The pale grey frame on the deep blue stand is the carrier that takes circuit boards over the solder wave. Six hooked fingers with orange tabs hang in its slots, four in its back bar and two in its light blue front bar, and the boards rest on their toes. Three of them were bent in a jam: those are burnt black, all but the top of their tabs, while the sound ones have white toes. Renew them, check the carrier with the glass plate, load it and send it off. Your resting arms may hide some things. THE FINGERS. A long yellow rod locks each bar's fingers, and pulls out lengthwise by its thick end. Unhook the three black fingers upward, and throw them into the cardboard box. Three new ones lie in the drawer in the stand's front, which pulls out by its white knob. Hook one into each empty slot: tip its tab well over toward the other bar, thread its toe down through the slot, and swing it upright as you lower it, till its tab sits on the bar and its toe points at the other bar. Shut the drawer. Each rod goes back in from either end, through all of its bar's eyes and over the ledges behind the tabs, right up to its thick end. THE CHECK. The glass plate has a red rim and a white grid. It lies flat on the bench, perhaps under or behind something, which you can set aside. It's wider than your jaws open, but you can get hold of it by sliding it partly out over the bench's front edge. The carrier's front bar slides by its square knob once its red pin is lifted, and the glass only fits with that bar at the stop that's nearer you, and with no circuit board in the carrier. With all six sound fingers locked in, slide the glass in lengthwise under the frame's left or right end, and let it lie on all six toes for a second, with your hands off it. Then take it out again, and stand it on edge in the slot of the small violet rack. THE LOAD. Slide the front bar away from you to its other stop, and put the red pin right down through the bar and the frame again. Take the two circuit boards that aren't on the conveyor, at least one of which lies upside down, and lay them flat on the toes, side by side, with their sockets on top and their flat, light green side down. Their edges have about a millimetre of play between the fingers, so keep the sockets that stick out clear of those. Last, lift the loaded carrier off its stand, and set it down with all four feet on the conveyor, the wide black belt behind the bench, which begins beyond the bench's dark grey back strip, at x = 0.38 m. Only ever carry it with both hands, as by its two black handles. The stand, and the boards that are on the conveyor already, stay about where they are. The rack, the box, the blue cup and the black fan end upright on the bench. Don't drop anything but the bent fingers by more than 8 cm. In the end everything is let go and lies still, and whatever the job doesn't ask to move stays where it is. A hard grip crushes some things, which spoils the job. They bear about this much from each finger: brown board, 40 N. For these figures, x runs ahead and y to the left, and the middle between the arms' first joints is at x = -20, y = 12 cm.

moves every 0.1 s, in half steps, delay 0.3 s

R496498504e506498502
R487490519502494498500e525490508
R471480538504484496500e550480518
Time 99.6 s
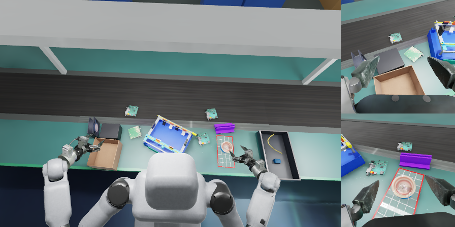C563 R613796332469556576592498539089e593761196 L392762341535559573590501457088e390730199

R456474556506478496500e573470530
R441472565504474496500e590458541
R425476568502470494500e601444554
R411478567502468494500e606432566
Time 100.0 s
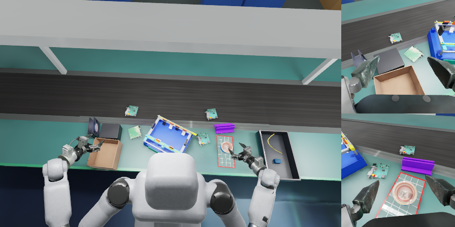C563 R610793338465555576589496545089e600758198 L392762341535559573590501457088e390730199

R398488558500466494500e605422580
R389498549496464494500e600414592
R385508537492466495500e591406605
R392518525489470493500e577402612
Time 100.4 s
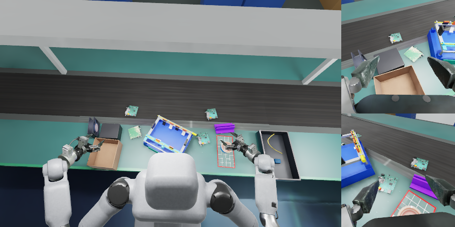C563 R594787352452554569578492561089e619746210 L392762341535559573590501457088e390730199

R396528510487472493500e561400616
R406536499487474493500e545402617
R419544490485478491500e529408614
R434546483483482489500e516418607
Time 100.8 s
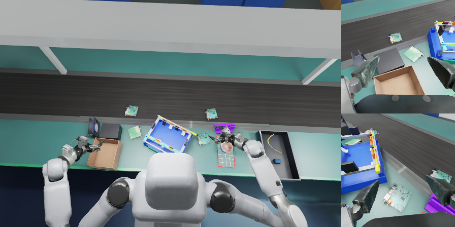C563 R570788360439559553562493579089e637726234 L392762341535559573590501457088e390730199

R450542482487486489500e505428594
R461536483489488491500e498444578
R477528486491492493500e497456558
R487516493496496496500e497474536
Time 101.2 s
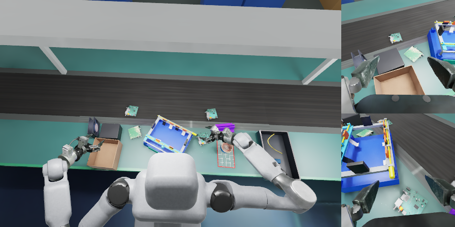C563 R556796359437567539551498586089e642709254 L392762341535559573590501457088e390730199

R496510494e497490514
hold
hold
hold
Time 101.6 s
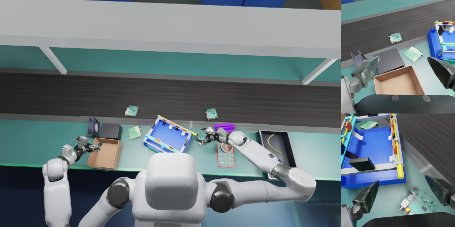C563 R552799357438571534548500588089e642703263 L392762341535559573590501457088e390730199

hold
R496504504500500500460
R490510505500500500460
R490514505500498498460
R488514503500498498469
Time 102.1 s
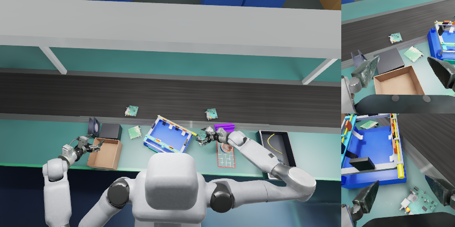C563 R552800357438570534548500588080e642702265 L392762341535559573590501457088e390730199

R488514505500500500481
R488514503500500500491
R496510500
R496508502
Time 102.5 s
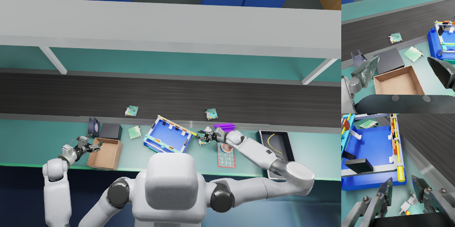C563 R550802358438571534548499588036e641699269 L392762341535559573590501457088e390730199

R494508504
R492510505
R492508505
R494508502
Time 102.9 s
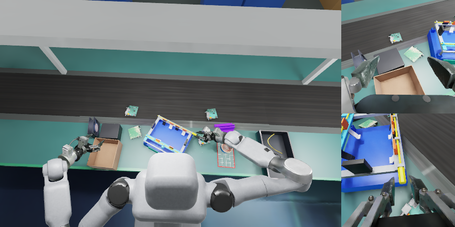C563 R548804359438571534548499588031e640698274 L392762341535559573590501457088e390730199

R496506502
R498504502500500500469
R500502502500500500469
R500500502500500500480
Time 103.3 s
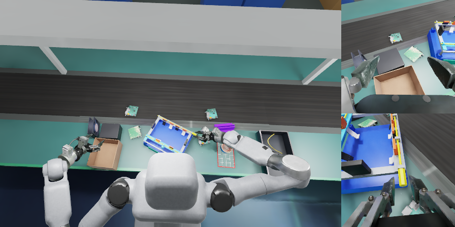C563 R547805359438571534548499588031e639697276 L392762341535559573590501457088e390730199

R500500500500500500487
R500500500500500500487
R500500500500500500487
hold
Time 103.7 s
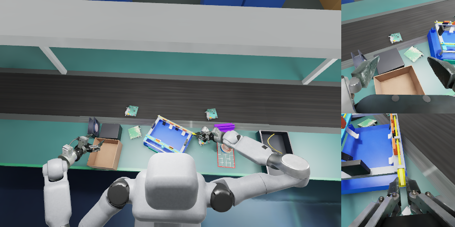C563 R547806360438571534548499588014e640698274 L392762341535559573590501457088e390730199

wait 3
R527500486
R552500472
R563500465
R564498467
R546498476
R544498478
R556498472
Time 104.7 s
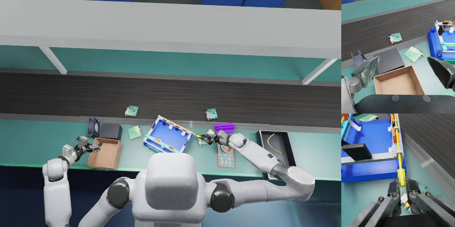C563 R557806354438571534547499588014e642705262 L392762341535559573590501457088e390730199

R546496478
R546498478
R558498473
R548498478
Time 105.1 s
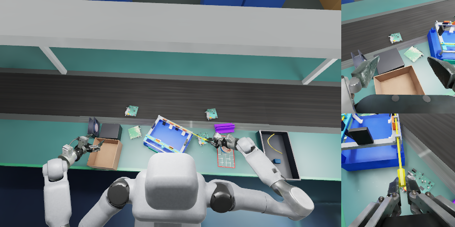C563 R567806348438571534547499588014e641719243 L392762341535559573590501457088e390730199

R546498478
R546498478
R544500478
R531500486
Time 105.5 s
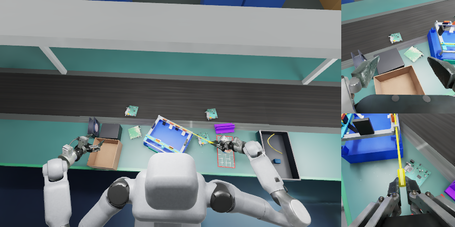C563 R578805342438571534547499588014e637726231 L392762341535559573590501457088e390730199

R525500488
R523500490
R521502490
R517502493
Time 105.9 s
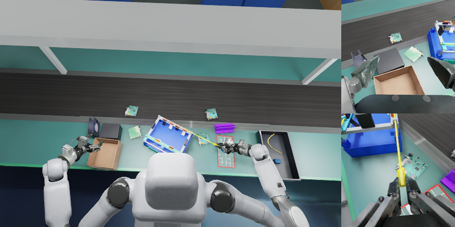C563 R585805339438571534548499588014e635728226 L392762341535559573590501457088e390730199

R513500493
R512500495
R512500495
R514500495
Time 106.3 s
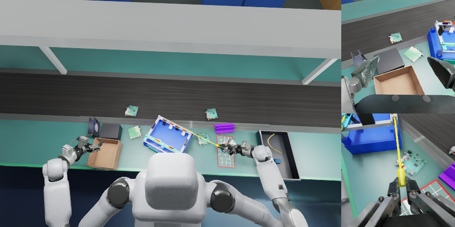C563 R588805337438571534548499588014e634729224 L392762341535559573590501457088e390730199

R514500495
R508502495
hold
hold
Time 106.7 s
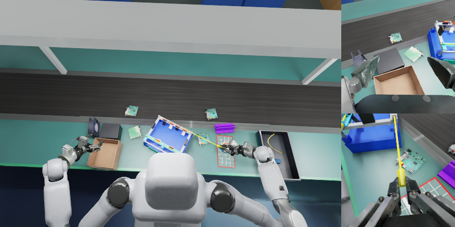C563 R590805336438571534548499588014e634729223 L392762341535559573590501457088e390730199

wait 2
R500500500500500500515
R500500500500500500515
R500500500500500500512
R500500500500500500505
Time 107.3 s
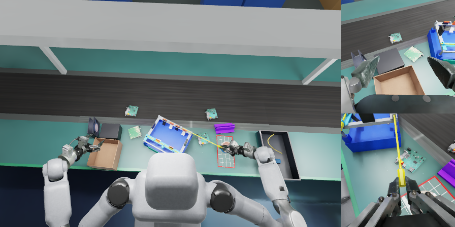C563 R591806336438571534548499588014e634729222 L392762341535559573590501457088e390730199

hold
hold
hold
R515482493
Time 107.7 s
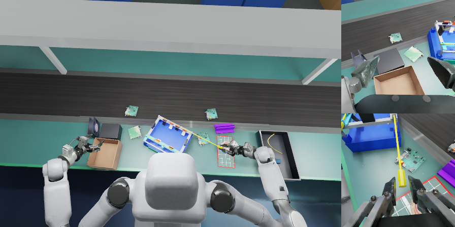C563 R591806336438571534548499588027e633729221 L392762341535559573590501457088e390730199

R531464486
R527440490500502500510
R518424495500502498510
R504418502502500500508
R498422504
R498456502e502486498
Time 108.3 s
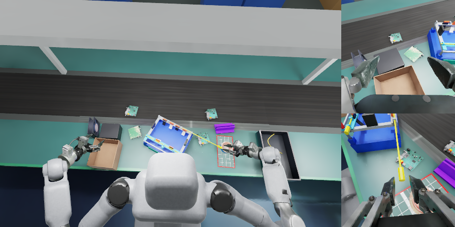C563 R595797333438571534548500588032e632729219 L392762341535559573590501457088e390730199

R498484500e502484498
R498502496
R496500500
R496498500
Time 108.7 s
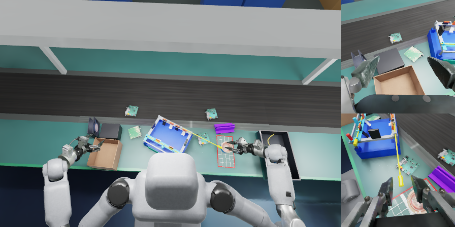C563 R596785333438571535548499587037e631729217 L392762341535559573590501457088e390730199

R496498500
hold
hold
hold
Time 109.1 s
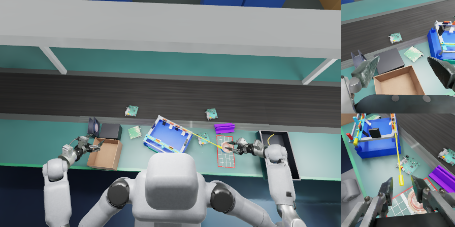C563 R596785333438571534548499588037e632728217 L392762341535559573590501457088e390730199

hold
R492508499e500500500
R470530496502498500500e498500496
R435558485502496500500e495502492
R401578472500494502500e493504487
R370580460503492508500e491504485
R348568452505494514500e489504483
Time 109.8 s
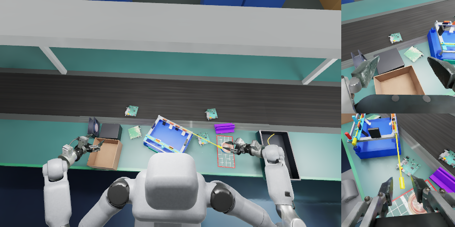C563 R590791334439571536548497588037e631728216 L392762341535559573590501457088e390730199

R333550443505496518500e488504481
R329524441506496522500e489504483
R339500442506500524500e489504485
R362484451504502522500e491504485
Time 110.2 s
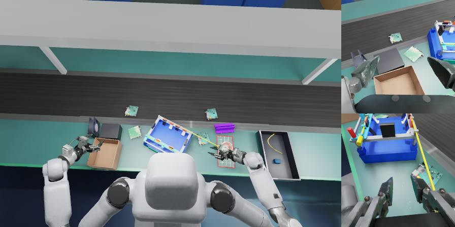C563 R566803328434565537546495589037e630728214 L392762341535559573590501457088e390730199

R393478460502502520500e493504489
R436480477503502514500e495502492
R475492488e498500494
R494500494
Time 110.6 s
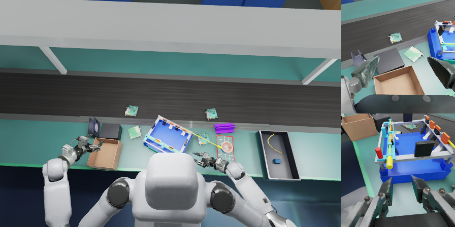C563 R537803319426553541547498588037e628729211 L392762341535559573590501457088e390730199

hold
hold
hold
R488508505500500500492
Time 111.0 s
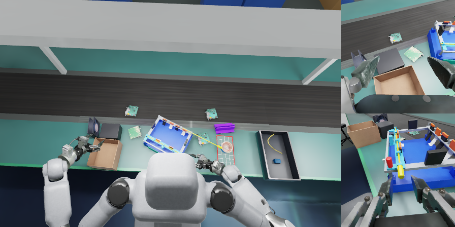C563 R532801317424550542548499588037e628729211 L392762341535559573590501457088e390730199

R481512510500500500492
R479512510498498500494
R485512509
R491508507
R494508504
R494508504
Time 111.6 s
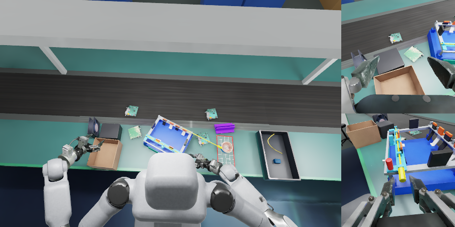C563 R528803319424550542548499588030e629731215 L392762341535559573590501457088e390730199

R492510507
R492510507
R494508504
R496506504
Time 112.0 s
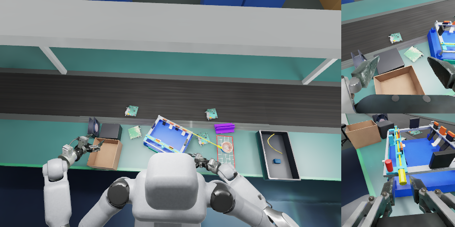C563 R526804320424550542548500588030e630733217 L392762341535559573590501457088e390730199

R498506502500500500470
R502504502500500498470
R502504502500500498480
R502502500500500500487
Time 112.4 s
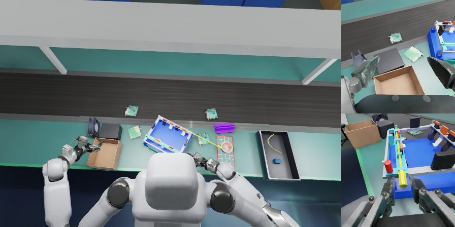C563 R525805321424550541548500588020e630735219 L392762341535559573590501457088e390730199

R502502500500500500487
R502502500500500500487
hold
hold
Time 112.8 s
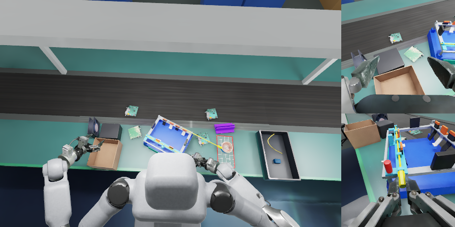C563 R525805321424550542548499588013e630734218 L392762341535559573590501457088e390730199

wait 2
R527502486
R552502472
R563502465
R565502463
R550502474
R550502474
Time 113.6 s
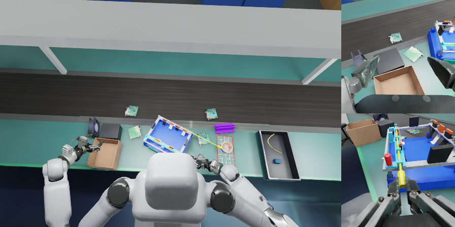C563 R533805316424549541547499588014e628729212 L392762341535559573590501457088e390730199

R558502469
R548502474
R550502474
R558500469
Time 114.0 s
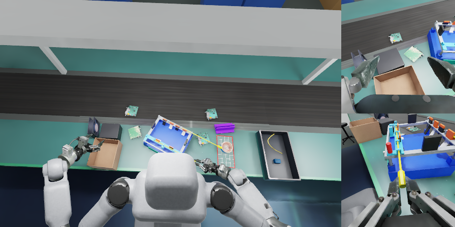C563 R544805310424549541547499588014e624723204 L392762341535559573590501457088e390730199

R548500476
R548500476
R558500469
R548502476
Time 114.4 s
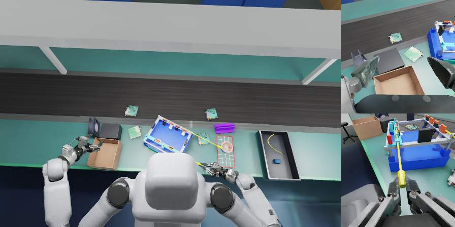C563 R553805305424550541547499588014e620719198 L392762341535559573590501457088e390730199

R544502478
R544498476
R544500478
R531500486
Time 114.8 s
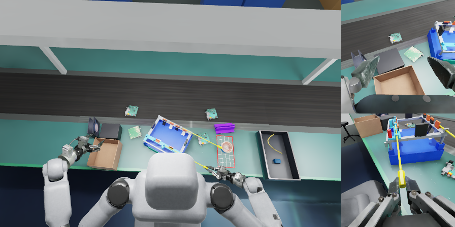C563 R563805300424550541547499588014e617716194 L392762341535559573590501457088e390730199

R523498490
R521498490
R519498492
R515498493
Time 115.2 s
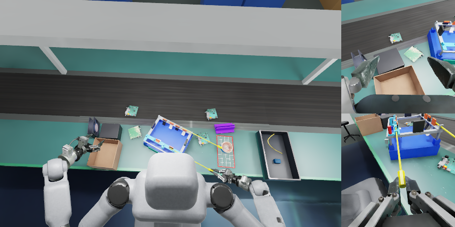C563 R570805296424550541547500588014e616714193 L392762341535559573590501457088e390730199

R512498495
R510498497
R508498497
R510498495
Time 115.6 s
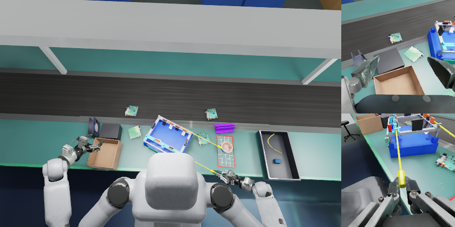C563 R574805294424550541548500588014e615713192 L392762341535559573590501457088e390730199

R510498495e489508489
R506498500e489510491
R500496502
R498496502
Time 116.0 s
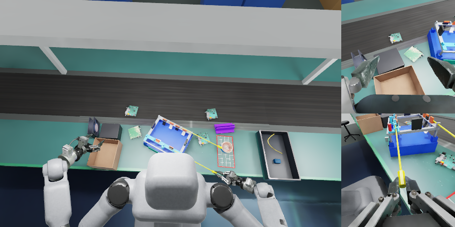C563 R576806292424550541548500588014e615713192 L392762341535559573590501457088e390730199

R498496502
R496498502
R496498502
R496498502
R498498502
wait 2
R498498502500500500515
R498498502500500500515
R500500500500500500512
R502500500500500500505
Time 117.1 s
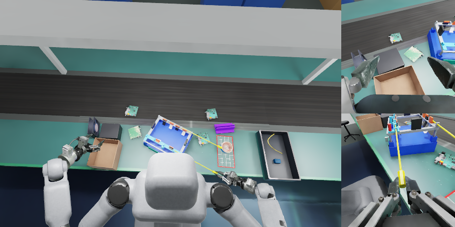C563 R576805293424550542548499588015e614714191 L392762341535559573590501457088e390730199

hold
hold
hold
R519488488
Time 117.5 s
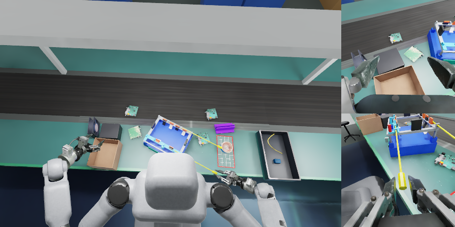C563 R576805293424550542548499588027e613713190 L392762341535559573590501457088e390730199

R538472479
R537448483500502498510
R521426490500502498510
R506418496500500498508
R502422498
R500456498
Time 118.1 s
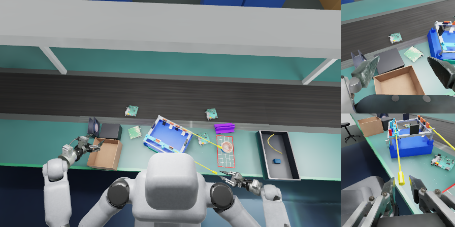C563 R582794290424549542548499588035e611709188 L392762341535559573590501457088e390730199

R500488498e489502493
Re494508494
hold
hold
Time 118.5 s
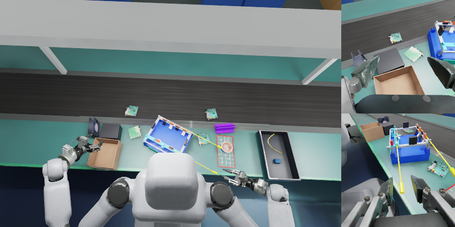C563 R582785290424550542548499588037e607704186 L392762341535559573590501457088e390730199

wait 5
L502498504e496500502
L512494519502502498500e487496513
L525486538506506498500e472494526
L536484555506508498500e459490539
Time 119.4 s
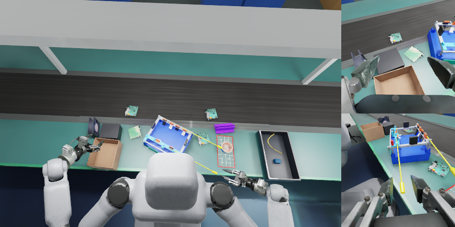C563 R582785290424550542548499588037e606705185 L392762341534559573590500457088e388730201

L550480568508510493500e450486554
L564476579507512491500e443482569
L575476586507512491500e438478583
L589476591505514492500e437472597
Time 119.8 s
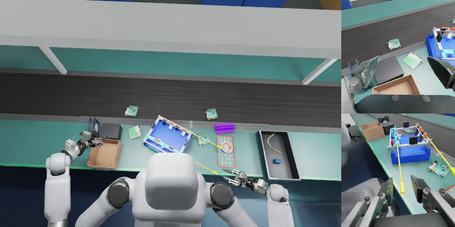C563 R582785290424550542548499588037e606705185 L400758352540554574588500452088e381728208

L602482592503514490500e441468611
L612486592501512490500e445464623
L619496583495510490500e456458630
L628504576491510491500e467454639
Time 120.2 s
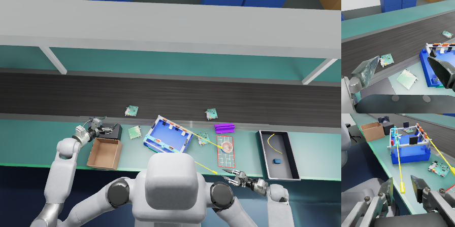C563 R582785290424550542548499588037e606705185 L418752372550547573583496445088e370722228

L632518568489508493500e479450646
L631532556486506497500e494448649
L630546542482504501500e510448650
L625556530480502506500e524444647
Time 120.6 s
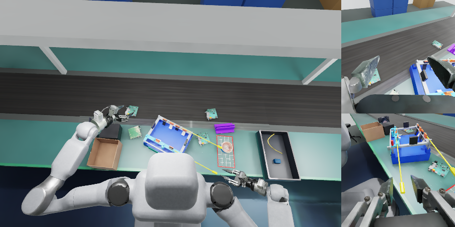C563 R582785290424550542548499588037e606705185 L444752389558546567579487441088e363713256

L614568517479500510500e539444641
L603576506477500514500e551448634
L588584493477498520500e562450626
L571582486482496522500e569452613
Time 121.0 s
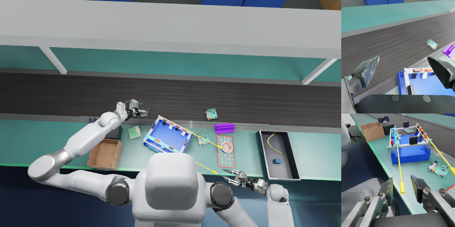C563 R582785290424550542548499588037e606705185 L467762395557555561579481442088e365703283

L556582477482498524500e574456598
L540580475484496525500e577462586
L528570476488496525500e576466574
L518562473488498525500e571472561
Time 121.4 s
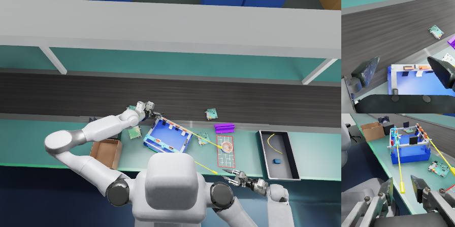C563 R582785290424550542548499588037e606705185 L486781393546573550583484447088e380692310

L508550477492496523500e562476549
L503538482495496518500e551482536
L499528486495498514500e538488525
L497516492497500508500e521492514
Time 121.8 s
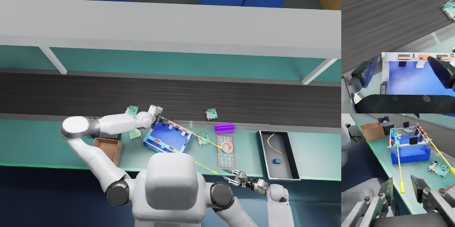C563 R582785290424550542548499588037e606705185 L490792388532583545587493451088e392686323

L498506500e508496505
hold
hold
hold
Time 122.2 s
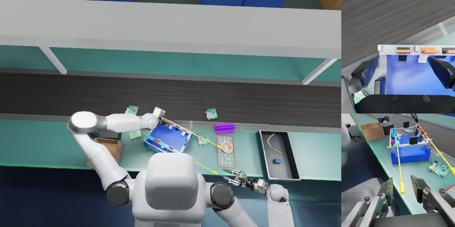C563 R582785290424550542548499588037e606705185 L491797385525587543588499452088e400684328

hold
L502504502500500500495
L506510502500500500495
L506514502500500500493
L504514502500500500493
L502508502500500500493
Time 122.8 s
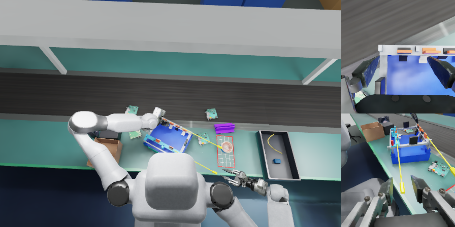C563 R582785290424550542548499588037e606705185 L491798386525587544588499452085e400684328

L502508502500500500493
L504510504500500500493
L504510504500502500493
L502510504500502500493
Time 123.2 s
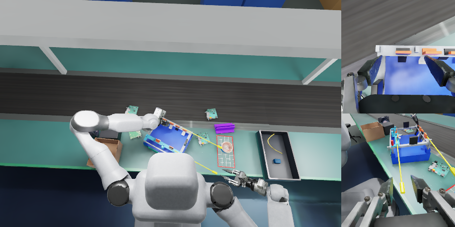C563 R582785290424550542548499588037e606705185 L492800386525587544588499452078e401685330

L500510504500500500493
L502508502500500500493
L502508502500500500493
L502508502500500500493
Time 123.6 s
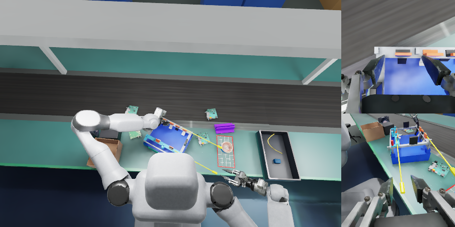C563 R582785290424550542548499588037e606705185 L492801387525586544587499451069e402686330

L502510504500500500493
L502510504500500500493
L502510504500500500493
L502508502500500500493
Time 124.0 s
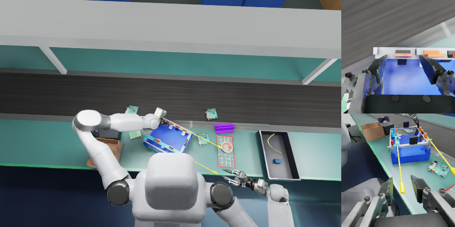C563 R582785290424550542548499588037e606705185 L493803388525586544588499452060e403687331

L498508502500500500493
L496506500500500500493
L494504500500500502493
L494504502500500502493
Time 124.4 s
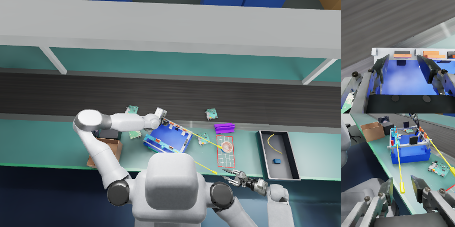C563 R582785290424550542548499588037e606705185 L494803388525586544587499451052e403687332

L492506503500498502493
L492506503500498502493
L490504505500498502493
L490504505500498502493
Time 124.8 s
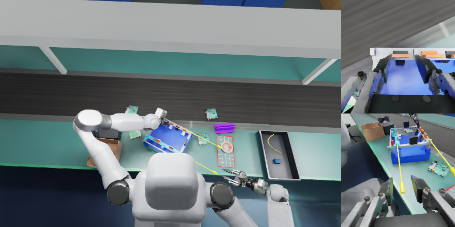C563 R582785290424550542548499588037e606705185 L494803387526586543587498451044e403687332

L492506503500500502493
L500502498500500500493
L502500498500500498493
L502498498500500498493
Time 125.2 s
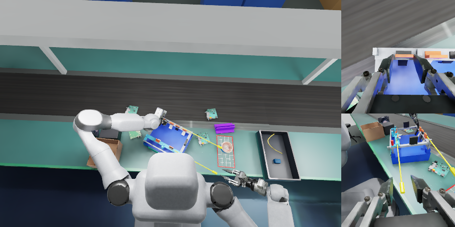C563 R582785290424550542548499588037e606705185 L493804388524586544587500452036e403688332

L500498500500500500493
L500500500500500500495
L500500500500500500495
L500500500500500500506
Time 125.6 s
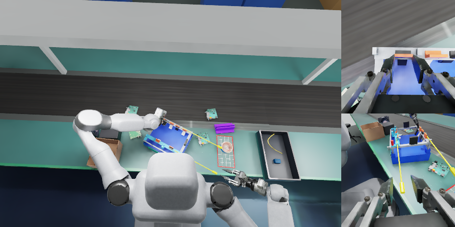C563 R582785290424550542548499588037e606705185 L493804388525586544588499452032e403688332

L500500500
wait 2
L500490498504500498500
L500482496510500495500
L500484494517500491500
L497490492521502488500
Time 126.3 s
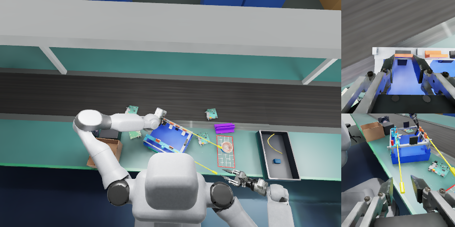C563 R582785290424550542548499588037e606705185 L493803388525586545588499452032e402688331

L497492490521500486500
L497490490521500486500
L498488494515500491500
L500486496509500493500
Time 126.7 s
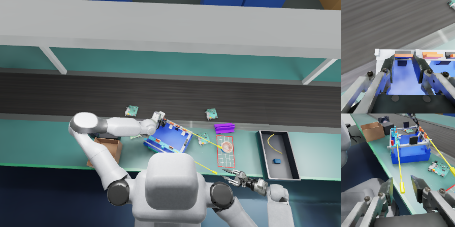C563 R582785290424550542548499588037e606705185 L493800387532576557587500451032e397690328

L502482502502500498500
L502486502494500502500
L507472509492500505500
L509464511492500505500
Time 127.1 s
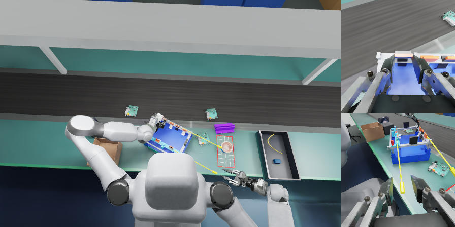C563 R582785290424550542548499588037e606705185 L492797387535570562587499451032e394691326

L509456511
L505454508
L502446502
L504436502
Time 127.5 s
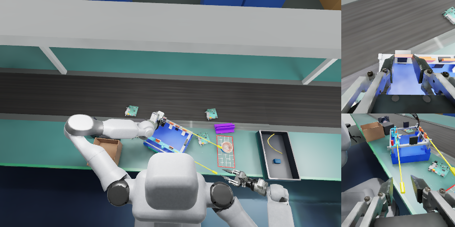C563 R582785290424550542548499588037e606705185 L493793388533574558588499452032e394687325

L506456504
L504482504
hold
hold
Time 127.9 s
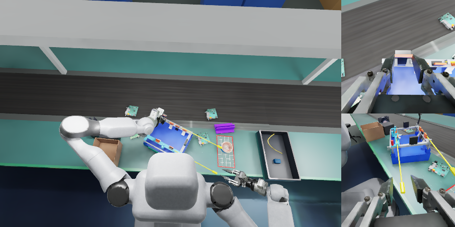C563 R582785290424550542548499588037e606705185 L493783388533574558587499452032e393683322

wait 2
L498500500500502502500e500496498
L490498503502508504500e499484492
L479498508507514508500e499470482
L461500511509518511500e498458474
L446502506507524515500e497448464
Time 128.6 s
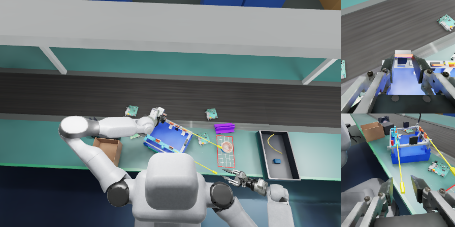C563 R582785290424550542548499588037e606705185 L493781388534574558587500450032e392681320

L426506502506526520500e497442456
L405508495504526524500e496438446
L384512483498526528500e495438438
L365514469492524531500e494438430
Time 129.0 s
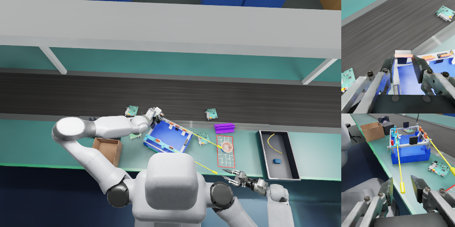C563 R582785290424550542548499588037e606705185 L486781389537574556576510436032e392672314

L348514456488520531500e496442424
L337514443484516529500e496448420
L334512429480510528500e494456420
L337508419478506526500e494464422
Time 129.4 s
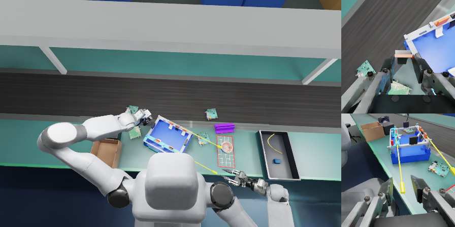C563 R582785290424550542548499588037e606705185 L460785381532584544555521420032e391659300

L353504415478504522500e496472426
L371500418479500520500e497478436
L394498426483498515500e498484446
L423498440487498509500e497490458
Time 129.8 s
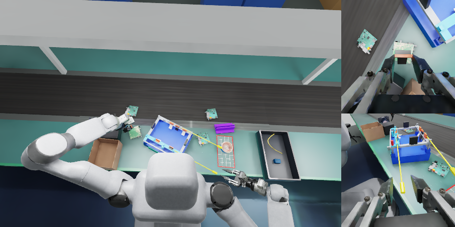C563 R582785290424550542548499588037e606705185 L432787366520593529545518413032e390651286

L455500461490498505500e498496476
L481500487e499498492
L492500499
L496500500
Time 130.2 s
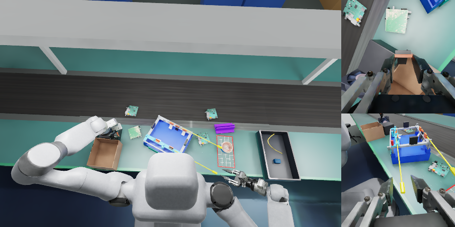C563 R582785290424550542548499588037e606705185 L412787351511598517544511411032e389648276

L496500500
L496500500
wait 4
L463516467491498507500e502500502
L396540402469496516500e504498504
L380538383463496519500e504496506
L433518439483496509500e504498504
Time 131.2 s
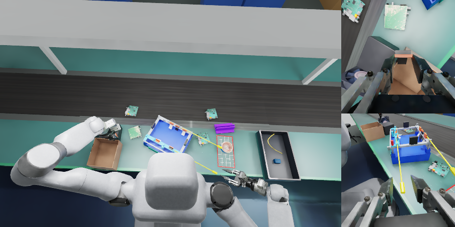C563 R582785290424550542548499588037e606705185 L409788348509599515544509411032e389648276

L483502489
hold
hold
hold
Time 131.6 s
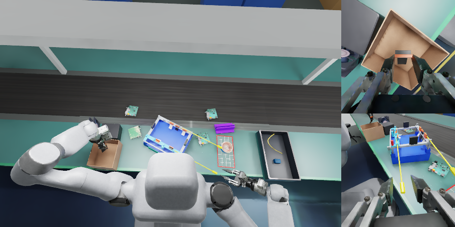C563 R582785290424550542548499588037e606705185 L394793334501600499545499411032e390648276

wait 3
L500500500500500500514
L500500500500500500509
L500500500500500500505
hold
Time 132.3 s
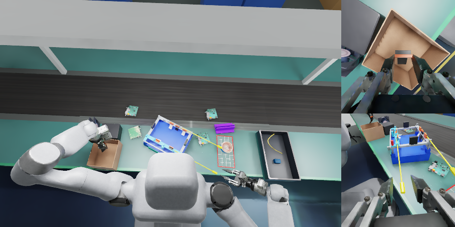C563 R582785290424550542548499588037e606705185 L394793334501600499545499411033e390648276

hold
hold
hold
hold
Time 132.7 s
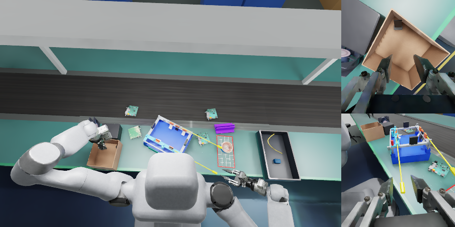C563 R582785290424550542548499588037e606705185 L394793334501600499545499411041e390648276

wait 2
L505500508e502500506
L520500530506500500500e505498514
L541498561514502497500e510498525
L565496585520502494500e515498539
L589496607526502494500e520500551
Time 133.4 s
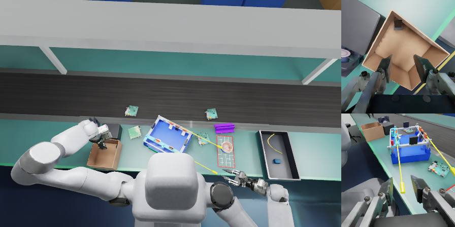C563 R582785290424550542548499588037e606705185 L395793337501600501546501411041e391648278

L614494619529502490500e525502562
L640494621529502486500e528508572
L658496618529500484500e530516580
L677496610528498480500e533522586
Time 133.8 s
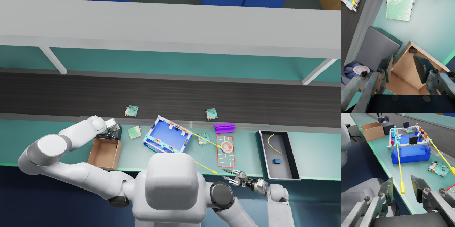C563 R582785290424550542548499588037e606705185 L409792356505598518547513413041e394648286

L690496593524494478500e535530590
L696498571520490476500e537540589
L696502547514486473500e539548589
L686508519508482473500e539554585
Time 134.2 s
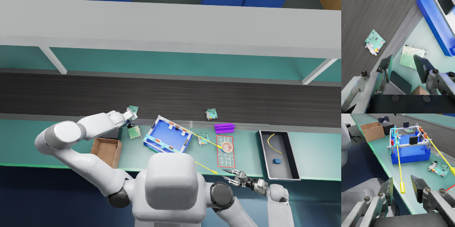C563 R582785290424550542548499588037e606705185 L446790383517589541555526421041e402652304

L672510498502480476500e539562581
L661514475494480476500e538566573
L641516459490478481500e535568565
L620514448487478485500e533566558
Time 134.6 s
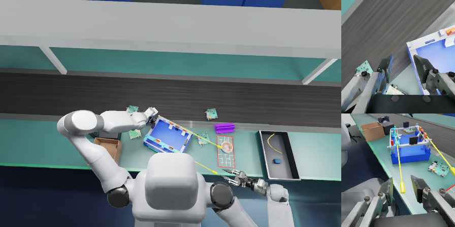C563 R582785290424550542548499588037e606705185 L478790390524582551569522431041e409660320

L603514438485482485500e530562548
L581510439485484489500e525556538
L562510443485488493500e520548528
L549506454488492495500e516536521
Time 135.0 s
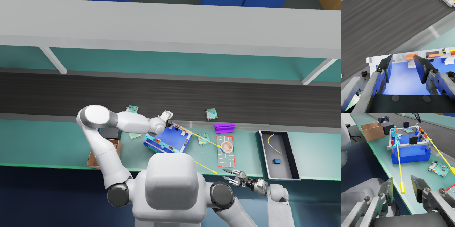C563 R582785290424550542548499588037e606705185 L506794381525583549583507445041e416674333

L528502472492496497500e509522511
L513498489e502508504
L504498498
hold
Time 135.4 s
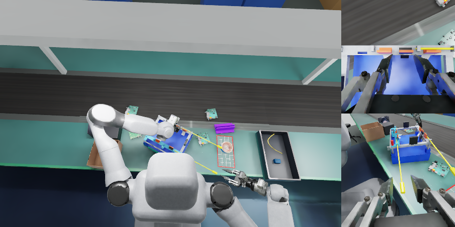C563 R582785290424550542548499588037e606705185 L515796372524587544587500451041e420682338

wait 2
L504504502
L504510504
L504512506
L502512506
L502512506
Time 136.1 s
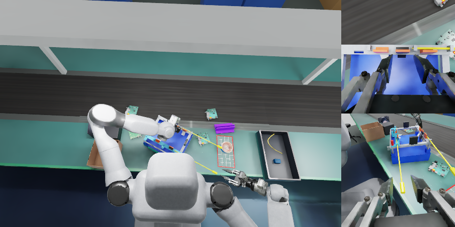C563 R582785290424550542548499588037e606705185 L515796372525587543587499451041e420683338

L502510504
L500508504
L502508504
L502510506e498520506
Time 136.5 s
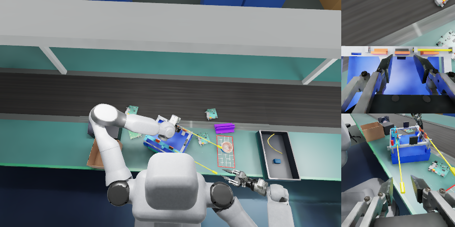C563 R582785290424550542548499588037e606705185 L516798373525587543587499451041e421684339

L502510504e496522506
L502508504
L502506506
L502506506
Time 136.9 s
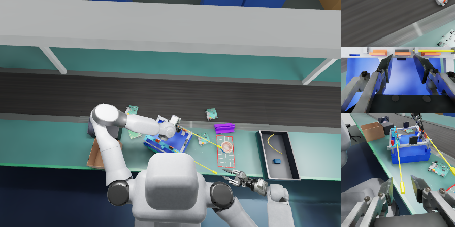C563 R582785290424550542548499588037e606705185 L516800373525587543587499451041e421686340

L502508504
L502510504
L502510504
L500506502500498500495
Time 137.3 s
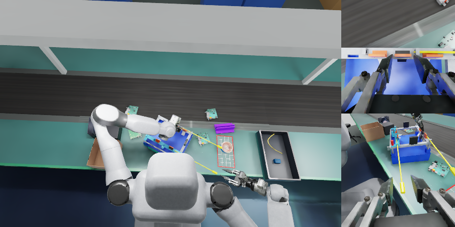C563 R582785290424550542548499588037e606705185 L517801374525587543587499451041e421688341

L500502502500498500495
L500502500500500500493
L500500500500500500493e496508500
L500500500500500500493
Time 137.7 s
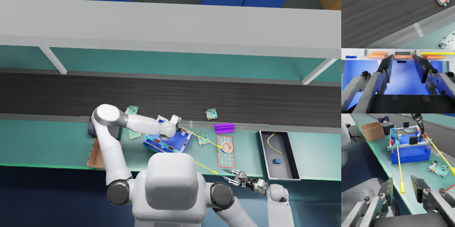C563 R582785290424550542548499588037e606705185 L517802375525587544588499452038e422689341

L500500500500500500493
L500500500500500500493
L500498500500500500495
L500500500500500500495
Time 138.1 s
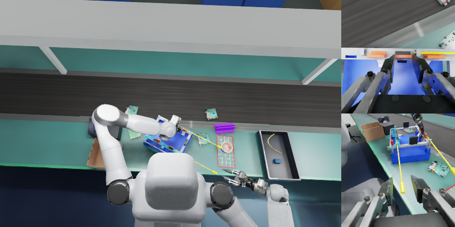C563 R582785290424550542548499588037e606705185 L517803375524587543588499452032e422690341

L500500500500500500506
hold
hold
hold
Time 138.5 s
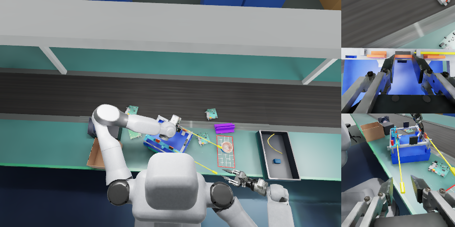C563 R582785290424550542548499588037e606705185 L517802375524587543588499452032e422690341

L500492498506500498500
L498484498510500495500
L496486494515500491500
L495490490521500488500
L493492487521500488500
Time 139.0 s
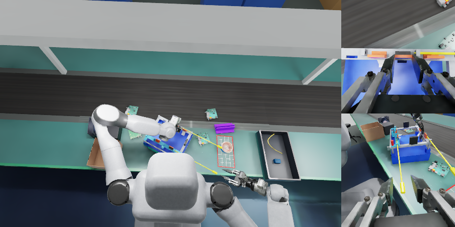C563 R582785290424550542548499588037e606705185 L517801375525585546588499452032e421690341

L495492486521502488500
L495490490515500493500
L495492490510500495500
L500486498502502500500
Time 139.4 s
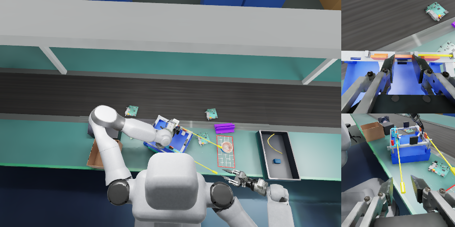C563 R582785290424550542548499588037e606705185 L517797375534572560588499452032e418691340

L500488500492500505500
L505472510492500503500
L507464511494500502500
L505458510
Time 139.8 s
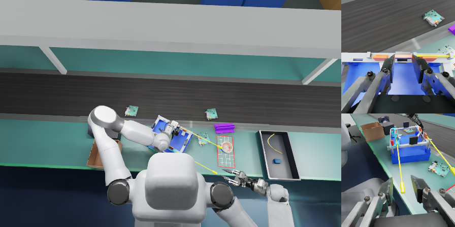C563 R582785290424550542548499588037e606705185 L516796373534571562588500452032e417691340

L505452510500500500500
L505440508
L504432504
L502460500
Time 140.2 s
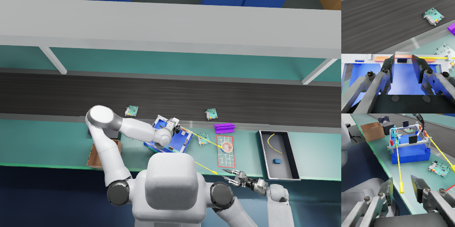C563 R582785290424550542548499588037e606705185 L516790374532575558588500452032e416686338

L502486502
hold
hold
L498500502e500496498
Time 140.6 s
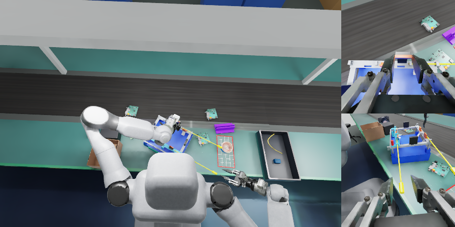C563 R582785290424550542548499588037e606705185 L517780375533574559588499452032e413681335

L493500511504504502500e496488494
L482500524508510503500e491478487
L468500533511512507500e486466479
L457500540511516511500e486458473
L445500542511520513500e481452465
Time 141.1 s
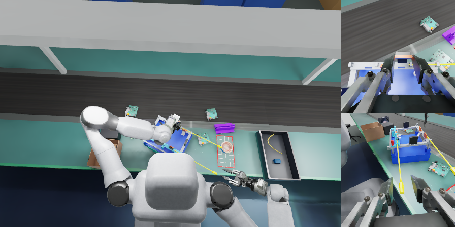C563 R582785290424550542548499588037e606705185 L517780377535573559585501448032e412678333

L425502544511520515500e479448458
L407508539510522519500e478444452
L388514531506522524500e478444446
L367516521502520528500e475446438
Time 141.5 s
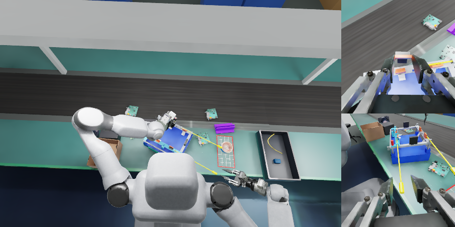C563 R582785290424550542548499588037e606705185 L509780383538571559577511437032e409671328

L348520506496520530500e473448432
L333522489490518531500e472450428
L317522472486512531500e474454424
L308522453480508530500e474460422
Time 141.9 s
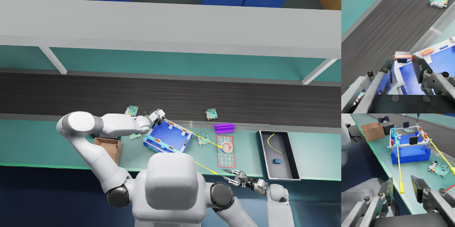C563 R582785290424550542548499588037e606705185 L487783387537576554560525424032e404660316

L304520433476504528500e474468422
L307516419474500526500e476474424
L320514404470498524500e478480427
L333510397470496520500e479486433
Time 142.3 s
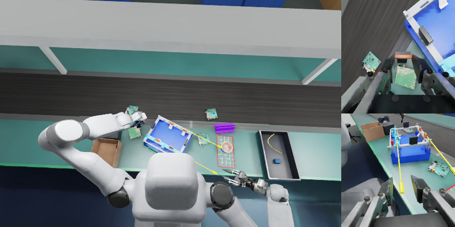C563 R582785290424550542548499588037e606705185 L451788378524589539545526414032e399652301

L353504395471494516500e481490437
L375502395473492514500e483494443
L400500404477492510500e486496451
L423500418481492508500e489498461
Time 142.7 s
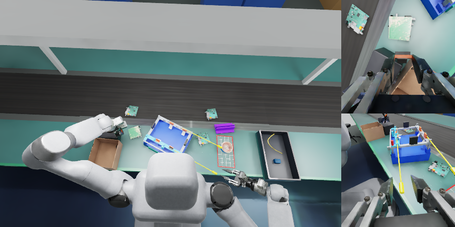C563 R582785290424550542548499588037e606705185 L416791357509598518541513410032e394648287

L443498440486492505500e492500473
L469498466492496503500e495500482
L485500487e498500494
L496500496
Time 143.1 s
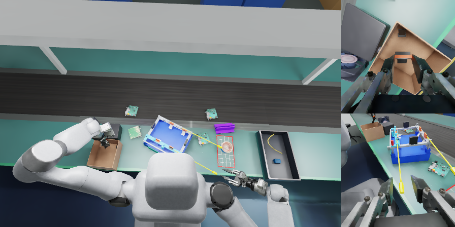C563 R582785290424550542548499588037e606705185 L396792336501600501545500411032e391647278

hold
hold
hold
L498500500500498500514
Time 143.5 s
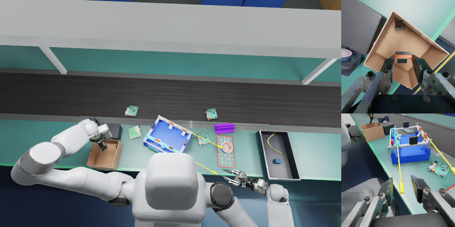C563 R582785290424550542548499588037e606705185 L394792335500600499545499411032e391647276

L498500500500500500509
L498500500500500500505
hold
hold
hold
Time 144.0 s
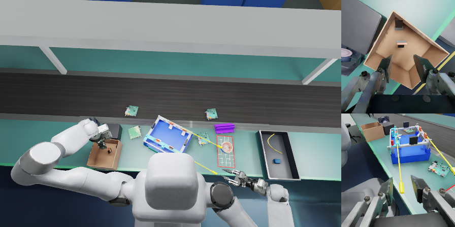C563 R582785290424550542548499588037e606705185 L394792335500600499546499411041e391647276

hold
hold
hold
hold
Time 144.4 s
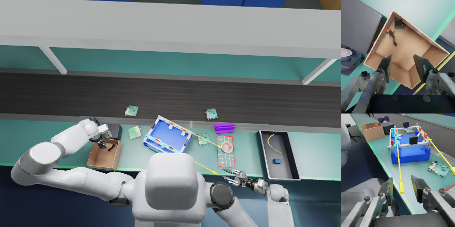C563 R582785290424550542548499588037e606705185 L394792335500600499546499411040e391647277

L504498502500502500500e502500502
L513498507500512500500e505498510
L527496518498524502500e510498521
L544496523498536504500e512498531
L560496529498548504500e517496539
L576500526496556504500e522498548
L590502527494564504500e524500556
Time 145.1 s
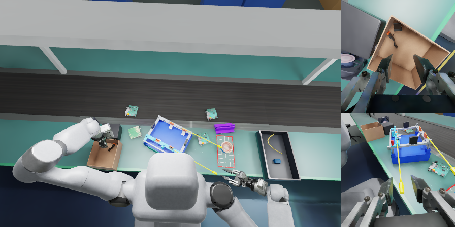C563 R582785290424550542548499588037e606705185 L398791338498600499532499405040e393647281

L602504520492574503500e527504562
L614508517492580503500e529508568
L621512509492582505500e532514572
L630514500492586503500e534520576
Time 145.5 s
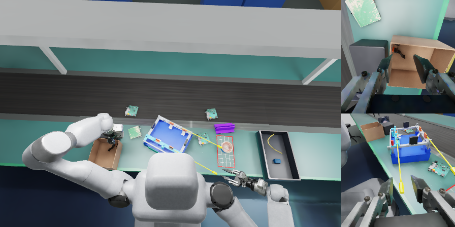C563 R582785290424550542548499588037e606705185 L415791343494600497485496401040e397647291

L636514493490590501500e536524575
L639514487492590501500e538530577
L643512481496588498500e536536573
L642510473498586496500e536540569
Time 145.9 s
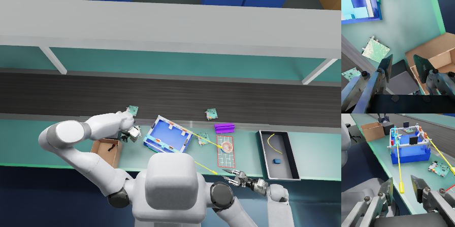C563 R582785290424550542548499588037e606705185 L439793345488599497430490429040e404651305

L642506471500582494500e535544567
L640500467502578494500e535548563
L634494465505572492500e532548556
L628490466507564489500e530546548
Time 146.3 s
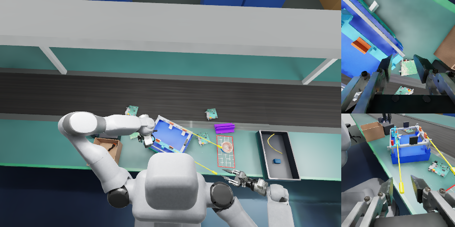C563 R582785290424550542548499588037e606705185 L464795342488599503403489476040e411657318

L614486467507554487500e527542542
L600482468505546488500e523538532
L580482472505536490500e518532527
L563486479505526492500e516526521
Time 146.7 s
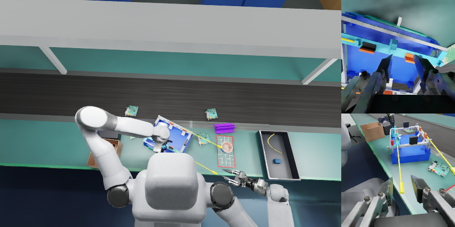C563 R582785290424550542548499588037e606705185 L490793337497599512403494525040e417666329

L537492485504516496500e511516513
L515496491500508498500e504506506
L506498494
L504500498
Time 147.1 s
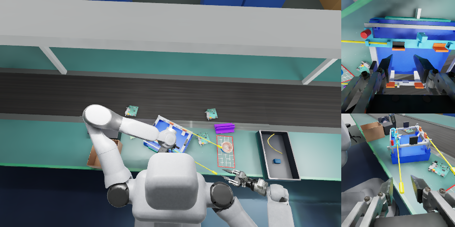C563 R582785290424550542548499588037e606705185 L504790333506599516411499546040e420672334

L504498498
L504498498
hold
hold
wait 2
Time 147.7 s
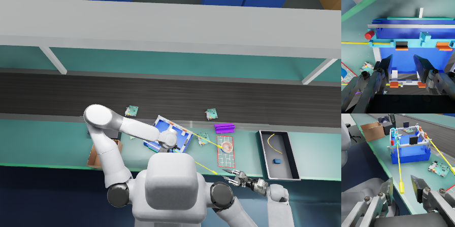C563 R582785290424550542548499588037e606705185 L505790332507599515412499548040e421672334

hold
L500510502
L502520504
L500524504
L498522504
L498520506
L500520506
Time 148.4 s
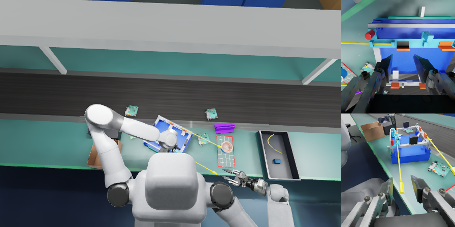C563 R582785290424550542548499588037e606705185 L506792332508599515412500548040e421674335

L500518506e499522510
L498512504e495522508
L500510504
L502510506
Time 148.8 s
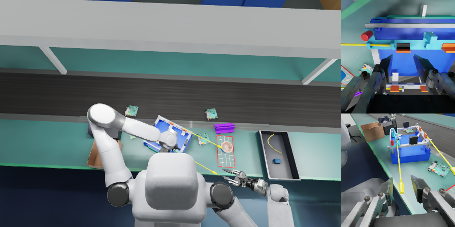C563 R582785290424550542548499588037e606705185 L506795333508599515413499548040e422676337

L500510504
L498512502
L498512504
L498512504
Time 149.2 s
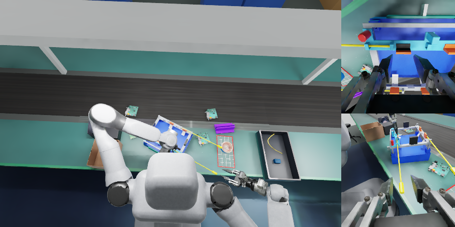C563 R582785290424550542548499588037e606705185 L506798333508599515412500548040e422679338

L500508504e494516504
L500508502e494518504
L500508502
L500510504
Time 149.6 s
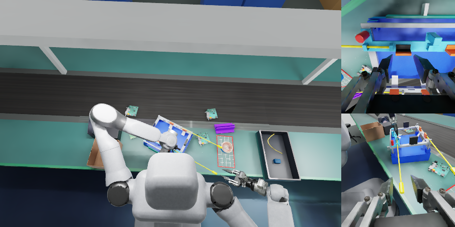C563 R582785290424550542548499588037e606705185 L506799334508599515412499548040e423681339

L498510506
L498512504
L498512504
L498508502500500500495
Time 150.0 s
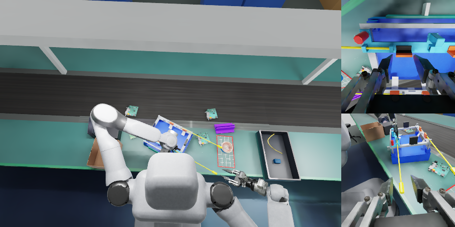C563 R582785290424550542548499588037e606705185 L507801334508599515412500548040e422683339

L498504502500500500495e494510502
L498502502500498500493
L500500502500498500493
L500500502502500500493
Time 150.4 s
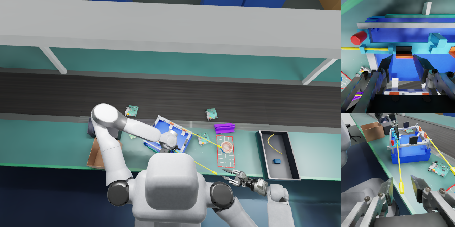C563 R582785290424550542548499588037e606705185 L507802334508599515413500548037e422684340

L500500502502500500493
L500500502500500500493
L500500502500500500495
L500500502500500500506
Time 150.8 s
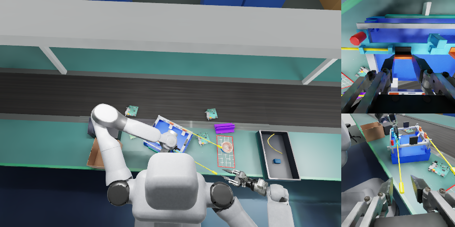C563 R582785290424550542548499588037e606705185 L507802334508599515412500548032e422685340

hold
hold
hold
hold
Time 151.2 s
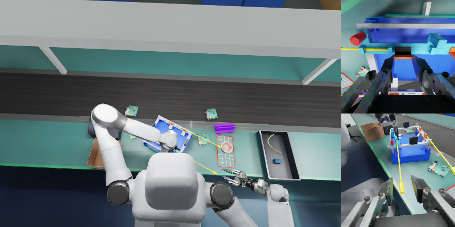C563 R582785290424550542548499588037e606705185 L507802334508599515412500548032e422685340

L500492504496500502500
L502484504490500505500
L505484508485500509500
L507488509481500512500
L507488511479500512500
L505486512479500512500e523510510
L505482508485498509500e515510507
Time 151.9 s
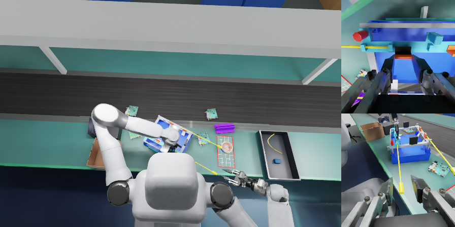C563 R582785290424550542548499588037e606705185 L507800335502600504412500548032e424684340

L504482504489498507500
L500482498498500502500
L498480498506500498500
L497472492508502495500
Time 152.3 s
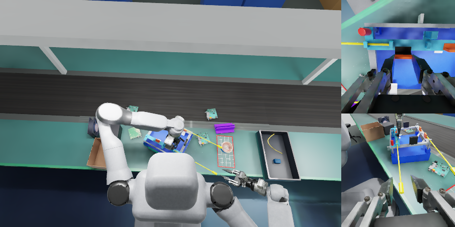C563 R582785290424550542548499588037e606705185 L507797335494599491412500548032e427684341

L497466492509502493500
L498460494508502495500
L500458496
L500448498
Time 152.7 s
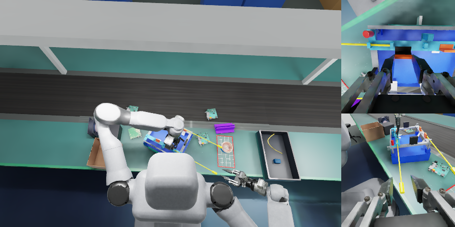C563 R582785290424550542548499588037e606705185 L507793335497600494412500547032e426682340

L500440498
L500462500
L500488502
hold
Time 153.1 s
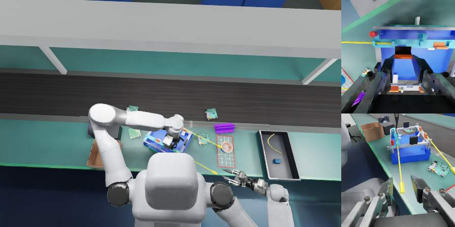C563 R582785290424550542548499588037e606705185 L506782334498600496412500548032e423676337

hold
L496498500e496500498
L492496507500494498500e484502495
L485492517498486494500e467506491
L478488526497480492500e451510484
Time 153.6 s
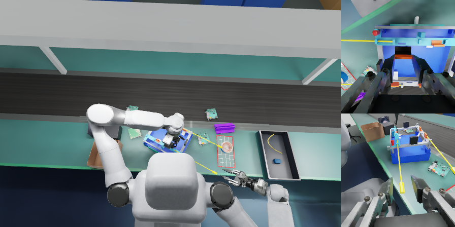C563 R582785290424550542548499588037e606705185 L507781335498600497412500548032e422674335

L469488537497474490500e436516479
L457486541495470488500e423520470
L447486546495464484500e413524461
L438486551495460482500e406530449
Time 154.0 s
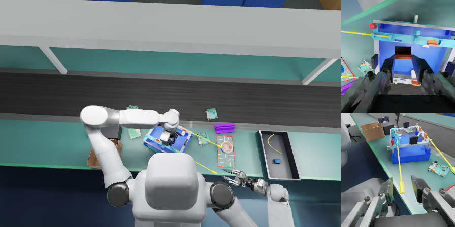C563 R582785290424550542548499588037e606705185 L502778340504600496407505536032e412677332

L426486550493456483500e403536439
L416488551490452481500e402542427
L405492548492448481500e403548415
L395494542492446479500e406552403
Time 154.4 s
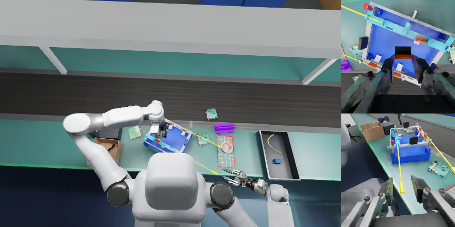C563 R582785290424550542548499588037e606705185 L492775350516599495402516512032e396682323

L388498533490446477500e413556390
L380504528490442477500e424560380
L375510516490442475500e436562371
L372514504490442475500e449562362
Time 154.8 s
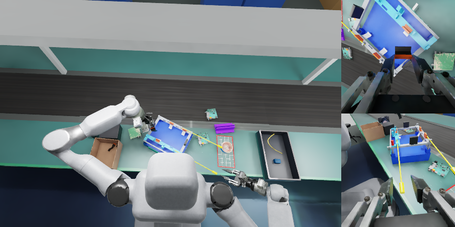C563 R582785290424550542548499588037e606705185 L471772360532595499409531474032e376692304

L369518492490442475500e463562358
L372522482490442475500e479562355
L375528470490442475500e495560356
L379530461492444477500e509556357
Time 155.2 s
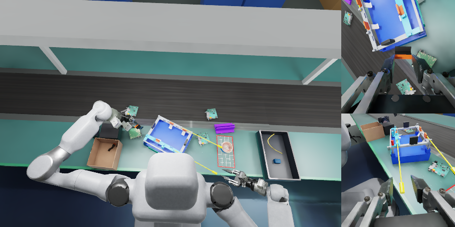C563 R582785290424550542548499588037e606705185 L441774363549586512439543433032e363706273

L388534453492446477500e521556364
L399534446492448477500e532550373
L407534439494452476500e541544380
L419536434494456478500e548538392
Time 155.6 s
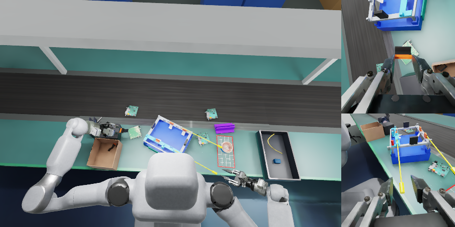C563 R582785290424550542548499588037e606705185 L415780355555578529480546413032e364718244

L429536435493458483500e551532404
L441532438495462482500e552528418
L451528444497468484500e551524430
L460526449497474488500e544518442
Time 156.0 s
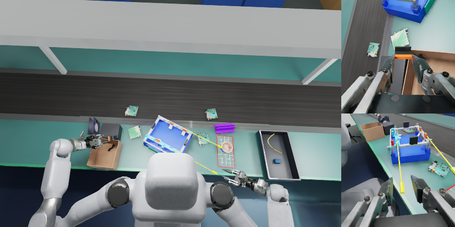C563 R582785290424550542548499588037e606705185 L397787342554572544517542411032e373726221

L473520458497478490500e537512455
L482514469497484492500e528508468
L493508483498492494500e515506483
L499504492e506502494
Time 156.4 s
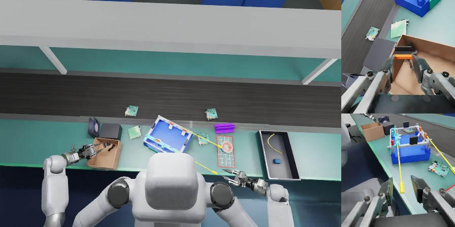C563 R582785290424550542548499588037e606705185 L388792332550568553538538416032e381731209

hold
hold
hold
hold
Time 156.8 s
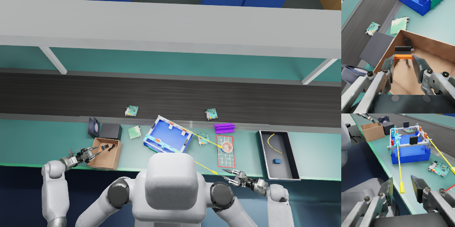C563 R582785290424550542548499588037e606705185 L387794330550567554542536417032e384731205

hold
hold
L500500500500500500514
L500500500500500500509
L500500500500500500505
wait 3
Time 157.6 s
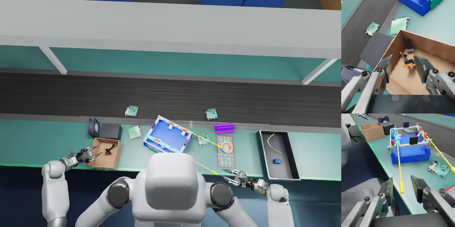C563 R582785290424550542548499588037e606705185 L387794330550567554542536417041e384731205

hold
hold
hold
hold
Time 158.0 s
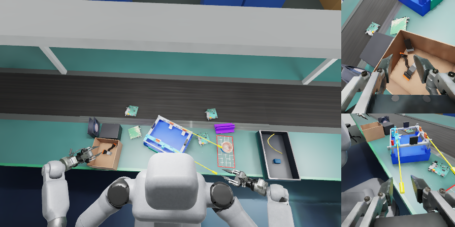C563 R582785290424550542548499588037e606705185 L387794330550567554542536417041e383731207

L502500502500502502500e498498502
L513502507498510506500e487492513
L527504516495520512500e472484528
L542506523493530519500e459476545
L554508526494538525500e452470558
L566512525492546529500e448464574
L576514526492552531500e443458591
L582516524493558533500e446456607
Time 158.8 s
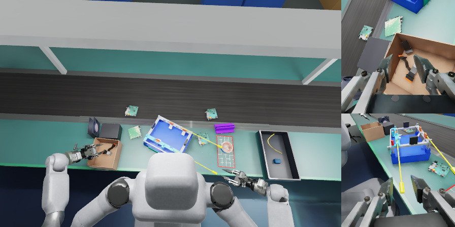C563 R582785290424550542548499588037e606705185 L392795333550574544525536410041e378728213

L588520519495564537500e451454620
L595522515497568536500e460454632
L601520510499570536500e471458643
L603520506503574536500e486462652
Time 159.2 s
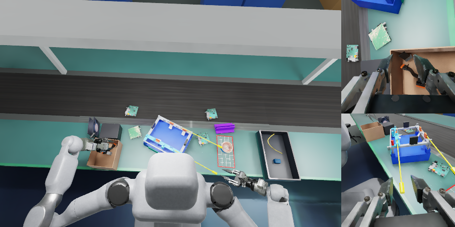C563 R582785290424550542548499588037e606705185 L407798338543588521480532407041e367719233

L608520499505576532500e500466656
L616522491506578528500e515472659
L613520483508578527500e530476656
L615518477510576521500e544484651
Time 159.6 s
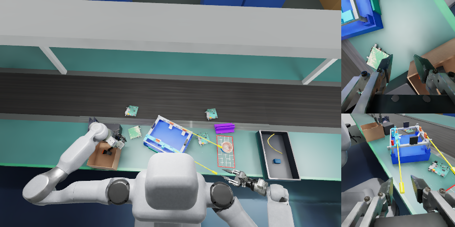C563 R582785290424550542548499588037e606705185 L427803341523597504430520432041e362711263

L616514469509572515500e555490638
L613512461511568513500e564496629
L607510457511566509500e569502615
L601506452510560505500e570504599
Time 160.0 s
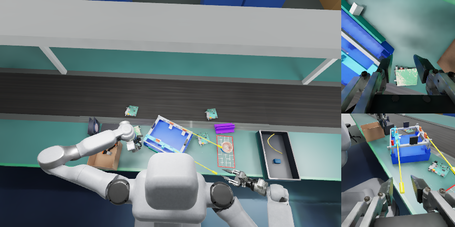C563 R582785290424550542548499588037e606705185 L450807338506600503402507480041e369706294

L589504453510552501500e567506583
L576502452506546500500e561506567
L561502457504536500500e552508552
L546500468504526500500e541506537
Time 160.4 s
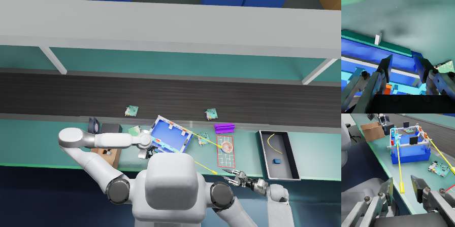C563 R582785290424550542548499588037e606705185 L471809330503599510403500525041e382706317

L528498480502516498500e524504520
L513498493502506498500e509502507
L506500498
hold
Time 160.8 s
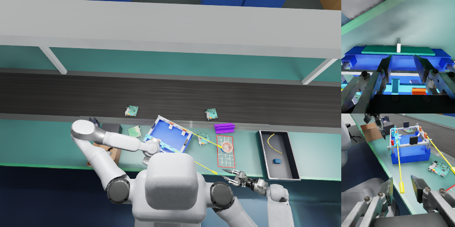C563 R582785290424550542548499588037e606705185 L482810323505599512412499547041e392708327

hold
hold
L502510500500502500494
L502522502500500500494
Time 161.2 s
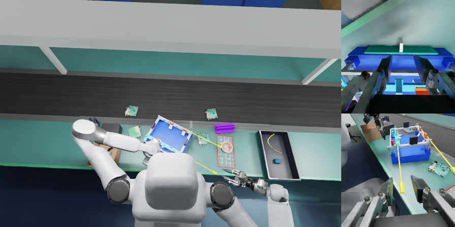C563 R582785290424550542548499588037e606705185 L482810322506599512412499548041e392708327

L502530502500500500489
L502532504500500500492
L500522500498500500495e511494509
L500520502e511492509
L500522506
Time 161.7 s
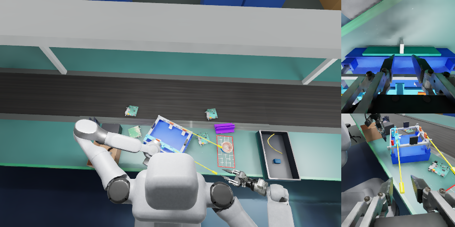C563 R582785290424550542548499588037e606705185 L483815323506599513412499548030e394710329

L500524504
L500522502
L500520504
L502518502
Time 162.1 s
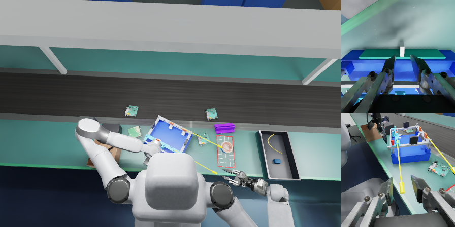C563 R582785290424550542548499588037e606705185 L483819323506599513412499548029e395711330

L502516502e511496507
L502510502e509490507
L498508506
L500510504
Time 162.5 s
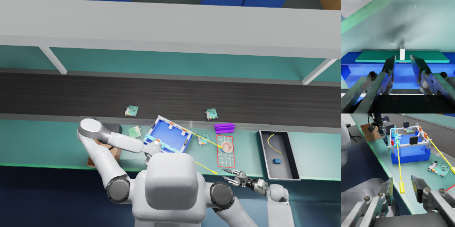C563 R582785290424550542548499588037e606705185 L483822323506599512412500548029e396713330

L500512502
L500512502
L500512502
L502510502e511490507
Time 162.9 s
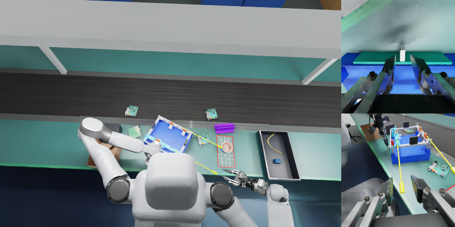C563 R582785290424550542548499588037e606705185 L483824324506599512412499548029e398712332

L502508502e511486509
L498508504
L498508504
L500510502
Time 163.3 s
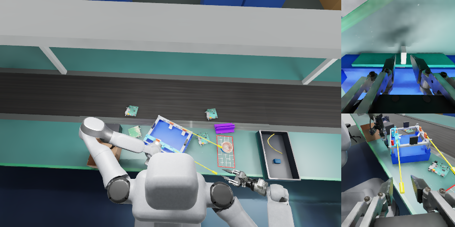C563 R582785290424550542548499588037e606705185 L484826324506599512412500548029e399712332

L502510502
L502510502
L502510502
L500510502e511490507
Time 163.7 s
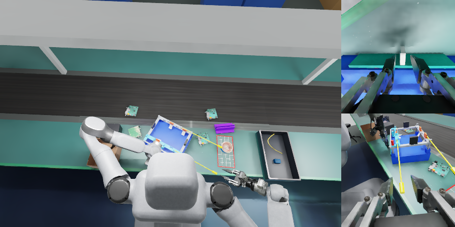C563 R582785290424550542548499588037e606705185 L484828324506599512412499548029e400712333

L500506502500500500494e508488505
L498500504500500500494
L500500502500500500488
L498500502500498500488
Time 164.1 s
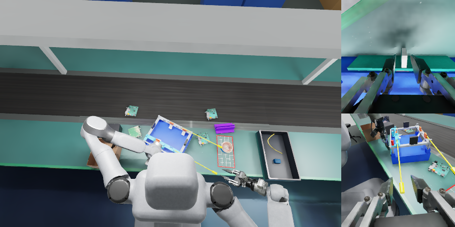C563 R582785290424550542548499588037e606705185 L484829324506599512412500548028e401712334

L498500502500498500488
L498500502500500500491
L500500502500500500493
L500500500500500500494
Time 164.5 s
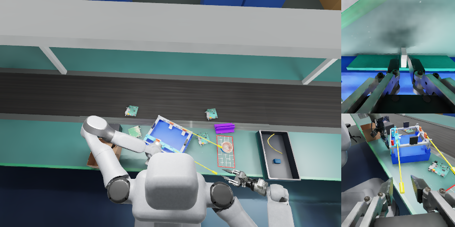C563 R582785290424550542548499588037e606705185 L484829324506599512412500548014e401712334

L500500500500500500495
L500500500500500500495
L500500500500500500504
hold
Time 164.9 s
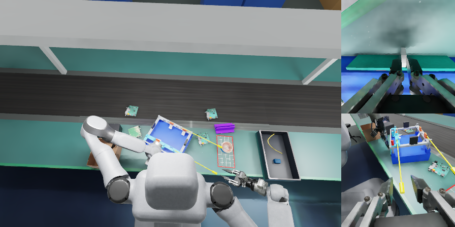C563 R582785290424550542548499588037e606705185 L484829325506599512412500548010e401712334

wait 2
L493500491496500502500
L488500479492500505500
L486500473490500505500
L484500471491500507500
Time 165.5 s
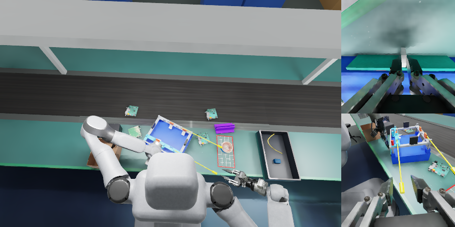C563 R582785290424550542548499588037e606705185 L484829324506599511412500548010e401712334

L488500481492500505500
L491500483494502504500
L488500477492500505500
L484500471490500505500
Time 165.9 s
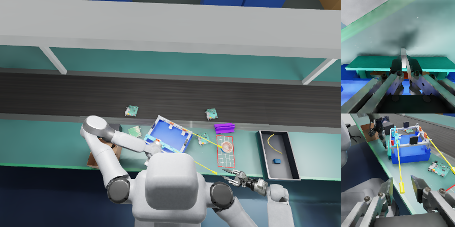C563 R582785290424550542548499588037e606705185 L481829320503600506412500548010e401711334

L484500471488502505500
L484500469489502507500e506490504
L490500481494500504500e508492505
L491500483494500504500
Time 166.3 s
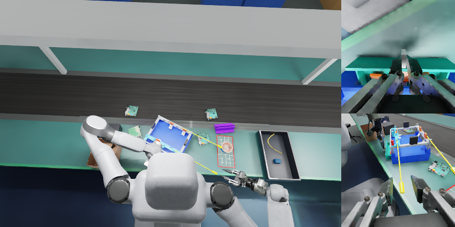C563 R582785290424550542548499588037e606705185 L479829315500600500412500548010e401711334

L486500477490500505500
L486500477490502505500
L488500479492500505500
L488500481494500504500
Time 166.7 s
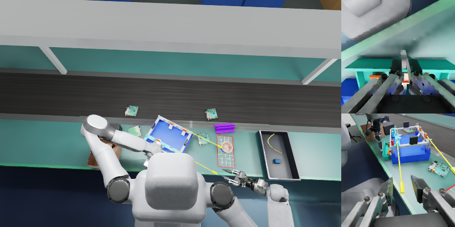C563 R582785290424550542548499588037e606705185 L476829310496600493412500548010e402710335

L490500481494502504500
L488500481494502504500
L491500485494500502500
L491500485494500502500
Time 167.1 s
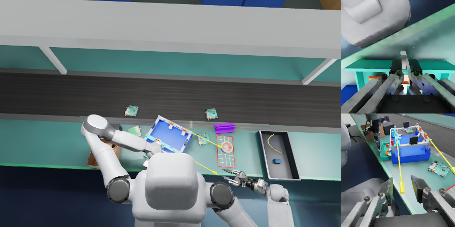C563 R582785290424550542548499588037e606705185 L474829307493599489412500548010e402710335

L493500487
L493500487496500502500
L491500485494500502500
L491500485494502502500
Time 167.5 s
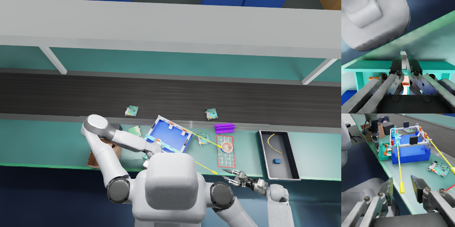C563 R582785290424550542548499588037e606705185 L473829305492599486412500548010e402710335

L493500487
L493500487496500502500
L491500485494500504500
L493500487494500504500
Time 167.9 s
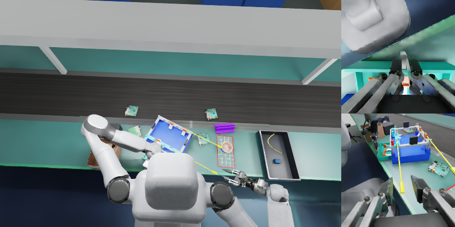C563 R582785290424550542548499588037e606705185 L472829303491598484412500548010e403710335

L493500489
L493500489496500502500
L493500487
L493502489
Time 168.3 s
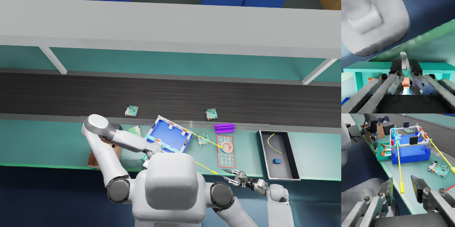C563 R582785290424550542548499588037e606705185 L471829302490598481412500548010e403710335

L495502490
L495500492
L496500494
L496502494
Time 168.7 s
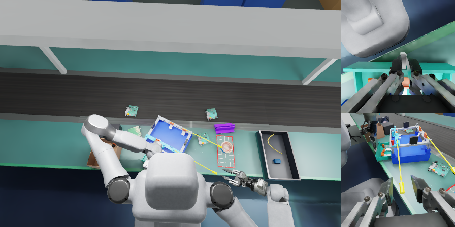C563 R582785290424550542548499588037e606705185 L471829300489597480412500548010e403710335

L498502494
L498500494
L498500496
hold
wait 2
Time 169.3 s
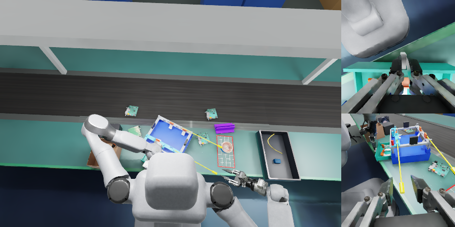C563 R582785290424550542548499588037e606705185 L470829300489597480412500548010e403710335

L500500498498500500517
L500500498498500500517
L502500502500500500513
hold
hold
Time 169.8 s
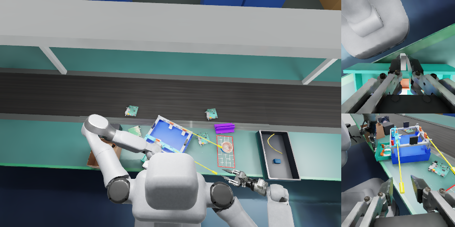C563 R582785290424550542548499588037e606705185 L470829299488597479412500548018e403710335

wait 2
L505472508
L507444511
L507416513502502498540
L505400508502502498540
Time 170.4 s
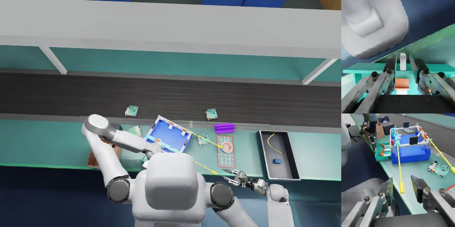C563 R582785290424550542548499588037e606705185 L470828299488597478412500548026e403709335

L505402508504502500540
L503410508504502500529
L502448506502500498517
L502484506502500498508
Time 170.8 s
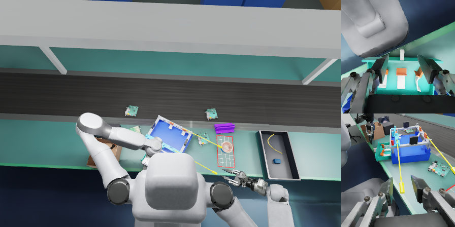C563 R582785290424550542548499588037e606705185 L471811300488597478412500548061e400698332

Le502490498
Le504490500
hold
hold
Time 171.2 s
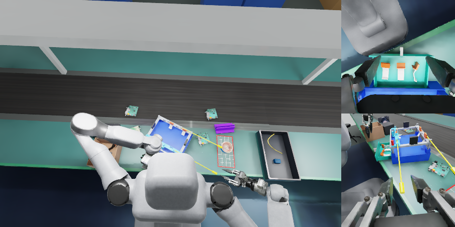C563 R582785290424550542548499588037e606705185 L471802301489597479412500548083e399690329

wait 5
L499508508504498500500e500502500
L498526526512492499500e498508502
L496548548522486498500e496518502
L495562563528484496500e496526504
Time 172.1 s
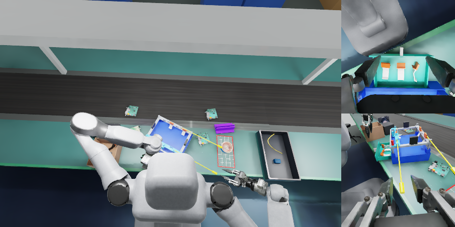C563 R582785290424550542548499588037e606705185 L471803302488597479412500548084e399690329

L495566569532482493500e494528502
L496562571531482492500e492530503
L499552560527486490500e492526501
L500538546523490490500e494520498
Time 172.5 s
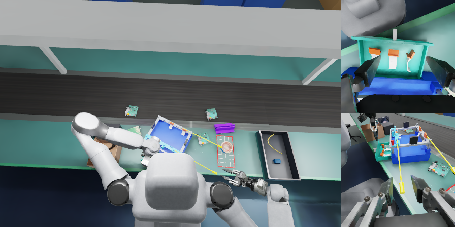C563 R582785290424550542548499588037e606705185 L471813314493600497408494539084e399693330

L498522524513496493500e494514498
L496510504e496506496
hold
hold
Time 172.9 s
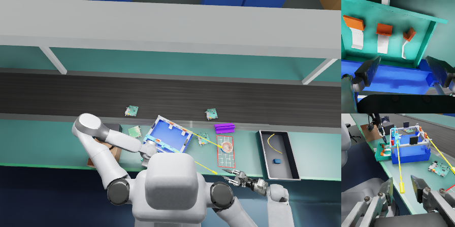C563 R582785290424550542548499588037e606705185 L472822327500598518405495530084e398698331

hold
hold
L500506502500500500460
L500512502500500500460
L500514504500500500460
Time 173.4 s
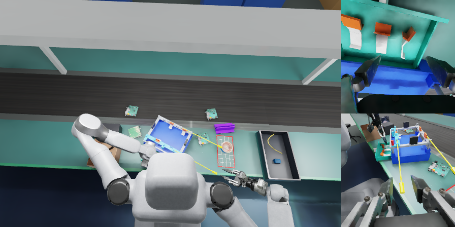C563 R582785290424550542548499588037e606705185 L472823326500598518405495530084e398698331

L500514504500500500463
L500516504500500500475
L500518504500500502487
L498522506
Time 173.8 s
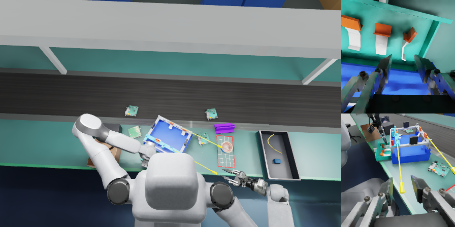C563 R582785290424550542548499588037e606705185 L472825327501598517405495530032e398700331

L499526508
L498528506
L500528506
L500516504500500500481
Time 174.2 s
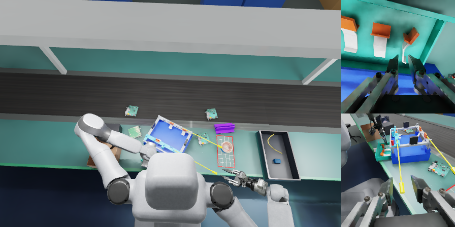C563 R582785290424550542548499588037e606705185 L472828327500598517405495530019e400702332

L498506504500500500481
L498500502500500500490
L498500504
hold
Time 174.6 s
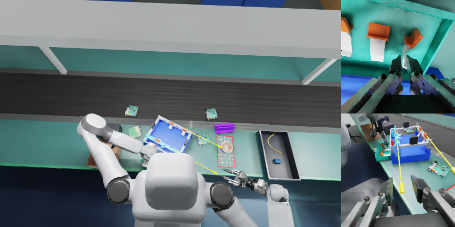C563 R582785290424550542548499588037e606705185 L472832328500598517405495530003e401704333

hold
L498466502
L500434502
L508402503
L506388504
L508382505
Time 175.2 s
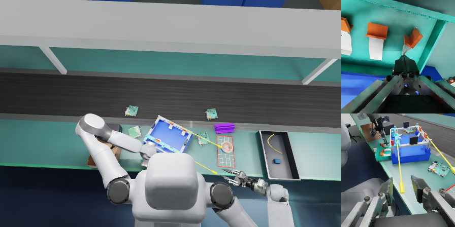C563 R582785290424550542548499588037e606705185 L471829328499599517405494530003e399701332

L508384503
L506396506
L507410508
L505448508
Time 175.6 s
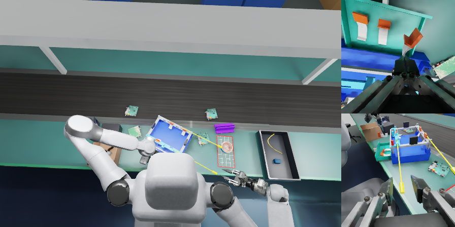C563 R582785290424550542548499588037e606705185 L471804327499599516405495529003e393687323

L504482506
hold
hold
hold
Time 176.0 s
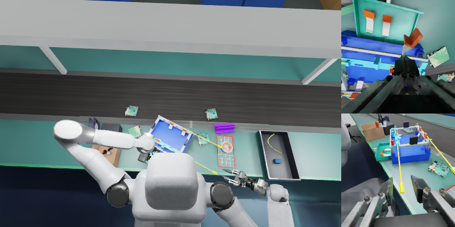C563 R582785290424550542548499588037e606705185 L472793328500599517405495530003e389680317

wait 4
L500500506498498500498e504498504
L500502520494488502498e517490513
L505500542489476507498e538480527
L513496559485466507498e555472536
L530486574484460503498e563468535
L544478579484456501498e569468535
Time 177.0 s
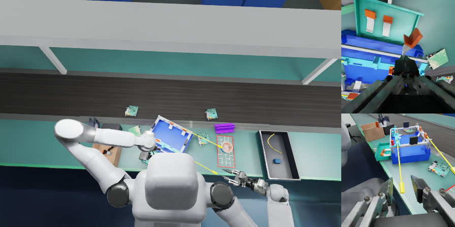C563 R582785290424550542548499588037e606705185 L472793329498599513403495525003e392678319

L558472576486458499498e571470533
L564468571488464495498e566474525
L559470560492472495498e552480518
L537480541498482496498e533488511
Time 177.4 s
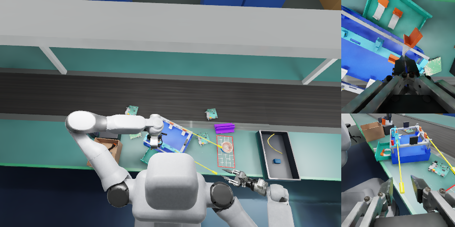C563 R582785290424550542548499588037e606705185 L479790340494600496400494497003e405672326

L514492521500494498498e512496503
L503498508
hold
hold
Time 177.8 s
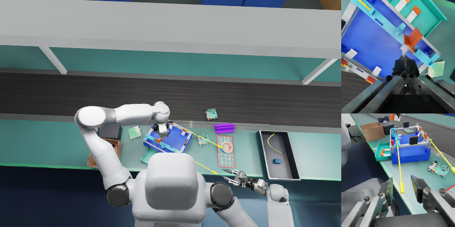C563 R582785290424550542548499588037e606705185 L489785349498599490402496480003e414669329

hold
L504502504498492500498e502502504
L521502508492476495498e503512510
L537502517483456489498e501526516
L553498530477440486498e502536520
L559494541473432484498e502542522
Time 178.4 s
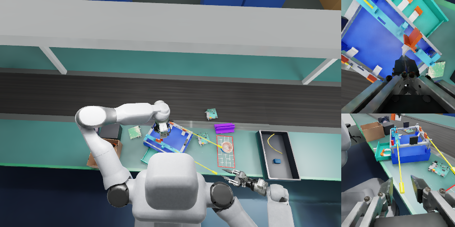C563 R582785290424550542548499588037e606705185 L491785349501599487404497473003e414670330

L558492548471432486498e502544522
L552490548471438488498e502542520
L541490541475452490498e501534516
L524494530485470493498e501520508
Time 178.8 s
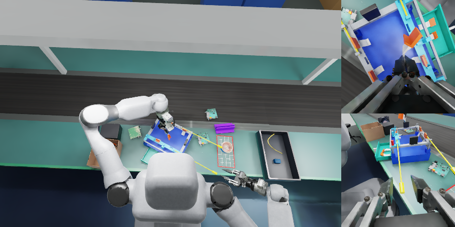C563 R582785290424550542548499588037e606705185 L503784355521593472427496432003e415677334

L509498515496488496498e500508504
L502500504
L500500500
hold
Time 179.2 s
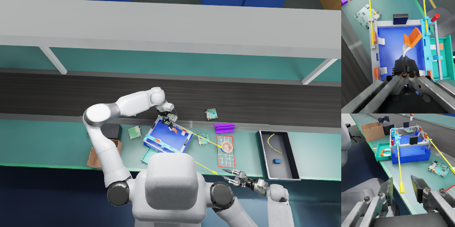C563 R582785290424550542548499588037e607705185 L508782361533588467444490418003e415682336

hold
R498502502e504502502
R492502507502494498500e513506509
R483504515504484496500e530512522
R474506526506476494500e547518536
R467506535507470491500e558522550
R461504541511464489500e565526563
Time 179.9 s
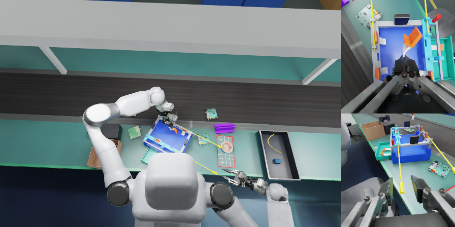C563 R581785290424551540545498589037e608706187 L508782361534588467445490417003e415682336

R456504548513458487500e572528577
R452504552517452485500e575526592
R448502556519448480500e575522608
R446500558522446478500e570516621
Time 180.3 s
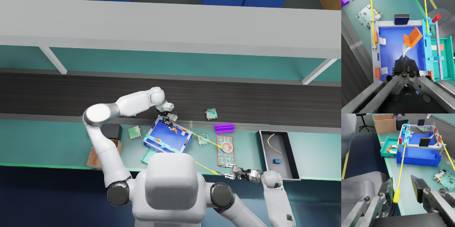C563 R575787297420555525524491597037e620710197 L508782361534588467445490417003e415682336

R443494563526444476500e565508633
R443492563528440474500e556498646
R441488565530438472500e544488657
R441484567534438469500e529476662
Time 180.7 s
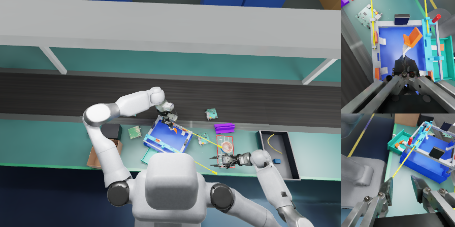C563 R565789308424565504485477596037e634713220 L508782361534588467445490417003e415682336

R441480567536438467500e513462663
R437476565538438467500e497452665
R437472563540438467500e479438660
R437468561540438467500e462426651
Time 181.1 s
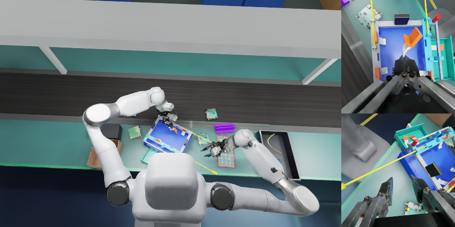C563 R553787323445583490436466569037e641708255 L508782361534588467445490417003e415682336

R434466559540438467500e447420643
R432464554540440467500e432414628
R430460548540444469500e421410613
R431460542538446471500e413412595
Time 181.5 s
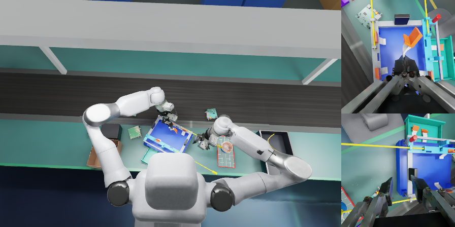C563 R543782335468595496409471530037e637697282 L508782361534588467445490417003e415682336

R432464533536448471500e408414579
R434466527532452471500e405418566
R437470519530456476500e406426552
R443472517526460478500e413434537
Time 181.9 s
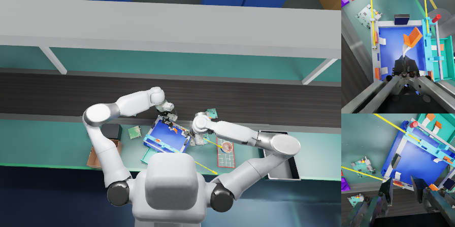C563 R528774346490598517402493482037e619679305 L508782361534588467445490417003e415682336

R448478508523466480500e418444529
R454482508521470482500e427454520
R464488501515476487500e441462513
R474492500509484491500e458474507
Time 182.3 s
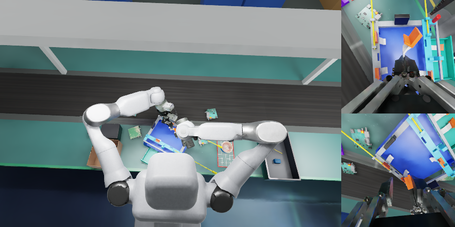C563 R517769350499594535411515456037e602665314 L508782361534588467445490417003e415682336

R486494499506490494500e474484504
R494498498504496496500e488494501
hold
hold
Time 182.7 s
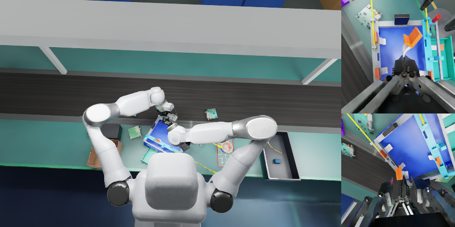C563 R511767351500591541418524448037e593660316 L508782361534588467445490417003e415682336

hold
hold
R503514508500498500481
R505524514500498502481
R507528509496500500486
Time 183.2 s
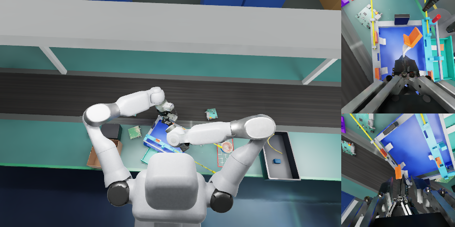C563 R511767351501591542419526447037e592660317 L508782361534588467445490417003e415682336

R505524510
R503520512
R502518506
R500510504
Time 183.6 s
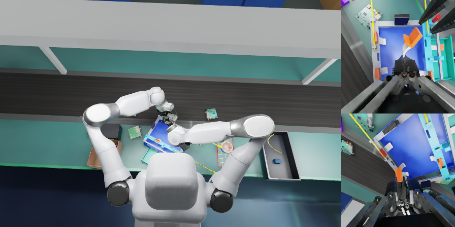C563 R511770353500591542420525446019e592662318 L508782361534588467445490417003e415682336

R500508504
R500510506
R500512506
R500512506
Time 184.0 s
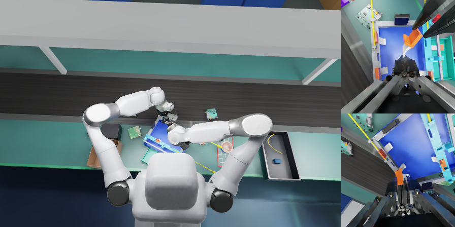C563 R512773354500591542420525446019e592663320 L508782361534588467445490417003e415682336

R500510506
R500506504500502500481
R500502502500502500481
R502502502500500500489
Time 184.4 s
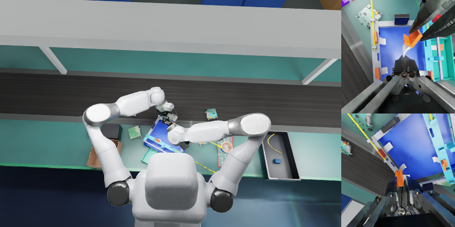C563 R512775355500591542420525446019e591664321 L508782361534588467445490417003e415682336

hold
hold
hold
hold
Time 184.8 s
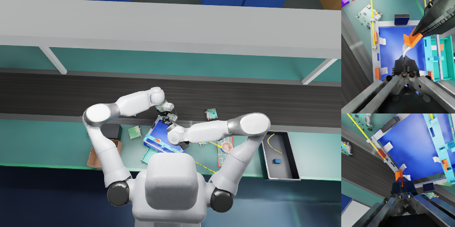C563 R512775355500591542420525446005e591665321 L508782361534588467445490417003e415682336

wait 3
L500500500500500500534
L500500500500500500534
L500500500500500500527
L500500500500500500509
hold
hold
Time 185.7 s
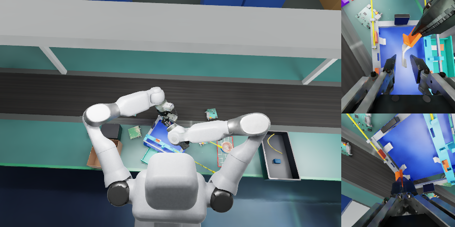C563 R512776355500591542420525446005e591665321 L508782361534588467445490417031e415682336

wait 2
L491478509
L483456517
L480442528
L482444527
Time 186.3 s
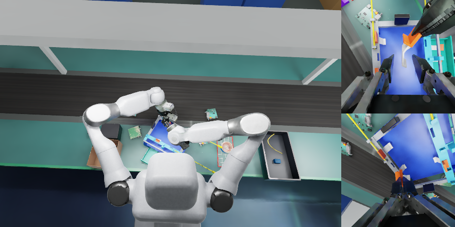C563 R512776355500591542420525446005e591665321 L508781361533588466444489418035e415681336

L489466519
L497488508e506488498
Le506492500
hold
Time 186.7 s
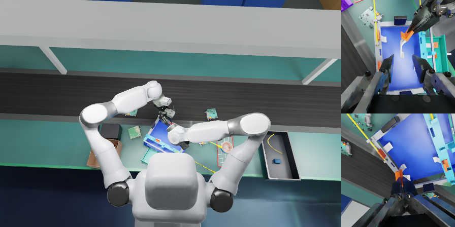C563 R512776355500591542420525446005e591665321 L504772365533588467445490417035e413678334

hold
hold
L489506487494496502500e498494496
L465514463482488501500e485486485
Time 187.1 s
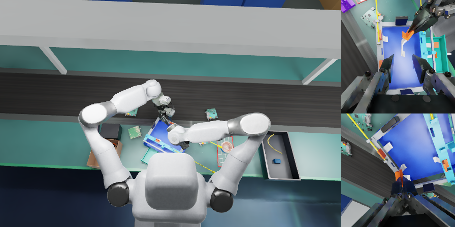C563 R512776355500591542420525446005e591665321 L504771365534588467445490417035e413676333

L457516459480486502500e478486482
L471512482490492503500e485492489
L494502494
hold
hold
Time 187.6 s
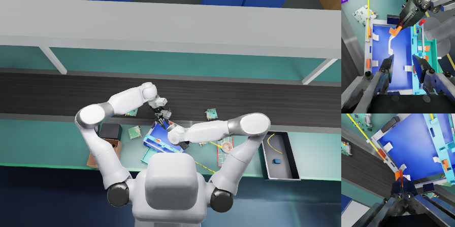C563 R512776355500591542420525446005e591665321 L499773359536585461450482415035e411675331

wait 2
L489548467486486501500e490516503
L470636394458464507500e477552510
L453660363449462512500e475564514
L465590412471484508500e487538507
L492518479494498502500
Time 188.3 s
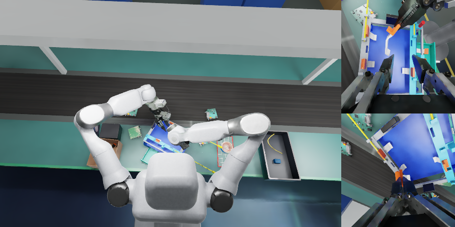C563 R512776355500591542420525446005e591665321 L498780355539582458459475413035e410676331

hold
hold
hold
hold
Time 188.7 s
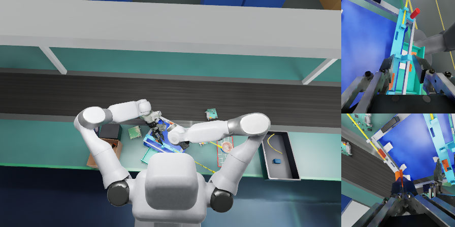C563 R512776355500591542420525446005e591665321 L492796341541575449471458414035e407683333

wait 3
R502502500498502500495e500500500
R512506501496508498495e496498500
R522512500492516497495e492496501
R532518499486524495495e486492503
R540520501481532493495e482490503
R544518503481538491495e480490504
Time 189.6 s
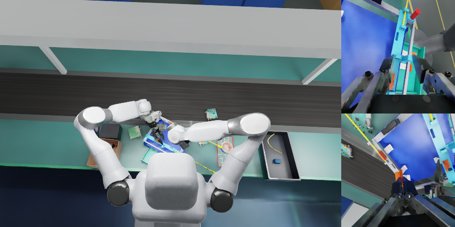C563 R513776355502592540418524449005e591665321 L493796341541575449470458414035e407683333

R544516499479542492495e478488504
R542512495477544494495e476486502
R536506495477548494495e476484500
R528500494476550496495e472484500
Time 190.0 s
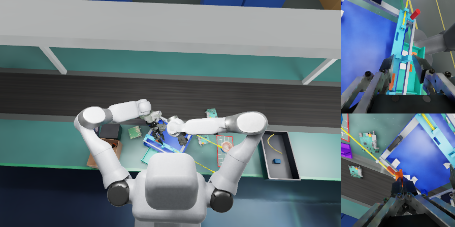C563 R522781352516597521407522470005e587662322 L493796341541575449470458414035e407683333

R518494497476550498495e472484500
R510486501480550498495e472486500
R498482502480548502495e472486500
R486478505482546503495e472486500
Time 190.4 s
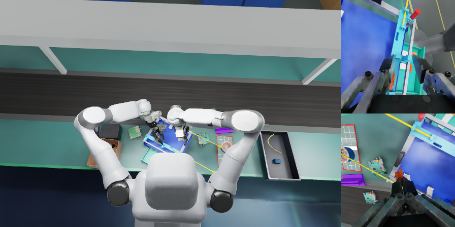C563 R528781349521598494402521500005e582660322 L493796341541575449470458414035e407683333

R483474513484542503495e472488500
R475472516486538505495e474490500
R475472520489534507495e478490500
R475474520491530507495e480492500
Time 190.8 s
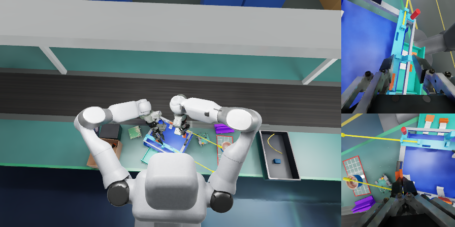C563 R525777348514596475406521526005e577657322 L493796341541575449470458414035e407683333

R479478520494524504495e482494499
R483484517496516502495e486496499
R491490511498508502495e490498501
R498498506e496498500
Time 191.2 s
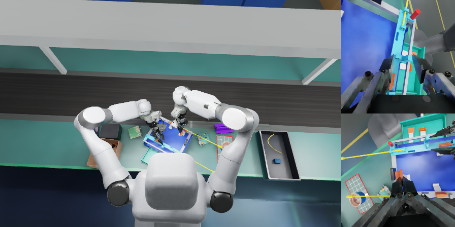C563 R518771351501593464414519548005e573656322 L493796341541575449470458414035e407683333

hold
hold
hold
hold
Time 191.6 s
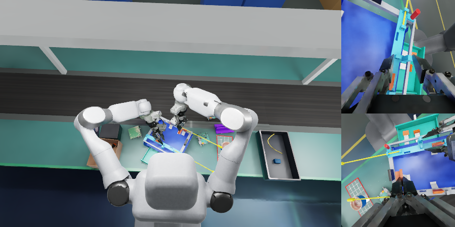C563 R518769352499593463416519550005e572655322 L493796341541575449470458414035e407683333

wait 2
R496504496498506500495e500504502
R489512489492518503495e509512507
R482522479483534507495e519524515
R478532474473550510495e530538520
R476538472466562507495e538548523
R474542474458572505495e544558525
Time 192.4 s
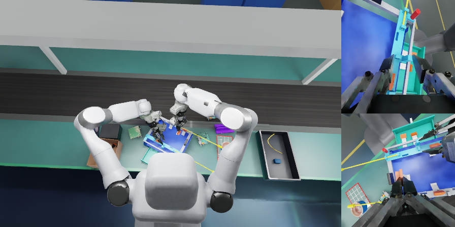C563 R514771349491590458422520560005e574658323 L493796341541575449470458414035e407683333

R476544478452578502495e548564524
R487548483446580498495e552570520
R491546487441578495495e551572516
R503548492437574491495e549572512
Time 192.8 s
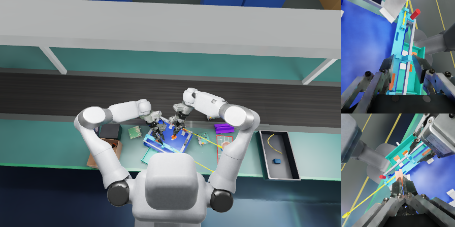C563 R507778345461575447460538583005e582668327 L493796341541575449470458414035e407683333

R508548493437568491495e547570508
R516548495439562491495e544566503
R519542492443552492495e538558499
R521536492453540494495e532548497
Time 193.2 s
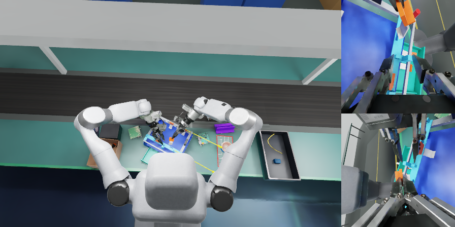C563 R505786344434553448507574567005e591681330 L493796341541575449470458414035e407683333

R518530495465530495495e524536496
R510518495478518498495e514522497
R506508496490506499495e506510500
hold
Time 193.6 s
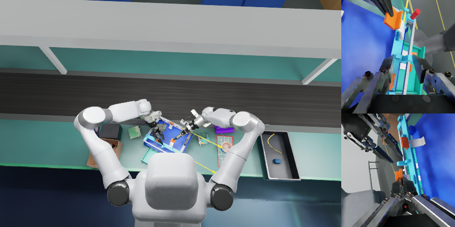C563 R508792343420540455527591532005e597690330 L493796341541575449470458414035e407683333

hold
hold
hold
hold
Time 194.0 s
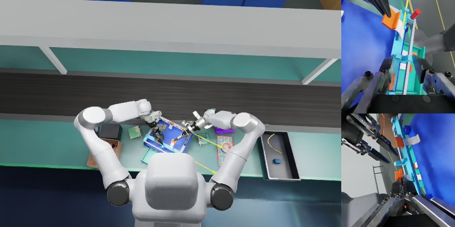C563 R509793343419539455529592528005e598692330 L493796341541575449470458414035e407683333

hold
R502502502
R504504504502498500495
R504506504e477490510
R502506506e471486512
R506510504
R504508504
R502508502
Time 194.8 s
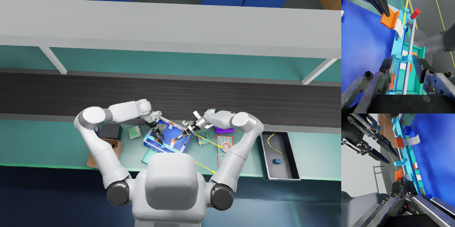C563 R509794343419538455528592528005e597692331 L493796341541576449470458414035e407683333

R500508500e481494508
R500506500e479492510
R502506500
R500504502
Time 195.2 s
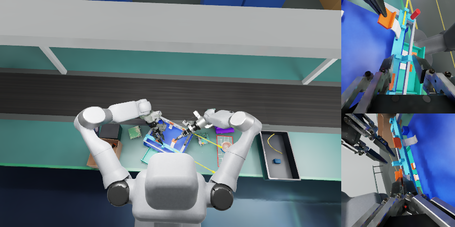C563 R510795344419538455528592528005e595692332 L493796341541576449470458414035e407683333

hold
R498504502
R496504502
R496504502e482492505
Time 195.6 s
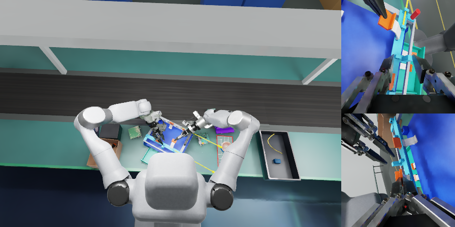C563 R509795344419538455528592528005e592691333 L493796341541576449470458414035e407683333

R496502500e483492507
R496500502
R496500504
R498500502502500502495
hold
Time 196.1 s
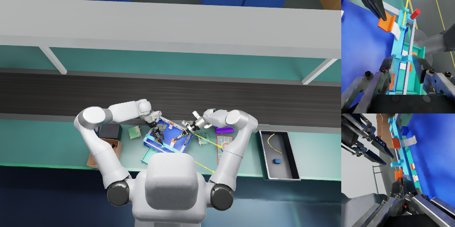C563 R509796344420539455528592528005e590690334 L493796341541576449470458414035e407683333

R500500502
R502502502502498502495
hold
hold
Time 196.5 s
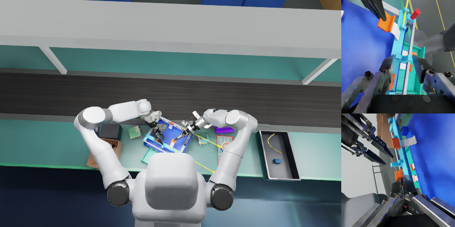C563 R509796344420539455528591529005e590691334 L493796341541576449470458414035e407683333

hold
hold
R500500498504498502495
R502502496508498503495
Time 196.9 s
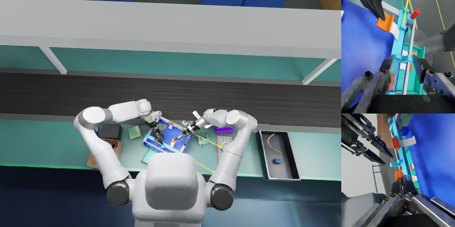C563 R509797344420539455527591530005e590691334 L493796341541576449470458414035e407683333

R502500494514498501495
R499496492518498497495
R497492492520498494495
R497490492521498492495
R499490490521498492495
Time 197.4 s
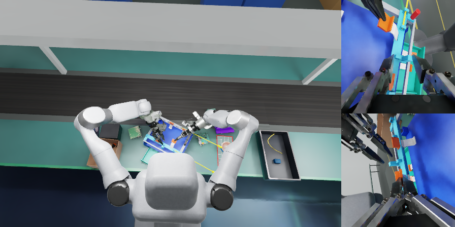C563 R509797344420543457527588539005e591688332 L493796341541576449470458414035e407683333

R499490490521496492495
R499492492514498495495
R497494492514498495495
R499496490519498492495
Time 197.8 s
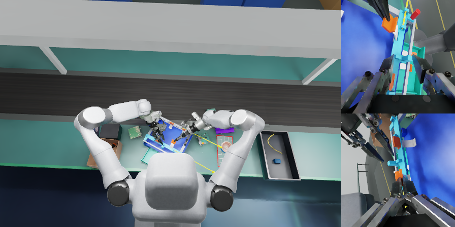C563 R508796342424554463531579553005e593680329 L493796341541576449470458414035e407683333

R499494490516498495495
R499494490514500495495
R497496490517500493495
R497494490513498493495
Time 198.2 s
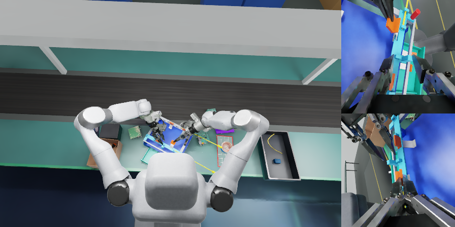C563 R508795341427560468533573560005e593674326 L493796341541576449470458414035e407683333

R497496490513498493495
R497502488519500490495
R497500488513500493495
R497498490513498493495
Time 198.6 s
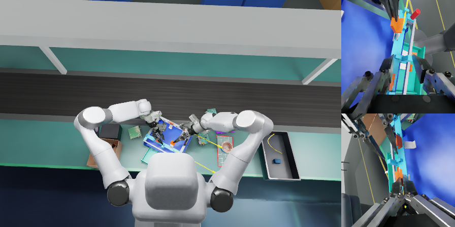C563 R507795340430567475536563569005e593667322 L493796341541576449470458414035e407683333

R497504492517498491495
R497502488513500493495
R499504490510500495495
R499508492510500495495
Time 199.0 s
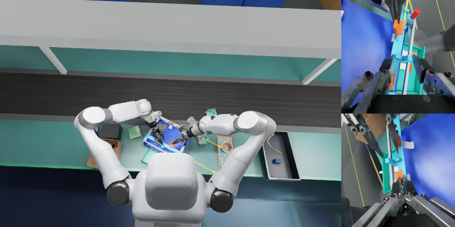C563 R506795339435574484540552576005e592663319 L493796341541576449470458414035e407683333

R499510492509498493495
R499506492508498495495
R498506494510500495495
R497510492511500493495
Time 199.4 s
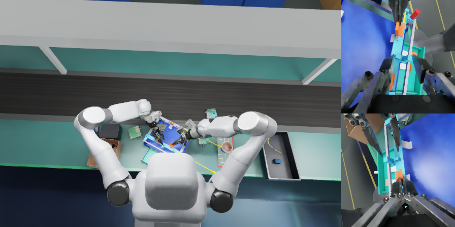C563 R506796338437577489542546579005e591660318 L493796341541576449470458414035e407683333

R497508492511498493495
R497508492515498493495
R497508492521500490495
R497506490523500488495
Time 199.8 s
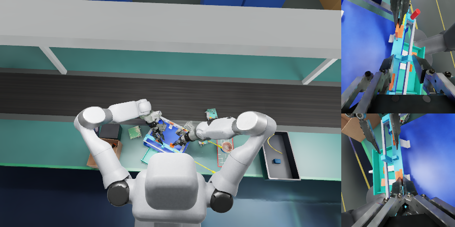C563 R506798337441581495544536582005e589658317 L493796341541576449470458414035e407683333

R495504488521498488495
R495506488521498486495
R495506488523498486495e488500505
R495506488521498488495e497508510
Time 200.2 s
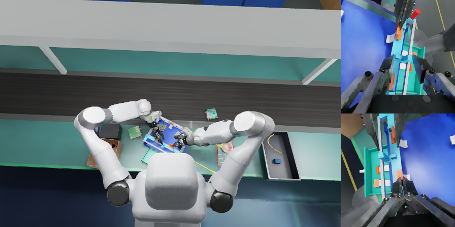C563 R506800336448585509546520586005e585656317 L493796341541576449470458414035e407683333

R495506488517500493495
R497506490511500493495
R499508492506500496495
R498510494e519524513
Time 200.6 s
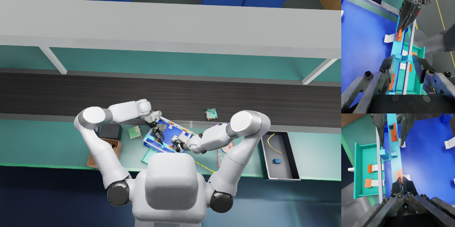C563 R505801336455587521547503588005e582655319 L493796341541576449470458414035e407683333

R500508494e525522508
R500502496
hold
hold
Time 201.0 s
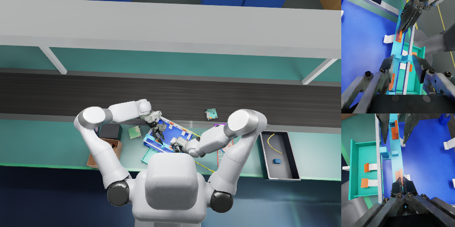C563 R505803335457587525547498588005e581657321 L493796341541576449470458414035e407683333

hold
R500500498500500500514
R500500498500500500510
R500500498500500500508
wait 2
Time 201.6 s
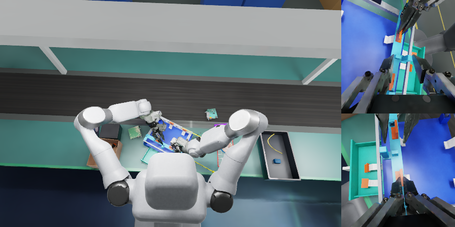C563 R505803335457587525547498588010e582658321 L493796341541576449470458414035e407683333

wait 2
R508482495
R517462489
R517444491502500500520
R514436497502500500520
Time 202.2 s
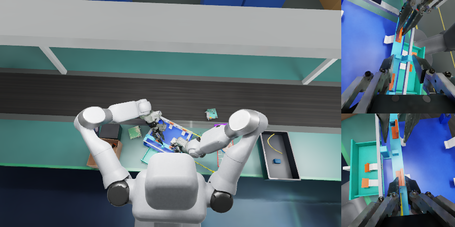C563 R505802334457587524547498588014e584656318 L493796341541576449470458414035e407683333

R506434502502500500514
R502434506
R498458504e523480458
R498484506e513496485
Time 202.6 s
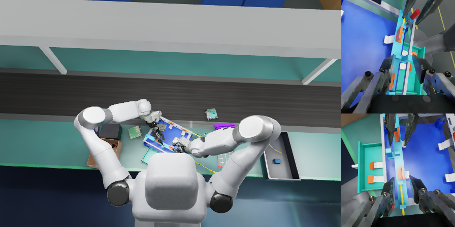C563 R508791332458587524547498588033e589649309 L493796341541576449470458414035e407683333

hold
hold
hold
R500500504e500500500
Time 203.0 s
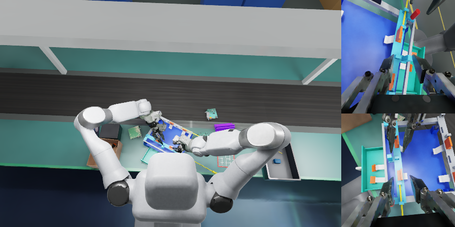C563 R508786332457587525547498588033e592645302 L493796341541576449470458414035e407683333

R503500510502498500500e500502502
R506502522508496497500e502504504
R511502533512496495500e502506506
R515502541513494493500e503506508
R518502553517492493500e503508508
R521502563521492490500e503510510
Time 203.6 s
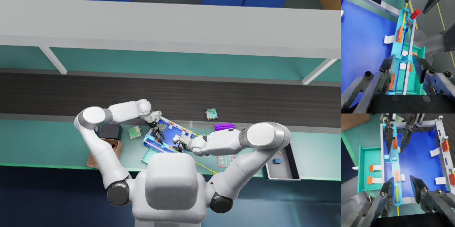C563 R509786336458586528544492590033e592646303 L493796341541576449470458414035e407683333

R523502568523490490500e505512512
R522498575525488490500e505514512
R527496582529488488500e505514514
R525492586531488486500e505516514
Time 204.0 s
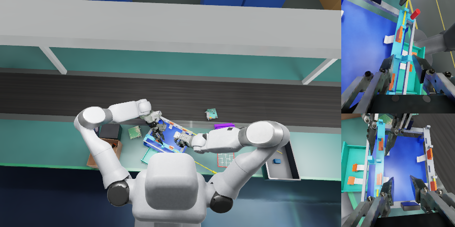C563 R512786348461584538535475590033e592648305 L493796341541576449470458414035e407683333

R525488588533486485500e507516515
R521482591535484487500e507516513
R523480590537484487500e507518515
R521476591539482485500e507520515
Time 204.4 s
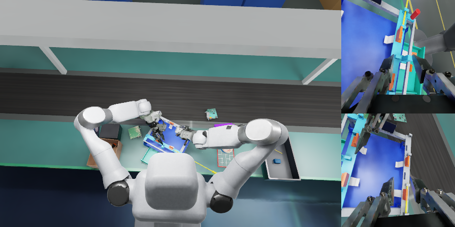C563 R516783365463576553521451585033e593651308 L493796341541576449470458414035e407683333

R519472587539482485500e507520515
R513468583539480485500e507520515
R508466576539480485500e507522515
R505464568541478487500e507522515
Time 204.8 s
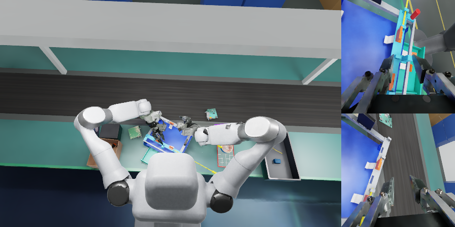C563 R519777384461562568503427568033e595655311 L493796341541576449470458414035e407683333

R500466556541476487500e507522515
R498470546539476485500e507522515
R493470535537474487500e507522513
R490472525537472487500e507522513
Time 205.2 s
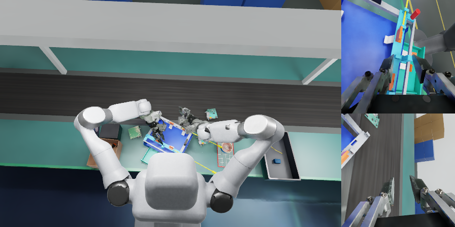C563 R518769396454546576486412545033e596658313 L493796341541576449470458414035e407683333

R489480513535472487500e507524513
R486486503533472487500e507524513
R485492493531470488500e507524513
R485496483529470490500e505522512
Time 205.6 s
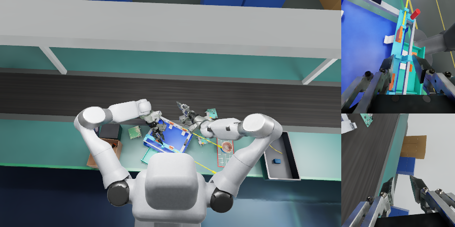C563 R513761401438527574469405508033e597663316 L493796341541576449470458414035e407683333

R488504477527470490500e505522512
R490510469525470490500e505522510
R493514464521472490500e507520508
R495518460519474490500e507518508
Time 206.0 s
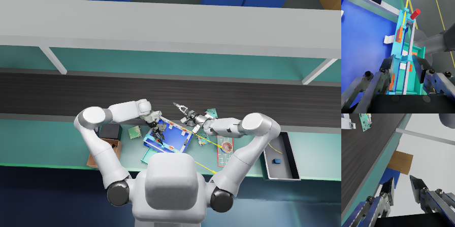C563 R508759396423516562463410478033e599667319 L493796341541576449470458414035e407683333

R499520460517474491500e505516508
R501522460513476491500e504514506
R503522464511480493500e504514506
R503520466512482495500e502514506
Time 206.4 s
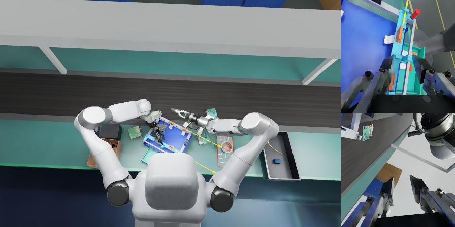C563 R505762387412514545465417457033e600671320 L493796341541576449470458414035e407683333

R506520471508484495500e502512506
R506518477506486496500e502508504
R507512485504490496500e502506502
R506508494e502502500
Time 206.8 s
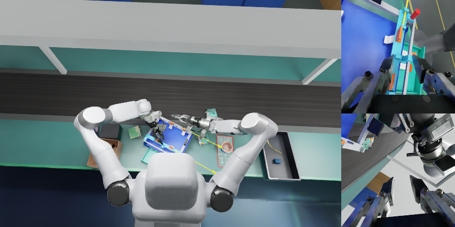C563 R505766379407514533469422445033e600673321 L493796341541576449470458414035e407683333

R504502500e500502500
hold
hold
hold
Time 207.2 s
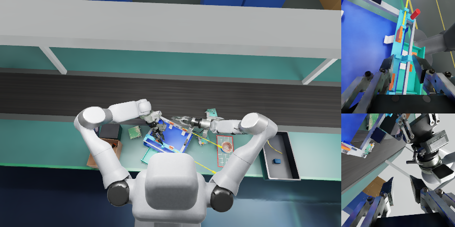C563 R506768376406516529470424443033e600674321 L493796341541576449470458414035e407683333

hold
L500500496502504500500e500500500
L503502484508518497500e504498502
L507500467516538495500e510496505
L510498453521556492500e517494507
L512496449525568490500e521492508
L512496449527574488500e523492508
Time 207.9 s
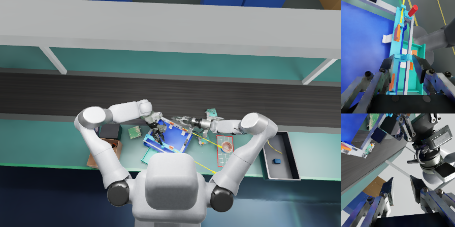C563 R506768376406516529470424443033e600674321 L492797338534579449458464417035e409683333

L510494455529578488500e523492508
L507494463529578488500e521492506
L508492471525572490500e521492506
L508492479521562492500e519494507
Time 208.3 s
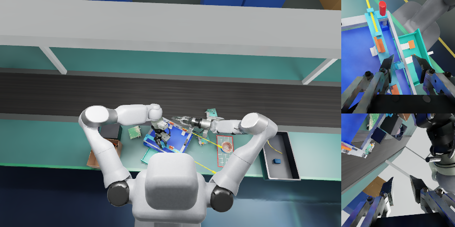C563 R506768376406516529470424443033e600674321 L493797330516586452422481440035e412682335

L509492489517548493500e514494505
L506494494510528495500e508496501
L504496496504510500500e504498502
hold
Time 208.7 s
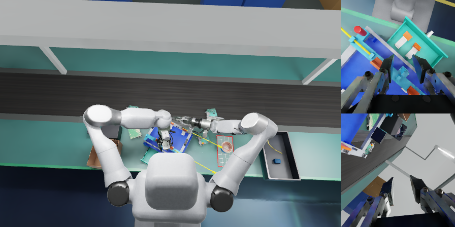C563 R506768376406516529470424443033e600674321 L495796325500594466401495486035e416681336

hold
hold
hold
L494504500502504500500e496502498
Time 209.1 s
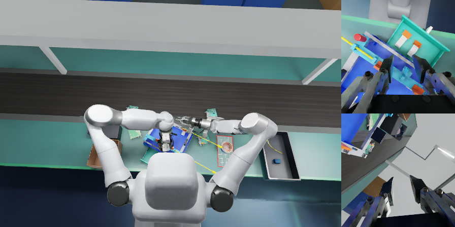C563 R506768376406516529470424443033e600674321 L495796325499595468401496491035e417680336

L484514501506514498500e492502497
L472524500512524497500e486502495
L462532497516534497500e481502493
L459532489516542495500e479502492
L461528483516544495500e479502490
L466524479514542495500e479500492
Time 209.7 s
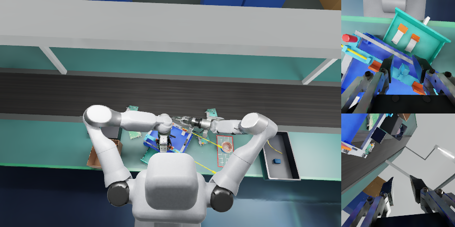C563 R506768376406516529470424443033e600674321 L490800326496597478400498508035e415681336

L474518474510540495500e483502491
L478512478506532498500e485502493
L487506483504518498500e492500495
L493504491e496500498
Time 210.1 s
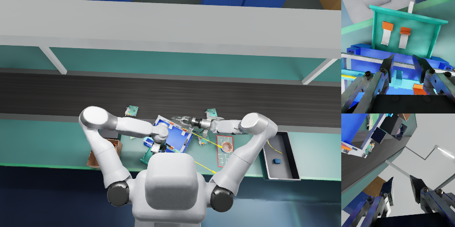C563 R506768376406516529470424443033e600674321 L484806324495599491408499540035e411681334

L496502496
hold
hold
hold
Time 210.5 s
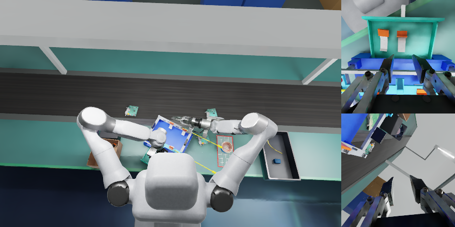C563 R506768376406516529470424443033e600674321 L482806322496600493412499547035e410681333

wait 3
L500512500
L500524498
L498530494
L500530494
L500530496
L500520496498502502500
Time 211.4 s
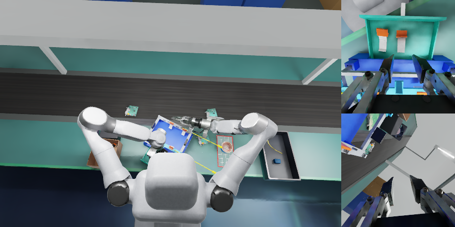C563 R506768376406516529470424443033e600674321 L482809322496600493411499547035e410683334

L498520496
L500526498
L500532496
L500532496
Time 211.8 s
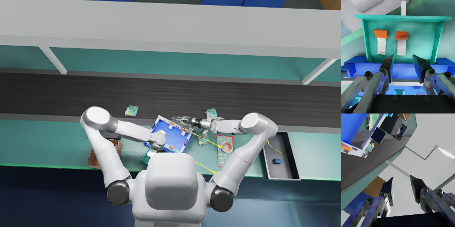C563 R506768376406516529470424443033e600674321 L482814322495600493412499547035e412687336

L498530494500502500500
L498530494
L500520494
L500520496
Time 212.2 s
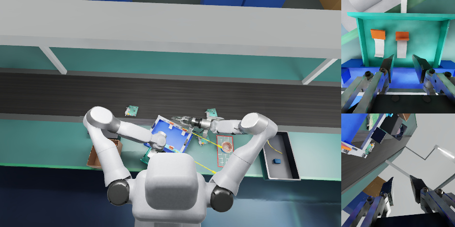C563 R506768376406516529470424443033e600674321 L482821321495600494412499548035e413691338

L500526498
L498528496
L500526496
L500526496
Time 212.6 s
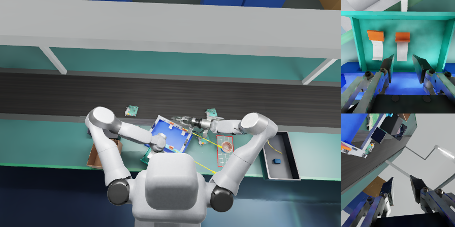C563 R506768376406516529470424443033e600674321 L482825321495600494412499548035e414694339

L500528496
L498528496
L500516496498502500465
L500506498498502500465
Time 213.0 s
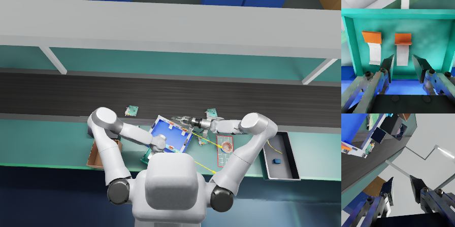C563 R506768376406516529470424443033e600674321 L481830320495600493412499548035e415698340

L500502500500500500476
L500500500500500500478
L502500500500500500478
L500502500500500500478
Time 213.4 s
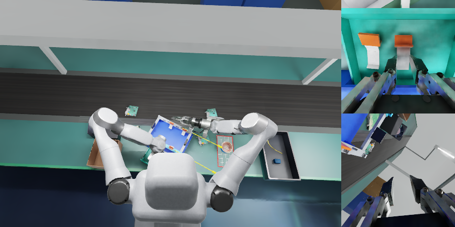C563 R506768376406516529470424443033e600674321 L481833320495600493413499548023e415699341

L500468500
L500434500
L504402504
L504388502
L506384504
L506384504
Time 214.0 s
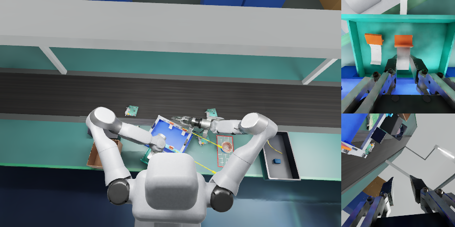C563 R506768376406516529470424443033e600674321 L481821320495600492412499548023e413691338

L504398506
L502410506
L502450504
L502484504
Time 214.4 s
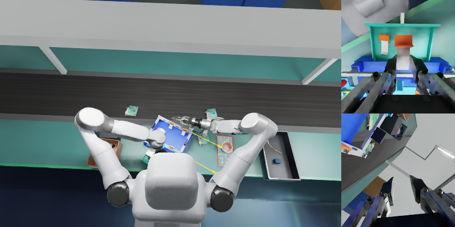C563 R506768376406516529470424443033e600674321 L481801319495600491412500548023e409678331

hold
hold
hold
hold
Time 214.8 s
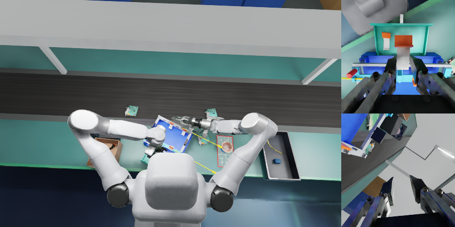C563 R506768376406516529470424443033e600674321 L481793320495600493412499548023e406672326

L518492523502490494490e494504496
L557476588504466476490e471516490
L588448674507436455490e446532480
L578416747510418443490e434542471
L536394780513414441490e433544467
L488396756512424451490e445538468
L469428671509450467490e466526479
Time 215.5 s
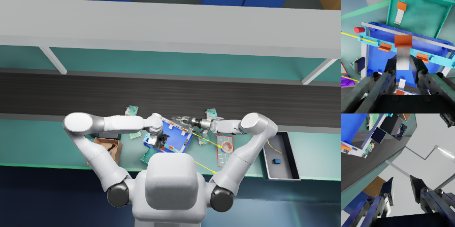C563 R506768376406516529470424443033e600674321 L494785343520598497404520519023e399675323

L482468574505480486490e485512491
L497494514
hold
hold
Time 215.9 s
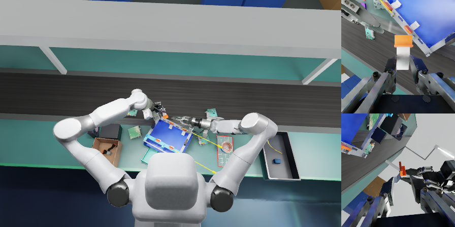C563 R506768376406516529470424443033e600674321 L494768385544588519414548481023e389682318

hold
R480504506500500500485
R463508511500500500485
R460506507500498500489
R468506507
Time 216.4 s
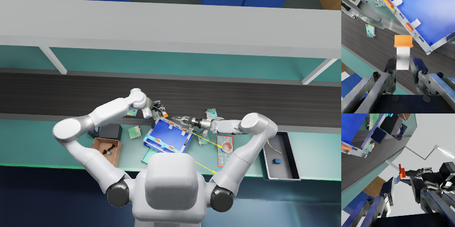C563 R506768377406516529470424443031e600674322 L493767386545587519415548480023e389682317

R473506508
R480504504
R482502503
R484504503
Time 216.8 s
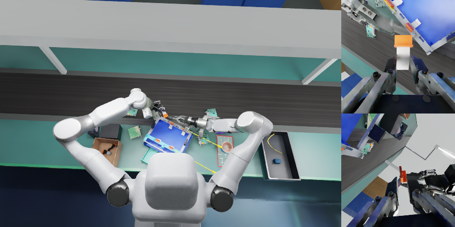C563 R499769379406516529470424443019e597676325 L494767386545587519415548480023e389682318

R482504501
R490504501
R490502503
R488502503
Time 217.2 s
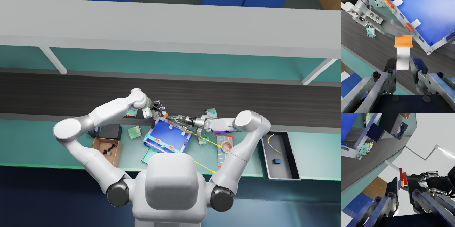C563 R496769380406516529470424443019e595677326 L494767386545587519415548480023e389682318

R484502501
R486504501
R490502501500500498481
R496502500500500498481
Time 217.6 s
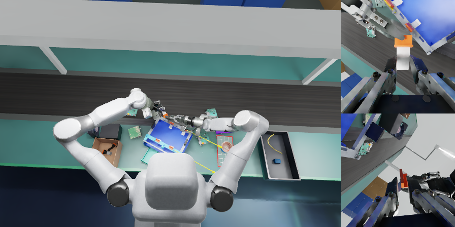C563 R494770380406516529470424443019e594677327 L494767386545587519415548480023e389682318

R496498498500498500489
R498500498500498500495
R498500498500500500495
R498502498500500500495
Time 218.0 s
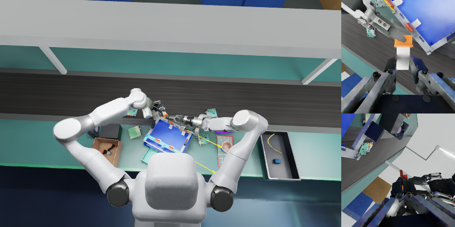C563 R493770381406516529469424443005e593677327 L494767386545587519415549480023e389682318

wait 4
L500500500500500500514
L500500500500500500513
L500500500500500500511
hold
hold
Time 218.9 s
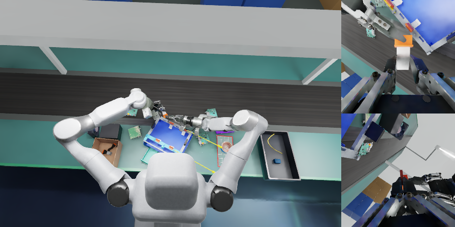C563 R493770381406516529469424443005e593677327 L493767386545587519415548480032e389682318

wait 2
L488478495
L477456490
L471444492
L473444490
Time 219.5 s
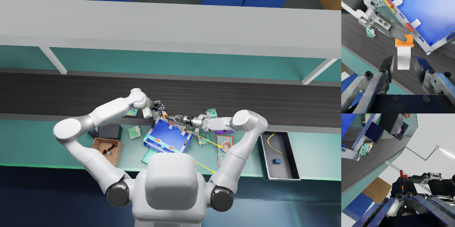C563 R493770381406516529469424443005e593677327 L493767386545587519415548480035e388682317

L484466495
L494486500
hold
hold
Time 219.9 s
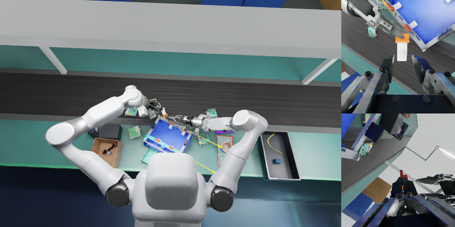C563 R493770381406516529469424443005e593677327 L488757384545587519415548480035e385680312

hold
L440546499500494520500e494506494
L332622487500486556500e481518485
L311630473497484560500e477524484
L407568471494492529500e487514491
L485516491
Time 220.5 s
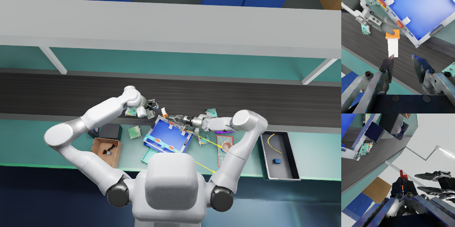C563 R493770381406516529469424443005e593677327 L471767385526594523408531476035e383681310

hold
hold
hold
L531516506497492490500e511498515
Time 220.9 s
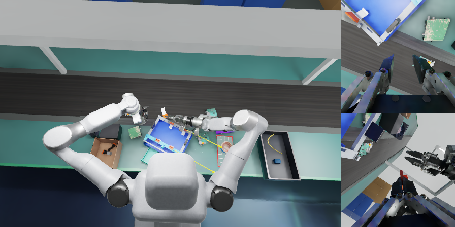C563 R493770381406516529469424443005e593677327 L460776381513597521406519472035e382683310

L596544521494472470500e538500547
L626564540493456462500e558504570
L590556541494464474500e551508560
L532530522497484490500e524506526
L503508508
hold
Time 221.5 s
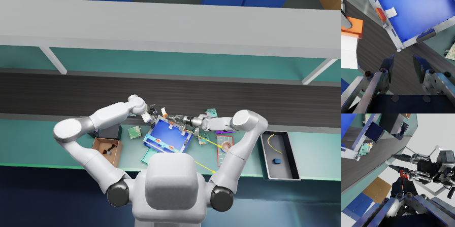C563 R493770381406516529469424443005e593677327 L481785387529593523421537451035e389683318

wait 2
R498498500498502502495e498500500
R496494504494508506495e496500502
R495490508489516511495e492500503
R497492512485524513495e490500505
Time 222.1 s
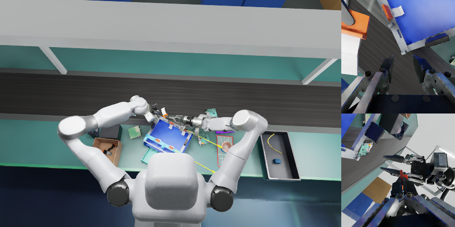C563 R493770381406516529469424443005e593677327 L482786388529593523422538449035e391683320

R503498512483530515495e489500507
R511506511481532514495e487502507
R519520509477534512495e485502507
R529526508479536508495e485502507
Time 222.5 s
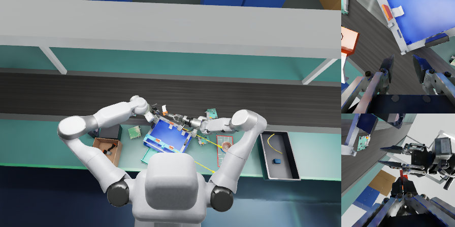C563 R493767386411510545468416456005e592677328 L481786388529593523423538449035e391683320

R532534499480532504495e487502507
R532534493482526503495e489502507
R525530492484520501495e490502505
R515522493490512499495e494500502
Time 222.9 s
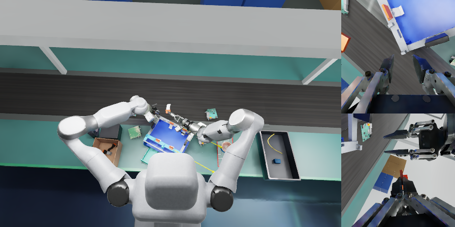C563 R499770389424512564465410475005e589677329 L481786388530593523423538449035e391683320

R506510496496506498495e496500502
R502504498
hold
hold
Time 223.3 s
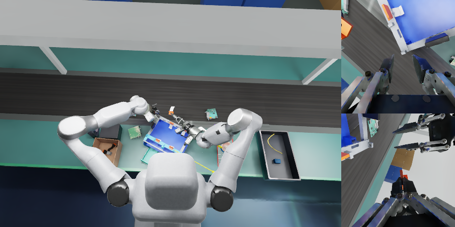C563 R503775388432517572464408488005e588677330 L481786388529593523423538449035e391683320

hold
R496504500498502504495e496506504
R482512499491506511495e491520513
R465524495481514520495e484538521
R451534490472520528495e476552528
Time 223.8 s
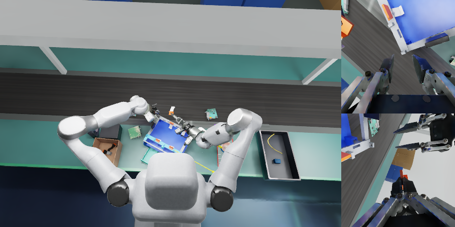C563 R503775388433517572464407489005e587678330 L481786388529593523423538449035e391683320

R442546476466522533495e472566532
R441552469464524533495e470572530
R445558462462524531495e470574526
R451554460466522527495e472568520
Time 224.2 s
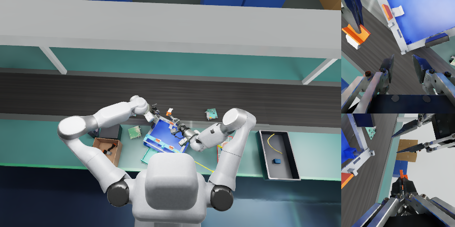C563 R497782388442520579481402510005e583687335 L481786388529593523423538449035e391683320

R463544463474518520495e477556516
R474528474483510513495e487536509
R487510487492504507495e494516502
R498502496
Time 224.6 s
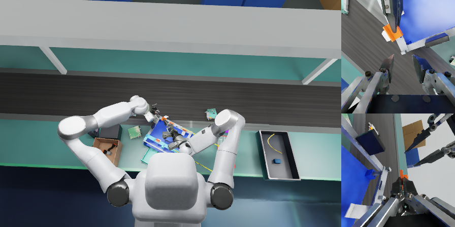C563 R488792382452529583503406535005e579698339 L481786388529593523423538449035e391683320

hold
hold
hold
hold
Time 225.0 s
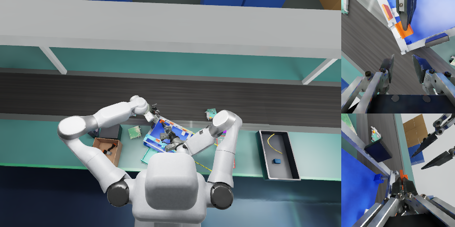C563 R487794380452530582506408538005e577702340 L481786388529593523423538449035e391683320

R498502498
R498506498
R498508500
R498506502500500502495
R498506500e512518497
R500508500e514520497
R502510502
R502508502
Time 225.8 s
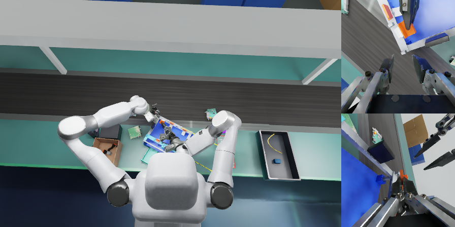C563 R486795379451530582507408538005e577704340 L481786388529593523423538449035e391683320

R502508500
R502508500
R502506502
R500506502
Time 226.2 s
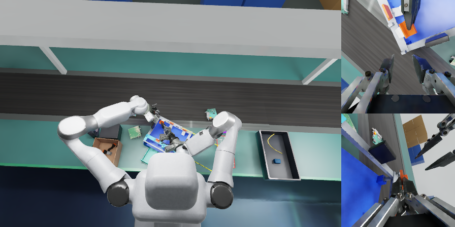C563 R486796379452529582508408537005e578706340 L481786388529593523423538449035e391683320

R498506502
R496504502
R496504502
R496502504e506508500
R496500504e506508498
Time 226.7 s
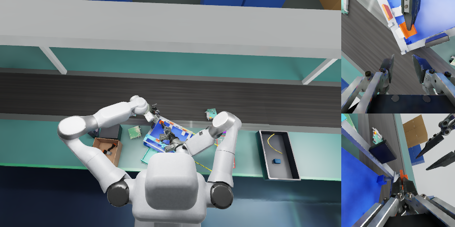C563 R486796380452530582508408538005e578706340 L481786388529593523423538449035e391683320

R496498504
R496496504
R496496502
R498498502502500504495
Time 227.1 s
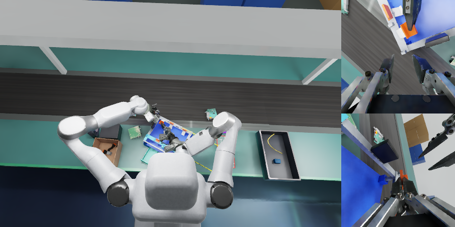C563 R485797380452531582507408538005e579707340 L481786388529593523423538449035e391683320

R500500500
hold
hold
R500496502
R500496502
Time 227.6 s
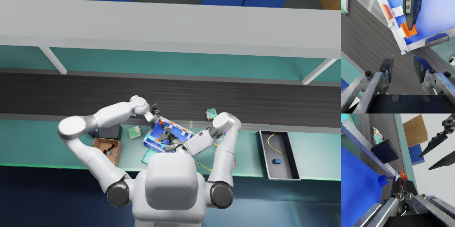C563 R485798379452529583508408538005e579708340 L481786388529593523423538449035e391683320

R500496502
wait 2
R502500502500502504495
R504502502499504510495
R504502502491504513495
R504500504487502511495
R504494506485502511495
R505494508483504513495
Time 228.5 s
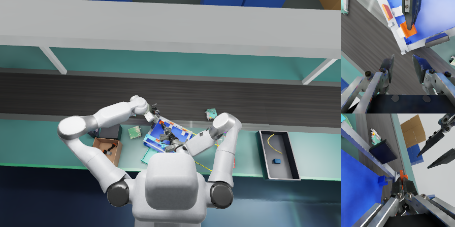C563 R486797380451528583513409539005e580710340 L481786388529593523423538449035e391683320

R505492508481504514495
R507492508481502514495
R504492506489502509495e529492488
R505494508489502509495
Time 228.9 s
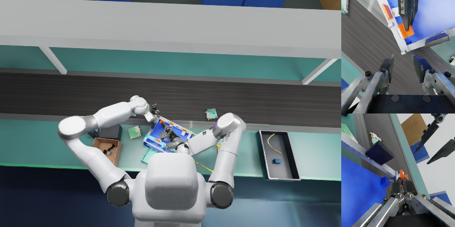C563 R486797381450534580524417550005e586707338 L481786388529593523423538449035e391683320

R505496508483502511495
R505494508487502509495
R505492508487502509495
R505494508483502511495
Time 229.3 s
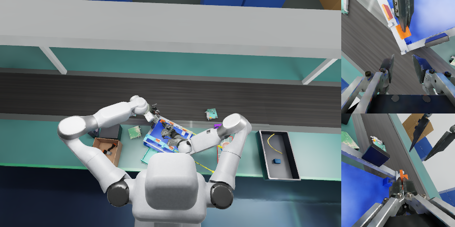C563 R487796382448537577529423557005e591705335 L481786388529593523423538449035e391683320

R505494508489502507495
R505498508487502507495
R505502508481500510495
R507498509489500507495
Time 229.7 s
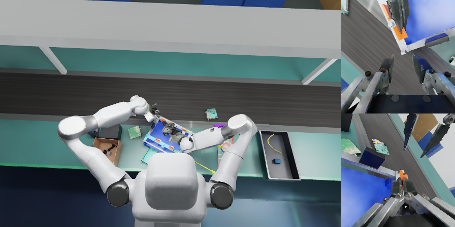C563 R488795383446542573535433565005e596702333 L481786388529593523423538449035e391683320

R507500509489502507495
R505506508481502510495
R505500510487500507495
R505502508492500505495
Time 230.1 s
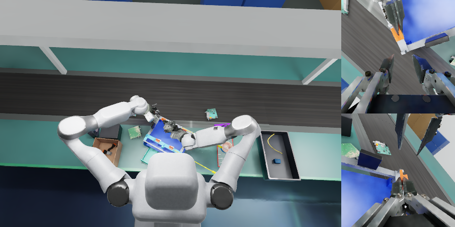C563 R489795384444546569539441571005e599700331 L481786388529593523423538449035e391683320

R504510506490502505495
R504512506489502507495
R502510502492500505495
R502510502490500505495
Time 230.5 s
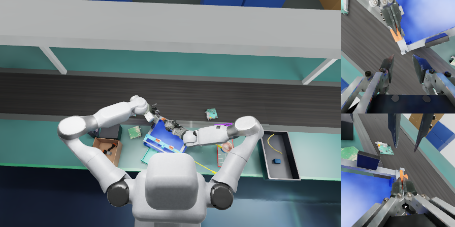C563 R489796386441549564542451576005e602699329 L481786388529593523423538449035e391683320

R502512502485500507495
R504510506487502507495
R505510508485502507495
R502512504479500512495
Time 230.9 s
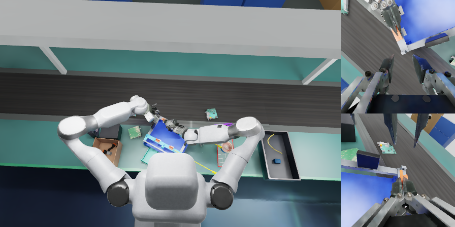C563 R489798386439552560544459580005e604700328 L481786388529593523423538449035e391683320

R505508508479500512495
R507508508479502512495
R505506510479502512495
R505508510477500512495
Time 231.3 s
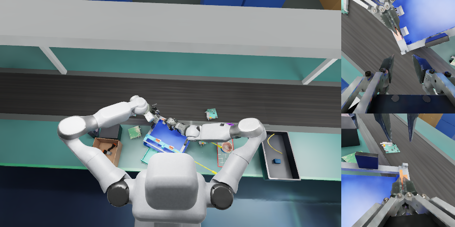C563 R490800386435555552546473585005e606701326 L481786388529593523423538449035e391683320

R505508510479500512495
R507508509481502512495
R504508506487502507495
R502508504492502503495
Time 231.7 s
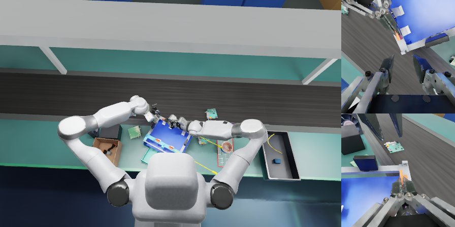C563 R490801387431557544547489587005e608702325 L481786388529593523423538449035e391683320

R502510502
R502508502
R502506502
R500502502
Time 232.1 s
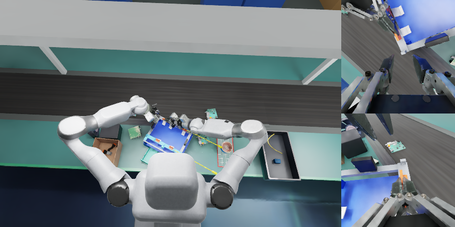C563 R491803388428557540548498588005e609703325 L481786388529593523423538449035e391683320

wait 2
R502502500498500502514
R502502500498500502510
R502502500500500500508
hold
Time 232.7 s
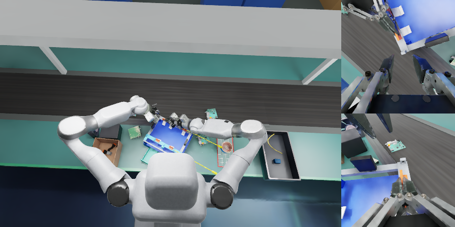C563 R491803388428557540548499588006e609704325 L481786388529593523423538449035e391683320

hold
R498500496
hold
R515486489
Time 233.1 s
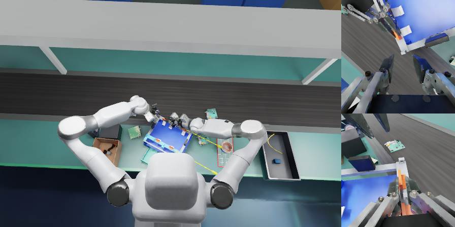C563 R491803389428557540548499588014e610703323 L481786388529593523423538449035e391683320

R532472479
R533448485500500500520
R519430492500500500520
R506420500500500502514
R500422502
R500452502
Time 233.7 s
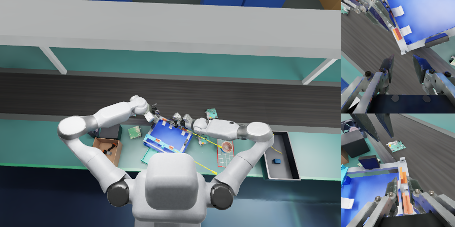C563 R496797385428557539548500588025e614700319 L481786388529593523423538449035e391683320

R498480502
hold
hold
hold
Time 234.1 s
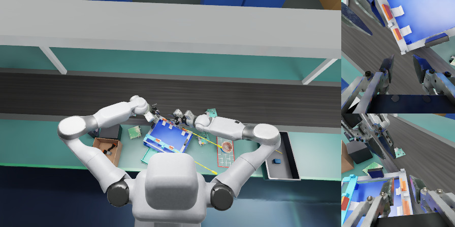C563 R496785386428557540548500588033e617694315 L481786388529593523423538449035e391683320

R482492471502490496500e498492500
R442474396503460488500e492476503
R415458310504426478500e484458503
R433458265505412467500e478446502
R480474269509414459500e478442500
R517486314511430461500e480448498
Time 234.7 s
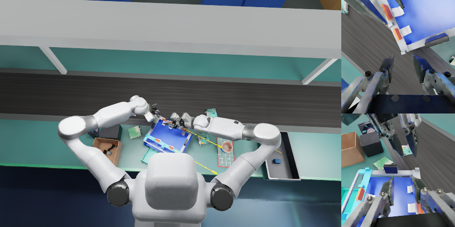C563 R490783370426562525529496596033e616691315 L481786388529593523423538449035e391683320

R525492390508458475500e488464495
R511494457505484492500e496484496
R501498492
hold
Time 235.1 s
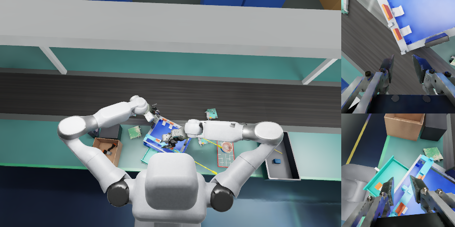C563 R488779329441580490473492596033e612681315 L481786388529593523423538449035e391683320

hold
hold
R502512498502494496500e489498511
R507544483505482486500e462500533
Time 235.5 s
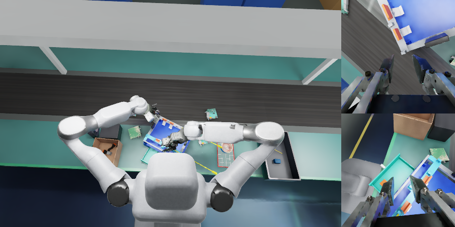C563 R488779325443582489469491595033e611680315 L481786388529593523423538449035e391683320

R511582467508466473500e430506560
R514608453509452465500e400514578
R514616451511444463500e380524584
R512612455513442465500e372532576
R505596461512448471500e378536562
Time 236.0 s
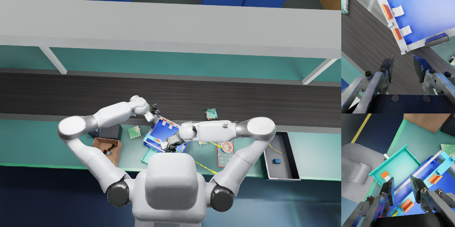C563 R491793321461591485446491584033e599681324 L481786388529593523423538449035e391683320

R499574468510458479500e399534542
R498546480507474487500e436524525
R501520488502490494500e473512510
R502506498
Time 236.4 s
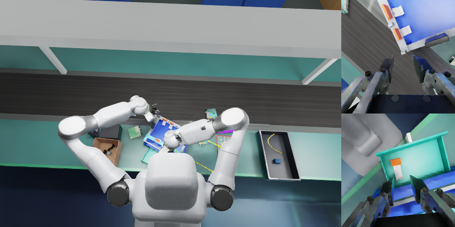C563 R492812314487598486418497557033e579686336 L481786388529593523423538449035e391683320

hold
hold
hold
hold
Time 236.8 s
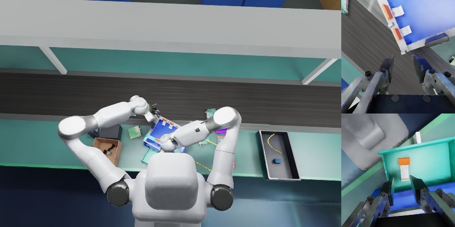C563 R492814313490598486415499553033e573688339 L481786388529593523423538449035e391683320

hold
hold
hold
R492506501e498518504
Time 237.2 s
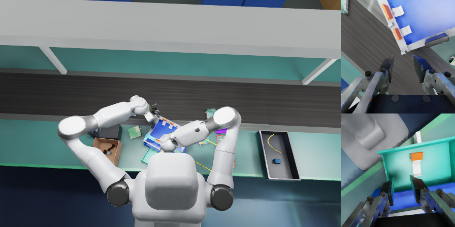C563 R492815313490599486415499553033e573689339 L481786388529593523423538449035e391683320

R471520508500496500500e495560514
R445534512e494608521
R433544513e493636515
R440542507496506504500e494630506
R458528501496508502500e496590498
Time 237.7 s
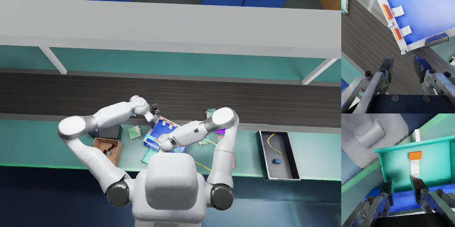C563 R490818315492599487414500551033e572696340 L481786388529593523423538449035e391683320

R480512496496504502500e498540498
R490502499
R496498500
hold
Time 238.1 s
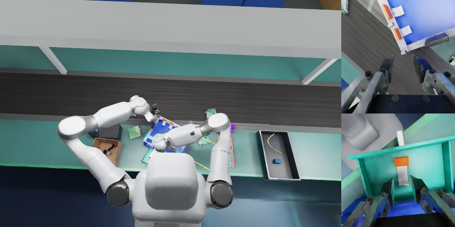C563 R481825317491599486416500554033e571716342 L481786388529593523423538449035e391683320

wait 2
R498502500
R498508498
R498512498
R500514498e486490503
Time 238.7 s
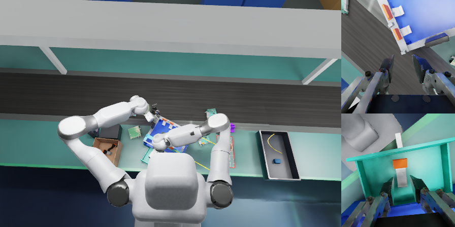C563 R480825317490599486416499554033e571717342 L481786388529593523423538449035e391683320

R500514498e484486503
R504512502502496498500
R502510500
R500510500
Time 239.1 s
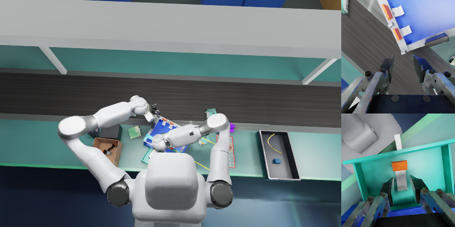C563 R480827316489598486416499554033e570717342 L481786388529593523423538449035e391683320

R500512500
R500512498
R500508498
R500510498e488490503
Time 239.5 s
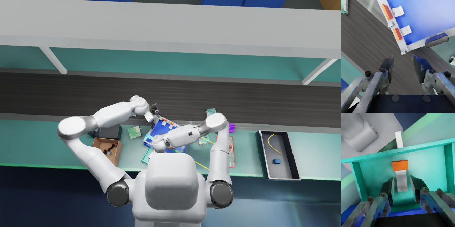C563 R480829316490599486415499553033e568717342 L481786388529593523423538449035e391683320

R498512498e486490503
R502512500
R500508500
R500510498
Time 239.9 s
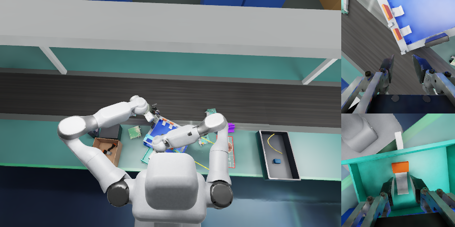C563 R479831316490598486415499553033e567717342 L481786388529593523423538449035e391683320

R500512498
R500510498
R500508498
R500508498
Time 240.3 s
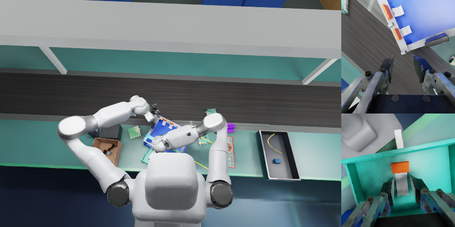C563 R479833316490599486415499553033e566717342 L481786388529593523423538449035e391683320

R500508498e492492501
R500508500e490492503
R502508502
R500500500
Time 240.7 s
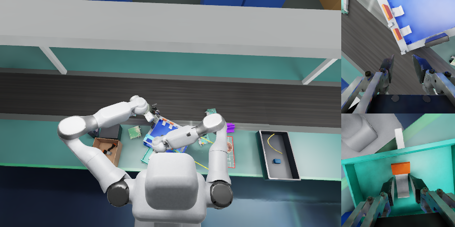C563 R479834315490598486415499553033e566718342 L481786388529593523423538449035e391683320

hold
hold
hold
hold
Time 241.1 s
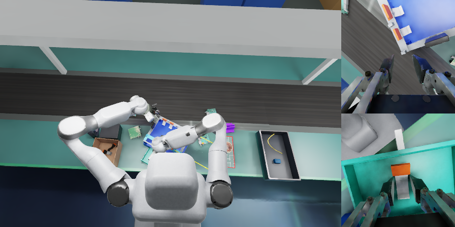C563 R479834315490598486415499553033e565717343 L481786388529593523423538449035e391683320

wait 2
R500500500500500500466
R500500500500500500466
R500500500498500500477
R500500500498500500477
R500500500500500500477
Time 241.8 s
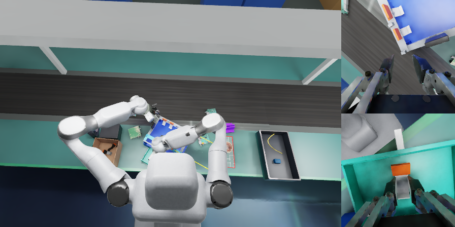C563 R479834315490599486415499553023e564717343 L481786388529593523423538449035e391683320

R500464500
R500428500
R496396504
R496382504
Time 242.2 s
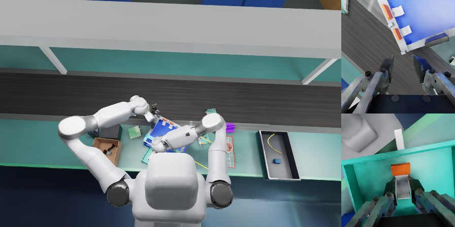C563 R479833315491598485415500553023e565715343 L481786388529593523423538449035e391683320

R494376504
R494376504
R494390504
R494404506
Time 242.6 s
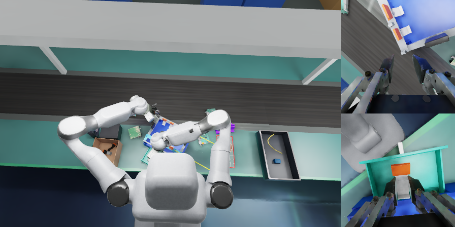C563 R480813314491598485415501553023e569704342 L481786388529593523423538449035e391683320

R496446504e505454490
R496480504e500474494
hold
hold
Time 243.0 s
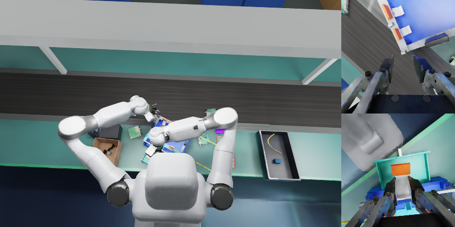C563 R479792315490598485415499553023e572692340 L481786388529593523423538449035e391683320

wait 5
R500500506500502502490e508500497
R506500526505506508490e527494492
R514496553509514513490e557488483
R526490574512520519490e582484471
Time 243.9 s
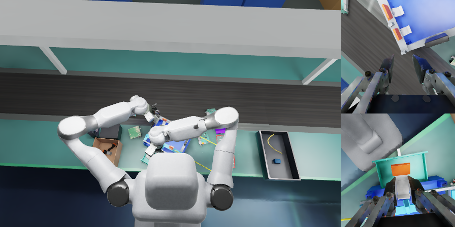C563 R479792315490598486415499553023e574689339 L481786388529593523423538449035e391683320

R533484592514526525490e603482458
R542474603518532531490e618482443
R551460608521534534490e627486426
R561446608521536538490e629492410
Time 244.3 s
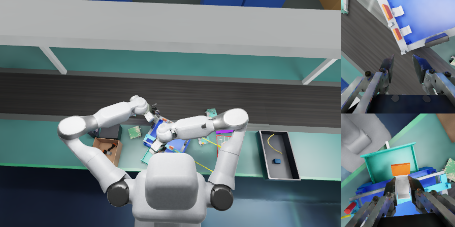C563 R482790330474596496424482562023e588687333 L481786388529593523423538449035e391683320

R564434605521540542490e628500394
R570422599524544544490e619510382
R573410589524544546490e609520375
R576402574524542546490e594528372
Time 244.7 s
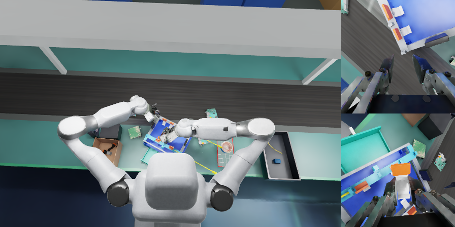C563 R490781350452586518447456572023e609685319 L481786388529593523423538449035e391683320

R579400564524540544490e578536373
R578404550521538542490e563540383
R573414538519534539490e546542396
R564428525517528533490e533538413
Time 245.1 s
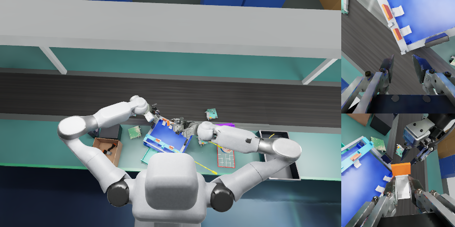C563 R506759369436556552495429570023e631690292 L481786388529593523423538449035e391683320

R549446516512520525490e521530436
R531470508505512514490e511520463
R514488503502506504490e505508486
R504494502
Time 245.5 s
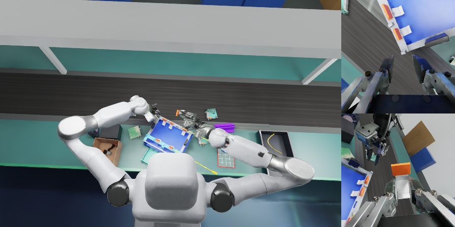C563 R518743376438533571526424559023e639697275 L481786388529593523423538449035e391683320

hold
hold
hold
R499504508e497496510
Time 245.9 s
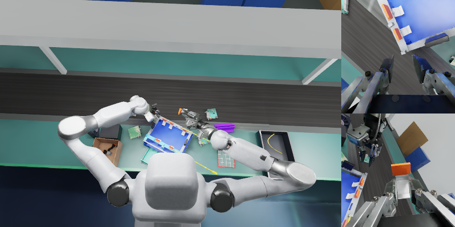C563 R520742376439532572529424558023e640698272 L481786388529593523423538449035e391683320

R490512527e489480539
R476522552498500498490e474464576
R461532569e458456606
R446534576e443458621
R434538575e431466622
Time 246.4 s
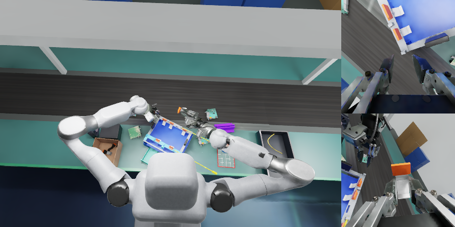C563 R518743380439531573530424558023e638696278 L481786388529593523423538449035e391683320

R431534566e427476612
R438526551500498500490e435484587
R456516532e456492554
R481508514e480500524
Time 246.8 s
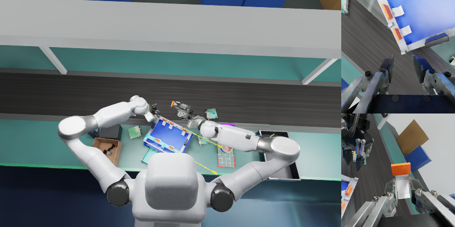C563 R507749394439532573529424558023e627688299 L481786388529593523423538449035e391683320

R496502504
hold
hold
hold
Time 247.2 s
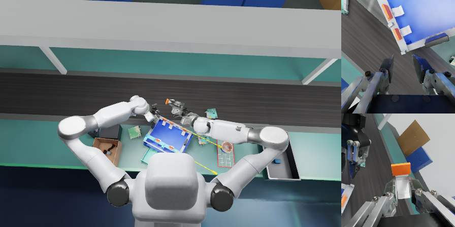C563 R500752399439532572529424558023e620686310 L481786388529593523423538449035e391683320

L504498496498498496500e496500496
L513496483493490483500e481506483
L526488470487480463500e461512465
L531478461484470447500e446520446
L532460467481460439500e439526433
L524444478481452433500e438530425
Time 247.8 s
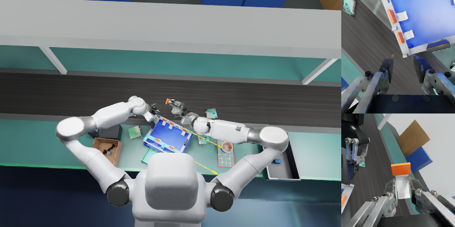C563 R500752400439532572529424558023e620687310 L484785386538590522430543443035e388685317

L510430497483446431500e439534419
L487432509481442435500e447536416
L472438520481444441500e456536421
L460452521484450451500e466534430
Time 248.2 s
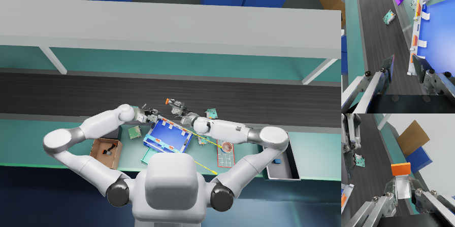C563 R500752400439532572529424558023e620687310 L490772383571563532487557419035e375691302

L461466517489462463500e476526446
L477482508492478479500e488514469
L492496501497492492500e495506488
hold
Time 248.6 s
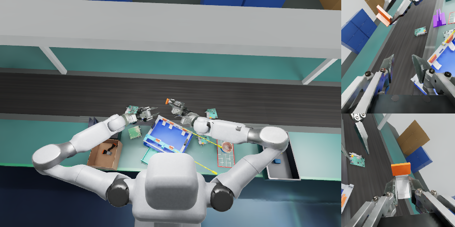C563 R500752400439532572529424558023e620687310 L481760389574540555537543418035e367697288

L502502496
hold
hold
hold
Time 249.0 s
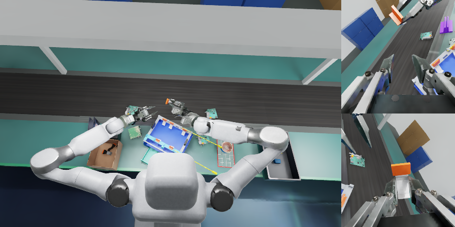C563 R500752400439532572529424558023e620687310 L480760389573538557542541419035e366699285

hold
L506494500500498498500e500498502
L524478500499496488500e505496510
L546458500498492478500e508492521
L558444499498488470500e512488531
L562438497495484464500e515486537
L552448496489478463500e517488541
L542462493485476463500e519488541
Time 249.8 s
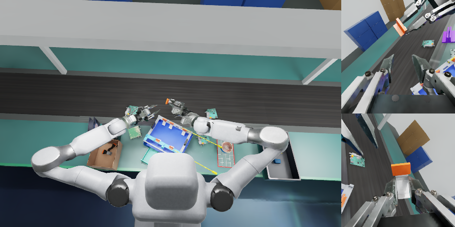C563 R500752400439532572529424558023e620687310 L486754390573530561551535422035e367698288

L529480492481474467500e521488540
L515500491478474474500e519490539
L507510487478478480500e516492531
L503514488483482485500e514494525
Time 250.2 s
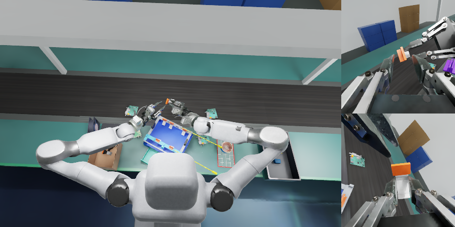C563 R500752400439532572529424558023e620687310 L493744391566516573572511432035e370695296

L503510490489490493500e509496517
L506504494e504498506
L504496498
L504496500
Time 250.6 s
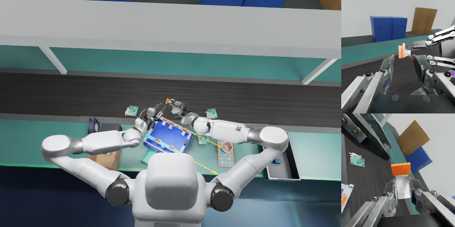C563 R500752400439532572529424558023e620687310 L493747389555519581583491445035e373694301

L504496500
L502496500
L504496500
hold
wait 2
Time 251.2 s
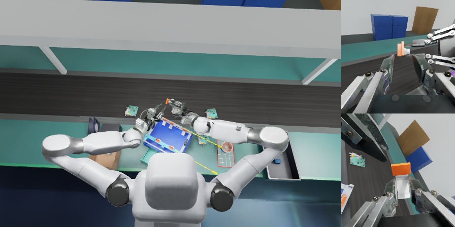C563 R500752400439532572529424558023e620687310 L493747389555519581583491445035e374694302

hold
L505502508500500498484
L507502513500500498484
L507504515500498500488
L507502515
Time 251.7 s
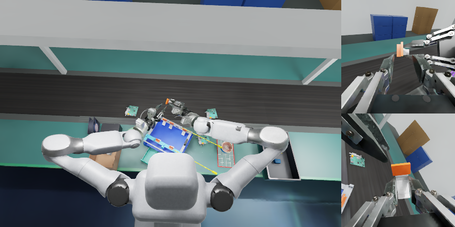C563 R500752400439532572529424558023e620687310 L494746389556519581583490445031e374693303

L507502513
L503502514
L501502510
L501504508
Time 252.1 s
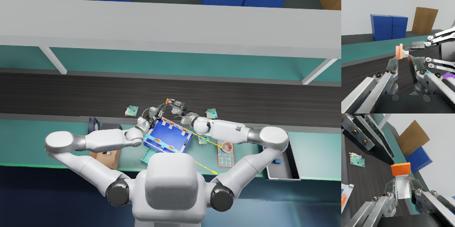C563 R500752400439532572529424558023e620687310 L496747392555519581583490445020e376693306

L505504508
L505504510
L503502512
L503502512
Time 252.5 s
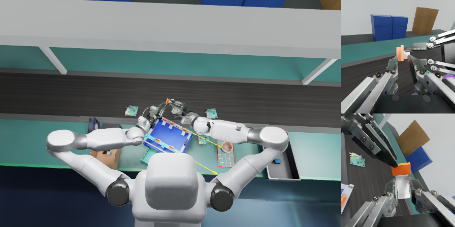C563 R500752400439532572529424558023e620687310 L497747393555519581583490445020e377693308

L503502508
L503502508
L503504508
L503502510
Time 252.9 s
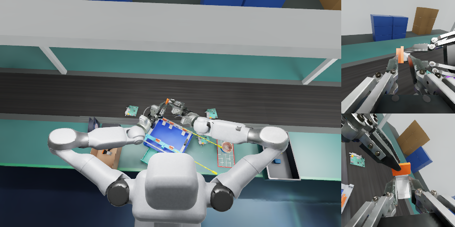C563 R500752400439532572529424558023e620687310 L498747395555519581583490446020e379692309

L503504510
L505502510
L503502508
L500502506500500498481
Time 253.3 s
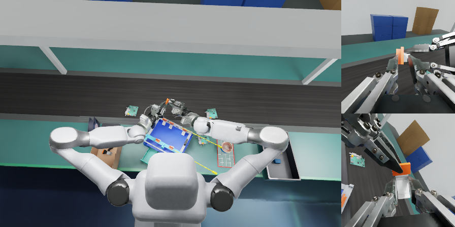C563 R500752400439532572529424558023e620687310 L498748396555519581583490446020e379692311

L498502504500500498481
L498502502498500500489
hold
hold
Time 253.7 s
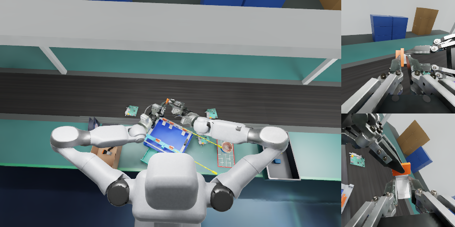C563 R500752400439532572529424558023e620687310 L499748397555518581583490446008e380692312

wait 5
R500500500502500502514
R500500500502500502513
R500500500500500500511
hold
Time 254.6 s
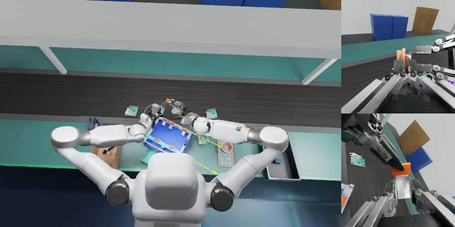C563 R500752400439532572529424558024e620687310 L499748398555519581583490446005e380692312

hold
hold
hold
R511496485
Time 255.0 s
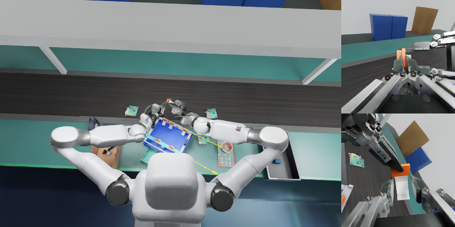C563 R500752400439531573529424558035e620687309 L499748397556519581583489445005e380692312

R522490472
R524490470
R513494481
R509496485
R511494483
R511494485
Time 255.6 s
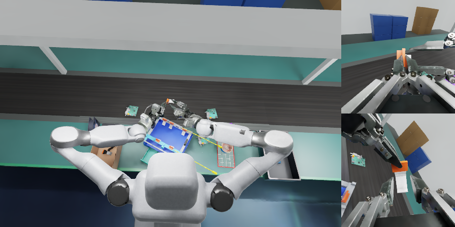C563 R503750396439531573529424558035e624687305 L499748397556519581583489445005e380692312

R509496487
R507498487
R507498487
R507498487
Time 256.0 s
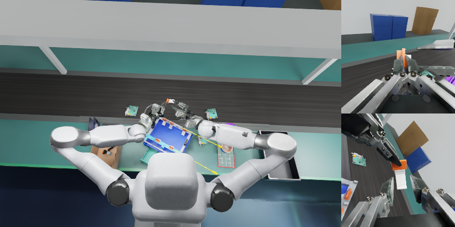C563 R506749393439531573529424557035e626687301 L499748397556519581583489445005e380692312

R507498489
R505498492
R502500494
hold
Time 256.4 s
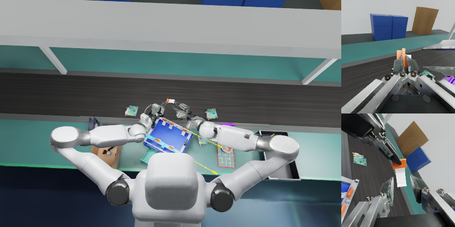C563 R507748392439531573529424558035e627687299 L499748397556519581583489445005e380692312

hold
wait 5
R516526499490504501500e506506494
R557592485464514501500e518520478
R597664456432524505500e533538457
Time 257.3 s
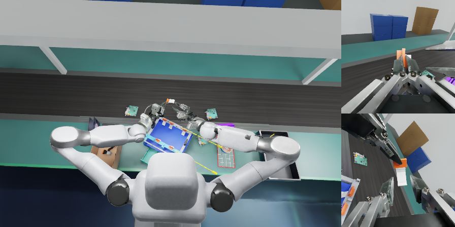C563 R508748391439531572529424558035e628687297 L499748397556519581583489445005e380692312

R612696417415528511500e539548441
R597684386413528517500e537550435
R569640384427524520500e529542440
R538582419453516516500e519526458
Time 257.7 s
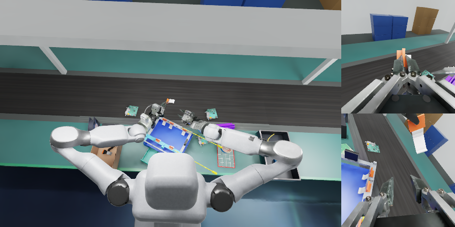C563 R523777380446559560541456580035e633693291 L499748397556519581583489445005e380692312

R518532469480508506500e507510483
R506506496
hold
hold
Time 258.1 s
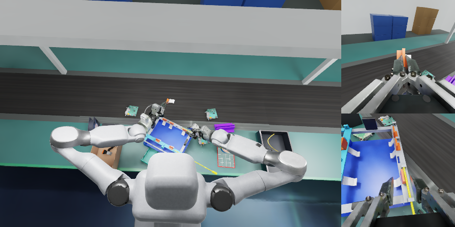C563 R532795364445572543553490584035e638699282 L499748397556519581583489445005e380692312

hold
L502502500502500502496e502500504
L506508496504504506496e504500506
L513518491507508511496e507500508
L515526489510510519496e509498511
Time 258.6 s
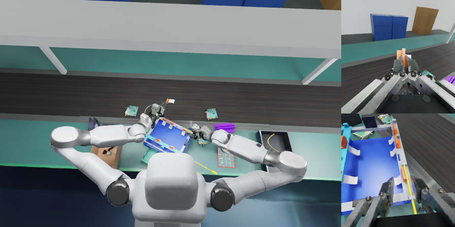C563 R532796363446572542554491584035e638699282 L499748398555519581583490446005e380692312

L519534484512514525496e513496515
L521540480516518529496e515496517
L522548476519520533496e518496519
L522554474521522536496e520496523
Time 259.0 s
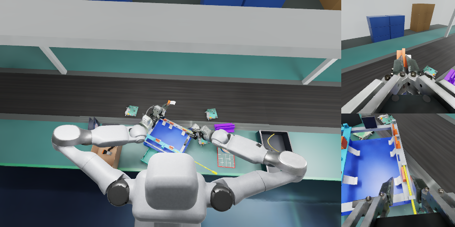C563 R532796363446572542554491584035e638699282 L502752395559520578579505439005e382692314

L520558472523524540496e522496522
L518562471525526542496e524496524
L516562469529528542496e526496524
L513564467529528540496e526498526
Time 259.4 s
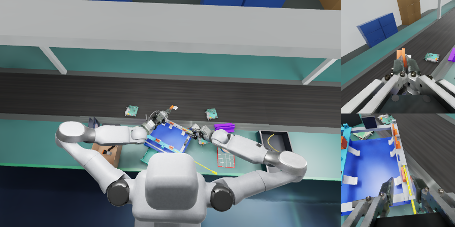C563 R532796363446572543554491584035e638699282 L508762389566525571562535430005e386691318

L509564467529528540496e528498526
L507560467531528540496e528498524
L505558467533528538496e528498524
L505554465533530534496e528498522
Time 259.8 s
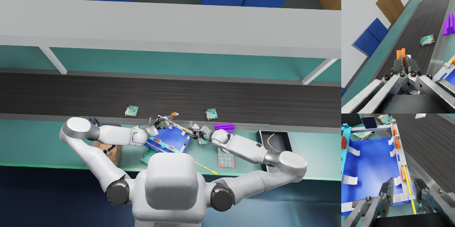C563 R532796363446572543554491584035e638699282 L511773383571530563535563430005e391690323

L501550466530528530496e526498520
L500542470530526528496e524498518
L502538470528526524496e523498516
L502532472524524520496e521498514
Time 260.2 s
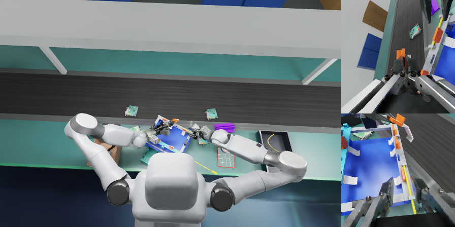C563 R532796363446572543554491584035e638699282 L513785375576535554498585447005e397690328

L500528476519520517496e517500513
L500520480517516513496e515500509
L501514484513512509496e511500507
L501508490506508506496e506500504
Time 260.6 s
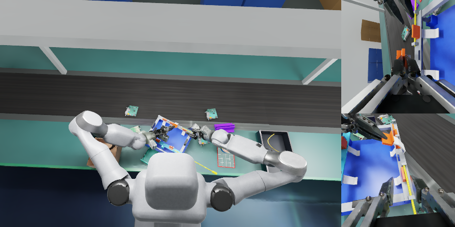C563 R532796363446572543554491584035e638699282 L514792369580538547477591466005e401689331

L502504496e502500502
hold
hold
hold
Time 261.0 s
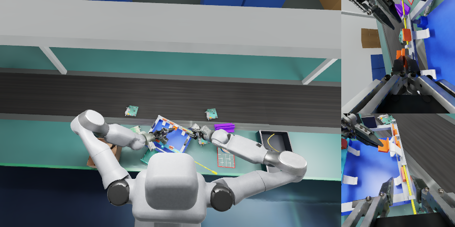C563 R532796363446572543554491584035e638699282 L513794367580539545471592472005e402689332

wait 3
L500500498
L500502496
L500504494
L499506492498498498496
L499508492
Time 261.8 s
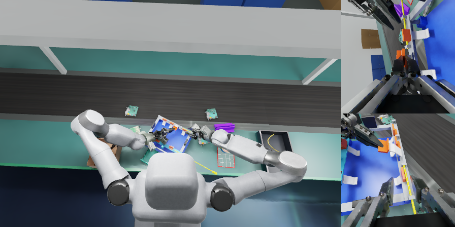C563 R532796363446572543554491584035e638699282 L514794367581539544471592473005e403689332

L500508494
L498504498
L498506498
L500506498
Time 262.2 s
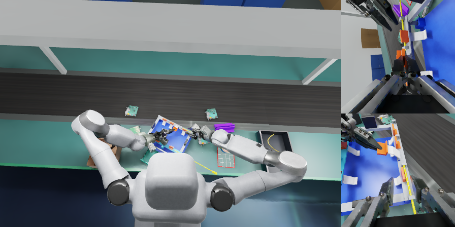C563 R532796363446572543554491584035e638699282 L514795365581539545471592472005e403691332

L500504500
L500504498
L502504498
L504504498
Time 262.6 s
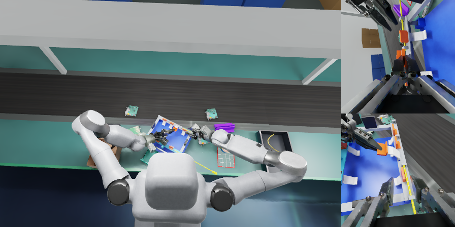C563 R532796363446572543554491584035e638699282 L514795365581538545472592472005e403692333

L504504498
L504504496
L504504496
L504500498
L504500498
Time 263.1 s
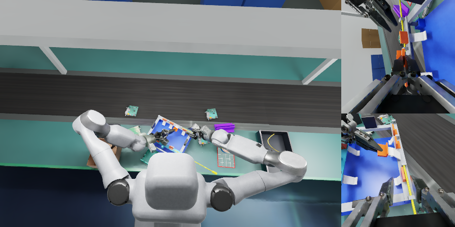C563 R532796363446572543554491584035e638699282 L514796365581539545471592472005e403692333

hold
L502500498
L500500498500500496496
L498502498
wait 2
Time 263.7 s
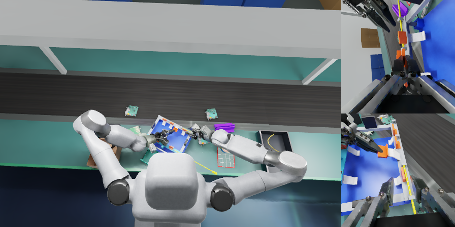C563 R532796363446572543554491584035e638699282 L514797365581538545472592472005e403693333

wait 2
L498502500494498498496
L496504502490496497496
L498498506486498499496
L501494508482498503496
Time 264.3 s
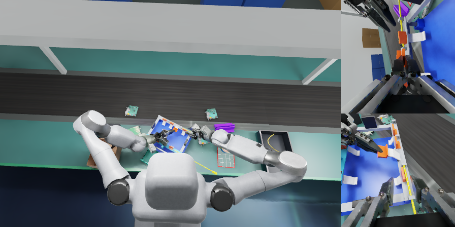C563 R532796363446572543554491584035e638699282 L514797365581538545473592471005e403693333

L503494508483498507496
L503492508483498507496
L502494506488498505496
L502494506490498505496
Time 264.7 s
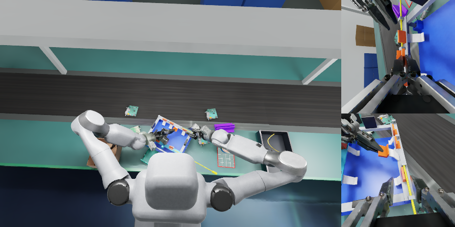C563 R532796363446572543554491584035e638699282 L514797366580543542473588460005e402690332

L502494506487498507496
L503494508487500507496
L505494508487500507496
L505494510485498507496
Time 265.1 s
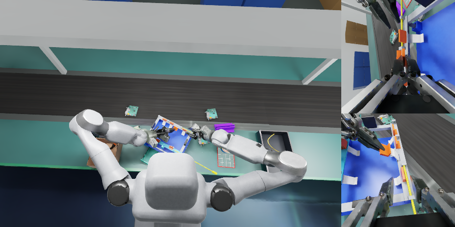C563 R532796363446572543554491584035e638699282 L515796367577552537470581449005e403684330

L505494508487498507496
L505494508487500507496
L505494510485500507496
L505496510487500507496
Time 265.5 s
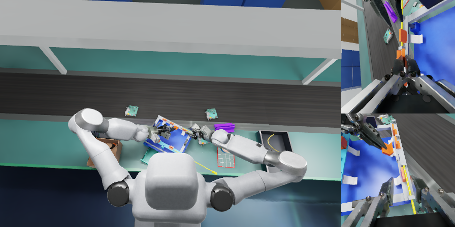C563 R532796363446572543554491584035e638699282 L515796368574559532467574441005e405680330

L505498510487500507496
L505498510485500509496
L503498510489500509496
L503500510489500507496
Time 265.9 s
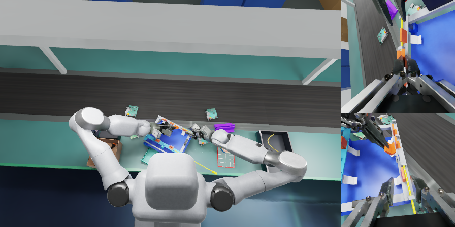C563 R532796363446572543554491584035e638699282 L516795369571565526464565433005e407676329

L505500510485500507496
L505500510487500509496
L503504510491500507496
L503506508492500505496
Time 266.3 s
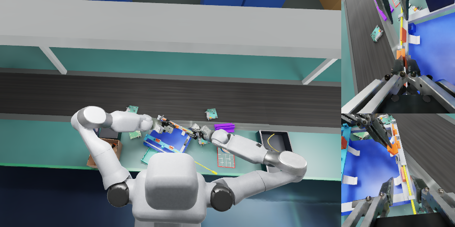C563 R532796363446572543554491584035e638699282 L517796370567573517461554426005e411674330

L503508508492500505496
L503506508492500505496
L502506506491500507496
L502506506489498507496
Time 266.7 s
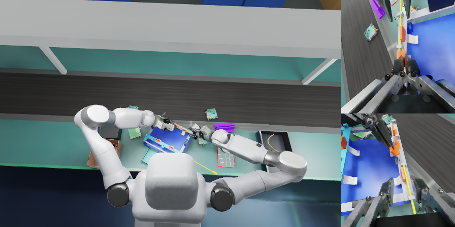C563 R532796363446572543554491584035e638699282 L517797371564576512458547422005e414673332

L503508508489500507496
L502508506492500505496
L502506506491500507496
L502506506485500509496
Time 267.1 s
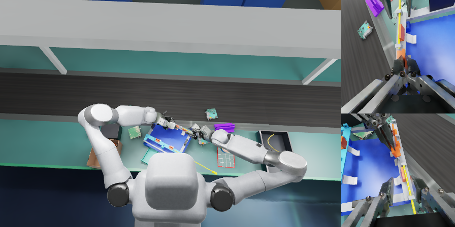C563 R532796363446572543554491584035e638699282 L517799372560580505456538419005e418673334

L503504508489500507496
L503504508487498507496
L505504510481498512496
L503504508489500509496
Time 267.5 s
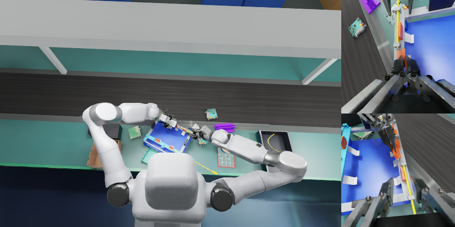C563 R532796363446572543554491584035e638699282 L517800372556583498454529416005e422674336

L503504508489500507496e505526514
L503504508481500510496e509536517
L505504510486498505496
L505506510491498507496
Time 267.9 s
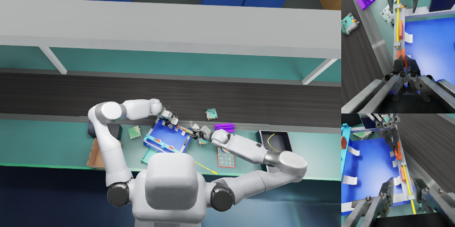C563 R532796363446572543554491584035e638699282 L518801373551585490453518414005e426676338

L502504506487498509496
L503506508487500507496e513532515
L503508508492500505496e499534512
L502510506
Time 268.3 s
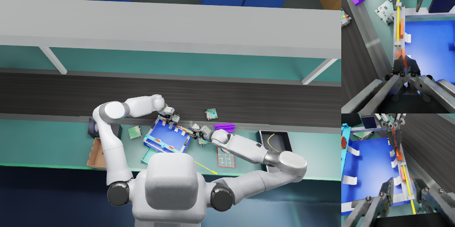C563 R532796363446572543554491584035e638699282 L518802373546586480453505412005e429681341

L502504504
hold
Le494508500
Le494508500
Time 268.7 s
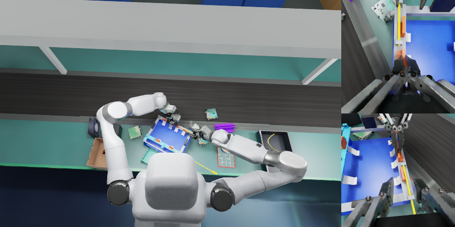C563 R532796363446572543554491584035e638699282 L519804374544587476452500412005e430686343

hold
hold
hold
L500500502500498500514
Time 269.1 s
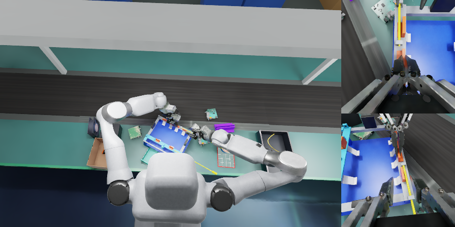C563 R532796363446572543554491584035e638699282 L519804374544587476452500412005e430687343

L500500502500498500511
L500498502500500500508
hold
hold
hold
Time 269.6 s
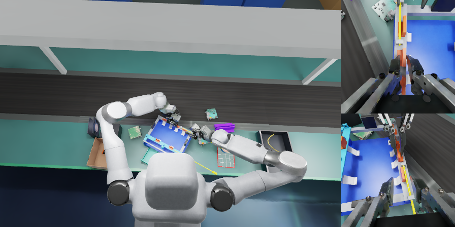C563 R532796363446572543554491584035e638699282 L519804374544587476453500412014e429687343

hold
L490480505
L481462512
L483442513500498500519
L491434509500498500519
L498432504500500500514e477478486
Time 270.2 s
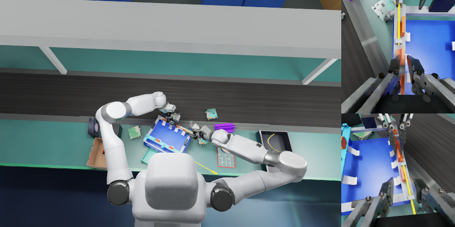C563 R532796363446572543554491584035e638699282 L516801375543587476452499412015e428685342

L500436500e477482486
L504462500
L504486500
hold
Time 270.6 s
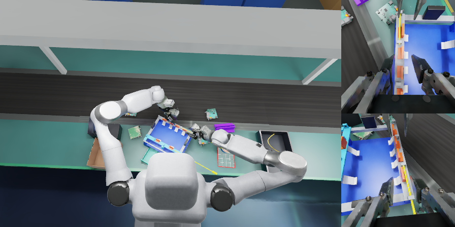C563 R532796363446572543554491584035e638699282 L515789376543587475453498412033e425681339

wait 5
L491502491502504500500e492500497
L471506466504518502500e475498490
L449510438508534501500e459496483
L433510413510546501500e444492474
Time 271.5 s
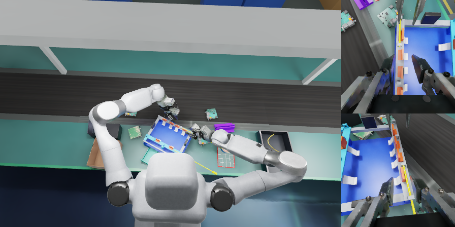C563 R532796363446572543554491584035e638699282 L515786375543587475452499412034e422679338

L417510394510554503500e433494467
L415506388510560503500e431496463
L419504394512560503500e435498461
L431502411512554503500e443500462
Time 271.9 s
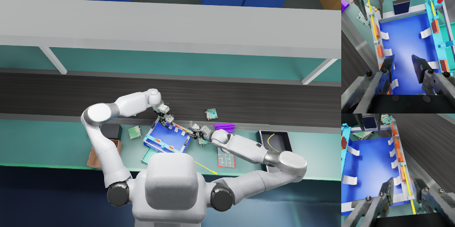C563 R532796363446572543554491584035e638699282 L502788363534590471430503428034e414679334

L448500430510544501500e455500469
L471498458506526500500e472500480
L488498481502510500500e489500491
hold
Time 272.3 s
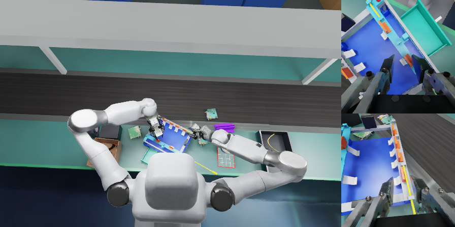C563 R532796363446572543554491584035e638699282 L485790343517594469406506466034e402678327

hold
hold
hold
L498506494500504500500e500502502
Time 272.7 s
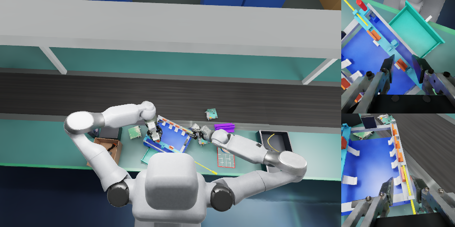C563 R532796363446572543554491584035e638699282 L483790340516594469405506470034e399679325

L486526477502512506500e502508506
L472550452505524512500e505516512
L466566428505536514500e507524517
L463572413507546511500e510528519
L464570403507552509500e510530519
L470562396506554506500e512534521
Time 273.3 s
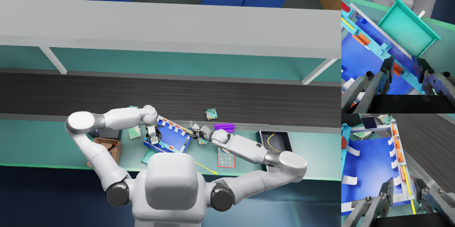C563 R532796363446572543554491584035e638699282 L479796335507596472402502483034e400680326

L482550399506554500500e512534521
L490538402504550498500e512532519
L497526414502544496500e511530517
L503516432500534494500e509524511
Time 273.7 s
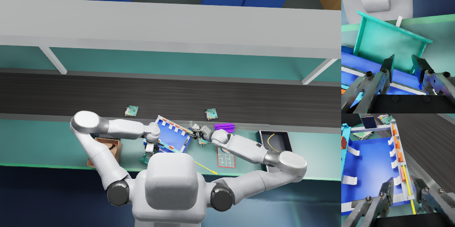C563 R532796363446572543554491584035e638699282 L472811317492598482403497525034e402687330

L502508454500520494500e504514506
L500504476498508498500e502506504
L497502490
hold
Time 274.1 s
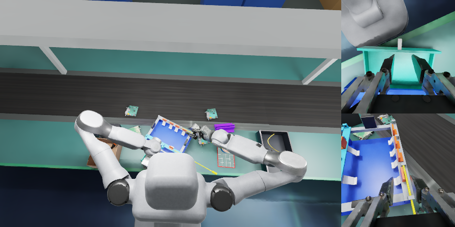C563 R532796363446572543554491584035e638699282 L472814305492599487411499546034e403692333

hold
hold
L498514498500500500490
L498526496502500500490
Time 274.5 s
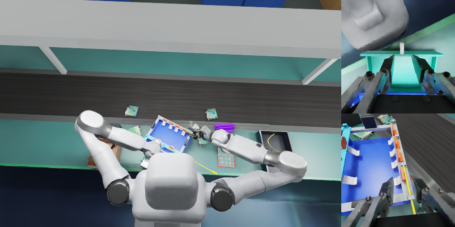C563 R532796363446572543554491584035e638699282 L472815303492599486413500548034e403693333

L498530494502498500493
L497530492
L497530492
L500530498502500500500
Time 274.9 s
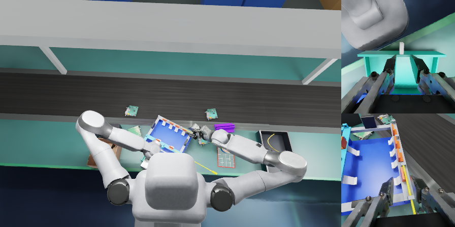C563 R532796363446572543554491584035e638699282 L472818303492599488412499548025e403695334

L502530502504500498500
L502530502
L500530502502500498500
L500530504
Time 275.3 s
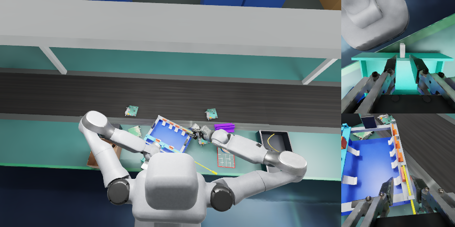C563 R532796363446572543554491584035e638699282 L472824303493599489412499548025e405699335

L505518512506500498500
L512506525510500495500
L514500527510500495500
L516500527510498495500
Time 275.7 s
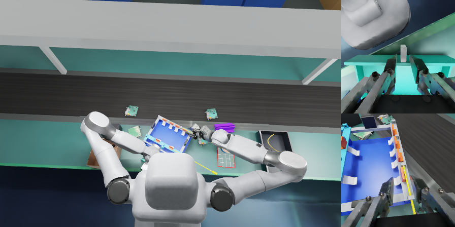C563 R532796363446572543554491584035e638699282 L473829304495600492412500548025e405703336

L516500529510500495500
L516500529510500495500
L518500531509500493500
L518500531509500493500
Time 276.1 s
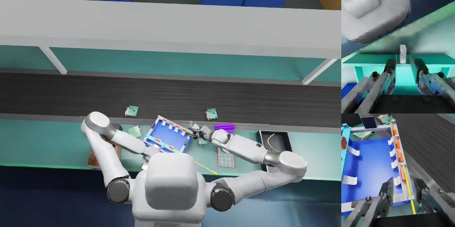C563 R532796363446572543554491584035e638699282 L475830309498600498412499548025e405704336

L516500529510498495500
L516500529510498495500
L514498529510500495500
L514498525508500495500
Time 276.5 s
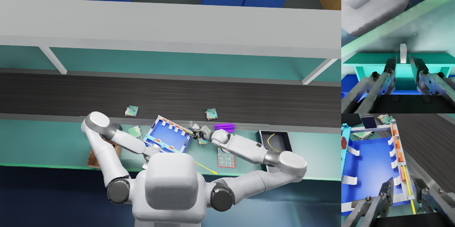C563 R532796363446572543554491584035e638699282 L478830314501600504412499548025e406704336

L512500521506500496500
L512500521506500496500
L512500519506500496500
L509500517506498498500
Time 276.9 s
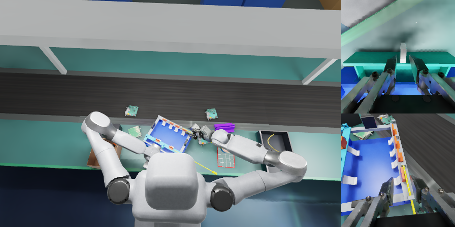C563 R532796363446572543554491584035e638699282 L481830319505599510412499548025e406704337

L509500515506498498500
L509500515506500498500
L509498515
L507498513504500498500
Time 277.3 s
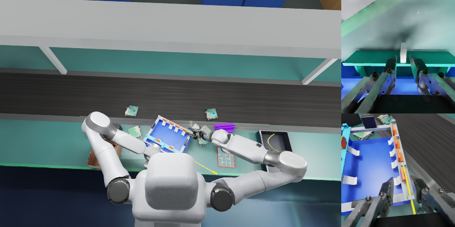C563 R532796363446572543554491584035e638699282 L482830322506599513412499548025e406704337

L507498513506500496500
L507500511
L505502508
L505500510504500498500
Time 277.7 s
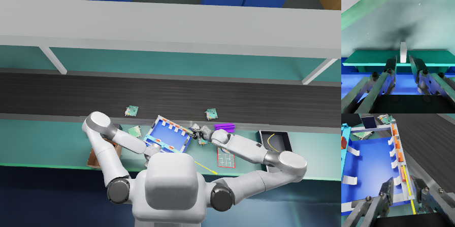C563 R532796363446572543554491584035e638699282 L484829325508598517412499548025e406705337

L507500511
L504500506
L505500508
L507500509
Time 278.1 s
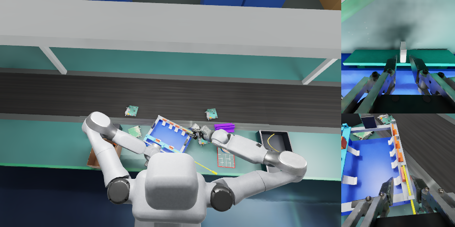C563 R532796363446572543554491584035e638699282 L484830326509598518412499548025e406705337

L507500511
L507498513
L507498509
L505498508
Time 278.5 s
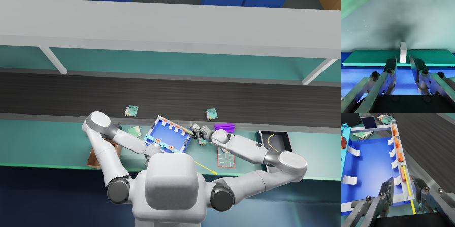C563 R532796363446572543554491584035e638699282 L485830327509598518412499548025e406705337

L505498508
L505498508
L505498508
L505498508
L504498506
L504498506
L500470500
L497444492
L495418486502500498508
L490408479500500500508
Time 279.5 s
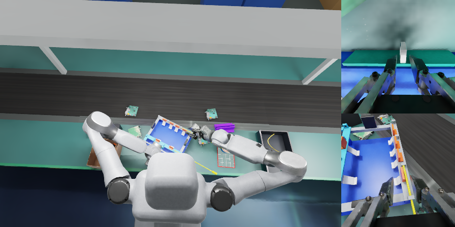C563 R532796363446572543554491584035e638699282 L485828327509598518412499548025e405702336

L495402484502502500506
L501400492
L502412496
L502426500
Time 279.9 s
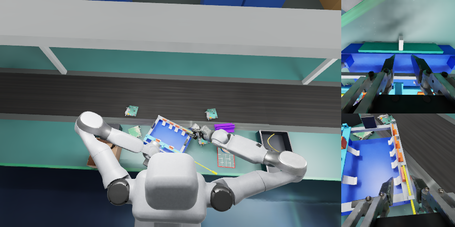C563 R532796363446572543554491584035e638699282 L484813325509598518412499547031e401694332

L500460500
L500486500
L498500494
L498500494
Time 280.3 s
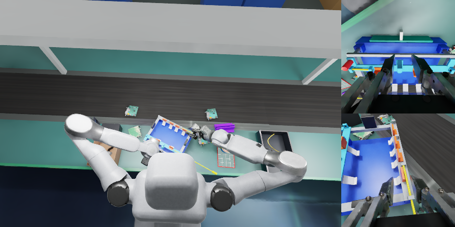C563 R532796363446572543554491584035e638699282 L484796325510598520412499548032e396683325

L496502494
L496502494
L498502496
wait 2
R504500504500500502500e502502494
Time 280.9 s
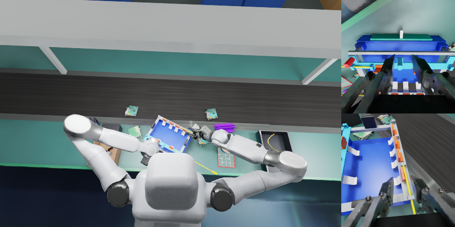C563 R532796363446572543554491584035e638699281 L484796325510598519412499548032e396682324

R515494511502500506500e507506481
R532488520503502510500e511512465
R550484526503504514500e516518449
R568478529505504516500e517524434
R586478525507504517500e516528421
R602480516507504517500e513534411
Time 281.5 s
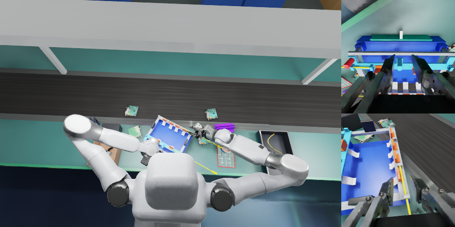C563 R537793366440567543554494584035e640702275 L484796325509598519412499548032e396682324

R616488501507504515500e509540405
R625492486507502513500e502542400
R630506464507500511500e494542400
R626516446507500509500e488548401
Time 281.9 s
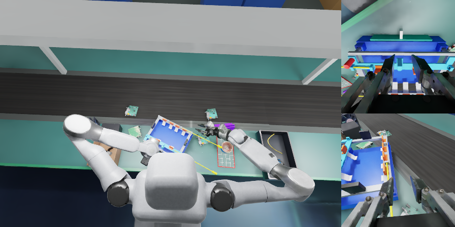C563 R552789368433558546554496584035e642707260 L484796325509598519412499548032e396682324

R619528426503500508500e482548403
R608534415500498506500e477544414
R593540410500498504500e474542422
R577542412498498502500e475536434
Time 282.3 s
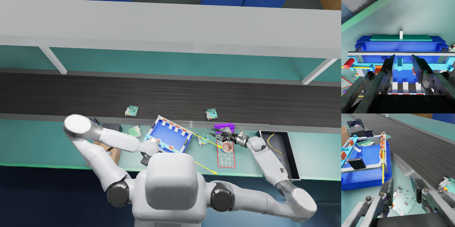C563 R576790358427550546552497585035e641716241 L484796325509598519412499548032e396682324

R558538419498498500500e476530448
R541530439498498500500e481522461
R523516464e488514479
R509506489e495506492
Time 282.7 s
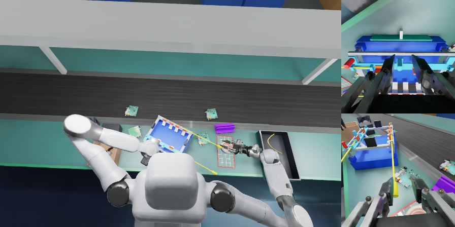C563 R594799337424549543548498587035e636724225 L484796325509598519412499548032e396682324

hold
hold
hold
hold
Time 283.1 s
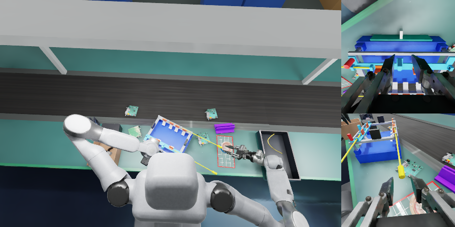C563 R597801333424549543548499588035e634726221 L484796325509598519412499548032e396682324

R490508505500498500494
R481514512500498500494
R479514514
R481510510
R484506505
R486504505
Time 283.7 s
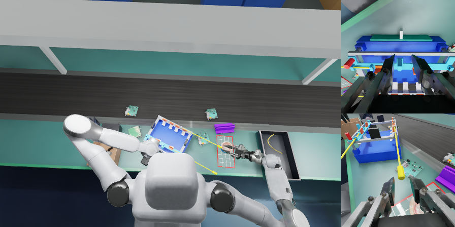C563 R595804334424549542548499588030e635726223 L484796325509598519412499548032e396682324

R489504507
R489504507
R486504505
R486504505
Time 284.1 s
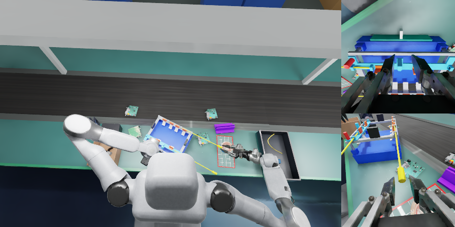C563 R593805335424549542548499588030e635726225 L484796325509598519412499548032e396682324

R488502505
R494500502500498500470
R496500502500498500470
R498500502500498500480
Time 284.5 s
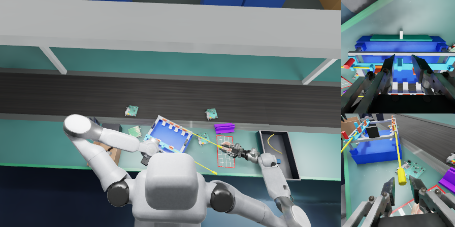C563 R591806336424549542548499588030e636725226 L484796325509598519412499548032e396682324

R498500500500500500486
R498500500500500500486
R500498500500500500486
hold
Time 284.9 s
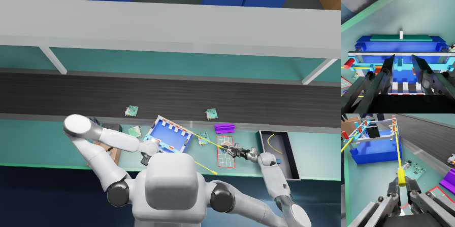C563 R591806337423549541547499588015e636725227 L484796325509598519412499548032e396682324

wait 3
R500496498
R500492494498502498490
R496494496
R492496503
R489500507
R483500509
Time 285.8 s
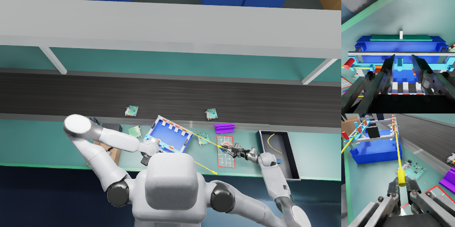C563 R591805336424550541548499588015e636725226 L484796325509598519412499548032e396682324

R481500510
R481500510
R481500510
R483500509
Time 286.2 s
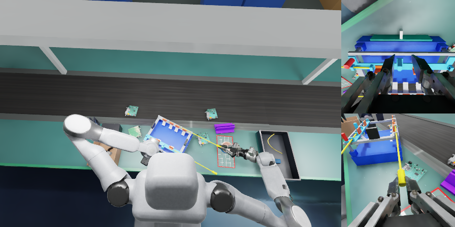C563 R588805337424550542548499588015e636725226 L484796325509598519412499548032e396682324

R483500509
R481500510
R481500510
R481500510
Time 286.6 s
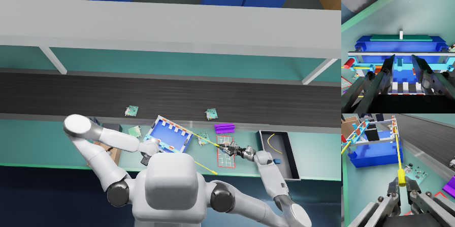C563 R584805339424550542548499588015e637724228 L484796325509598519412499548032e396682324

R481500510
R481500510
R481500510
R481500510
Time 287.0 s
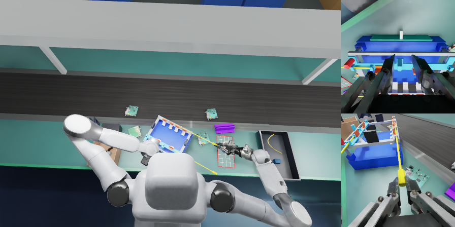C563 R581805341424550542548499588015e637724230 L484796325509598519412499548032e396682324

R483500509
R483500509
R481500510
R481500510
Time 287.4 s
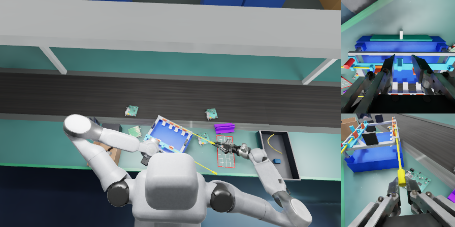C563 R578805343424550542548499588015e638723232 L484796325509598519412499548032e396682324

R483500509
R483500509
R481500510
R481500510
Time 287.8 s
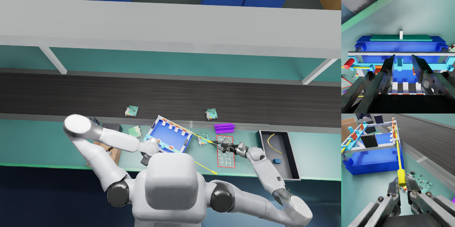C563 R574805345424550542548499588015e639722235 L484796325509598519412499548032e396682324

R483500509
R483500507
R483500507
R481500510
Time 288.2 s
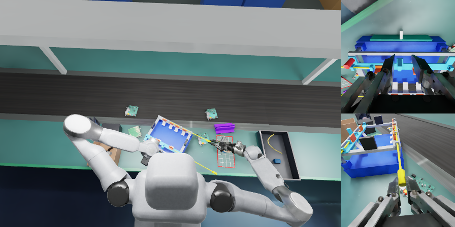C563 R571805347424550542548499588015e640720238 L484796325509598519412499548032e396682324

R481500510
R483500509
R483500509
R483500509
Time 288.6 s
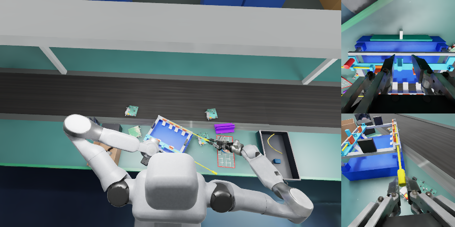C563 R567805349424550542548499588015e641717243 L484796325509598519412499548032e396682324

R483500507
R483500507
R483502507
R483502509
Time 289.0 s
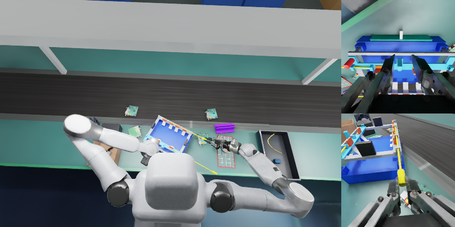C563 R564805351424550542548499588015e642714249 L484796325509598519412499548032e396682324

R483502507
R485502507
R485502507
R483502507
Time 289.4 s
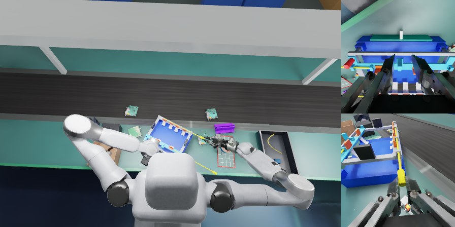C563 R560805353424550542548499588015e642707258 L484796325509598519412499548032e396682324

R483502507
R483502507
R483502507
R483500507
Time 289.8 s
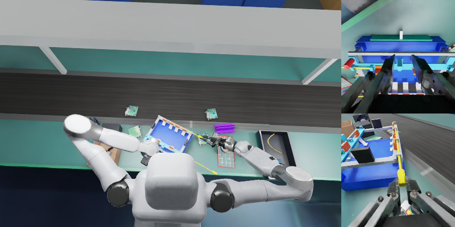C563 R556805355424550542548499588015e642702266 L484796325509598519412499548032e396682324

R483500507
R481500510
R481500510
R483500509
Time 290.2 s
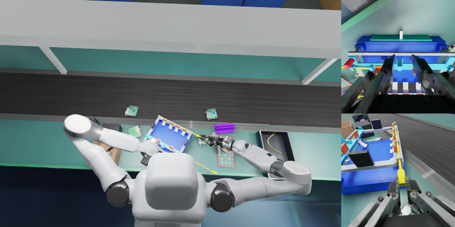C563 R553805356424550542548499588015e640700271 L484796325509598519412499548032e396682324

R483500507
R485500507
R488500505
R492500505
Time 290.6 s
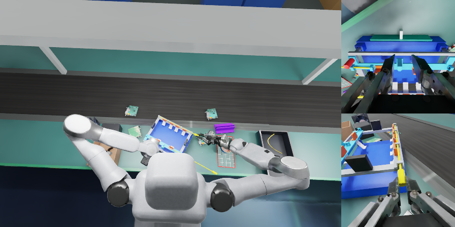C563 R550805358424550542548499588015e639699275 L484796325509598519412499548032e396682324

R494500502
R494500502
R494500502
R496500502
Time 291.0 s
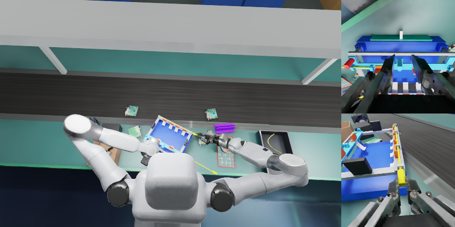C563 R548805359424550542548499588015e639698278 L484796325509598519412499548032e396682324

R496500502
R496500502
R496500502
hold
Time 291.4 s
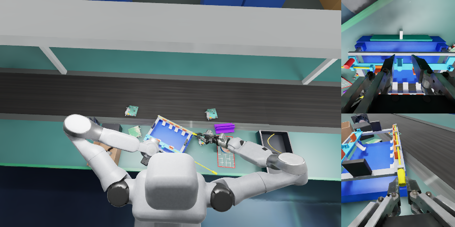C563 R547805360424550542548499588015e638698279 L484796325509598519412499548032e396682324

R496500502
R496500502
hold
R500500500
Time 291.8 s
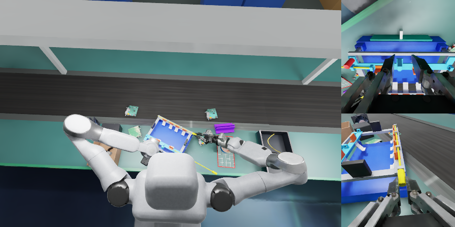C563 R546805360424550542548499588015e638698280 L484796325509598519412499548032e396682324

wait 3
R500500500500500500514
R500500500500500500514
R500500500500500500512
hold
hold
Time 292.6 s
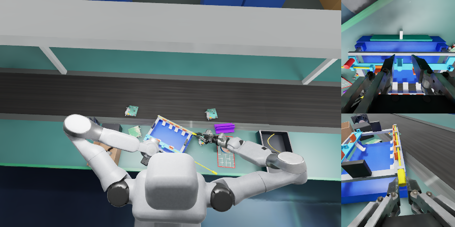C563 R546805360424550542548500588023e638698280 L484796325509598519412499548032e396682324

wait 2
R519486490
R538472479
R533442489502502500516
R516414501502504502516
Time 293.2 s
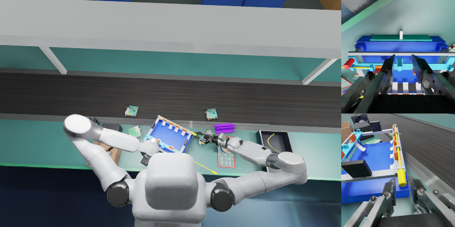C563 R547805359424550541547500588027e639699277 L484796325509598519412499548032e396682324

R501400510504502504512
R495398516507504508500
R497434516506502506500
R499474510
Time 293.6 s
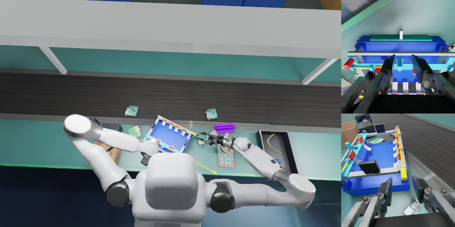C563 R552795355425553539547501588041e642709255 L484796325509598519412499548032e396682324

R502496502
R502500502
hold
hold
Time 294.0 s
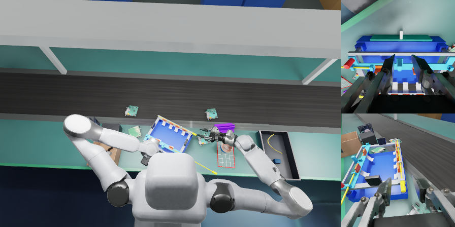C563 R552785357424550541547500588043e641720245 L484796325509598519412499548032e396682324

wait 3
R502500494502500502500e497510488
R504500478503500510500e491528465
R514504451503498518500e481544433
R534514425506498520500e466550402
R560524401505502518500e450544374
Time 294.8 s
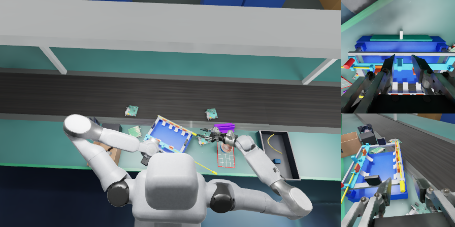C563 R552784355422547541547500588043e639723239 L484796325509598519412499548032e396682324

R584536375505506512500e432526353
R602548347502508502500e417500344
R611554325497508492500e406472349
R606550317493508485500e403450365
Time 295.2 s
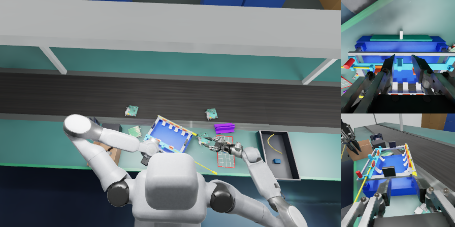C563 R562788335416535542545500589043e630729218 L484796325509598519412499548032e396682324

R594542324490506481500e409440391
R573528352488504481500e426444422
R545514406491504487500e452460454
R519504462496502494500e478482482
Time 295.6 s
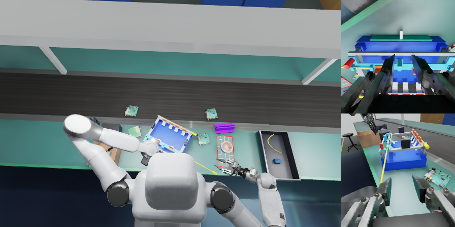C563 R579796303420541543547498589043e616726195 L484796325509598519412499548032e396682324

R505500490
hold
hold
hold
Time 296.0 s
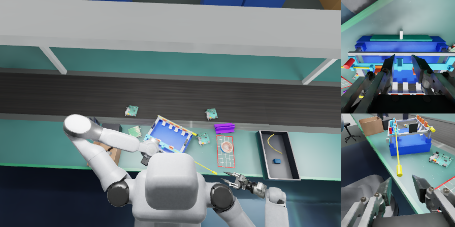C563 R587799287424549542548499588043e607719186 L484796325509598519412499548032e396682324

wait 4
R483512507500500500486
R469520512500500500486
R469514512502500502490e513490509
R475512512e517484511
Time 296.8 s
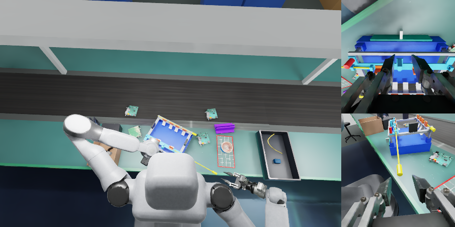C563 R587800287424550542548499588042e607719186 L484796325509598519412499548032e396682324

R476514506
R478512506
R483508507
R489504507
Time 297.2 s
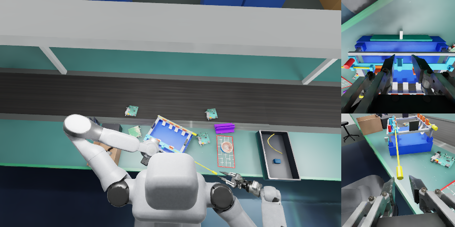C563 R582803289424549543548499587030e608718187 L484796325509598519412499548032e396682324

R491504507
R491506507
R489506507
R489506507
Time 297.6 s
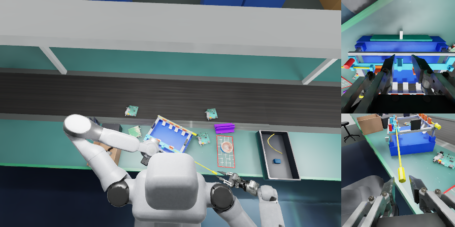C563 R579805290424549542548499588030e609719187 L484796325509598519412499548032e396682324

R489504507
R492502505500502502469
R496500504500500502469
R498500502500500500480
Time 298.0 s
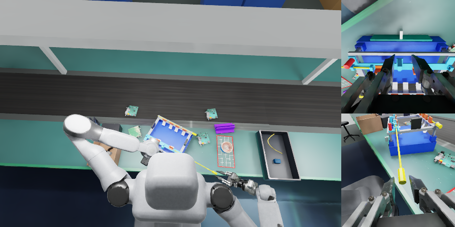C563 R578806291424549542548499588030e609720188 L484796325509598519412499548032e396682324

R500500502500500500487
R498500502500500500487
R498500502500500500487
hold
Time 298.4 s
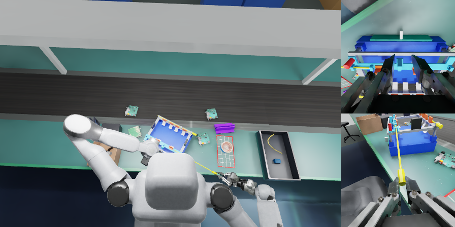C563 R577806291424549542548499588014e609720188 L484796325509598519412499548032e396682324

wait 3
R502494502
R504490504500498498490
R500492506
R494496504
R489498507
R485498507
R483500507
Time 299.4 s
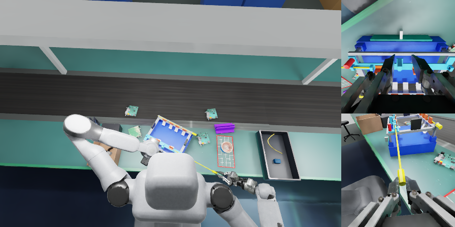C563 R577805293424550542548499588014e610720188 L484796325509598519412499548032e396682324

R483500509
R483500509
R487498507
R487500507
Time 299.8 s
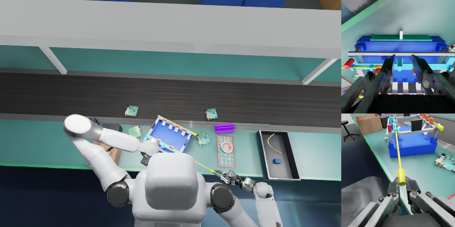C563 R574805294424550542548499588014e610720188 L484796325509598519412499548032e396682324

R485500509
R483500509
R483500507
R483500507
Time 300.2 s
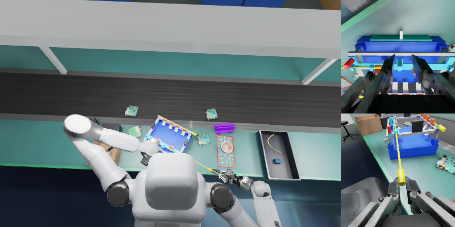C563 R571805296424550542548499588014e610721189 L484796325509598519412499548032e396682324

R485500507
R485498507
R485500509
R483500509
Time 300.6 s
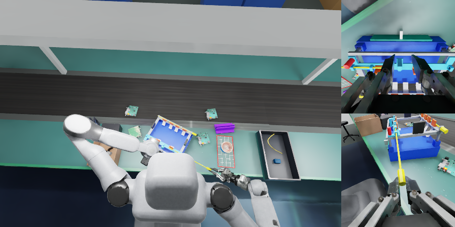C563 R567805298424550542548499588014e611722189 L484796325509598519412499548032e396682324

R483500509
R483500507
R485500507
R485500507
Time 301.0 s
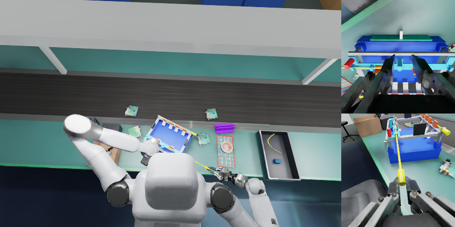C563 R564805300424550542548499588014e611722190 L484796325509598519412499548032e396682324

R485500507
R483500509
R483500509
R479500510
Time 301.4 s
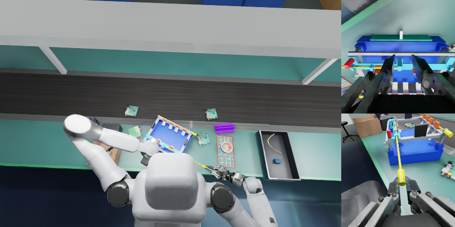C563 R561805301424550542548499588014e612723191 L484796325509598519412499548032e396682324

R500500500
R500500500500500500490
hold
hold
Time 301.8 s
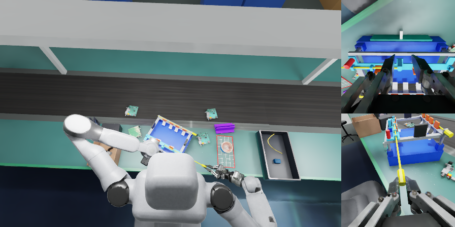C563 R560805302425551542548499588014e612724191 L484796325509598519412499548032e396682324

hold
hold
R500498496
R501496492500498502490
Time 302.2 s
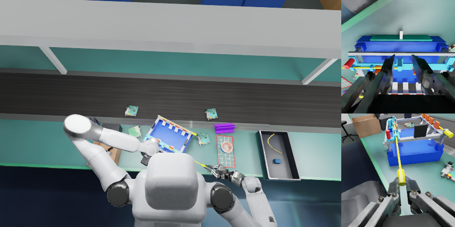C563 R560805302425551542548499588014e612724191 L484796325509598519412499548032e396682324

R498496494
R496500500
R488500505
R485500507
R483500507
R483500507
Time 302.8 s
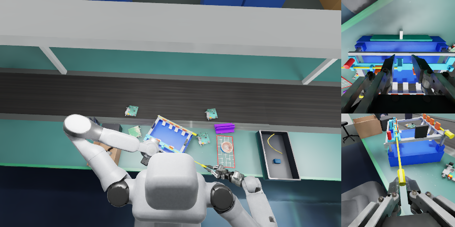C563 R559805302424550542548499588014e613724191 L484796325509598519412499548032e396682324

R481500508
R486500505
R486500505
R485500507
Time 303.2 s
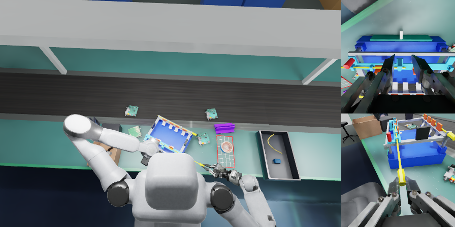C563 R556805304424550542548499588014e613725192 L484796325509598519412499548032e396682324

R483500507
R483500507
R483500507
R486500505
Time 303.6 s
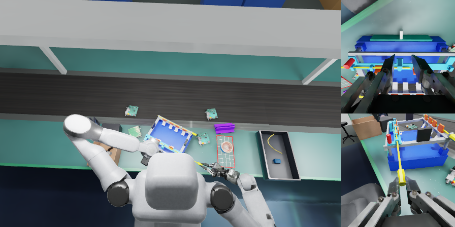C563 R553805306424550542548499588014e614726193 L484796325509598519412499548032e396682324

R486500505
R485500507
R483500507
R483500507
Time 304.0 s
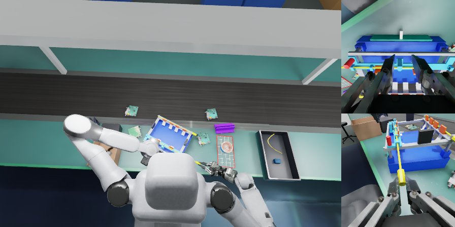C563 R550805307424550542548499588014e615727195 L484796325509598519412499548032e396682324

R483500507
R486500505
R486500505
R485502507
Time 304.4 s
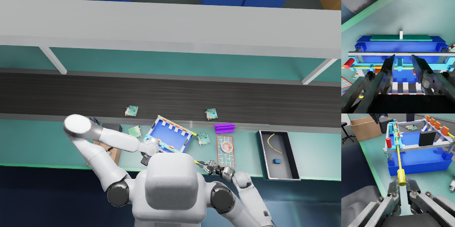C563 R546805309424550542548499588014e616729196 L484796325509598519412499548032e396682324

R483502509
R483500507
R483502507
R486502505
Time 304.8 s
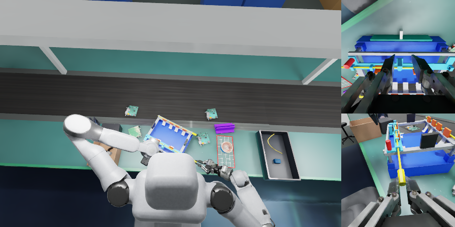C563 R544805311424550542548499588014e617730198 L484796325509598519412499548032e396682324

R488502505
R484502505
R483502507
R483502507
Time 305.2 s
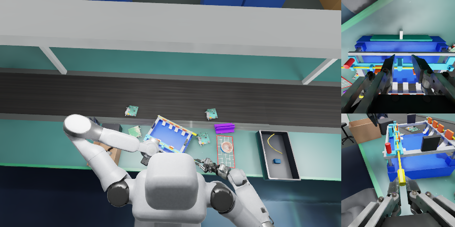C563 R540805313424550542548499588014e619732200 L484796325509598519412499548032e396682324

R483502507
R488502505
R488502505
R484502505
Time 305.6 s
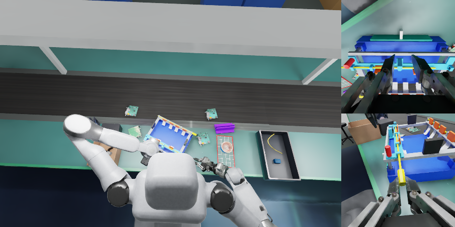C563 R537805314424550542548499588014e620734202 L484796325509598519412499548032e396682324

R483502507
R483502507
R485502507
R488502505
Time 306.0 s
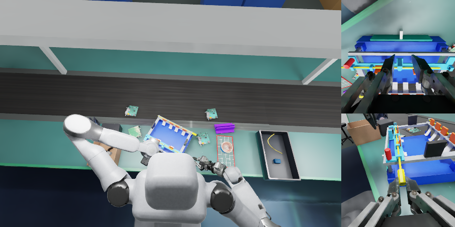C563 R534805316424550542548499588014e621736204 L484796325509598519412499548032e396682324

R488502505
R485502507
R483502507
R485502507
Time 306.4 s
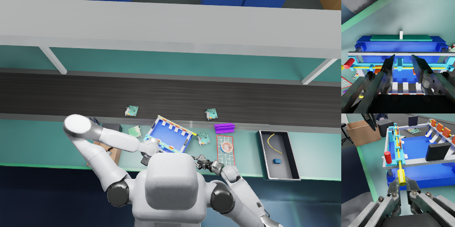C563 R531805318424550542548499588014e621738206 L484796325509598519412499548032e396682324

R487504507
R488504505
R490504503
R494504500
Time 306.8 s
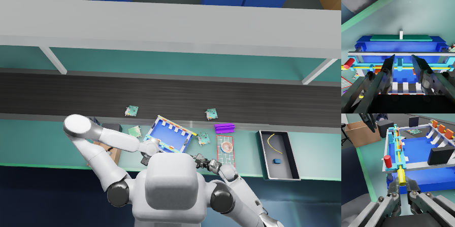C563 R528805320424550542548499588014e622741209 L484796325509598519412499548032e396682324

R496504500
R496504500
R498504500
R498504498
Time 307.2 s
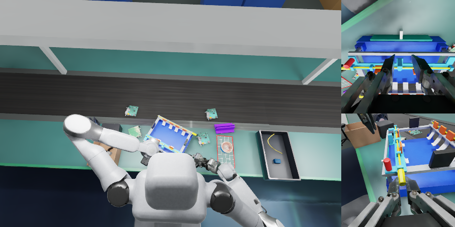C563 R526805320424549542548499588014e622742210 L484796325509598519412499548032e396682324

R498504498
R496504498
R500500500
hold
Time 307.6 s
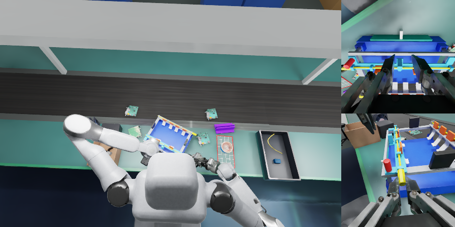C563 R526805321424550542547499588014e623743211 L484796325509598519412499548032e396682324

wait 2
R500500500500500500515
R500500500500500500515
R500500500500500500512
hold
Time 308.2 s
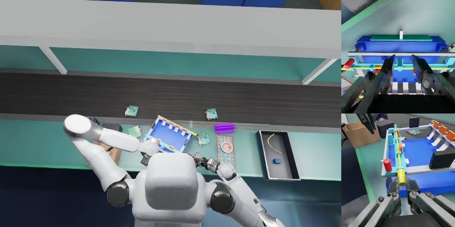C563 R526805321424550542547499588014e623743211 L484796325509598519412499548032e396682324

hold
hold
hold
R519488490
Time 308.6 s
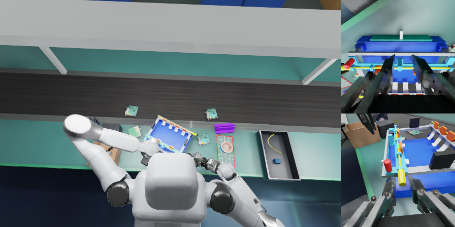C563 R526804321424550541547499588027e622741210 L484796325509598519412499548032e396682324

R538474479
R533446483500500500517
R519424490500502498517
R508416497502500498512
R502420500
R502454502
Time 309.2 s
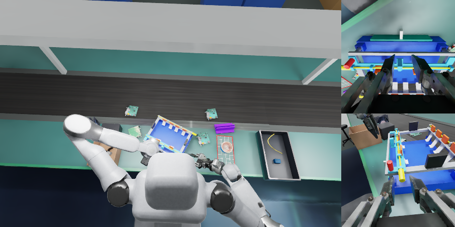C563 R531795318424550541548500588040e621736205 L484796325509598519412499548032e396682324

R500484502
hold
hold
hold
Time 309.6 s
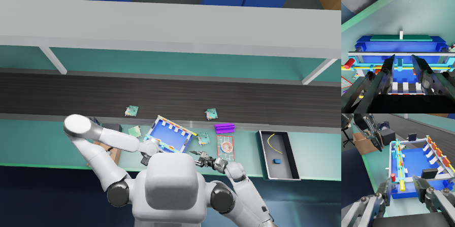C563 R531785318424550541547499588043e620734202 L484796325509598519412499548032e396682324

R504508498500498498500e504498502
R518530497495494492500e518492519
R540562497491488483500e540482543
R564586501488484473500e556472568
R589600505485480465500e563462589
R611606513483478459500e567452609
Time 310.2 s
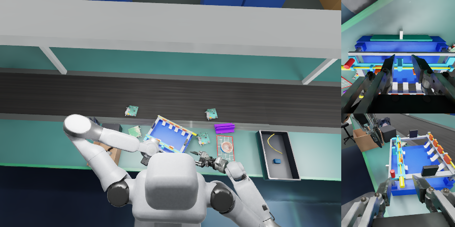C563 R534789317425554538544499590043e623732206 L484796325509598519412499548032e396682324

R634602526482476455500e562444626
R652590540484476451500e553438636
R665572559486478447500e539432643
R666548575490480447500e525428644
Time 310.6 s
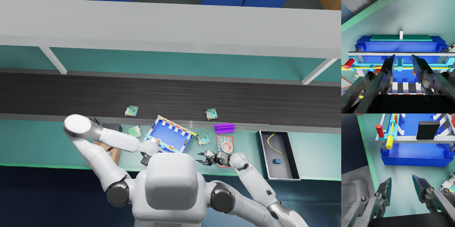C563 R556811319440578517527500596043e636722228 L484796325509598519412499548032e396682324

R660522590492482446500e511428640
R644502593494484450500e496432631
R622484595499486458500e487436613
R603474586499490464500e483446592
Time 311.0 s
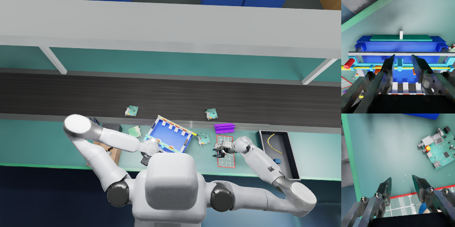C563 R589822332472596503513501599043e642709254 L484796325509598519412499548032e396682324

R576474568500492472500e483462570
R544482545501496484500e487478541
R518492519500498494500e495490516
R504496504
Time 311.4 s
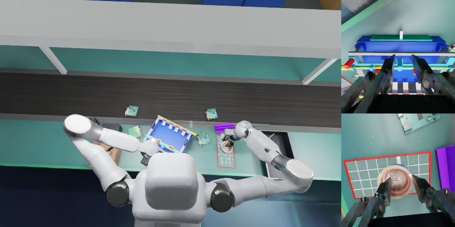C563 R609818349497600501504500600043e640699273 L484796325509598519412499548032e396682324

R502500500
hold
hold
R502518500500502500485
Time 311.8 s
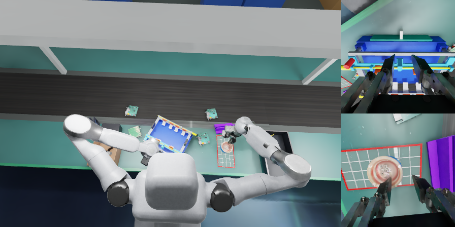C563 R612817351500600500504500600043e639697277 L484796325509598519412499548032e396682324

R502532500500504500485
R502534496500504498489
R502526496
R500522498
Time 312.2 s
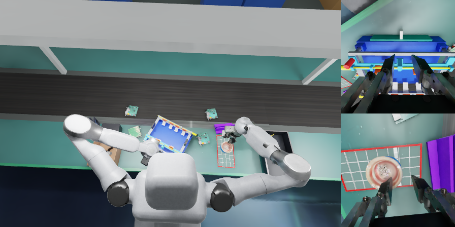C563 R612819351500600501504499600036e639697277 L484796325509598519412499548032e396682324

R502518498
R502514500
R500508500
R500508500
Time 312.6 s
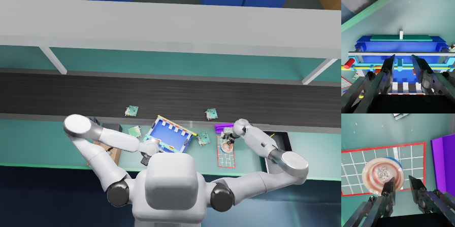C563 R612824351500600501506499600029e638698280 L484796325509598519412499548032e396682324

R500512502
R500512502
R500512500
R500508502
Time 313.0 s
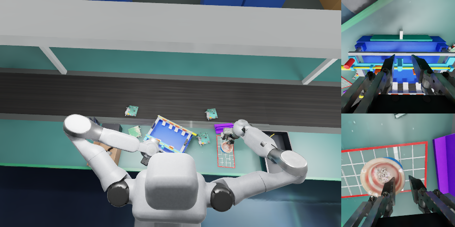C563 R612827351500600501506499600029e638698281 L484796325509598519412499548032e396682324

hold
hold
hold
hold
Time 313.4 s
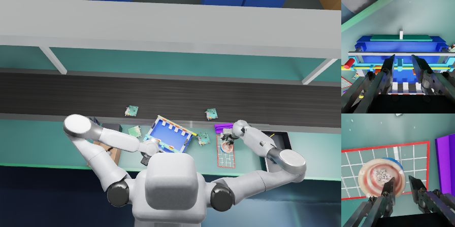C563 R612828350501600500506499600029e638699282 L484796325509598519412499548032e396682324

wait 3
R500500500500500502471
R500500500500500502471
R502500498500502500481
R500500498498500500491
R500500498500500500491
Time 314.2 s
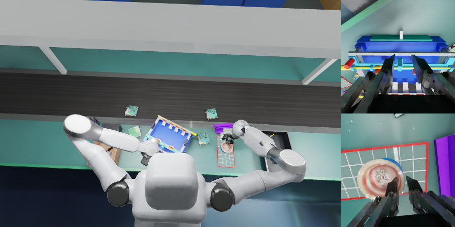C563 R612828351500600501506499600014e638699282 L484796325509598519412499548032e396682324

R500500500500500500491
R500478500
R500454500
R498442504
R498442504
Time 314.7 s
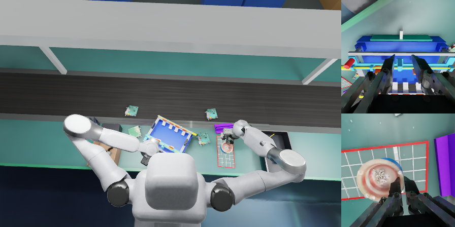C563 R612827350500600500506500600010e638698281 L484796325509598519412499548032e396682324

R498466504
R498488504
hold
hold
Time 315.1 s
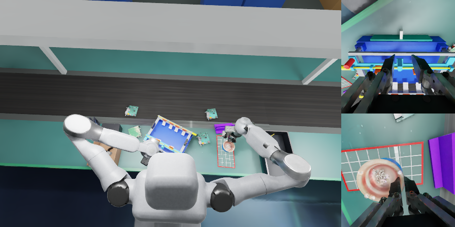C563 R612818351500600500506500600010e639697276 L484796325509598519412499548032e396682324

hold
R520502498e501502492
R572508494e508508471
R631518484502500500491e512518449
R660526465e513526437
R644528448498502498491e511528441
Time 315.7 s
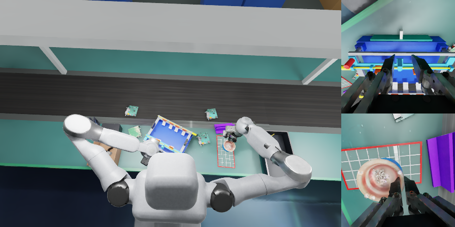C563 R615817351500600501505499600010e640698274 L484796325509598519412499548032e396682324

R597520458e507520461
R541508483e503508484
R510500499
hold
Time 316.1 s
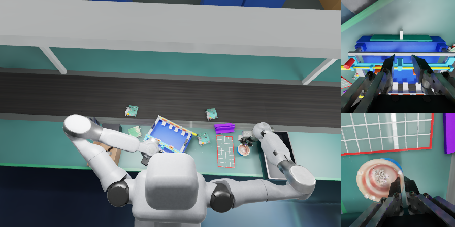C563 R644823342500600500503500600010e642702264 L484796325509598519412499548032e396682324

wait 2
R502504502
R502508500
R500512498
R500514498
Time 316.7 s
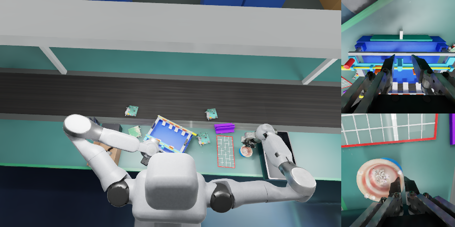C563 R645823342500600500504499600010e642703263 L484796325509598519412499548032e396682324

R502510498
R502510496
R500510498
R500512498
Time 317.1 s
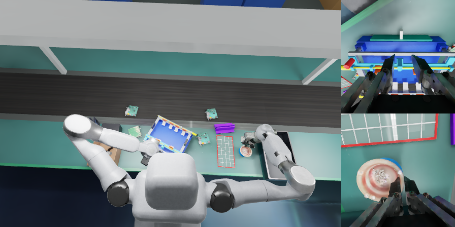C563 R645825342500600501504499600010e642702265 L484796325509598519412499548032e396682324

R500508498
R500506498
R500506500
R500506498
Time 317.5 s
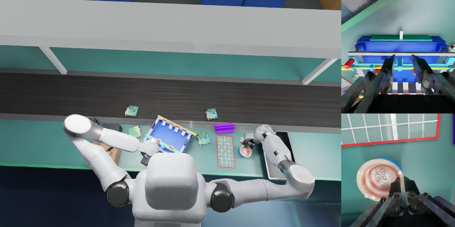C563 R645827342500600501504499600010e641702266 L484796325509598519412499548032e396682324

R502508498
R500508498
R500506498
R500506498
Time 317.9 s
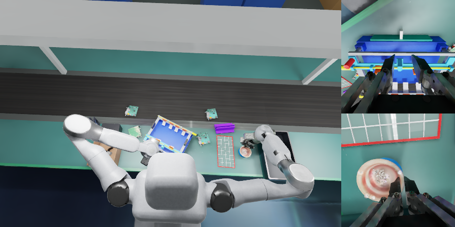C563 R645828342500600501504499600010e641702266 L484796325509598519412499548032e396682324

R500506500
R502504498
hold
hold
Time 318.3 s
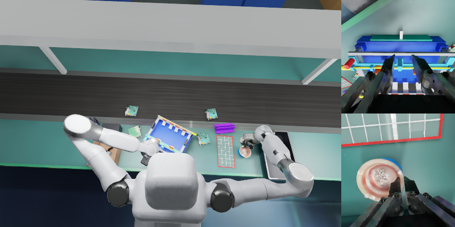C563 R645829342500600501504499600010e641701267 L484796325509598519412499548032e396682324

hold
R500502498500500500519
R500502498500500500519
R500502500500500500515
R500502500500500500505
hold
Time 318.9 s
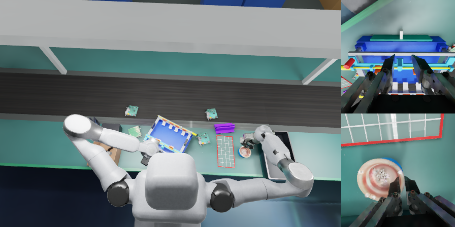C563 R645829342500600501504499600017e641701268 L484796325509598519412499548032e396682324

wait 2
R500478500
R500458500
R496444506
R495438508
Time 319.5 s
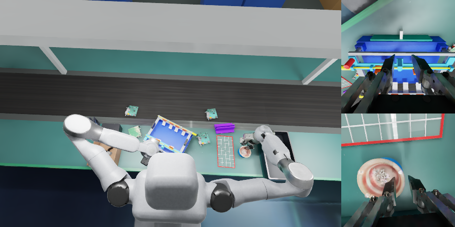C563 R645829342500600500504500600027e641702267 L484796325509598519412499548032e396682324

R495438510
R493440511
R495462510
R495486510
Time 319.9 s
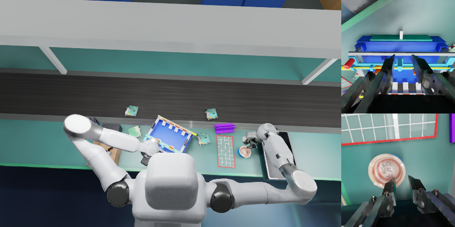C563 R646818341501600499504501600027e642705260 L484796325509598519412499548032e396682324

hold
hold
hold
R500500506502498498500e500498502
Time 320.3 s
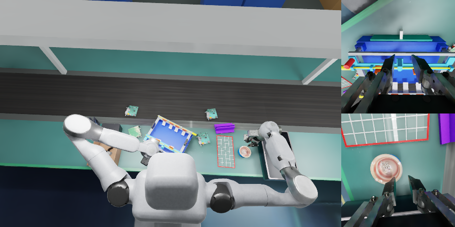C563 R645812342500600500504500600027e642707256 L484796325509598519412499548032e396682324

R510500519504492494500e499488512
R521500536507480485500e498474528
R526500554510470477500e495460541
R523500568510462473500e492452555
R510500579510454473500e487444565
R495502585510446475500e480440574
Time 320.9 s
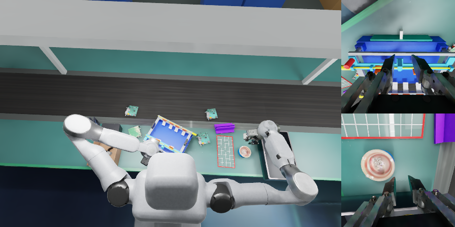C563 R649812350510599507491494599027e642702262 L484796325509598519412499548032e396682324

R478504582508438475500e472436578
R458510574504434480500e464436583
R438518557499430484500e457440588
R427526538493430489500e449444586
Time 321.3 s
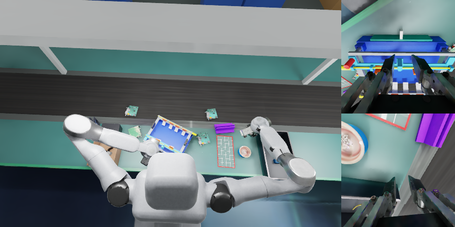C563 R649812369522595524452489587027e638691275 L484796325509598519412499548032e396682324

R417532515487434493500e442450585
R417536490484438495500e440456581
R421536470478442500500e438462573
R434534455476450500500e441470565
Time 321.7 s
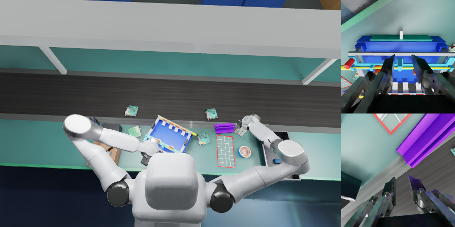C563 R633816380514594532415495552027e628680292 L484796325509598519412499548032e396682324

R450528454478460500500e444476557
R460524451480468502500e453482546
R477516460484478499500e464488533
R490510473490488499500e479494520
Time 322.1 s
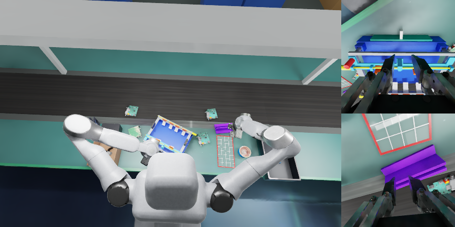C563 R619821375504597523402499521027e618674304 L484796325509598519412499548032e396682324

R495504488496494500500e491498509
R502502494
R502502496
hold
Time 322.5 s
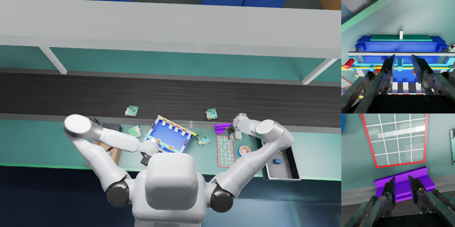C563 R614824369500599515400499508027e612671310 L484796325509598519412499548032e396682324

hold
R500506500500500498533
R500510500500500498533
R498512502500500500523
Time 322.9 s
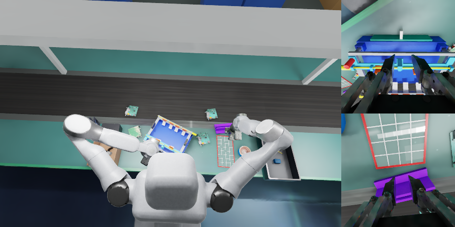C563 R614824368500599514400499507027e611671310 L484796325509598519412499548032e396682324

R498512504500500500507
R500510506
R498510506
R498510506
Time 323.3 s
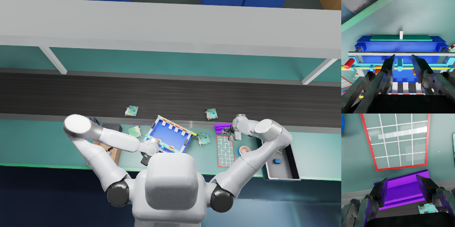C563 R614826368501599514400500507058e611672311 L484796325509598519412499548032e396682324

R498512506
R498512506
R498510506
R498510506
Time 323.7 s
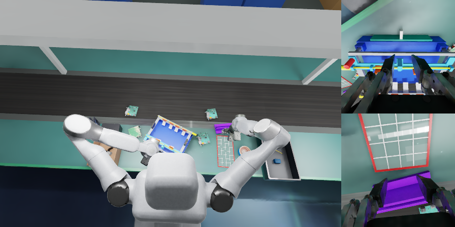C563 R614829368501599514400500507058e611674313 L484796325509598519412499548032e396682324

R498508506
R498508504
R498510506
R498512506
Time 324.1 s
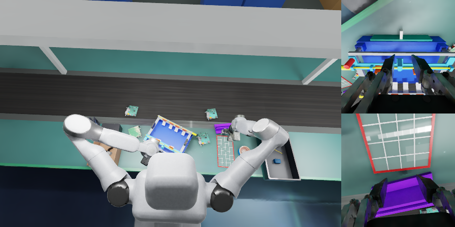C563 R614831368501599514400500507058e611676314 L484796325509598519412499548032e396682324

R498510506
R498510506
R498510506
R496512506
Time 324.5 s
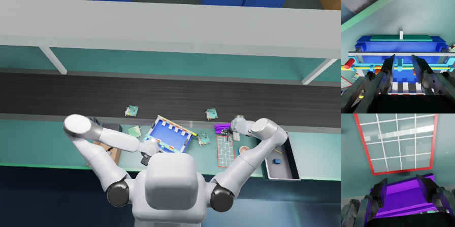C563 R614833368501599514400500507058e611678315 L484796325509598519412499548032e396682324

R496508506
R498508506
R500508506
R498510506
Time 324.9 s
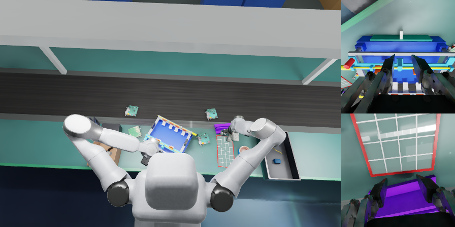C563 R614835369501599514400500507058e611680316 L484796325509598519412499548032e396682324

R498506506
R498504504
R498504504
R498504504
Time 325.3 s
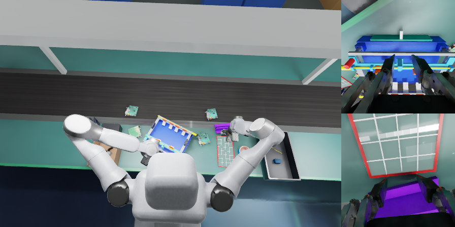C563 R614837369501599514400500507059e610681317 L484796325509598519412499548032e396682324

R500500500
R500500500
hold
hold
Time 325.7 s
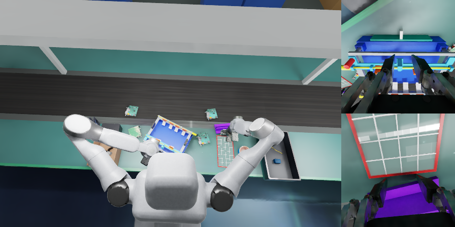C563 R614837369501599514400500507059e611681317 L484796325509598519412499548032e396682324

R495500484500496500500
R490504469500490500500
R487506457498488500500
R486506453498488502500
R486510449496490502500
R488508445496490500500
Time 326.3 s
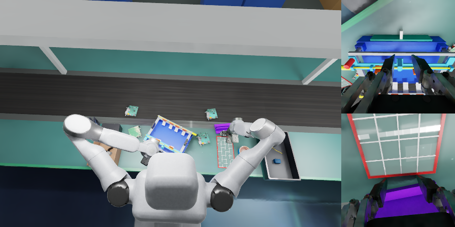C563 R613837367501599515400501502059e611680316 L484796325509598519412499548032e396682324

R485504439496488500500
R485502435494490500500
R483508433496488500500e507490487
R485508441494494502500
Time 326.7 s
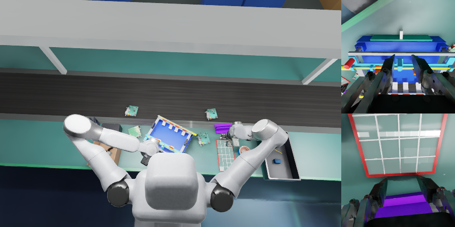C563 R611837362500599516400500495059e612678314 L484796325509598519412499548032e396682324

R494506450494494500500
R492506448494494500500
R495506462494496500500
R495506468
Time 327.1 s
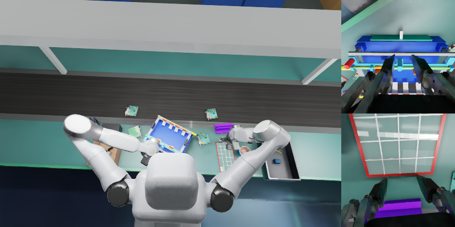C563 R609836355499599516401501488059e613676312 L484796325509598519412499548032e396682324

R495504468496496500500
R495502468
R496502472498498500500
R496504478498496500500
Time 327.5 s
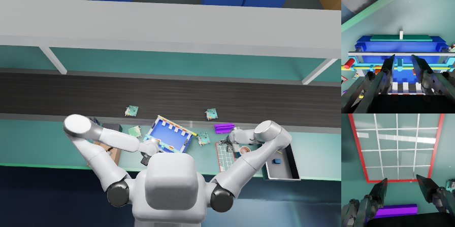C563 R608836351498599515401500484059e613675311 L484796325509598519412499548032e396682324

R496504480
R497504482
R499502484
R499500486
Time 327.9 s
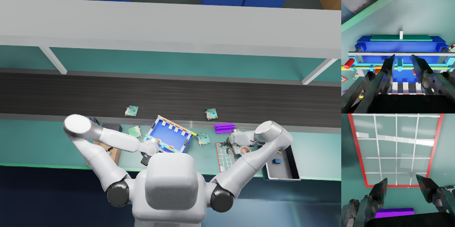C563 R607836348498599515402500482059e613674311 L484796325509598519412499548032e396682324

R499502490
R500502494
R500504496
R500508498
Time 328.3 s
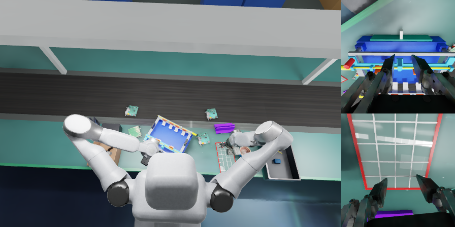C563 R607836346497599514402500482059e613674310 L484796325509598519412499548032e396682324

R500500500
hold
R500498500
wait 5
R500482504500500500460
R501464508500500500460
R501434510502500500469
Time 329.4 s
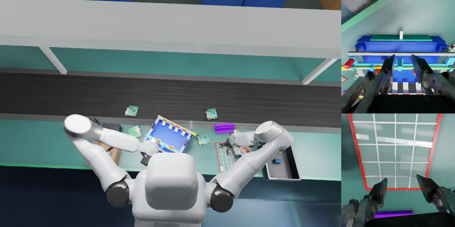C563 R607836346498599514402500482059e613673310 L484796325509598519412499548032e396682324

R500412506502500500487
R500410506
R501418508
R502454506
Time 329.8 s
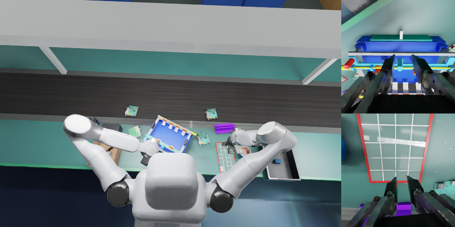C563 R607827346497599513402500482020e612667306 L484796325509598519412499548032e396682324

R502484506
hold
hold
hold
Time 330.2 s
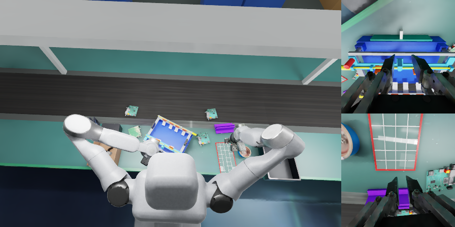C563 R607815347497599514402500482018e609657300 L484796325509598519412499548032e396682324

R506506506498502498500e497506512
R518526521492506497500e495528539
R523550542486512495500e491554565
R516566553484516497500e490572577
R506566550486514499500e490574571
R501550532490508501500e492554547
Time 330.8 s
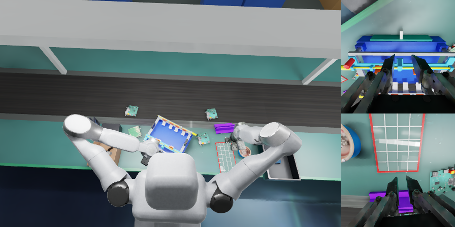C563 R609818349499600509401500486018e608660304 L484796325509598519412499548032e396682324

R499524516e498526520
R501506508
R500500506
R500500504
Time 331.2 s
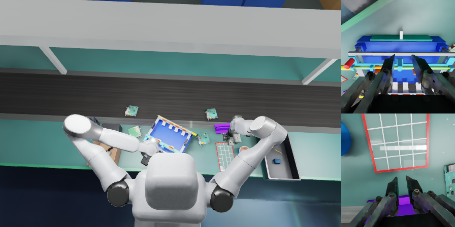C563 R610829355499600500400499494018e607671315 L484796325509598519412499548032e396682324

hold
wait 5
R500506500500500500540
R498510500500500500540
R498512500500500500531
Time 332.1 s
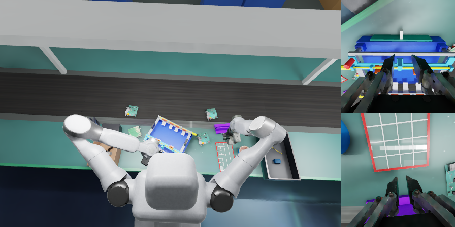C563 R610829356499600500400499494018e607673316 L484796325509598519412499548032e396682324

R500512502502500500513
R500512502
R500512498e487506515
R500512500e485506515
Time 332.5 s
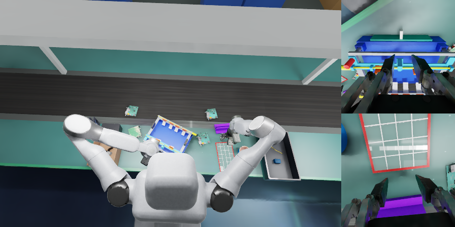C563 R609831357499600500400499494058e606674317 L484796325509598519412499548032e396682324

R504512498
R502512498
R500512500
R500512502
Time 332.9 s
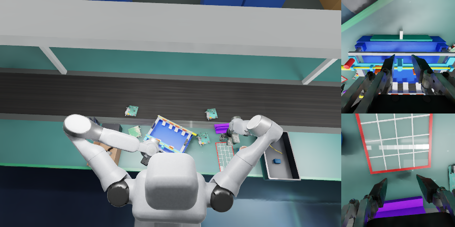C563 R609834356499600500400499494059e605675318 L484796325509598519412499548032e396682324

R500512502
R498512500
R498506500
R500504502
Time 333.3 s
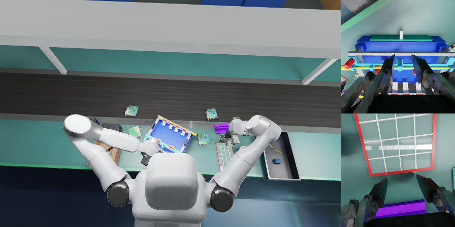C563 R609836356499600500400499494059e605677319 L484796325509598519412499548032e396682324

R500504504
R500506502
R500506502
R500500500
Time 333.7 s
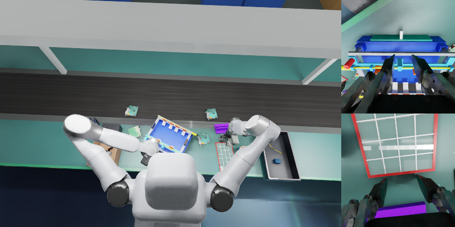C563 R609837356499600500400499494059e605678320 L484796325509598519412499548032e396682324

hold
R500498500
hold
hold
hold
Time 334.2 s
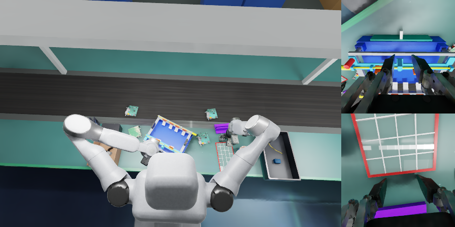C563 R609837356499600500400499494060e605678320 L484796325509598519412499548032e396682324

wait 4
R497500484500496500500
R492504471498490500500
R494508474498494500500
R494510472498494500500
R493506468498492500500
R491502463496494500500
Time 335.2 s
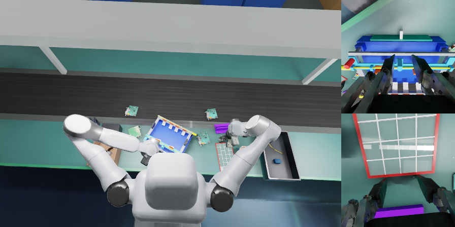C563 R609837354500600501401500490060e605677319 L484796325509598519412499548032e396682324

R493502466
R496506476496498500500
R498508480498496500500
R496508478
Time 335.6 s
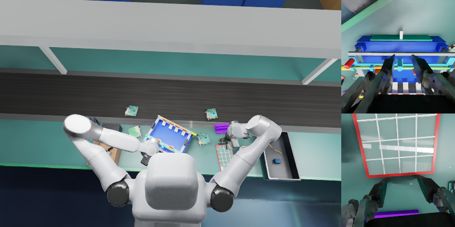C563 R607837351500600501401500486060e605676319 L484796325509598519412499548032e396682324

R496504472496496500500
R495502468
R493502468496498502500
R496504480
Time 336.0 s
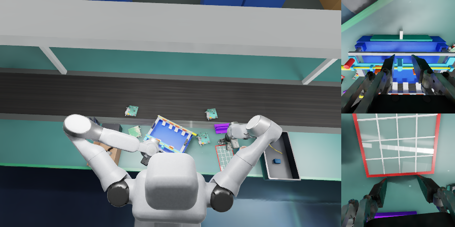C563 R607837350500600502401500483060e605676319 L484796325509598519412499548032e396682324

R499508488
R499506492
R499506492
R499504492
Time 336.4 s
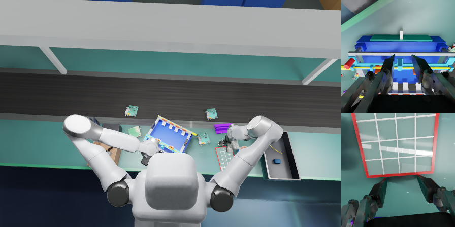C563 R607837346500600501402500481060e606675318 L484796325509598519412499548032e396682324

R499502492
R499500492
R500500500
R500500500
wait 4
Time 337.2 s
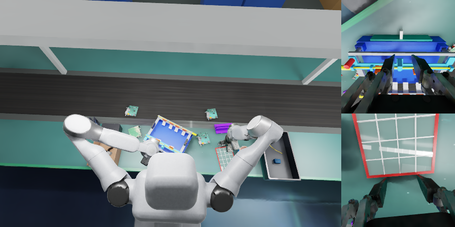C563 R607837346499600500402499482060e606675318 L484796325509598519412499548032e396682324

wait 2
R498482504502500500460
R499464508502500500460
R500432506500500500468
R500412502500500500487
R502412504
R502420502
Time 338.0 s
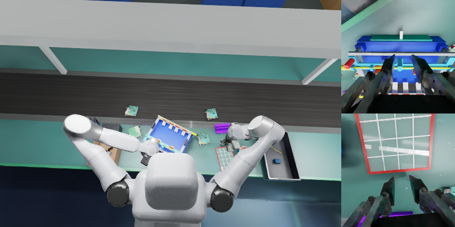C563 R606832347499600500402499482026e605671316 L484796325509598519412499548032e396682324

R502454500
R502484502
R502498496
R500500496
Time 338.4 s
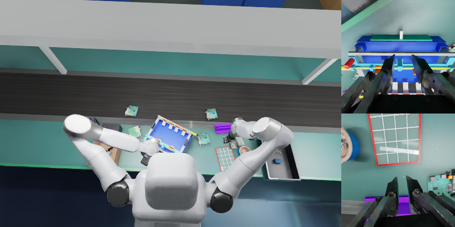C563 R606816348499600501402499482019e603659308 L484796325509598519412499548032e396682324

hold
hold
hold
hold
hold
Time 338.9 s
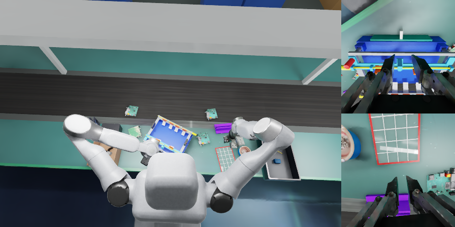C563 R606816347499600500402499482019e603658307 L484796325509598519412499548032e396682324

R498502498e502502500
R490508497500502506500e514508495
R475518492501504514500e531518490
R465528487502508522500e547530482
R455532484500512528500e558542475
R448534482501514532500e568552467
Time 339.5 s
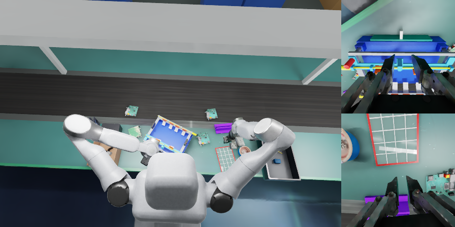C563 R604817346495600500402495483019e607660306 L484796325509598519412499548032e396682324

R442534482503516536500e575562458
R438534483505520542500e578572446
R437528485507522544500e579580434
R441522485508526546500e578588420
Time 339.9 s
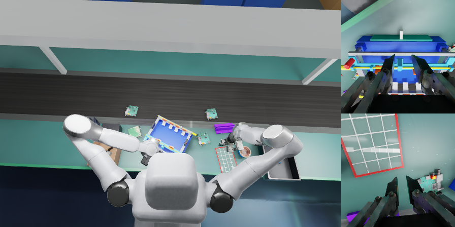C563 R595823342477597502403477490019e617668300 L484796325509598519412499548032e396682324

R445514488510530547500e571594408
R457508489510532545500e562598395
R467502491512534545500e551602382
R479494492516536545500e538602371
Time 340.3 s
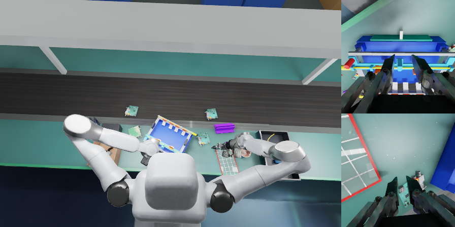C563 R582828339448585513415447503019e632684286 L484796325509598519412499548032e396682324

R497492488515540543500e521600362
R511490485517542541500e505594355
R526488480519544535500e486588351
R538488473516546531500e470580350
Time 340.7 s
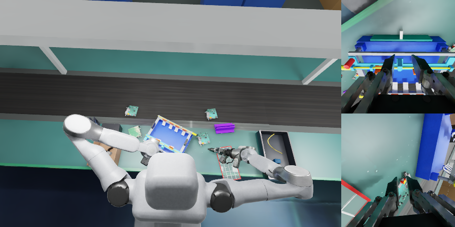C563 R576827337430562535439422514019e641704262 L484796325509598519412499548032e396682324

R551486464516546529500e454568351
R559490453518546525500e441560358
R564492445516546521500e429550365
R565492437513544517500e420540374
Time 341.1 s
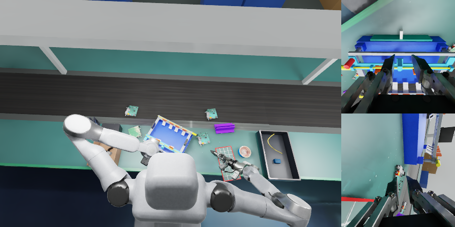C563 R581823331433534566469407517019e636722229 L484796325509598519412499548032e396682324

R565492431513542511500e413530385
R560494425513540509500e410522399
R554494424511538507500e411516413
R548498426508534503500e414510425
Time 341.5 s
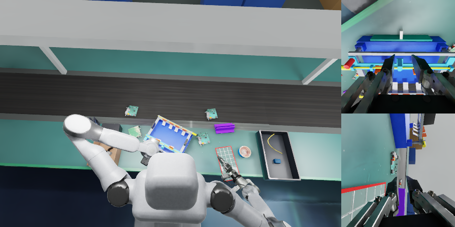C563 R591821321450520585484402513019e624731207 L484796325509598519412499548032e396682324

R543496428508530501500e421506438
R535496437506526502500e432502451
R526498448504520500500e445498462
R519498460502514500500e458498473
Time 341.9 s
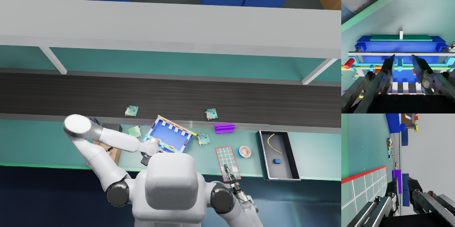C563 R601819306472510595491401508019e607734190 L484796325509598519412499548032e396682324

R514498475500508500500e475498484
R509498487e489498493
R506498496
R504500498
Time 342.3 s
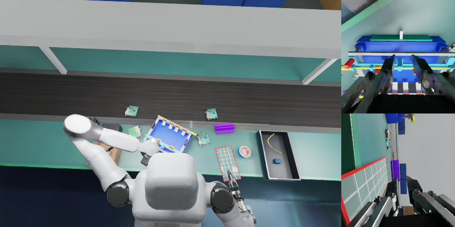C563 R605819297484508598492401507019e597734183 L484796325509598519412499548032e396682324

hold
R502500496
R502500496
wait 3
R514516475504514502500e471518490
R526552420511544507500e408554477
R506590377513564511500e360580477
R476588394509552511500e377570490
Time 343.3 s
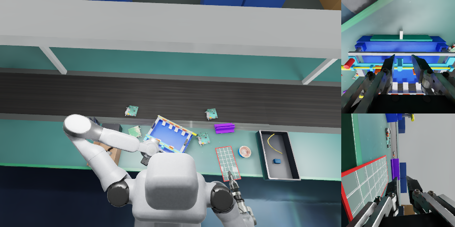C563 R607818295488506599492400505019e590737181 L484796325509598519412499548032e396682325

R476548454503522508500e442536501
R494514494
hold
hold
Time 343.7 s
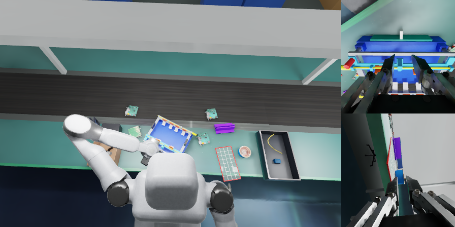C563 R606832276520500598500400500019e574746178 L484796325509598519412499548032e396682325

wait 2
R503518512
R504536520
R501526518
R502510520
R504504526e525502508
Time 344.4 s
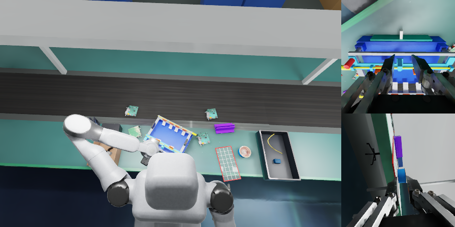C563 R607835278520500598499400500019e573749179 L484796325509598519412499548032e396682325

R504498522e527500508
R496498522
R500500520
R502498522
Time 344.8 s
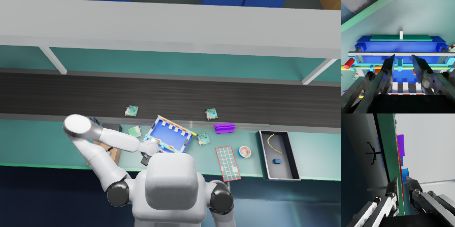C563 R608837281521500598499400500019e575752181 L484796325509598519412499548032e396682325

R501498514
R501498510
R503498512e518498505
R503496516e521498506
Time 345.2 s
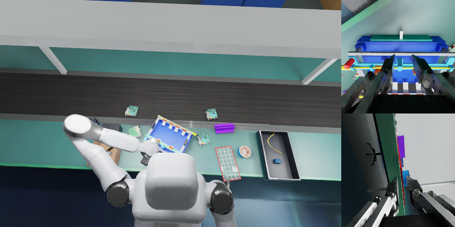C563 R608837285520500598499400500019e577752182 L484796325509598519412499548032e396682325

R497498516
R499500514
R501498510
R498498506
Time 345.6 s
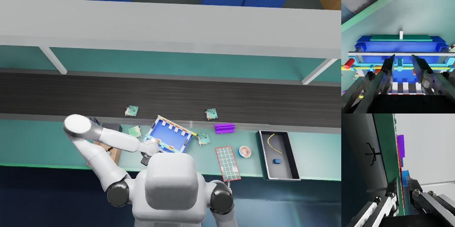C563 R609837287520500598499400500019e579752183 L484796325509598519412499548032e396682325

hold
hold
hold
R498500502500502500481
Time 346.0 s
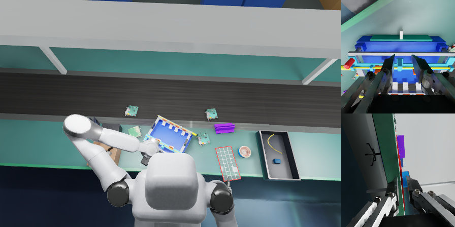C563 R609837288520500598499400500019e579753183 L484796325509598519412499548032e396682325

R500500502500502500481
R498498500500500500489
hold
hold
hold
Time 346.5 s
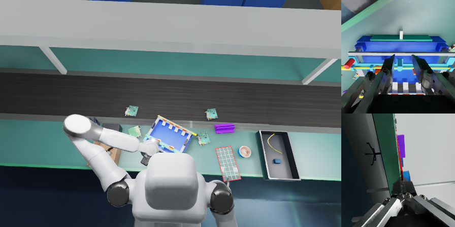C563 R609837288521500598499400500003e579753183 L484796325509598519412499548032e396682325

R500488500
R500478500
R502444500
R504414502
R504400500
R502404500
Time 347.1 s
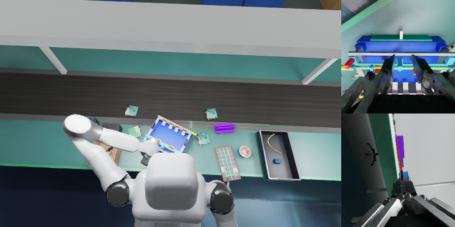C563 R608833288521501598500400501003e579748181 L484796325509598519412499548032e396682325

R502442500e517450489
R502478500e516480499
R498496500
hold
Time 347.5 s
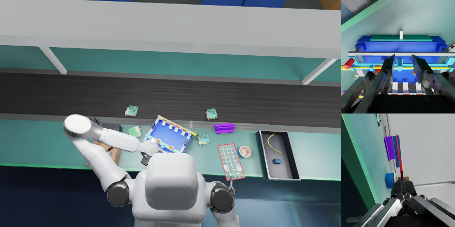C563 R609817288521500598499400500003e580736176 L484796325509598519412499548032e396682325

hold
hold
hold
hold
hold
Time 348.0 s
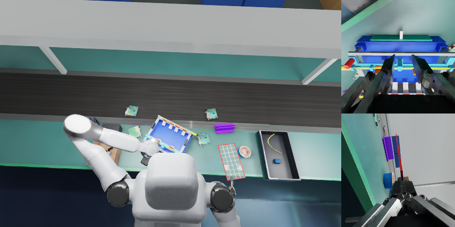C563 R608816288521500598499400500003e583734176 L484796325509598519412499548032e396682325

hold
R485496519504488500497e517506509
R448488558508456501498e560518529
R409482589510420501498e611526561
R401482588508400497498e639526589
R417490565500400494498e639518605
R449498540493418492498e614506599
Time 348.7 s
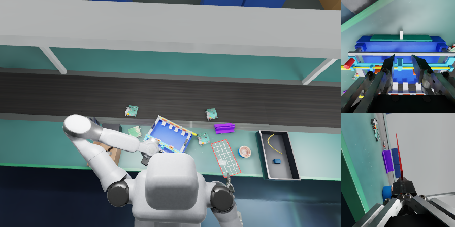C563 R596813298488496599502400496003e594736183 L484796325509598519412499548032e396682325

R480500524493450492498e572500569
R501502512498482494498e528500530
R504502504
R504502500
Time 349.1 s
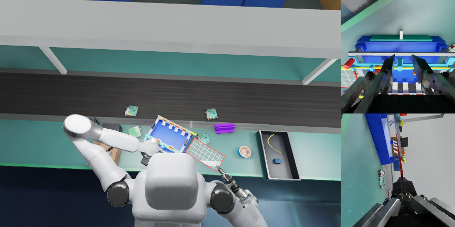C563 R582812306435499576500400499003e614738198 L484796325509598519412499548032e396682325

R504502502
R504502502
R504502502
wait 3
R494500506
R487500511
R477498514
R471498514e509500509
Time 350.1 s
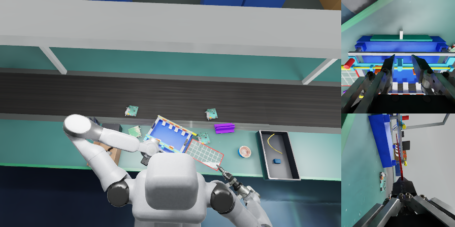C563 R583813307434500575499400499003e617738201 L484796325509598519412499548032e396682325

R467496517e511498511
R463498513
R463498515
R465498517
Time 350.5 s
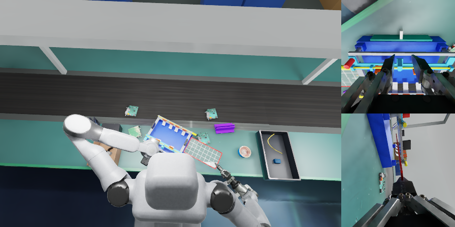C563 R579813310435500576499400499003e617739201 L484796325509598519412499548032e396682325

R465496517
R467496515e503506508
R467496515e505506508
R463498515
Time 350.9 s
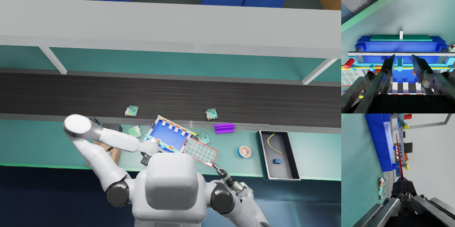C563 R573813313434501575499400500003e617740202 L484796325509598519412499548032e396682325

R463496517
R465496517
R467496515
R467496515
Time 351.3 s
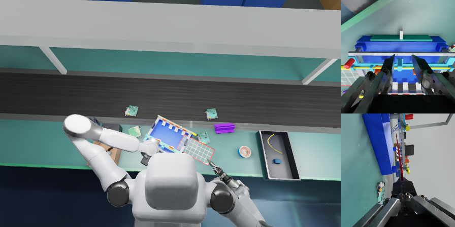C563 R566813317434501575499400500003e617742203 L484796325509598519412499548032e396682325

R465496517
R465496517
R465496517
R465496517
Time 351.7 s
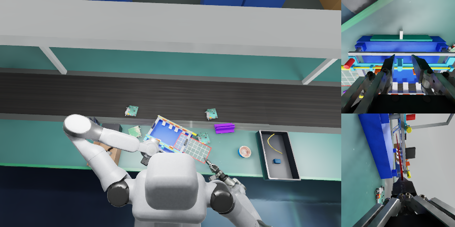C563 R561813320434501575499400500003e615744203 L484796325509598519412499548032e396682325

R465494517
R465494517
R465496517
R465496515
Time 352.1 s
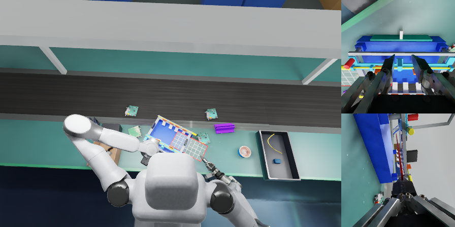C563 R555813323434501575499400500003e614748203 L484796325509598519412499548032e396682325

R465496515
R465496515
R465494517
R465494517
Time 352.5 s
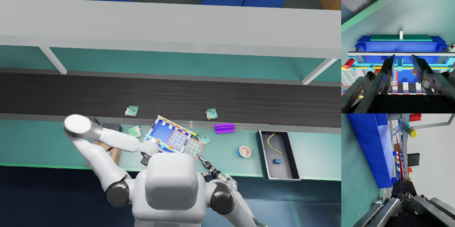C563 R549813326434501575499400500003e612751203 L484796325509598519412499548032e396682325

R465494517
R465496515
R465496515
R463496517
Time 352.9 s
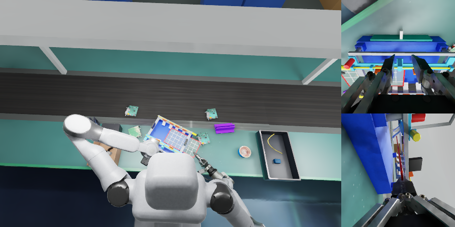C563 R543813330434501575499400500003e610755204 L484796325509598519412499548032e396682325

R463494517
R465494517
R465494515
R465494515
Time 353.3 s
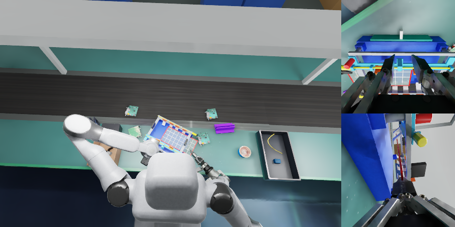C563 R537813333434501575499400500003e607759205 L484796325509598519412499548032e396682325

R463494517
R467494517
R477494510
R481496508
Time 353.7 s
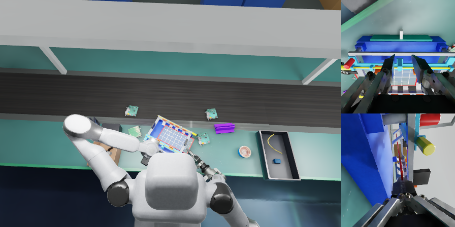C563 R530813337434501575499400500003e604763207 L484796325509598519412499548032e396682325

R481498508
R481498508
R484498505
R486500503
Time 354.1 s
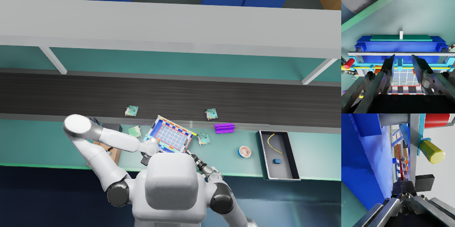C563 R527813339434500575499400500003e602766208 L484796325509598519412499548032e396682325

R486502503
R486506505
R486506505
R490504503
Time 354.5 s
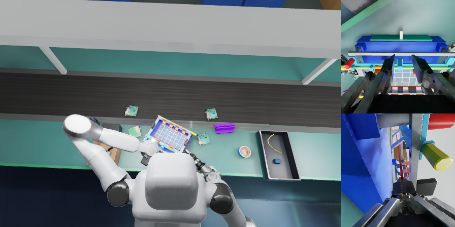C563 R525813339434500575499400499003e601767209 L484796325509598519412499548032e396682325

R494500500
hold
hold
hold
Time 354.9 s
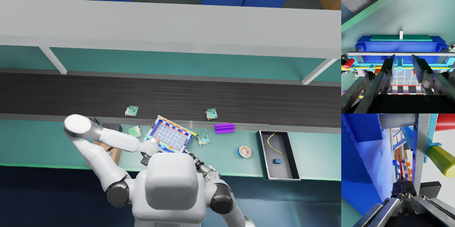C563 R523814340434500575499400499003e600769209 L484796325509598519412499548032e396682325

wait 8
R500504500
R502506500
R504508500
R504508500
R502508500
R502508500
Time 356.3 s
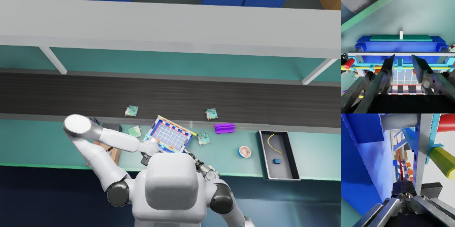C563 R523815340434500575499400499003e600769209 L484796325509598519412499548032e396682325

R502508498
R502508498
R500508498
R500510500
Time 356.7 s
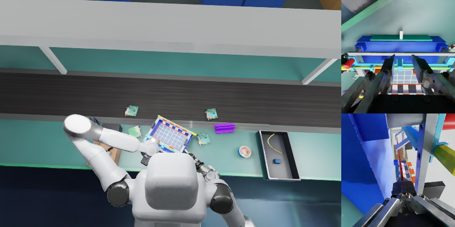C563 R523816340434500575499400499003e600770210 L484796325509598519412499548032e396682325

R502508500
R502508498
R502506498
R502506498
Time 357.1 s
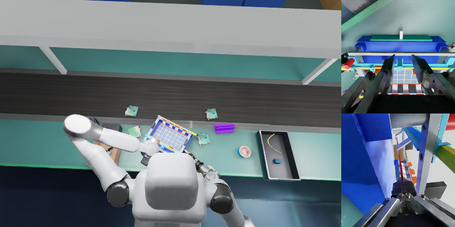C563 R523816341434499575500400499003e599770210 L484796325509598519412499548032e396682325

R502506498
R502506498
R502506498
R502506498
R500500500
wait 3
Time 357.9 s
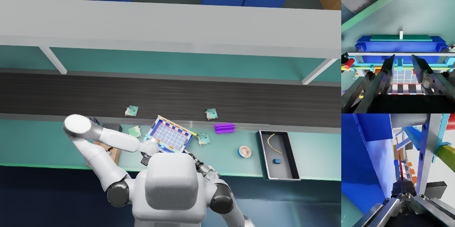C563 R523816340434499575500400499003e599770210 L484796325509598519412499548032e396682325

hold
R500500500500500500514
R500500500500500500512
R500500500502500500510
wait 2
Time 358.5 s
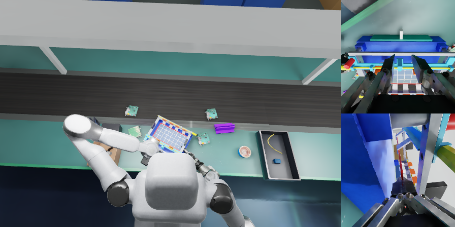C563 R523816340434500575499400499011e599770210 L484796325509598519412499548032e396682325

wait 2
R511500493
R523500486
R521504490
R519504490
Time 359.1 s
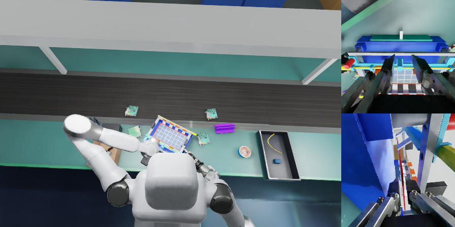C563 R523816340434499575499400498014e600770210 L484796325509598519412499548032e396682325

R519500488
R519504488
R511502493
R512502495
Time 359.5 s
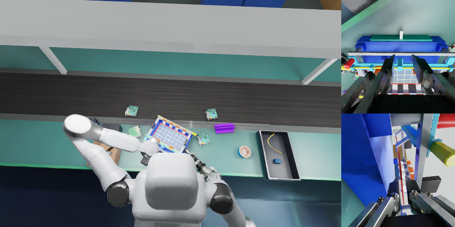C563 R527816338434499575500400498014e601768209 L484796325509598519412499548032e396682325

R512500495
R513502493
R513502493
R513502493
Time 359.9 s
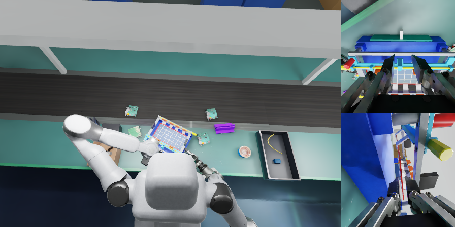C563 R529816337434499575499400498014e603766208 L484796325509598519412499548032e396682325

R512502495
R506502498
hold
hold
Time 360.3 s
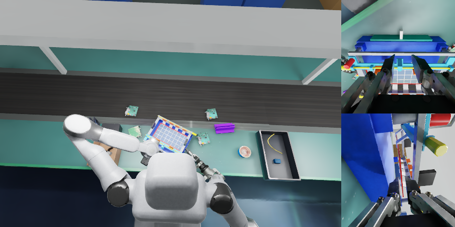C563 R531816336434499575499400498014e604765208 L484796325509598519412499548032e396682325

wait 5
R488500505
R477500512
R471496516
R473494514
R477494512
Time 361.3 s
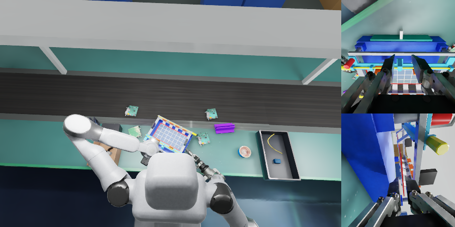C563 R530817337434500575499400499014e603766208 L484796325509598519412499548032e396682325

R485496507
R486496505
R486498505
R485496507
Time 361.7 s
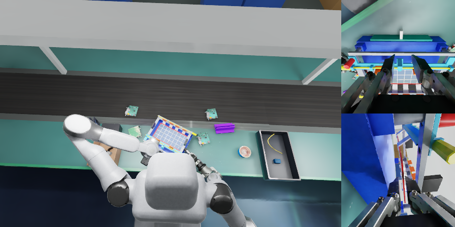C563 R527817339434500575499400499014e601768209 L484796325509598519412499548032e396682325

R485496507
R485496507
R488496505
R492496503
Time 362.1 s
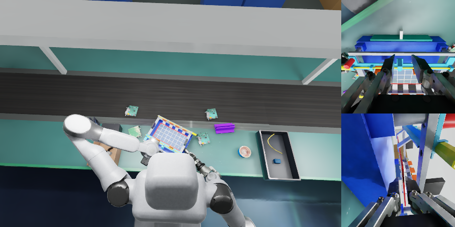C563 R524817340434500575499400499014e600769210 L484796325509598519412499548032e396682325

R494496502
R494498502500500502486
R496498502500500502486
R498498500500500500492
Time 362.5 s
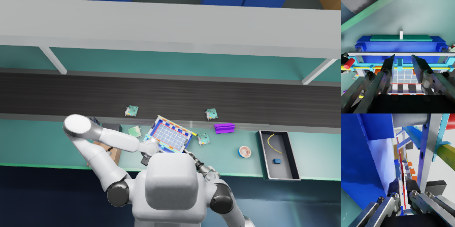C563 R523816340434500575499400499014e600770210 L484796325509598519412499548032e396682325

hold
hold
hold
hold
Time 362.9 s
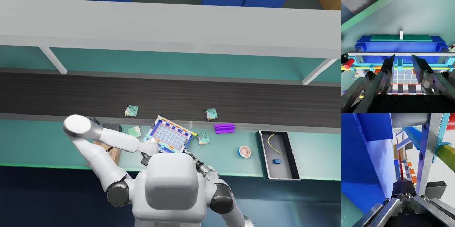C563 R523816340434499575500400499003e599770210 L484796325509598519412499548032e396682325

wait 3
R502490498
R504482496
R515482493
R525484490
R529490486
R529490486
R537492481
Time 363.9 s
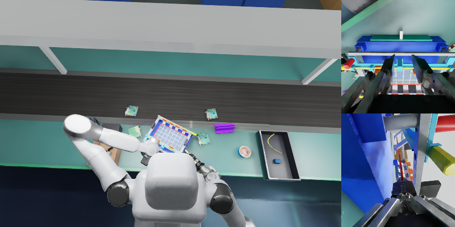C563 R525814339434500575499400499003e601768208 L484796325509598519412499548032e396682325

R544494478
R548498476
R548500476
R548500476
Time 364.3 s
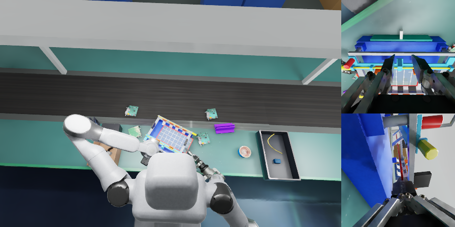C563 R532813335434499575499400499003e605762206 L484796325509598519412499548032e396682325

R548500476
R550500478
R550500478
R548500476
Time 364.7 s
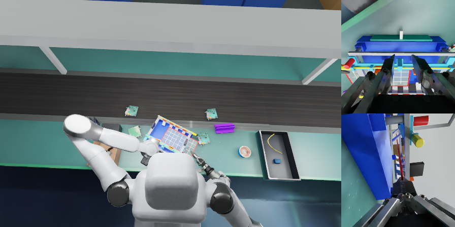C563 R541813329434499575499400499003e609756204 L484796325509598519412499548032e396682325

R548500476
R550500476
R550500478
R548502478
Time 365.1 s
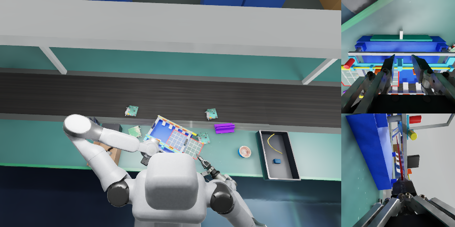C563 R551813324434499575499400499003e612751203 L484796325509598519412499548032e396682325

R548500476
R550500476
R550500476
R550500478
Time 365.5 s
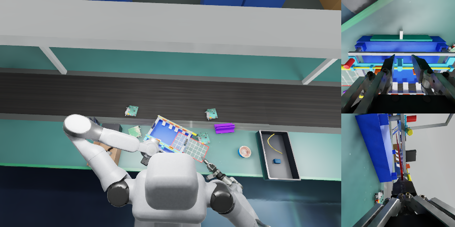C563 R559813320434499575499400499003e615746203 L484796325509598519412499548032e396682325

R548502476
R548502476
R550500476
R547500480
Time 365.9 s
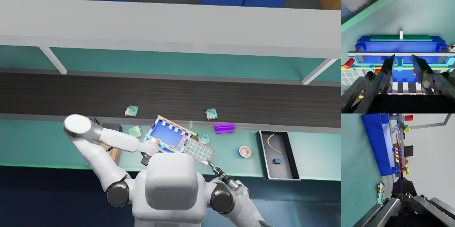C563 R568813315434499575500400499003e617742203 L484796325509598519412499548032e396682325

R539500483
R531500486
R519498492
R518498495e511492509
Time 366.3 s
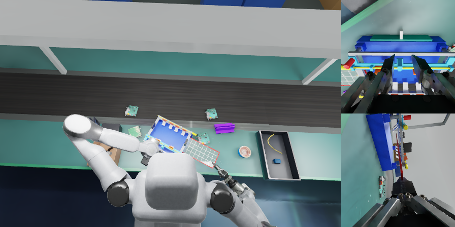C563 R577813310434499575499400499003e619739203 L484796325509598519412499548032e396682325

R518496495e511492511
R517500493
R513500493
R512498495
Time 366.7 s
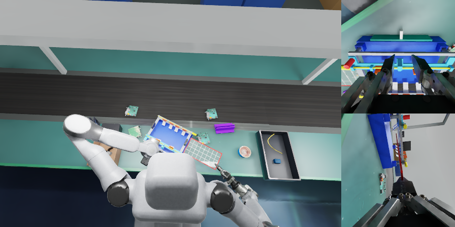C563 R581813308434500575499400499003e620737204 L484796325509598519412499548032e396682325

R512498495
R514498495
R512498497
R508496499
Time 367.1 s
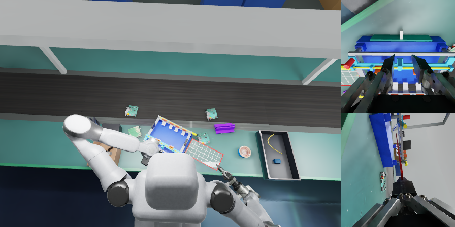C563 R583814307434500575499400499003e621736205 L484796325509598519412499548032e396682325

R504496500
R504496502
R504496502
R502496502
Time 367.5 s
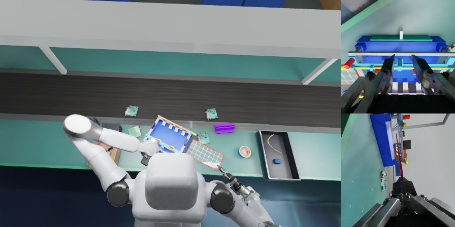C563 R584814306434500575499400499003e622736205 L484796325509598519412499548032e396682325

R502496502
hold
hold
hold
hold
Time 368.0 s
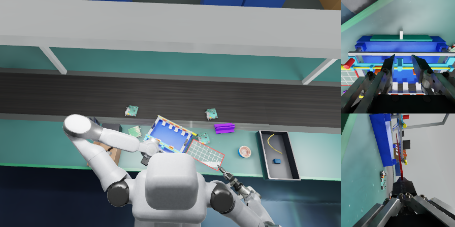C563 R585813306434500575499400499003e622736205 L484796325509598519412499548032e396682325

R509498513500498498498e507498509
R536492553501496486497e524490530
R569478611504496472498e545478557
R589448665509494461497e561466583
R590416704512494455498e566454605
R578376729516494453498e563442617
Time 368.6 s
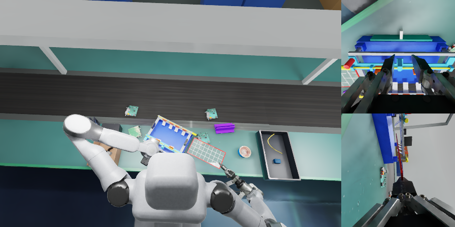C563 R590813314433504574493400499003e625734210 L484796325509598519412499548032e396682325

R549342737518492454498e554434626
R514316730521490458498e540428627
R482310702521490464498e527428618
R463324665520492470498e514434599
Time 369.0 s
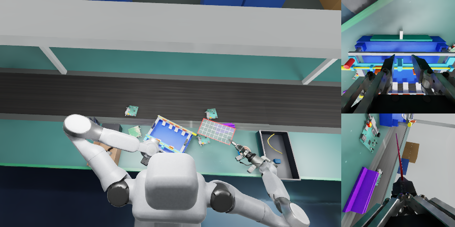C563 R609791361436522573459409491003e638722233 L484796325509598519412499548032e396682325

R457360618514494479498e506448576
R465414567509496487498e502468546
R486468525504498496498e499486518
R500494506
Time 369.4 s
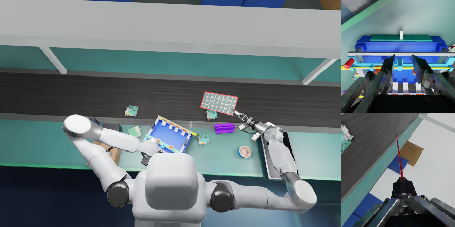C563 R603757396437526573442422478003e642711252 L484796325509598519412499548032e396682325

R506502504
R506500502
R504500502
R504500502
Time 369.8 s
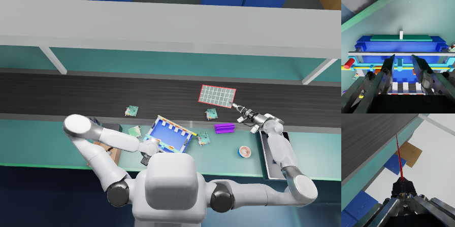C563 R601753399436526572441423476003e642708257 L484796325509598519412499548032e396682325

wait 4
R502500504e500500500
R501498516500504498498e501494508
R501494532498508496498e499486518
R495490544498510496498e498476528
R494490555496512496497e495468539
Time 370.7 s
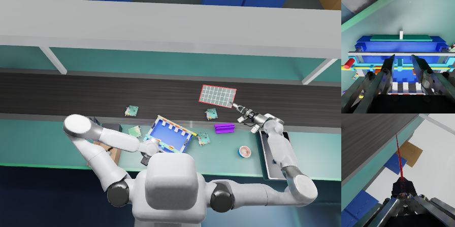C563 R603753400438527574440423478003e642707258 L484796325509598519412499548032e396682325

R495494563492516495497e493462545
R502496570489520493498e490456551
R502496572487524491498e484450555
R506502570485526491498e481446560
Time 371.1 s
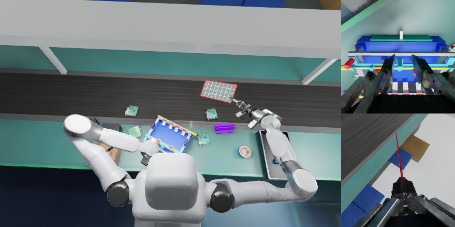C563 R603752410446531578437424486003e642702264 L484796325509598519412499548032e396682325

R505506562481528491498e475440562
R512516553477532490498e467436563
R513518541473532488498e461434563
R514524523469534488498e455432562
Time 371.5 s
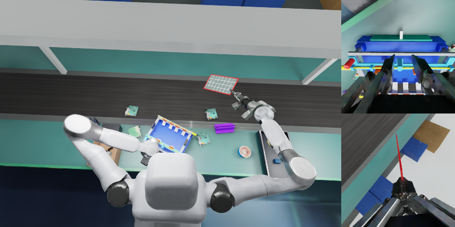C563 R606753424464542584433426508003e638692275 L484796325509598519412499548032e396682325

R517524509467536489498e448432558
R517524489465536489498e444432555
R516522469465538489498e440432549
R514518451463538489498e437436543
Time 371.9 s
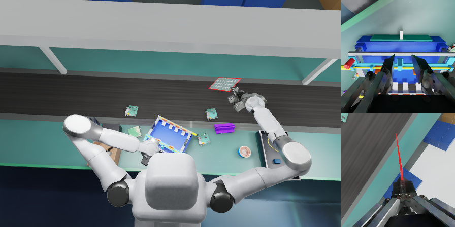C563 R611760431493564576437438547003e629678289 L484796325509598519412499548032e396682325

R503516436461536489498e435440539
R498508424461536489498e433444535
R494500418463534491498e432446529
R489494417467530493498e436452523
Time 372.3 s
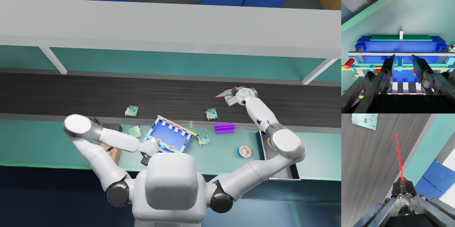C563 R614765421515581557451456575003e618666297 L484796325509598519412499548032e396682325

R487488417469528492498e441458517
R482486419471526494498e445464514
R479486431476522496498e453470512
R484484445482518495498e461478509
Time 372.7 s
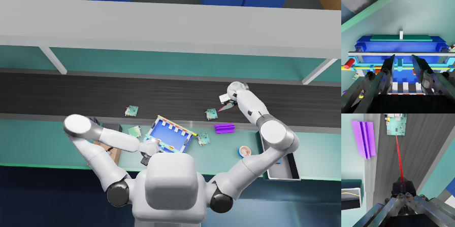C563 R611766403529592527472481594003e606656303 L484796325509598519412499548032e396682325

R489486461488512495498e472484504
R494490478492506497498e482490501
R499496490e492496501
R506498498
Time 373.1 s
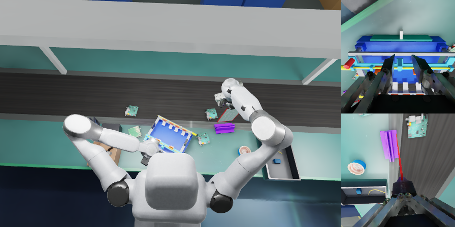C563 R606763388533594505489498599003e597651305 L484796325509598519412499548032e396682325

R506500500
R504500500
R504500500
hold
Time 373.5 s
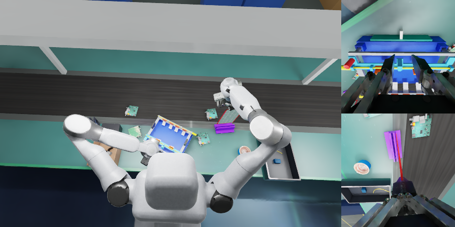C563 R606763387533594504490500599003e595650305 L484796325509598519412499548032e396682325

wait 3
R502500496
R503502492
R503504488
R503504488
R503502488502502500498
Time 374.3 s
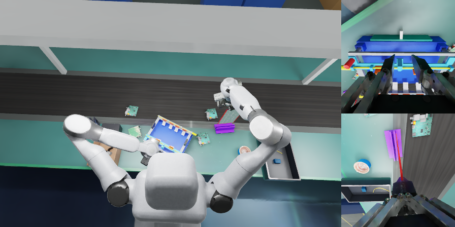C563 R606763387534594503489500599003e595650305 L484796325509598519412499548032e396682325

R503502488
R503504488
R503504490
R502502494
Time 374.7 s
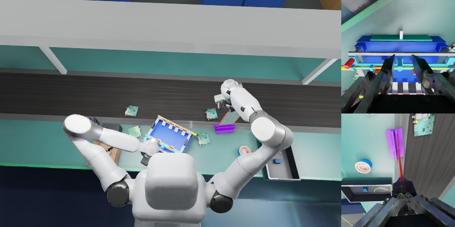C563 R607764384534594503490500600003e596649303 L484796325509598519412499548032e396682325

R502506498
R500510500
R500514498
R500514496
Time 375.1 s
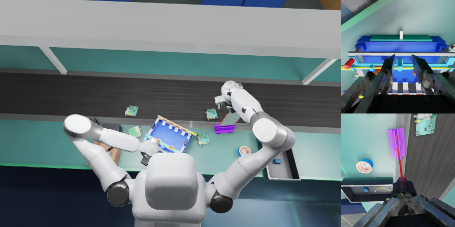C563 R608764383534594504490500600003e597649303 L484796325509598519412499548032e396682325

R500512498
R500512498
R500512498
R500514498
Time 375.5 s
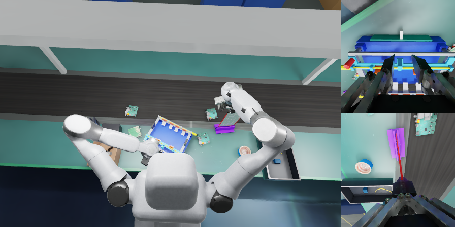C563 R608766383534594504490500600003e597650303 L484796325509598519412499548032e396682325

R500514498
R498512498
R498512498
R498514500
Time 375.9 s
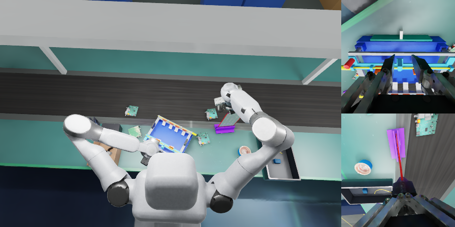C563 R608768383534594504490500600003e598651304 L484796325509598519412499548032e396682325

R498514500
R498514498
R498510500
R498510498
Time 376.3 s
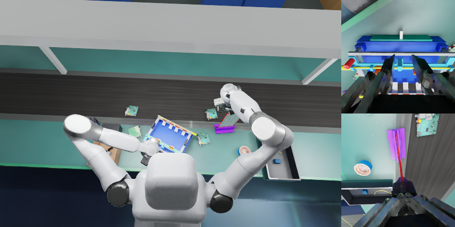C563 R608771383534594504490500600003e598651305 L484796325509598519412499548032e396682325

R498512500
R498514500
R498514498
R498510498
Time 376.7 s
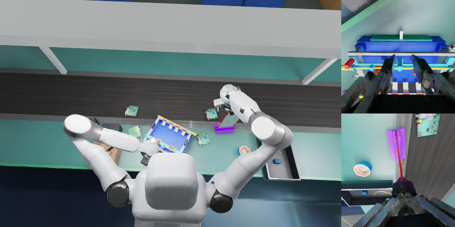C563 R608773383534594504490500600003e598652306 L484796325509598519412499548032e396682325

R498512500
R498514500
R498514500
R498512500
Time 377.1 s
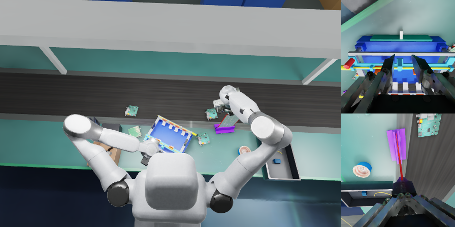C563 R608775383534594504490500600003e598653306 L484796325509598519412499548032e396682325

R496510500
R496508500
R496508500
R498506500
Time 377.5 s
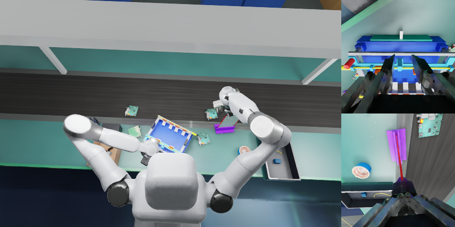C563 R608777383535594503490500600003e598654307 L484796325509598519412499548032e396682325

R498506498
R496508500
R496508500
R496508500
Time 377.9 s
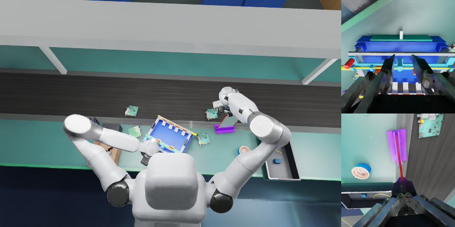C563 R608778383534594503490500600003e598654308 L484796325509598519412499548032e396682325

R498508500
R498506500
R500500500
hold
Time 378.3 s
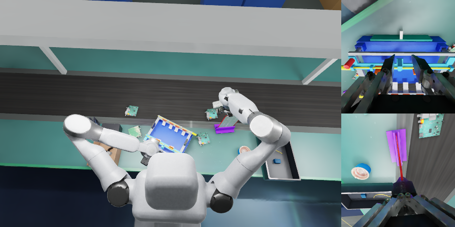C563 R608779383534594504490500600003e598655308 L484796325509598519412499548032e396682325

hold
hold
R500500500500500500524
R500500500500500500524
R500500500500500500519
R500500500500500500506
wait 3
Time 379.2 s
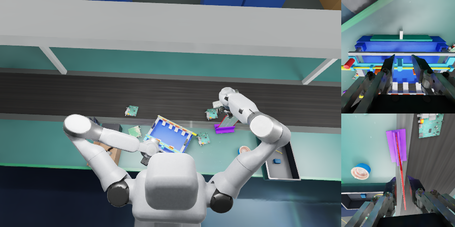C563 R608779383534594504490500600025e598654308 L484796325509598519412499548032e396682325

R490478499
R482456497
R476442500
R474440500
R476442500
R476446500
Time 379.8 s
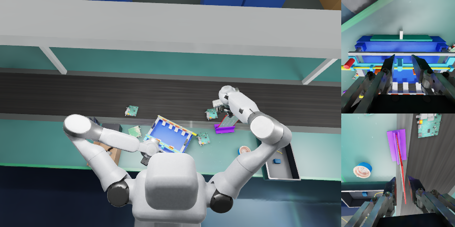C563 R606772382535594503491500600025e597652305 L484796325509598519412499548032e396682325

R484468501
R492488503
hold
hold
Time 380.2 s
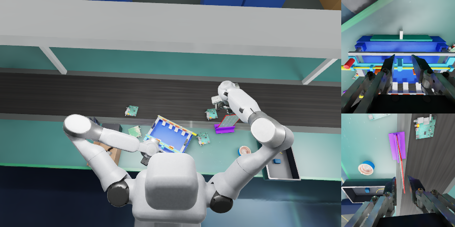C563 R602762382535594504490499600025e595648302 L484796325509598519412499548032e396682325

hold
hold
hold
hold
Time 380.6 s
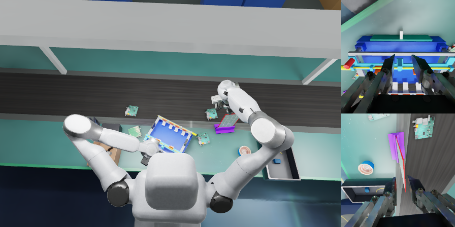C563 R602762382534594504490500600025e595648303 L484796325509598519412499548032e396682325

hold
R488508499498492500500e498502504
R456528495494472498500e497506510
R407556489488444499500e494512521
R355580471480418502500e490518531
R315594444476398506500e487524537
R286598409473386510500e487528539
R277592365471380512500e485532543
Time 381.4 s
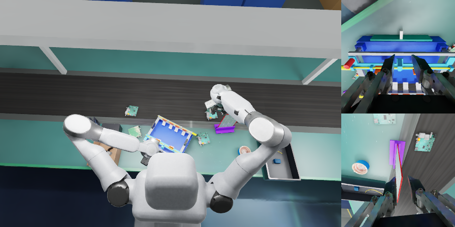C563 R586771381533594510454507589025e594650306 L484796325509598519412499548032e396682325

R284578330469376514500e485534543
R310560304469380516500e485534539
R348540301473392516500e487532535
R393522316477410512500e490528529
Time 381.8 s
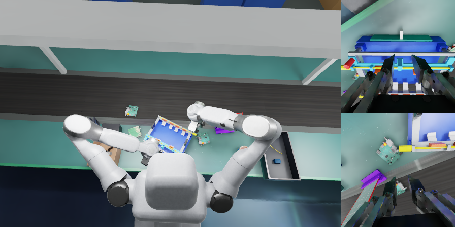C563 R542788358515598513403513519025e591655314 L484796325509598519412499548032e396682325

R432510353483432509500e492524523
R465504408489458507500e497514512
R487502461494484502500e498506506
R495502490
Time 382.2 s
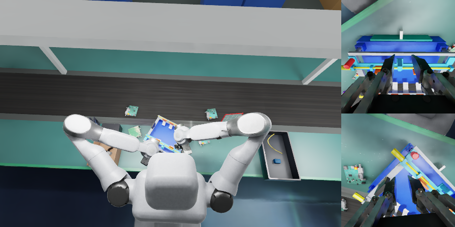C563 R519793323501600502412502453025e589660319 L484796325509598519412499548032e396682325

hold
hold
hold
L499496512496500504500e504496502
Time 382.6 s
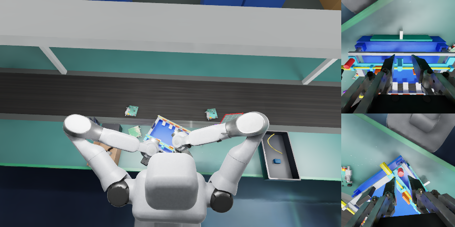C563 R517794319500600500415500447025e588661321 L484796325509598519412499548032e396682325

L501488536489498511500e517486507
L511472561485498511500e529476512
L517468559489498507500e525478508
L513480537e512490505
L505494514
hold
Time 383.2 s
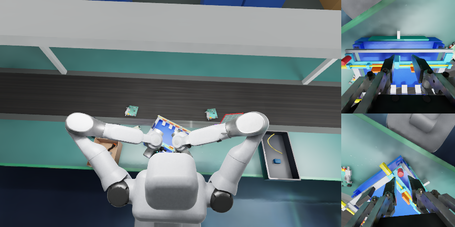C563 R517794319500600500415500447025e588662321 L484793330502600509413498548032e399680326

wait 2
L510504503496500502500e515504513
L531514506486500503500e541512533
L539516509484500503500e547514536
L523508512492500501500e526510520
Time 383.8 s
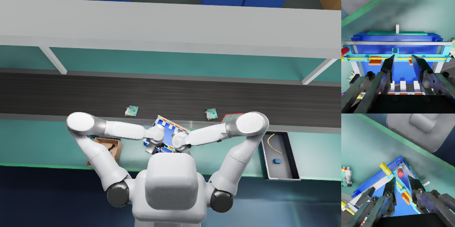C563 R517794318500600500415500447025e588662321 L486792333501600507412497548032e402679328

L507502508
hold
hold
hold
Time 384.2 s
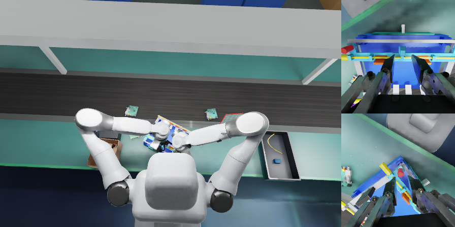C563 R517794318500600500415500447025e588662321 L490794334500600500413500549032e408681332

R500506500 L500506500500498500493
R500512500 L500512500500498500493
R502514500 L500514500500500500495
R502512500 L498514498
R502512500 L498514498
R500512502 L498512498
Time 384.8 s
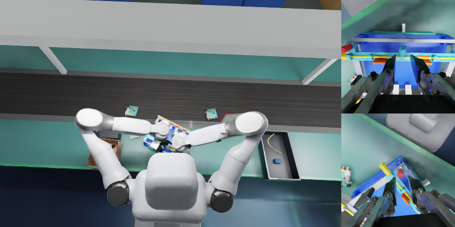C563 R517795318500600500415500447025e587663322 L491795334500600500412500548026e408682332

R500512500 L500512498
R500510502 L500512498
R500510502 L498512498
R500508504 L498508498
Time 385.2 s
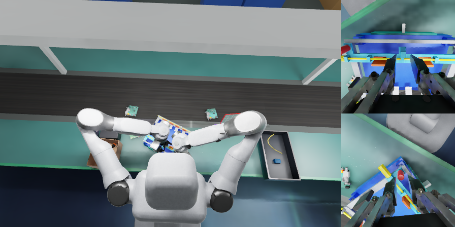C563 R517797318500600500415500447025e587664323 L491797334500600500412500548026e408683333

R500508502 L498508498
R500510502 L500510498
R500512502 L500512498
R500510502 L498512498
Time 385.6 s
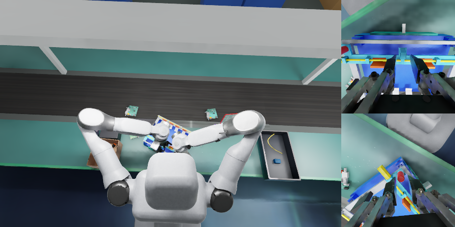C563 R517799318500600500415500447025e586665324 L491799334500600500412500548026e408685334

R500510504 L498512498
R500508504e506514506 L498510498e508496503
R500506502500500500475e508512503 L498506498500500502474e508492503
R498502502500500502475 L498502502500500502474
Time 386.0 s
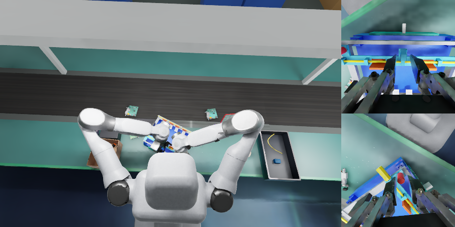C563 R517801318500600500415500447025e586666325 L491801334500600500412500548026e408685334

R498500504500502502484 L498500500500500500484
R498500504500502500486 L500500500500500500489
R498500504502500500486 L500500500500500500489
R498500504502500500486 L500500500500500500489
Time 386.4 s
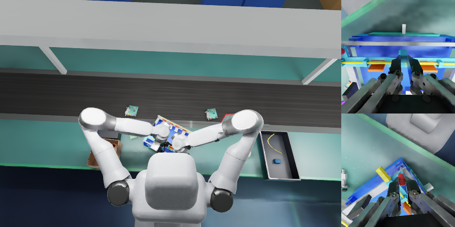C563 R517802318500600499415500447014e587668326 L490802334500600500412500548012e409685334

R498500504
R498500504
R498500504
R498500504
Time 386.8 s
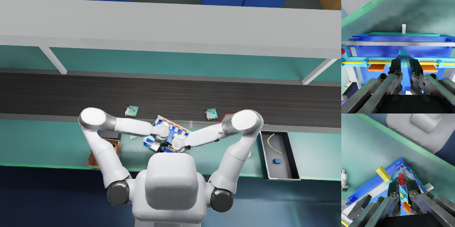C563 R517802318500600500415500447014e586668326 L490802334500600500412500548012e409685334

R498500504
R498500504
R498500504
R498500504
R498494504
R498488504
R498482504
R498482504
R498488504
R500494504
R503498508 L502500506
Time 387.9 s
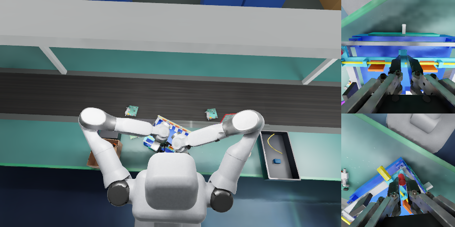C563 R517800318500600499415500447014e587667325 L490802334500600500412500548012e409685334

R505498512 L505500510
R507498515 L507500513
R507500515 L507500513
R507500515 L507500513
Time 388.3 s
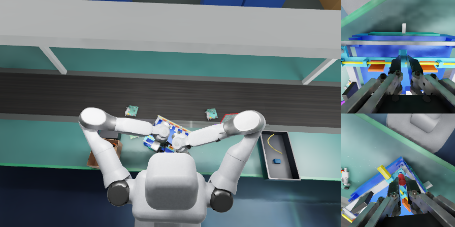C563 R517799319500600500415500447014e588666324 L491802334500600500412500548012e410685335

R507500513 L507500511
R505500512 L505500512
R503500508 L502500506
R503500508 L502500506
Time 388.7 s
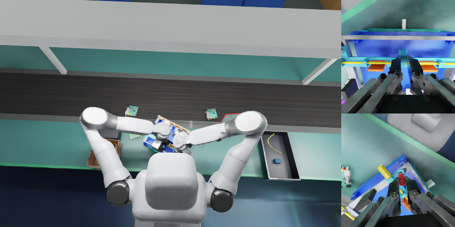C563 R519799321500600500415500447014e589666323 L492802337500600500412500548012e411685335

R505500510 L505500508e510492501
R505500512 L505500510e512490503
R505500512 L505500510
R505500512 L505500510
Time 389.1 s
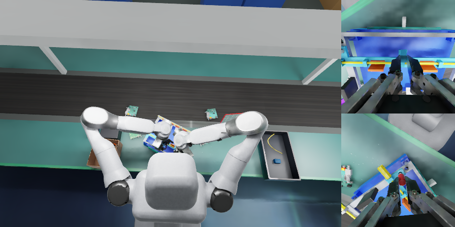C563 R519799322500600500415500447014e590666323 L493802338500600500412500548012e412685336

R505500510 L505500510
R503500510 L505500508
R503500510 L505500508
R505500510 L505500510
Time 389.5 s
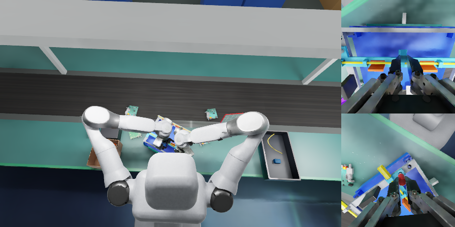C563 R521799324500600500415500447014e591667323 L494802340500600500412500548012e414684336

R505500510 L505500510
R503498508 L502500506
R500498506 L502500504
R500500504
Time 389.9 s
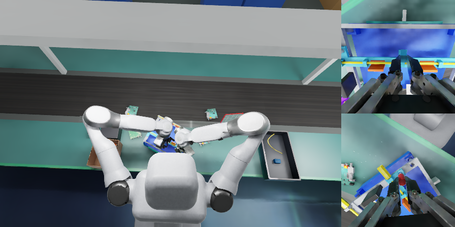C563 R521799325500600500415500447014e592667322 L494802341500600500412500548012e414684336

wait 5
R500504502
R500508502
R500512502
R500512502
R498512502
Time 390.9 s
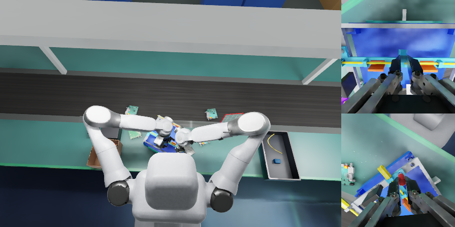C563 R521799326500600500415500447014e592667322 L495802342500600500412500548012e414684336

R498512500
R498508500
hold
R500500500
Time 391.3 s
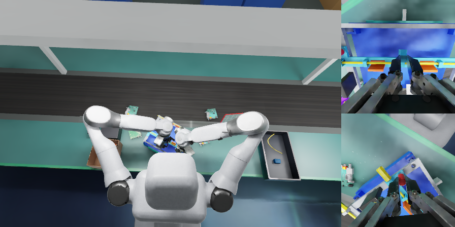C563 R522801326500600500415500447014e592669323 L495802342500600500412500548012e414684336

hold
R500498500
hold
R500498500500500500514 L502500502500500500514
R500498500500500500511 L502500502500500500514
R500500498500500500509 L500500502500500500512
R500500496
R502500496
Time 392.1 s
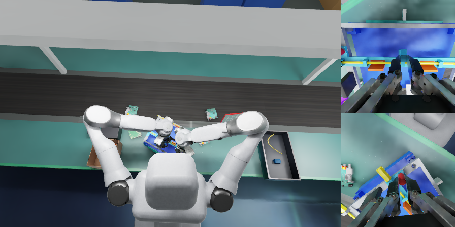C563 R522802326500600500415500448019e592669324 L495802342500600500412500548017e415684337

R502500496
hold
R500468498 L500468500
R500436498 L500438500
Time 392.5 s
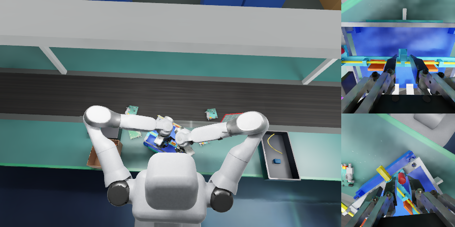C563 R522802326500600500415500448024e592668323 L495802342500600500412500548025e414683336

R497420508 L502422506
R499420508 L502424504
R499452508 L502454504
R499484508 L500484504
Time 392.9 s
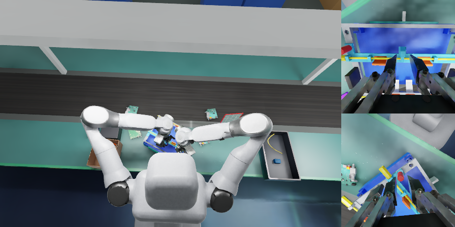C563 R522792325500600498415499448024e594663319 L495792342499600499412500548025e414679334

hold
hold
hold
hold
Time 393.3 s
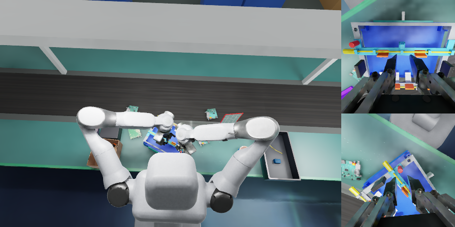C563 R522786326500600500415500448024e598658311 L495786342500600500412500548025e413674331

hold
hold
R533496507502504500500e526492474
R585486515506514504500e574482420
R593484509507518508500e587486403
R550490498502510504500e548494444
R512498495
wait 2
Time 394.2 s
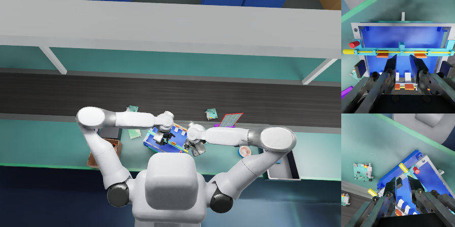C563 R535783328497600503411499454024e607657302 L495786342500600500412500548025e412674331

hold
R505512510502504502500e500504504
R515538539506514504500e501512512
R534574570511526507500e502526526
R559604590517532509500e503536534
R585622588519530507500e505542538
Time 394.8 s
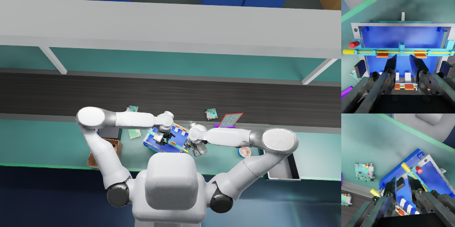C563 R536786331496600507410499457024e608658302 L495786342500600500412500548025e412674331

R600624572520522504500e505546538
R602614552518512503500e505544534
R588592525512506501500e502536526
R561558509506504500500e501524516
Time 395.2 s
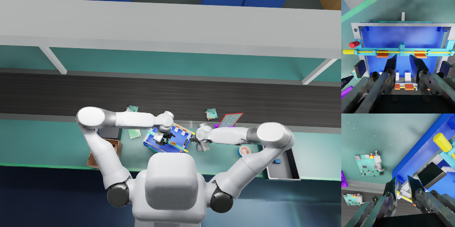C563 R549808352492596525403498474024e608664308 L495786342500600500412500548025e412674331

R528526498e500512506
R508506499
hold
hold
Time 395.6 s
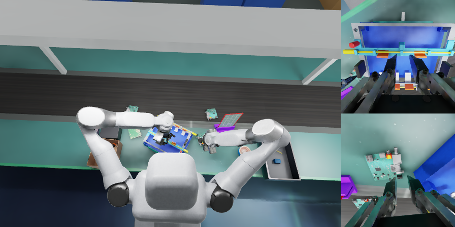C563 R561820355492595531403499476024e609670312 L495786342500600500412500548025e412674331

hold
R501526508
R499546510
R498546506
R496536504
R497530508
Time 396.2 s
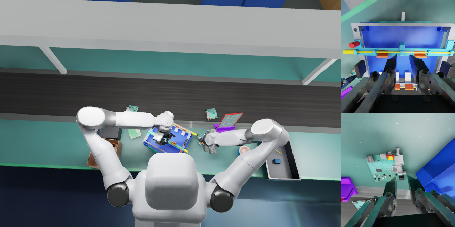C563 R562823356492595532403499477024e609672313 L495786342500600500412500548025e412674331

R496528506
R496516504
R496512504
R496512506
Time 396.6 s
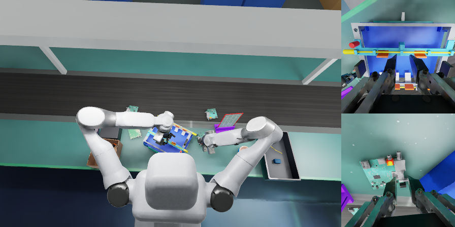C563 R562831357492595531403500477024e607678318 L495786342500600500412500548025e412674331

R496514506
R496508504
R496506504
R496508506
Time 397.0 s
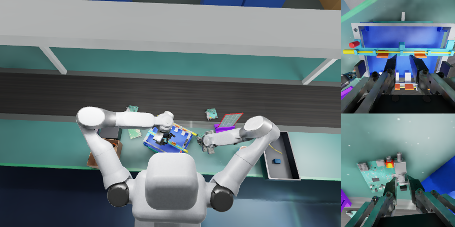C563 R561833358492595531403500477024e606680320 L495786342500600500412500548025e412674331

R496512506
R496510504
R496506502
R496502502
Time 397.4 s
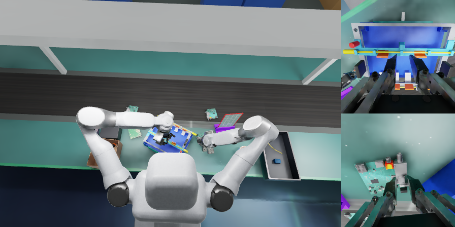C563 R561835358492595531403500477024e606682321 L495786342500600500412500548025e412674331

R496500502
R496498502
R496498502
hold
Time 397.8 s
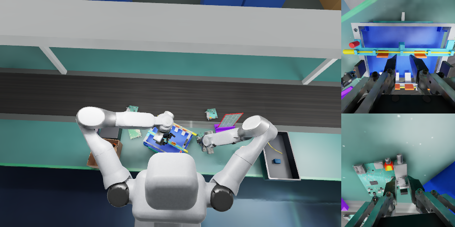C563 R561836358492595531403499477024e605683322 L495786342500600500412500548025e412674331

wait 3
R500500502500500500476
R500500502500500500476
R500500500500500500485
R500500498500500500486
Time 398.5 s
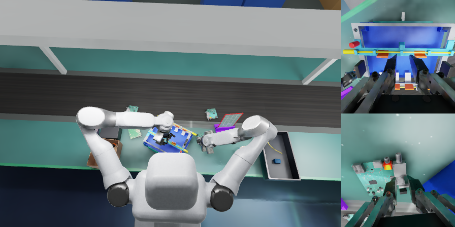C563 R561836359492595531403499477020e605683322 L495786342500600500412500548025e412674331

R500500500500500500486
R500500500500500500486
R500474500
R500446500
R502418502
R502404502
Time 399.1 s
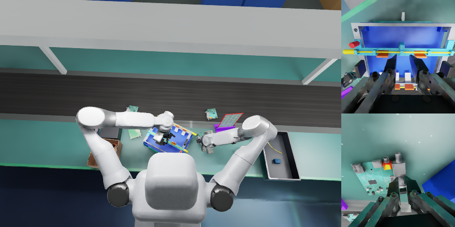C563 R560834359492595531403499476015e606680320 L495786342500600500412500548025e412674331

R502398504
R502398504
R502398504
R500398506
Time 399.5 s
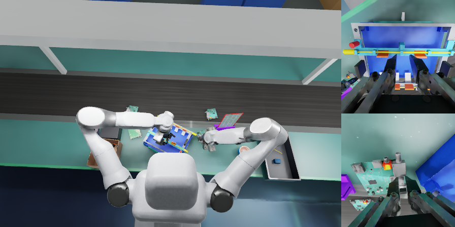C563 R560817358492595530403499476015e608668310 L495786342500600500412500548025e412674331

R498410506
R498422506
R500458504
R500486504
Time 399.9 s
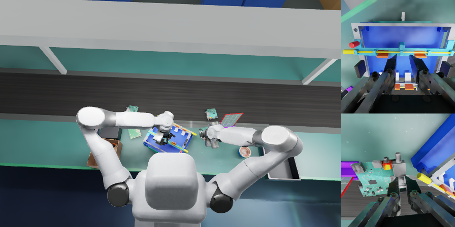C563 R561797359492595531403499476015e610657298 L495786342500600500412500548025e412674331

hold
hold
L502502496498496498500e494504500
L509504483487484491500e480516498
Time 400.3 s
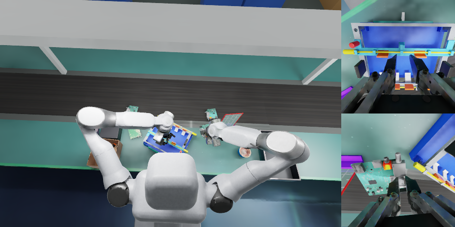C563 R561792359492595532403500476015e610653293 L495786342500600500412500548025e411675331

L520506470472468480500e461532493
L532502471462450471500e445546488
L541494481453438464500e432558481
L544482501449428460500e424566472
L540472529445418458500e421570462
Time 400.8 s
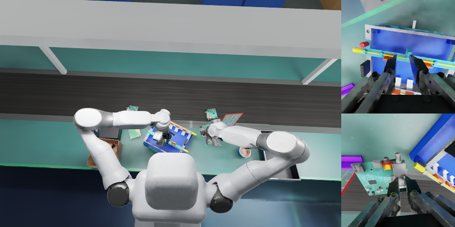C563 R561792359492595531403499477015e610653293 L498787337511598486406515531025e406679330

L531466560445414458500e422570452
L507468592447412460500e425568444
L481474616451412462500e431562437
L454484626455416467500e439552435
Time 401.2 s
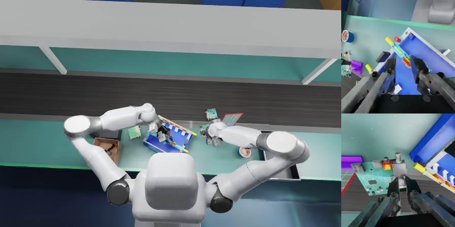C563 R561792359492595531403499477015e610653293 L508780340559574468421544458025e389693321

L433498622460424473500e451542438
L424508606468438478500e462534447
L430514580477454486500e473524458
L454512550487472493500e484512475
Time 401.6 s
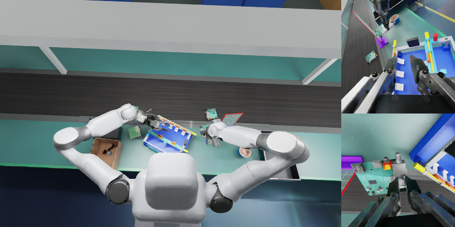C563 R561792359492595531403499477015e610653293 L503774361586550489467538413025e378703311

L481504520496488496500e495504490
L496502504
hold
hold
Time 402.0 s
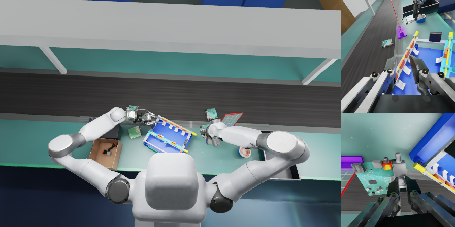C563 R561792359492595531403499477015e610653293 L491776375591541508497526404025e372708303

hold
L502498506e500500502
L505490516498492496500e500498502
L511478535493482491500e500498502
L512472547489474485500e500498502
L511470561487466483500e502498502
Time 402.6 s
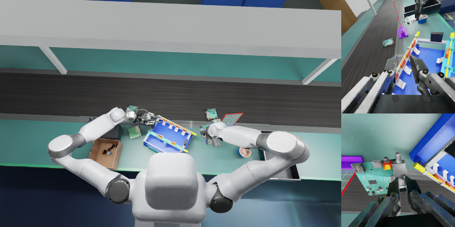C563 R561792359492595531403499477015e610653293 L491775378591539511501525403025e372708303

L504474572481460483500e502498502
L492478579476454482500e502498504
L479490584475448482500e502498504
L464512581469446484500e502498504
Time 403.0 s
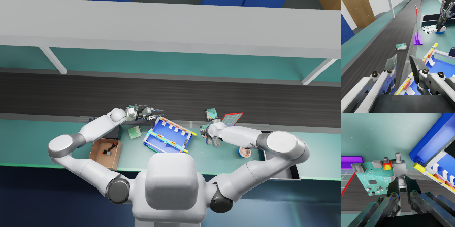C563 R561792359492595531403499477015e610653293 L492769391590530531529512405025e372707303

L452534572463446489500e502498506
L436554559459444493500e502498504
L429574538456444495500e502498504
L427592510452448500500e502498506
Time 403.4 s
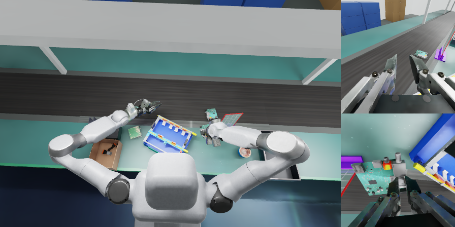C563 R561792359492595531403499477015e610653293 L483770410574531560566486426025e373707304

L426606482448452504500e502498506
L428610455446456508500e502498506
L434610429447460510500e502498506
L443604408447466512500e502498506
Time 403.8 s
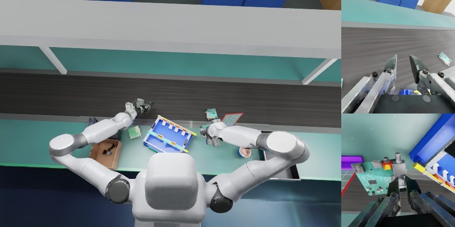C563 R561792359492595531403499477015e610653293 L465790414546555570589466469025e373707304

L451594391447474512500e502498506
L459576385449480514500e502498504
L465560384453484514500e502498504
L475544392459488511500e502498504
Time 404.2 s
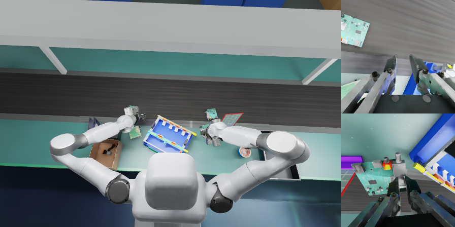C563 R561792359492595531403499477015e610653293 L453810398525580554594468504025e374706305

L478532401465492511500e502498502
L486520419473496508500e502498502
L491512440480498506500e502498502
L495506466488500503500e502498502
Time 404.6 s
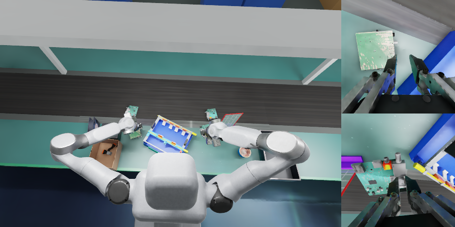C563 R561792359492595531403499477015e610653293 L444823371510597523595483526025e374706306

L499502488e502498502
hold
hold
hold
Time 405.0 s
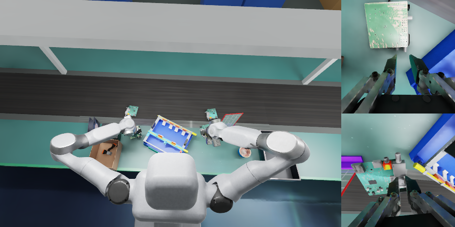C563 R561792359492595531403499477015e610653293 L443825363508599514595488529025e374706306

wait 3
R497496510504502498490e494498506
R483490541510506497490e482500524
R460482575516514499490e464502549
R438476599522522498490e448508572
R414478601524526500490e435518587
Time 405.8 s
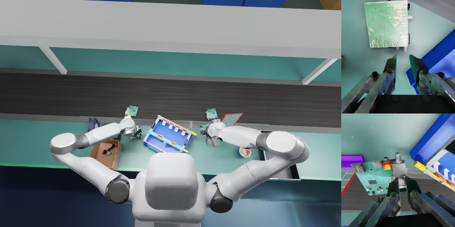C563 R560792361493594533402500479015e609653294 L443825363508599513595489528025e374706306

R388488579518532503490e423530598
R371500544510538505490e416542601
R356514503501540510490e411554597
R356528459489540511490e413562589
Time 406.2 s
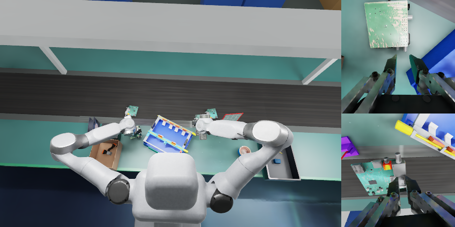C563 R545787381504587549400502504015e596657310 L443825363508599513595489528025e374706306

R366534424481538510490e420566575
R380532407479534510490e430562560
R405524411479524508490e447552542
R441514440484512503490e468534525
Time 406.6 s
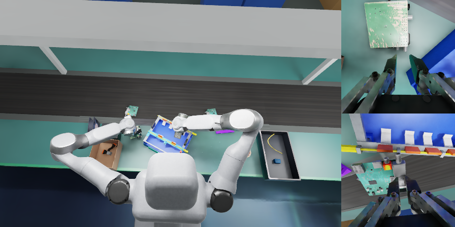C563 R520791374514590541407498536015e581667327 L443825363508599513595489528025e374706306

R472504478494504502490e485514511
R490500497
hold
hold
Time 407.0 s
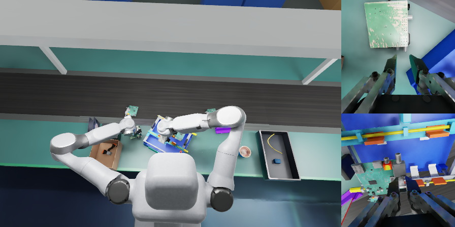C563 R508795361515595529412500547015e573674334 L443825363508599513595489528025e374706306

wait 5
R500506500
R500510500
R502512500
R502514500
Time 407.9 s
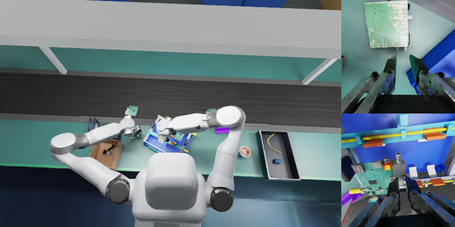C563 R507795361515595529412500547015e572675334 L443825363508599513595489528025e374706306

R502514500e505524510
R502514500e507526509
R502514498
R502512500500502500490
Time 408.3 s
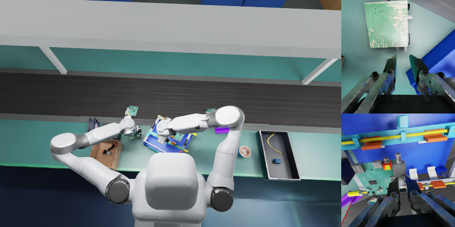C563 R507797362515594529411500546015e572677335 L443825363508599513595489528025e374706306

R502512502
R502514502
R502514500e505526508
R502514500e507528508
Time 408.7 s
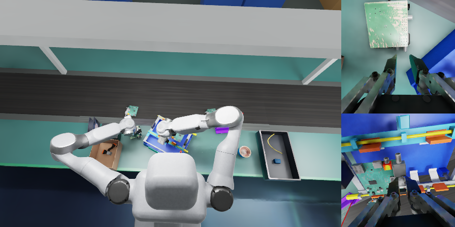C563 R507799361515595529412499547015e573680336 L443825363508599513595489528025e374706306

R502514496
R502508500
R502508502
R502512502
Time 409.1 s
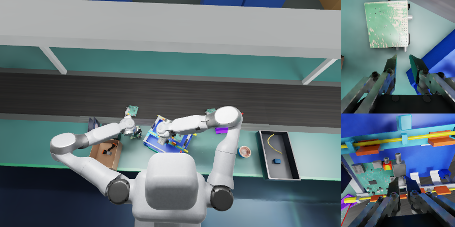C563 R507802361515595529412500547015e573683337 L443825363508599513595489528025e374706306

R502514500e504524506
R502514500e504526506
R502514496
R502512498
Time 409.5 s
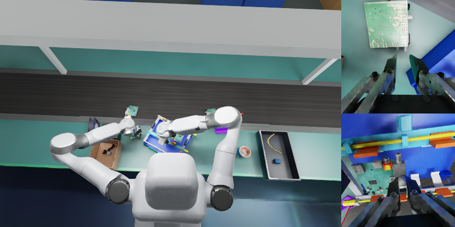C563 R507804361515594530412500547015e573685338 L443825363508599513595489528025e374706306

R502512500
R502512500
R502514500
R502514500e504526506
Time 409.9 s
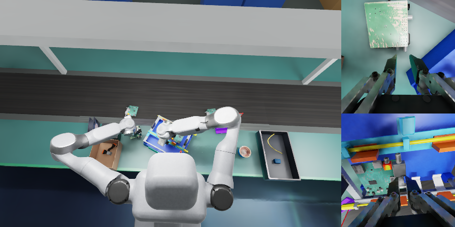C563 R506806361515595529412499547015e573688339 L443825363508599513595489528025e374706306

R502514500e504528506
R500514496
R502512498
R502512500
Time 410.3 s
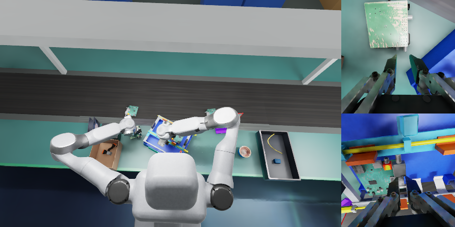C563 R506808361515594529412500547015e573691339 L443825363508599513595489528025e374706306

R502514500
R502512500
R502512500e502522504
R502514500e504526504
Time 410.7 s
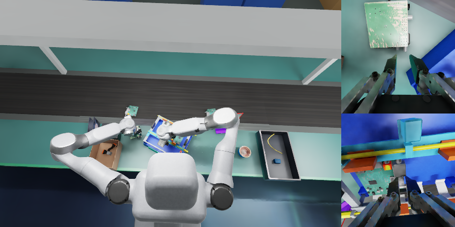C563 R506811360515595529412499547015e574694340 L443825363508599513595489528025e374706306

R502514496
R502512498
R502508500
R502506500
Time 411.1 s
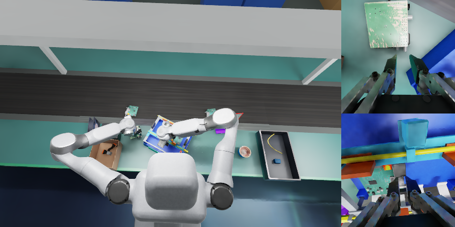C563 R506813360515595529412499547015e574697340 L443825363508599513595489528025e374706306

R502506500
R502508502e502518502
R502508500e504520502
R500500500
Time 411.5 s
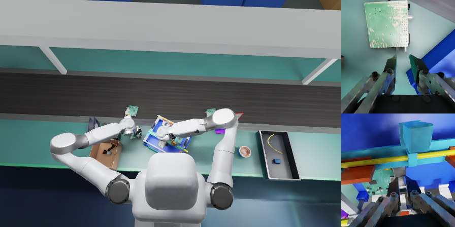C563 R506815360515595529412499547015e574698341 L443825363508599513595489528025e374706306

hold
hold
hold
R502500500500500500514
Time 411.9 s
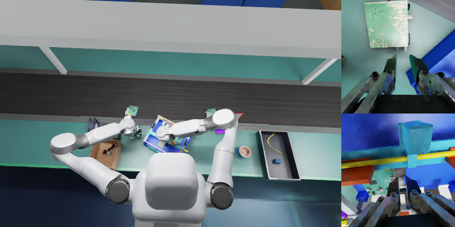C563 R506815360515594529412499547015e574700341 L443825363508599513595489528025e374706306

R502500500500500500510
R500500500500500500507
hold
hold
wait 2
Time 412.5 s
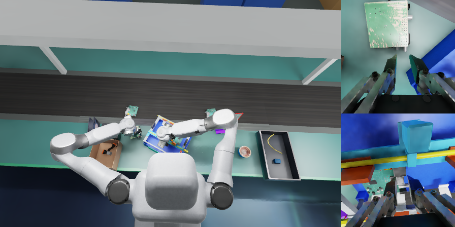C563 R506815360515594529412499547023e574699341 L443825363508599513595489528025e374706306

R497480492
R493458487
R491436491
R494426496
R496414500
R498406502
R496414506e504422476
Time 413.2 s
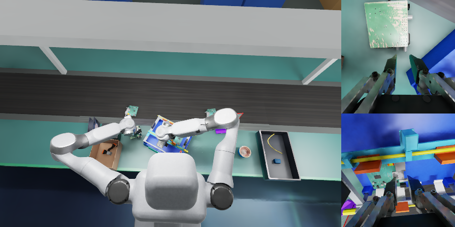C563 R505806358515595528412500548023e575694339 L443825363508599513595489528025e374706306

R496426506e496420474
R501456510
R502486506
hold
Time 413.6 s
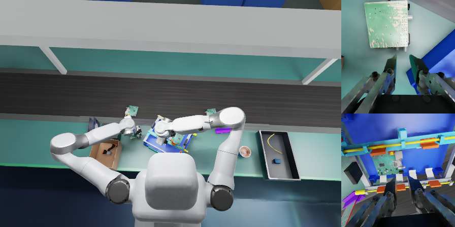C563 R505789357515595528412500548023e577683336 L443825363508599513595489528025e374706306

hold
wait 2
L502510502500500500520
L502518502500498500520
L500520502500498500514
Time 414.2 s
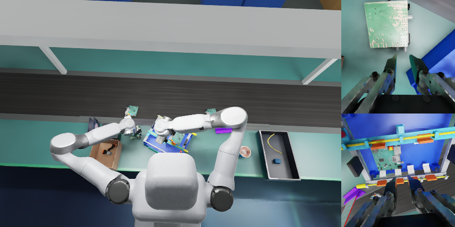C563 R505786358515595529412499547023e577678335 L443825363508599513595489528025e374706306

L500520502
L500518502
L500516500e500522500
L500514500e498524498
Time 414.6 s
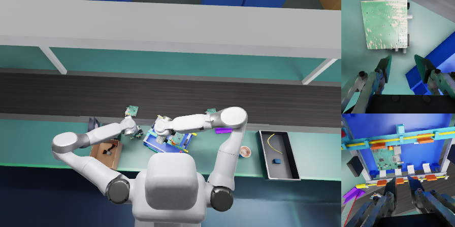C563 R505786358515594529412499547023e577678334 L444828364508599514595488529044e375707307

L500512502
L498506502
L500506502
L502506504
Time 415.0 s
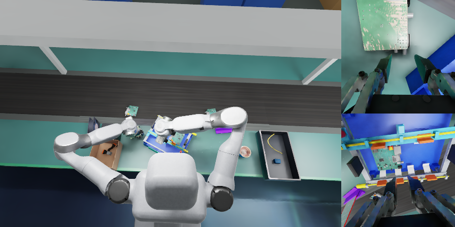C563 R505786358515594529412499547023e577678334 L444831364508599513595488529044e375710308

L500508504
L500510504
L500510502
L500506500
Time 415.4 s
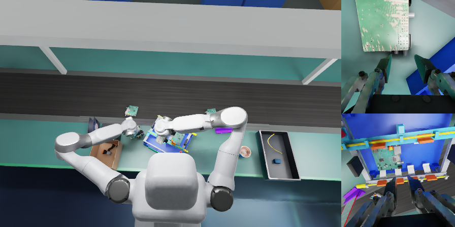C563 R505786358515594529412499547023e577678334 L444832364508599513595488529044e376711309

L498508500
L498510500
L498512500
L500512500
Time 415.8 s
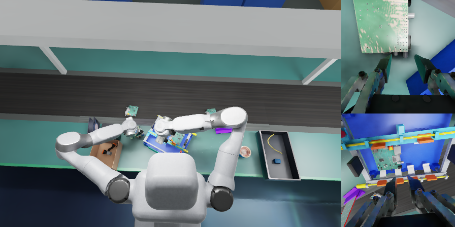C563 R505786358515594529412499547023e577678334 L444833364508599513595488529044e376711309

L500512500
L498508500
hold
hold
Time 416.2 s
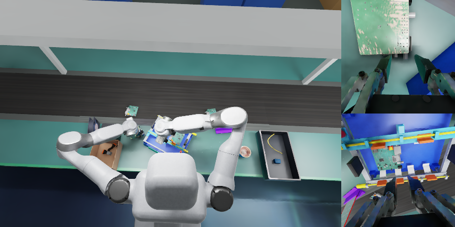C563 R505786358515594529412499547023e577678334 L444835365508599514595488529044e377712310

hold
hold
L500500500500500502460
L500500500500500502460
L500500498500500500467
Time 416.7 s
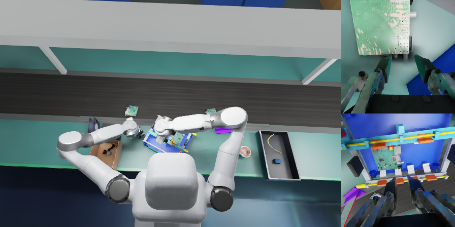C563 R505786358515594529412499547023e577678334 L444836365508599513595488529044e377712310

L500500498500500500468
L500500498500500500468
L500474500
L500448500
L504420506
L504406506
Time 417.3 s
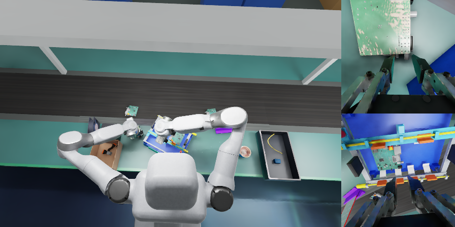C563 R505786358515594529412499547023e577678334 L444835364507599513595489529033e376711309

L505400508
L507400508e481486467
L507414508e486494473
L507426508
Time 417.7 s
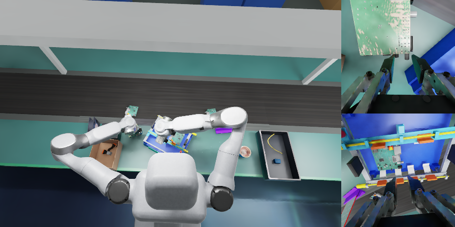C563 R505786358515594529412499547023e577678334 L443820364507599512595490530033e374707305

L504458504
L502484506
hold
hold
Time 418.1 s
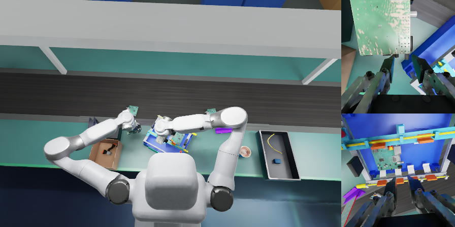C563 R505786358515594529412499547023e577678334 L444805364507599513595489529033e371705301

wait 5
R498500504500498502500e504500500
R497498518502496506500e518502495
R497496536505494514500e537502489
R496494550508490519500e557506481
R499488560508486525500e574508474
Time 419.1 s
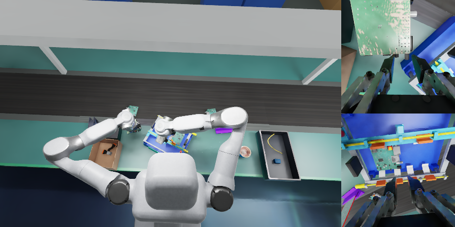C563 R504786359513595530411497546023e580679334 L444804364508599514595489529033e371704300

R499484562508484531500e588512465
R503476560509484535500e595514454
R506470550509484539500e600518446
R509460539509484541500e603524436
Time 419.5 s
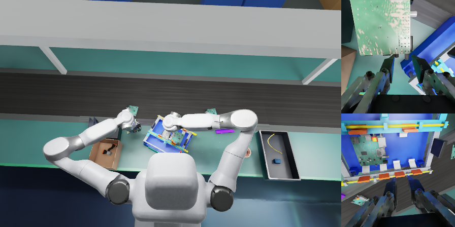C563 R502783371490593536409477534023e593680328 L444804364508599514595489529033e371704300

R512454523507482544500e600528426
R515446509508482548500e598532416
R522440494506484548500e591534409
R526434478504486548500e583538405
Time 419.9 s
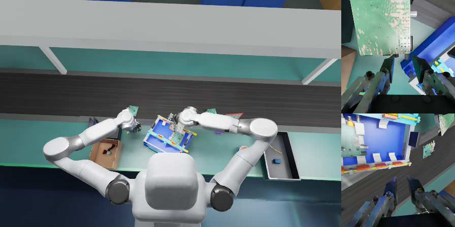C563 R501775379456582537417447518023e612685316 L444804364508599514595489529033e371704300

R529428466504486546500e573538402
R533428457501488544500e561538403
R534428453501490544500e549538408
R536432453501492540500e539534413
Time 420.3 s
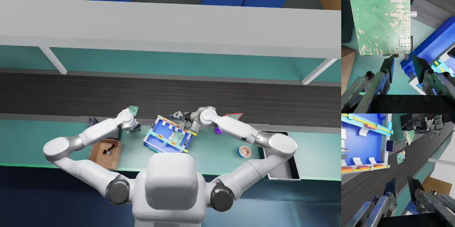C563 R503762375429562533436423507023e628691300 L444804364508599514595489529033e371704300

R535440455499492532500e530530423
R529450462500494526500e521526438
R524462472500496520500e514520453
R515482483499498512500e508512471
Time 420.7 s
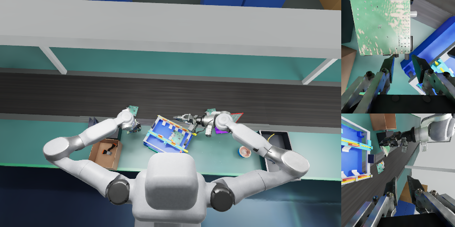C563 R510745364410535525465406502023e638698281 L444804364508599514595489529033e371704300

R508494495e503504488
hold
hold
hold
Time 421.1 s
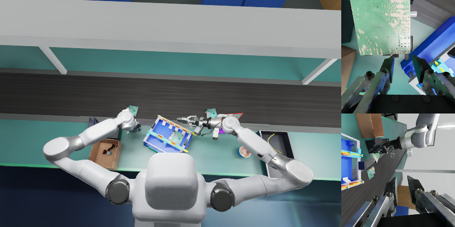C563 R513740360406525523474403501023e640702274 L444804364508599514595489529033e371704300

hold
L504498502502500498490e498500496
L514498505503500490490e493504489
L527496508507500481490e488508477
L535494509508500473490e483512467
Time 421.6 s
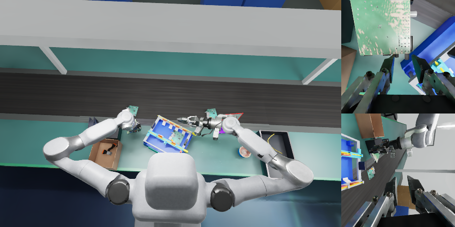C563 R513740360406525523474403501023e640702273 L444804364508599514595488529033e371705299

L545488510511502467490e481514459
L545478512513500463490e480514451
L549466508513500459490e479514443
L545454509517500459490e481514439
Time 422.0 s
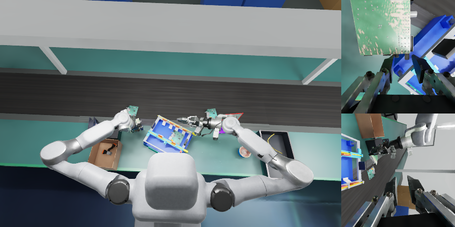C563 R513740360406525523474403501023e640702273 L452802367527594520591468527033e368706293

L541446505517500459490e483512437
L534438499517500459490e485510437
L526434498517500461490e487510439
L519436492515500465490e491508442
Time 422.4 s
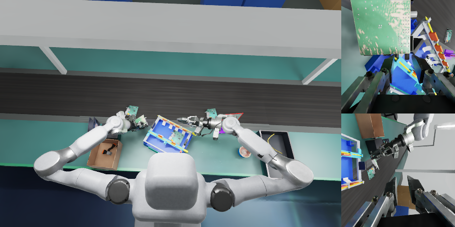C563 R513740360406525523474403501023e640702273 L462793369552580529578442522033e364709283

L513440491514500469490e494506450
L507446491510502475490e497502460
L503460492509500483490e498502470
L502476496505500490490e499500482
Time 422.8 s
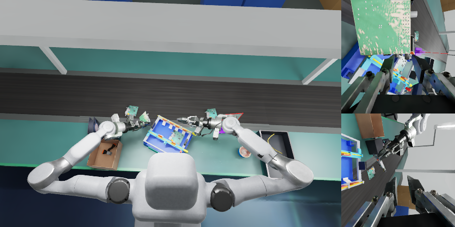C563 R513740360406525523474403501023e640702273 L467779369572558538558420513033e362710270

L502494496e500500494
hold
L498504502
hold
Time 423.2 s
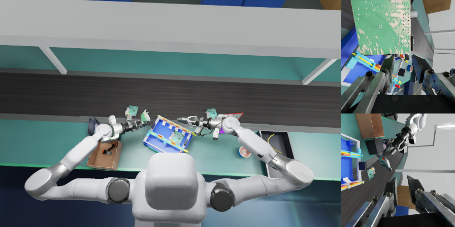C563 R513740360406525523474403501023e640702273 L468771367578548540549413508033e361711264

hold
hold
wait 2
L504498500e500500502
L516494499502504494490e501500510
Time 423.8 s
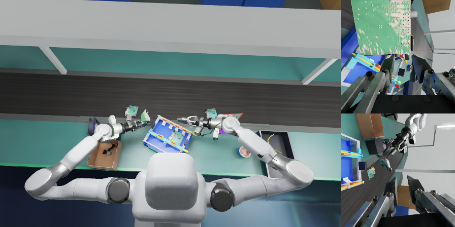C563 R513740360406525523474403501023e640702273 L468772368578548540549413509033e361711266

L536488495503508488490e502500522
L548486494505510484490e503498532
L557480489504514480490e503498542
L561476485504516476490e506498550
L563472481504518472490e508498556
L562472475504520472490e513496559
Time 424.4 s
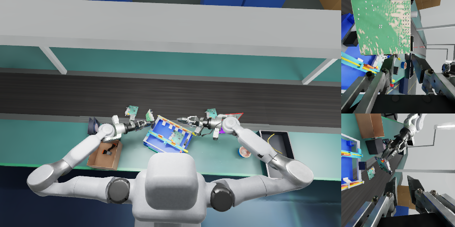C563 R513740360406525523474403501023e640702273 L478768366587536535538407502033e362711272

L560470469504520470490e515496563
L553468464504520470490e517494563
L545468460502520470490e521494563
L535468459500520470490e523492560
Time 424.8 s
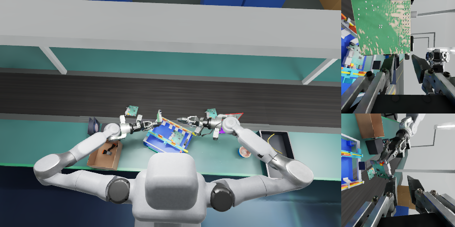C563 R513740360406525523474403501023e640702273 L492760361597513522515401494033e365710284

L525470458500520472490e525492558
L517474461500520476490e524492552
L511476465498518478490e524494546
L504478470496514480490e521494538
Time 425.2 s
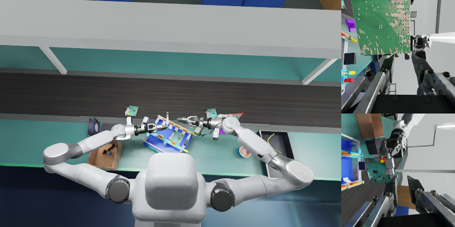C563 R513740360406525523474403501023e640702273 L501752351599490507491401493033e369709296

L500484474497512486490e518492531
L499490482499508490490e514494523
L499494492500504494490e509498513
Le502500506
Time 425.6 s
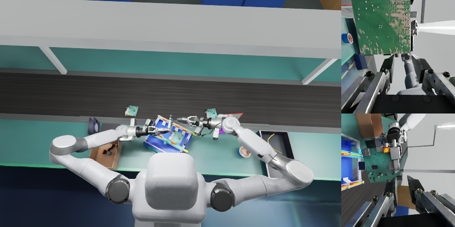C563 R513740360406525523474403501023e640702273 L502747344597476496475403497033e373708304

hold
hold
hold
hold
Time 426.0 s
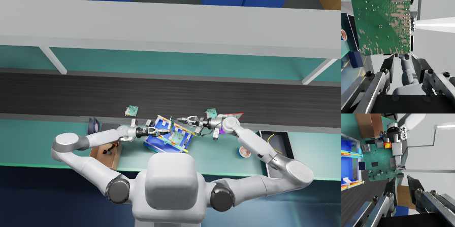C563 R513740360406525523474403501023e640701274 L502746343596473494473404497033e374707307

R484506505
R473508508500502498500
R470512506
R480508502
R484506501
R484504503
R484504503
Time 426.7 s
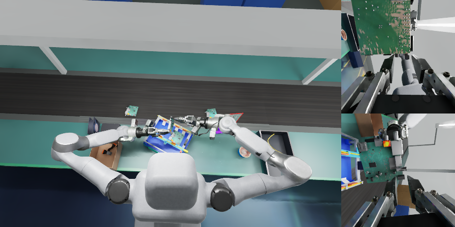C563 R509742361407526524473404501023e639700278 L502746343596473494473404497033e374707307

R490502501
R490502503
R488502505
R486502503
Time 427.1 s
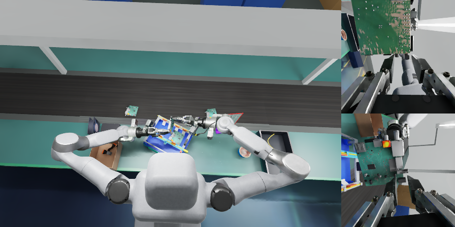C563 R506742362407526524473404501023e638699280 L502746343596473494473404497033e374707307

R488502505
R492500503
R496498502500500500476
R498498504500502500476
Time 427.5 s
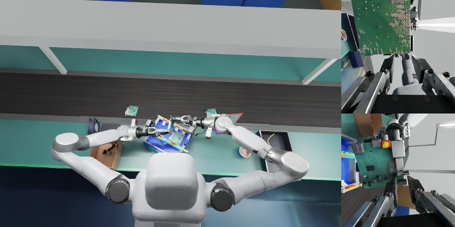C563 R504743362407526524473404501023e638699282 L502746343596473494473404497033e374707307

R500498504500502500486
R500500502500500500486
R500500502500500500486
hold
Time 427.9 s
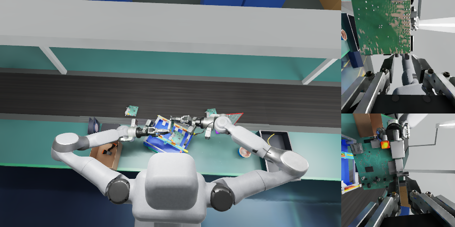C563 R504743362407526524473404501014e637699283 L502746343596473494473404497033e374707307

hold
hold
hold
L500500498500500500514
L500500498500500500512
L500500498500500500509
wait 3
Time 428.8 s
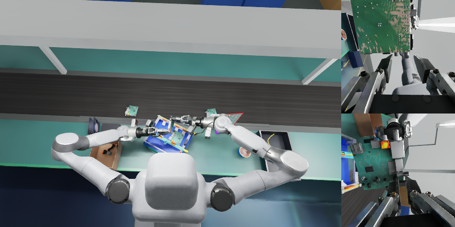C563 R504743362407526524473404501015e637699283 L502746343596473494473404497043e374707307

hold
L492502501
L484504501
L480506504
L482506505
L484506503e502490502
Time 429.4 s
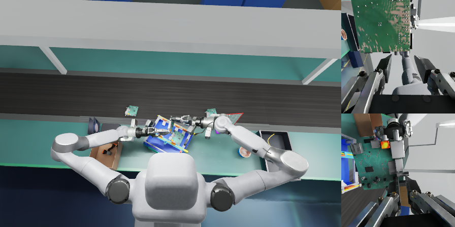C563 R504743362407526524473404501015e637699283 L501746342596473494473404497043e374707306

L484506503e502490504
L490506501
L490504501
L490502503
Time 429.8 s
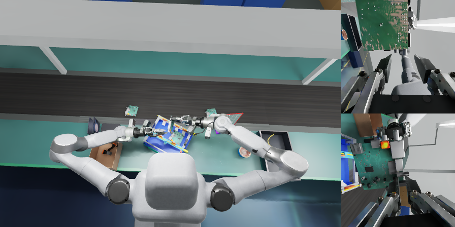C563 R504743362407526524473404501015e637699283 L498747343596473494472404497043e374706305

L488504503
L488504503
L488504503
L490504503e502492506
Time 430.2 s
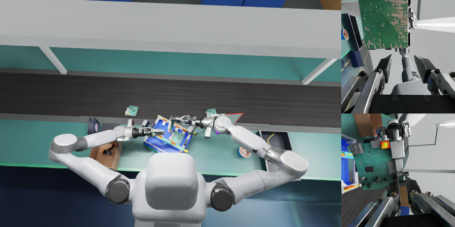C563 R504743362407526524473404501015e637699283 L496748343596473494473404497043e373706305

L490504503e504492506
L492504503
L490504501
L490504501
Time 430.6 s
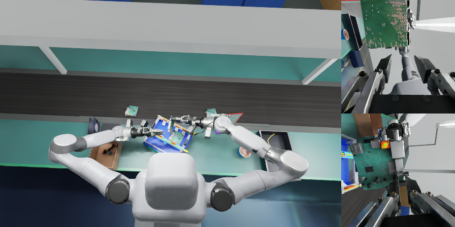C563 R504743362407526524473404501015e637699283 L493748343596473494473404497043e373705304

L488504503
L490502503
L494502502
hold
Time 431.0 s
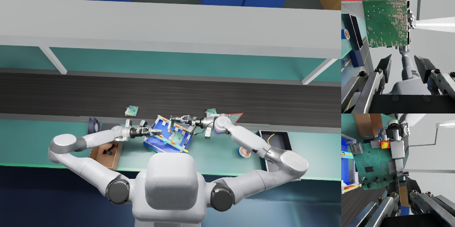C563 R504743362407526524473404501015e637699283 L492749343596473494473404497043e373705304

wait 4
L504506500502502502500e502498504
L512520497505502512500e504490506
L520536494510504521500e507480509
L523552490514508531500e511468511
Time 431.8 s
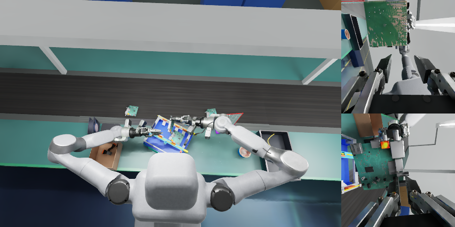C563 R504743362407526524473404501015e637699283 L491749343596474494473404497043e373704304

L522570494519508543500e513458513
L512582503524506550500e515448511
L495592512528506554500e519442509
L474596528531504560500e521436506
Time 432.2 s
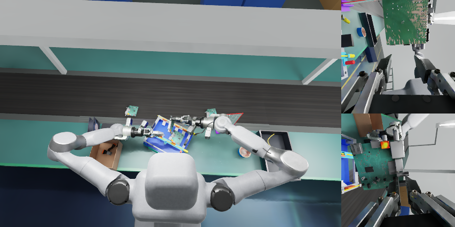C563 R504743362407526524473404501015e637699283 L495762343599498488497401488043e375699306

L450594548535500563500e522428500
L427580566539498565500e524424494
L406564580539496565500e523424488
L391542593539492561500e525426482
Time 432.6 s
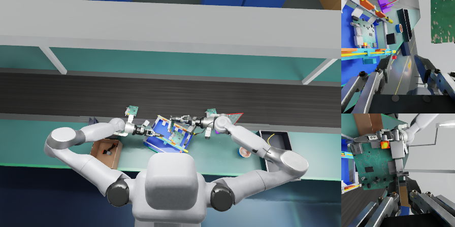C563 R504743362407526524473404501015e637699283 L489783349590544492539414466043e379686307

L377520600541490559500e524430476
L373496598538488555500e522434472
L379474592536488547500e522440470
L390464581531490542500e520448470
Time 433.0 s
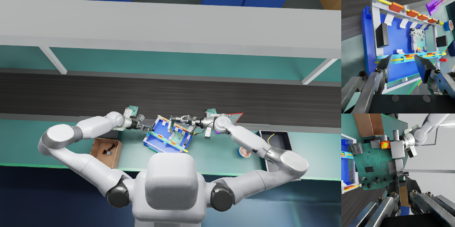C563 R504743362407526524473404501015e637699283 L469793366564576511570449451043e383673304

L407460566527490534500e516460475
L431464546520492525500e512470479
L460478523511496513500e507482487
L487492507504498504500e504492496
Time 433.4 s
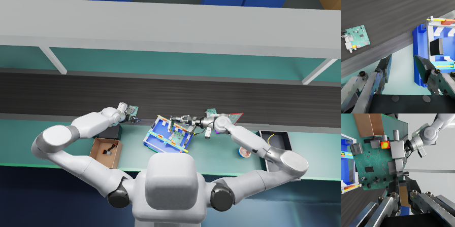C563 R504743362407526524473404501015e637699283 L443789385533587536586489450043e387662299

hold
hold
hold
hold
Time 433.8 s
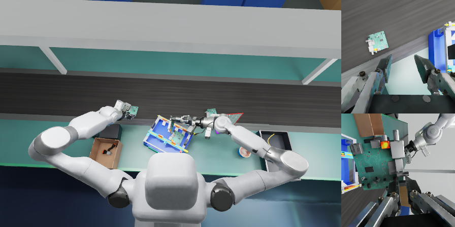C563 R504743362407526524473404501015e637699284 L436785390525587544588499452043e388659296

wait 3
R500504506500500498490e498498504
R499518518499502492490e493496517
R501538538499506484490e486492531
R500554556498506476490e480488548
R501566568495508468490e469484565
R502572580495510464490e460484575
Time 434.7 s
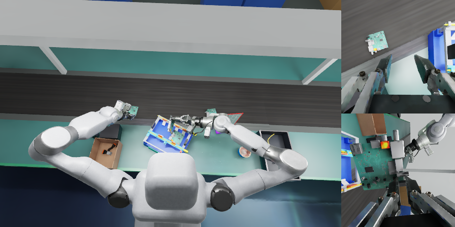C563 R503746365408530525469405502015e636698286 L436785390524587544588499452043e388658296

R501576584493510460490e450484584
R499576586491512459490e439486591
R494572583491512457490e429488592
R490568573491512457490e419492593
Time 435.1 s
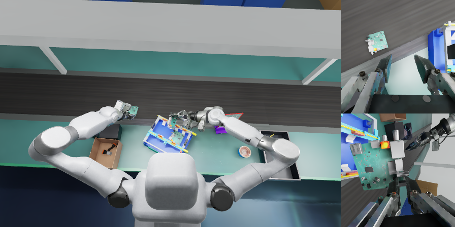C563 R504764381423556529444418510015e627695301 L436785390524587544588499452043e388658296

R483560562489512459490e411496589
R476552546485514459490e402500584
R468544529483514461490e396506578
R461536509481512465490e395508568
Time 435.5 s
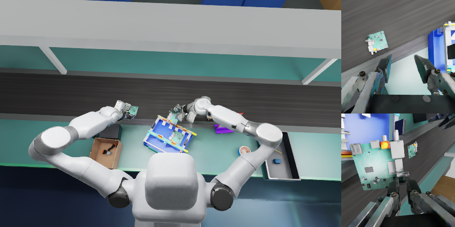C563 R504777393445578530424438521015e614693317 L436785390524587544588499452043e388658296

R459530491479510468490e394512558
R456522475480510470490e397514548
R453514464480508474490e403514540
R452510456480506477490e412514529
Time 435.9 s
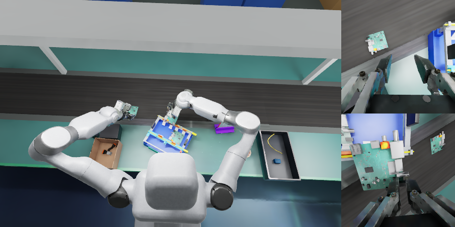C563 R499788396476595520412470538015e591694333 L436785390524587544588499452043e388658296

R458504455482506481490e423514522
R467502458485504485490e439512515
R475500468489504489490e455510510
R485500483494504494490e472506504
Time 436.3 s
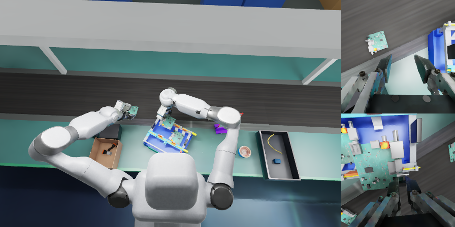C563 R490790386495600506411493545015e574696340 L436785390524587544588499452043e388658296

R492498495e490502501
hold
hold
hold
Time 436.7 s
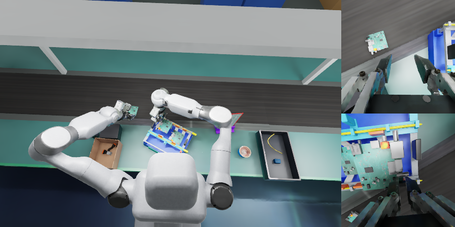C563 R487790381500600500412500547015e567698342 L436785390524587544588499452043e388658296

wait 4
R500506500
R500510500
R500512500
R500514500e490478499
R500514500e488472497
R506510506
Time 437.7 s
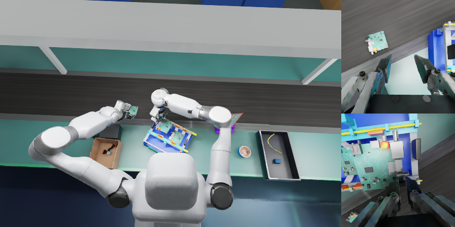C563 R487791381499600500412500547015e566698342 L436785390524587544588499452043e388658296

R504512504
R500514500
R500514500
R500514500502498500490e494490498
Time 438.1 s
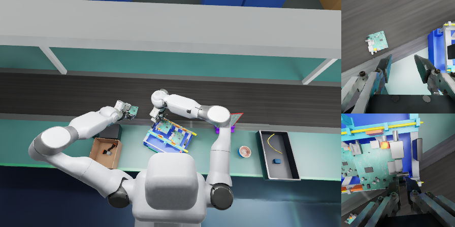C563 R487793381499600500412499548015e565695342 L436785390524587544588499452043e388658296

R502514500e492488499
R504512498
R500512498
R500514498
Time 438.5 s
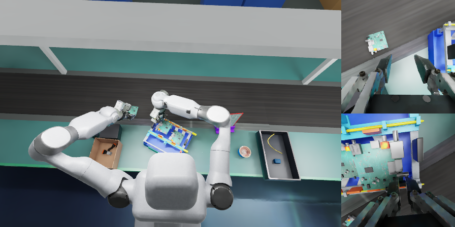C563 R487796382499600501412499547015e564695342 L436785390524587544588499452043e388658296

R500512498
R500512498
R500514500
R502514500
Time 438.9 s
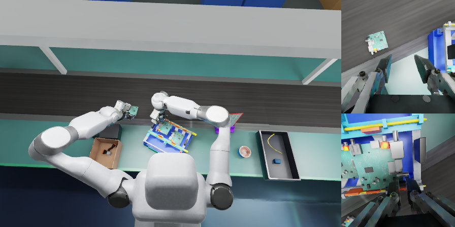C563 R487798381499600501412499547015e564696342 L436785390524587544588499452043e388658296

R502514500
R500514500502502498490
R500514500
R500514500
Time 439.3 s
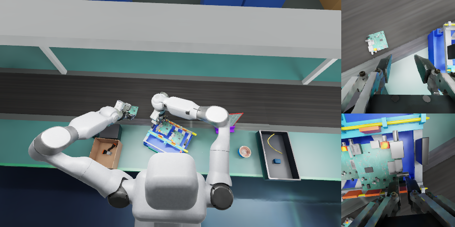C563 R486800381499600501412499547015e564697342 L436785390524587544588499452043e388658296

R502514500
R500514500
R500514500
R500514500
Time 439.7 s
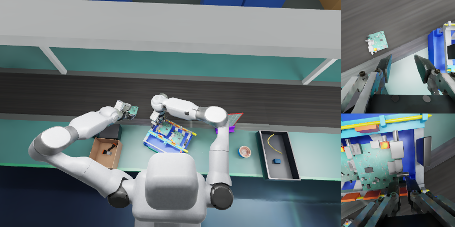C563 R486803381500600501412500548015e563698342 L436785390524587544588499452043e388658296

R502514500
R500514500
R500514500
R500514500
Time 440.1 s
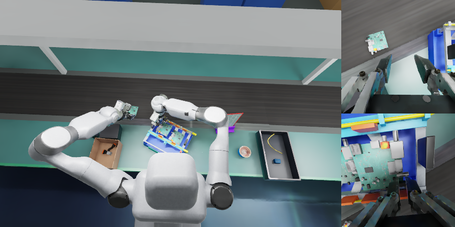C563 R486805381500600501412500548015e563699342 L436785390524587544588499452043e388658296

R502514500
R502514500e504518502
R502514500e504520502
R498514498
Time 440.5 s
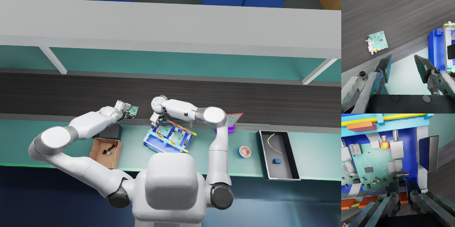C563 R486808381500600501412500548015e562701343 L436785390524587544588499452043e388658296

R500508502
R500508500
R498510498
R498512498
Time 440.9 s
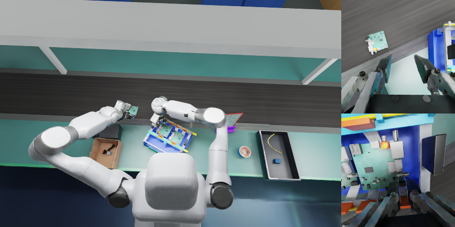C563 R486810381501600501412500548015e563703343 L436785390524587544588499452043e388658296

R500514496
R500514498
R500514498
R500514498e504518500
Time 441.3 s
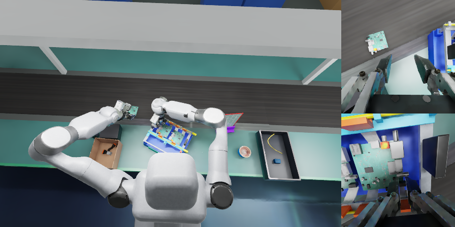C563 R486812380500600502412499548015e562704343 L436785390524587544588499452043e388658296

R500512498e504518500
R498508496
R500506500
R500506502
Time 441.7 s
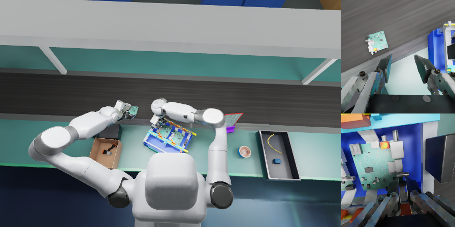C563 R486814380501600502412500548015e562706343 L436785390524587544588499452043e388658296

R502508502
R500500500
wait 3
R500500500500500500514
R500500500500500500510
R500500500500500500507
hold
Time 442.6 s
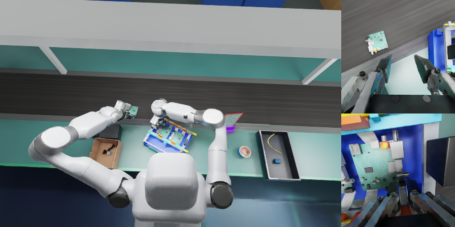C563 R486815380500600501412500548015e562707343 L436785390524587544588499452043e388658296

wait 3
R500478500
R500456500
R500436502
R500428502
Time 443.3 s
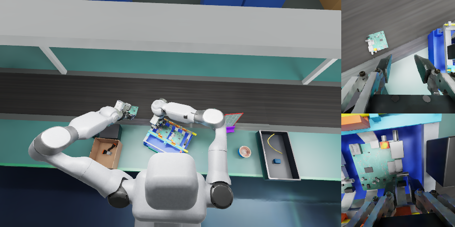C563 R486814380501600501412500548023e562707343 L436785390524587544588499452043e388658296

R498416504
R498406504
R498414504
R498428504e499444488
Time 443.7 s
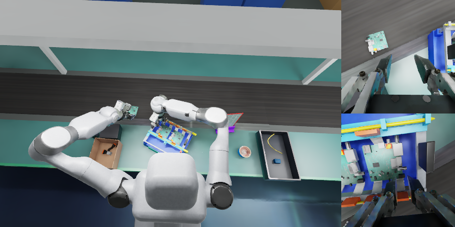C563 R486800379501600501412500548023e564699342 L436785390524587544588499452043e388658296

R500462502e497460492
R505486508
hold
hold
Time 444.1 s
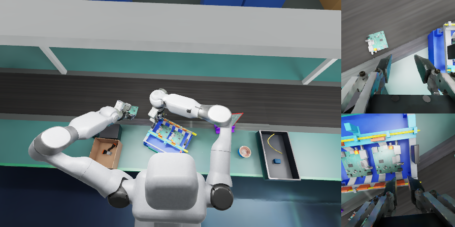C563 R485786380500600502412499548023e565691341 L436785390524587544588499452043e388658296

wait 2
R500500496e500496498
R499502486504498500500e502482496
R502502472510496497500e505464490
R515506457512496495500e509448483
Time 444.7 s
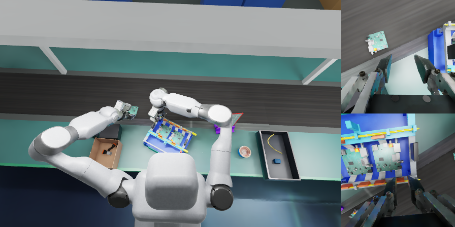C563 R486786380500600501412500548023e565689340 L436785390524587544588499452043e388658296

R530510445514494495500e514436477
R549516438515494493500e516426469
R571520428515496491500e515420463
R590522425515498489500e517418457
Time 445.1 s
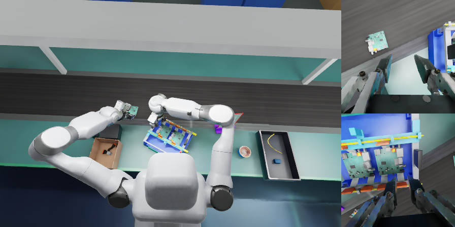C563 R486787373501600508411497546023e566681338 L436785390524587544588499452043e388658296

R608520423515500487500e516420453
R616516425513502487500e514426449
R619512426513502487500e514432449
R613506433511502489500e514442451
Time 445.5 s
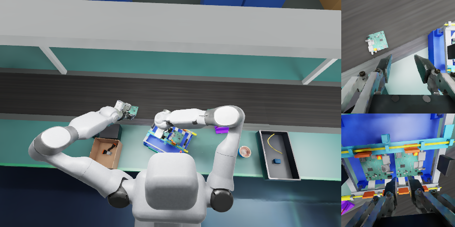C563 R499792359506598520410496544023e569666330 L436785390524587544588499452043e388658296

R598500440507502491500e512452455
R577496456508504493500e509464465
R548496472506502496500e504480480
R521498488e503492492
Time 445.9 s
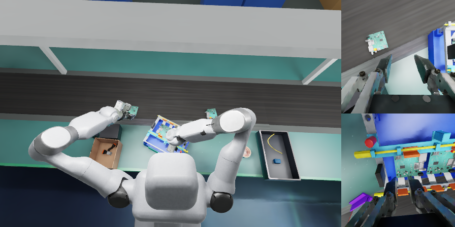C563 R523794344514595528411499546023e571653320 L436785390524587544588499452043e388658296

R504498500
hold
hold
hold
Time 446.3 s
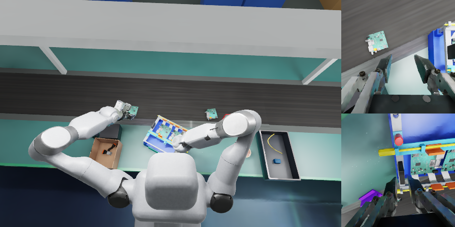C563 R529794340516594530412500547023e572650317 L436785390524587544588499452043e389658297

L518504497e505500508
L563516487502502500500e512504525
L616530465e518512545
L643542433e523520556
L642542413e523526558
L615536409e520526551
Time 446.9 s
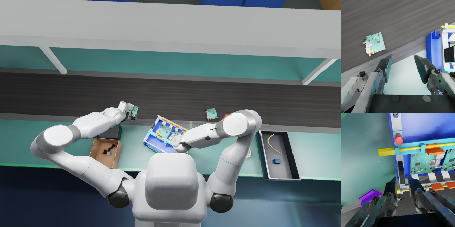C563 R529793340516594530412500547023e572650317 L446787388523586546588501453043e391660301

L573524430496502498500e513518533
L531512465e505508516
L509502493
hold
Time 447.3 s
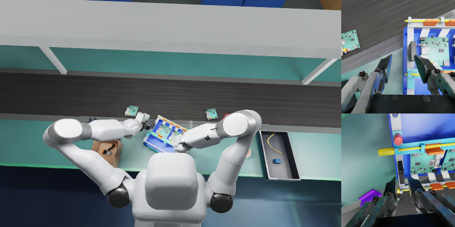C563 R529793340516594531412500547023e572650317 L467794374524586545588500452043e394663309

hold
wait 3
R502508502 L502506504500500500483
R502514504 L504512506498500500483
R506518504 L505516508498500500487
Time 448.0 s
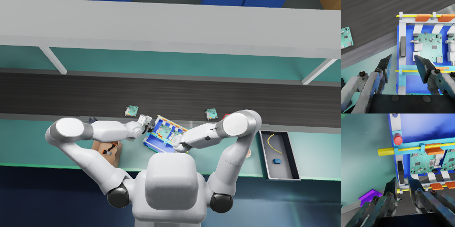C563 R529793340516594531412500547023e572650317 L469795372524586544588500452043e395664311

R506518504 L505514508
R504514502 L504510506
R504514500e509518513 L504508506
R504514502e511518513 L502510506
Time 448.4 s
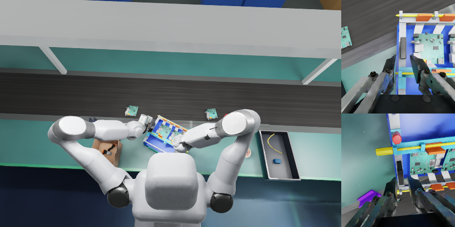C563 R529795342515594531412499547023e572651318 L470797373524587543588499452027e396665313

R502514498 L502510506
R502512500 L502508504
R504512500 L502508506
R504512500 L502508506
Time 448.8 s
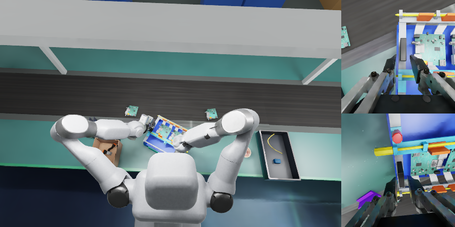C563 R530798342515594531412499547023e573654321 L471799374524587543588499452026e397666316

R504512500 L502508506
R504512502 L504508504
R504512500e509514509 L504508504
R504512500e511516509 L502508506
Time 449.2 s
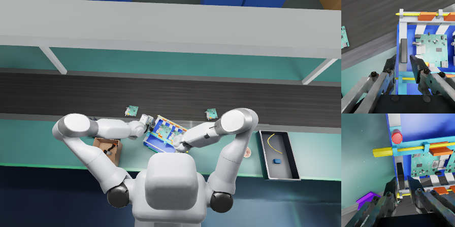C563 R530800343515594531412499547023e573656322 L471801375524587543588499452026e398668317

R502512498 L502508506
R502510500 L502506506
R504510500 L502506504
R504506500
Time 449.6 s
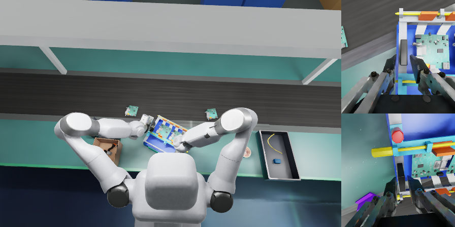C563 R530802343515594531412499547023e573658324 L472803376524587543588499452026e399669319

R502504498
R502502498498500500476 L500498502500502500474
R502502498498500500476 L500498502500502500474
R502502498500500500486 L498498500500500500484
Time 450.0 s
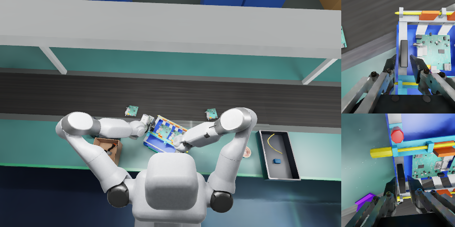C563 R531802344515594531412499547023e573658324 L472804376524587543588499452026e400669320

R500502500500500500488 L500498500500500500489
R500502500500500500488 L500498500500500500489
R500502500500500500488 L500498500500500500489
hold
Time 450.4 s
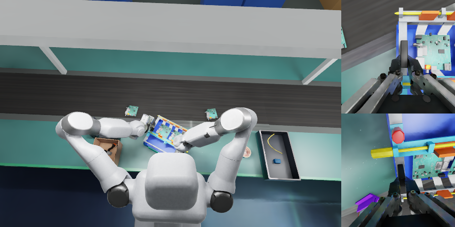C563 R531802343516594530412499547012e574658323 L472804376524587543588499452012e399668319

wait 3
R500488500 L500486500
R500474500 L500474500
R501466508 L501466508
R503466514 L503466512
R506478524500498500490 L504478520502496500490
R507490532500496500490 L504490526
R509496533 L504496528502496500490
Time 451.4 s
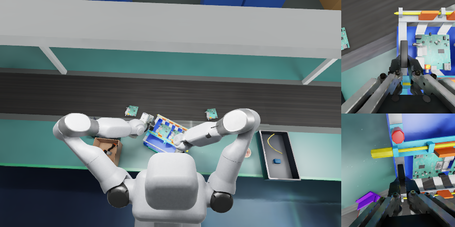C563 R531798344515594530411499546012e575655321 L472799376524588542588499452012e399666317

R508496529502498498490e518510503 L506496526
R508496531502498498490e520512502 L506496526502496498490
R506500528500498500490 L504498524
R506500522 L503498518
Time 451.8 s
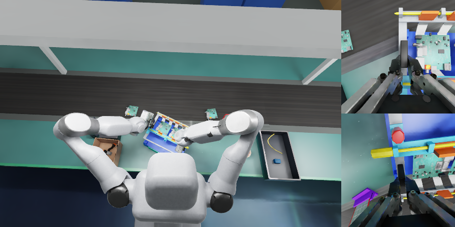C563 R532796350514594530410500544012e577654319 L472797380523587543589499454012e400666317

R506500524500498500490 L504498520502498500490
R508500527 L506500522500496500490
R508500531500496500490e520512502 L506498526
R507498532e522516504 L504496528502496500490
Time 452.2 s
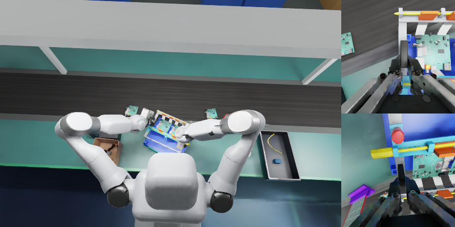C563 R532796355514594531409500542012e580656320 L472797384522587544590499456012e401666319

R506500528500498500490 L504498526
R506500530 L504498526502496500490
R506498530500496500490 L504498524
R506498530 L504498524502496500490
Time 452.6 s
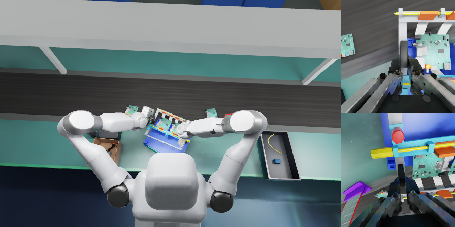C563 R534797361513594531408500539012e582658320 L472798388521587544591499459012e403667321

R506500530502498500490e514514505 L504498526
R507500532502496500490e516516505 L504498528500496500490
R506498530 L504498526
R507498532500498500490 L504498526502496500490
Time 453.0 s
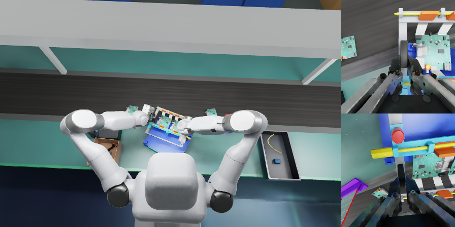C563 R535797367512594532407499537012e583659321 L472798392519587545592500461012e404668323

R507498532500496500490 L504498526502494500490
R506498530 L504498526
R505498532500498500490 L502496526502496500490
R505498532500496500490 L502498526
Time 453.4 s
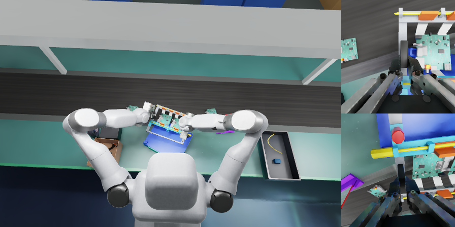C563 R536797372511594532406500534012e585661322 L473798396518587545594499465012e406668324

R507498534 L504498528502496500490
R507498532502496500490 L504498526
R505498534e508514505 L502498526502496500490
R505498532502496498490e509516507 L502498526
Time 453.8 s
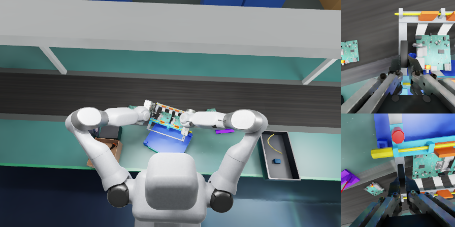C563 R536797377510594532405499532012e585662322 L473798400517587546594499467012e408669326

R504498530 L504498524500496498490
R506498530500498500490 L504498524
R507498532500496500490 L504498526502496500490
R507498534 L504496528
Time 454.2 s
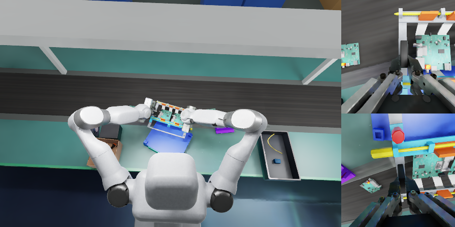C563 R537797384509594533404500529012e586664324 L473798404516587546595499469012e410670328

R507498534500498500490 L504498528502496500490
R505498534502496500490 L504498528502494500490
R505498534 L504498526
R504498530500496500490 L502498524500496500490
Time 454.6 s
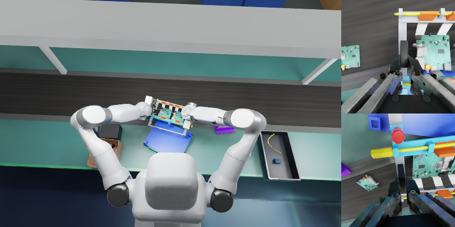C563 R538797389508594532404500527012e586665324 L473798408515587547596499471012e411671329

R505498532 L502498524
R507496534502496500490 L504496528502496500490e497518508
R507496536 L504496528e495522508
R505496534502496498490 L504498526502496498490
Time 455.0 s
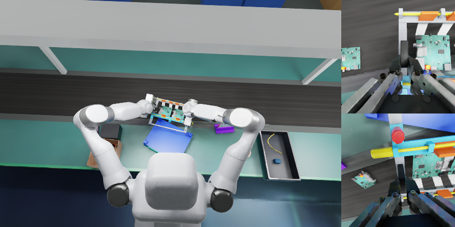C563 R539798394507594532403499524012e585667326 L473799412513587547597499474012e413672331

R505498536e503516508 L502498526502494498490
R505498534502496500490e507518508 L504498526
R504498530 L504496526502496500490
R507496532500496500490 L504496526
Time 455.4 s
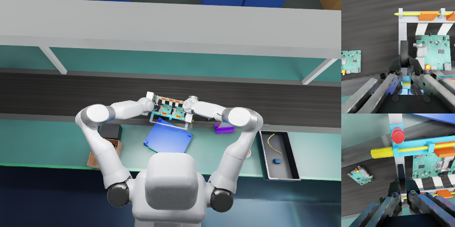C563 R539798401507594533402500521012e585669327 L474799416512587547597499477012e413675332

R505496534 L504496526502496500490e497520508
R505496536502496500490 L502496528502494500490e495524508
R505496536 L504498526
R505496534502496500490 L504496526500496498490
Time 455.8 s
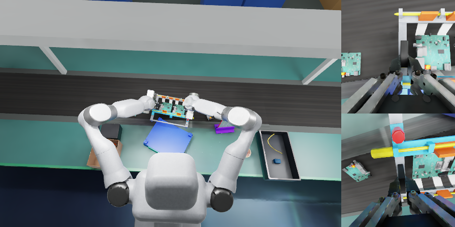C563 R540798407506594533402499518012e585672329 L474799420510587548598500479012e415677334

R505496534 L504496526500496500490
R505496532500498498490e503520508 L504496526502496500490
R505496532500496498490e503522510 L504498526502496500490e497522508
R503496534 L502496526502496498490e495526508
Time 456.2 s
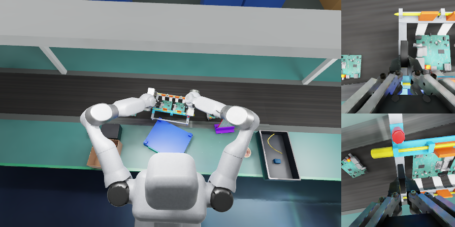C563 R541798413504594533401499515012e584674330 L475799424509587548598500482012e416681336

R503496534502496500490 L504496528502494498490
R503496536 L502496528
R505496534502496500490 L504496528502496500490
R505496534 L504496526e501522508
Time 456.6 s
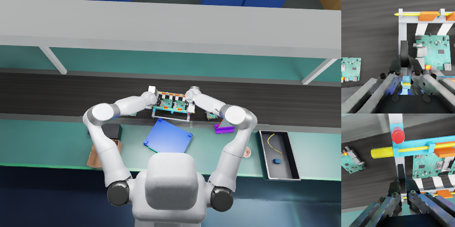C563 R542798419504594533401500513012e583678332 L475799428508587548599499485012e417684337

R505496532500498500490 L504496524502496500490e498524506
R503496532500496500490 L504496524502494498490
R503494534e499522508 L502496526
R505496534502498500490e499522508 L504496528500496500490
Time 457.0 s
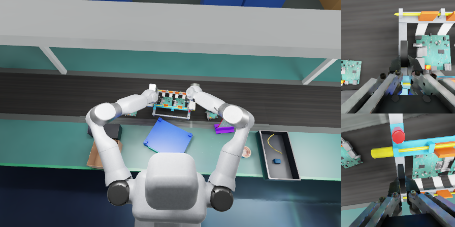C563 R542799424503594533401500510012e582680333 L475799432506587549599500487012e418686339

R505496534502496500490 L504496526500494500490
R505496536 L504496528e505522508
R501496534502496500490 L502496528502496500490e500526506
R503496532 L502496524502494498490
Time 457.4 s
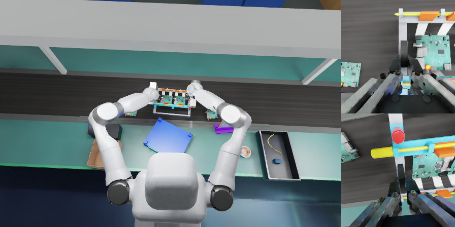C563 R543799429502594533400499508012e581684335 L476800436505587548600500490012e420689340

R502506526 L502504520
R502514522500498500490 L501514518
R504520520 L503522518
R503520518 L503520518502498500490
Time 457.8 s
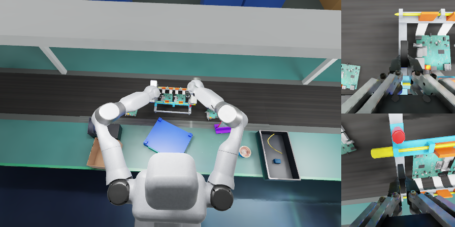C563 R543800436501594534400499505012e578688337 L476800440504587549600500493012e422693342

R503522512 L501522510e500530506
R500524506 L500526506e496532504
R500526504 L502528504
R500522504e506522504 L500524504
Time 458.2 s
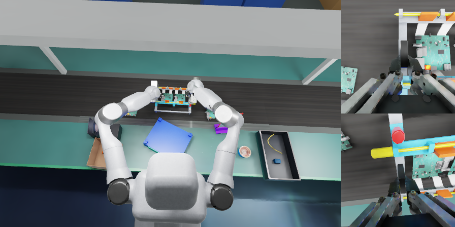C563 R544804438501594533400499504012e576692339 L477805442503587549600500494012e423696343

R502510504e508516501 L500510506
R500510504 L500510506
R500512506 L502512506
R502516504 L500516504
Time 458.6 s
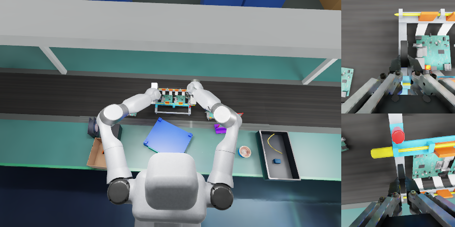C563 R544809438501594533400500504012e575696340 L476810442503587549600500494012e423701344

R502514504 L500516506
R502512504 L502514506
R500510504 L500512506
R500508504 L500508504
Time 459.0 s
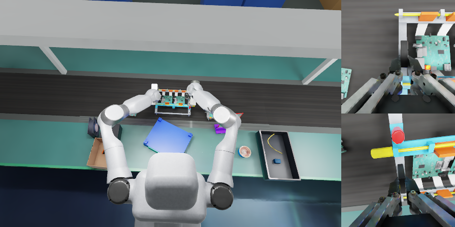C563 R544813438501594533400499504012e575698340 L477814442503587549600499494012e424703344

R500506504 L500506506
R500506504 L500506506
R500506504 L500508506e496516500
R500506504 L500508506e496516500
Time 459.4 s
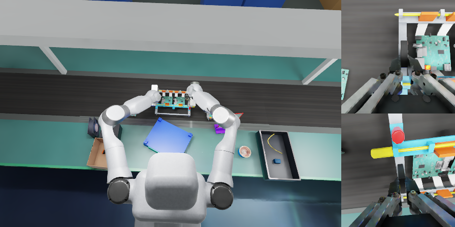C563 R544815438501594533400499504012e575700341 L477816442503587549600499494012e425705345

R500506504 L500506504
R500504504e506512500 L500504504
R500504506e508512499 L500504506
R500506504 L500506506
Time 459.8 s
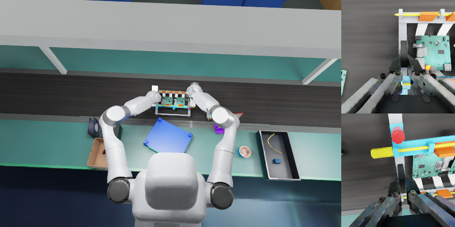C563 R544818438501594533400499504012e575702341 L477819442503587549600500494012e425707345

R502506504 L502506506
R502504504 L502506506
R502504504 L502506506
R502502504 L500504506
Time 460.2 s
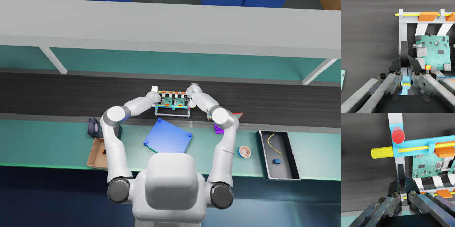C563 R544820438501594533400499504012e575704341 L476820442503587549600500494012e425708345

R500500504 L500500504
R500496506 L500498506
R500496506 L500496506
R502496504 L500496506
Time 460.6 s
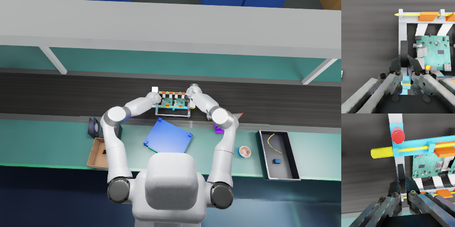C563 R544821438501594533400499504012e575705341 L477822442503587549600499494012e425709345

R502496504 L500498504
R502496504 L500498504
R500496502 L500498504
hold
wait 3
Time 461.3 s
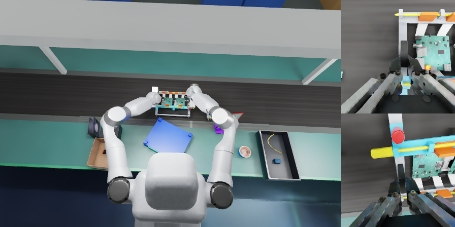C563 R544821439501594533400499504012e575705341 L477822442503587549600499494012e425709345

R500502500 L500502500
R500506500 L500504500
R500508500 L500508500
R500510500 L498508500
R498510500 L498508498
R498508500 L498508498
R500510498 L500508498
R500510498 L500508500
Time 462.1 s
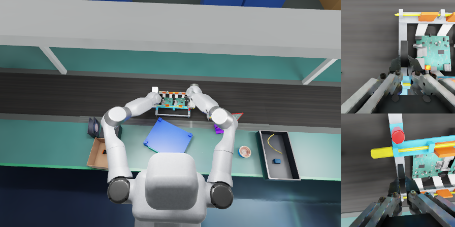C563 R544822439501594534400500504012e574706341 L477823443503587549600499494012e426710345

R500512498 L500510498
R500514496 L498512496
R498516494 L498514494
R498516494 L500516494
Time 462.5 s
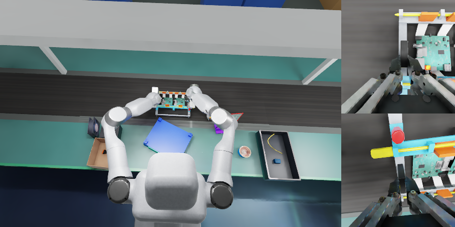C563 R544822440501594534400500504012e574706341 L477823443503587550600499495012e426711345

R499516492 L499514492
R499516490e508512499 L497514490
R497514490 L497512490
R497514488 L499512490
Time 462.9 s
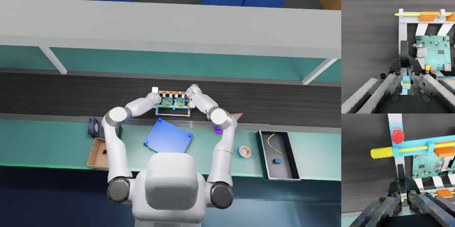C563 R544823440501594535400500505012e574707341 L477824444503586551600499495012e426711345

R497514488 L499512490
R497514490 L497512490
R500500500500500500490 L500500500500500500490
hold
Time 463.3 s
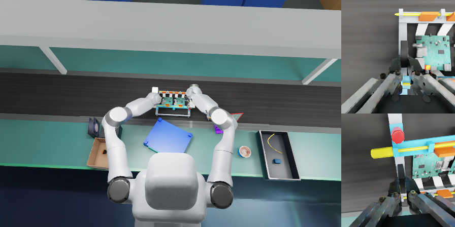C563 R544823440501594535400500504012e574708341 L477824444503586551600499495012e427711345

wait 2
R500502498500500500518 L500502498500500500519
R500502498500500500518 L500502498500500500519
R500502498500500500516 L500502498498500500516
R500500500500500500506 L500502498498500500505
hold
L504500498
hold
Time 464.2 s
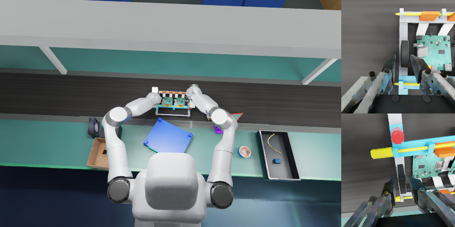C563 R544823440501594535400500504028e575707341 L477824444503586550600499495029e426711345

hold
R499478492 L501480488
R499456484 L500460476
R495430484 L498436474
R495420482 L500426472
R495426486 L504430478
R495438488 L505440482
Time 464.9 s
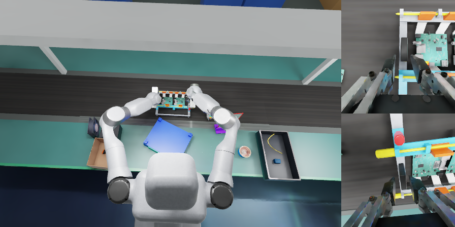C563 R545817438502594534400500505029e577703340 L476819441503587550600500495029e424707344

R495468492 L501468490
R496488496 L500488498
hold
hold
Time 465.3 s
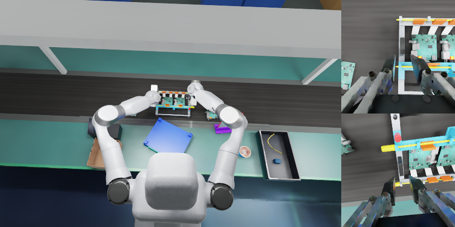C563 R544804435502594535400500505029e582694338 L477807436503587550600499495029e418699342

hold
hold
hold
hold
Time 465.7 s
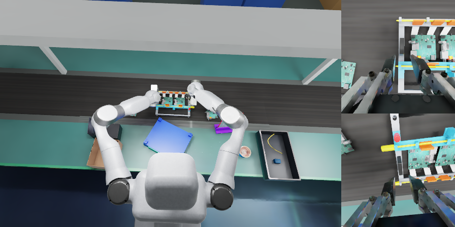C563 R544804435501594535400500504029e582693337 L477806436503587550600499495029e418699342

hold
hold
hold
hold
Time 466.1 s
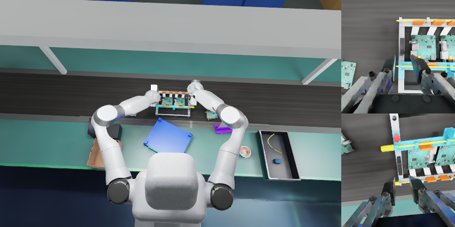C563 R544804435501594535400500504029e582693337 L477806436503586550600499495029e418699342

hold
hold
hold
hold
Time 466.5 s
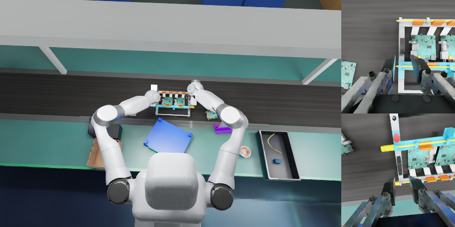C563 R544804435501594535400500504029e582693337 L477806436503586550600499495029e418699342

hold
hold
hold
hold
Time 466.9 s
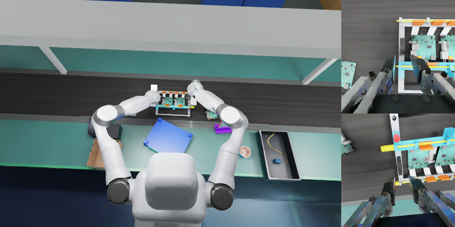C563 R544804435501594535400500504029e582693337 L477806436503586550600499495029e418699342

done
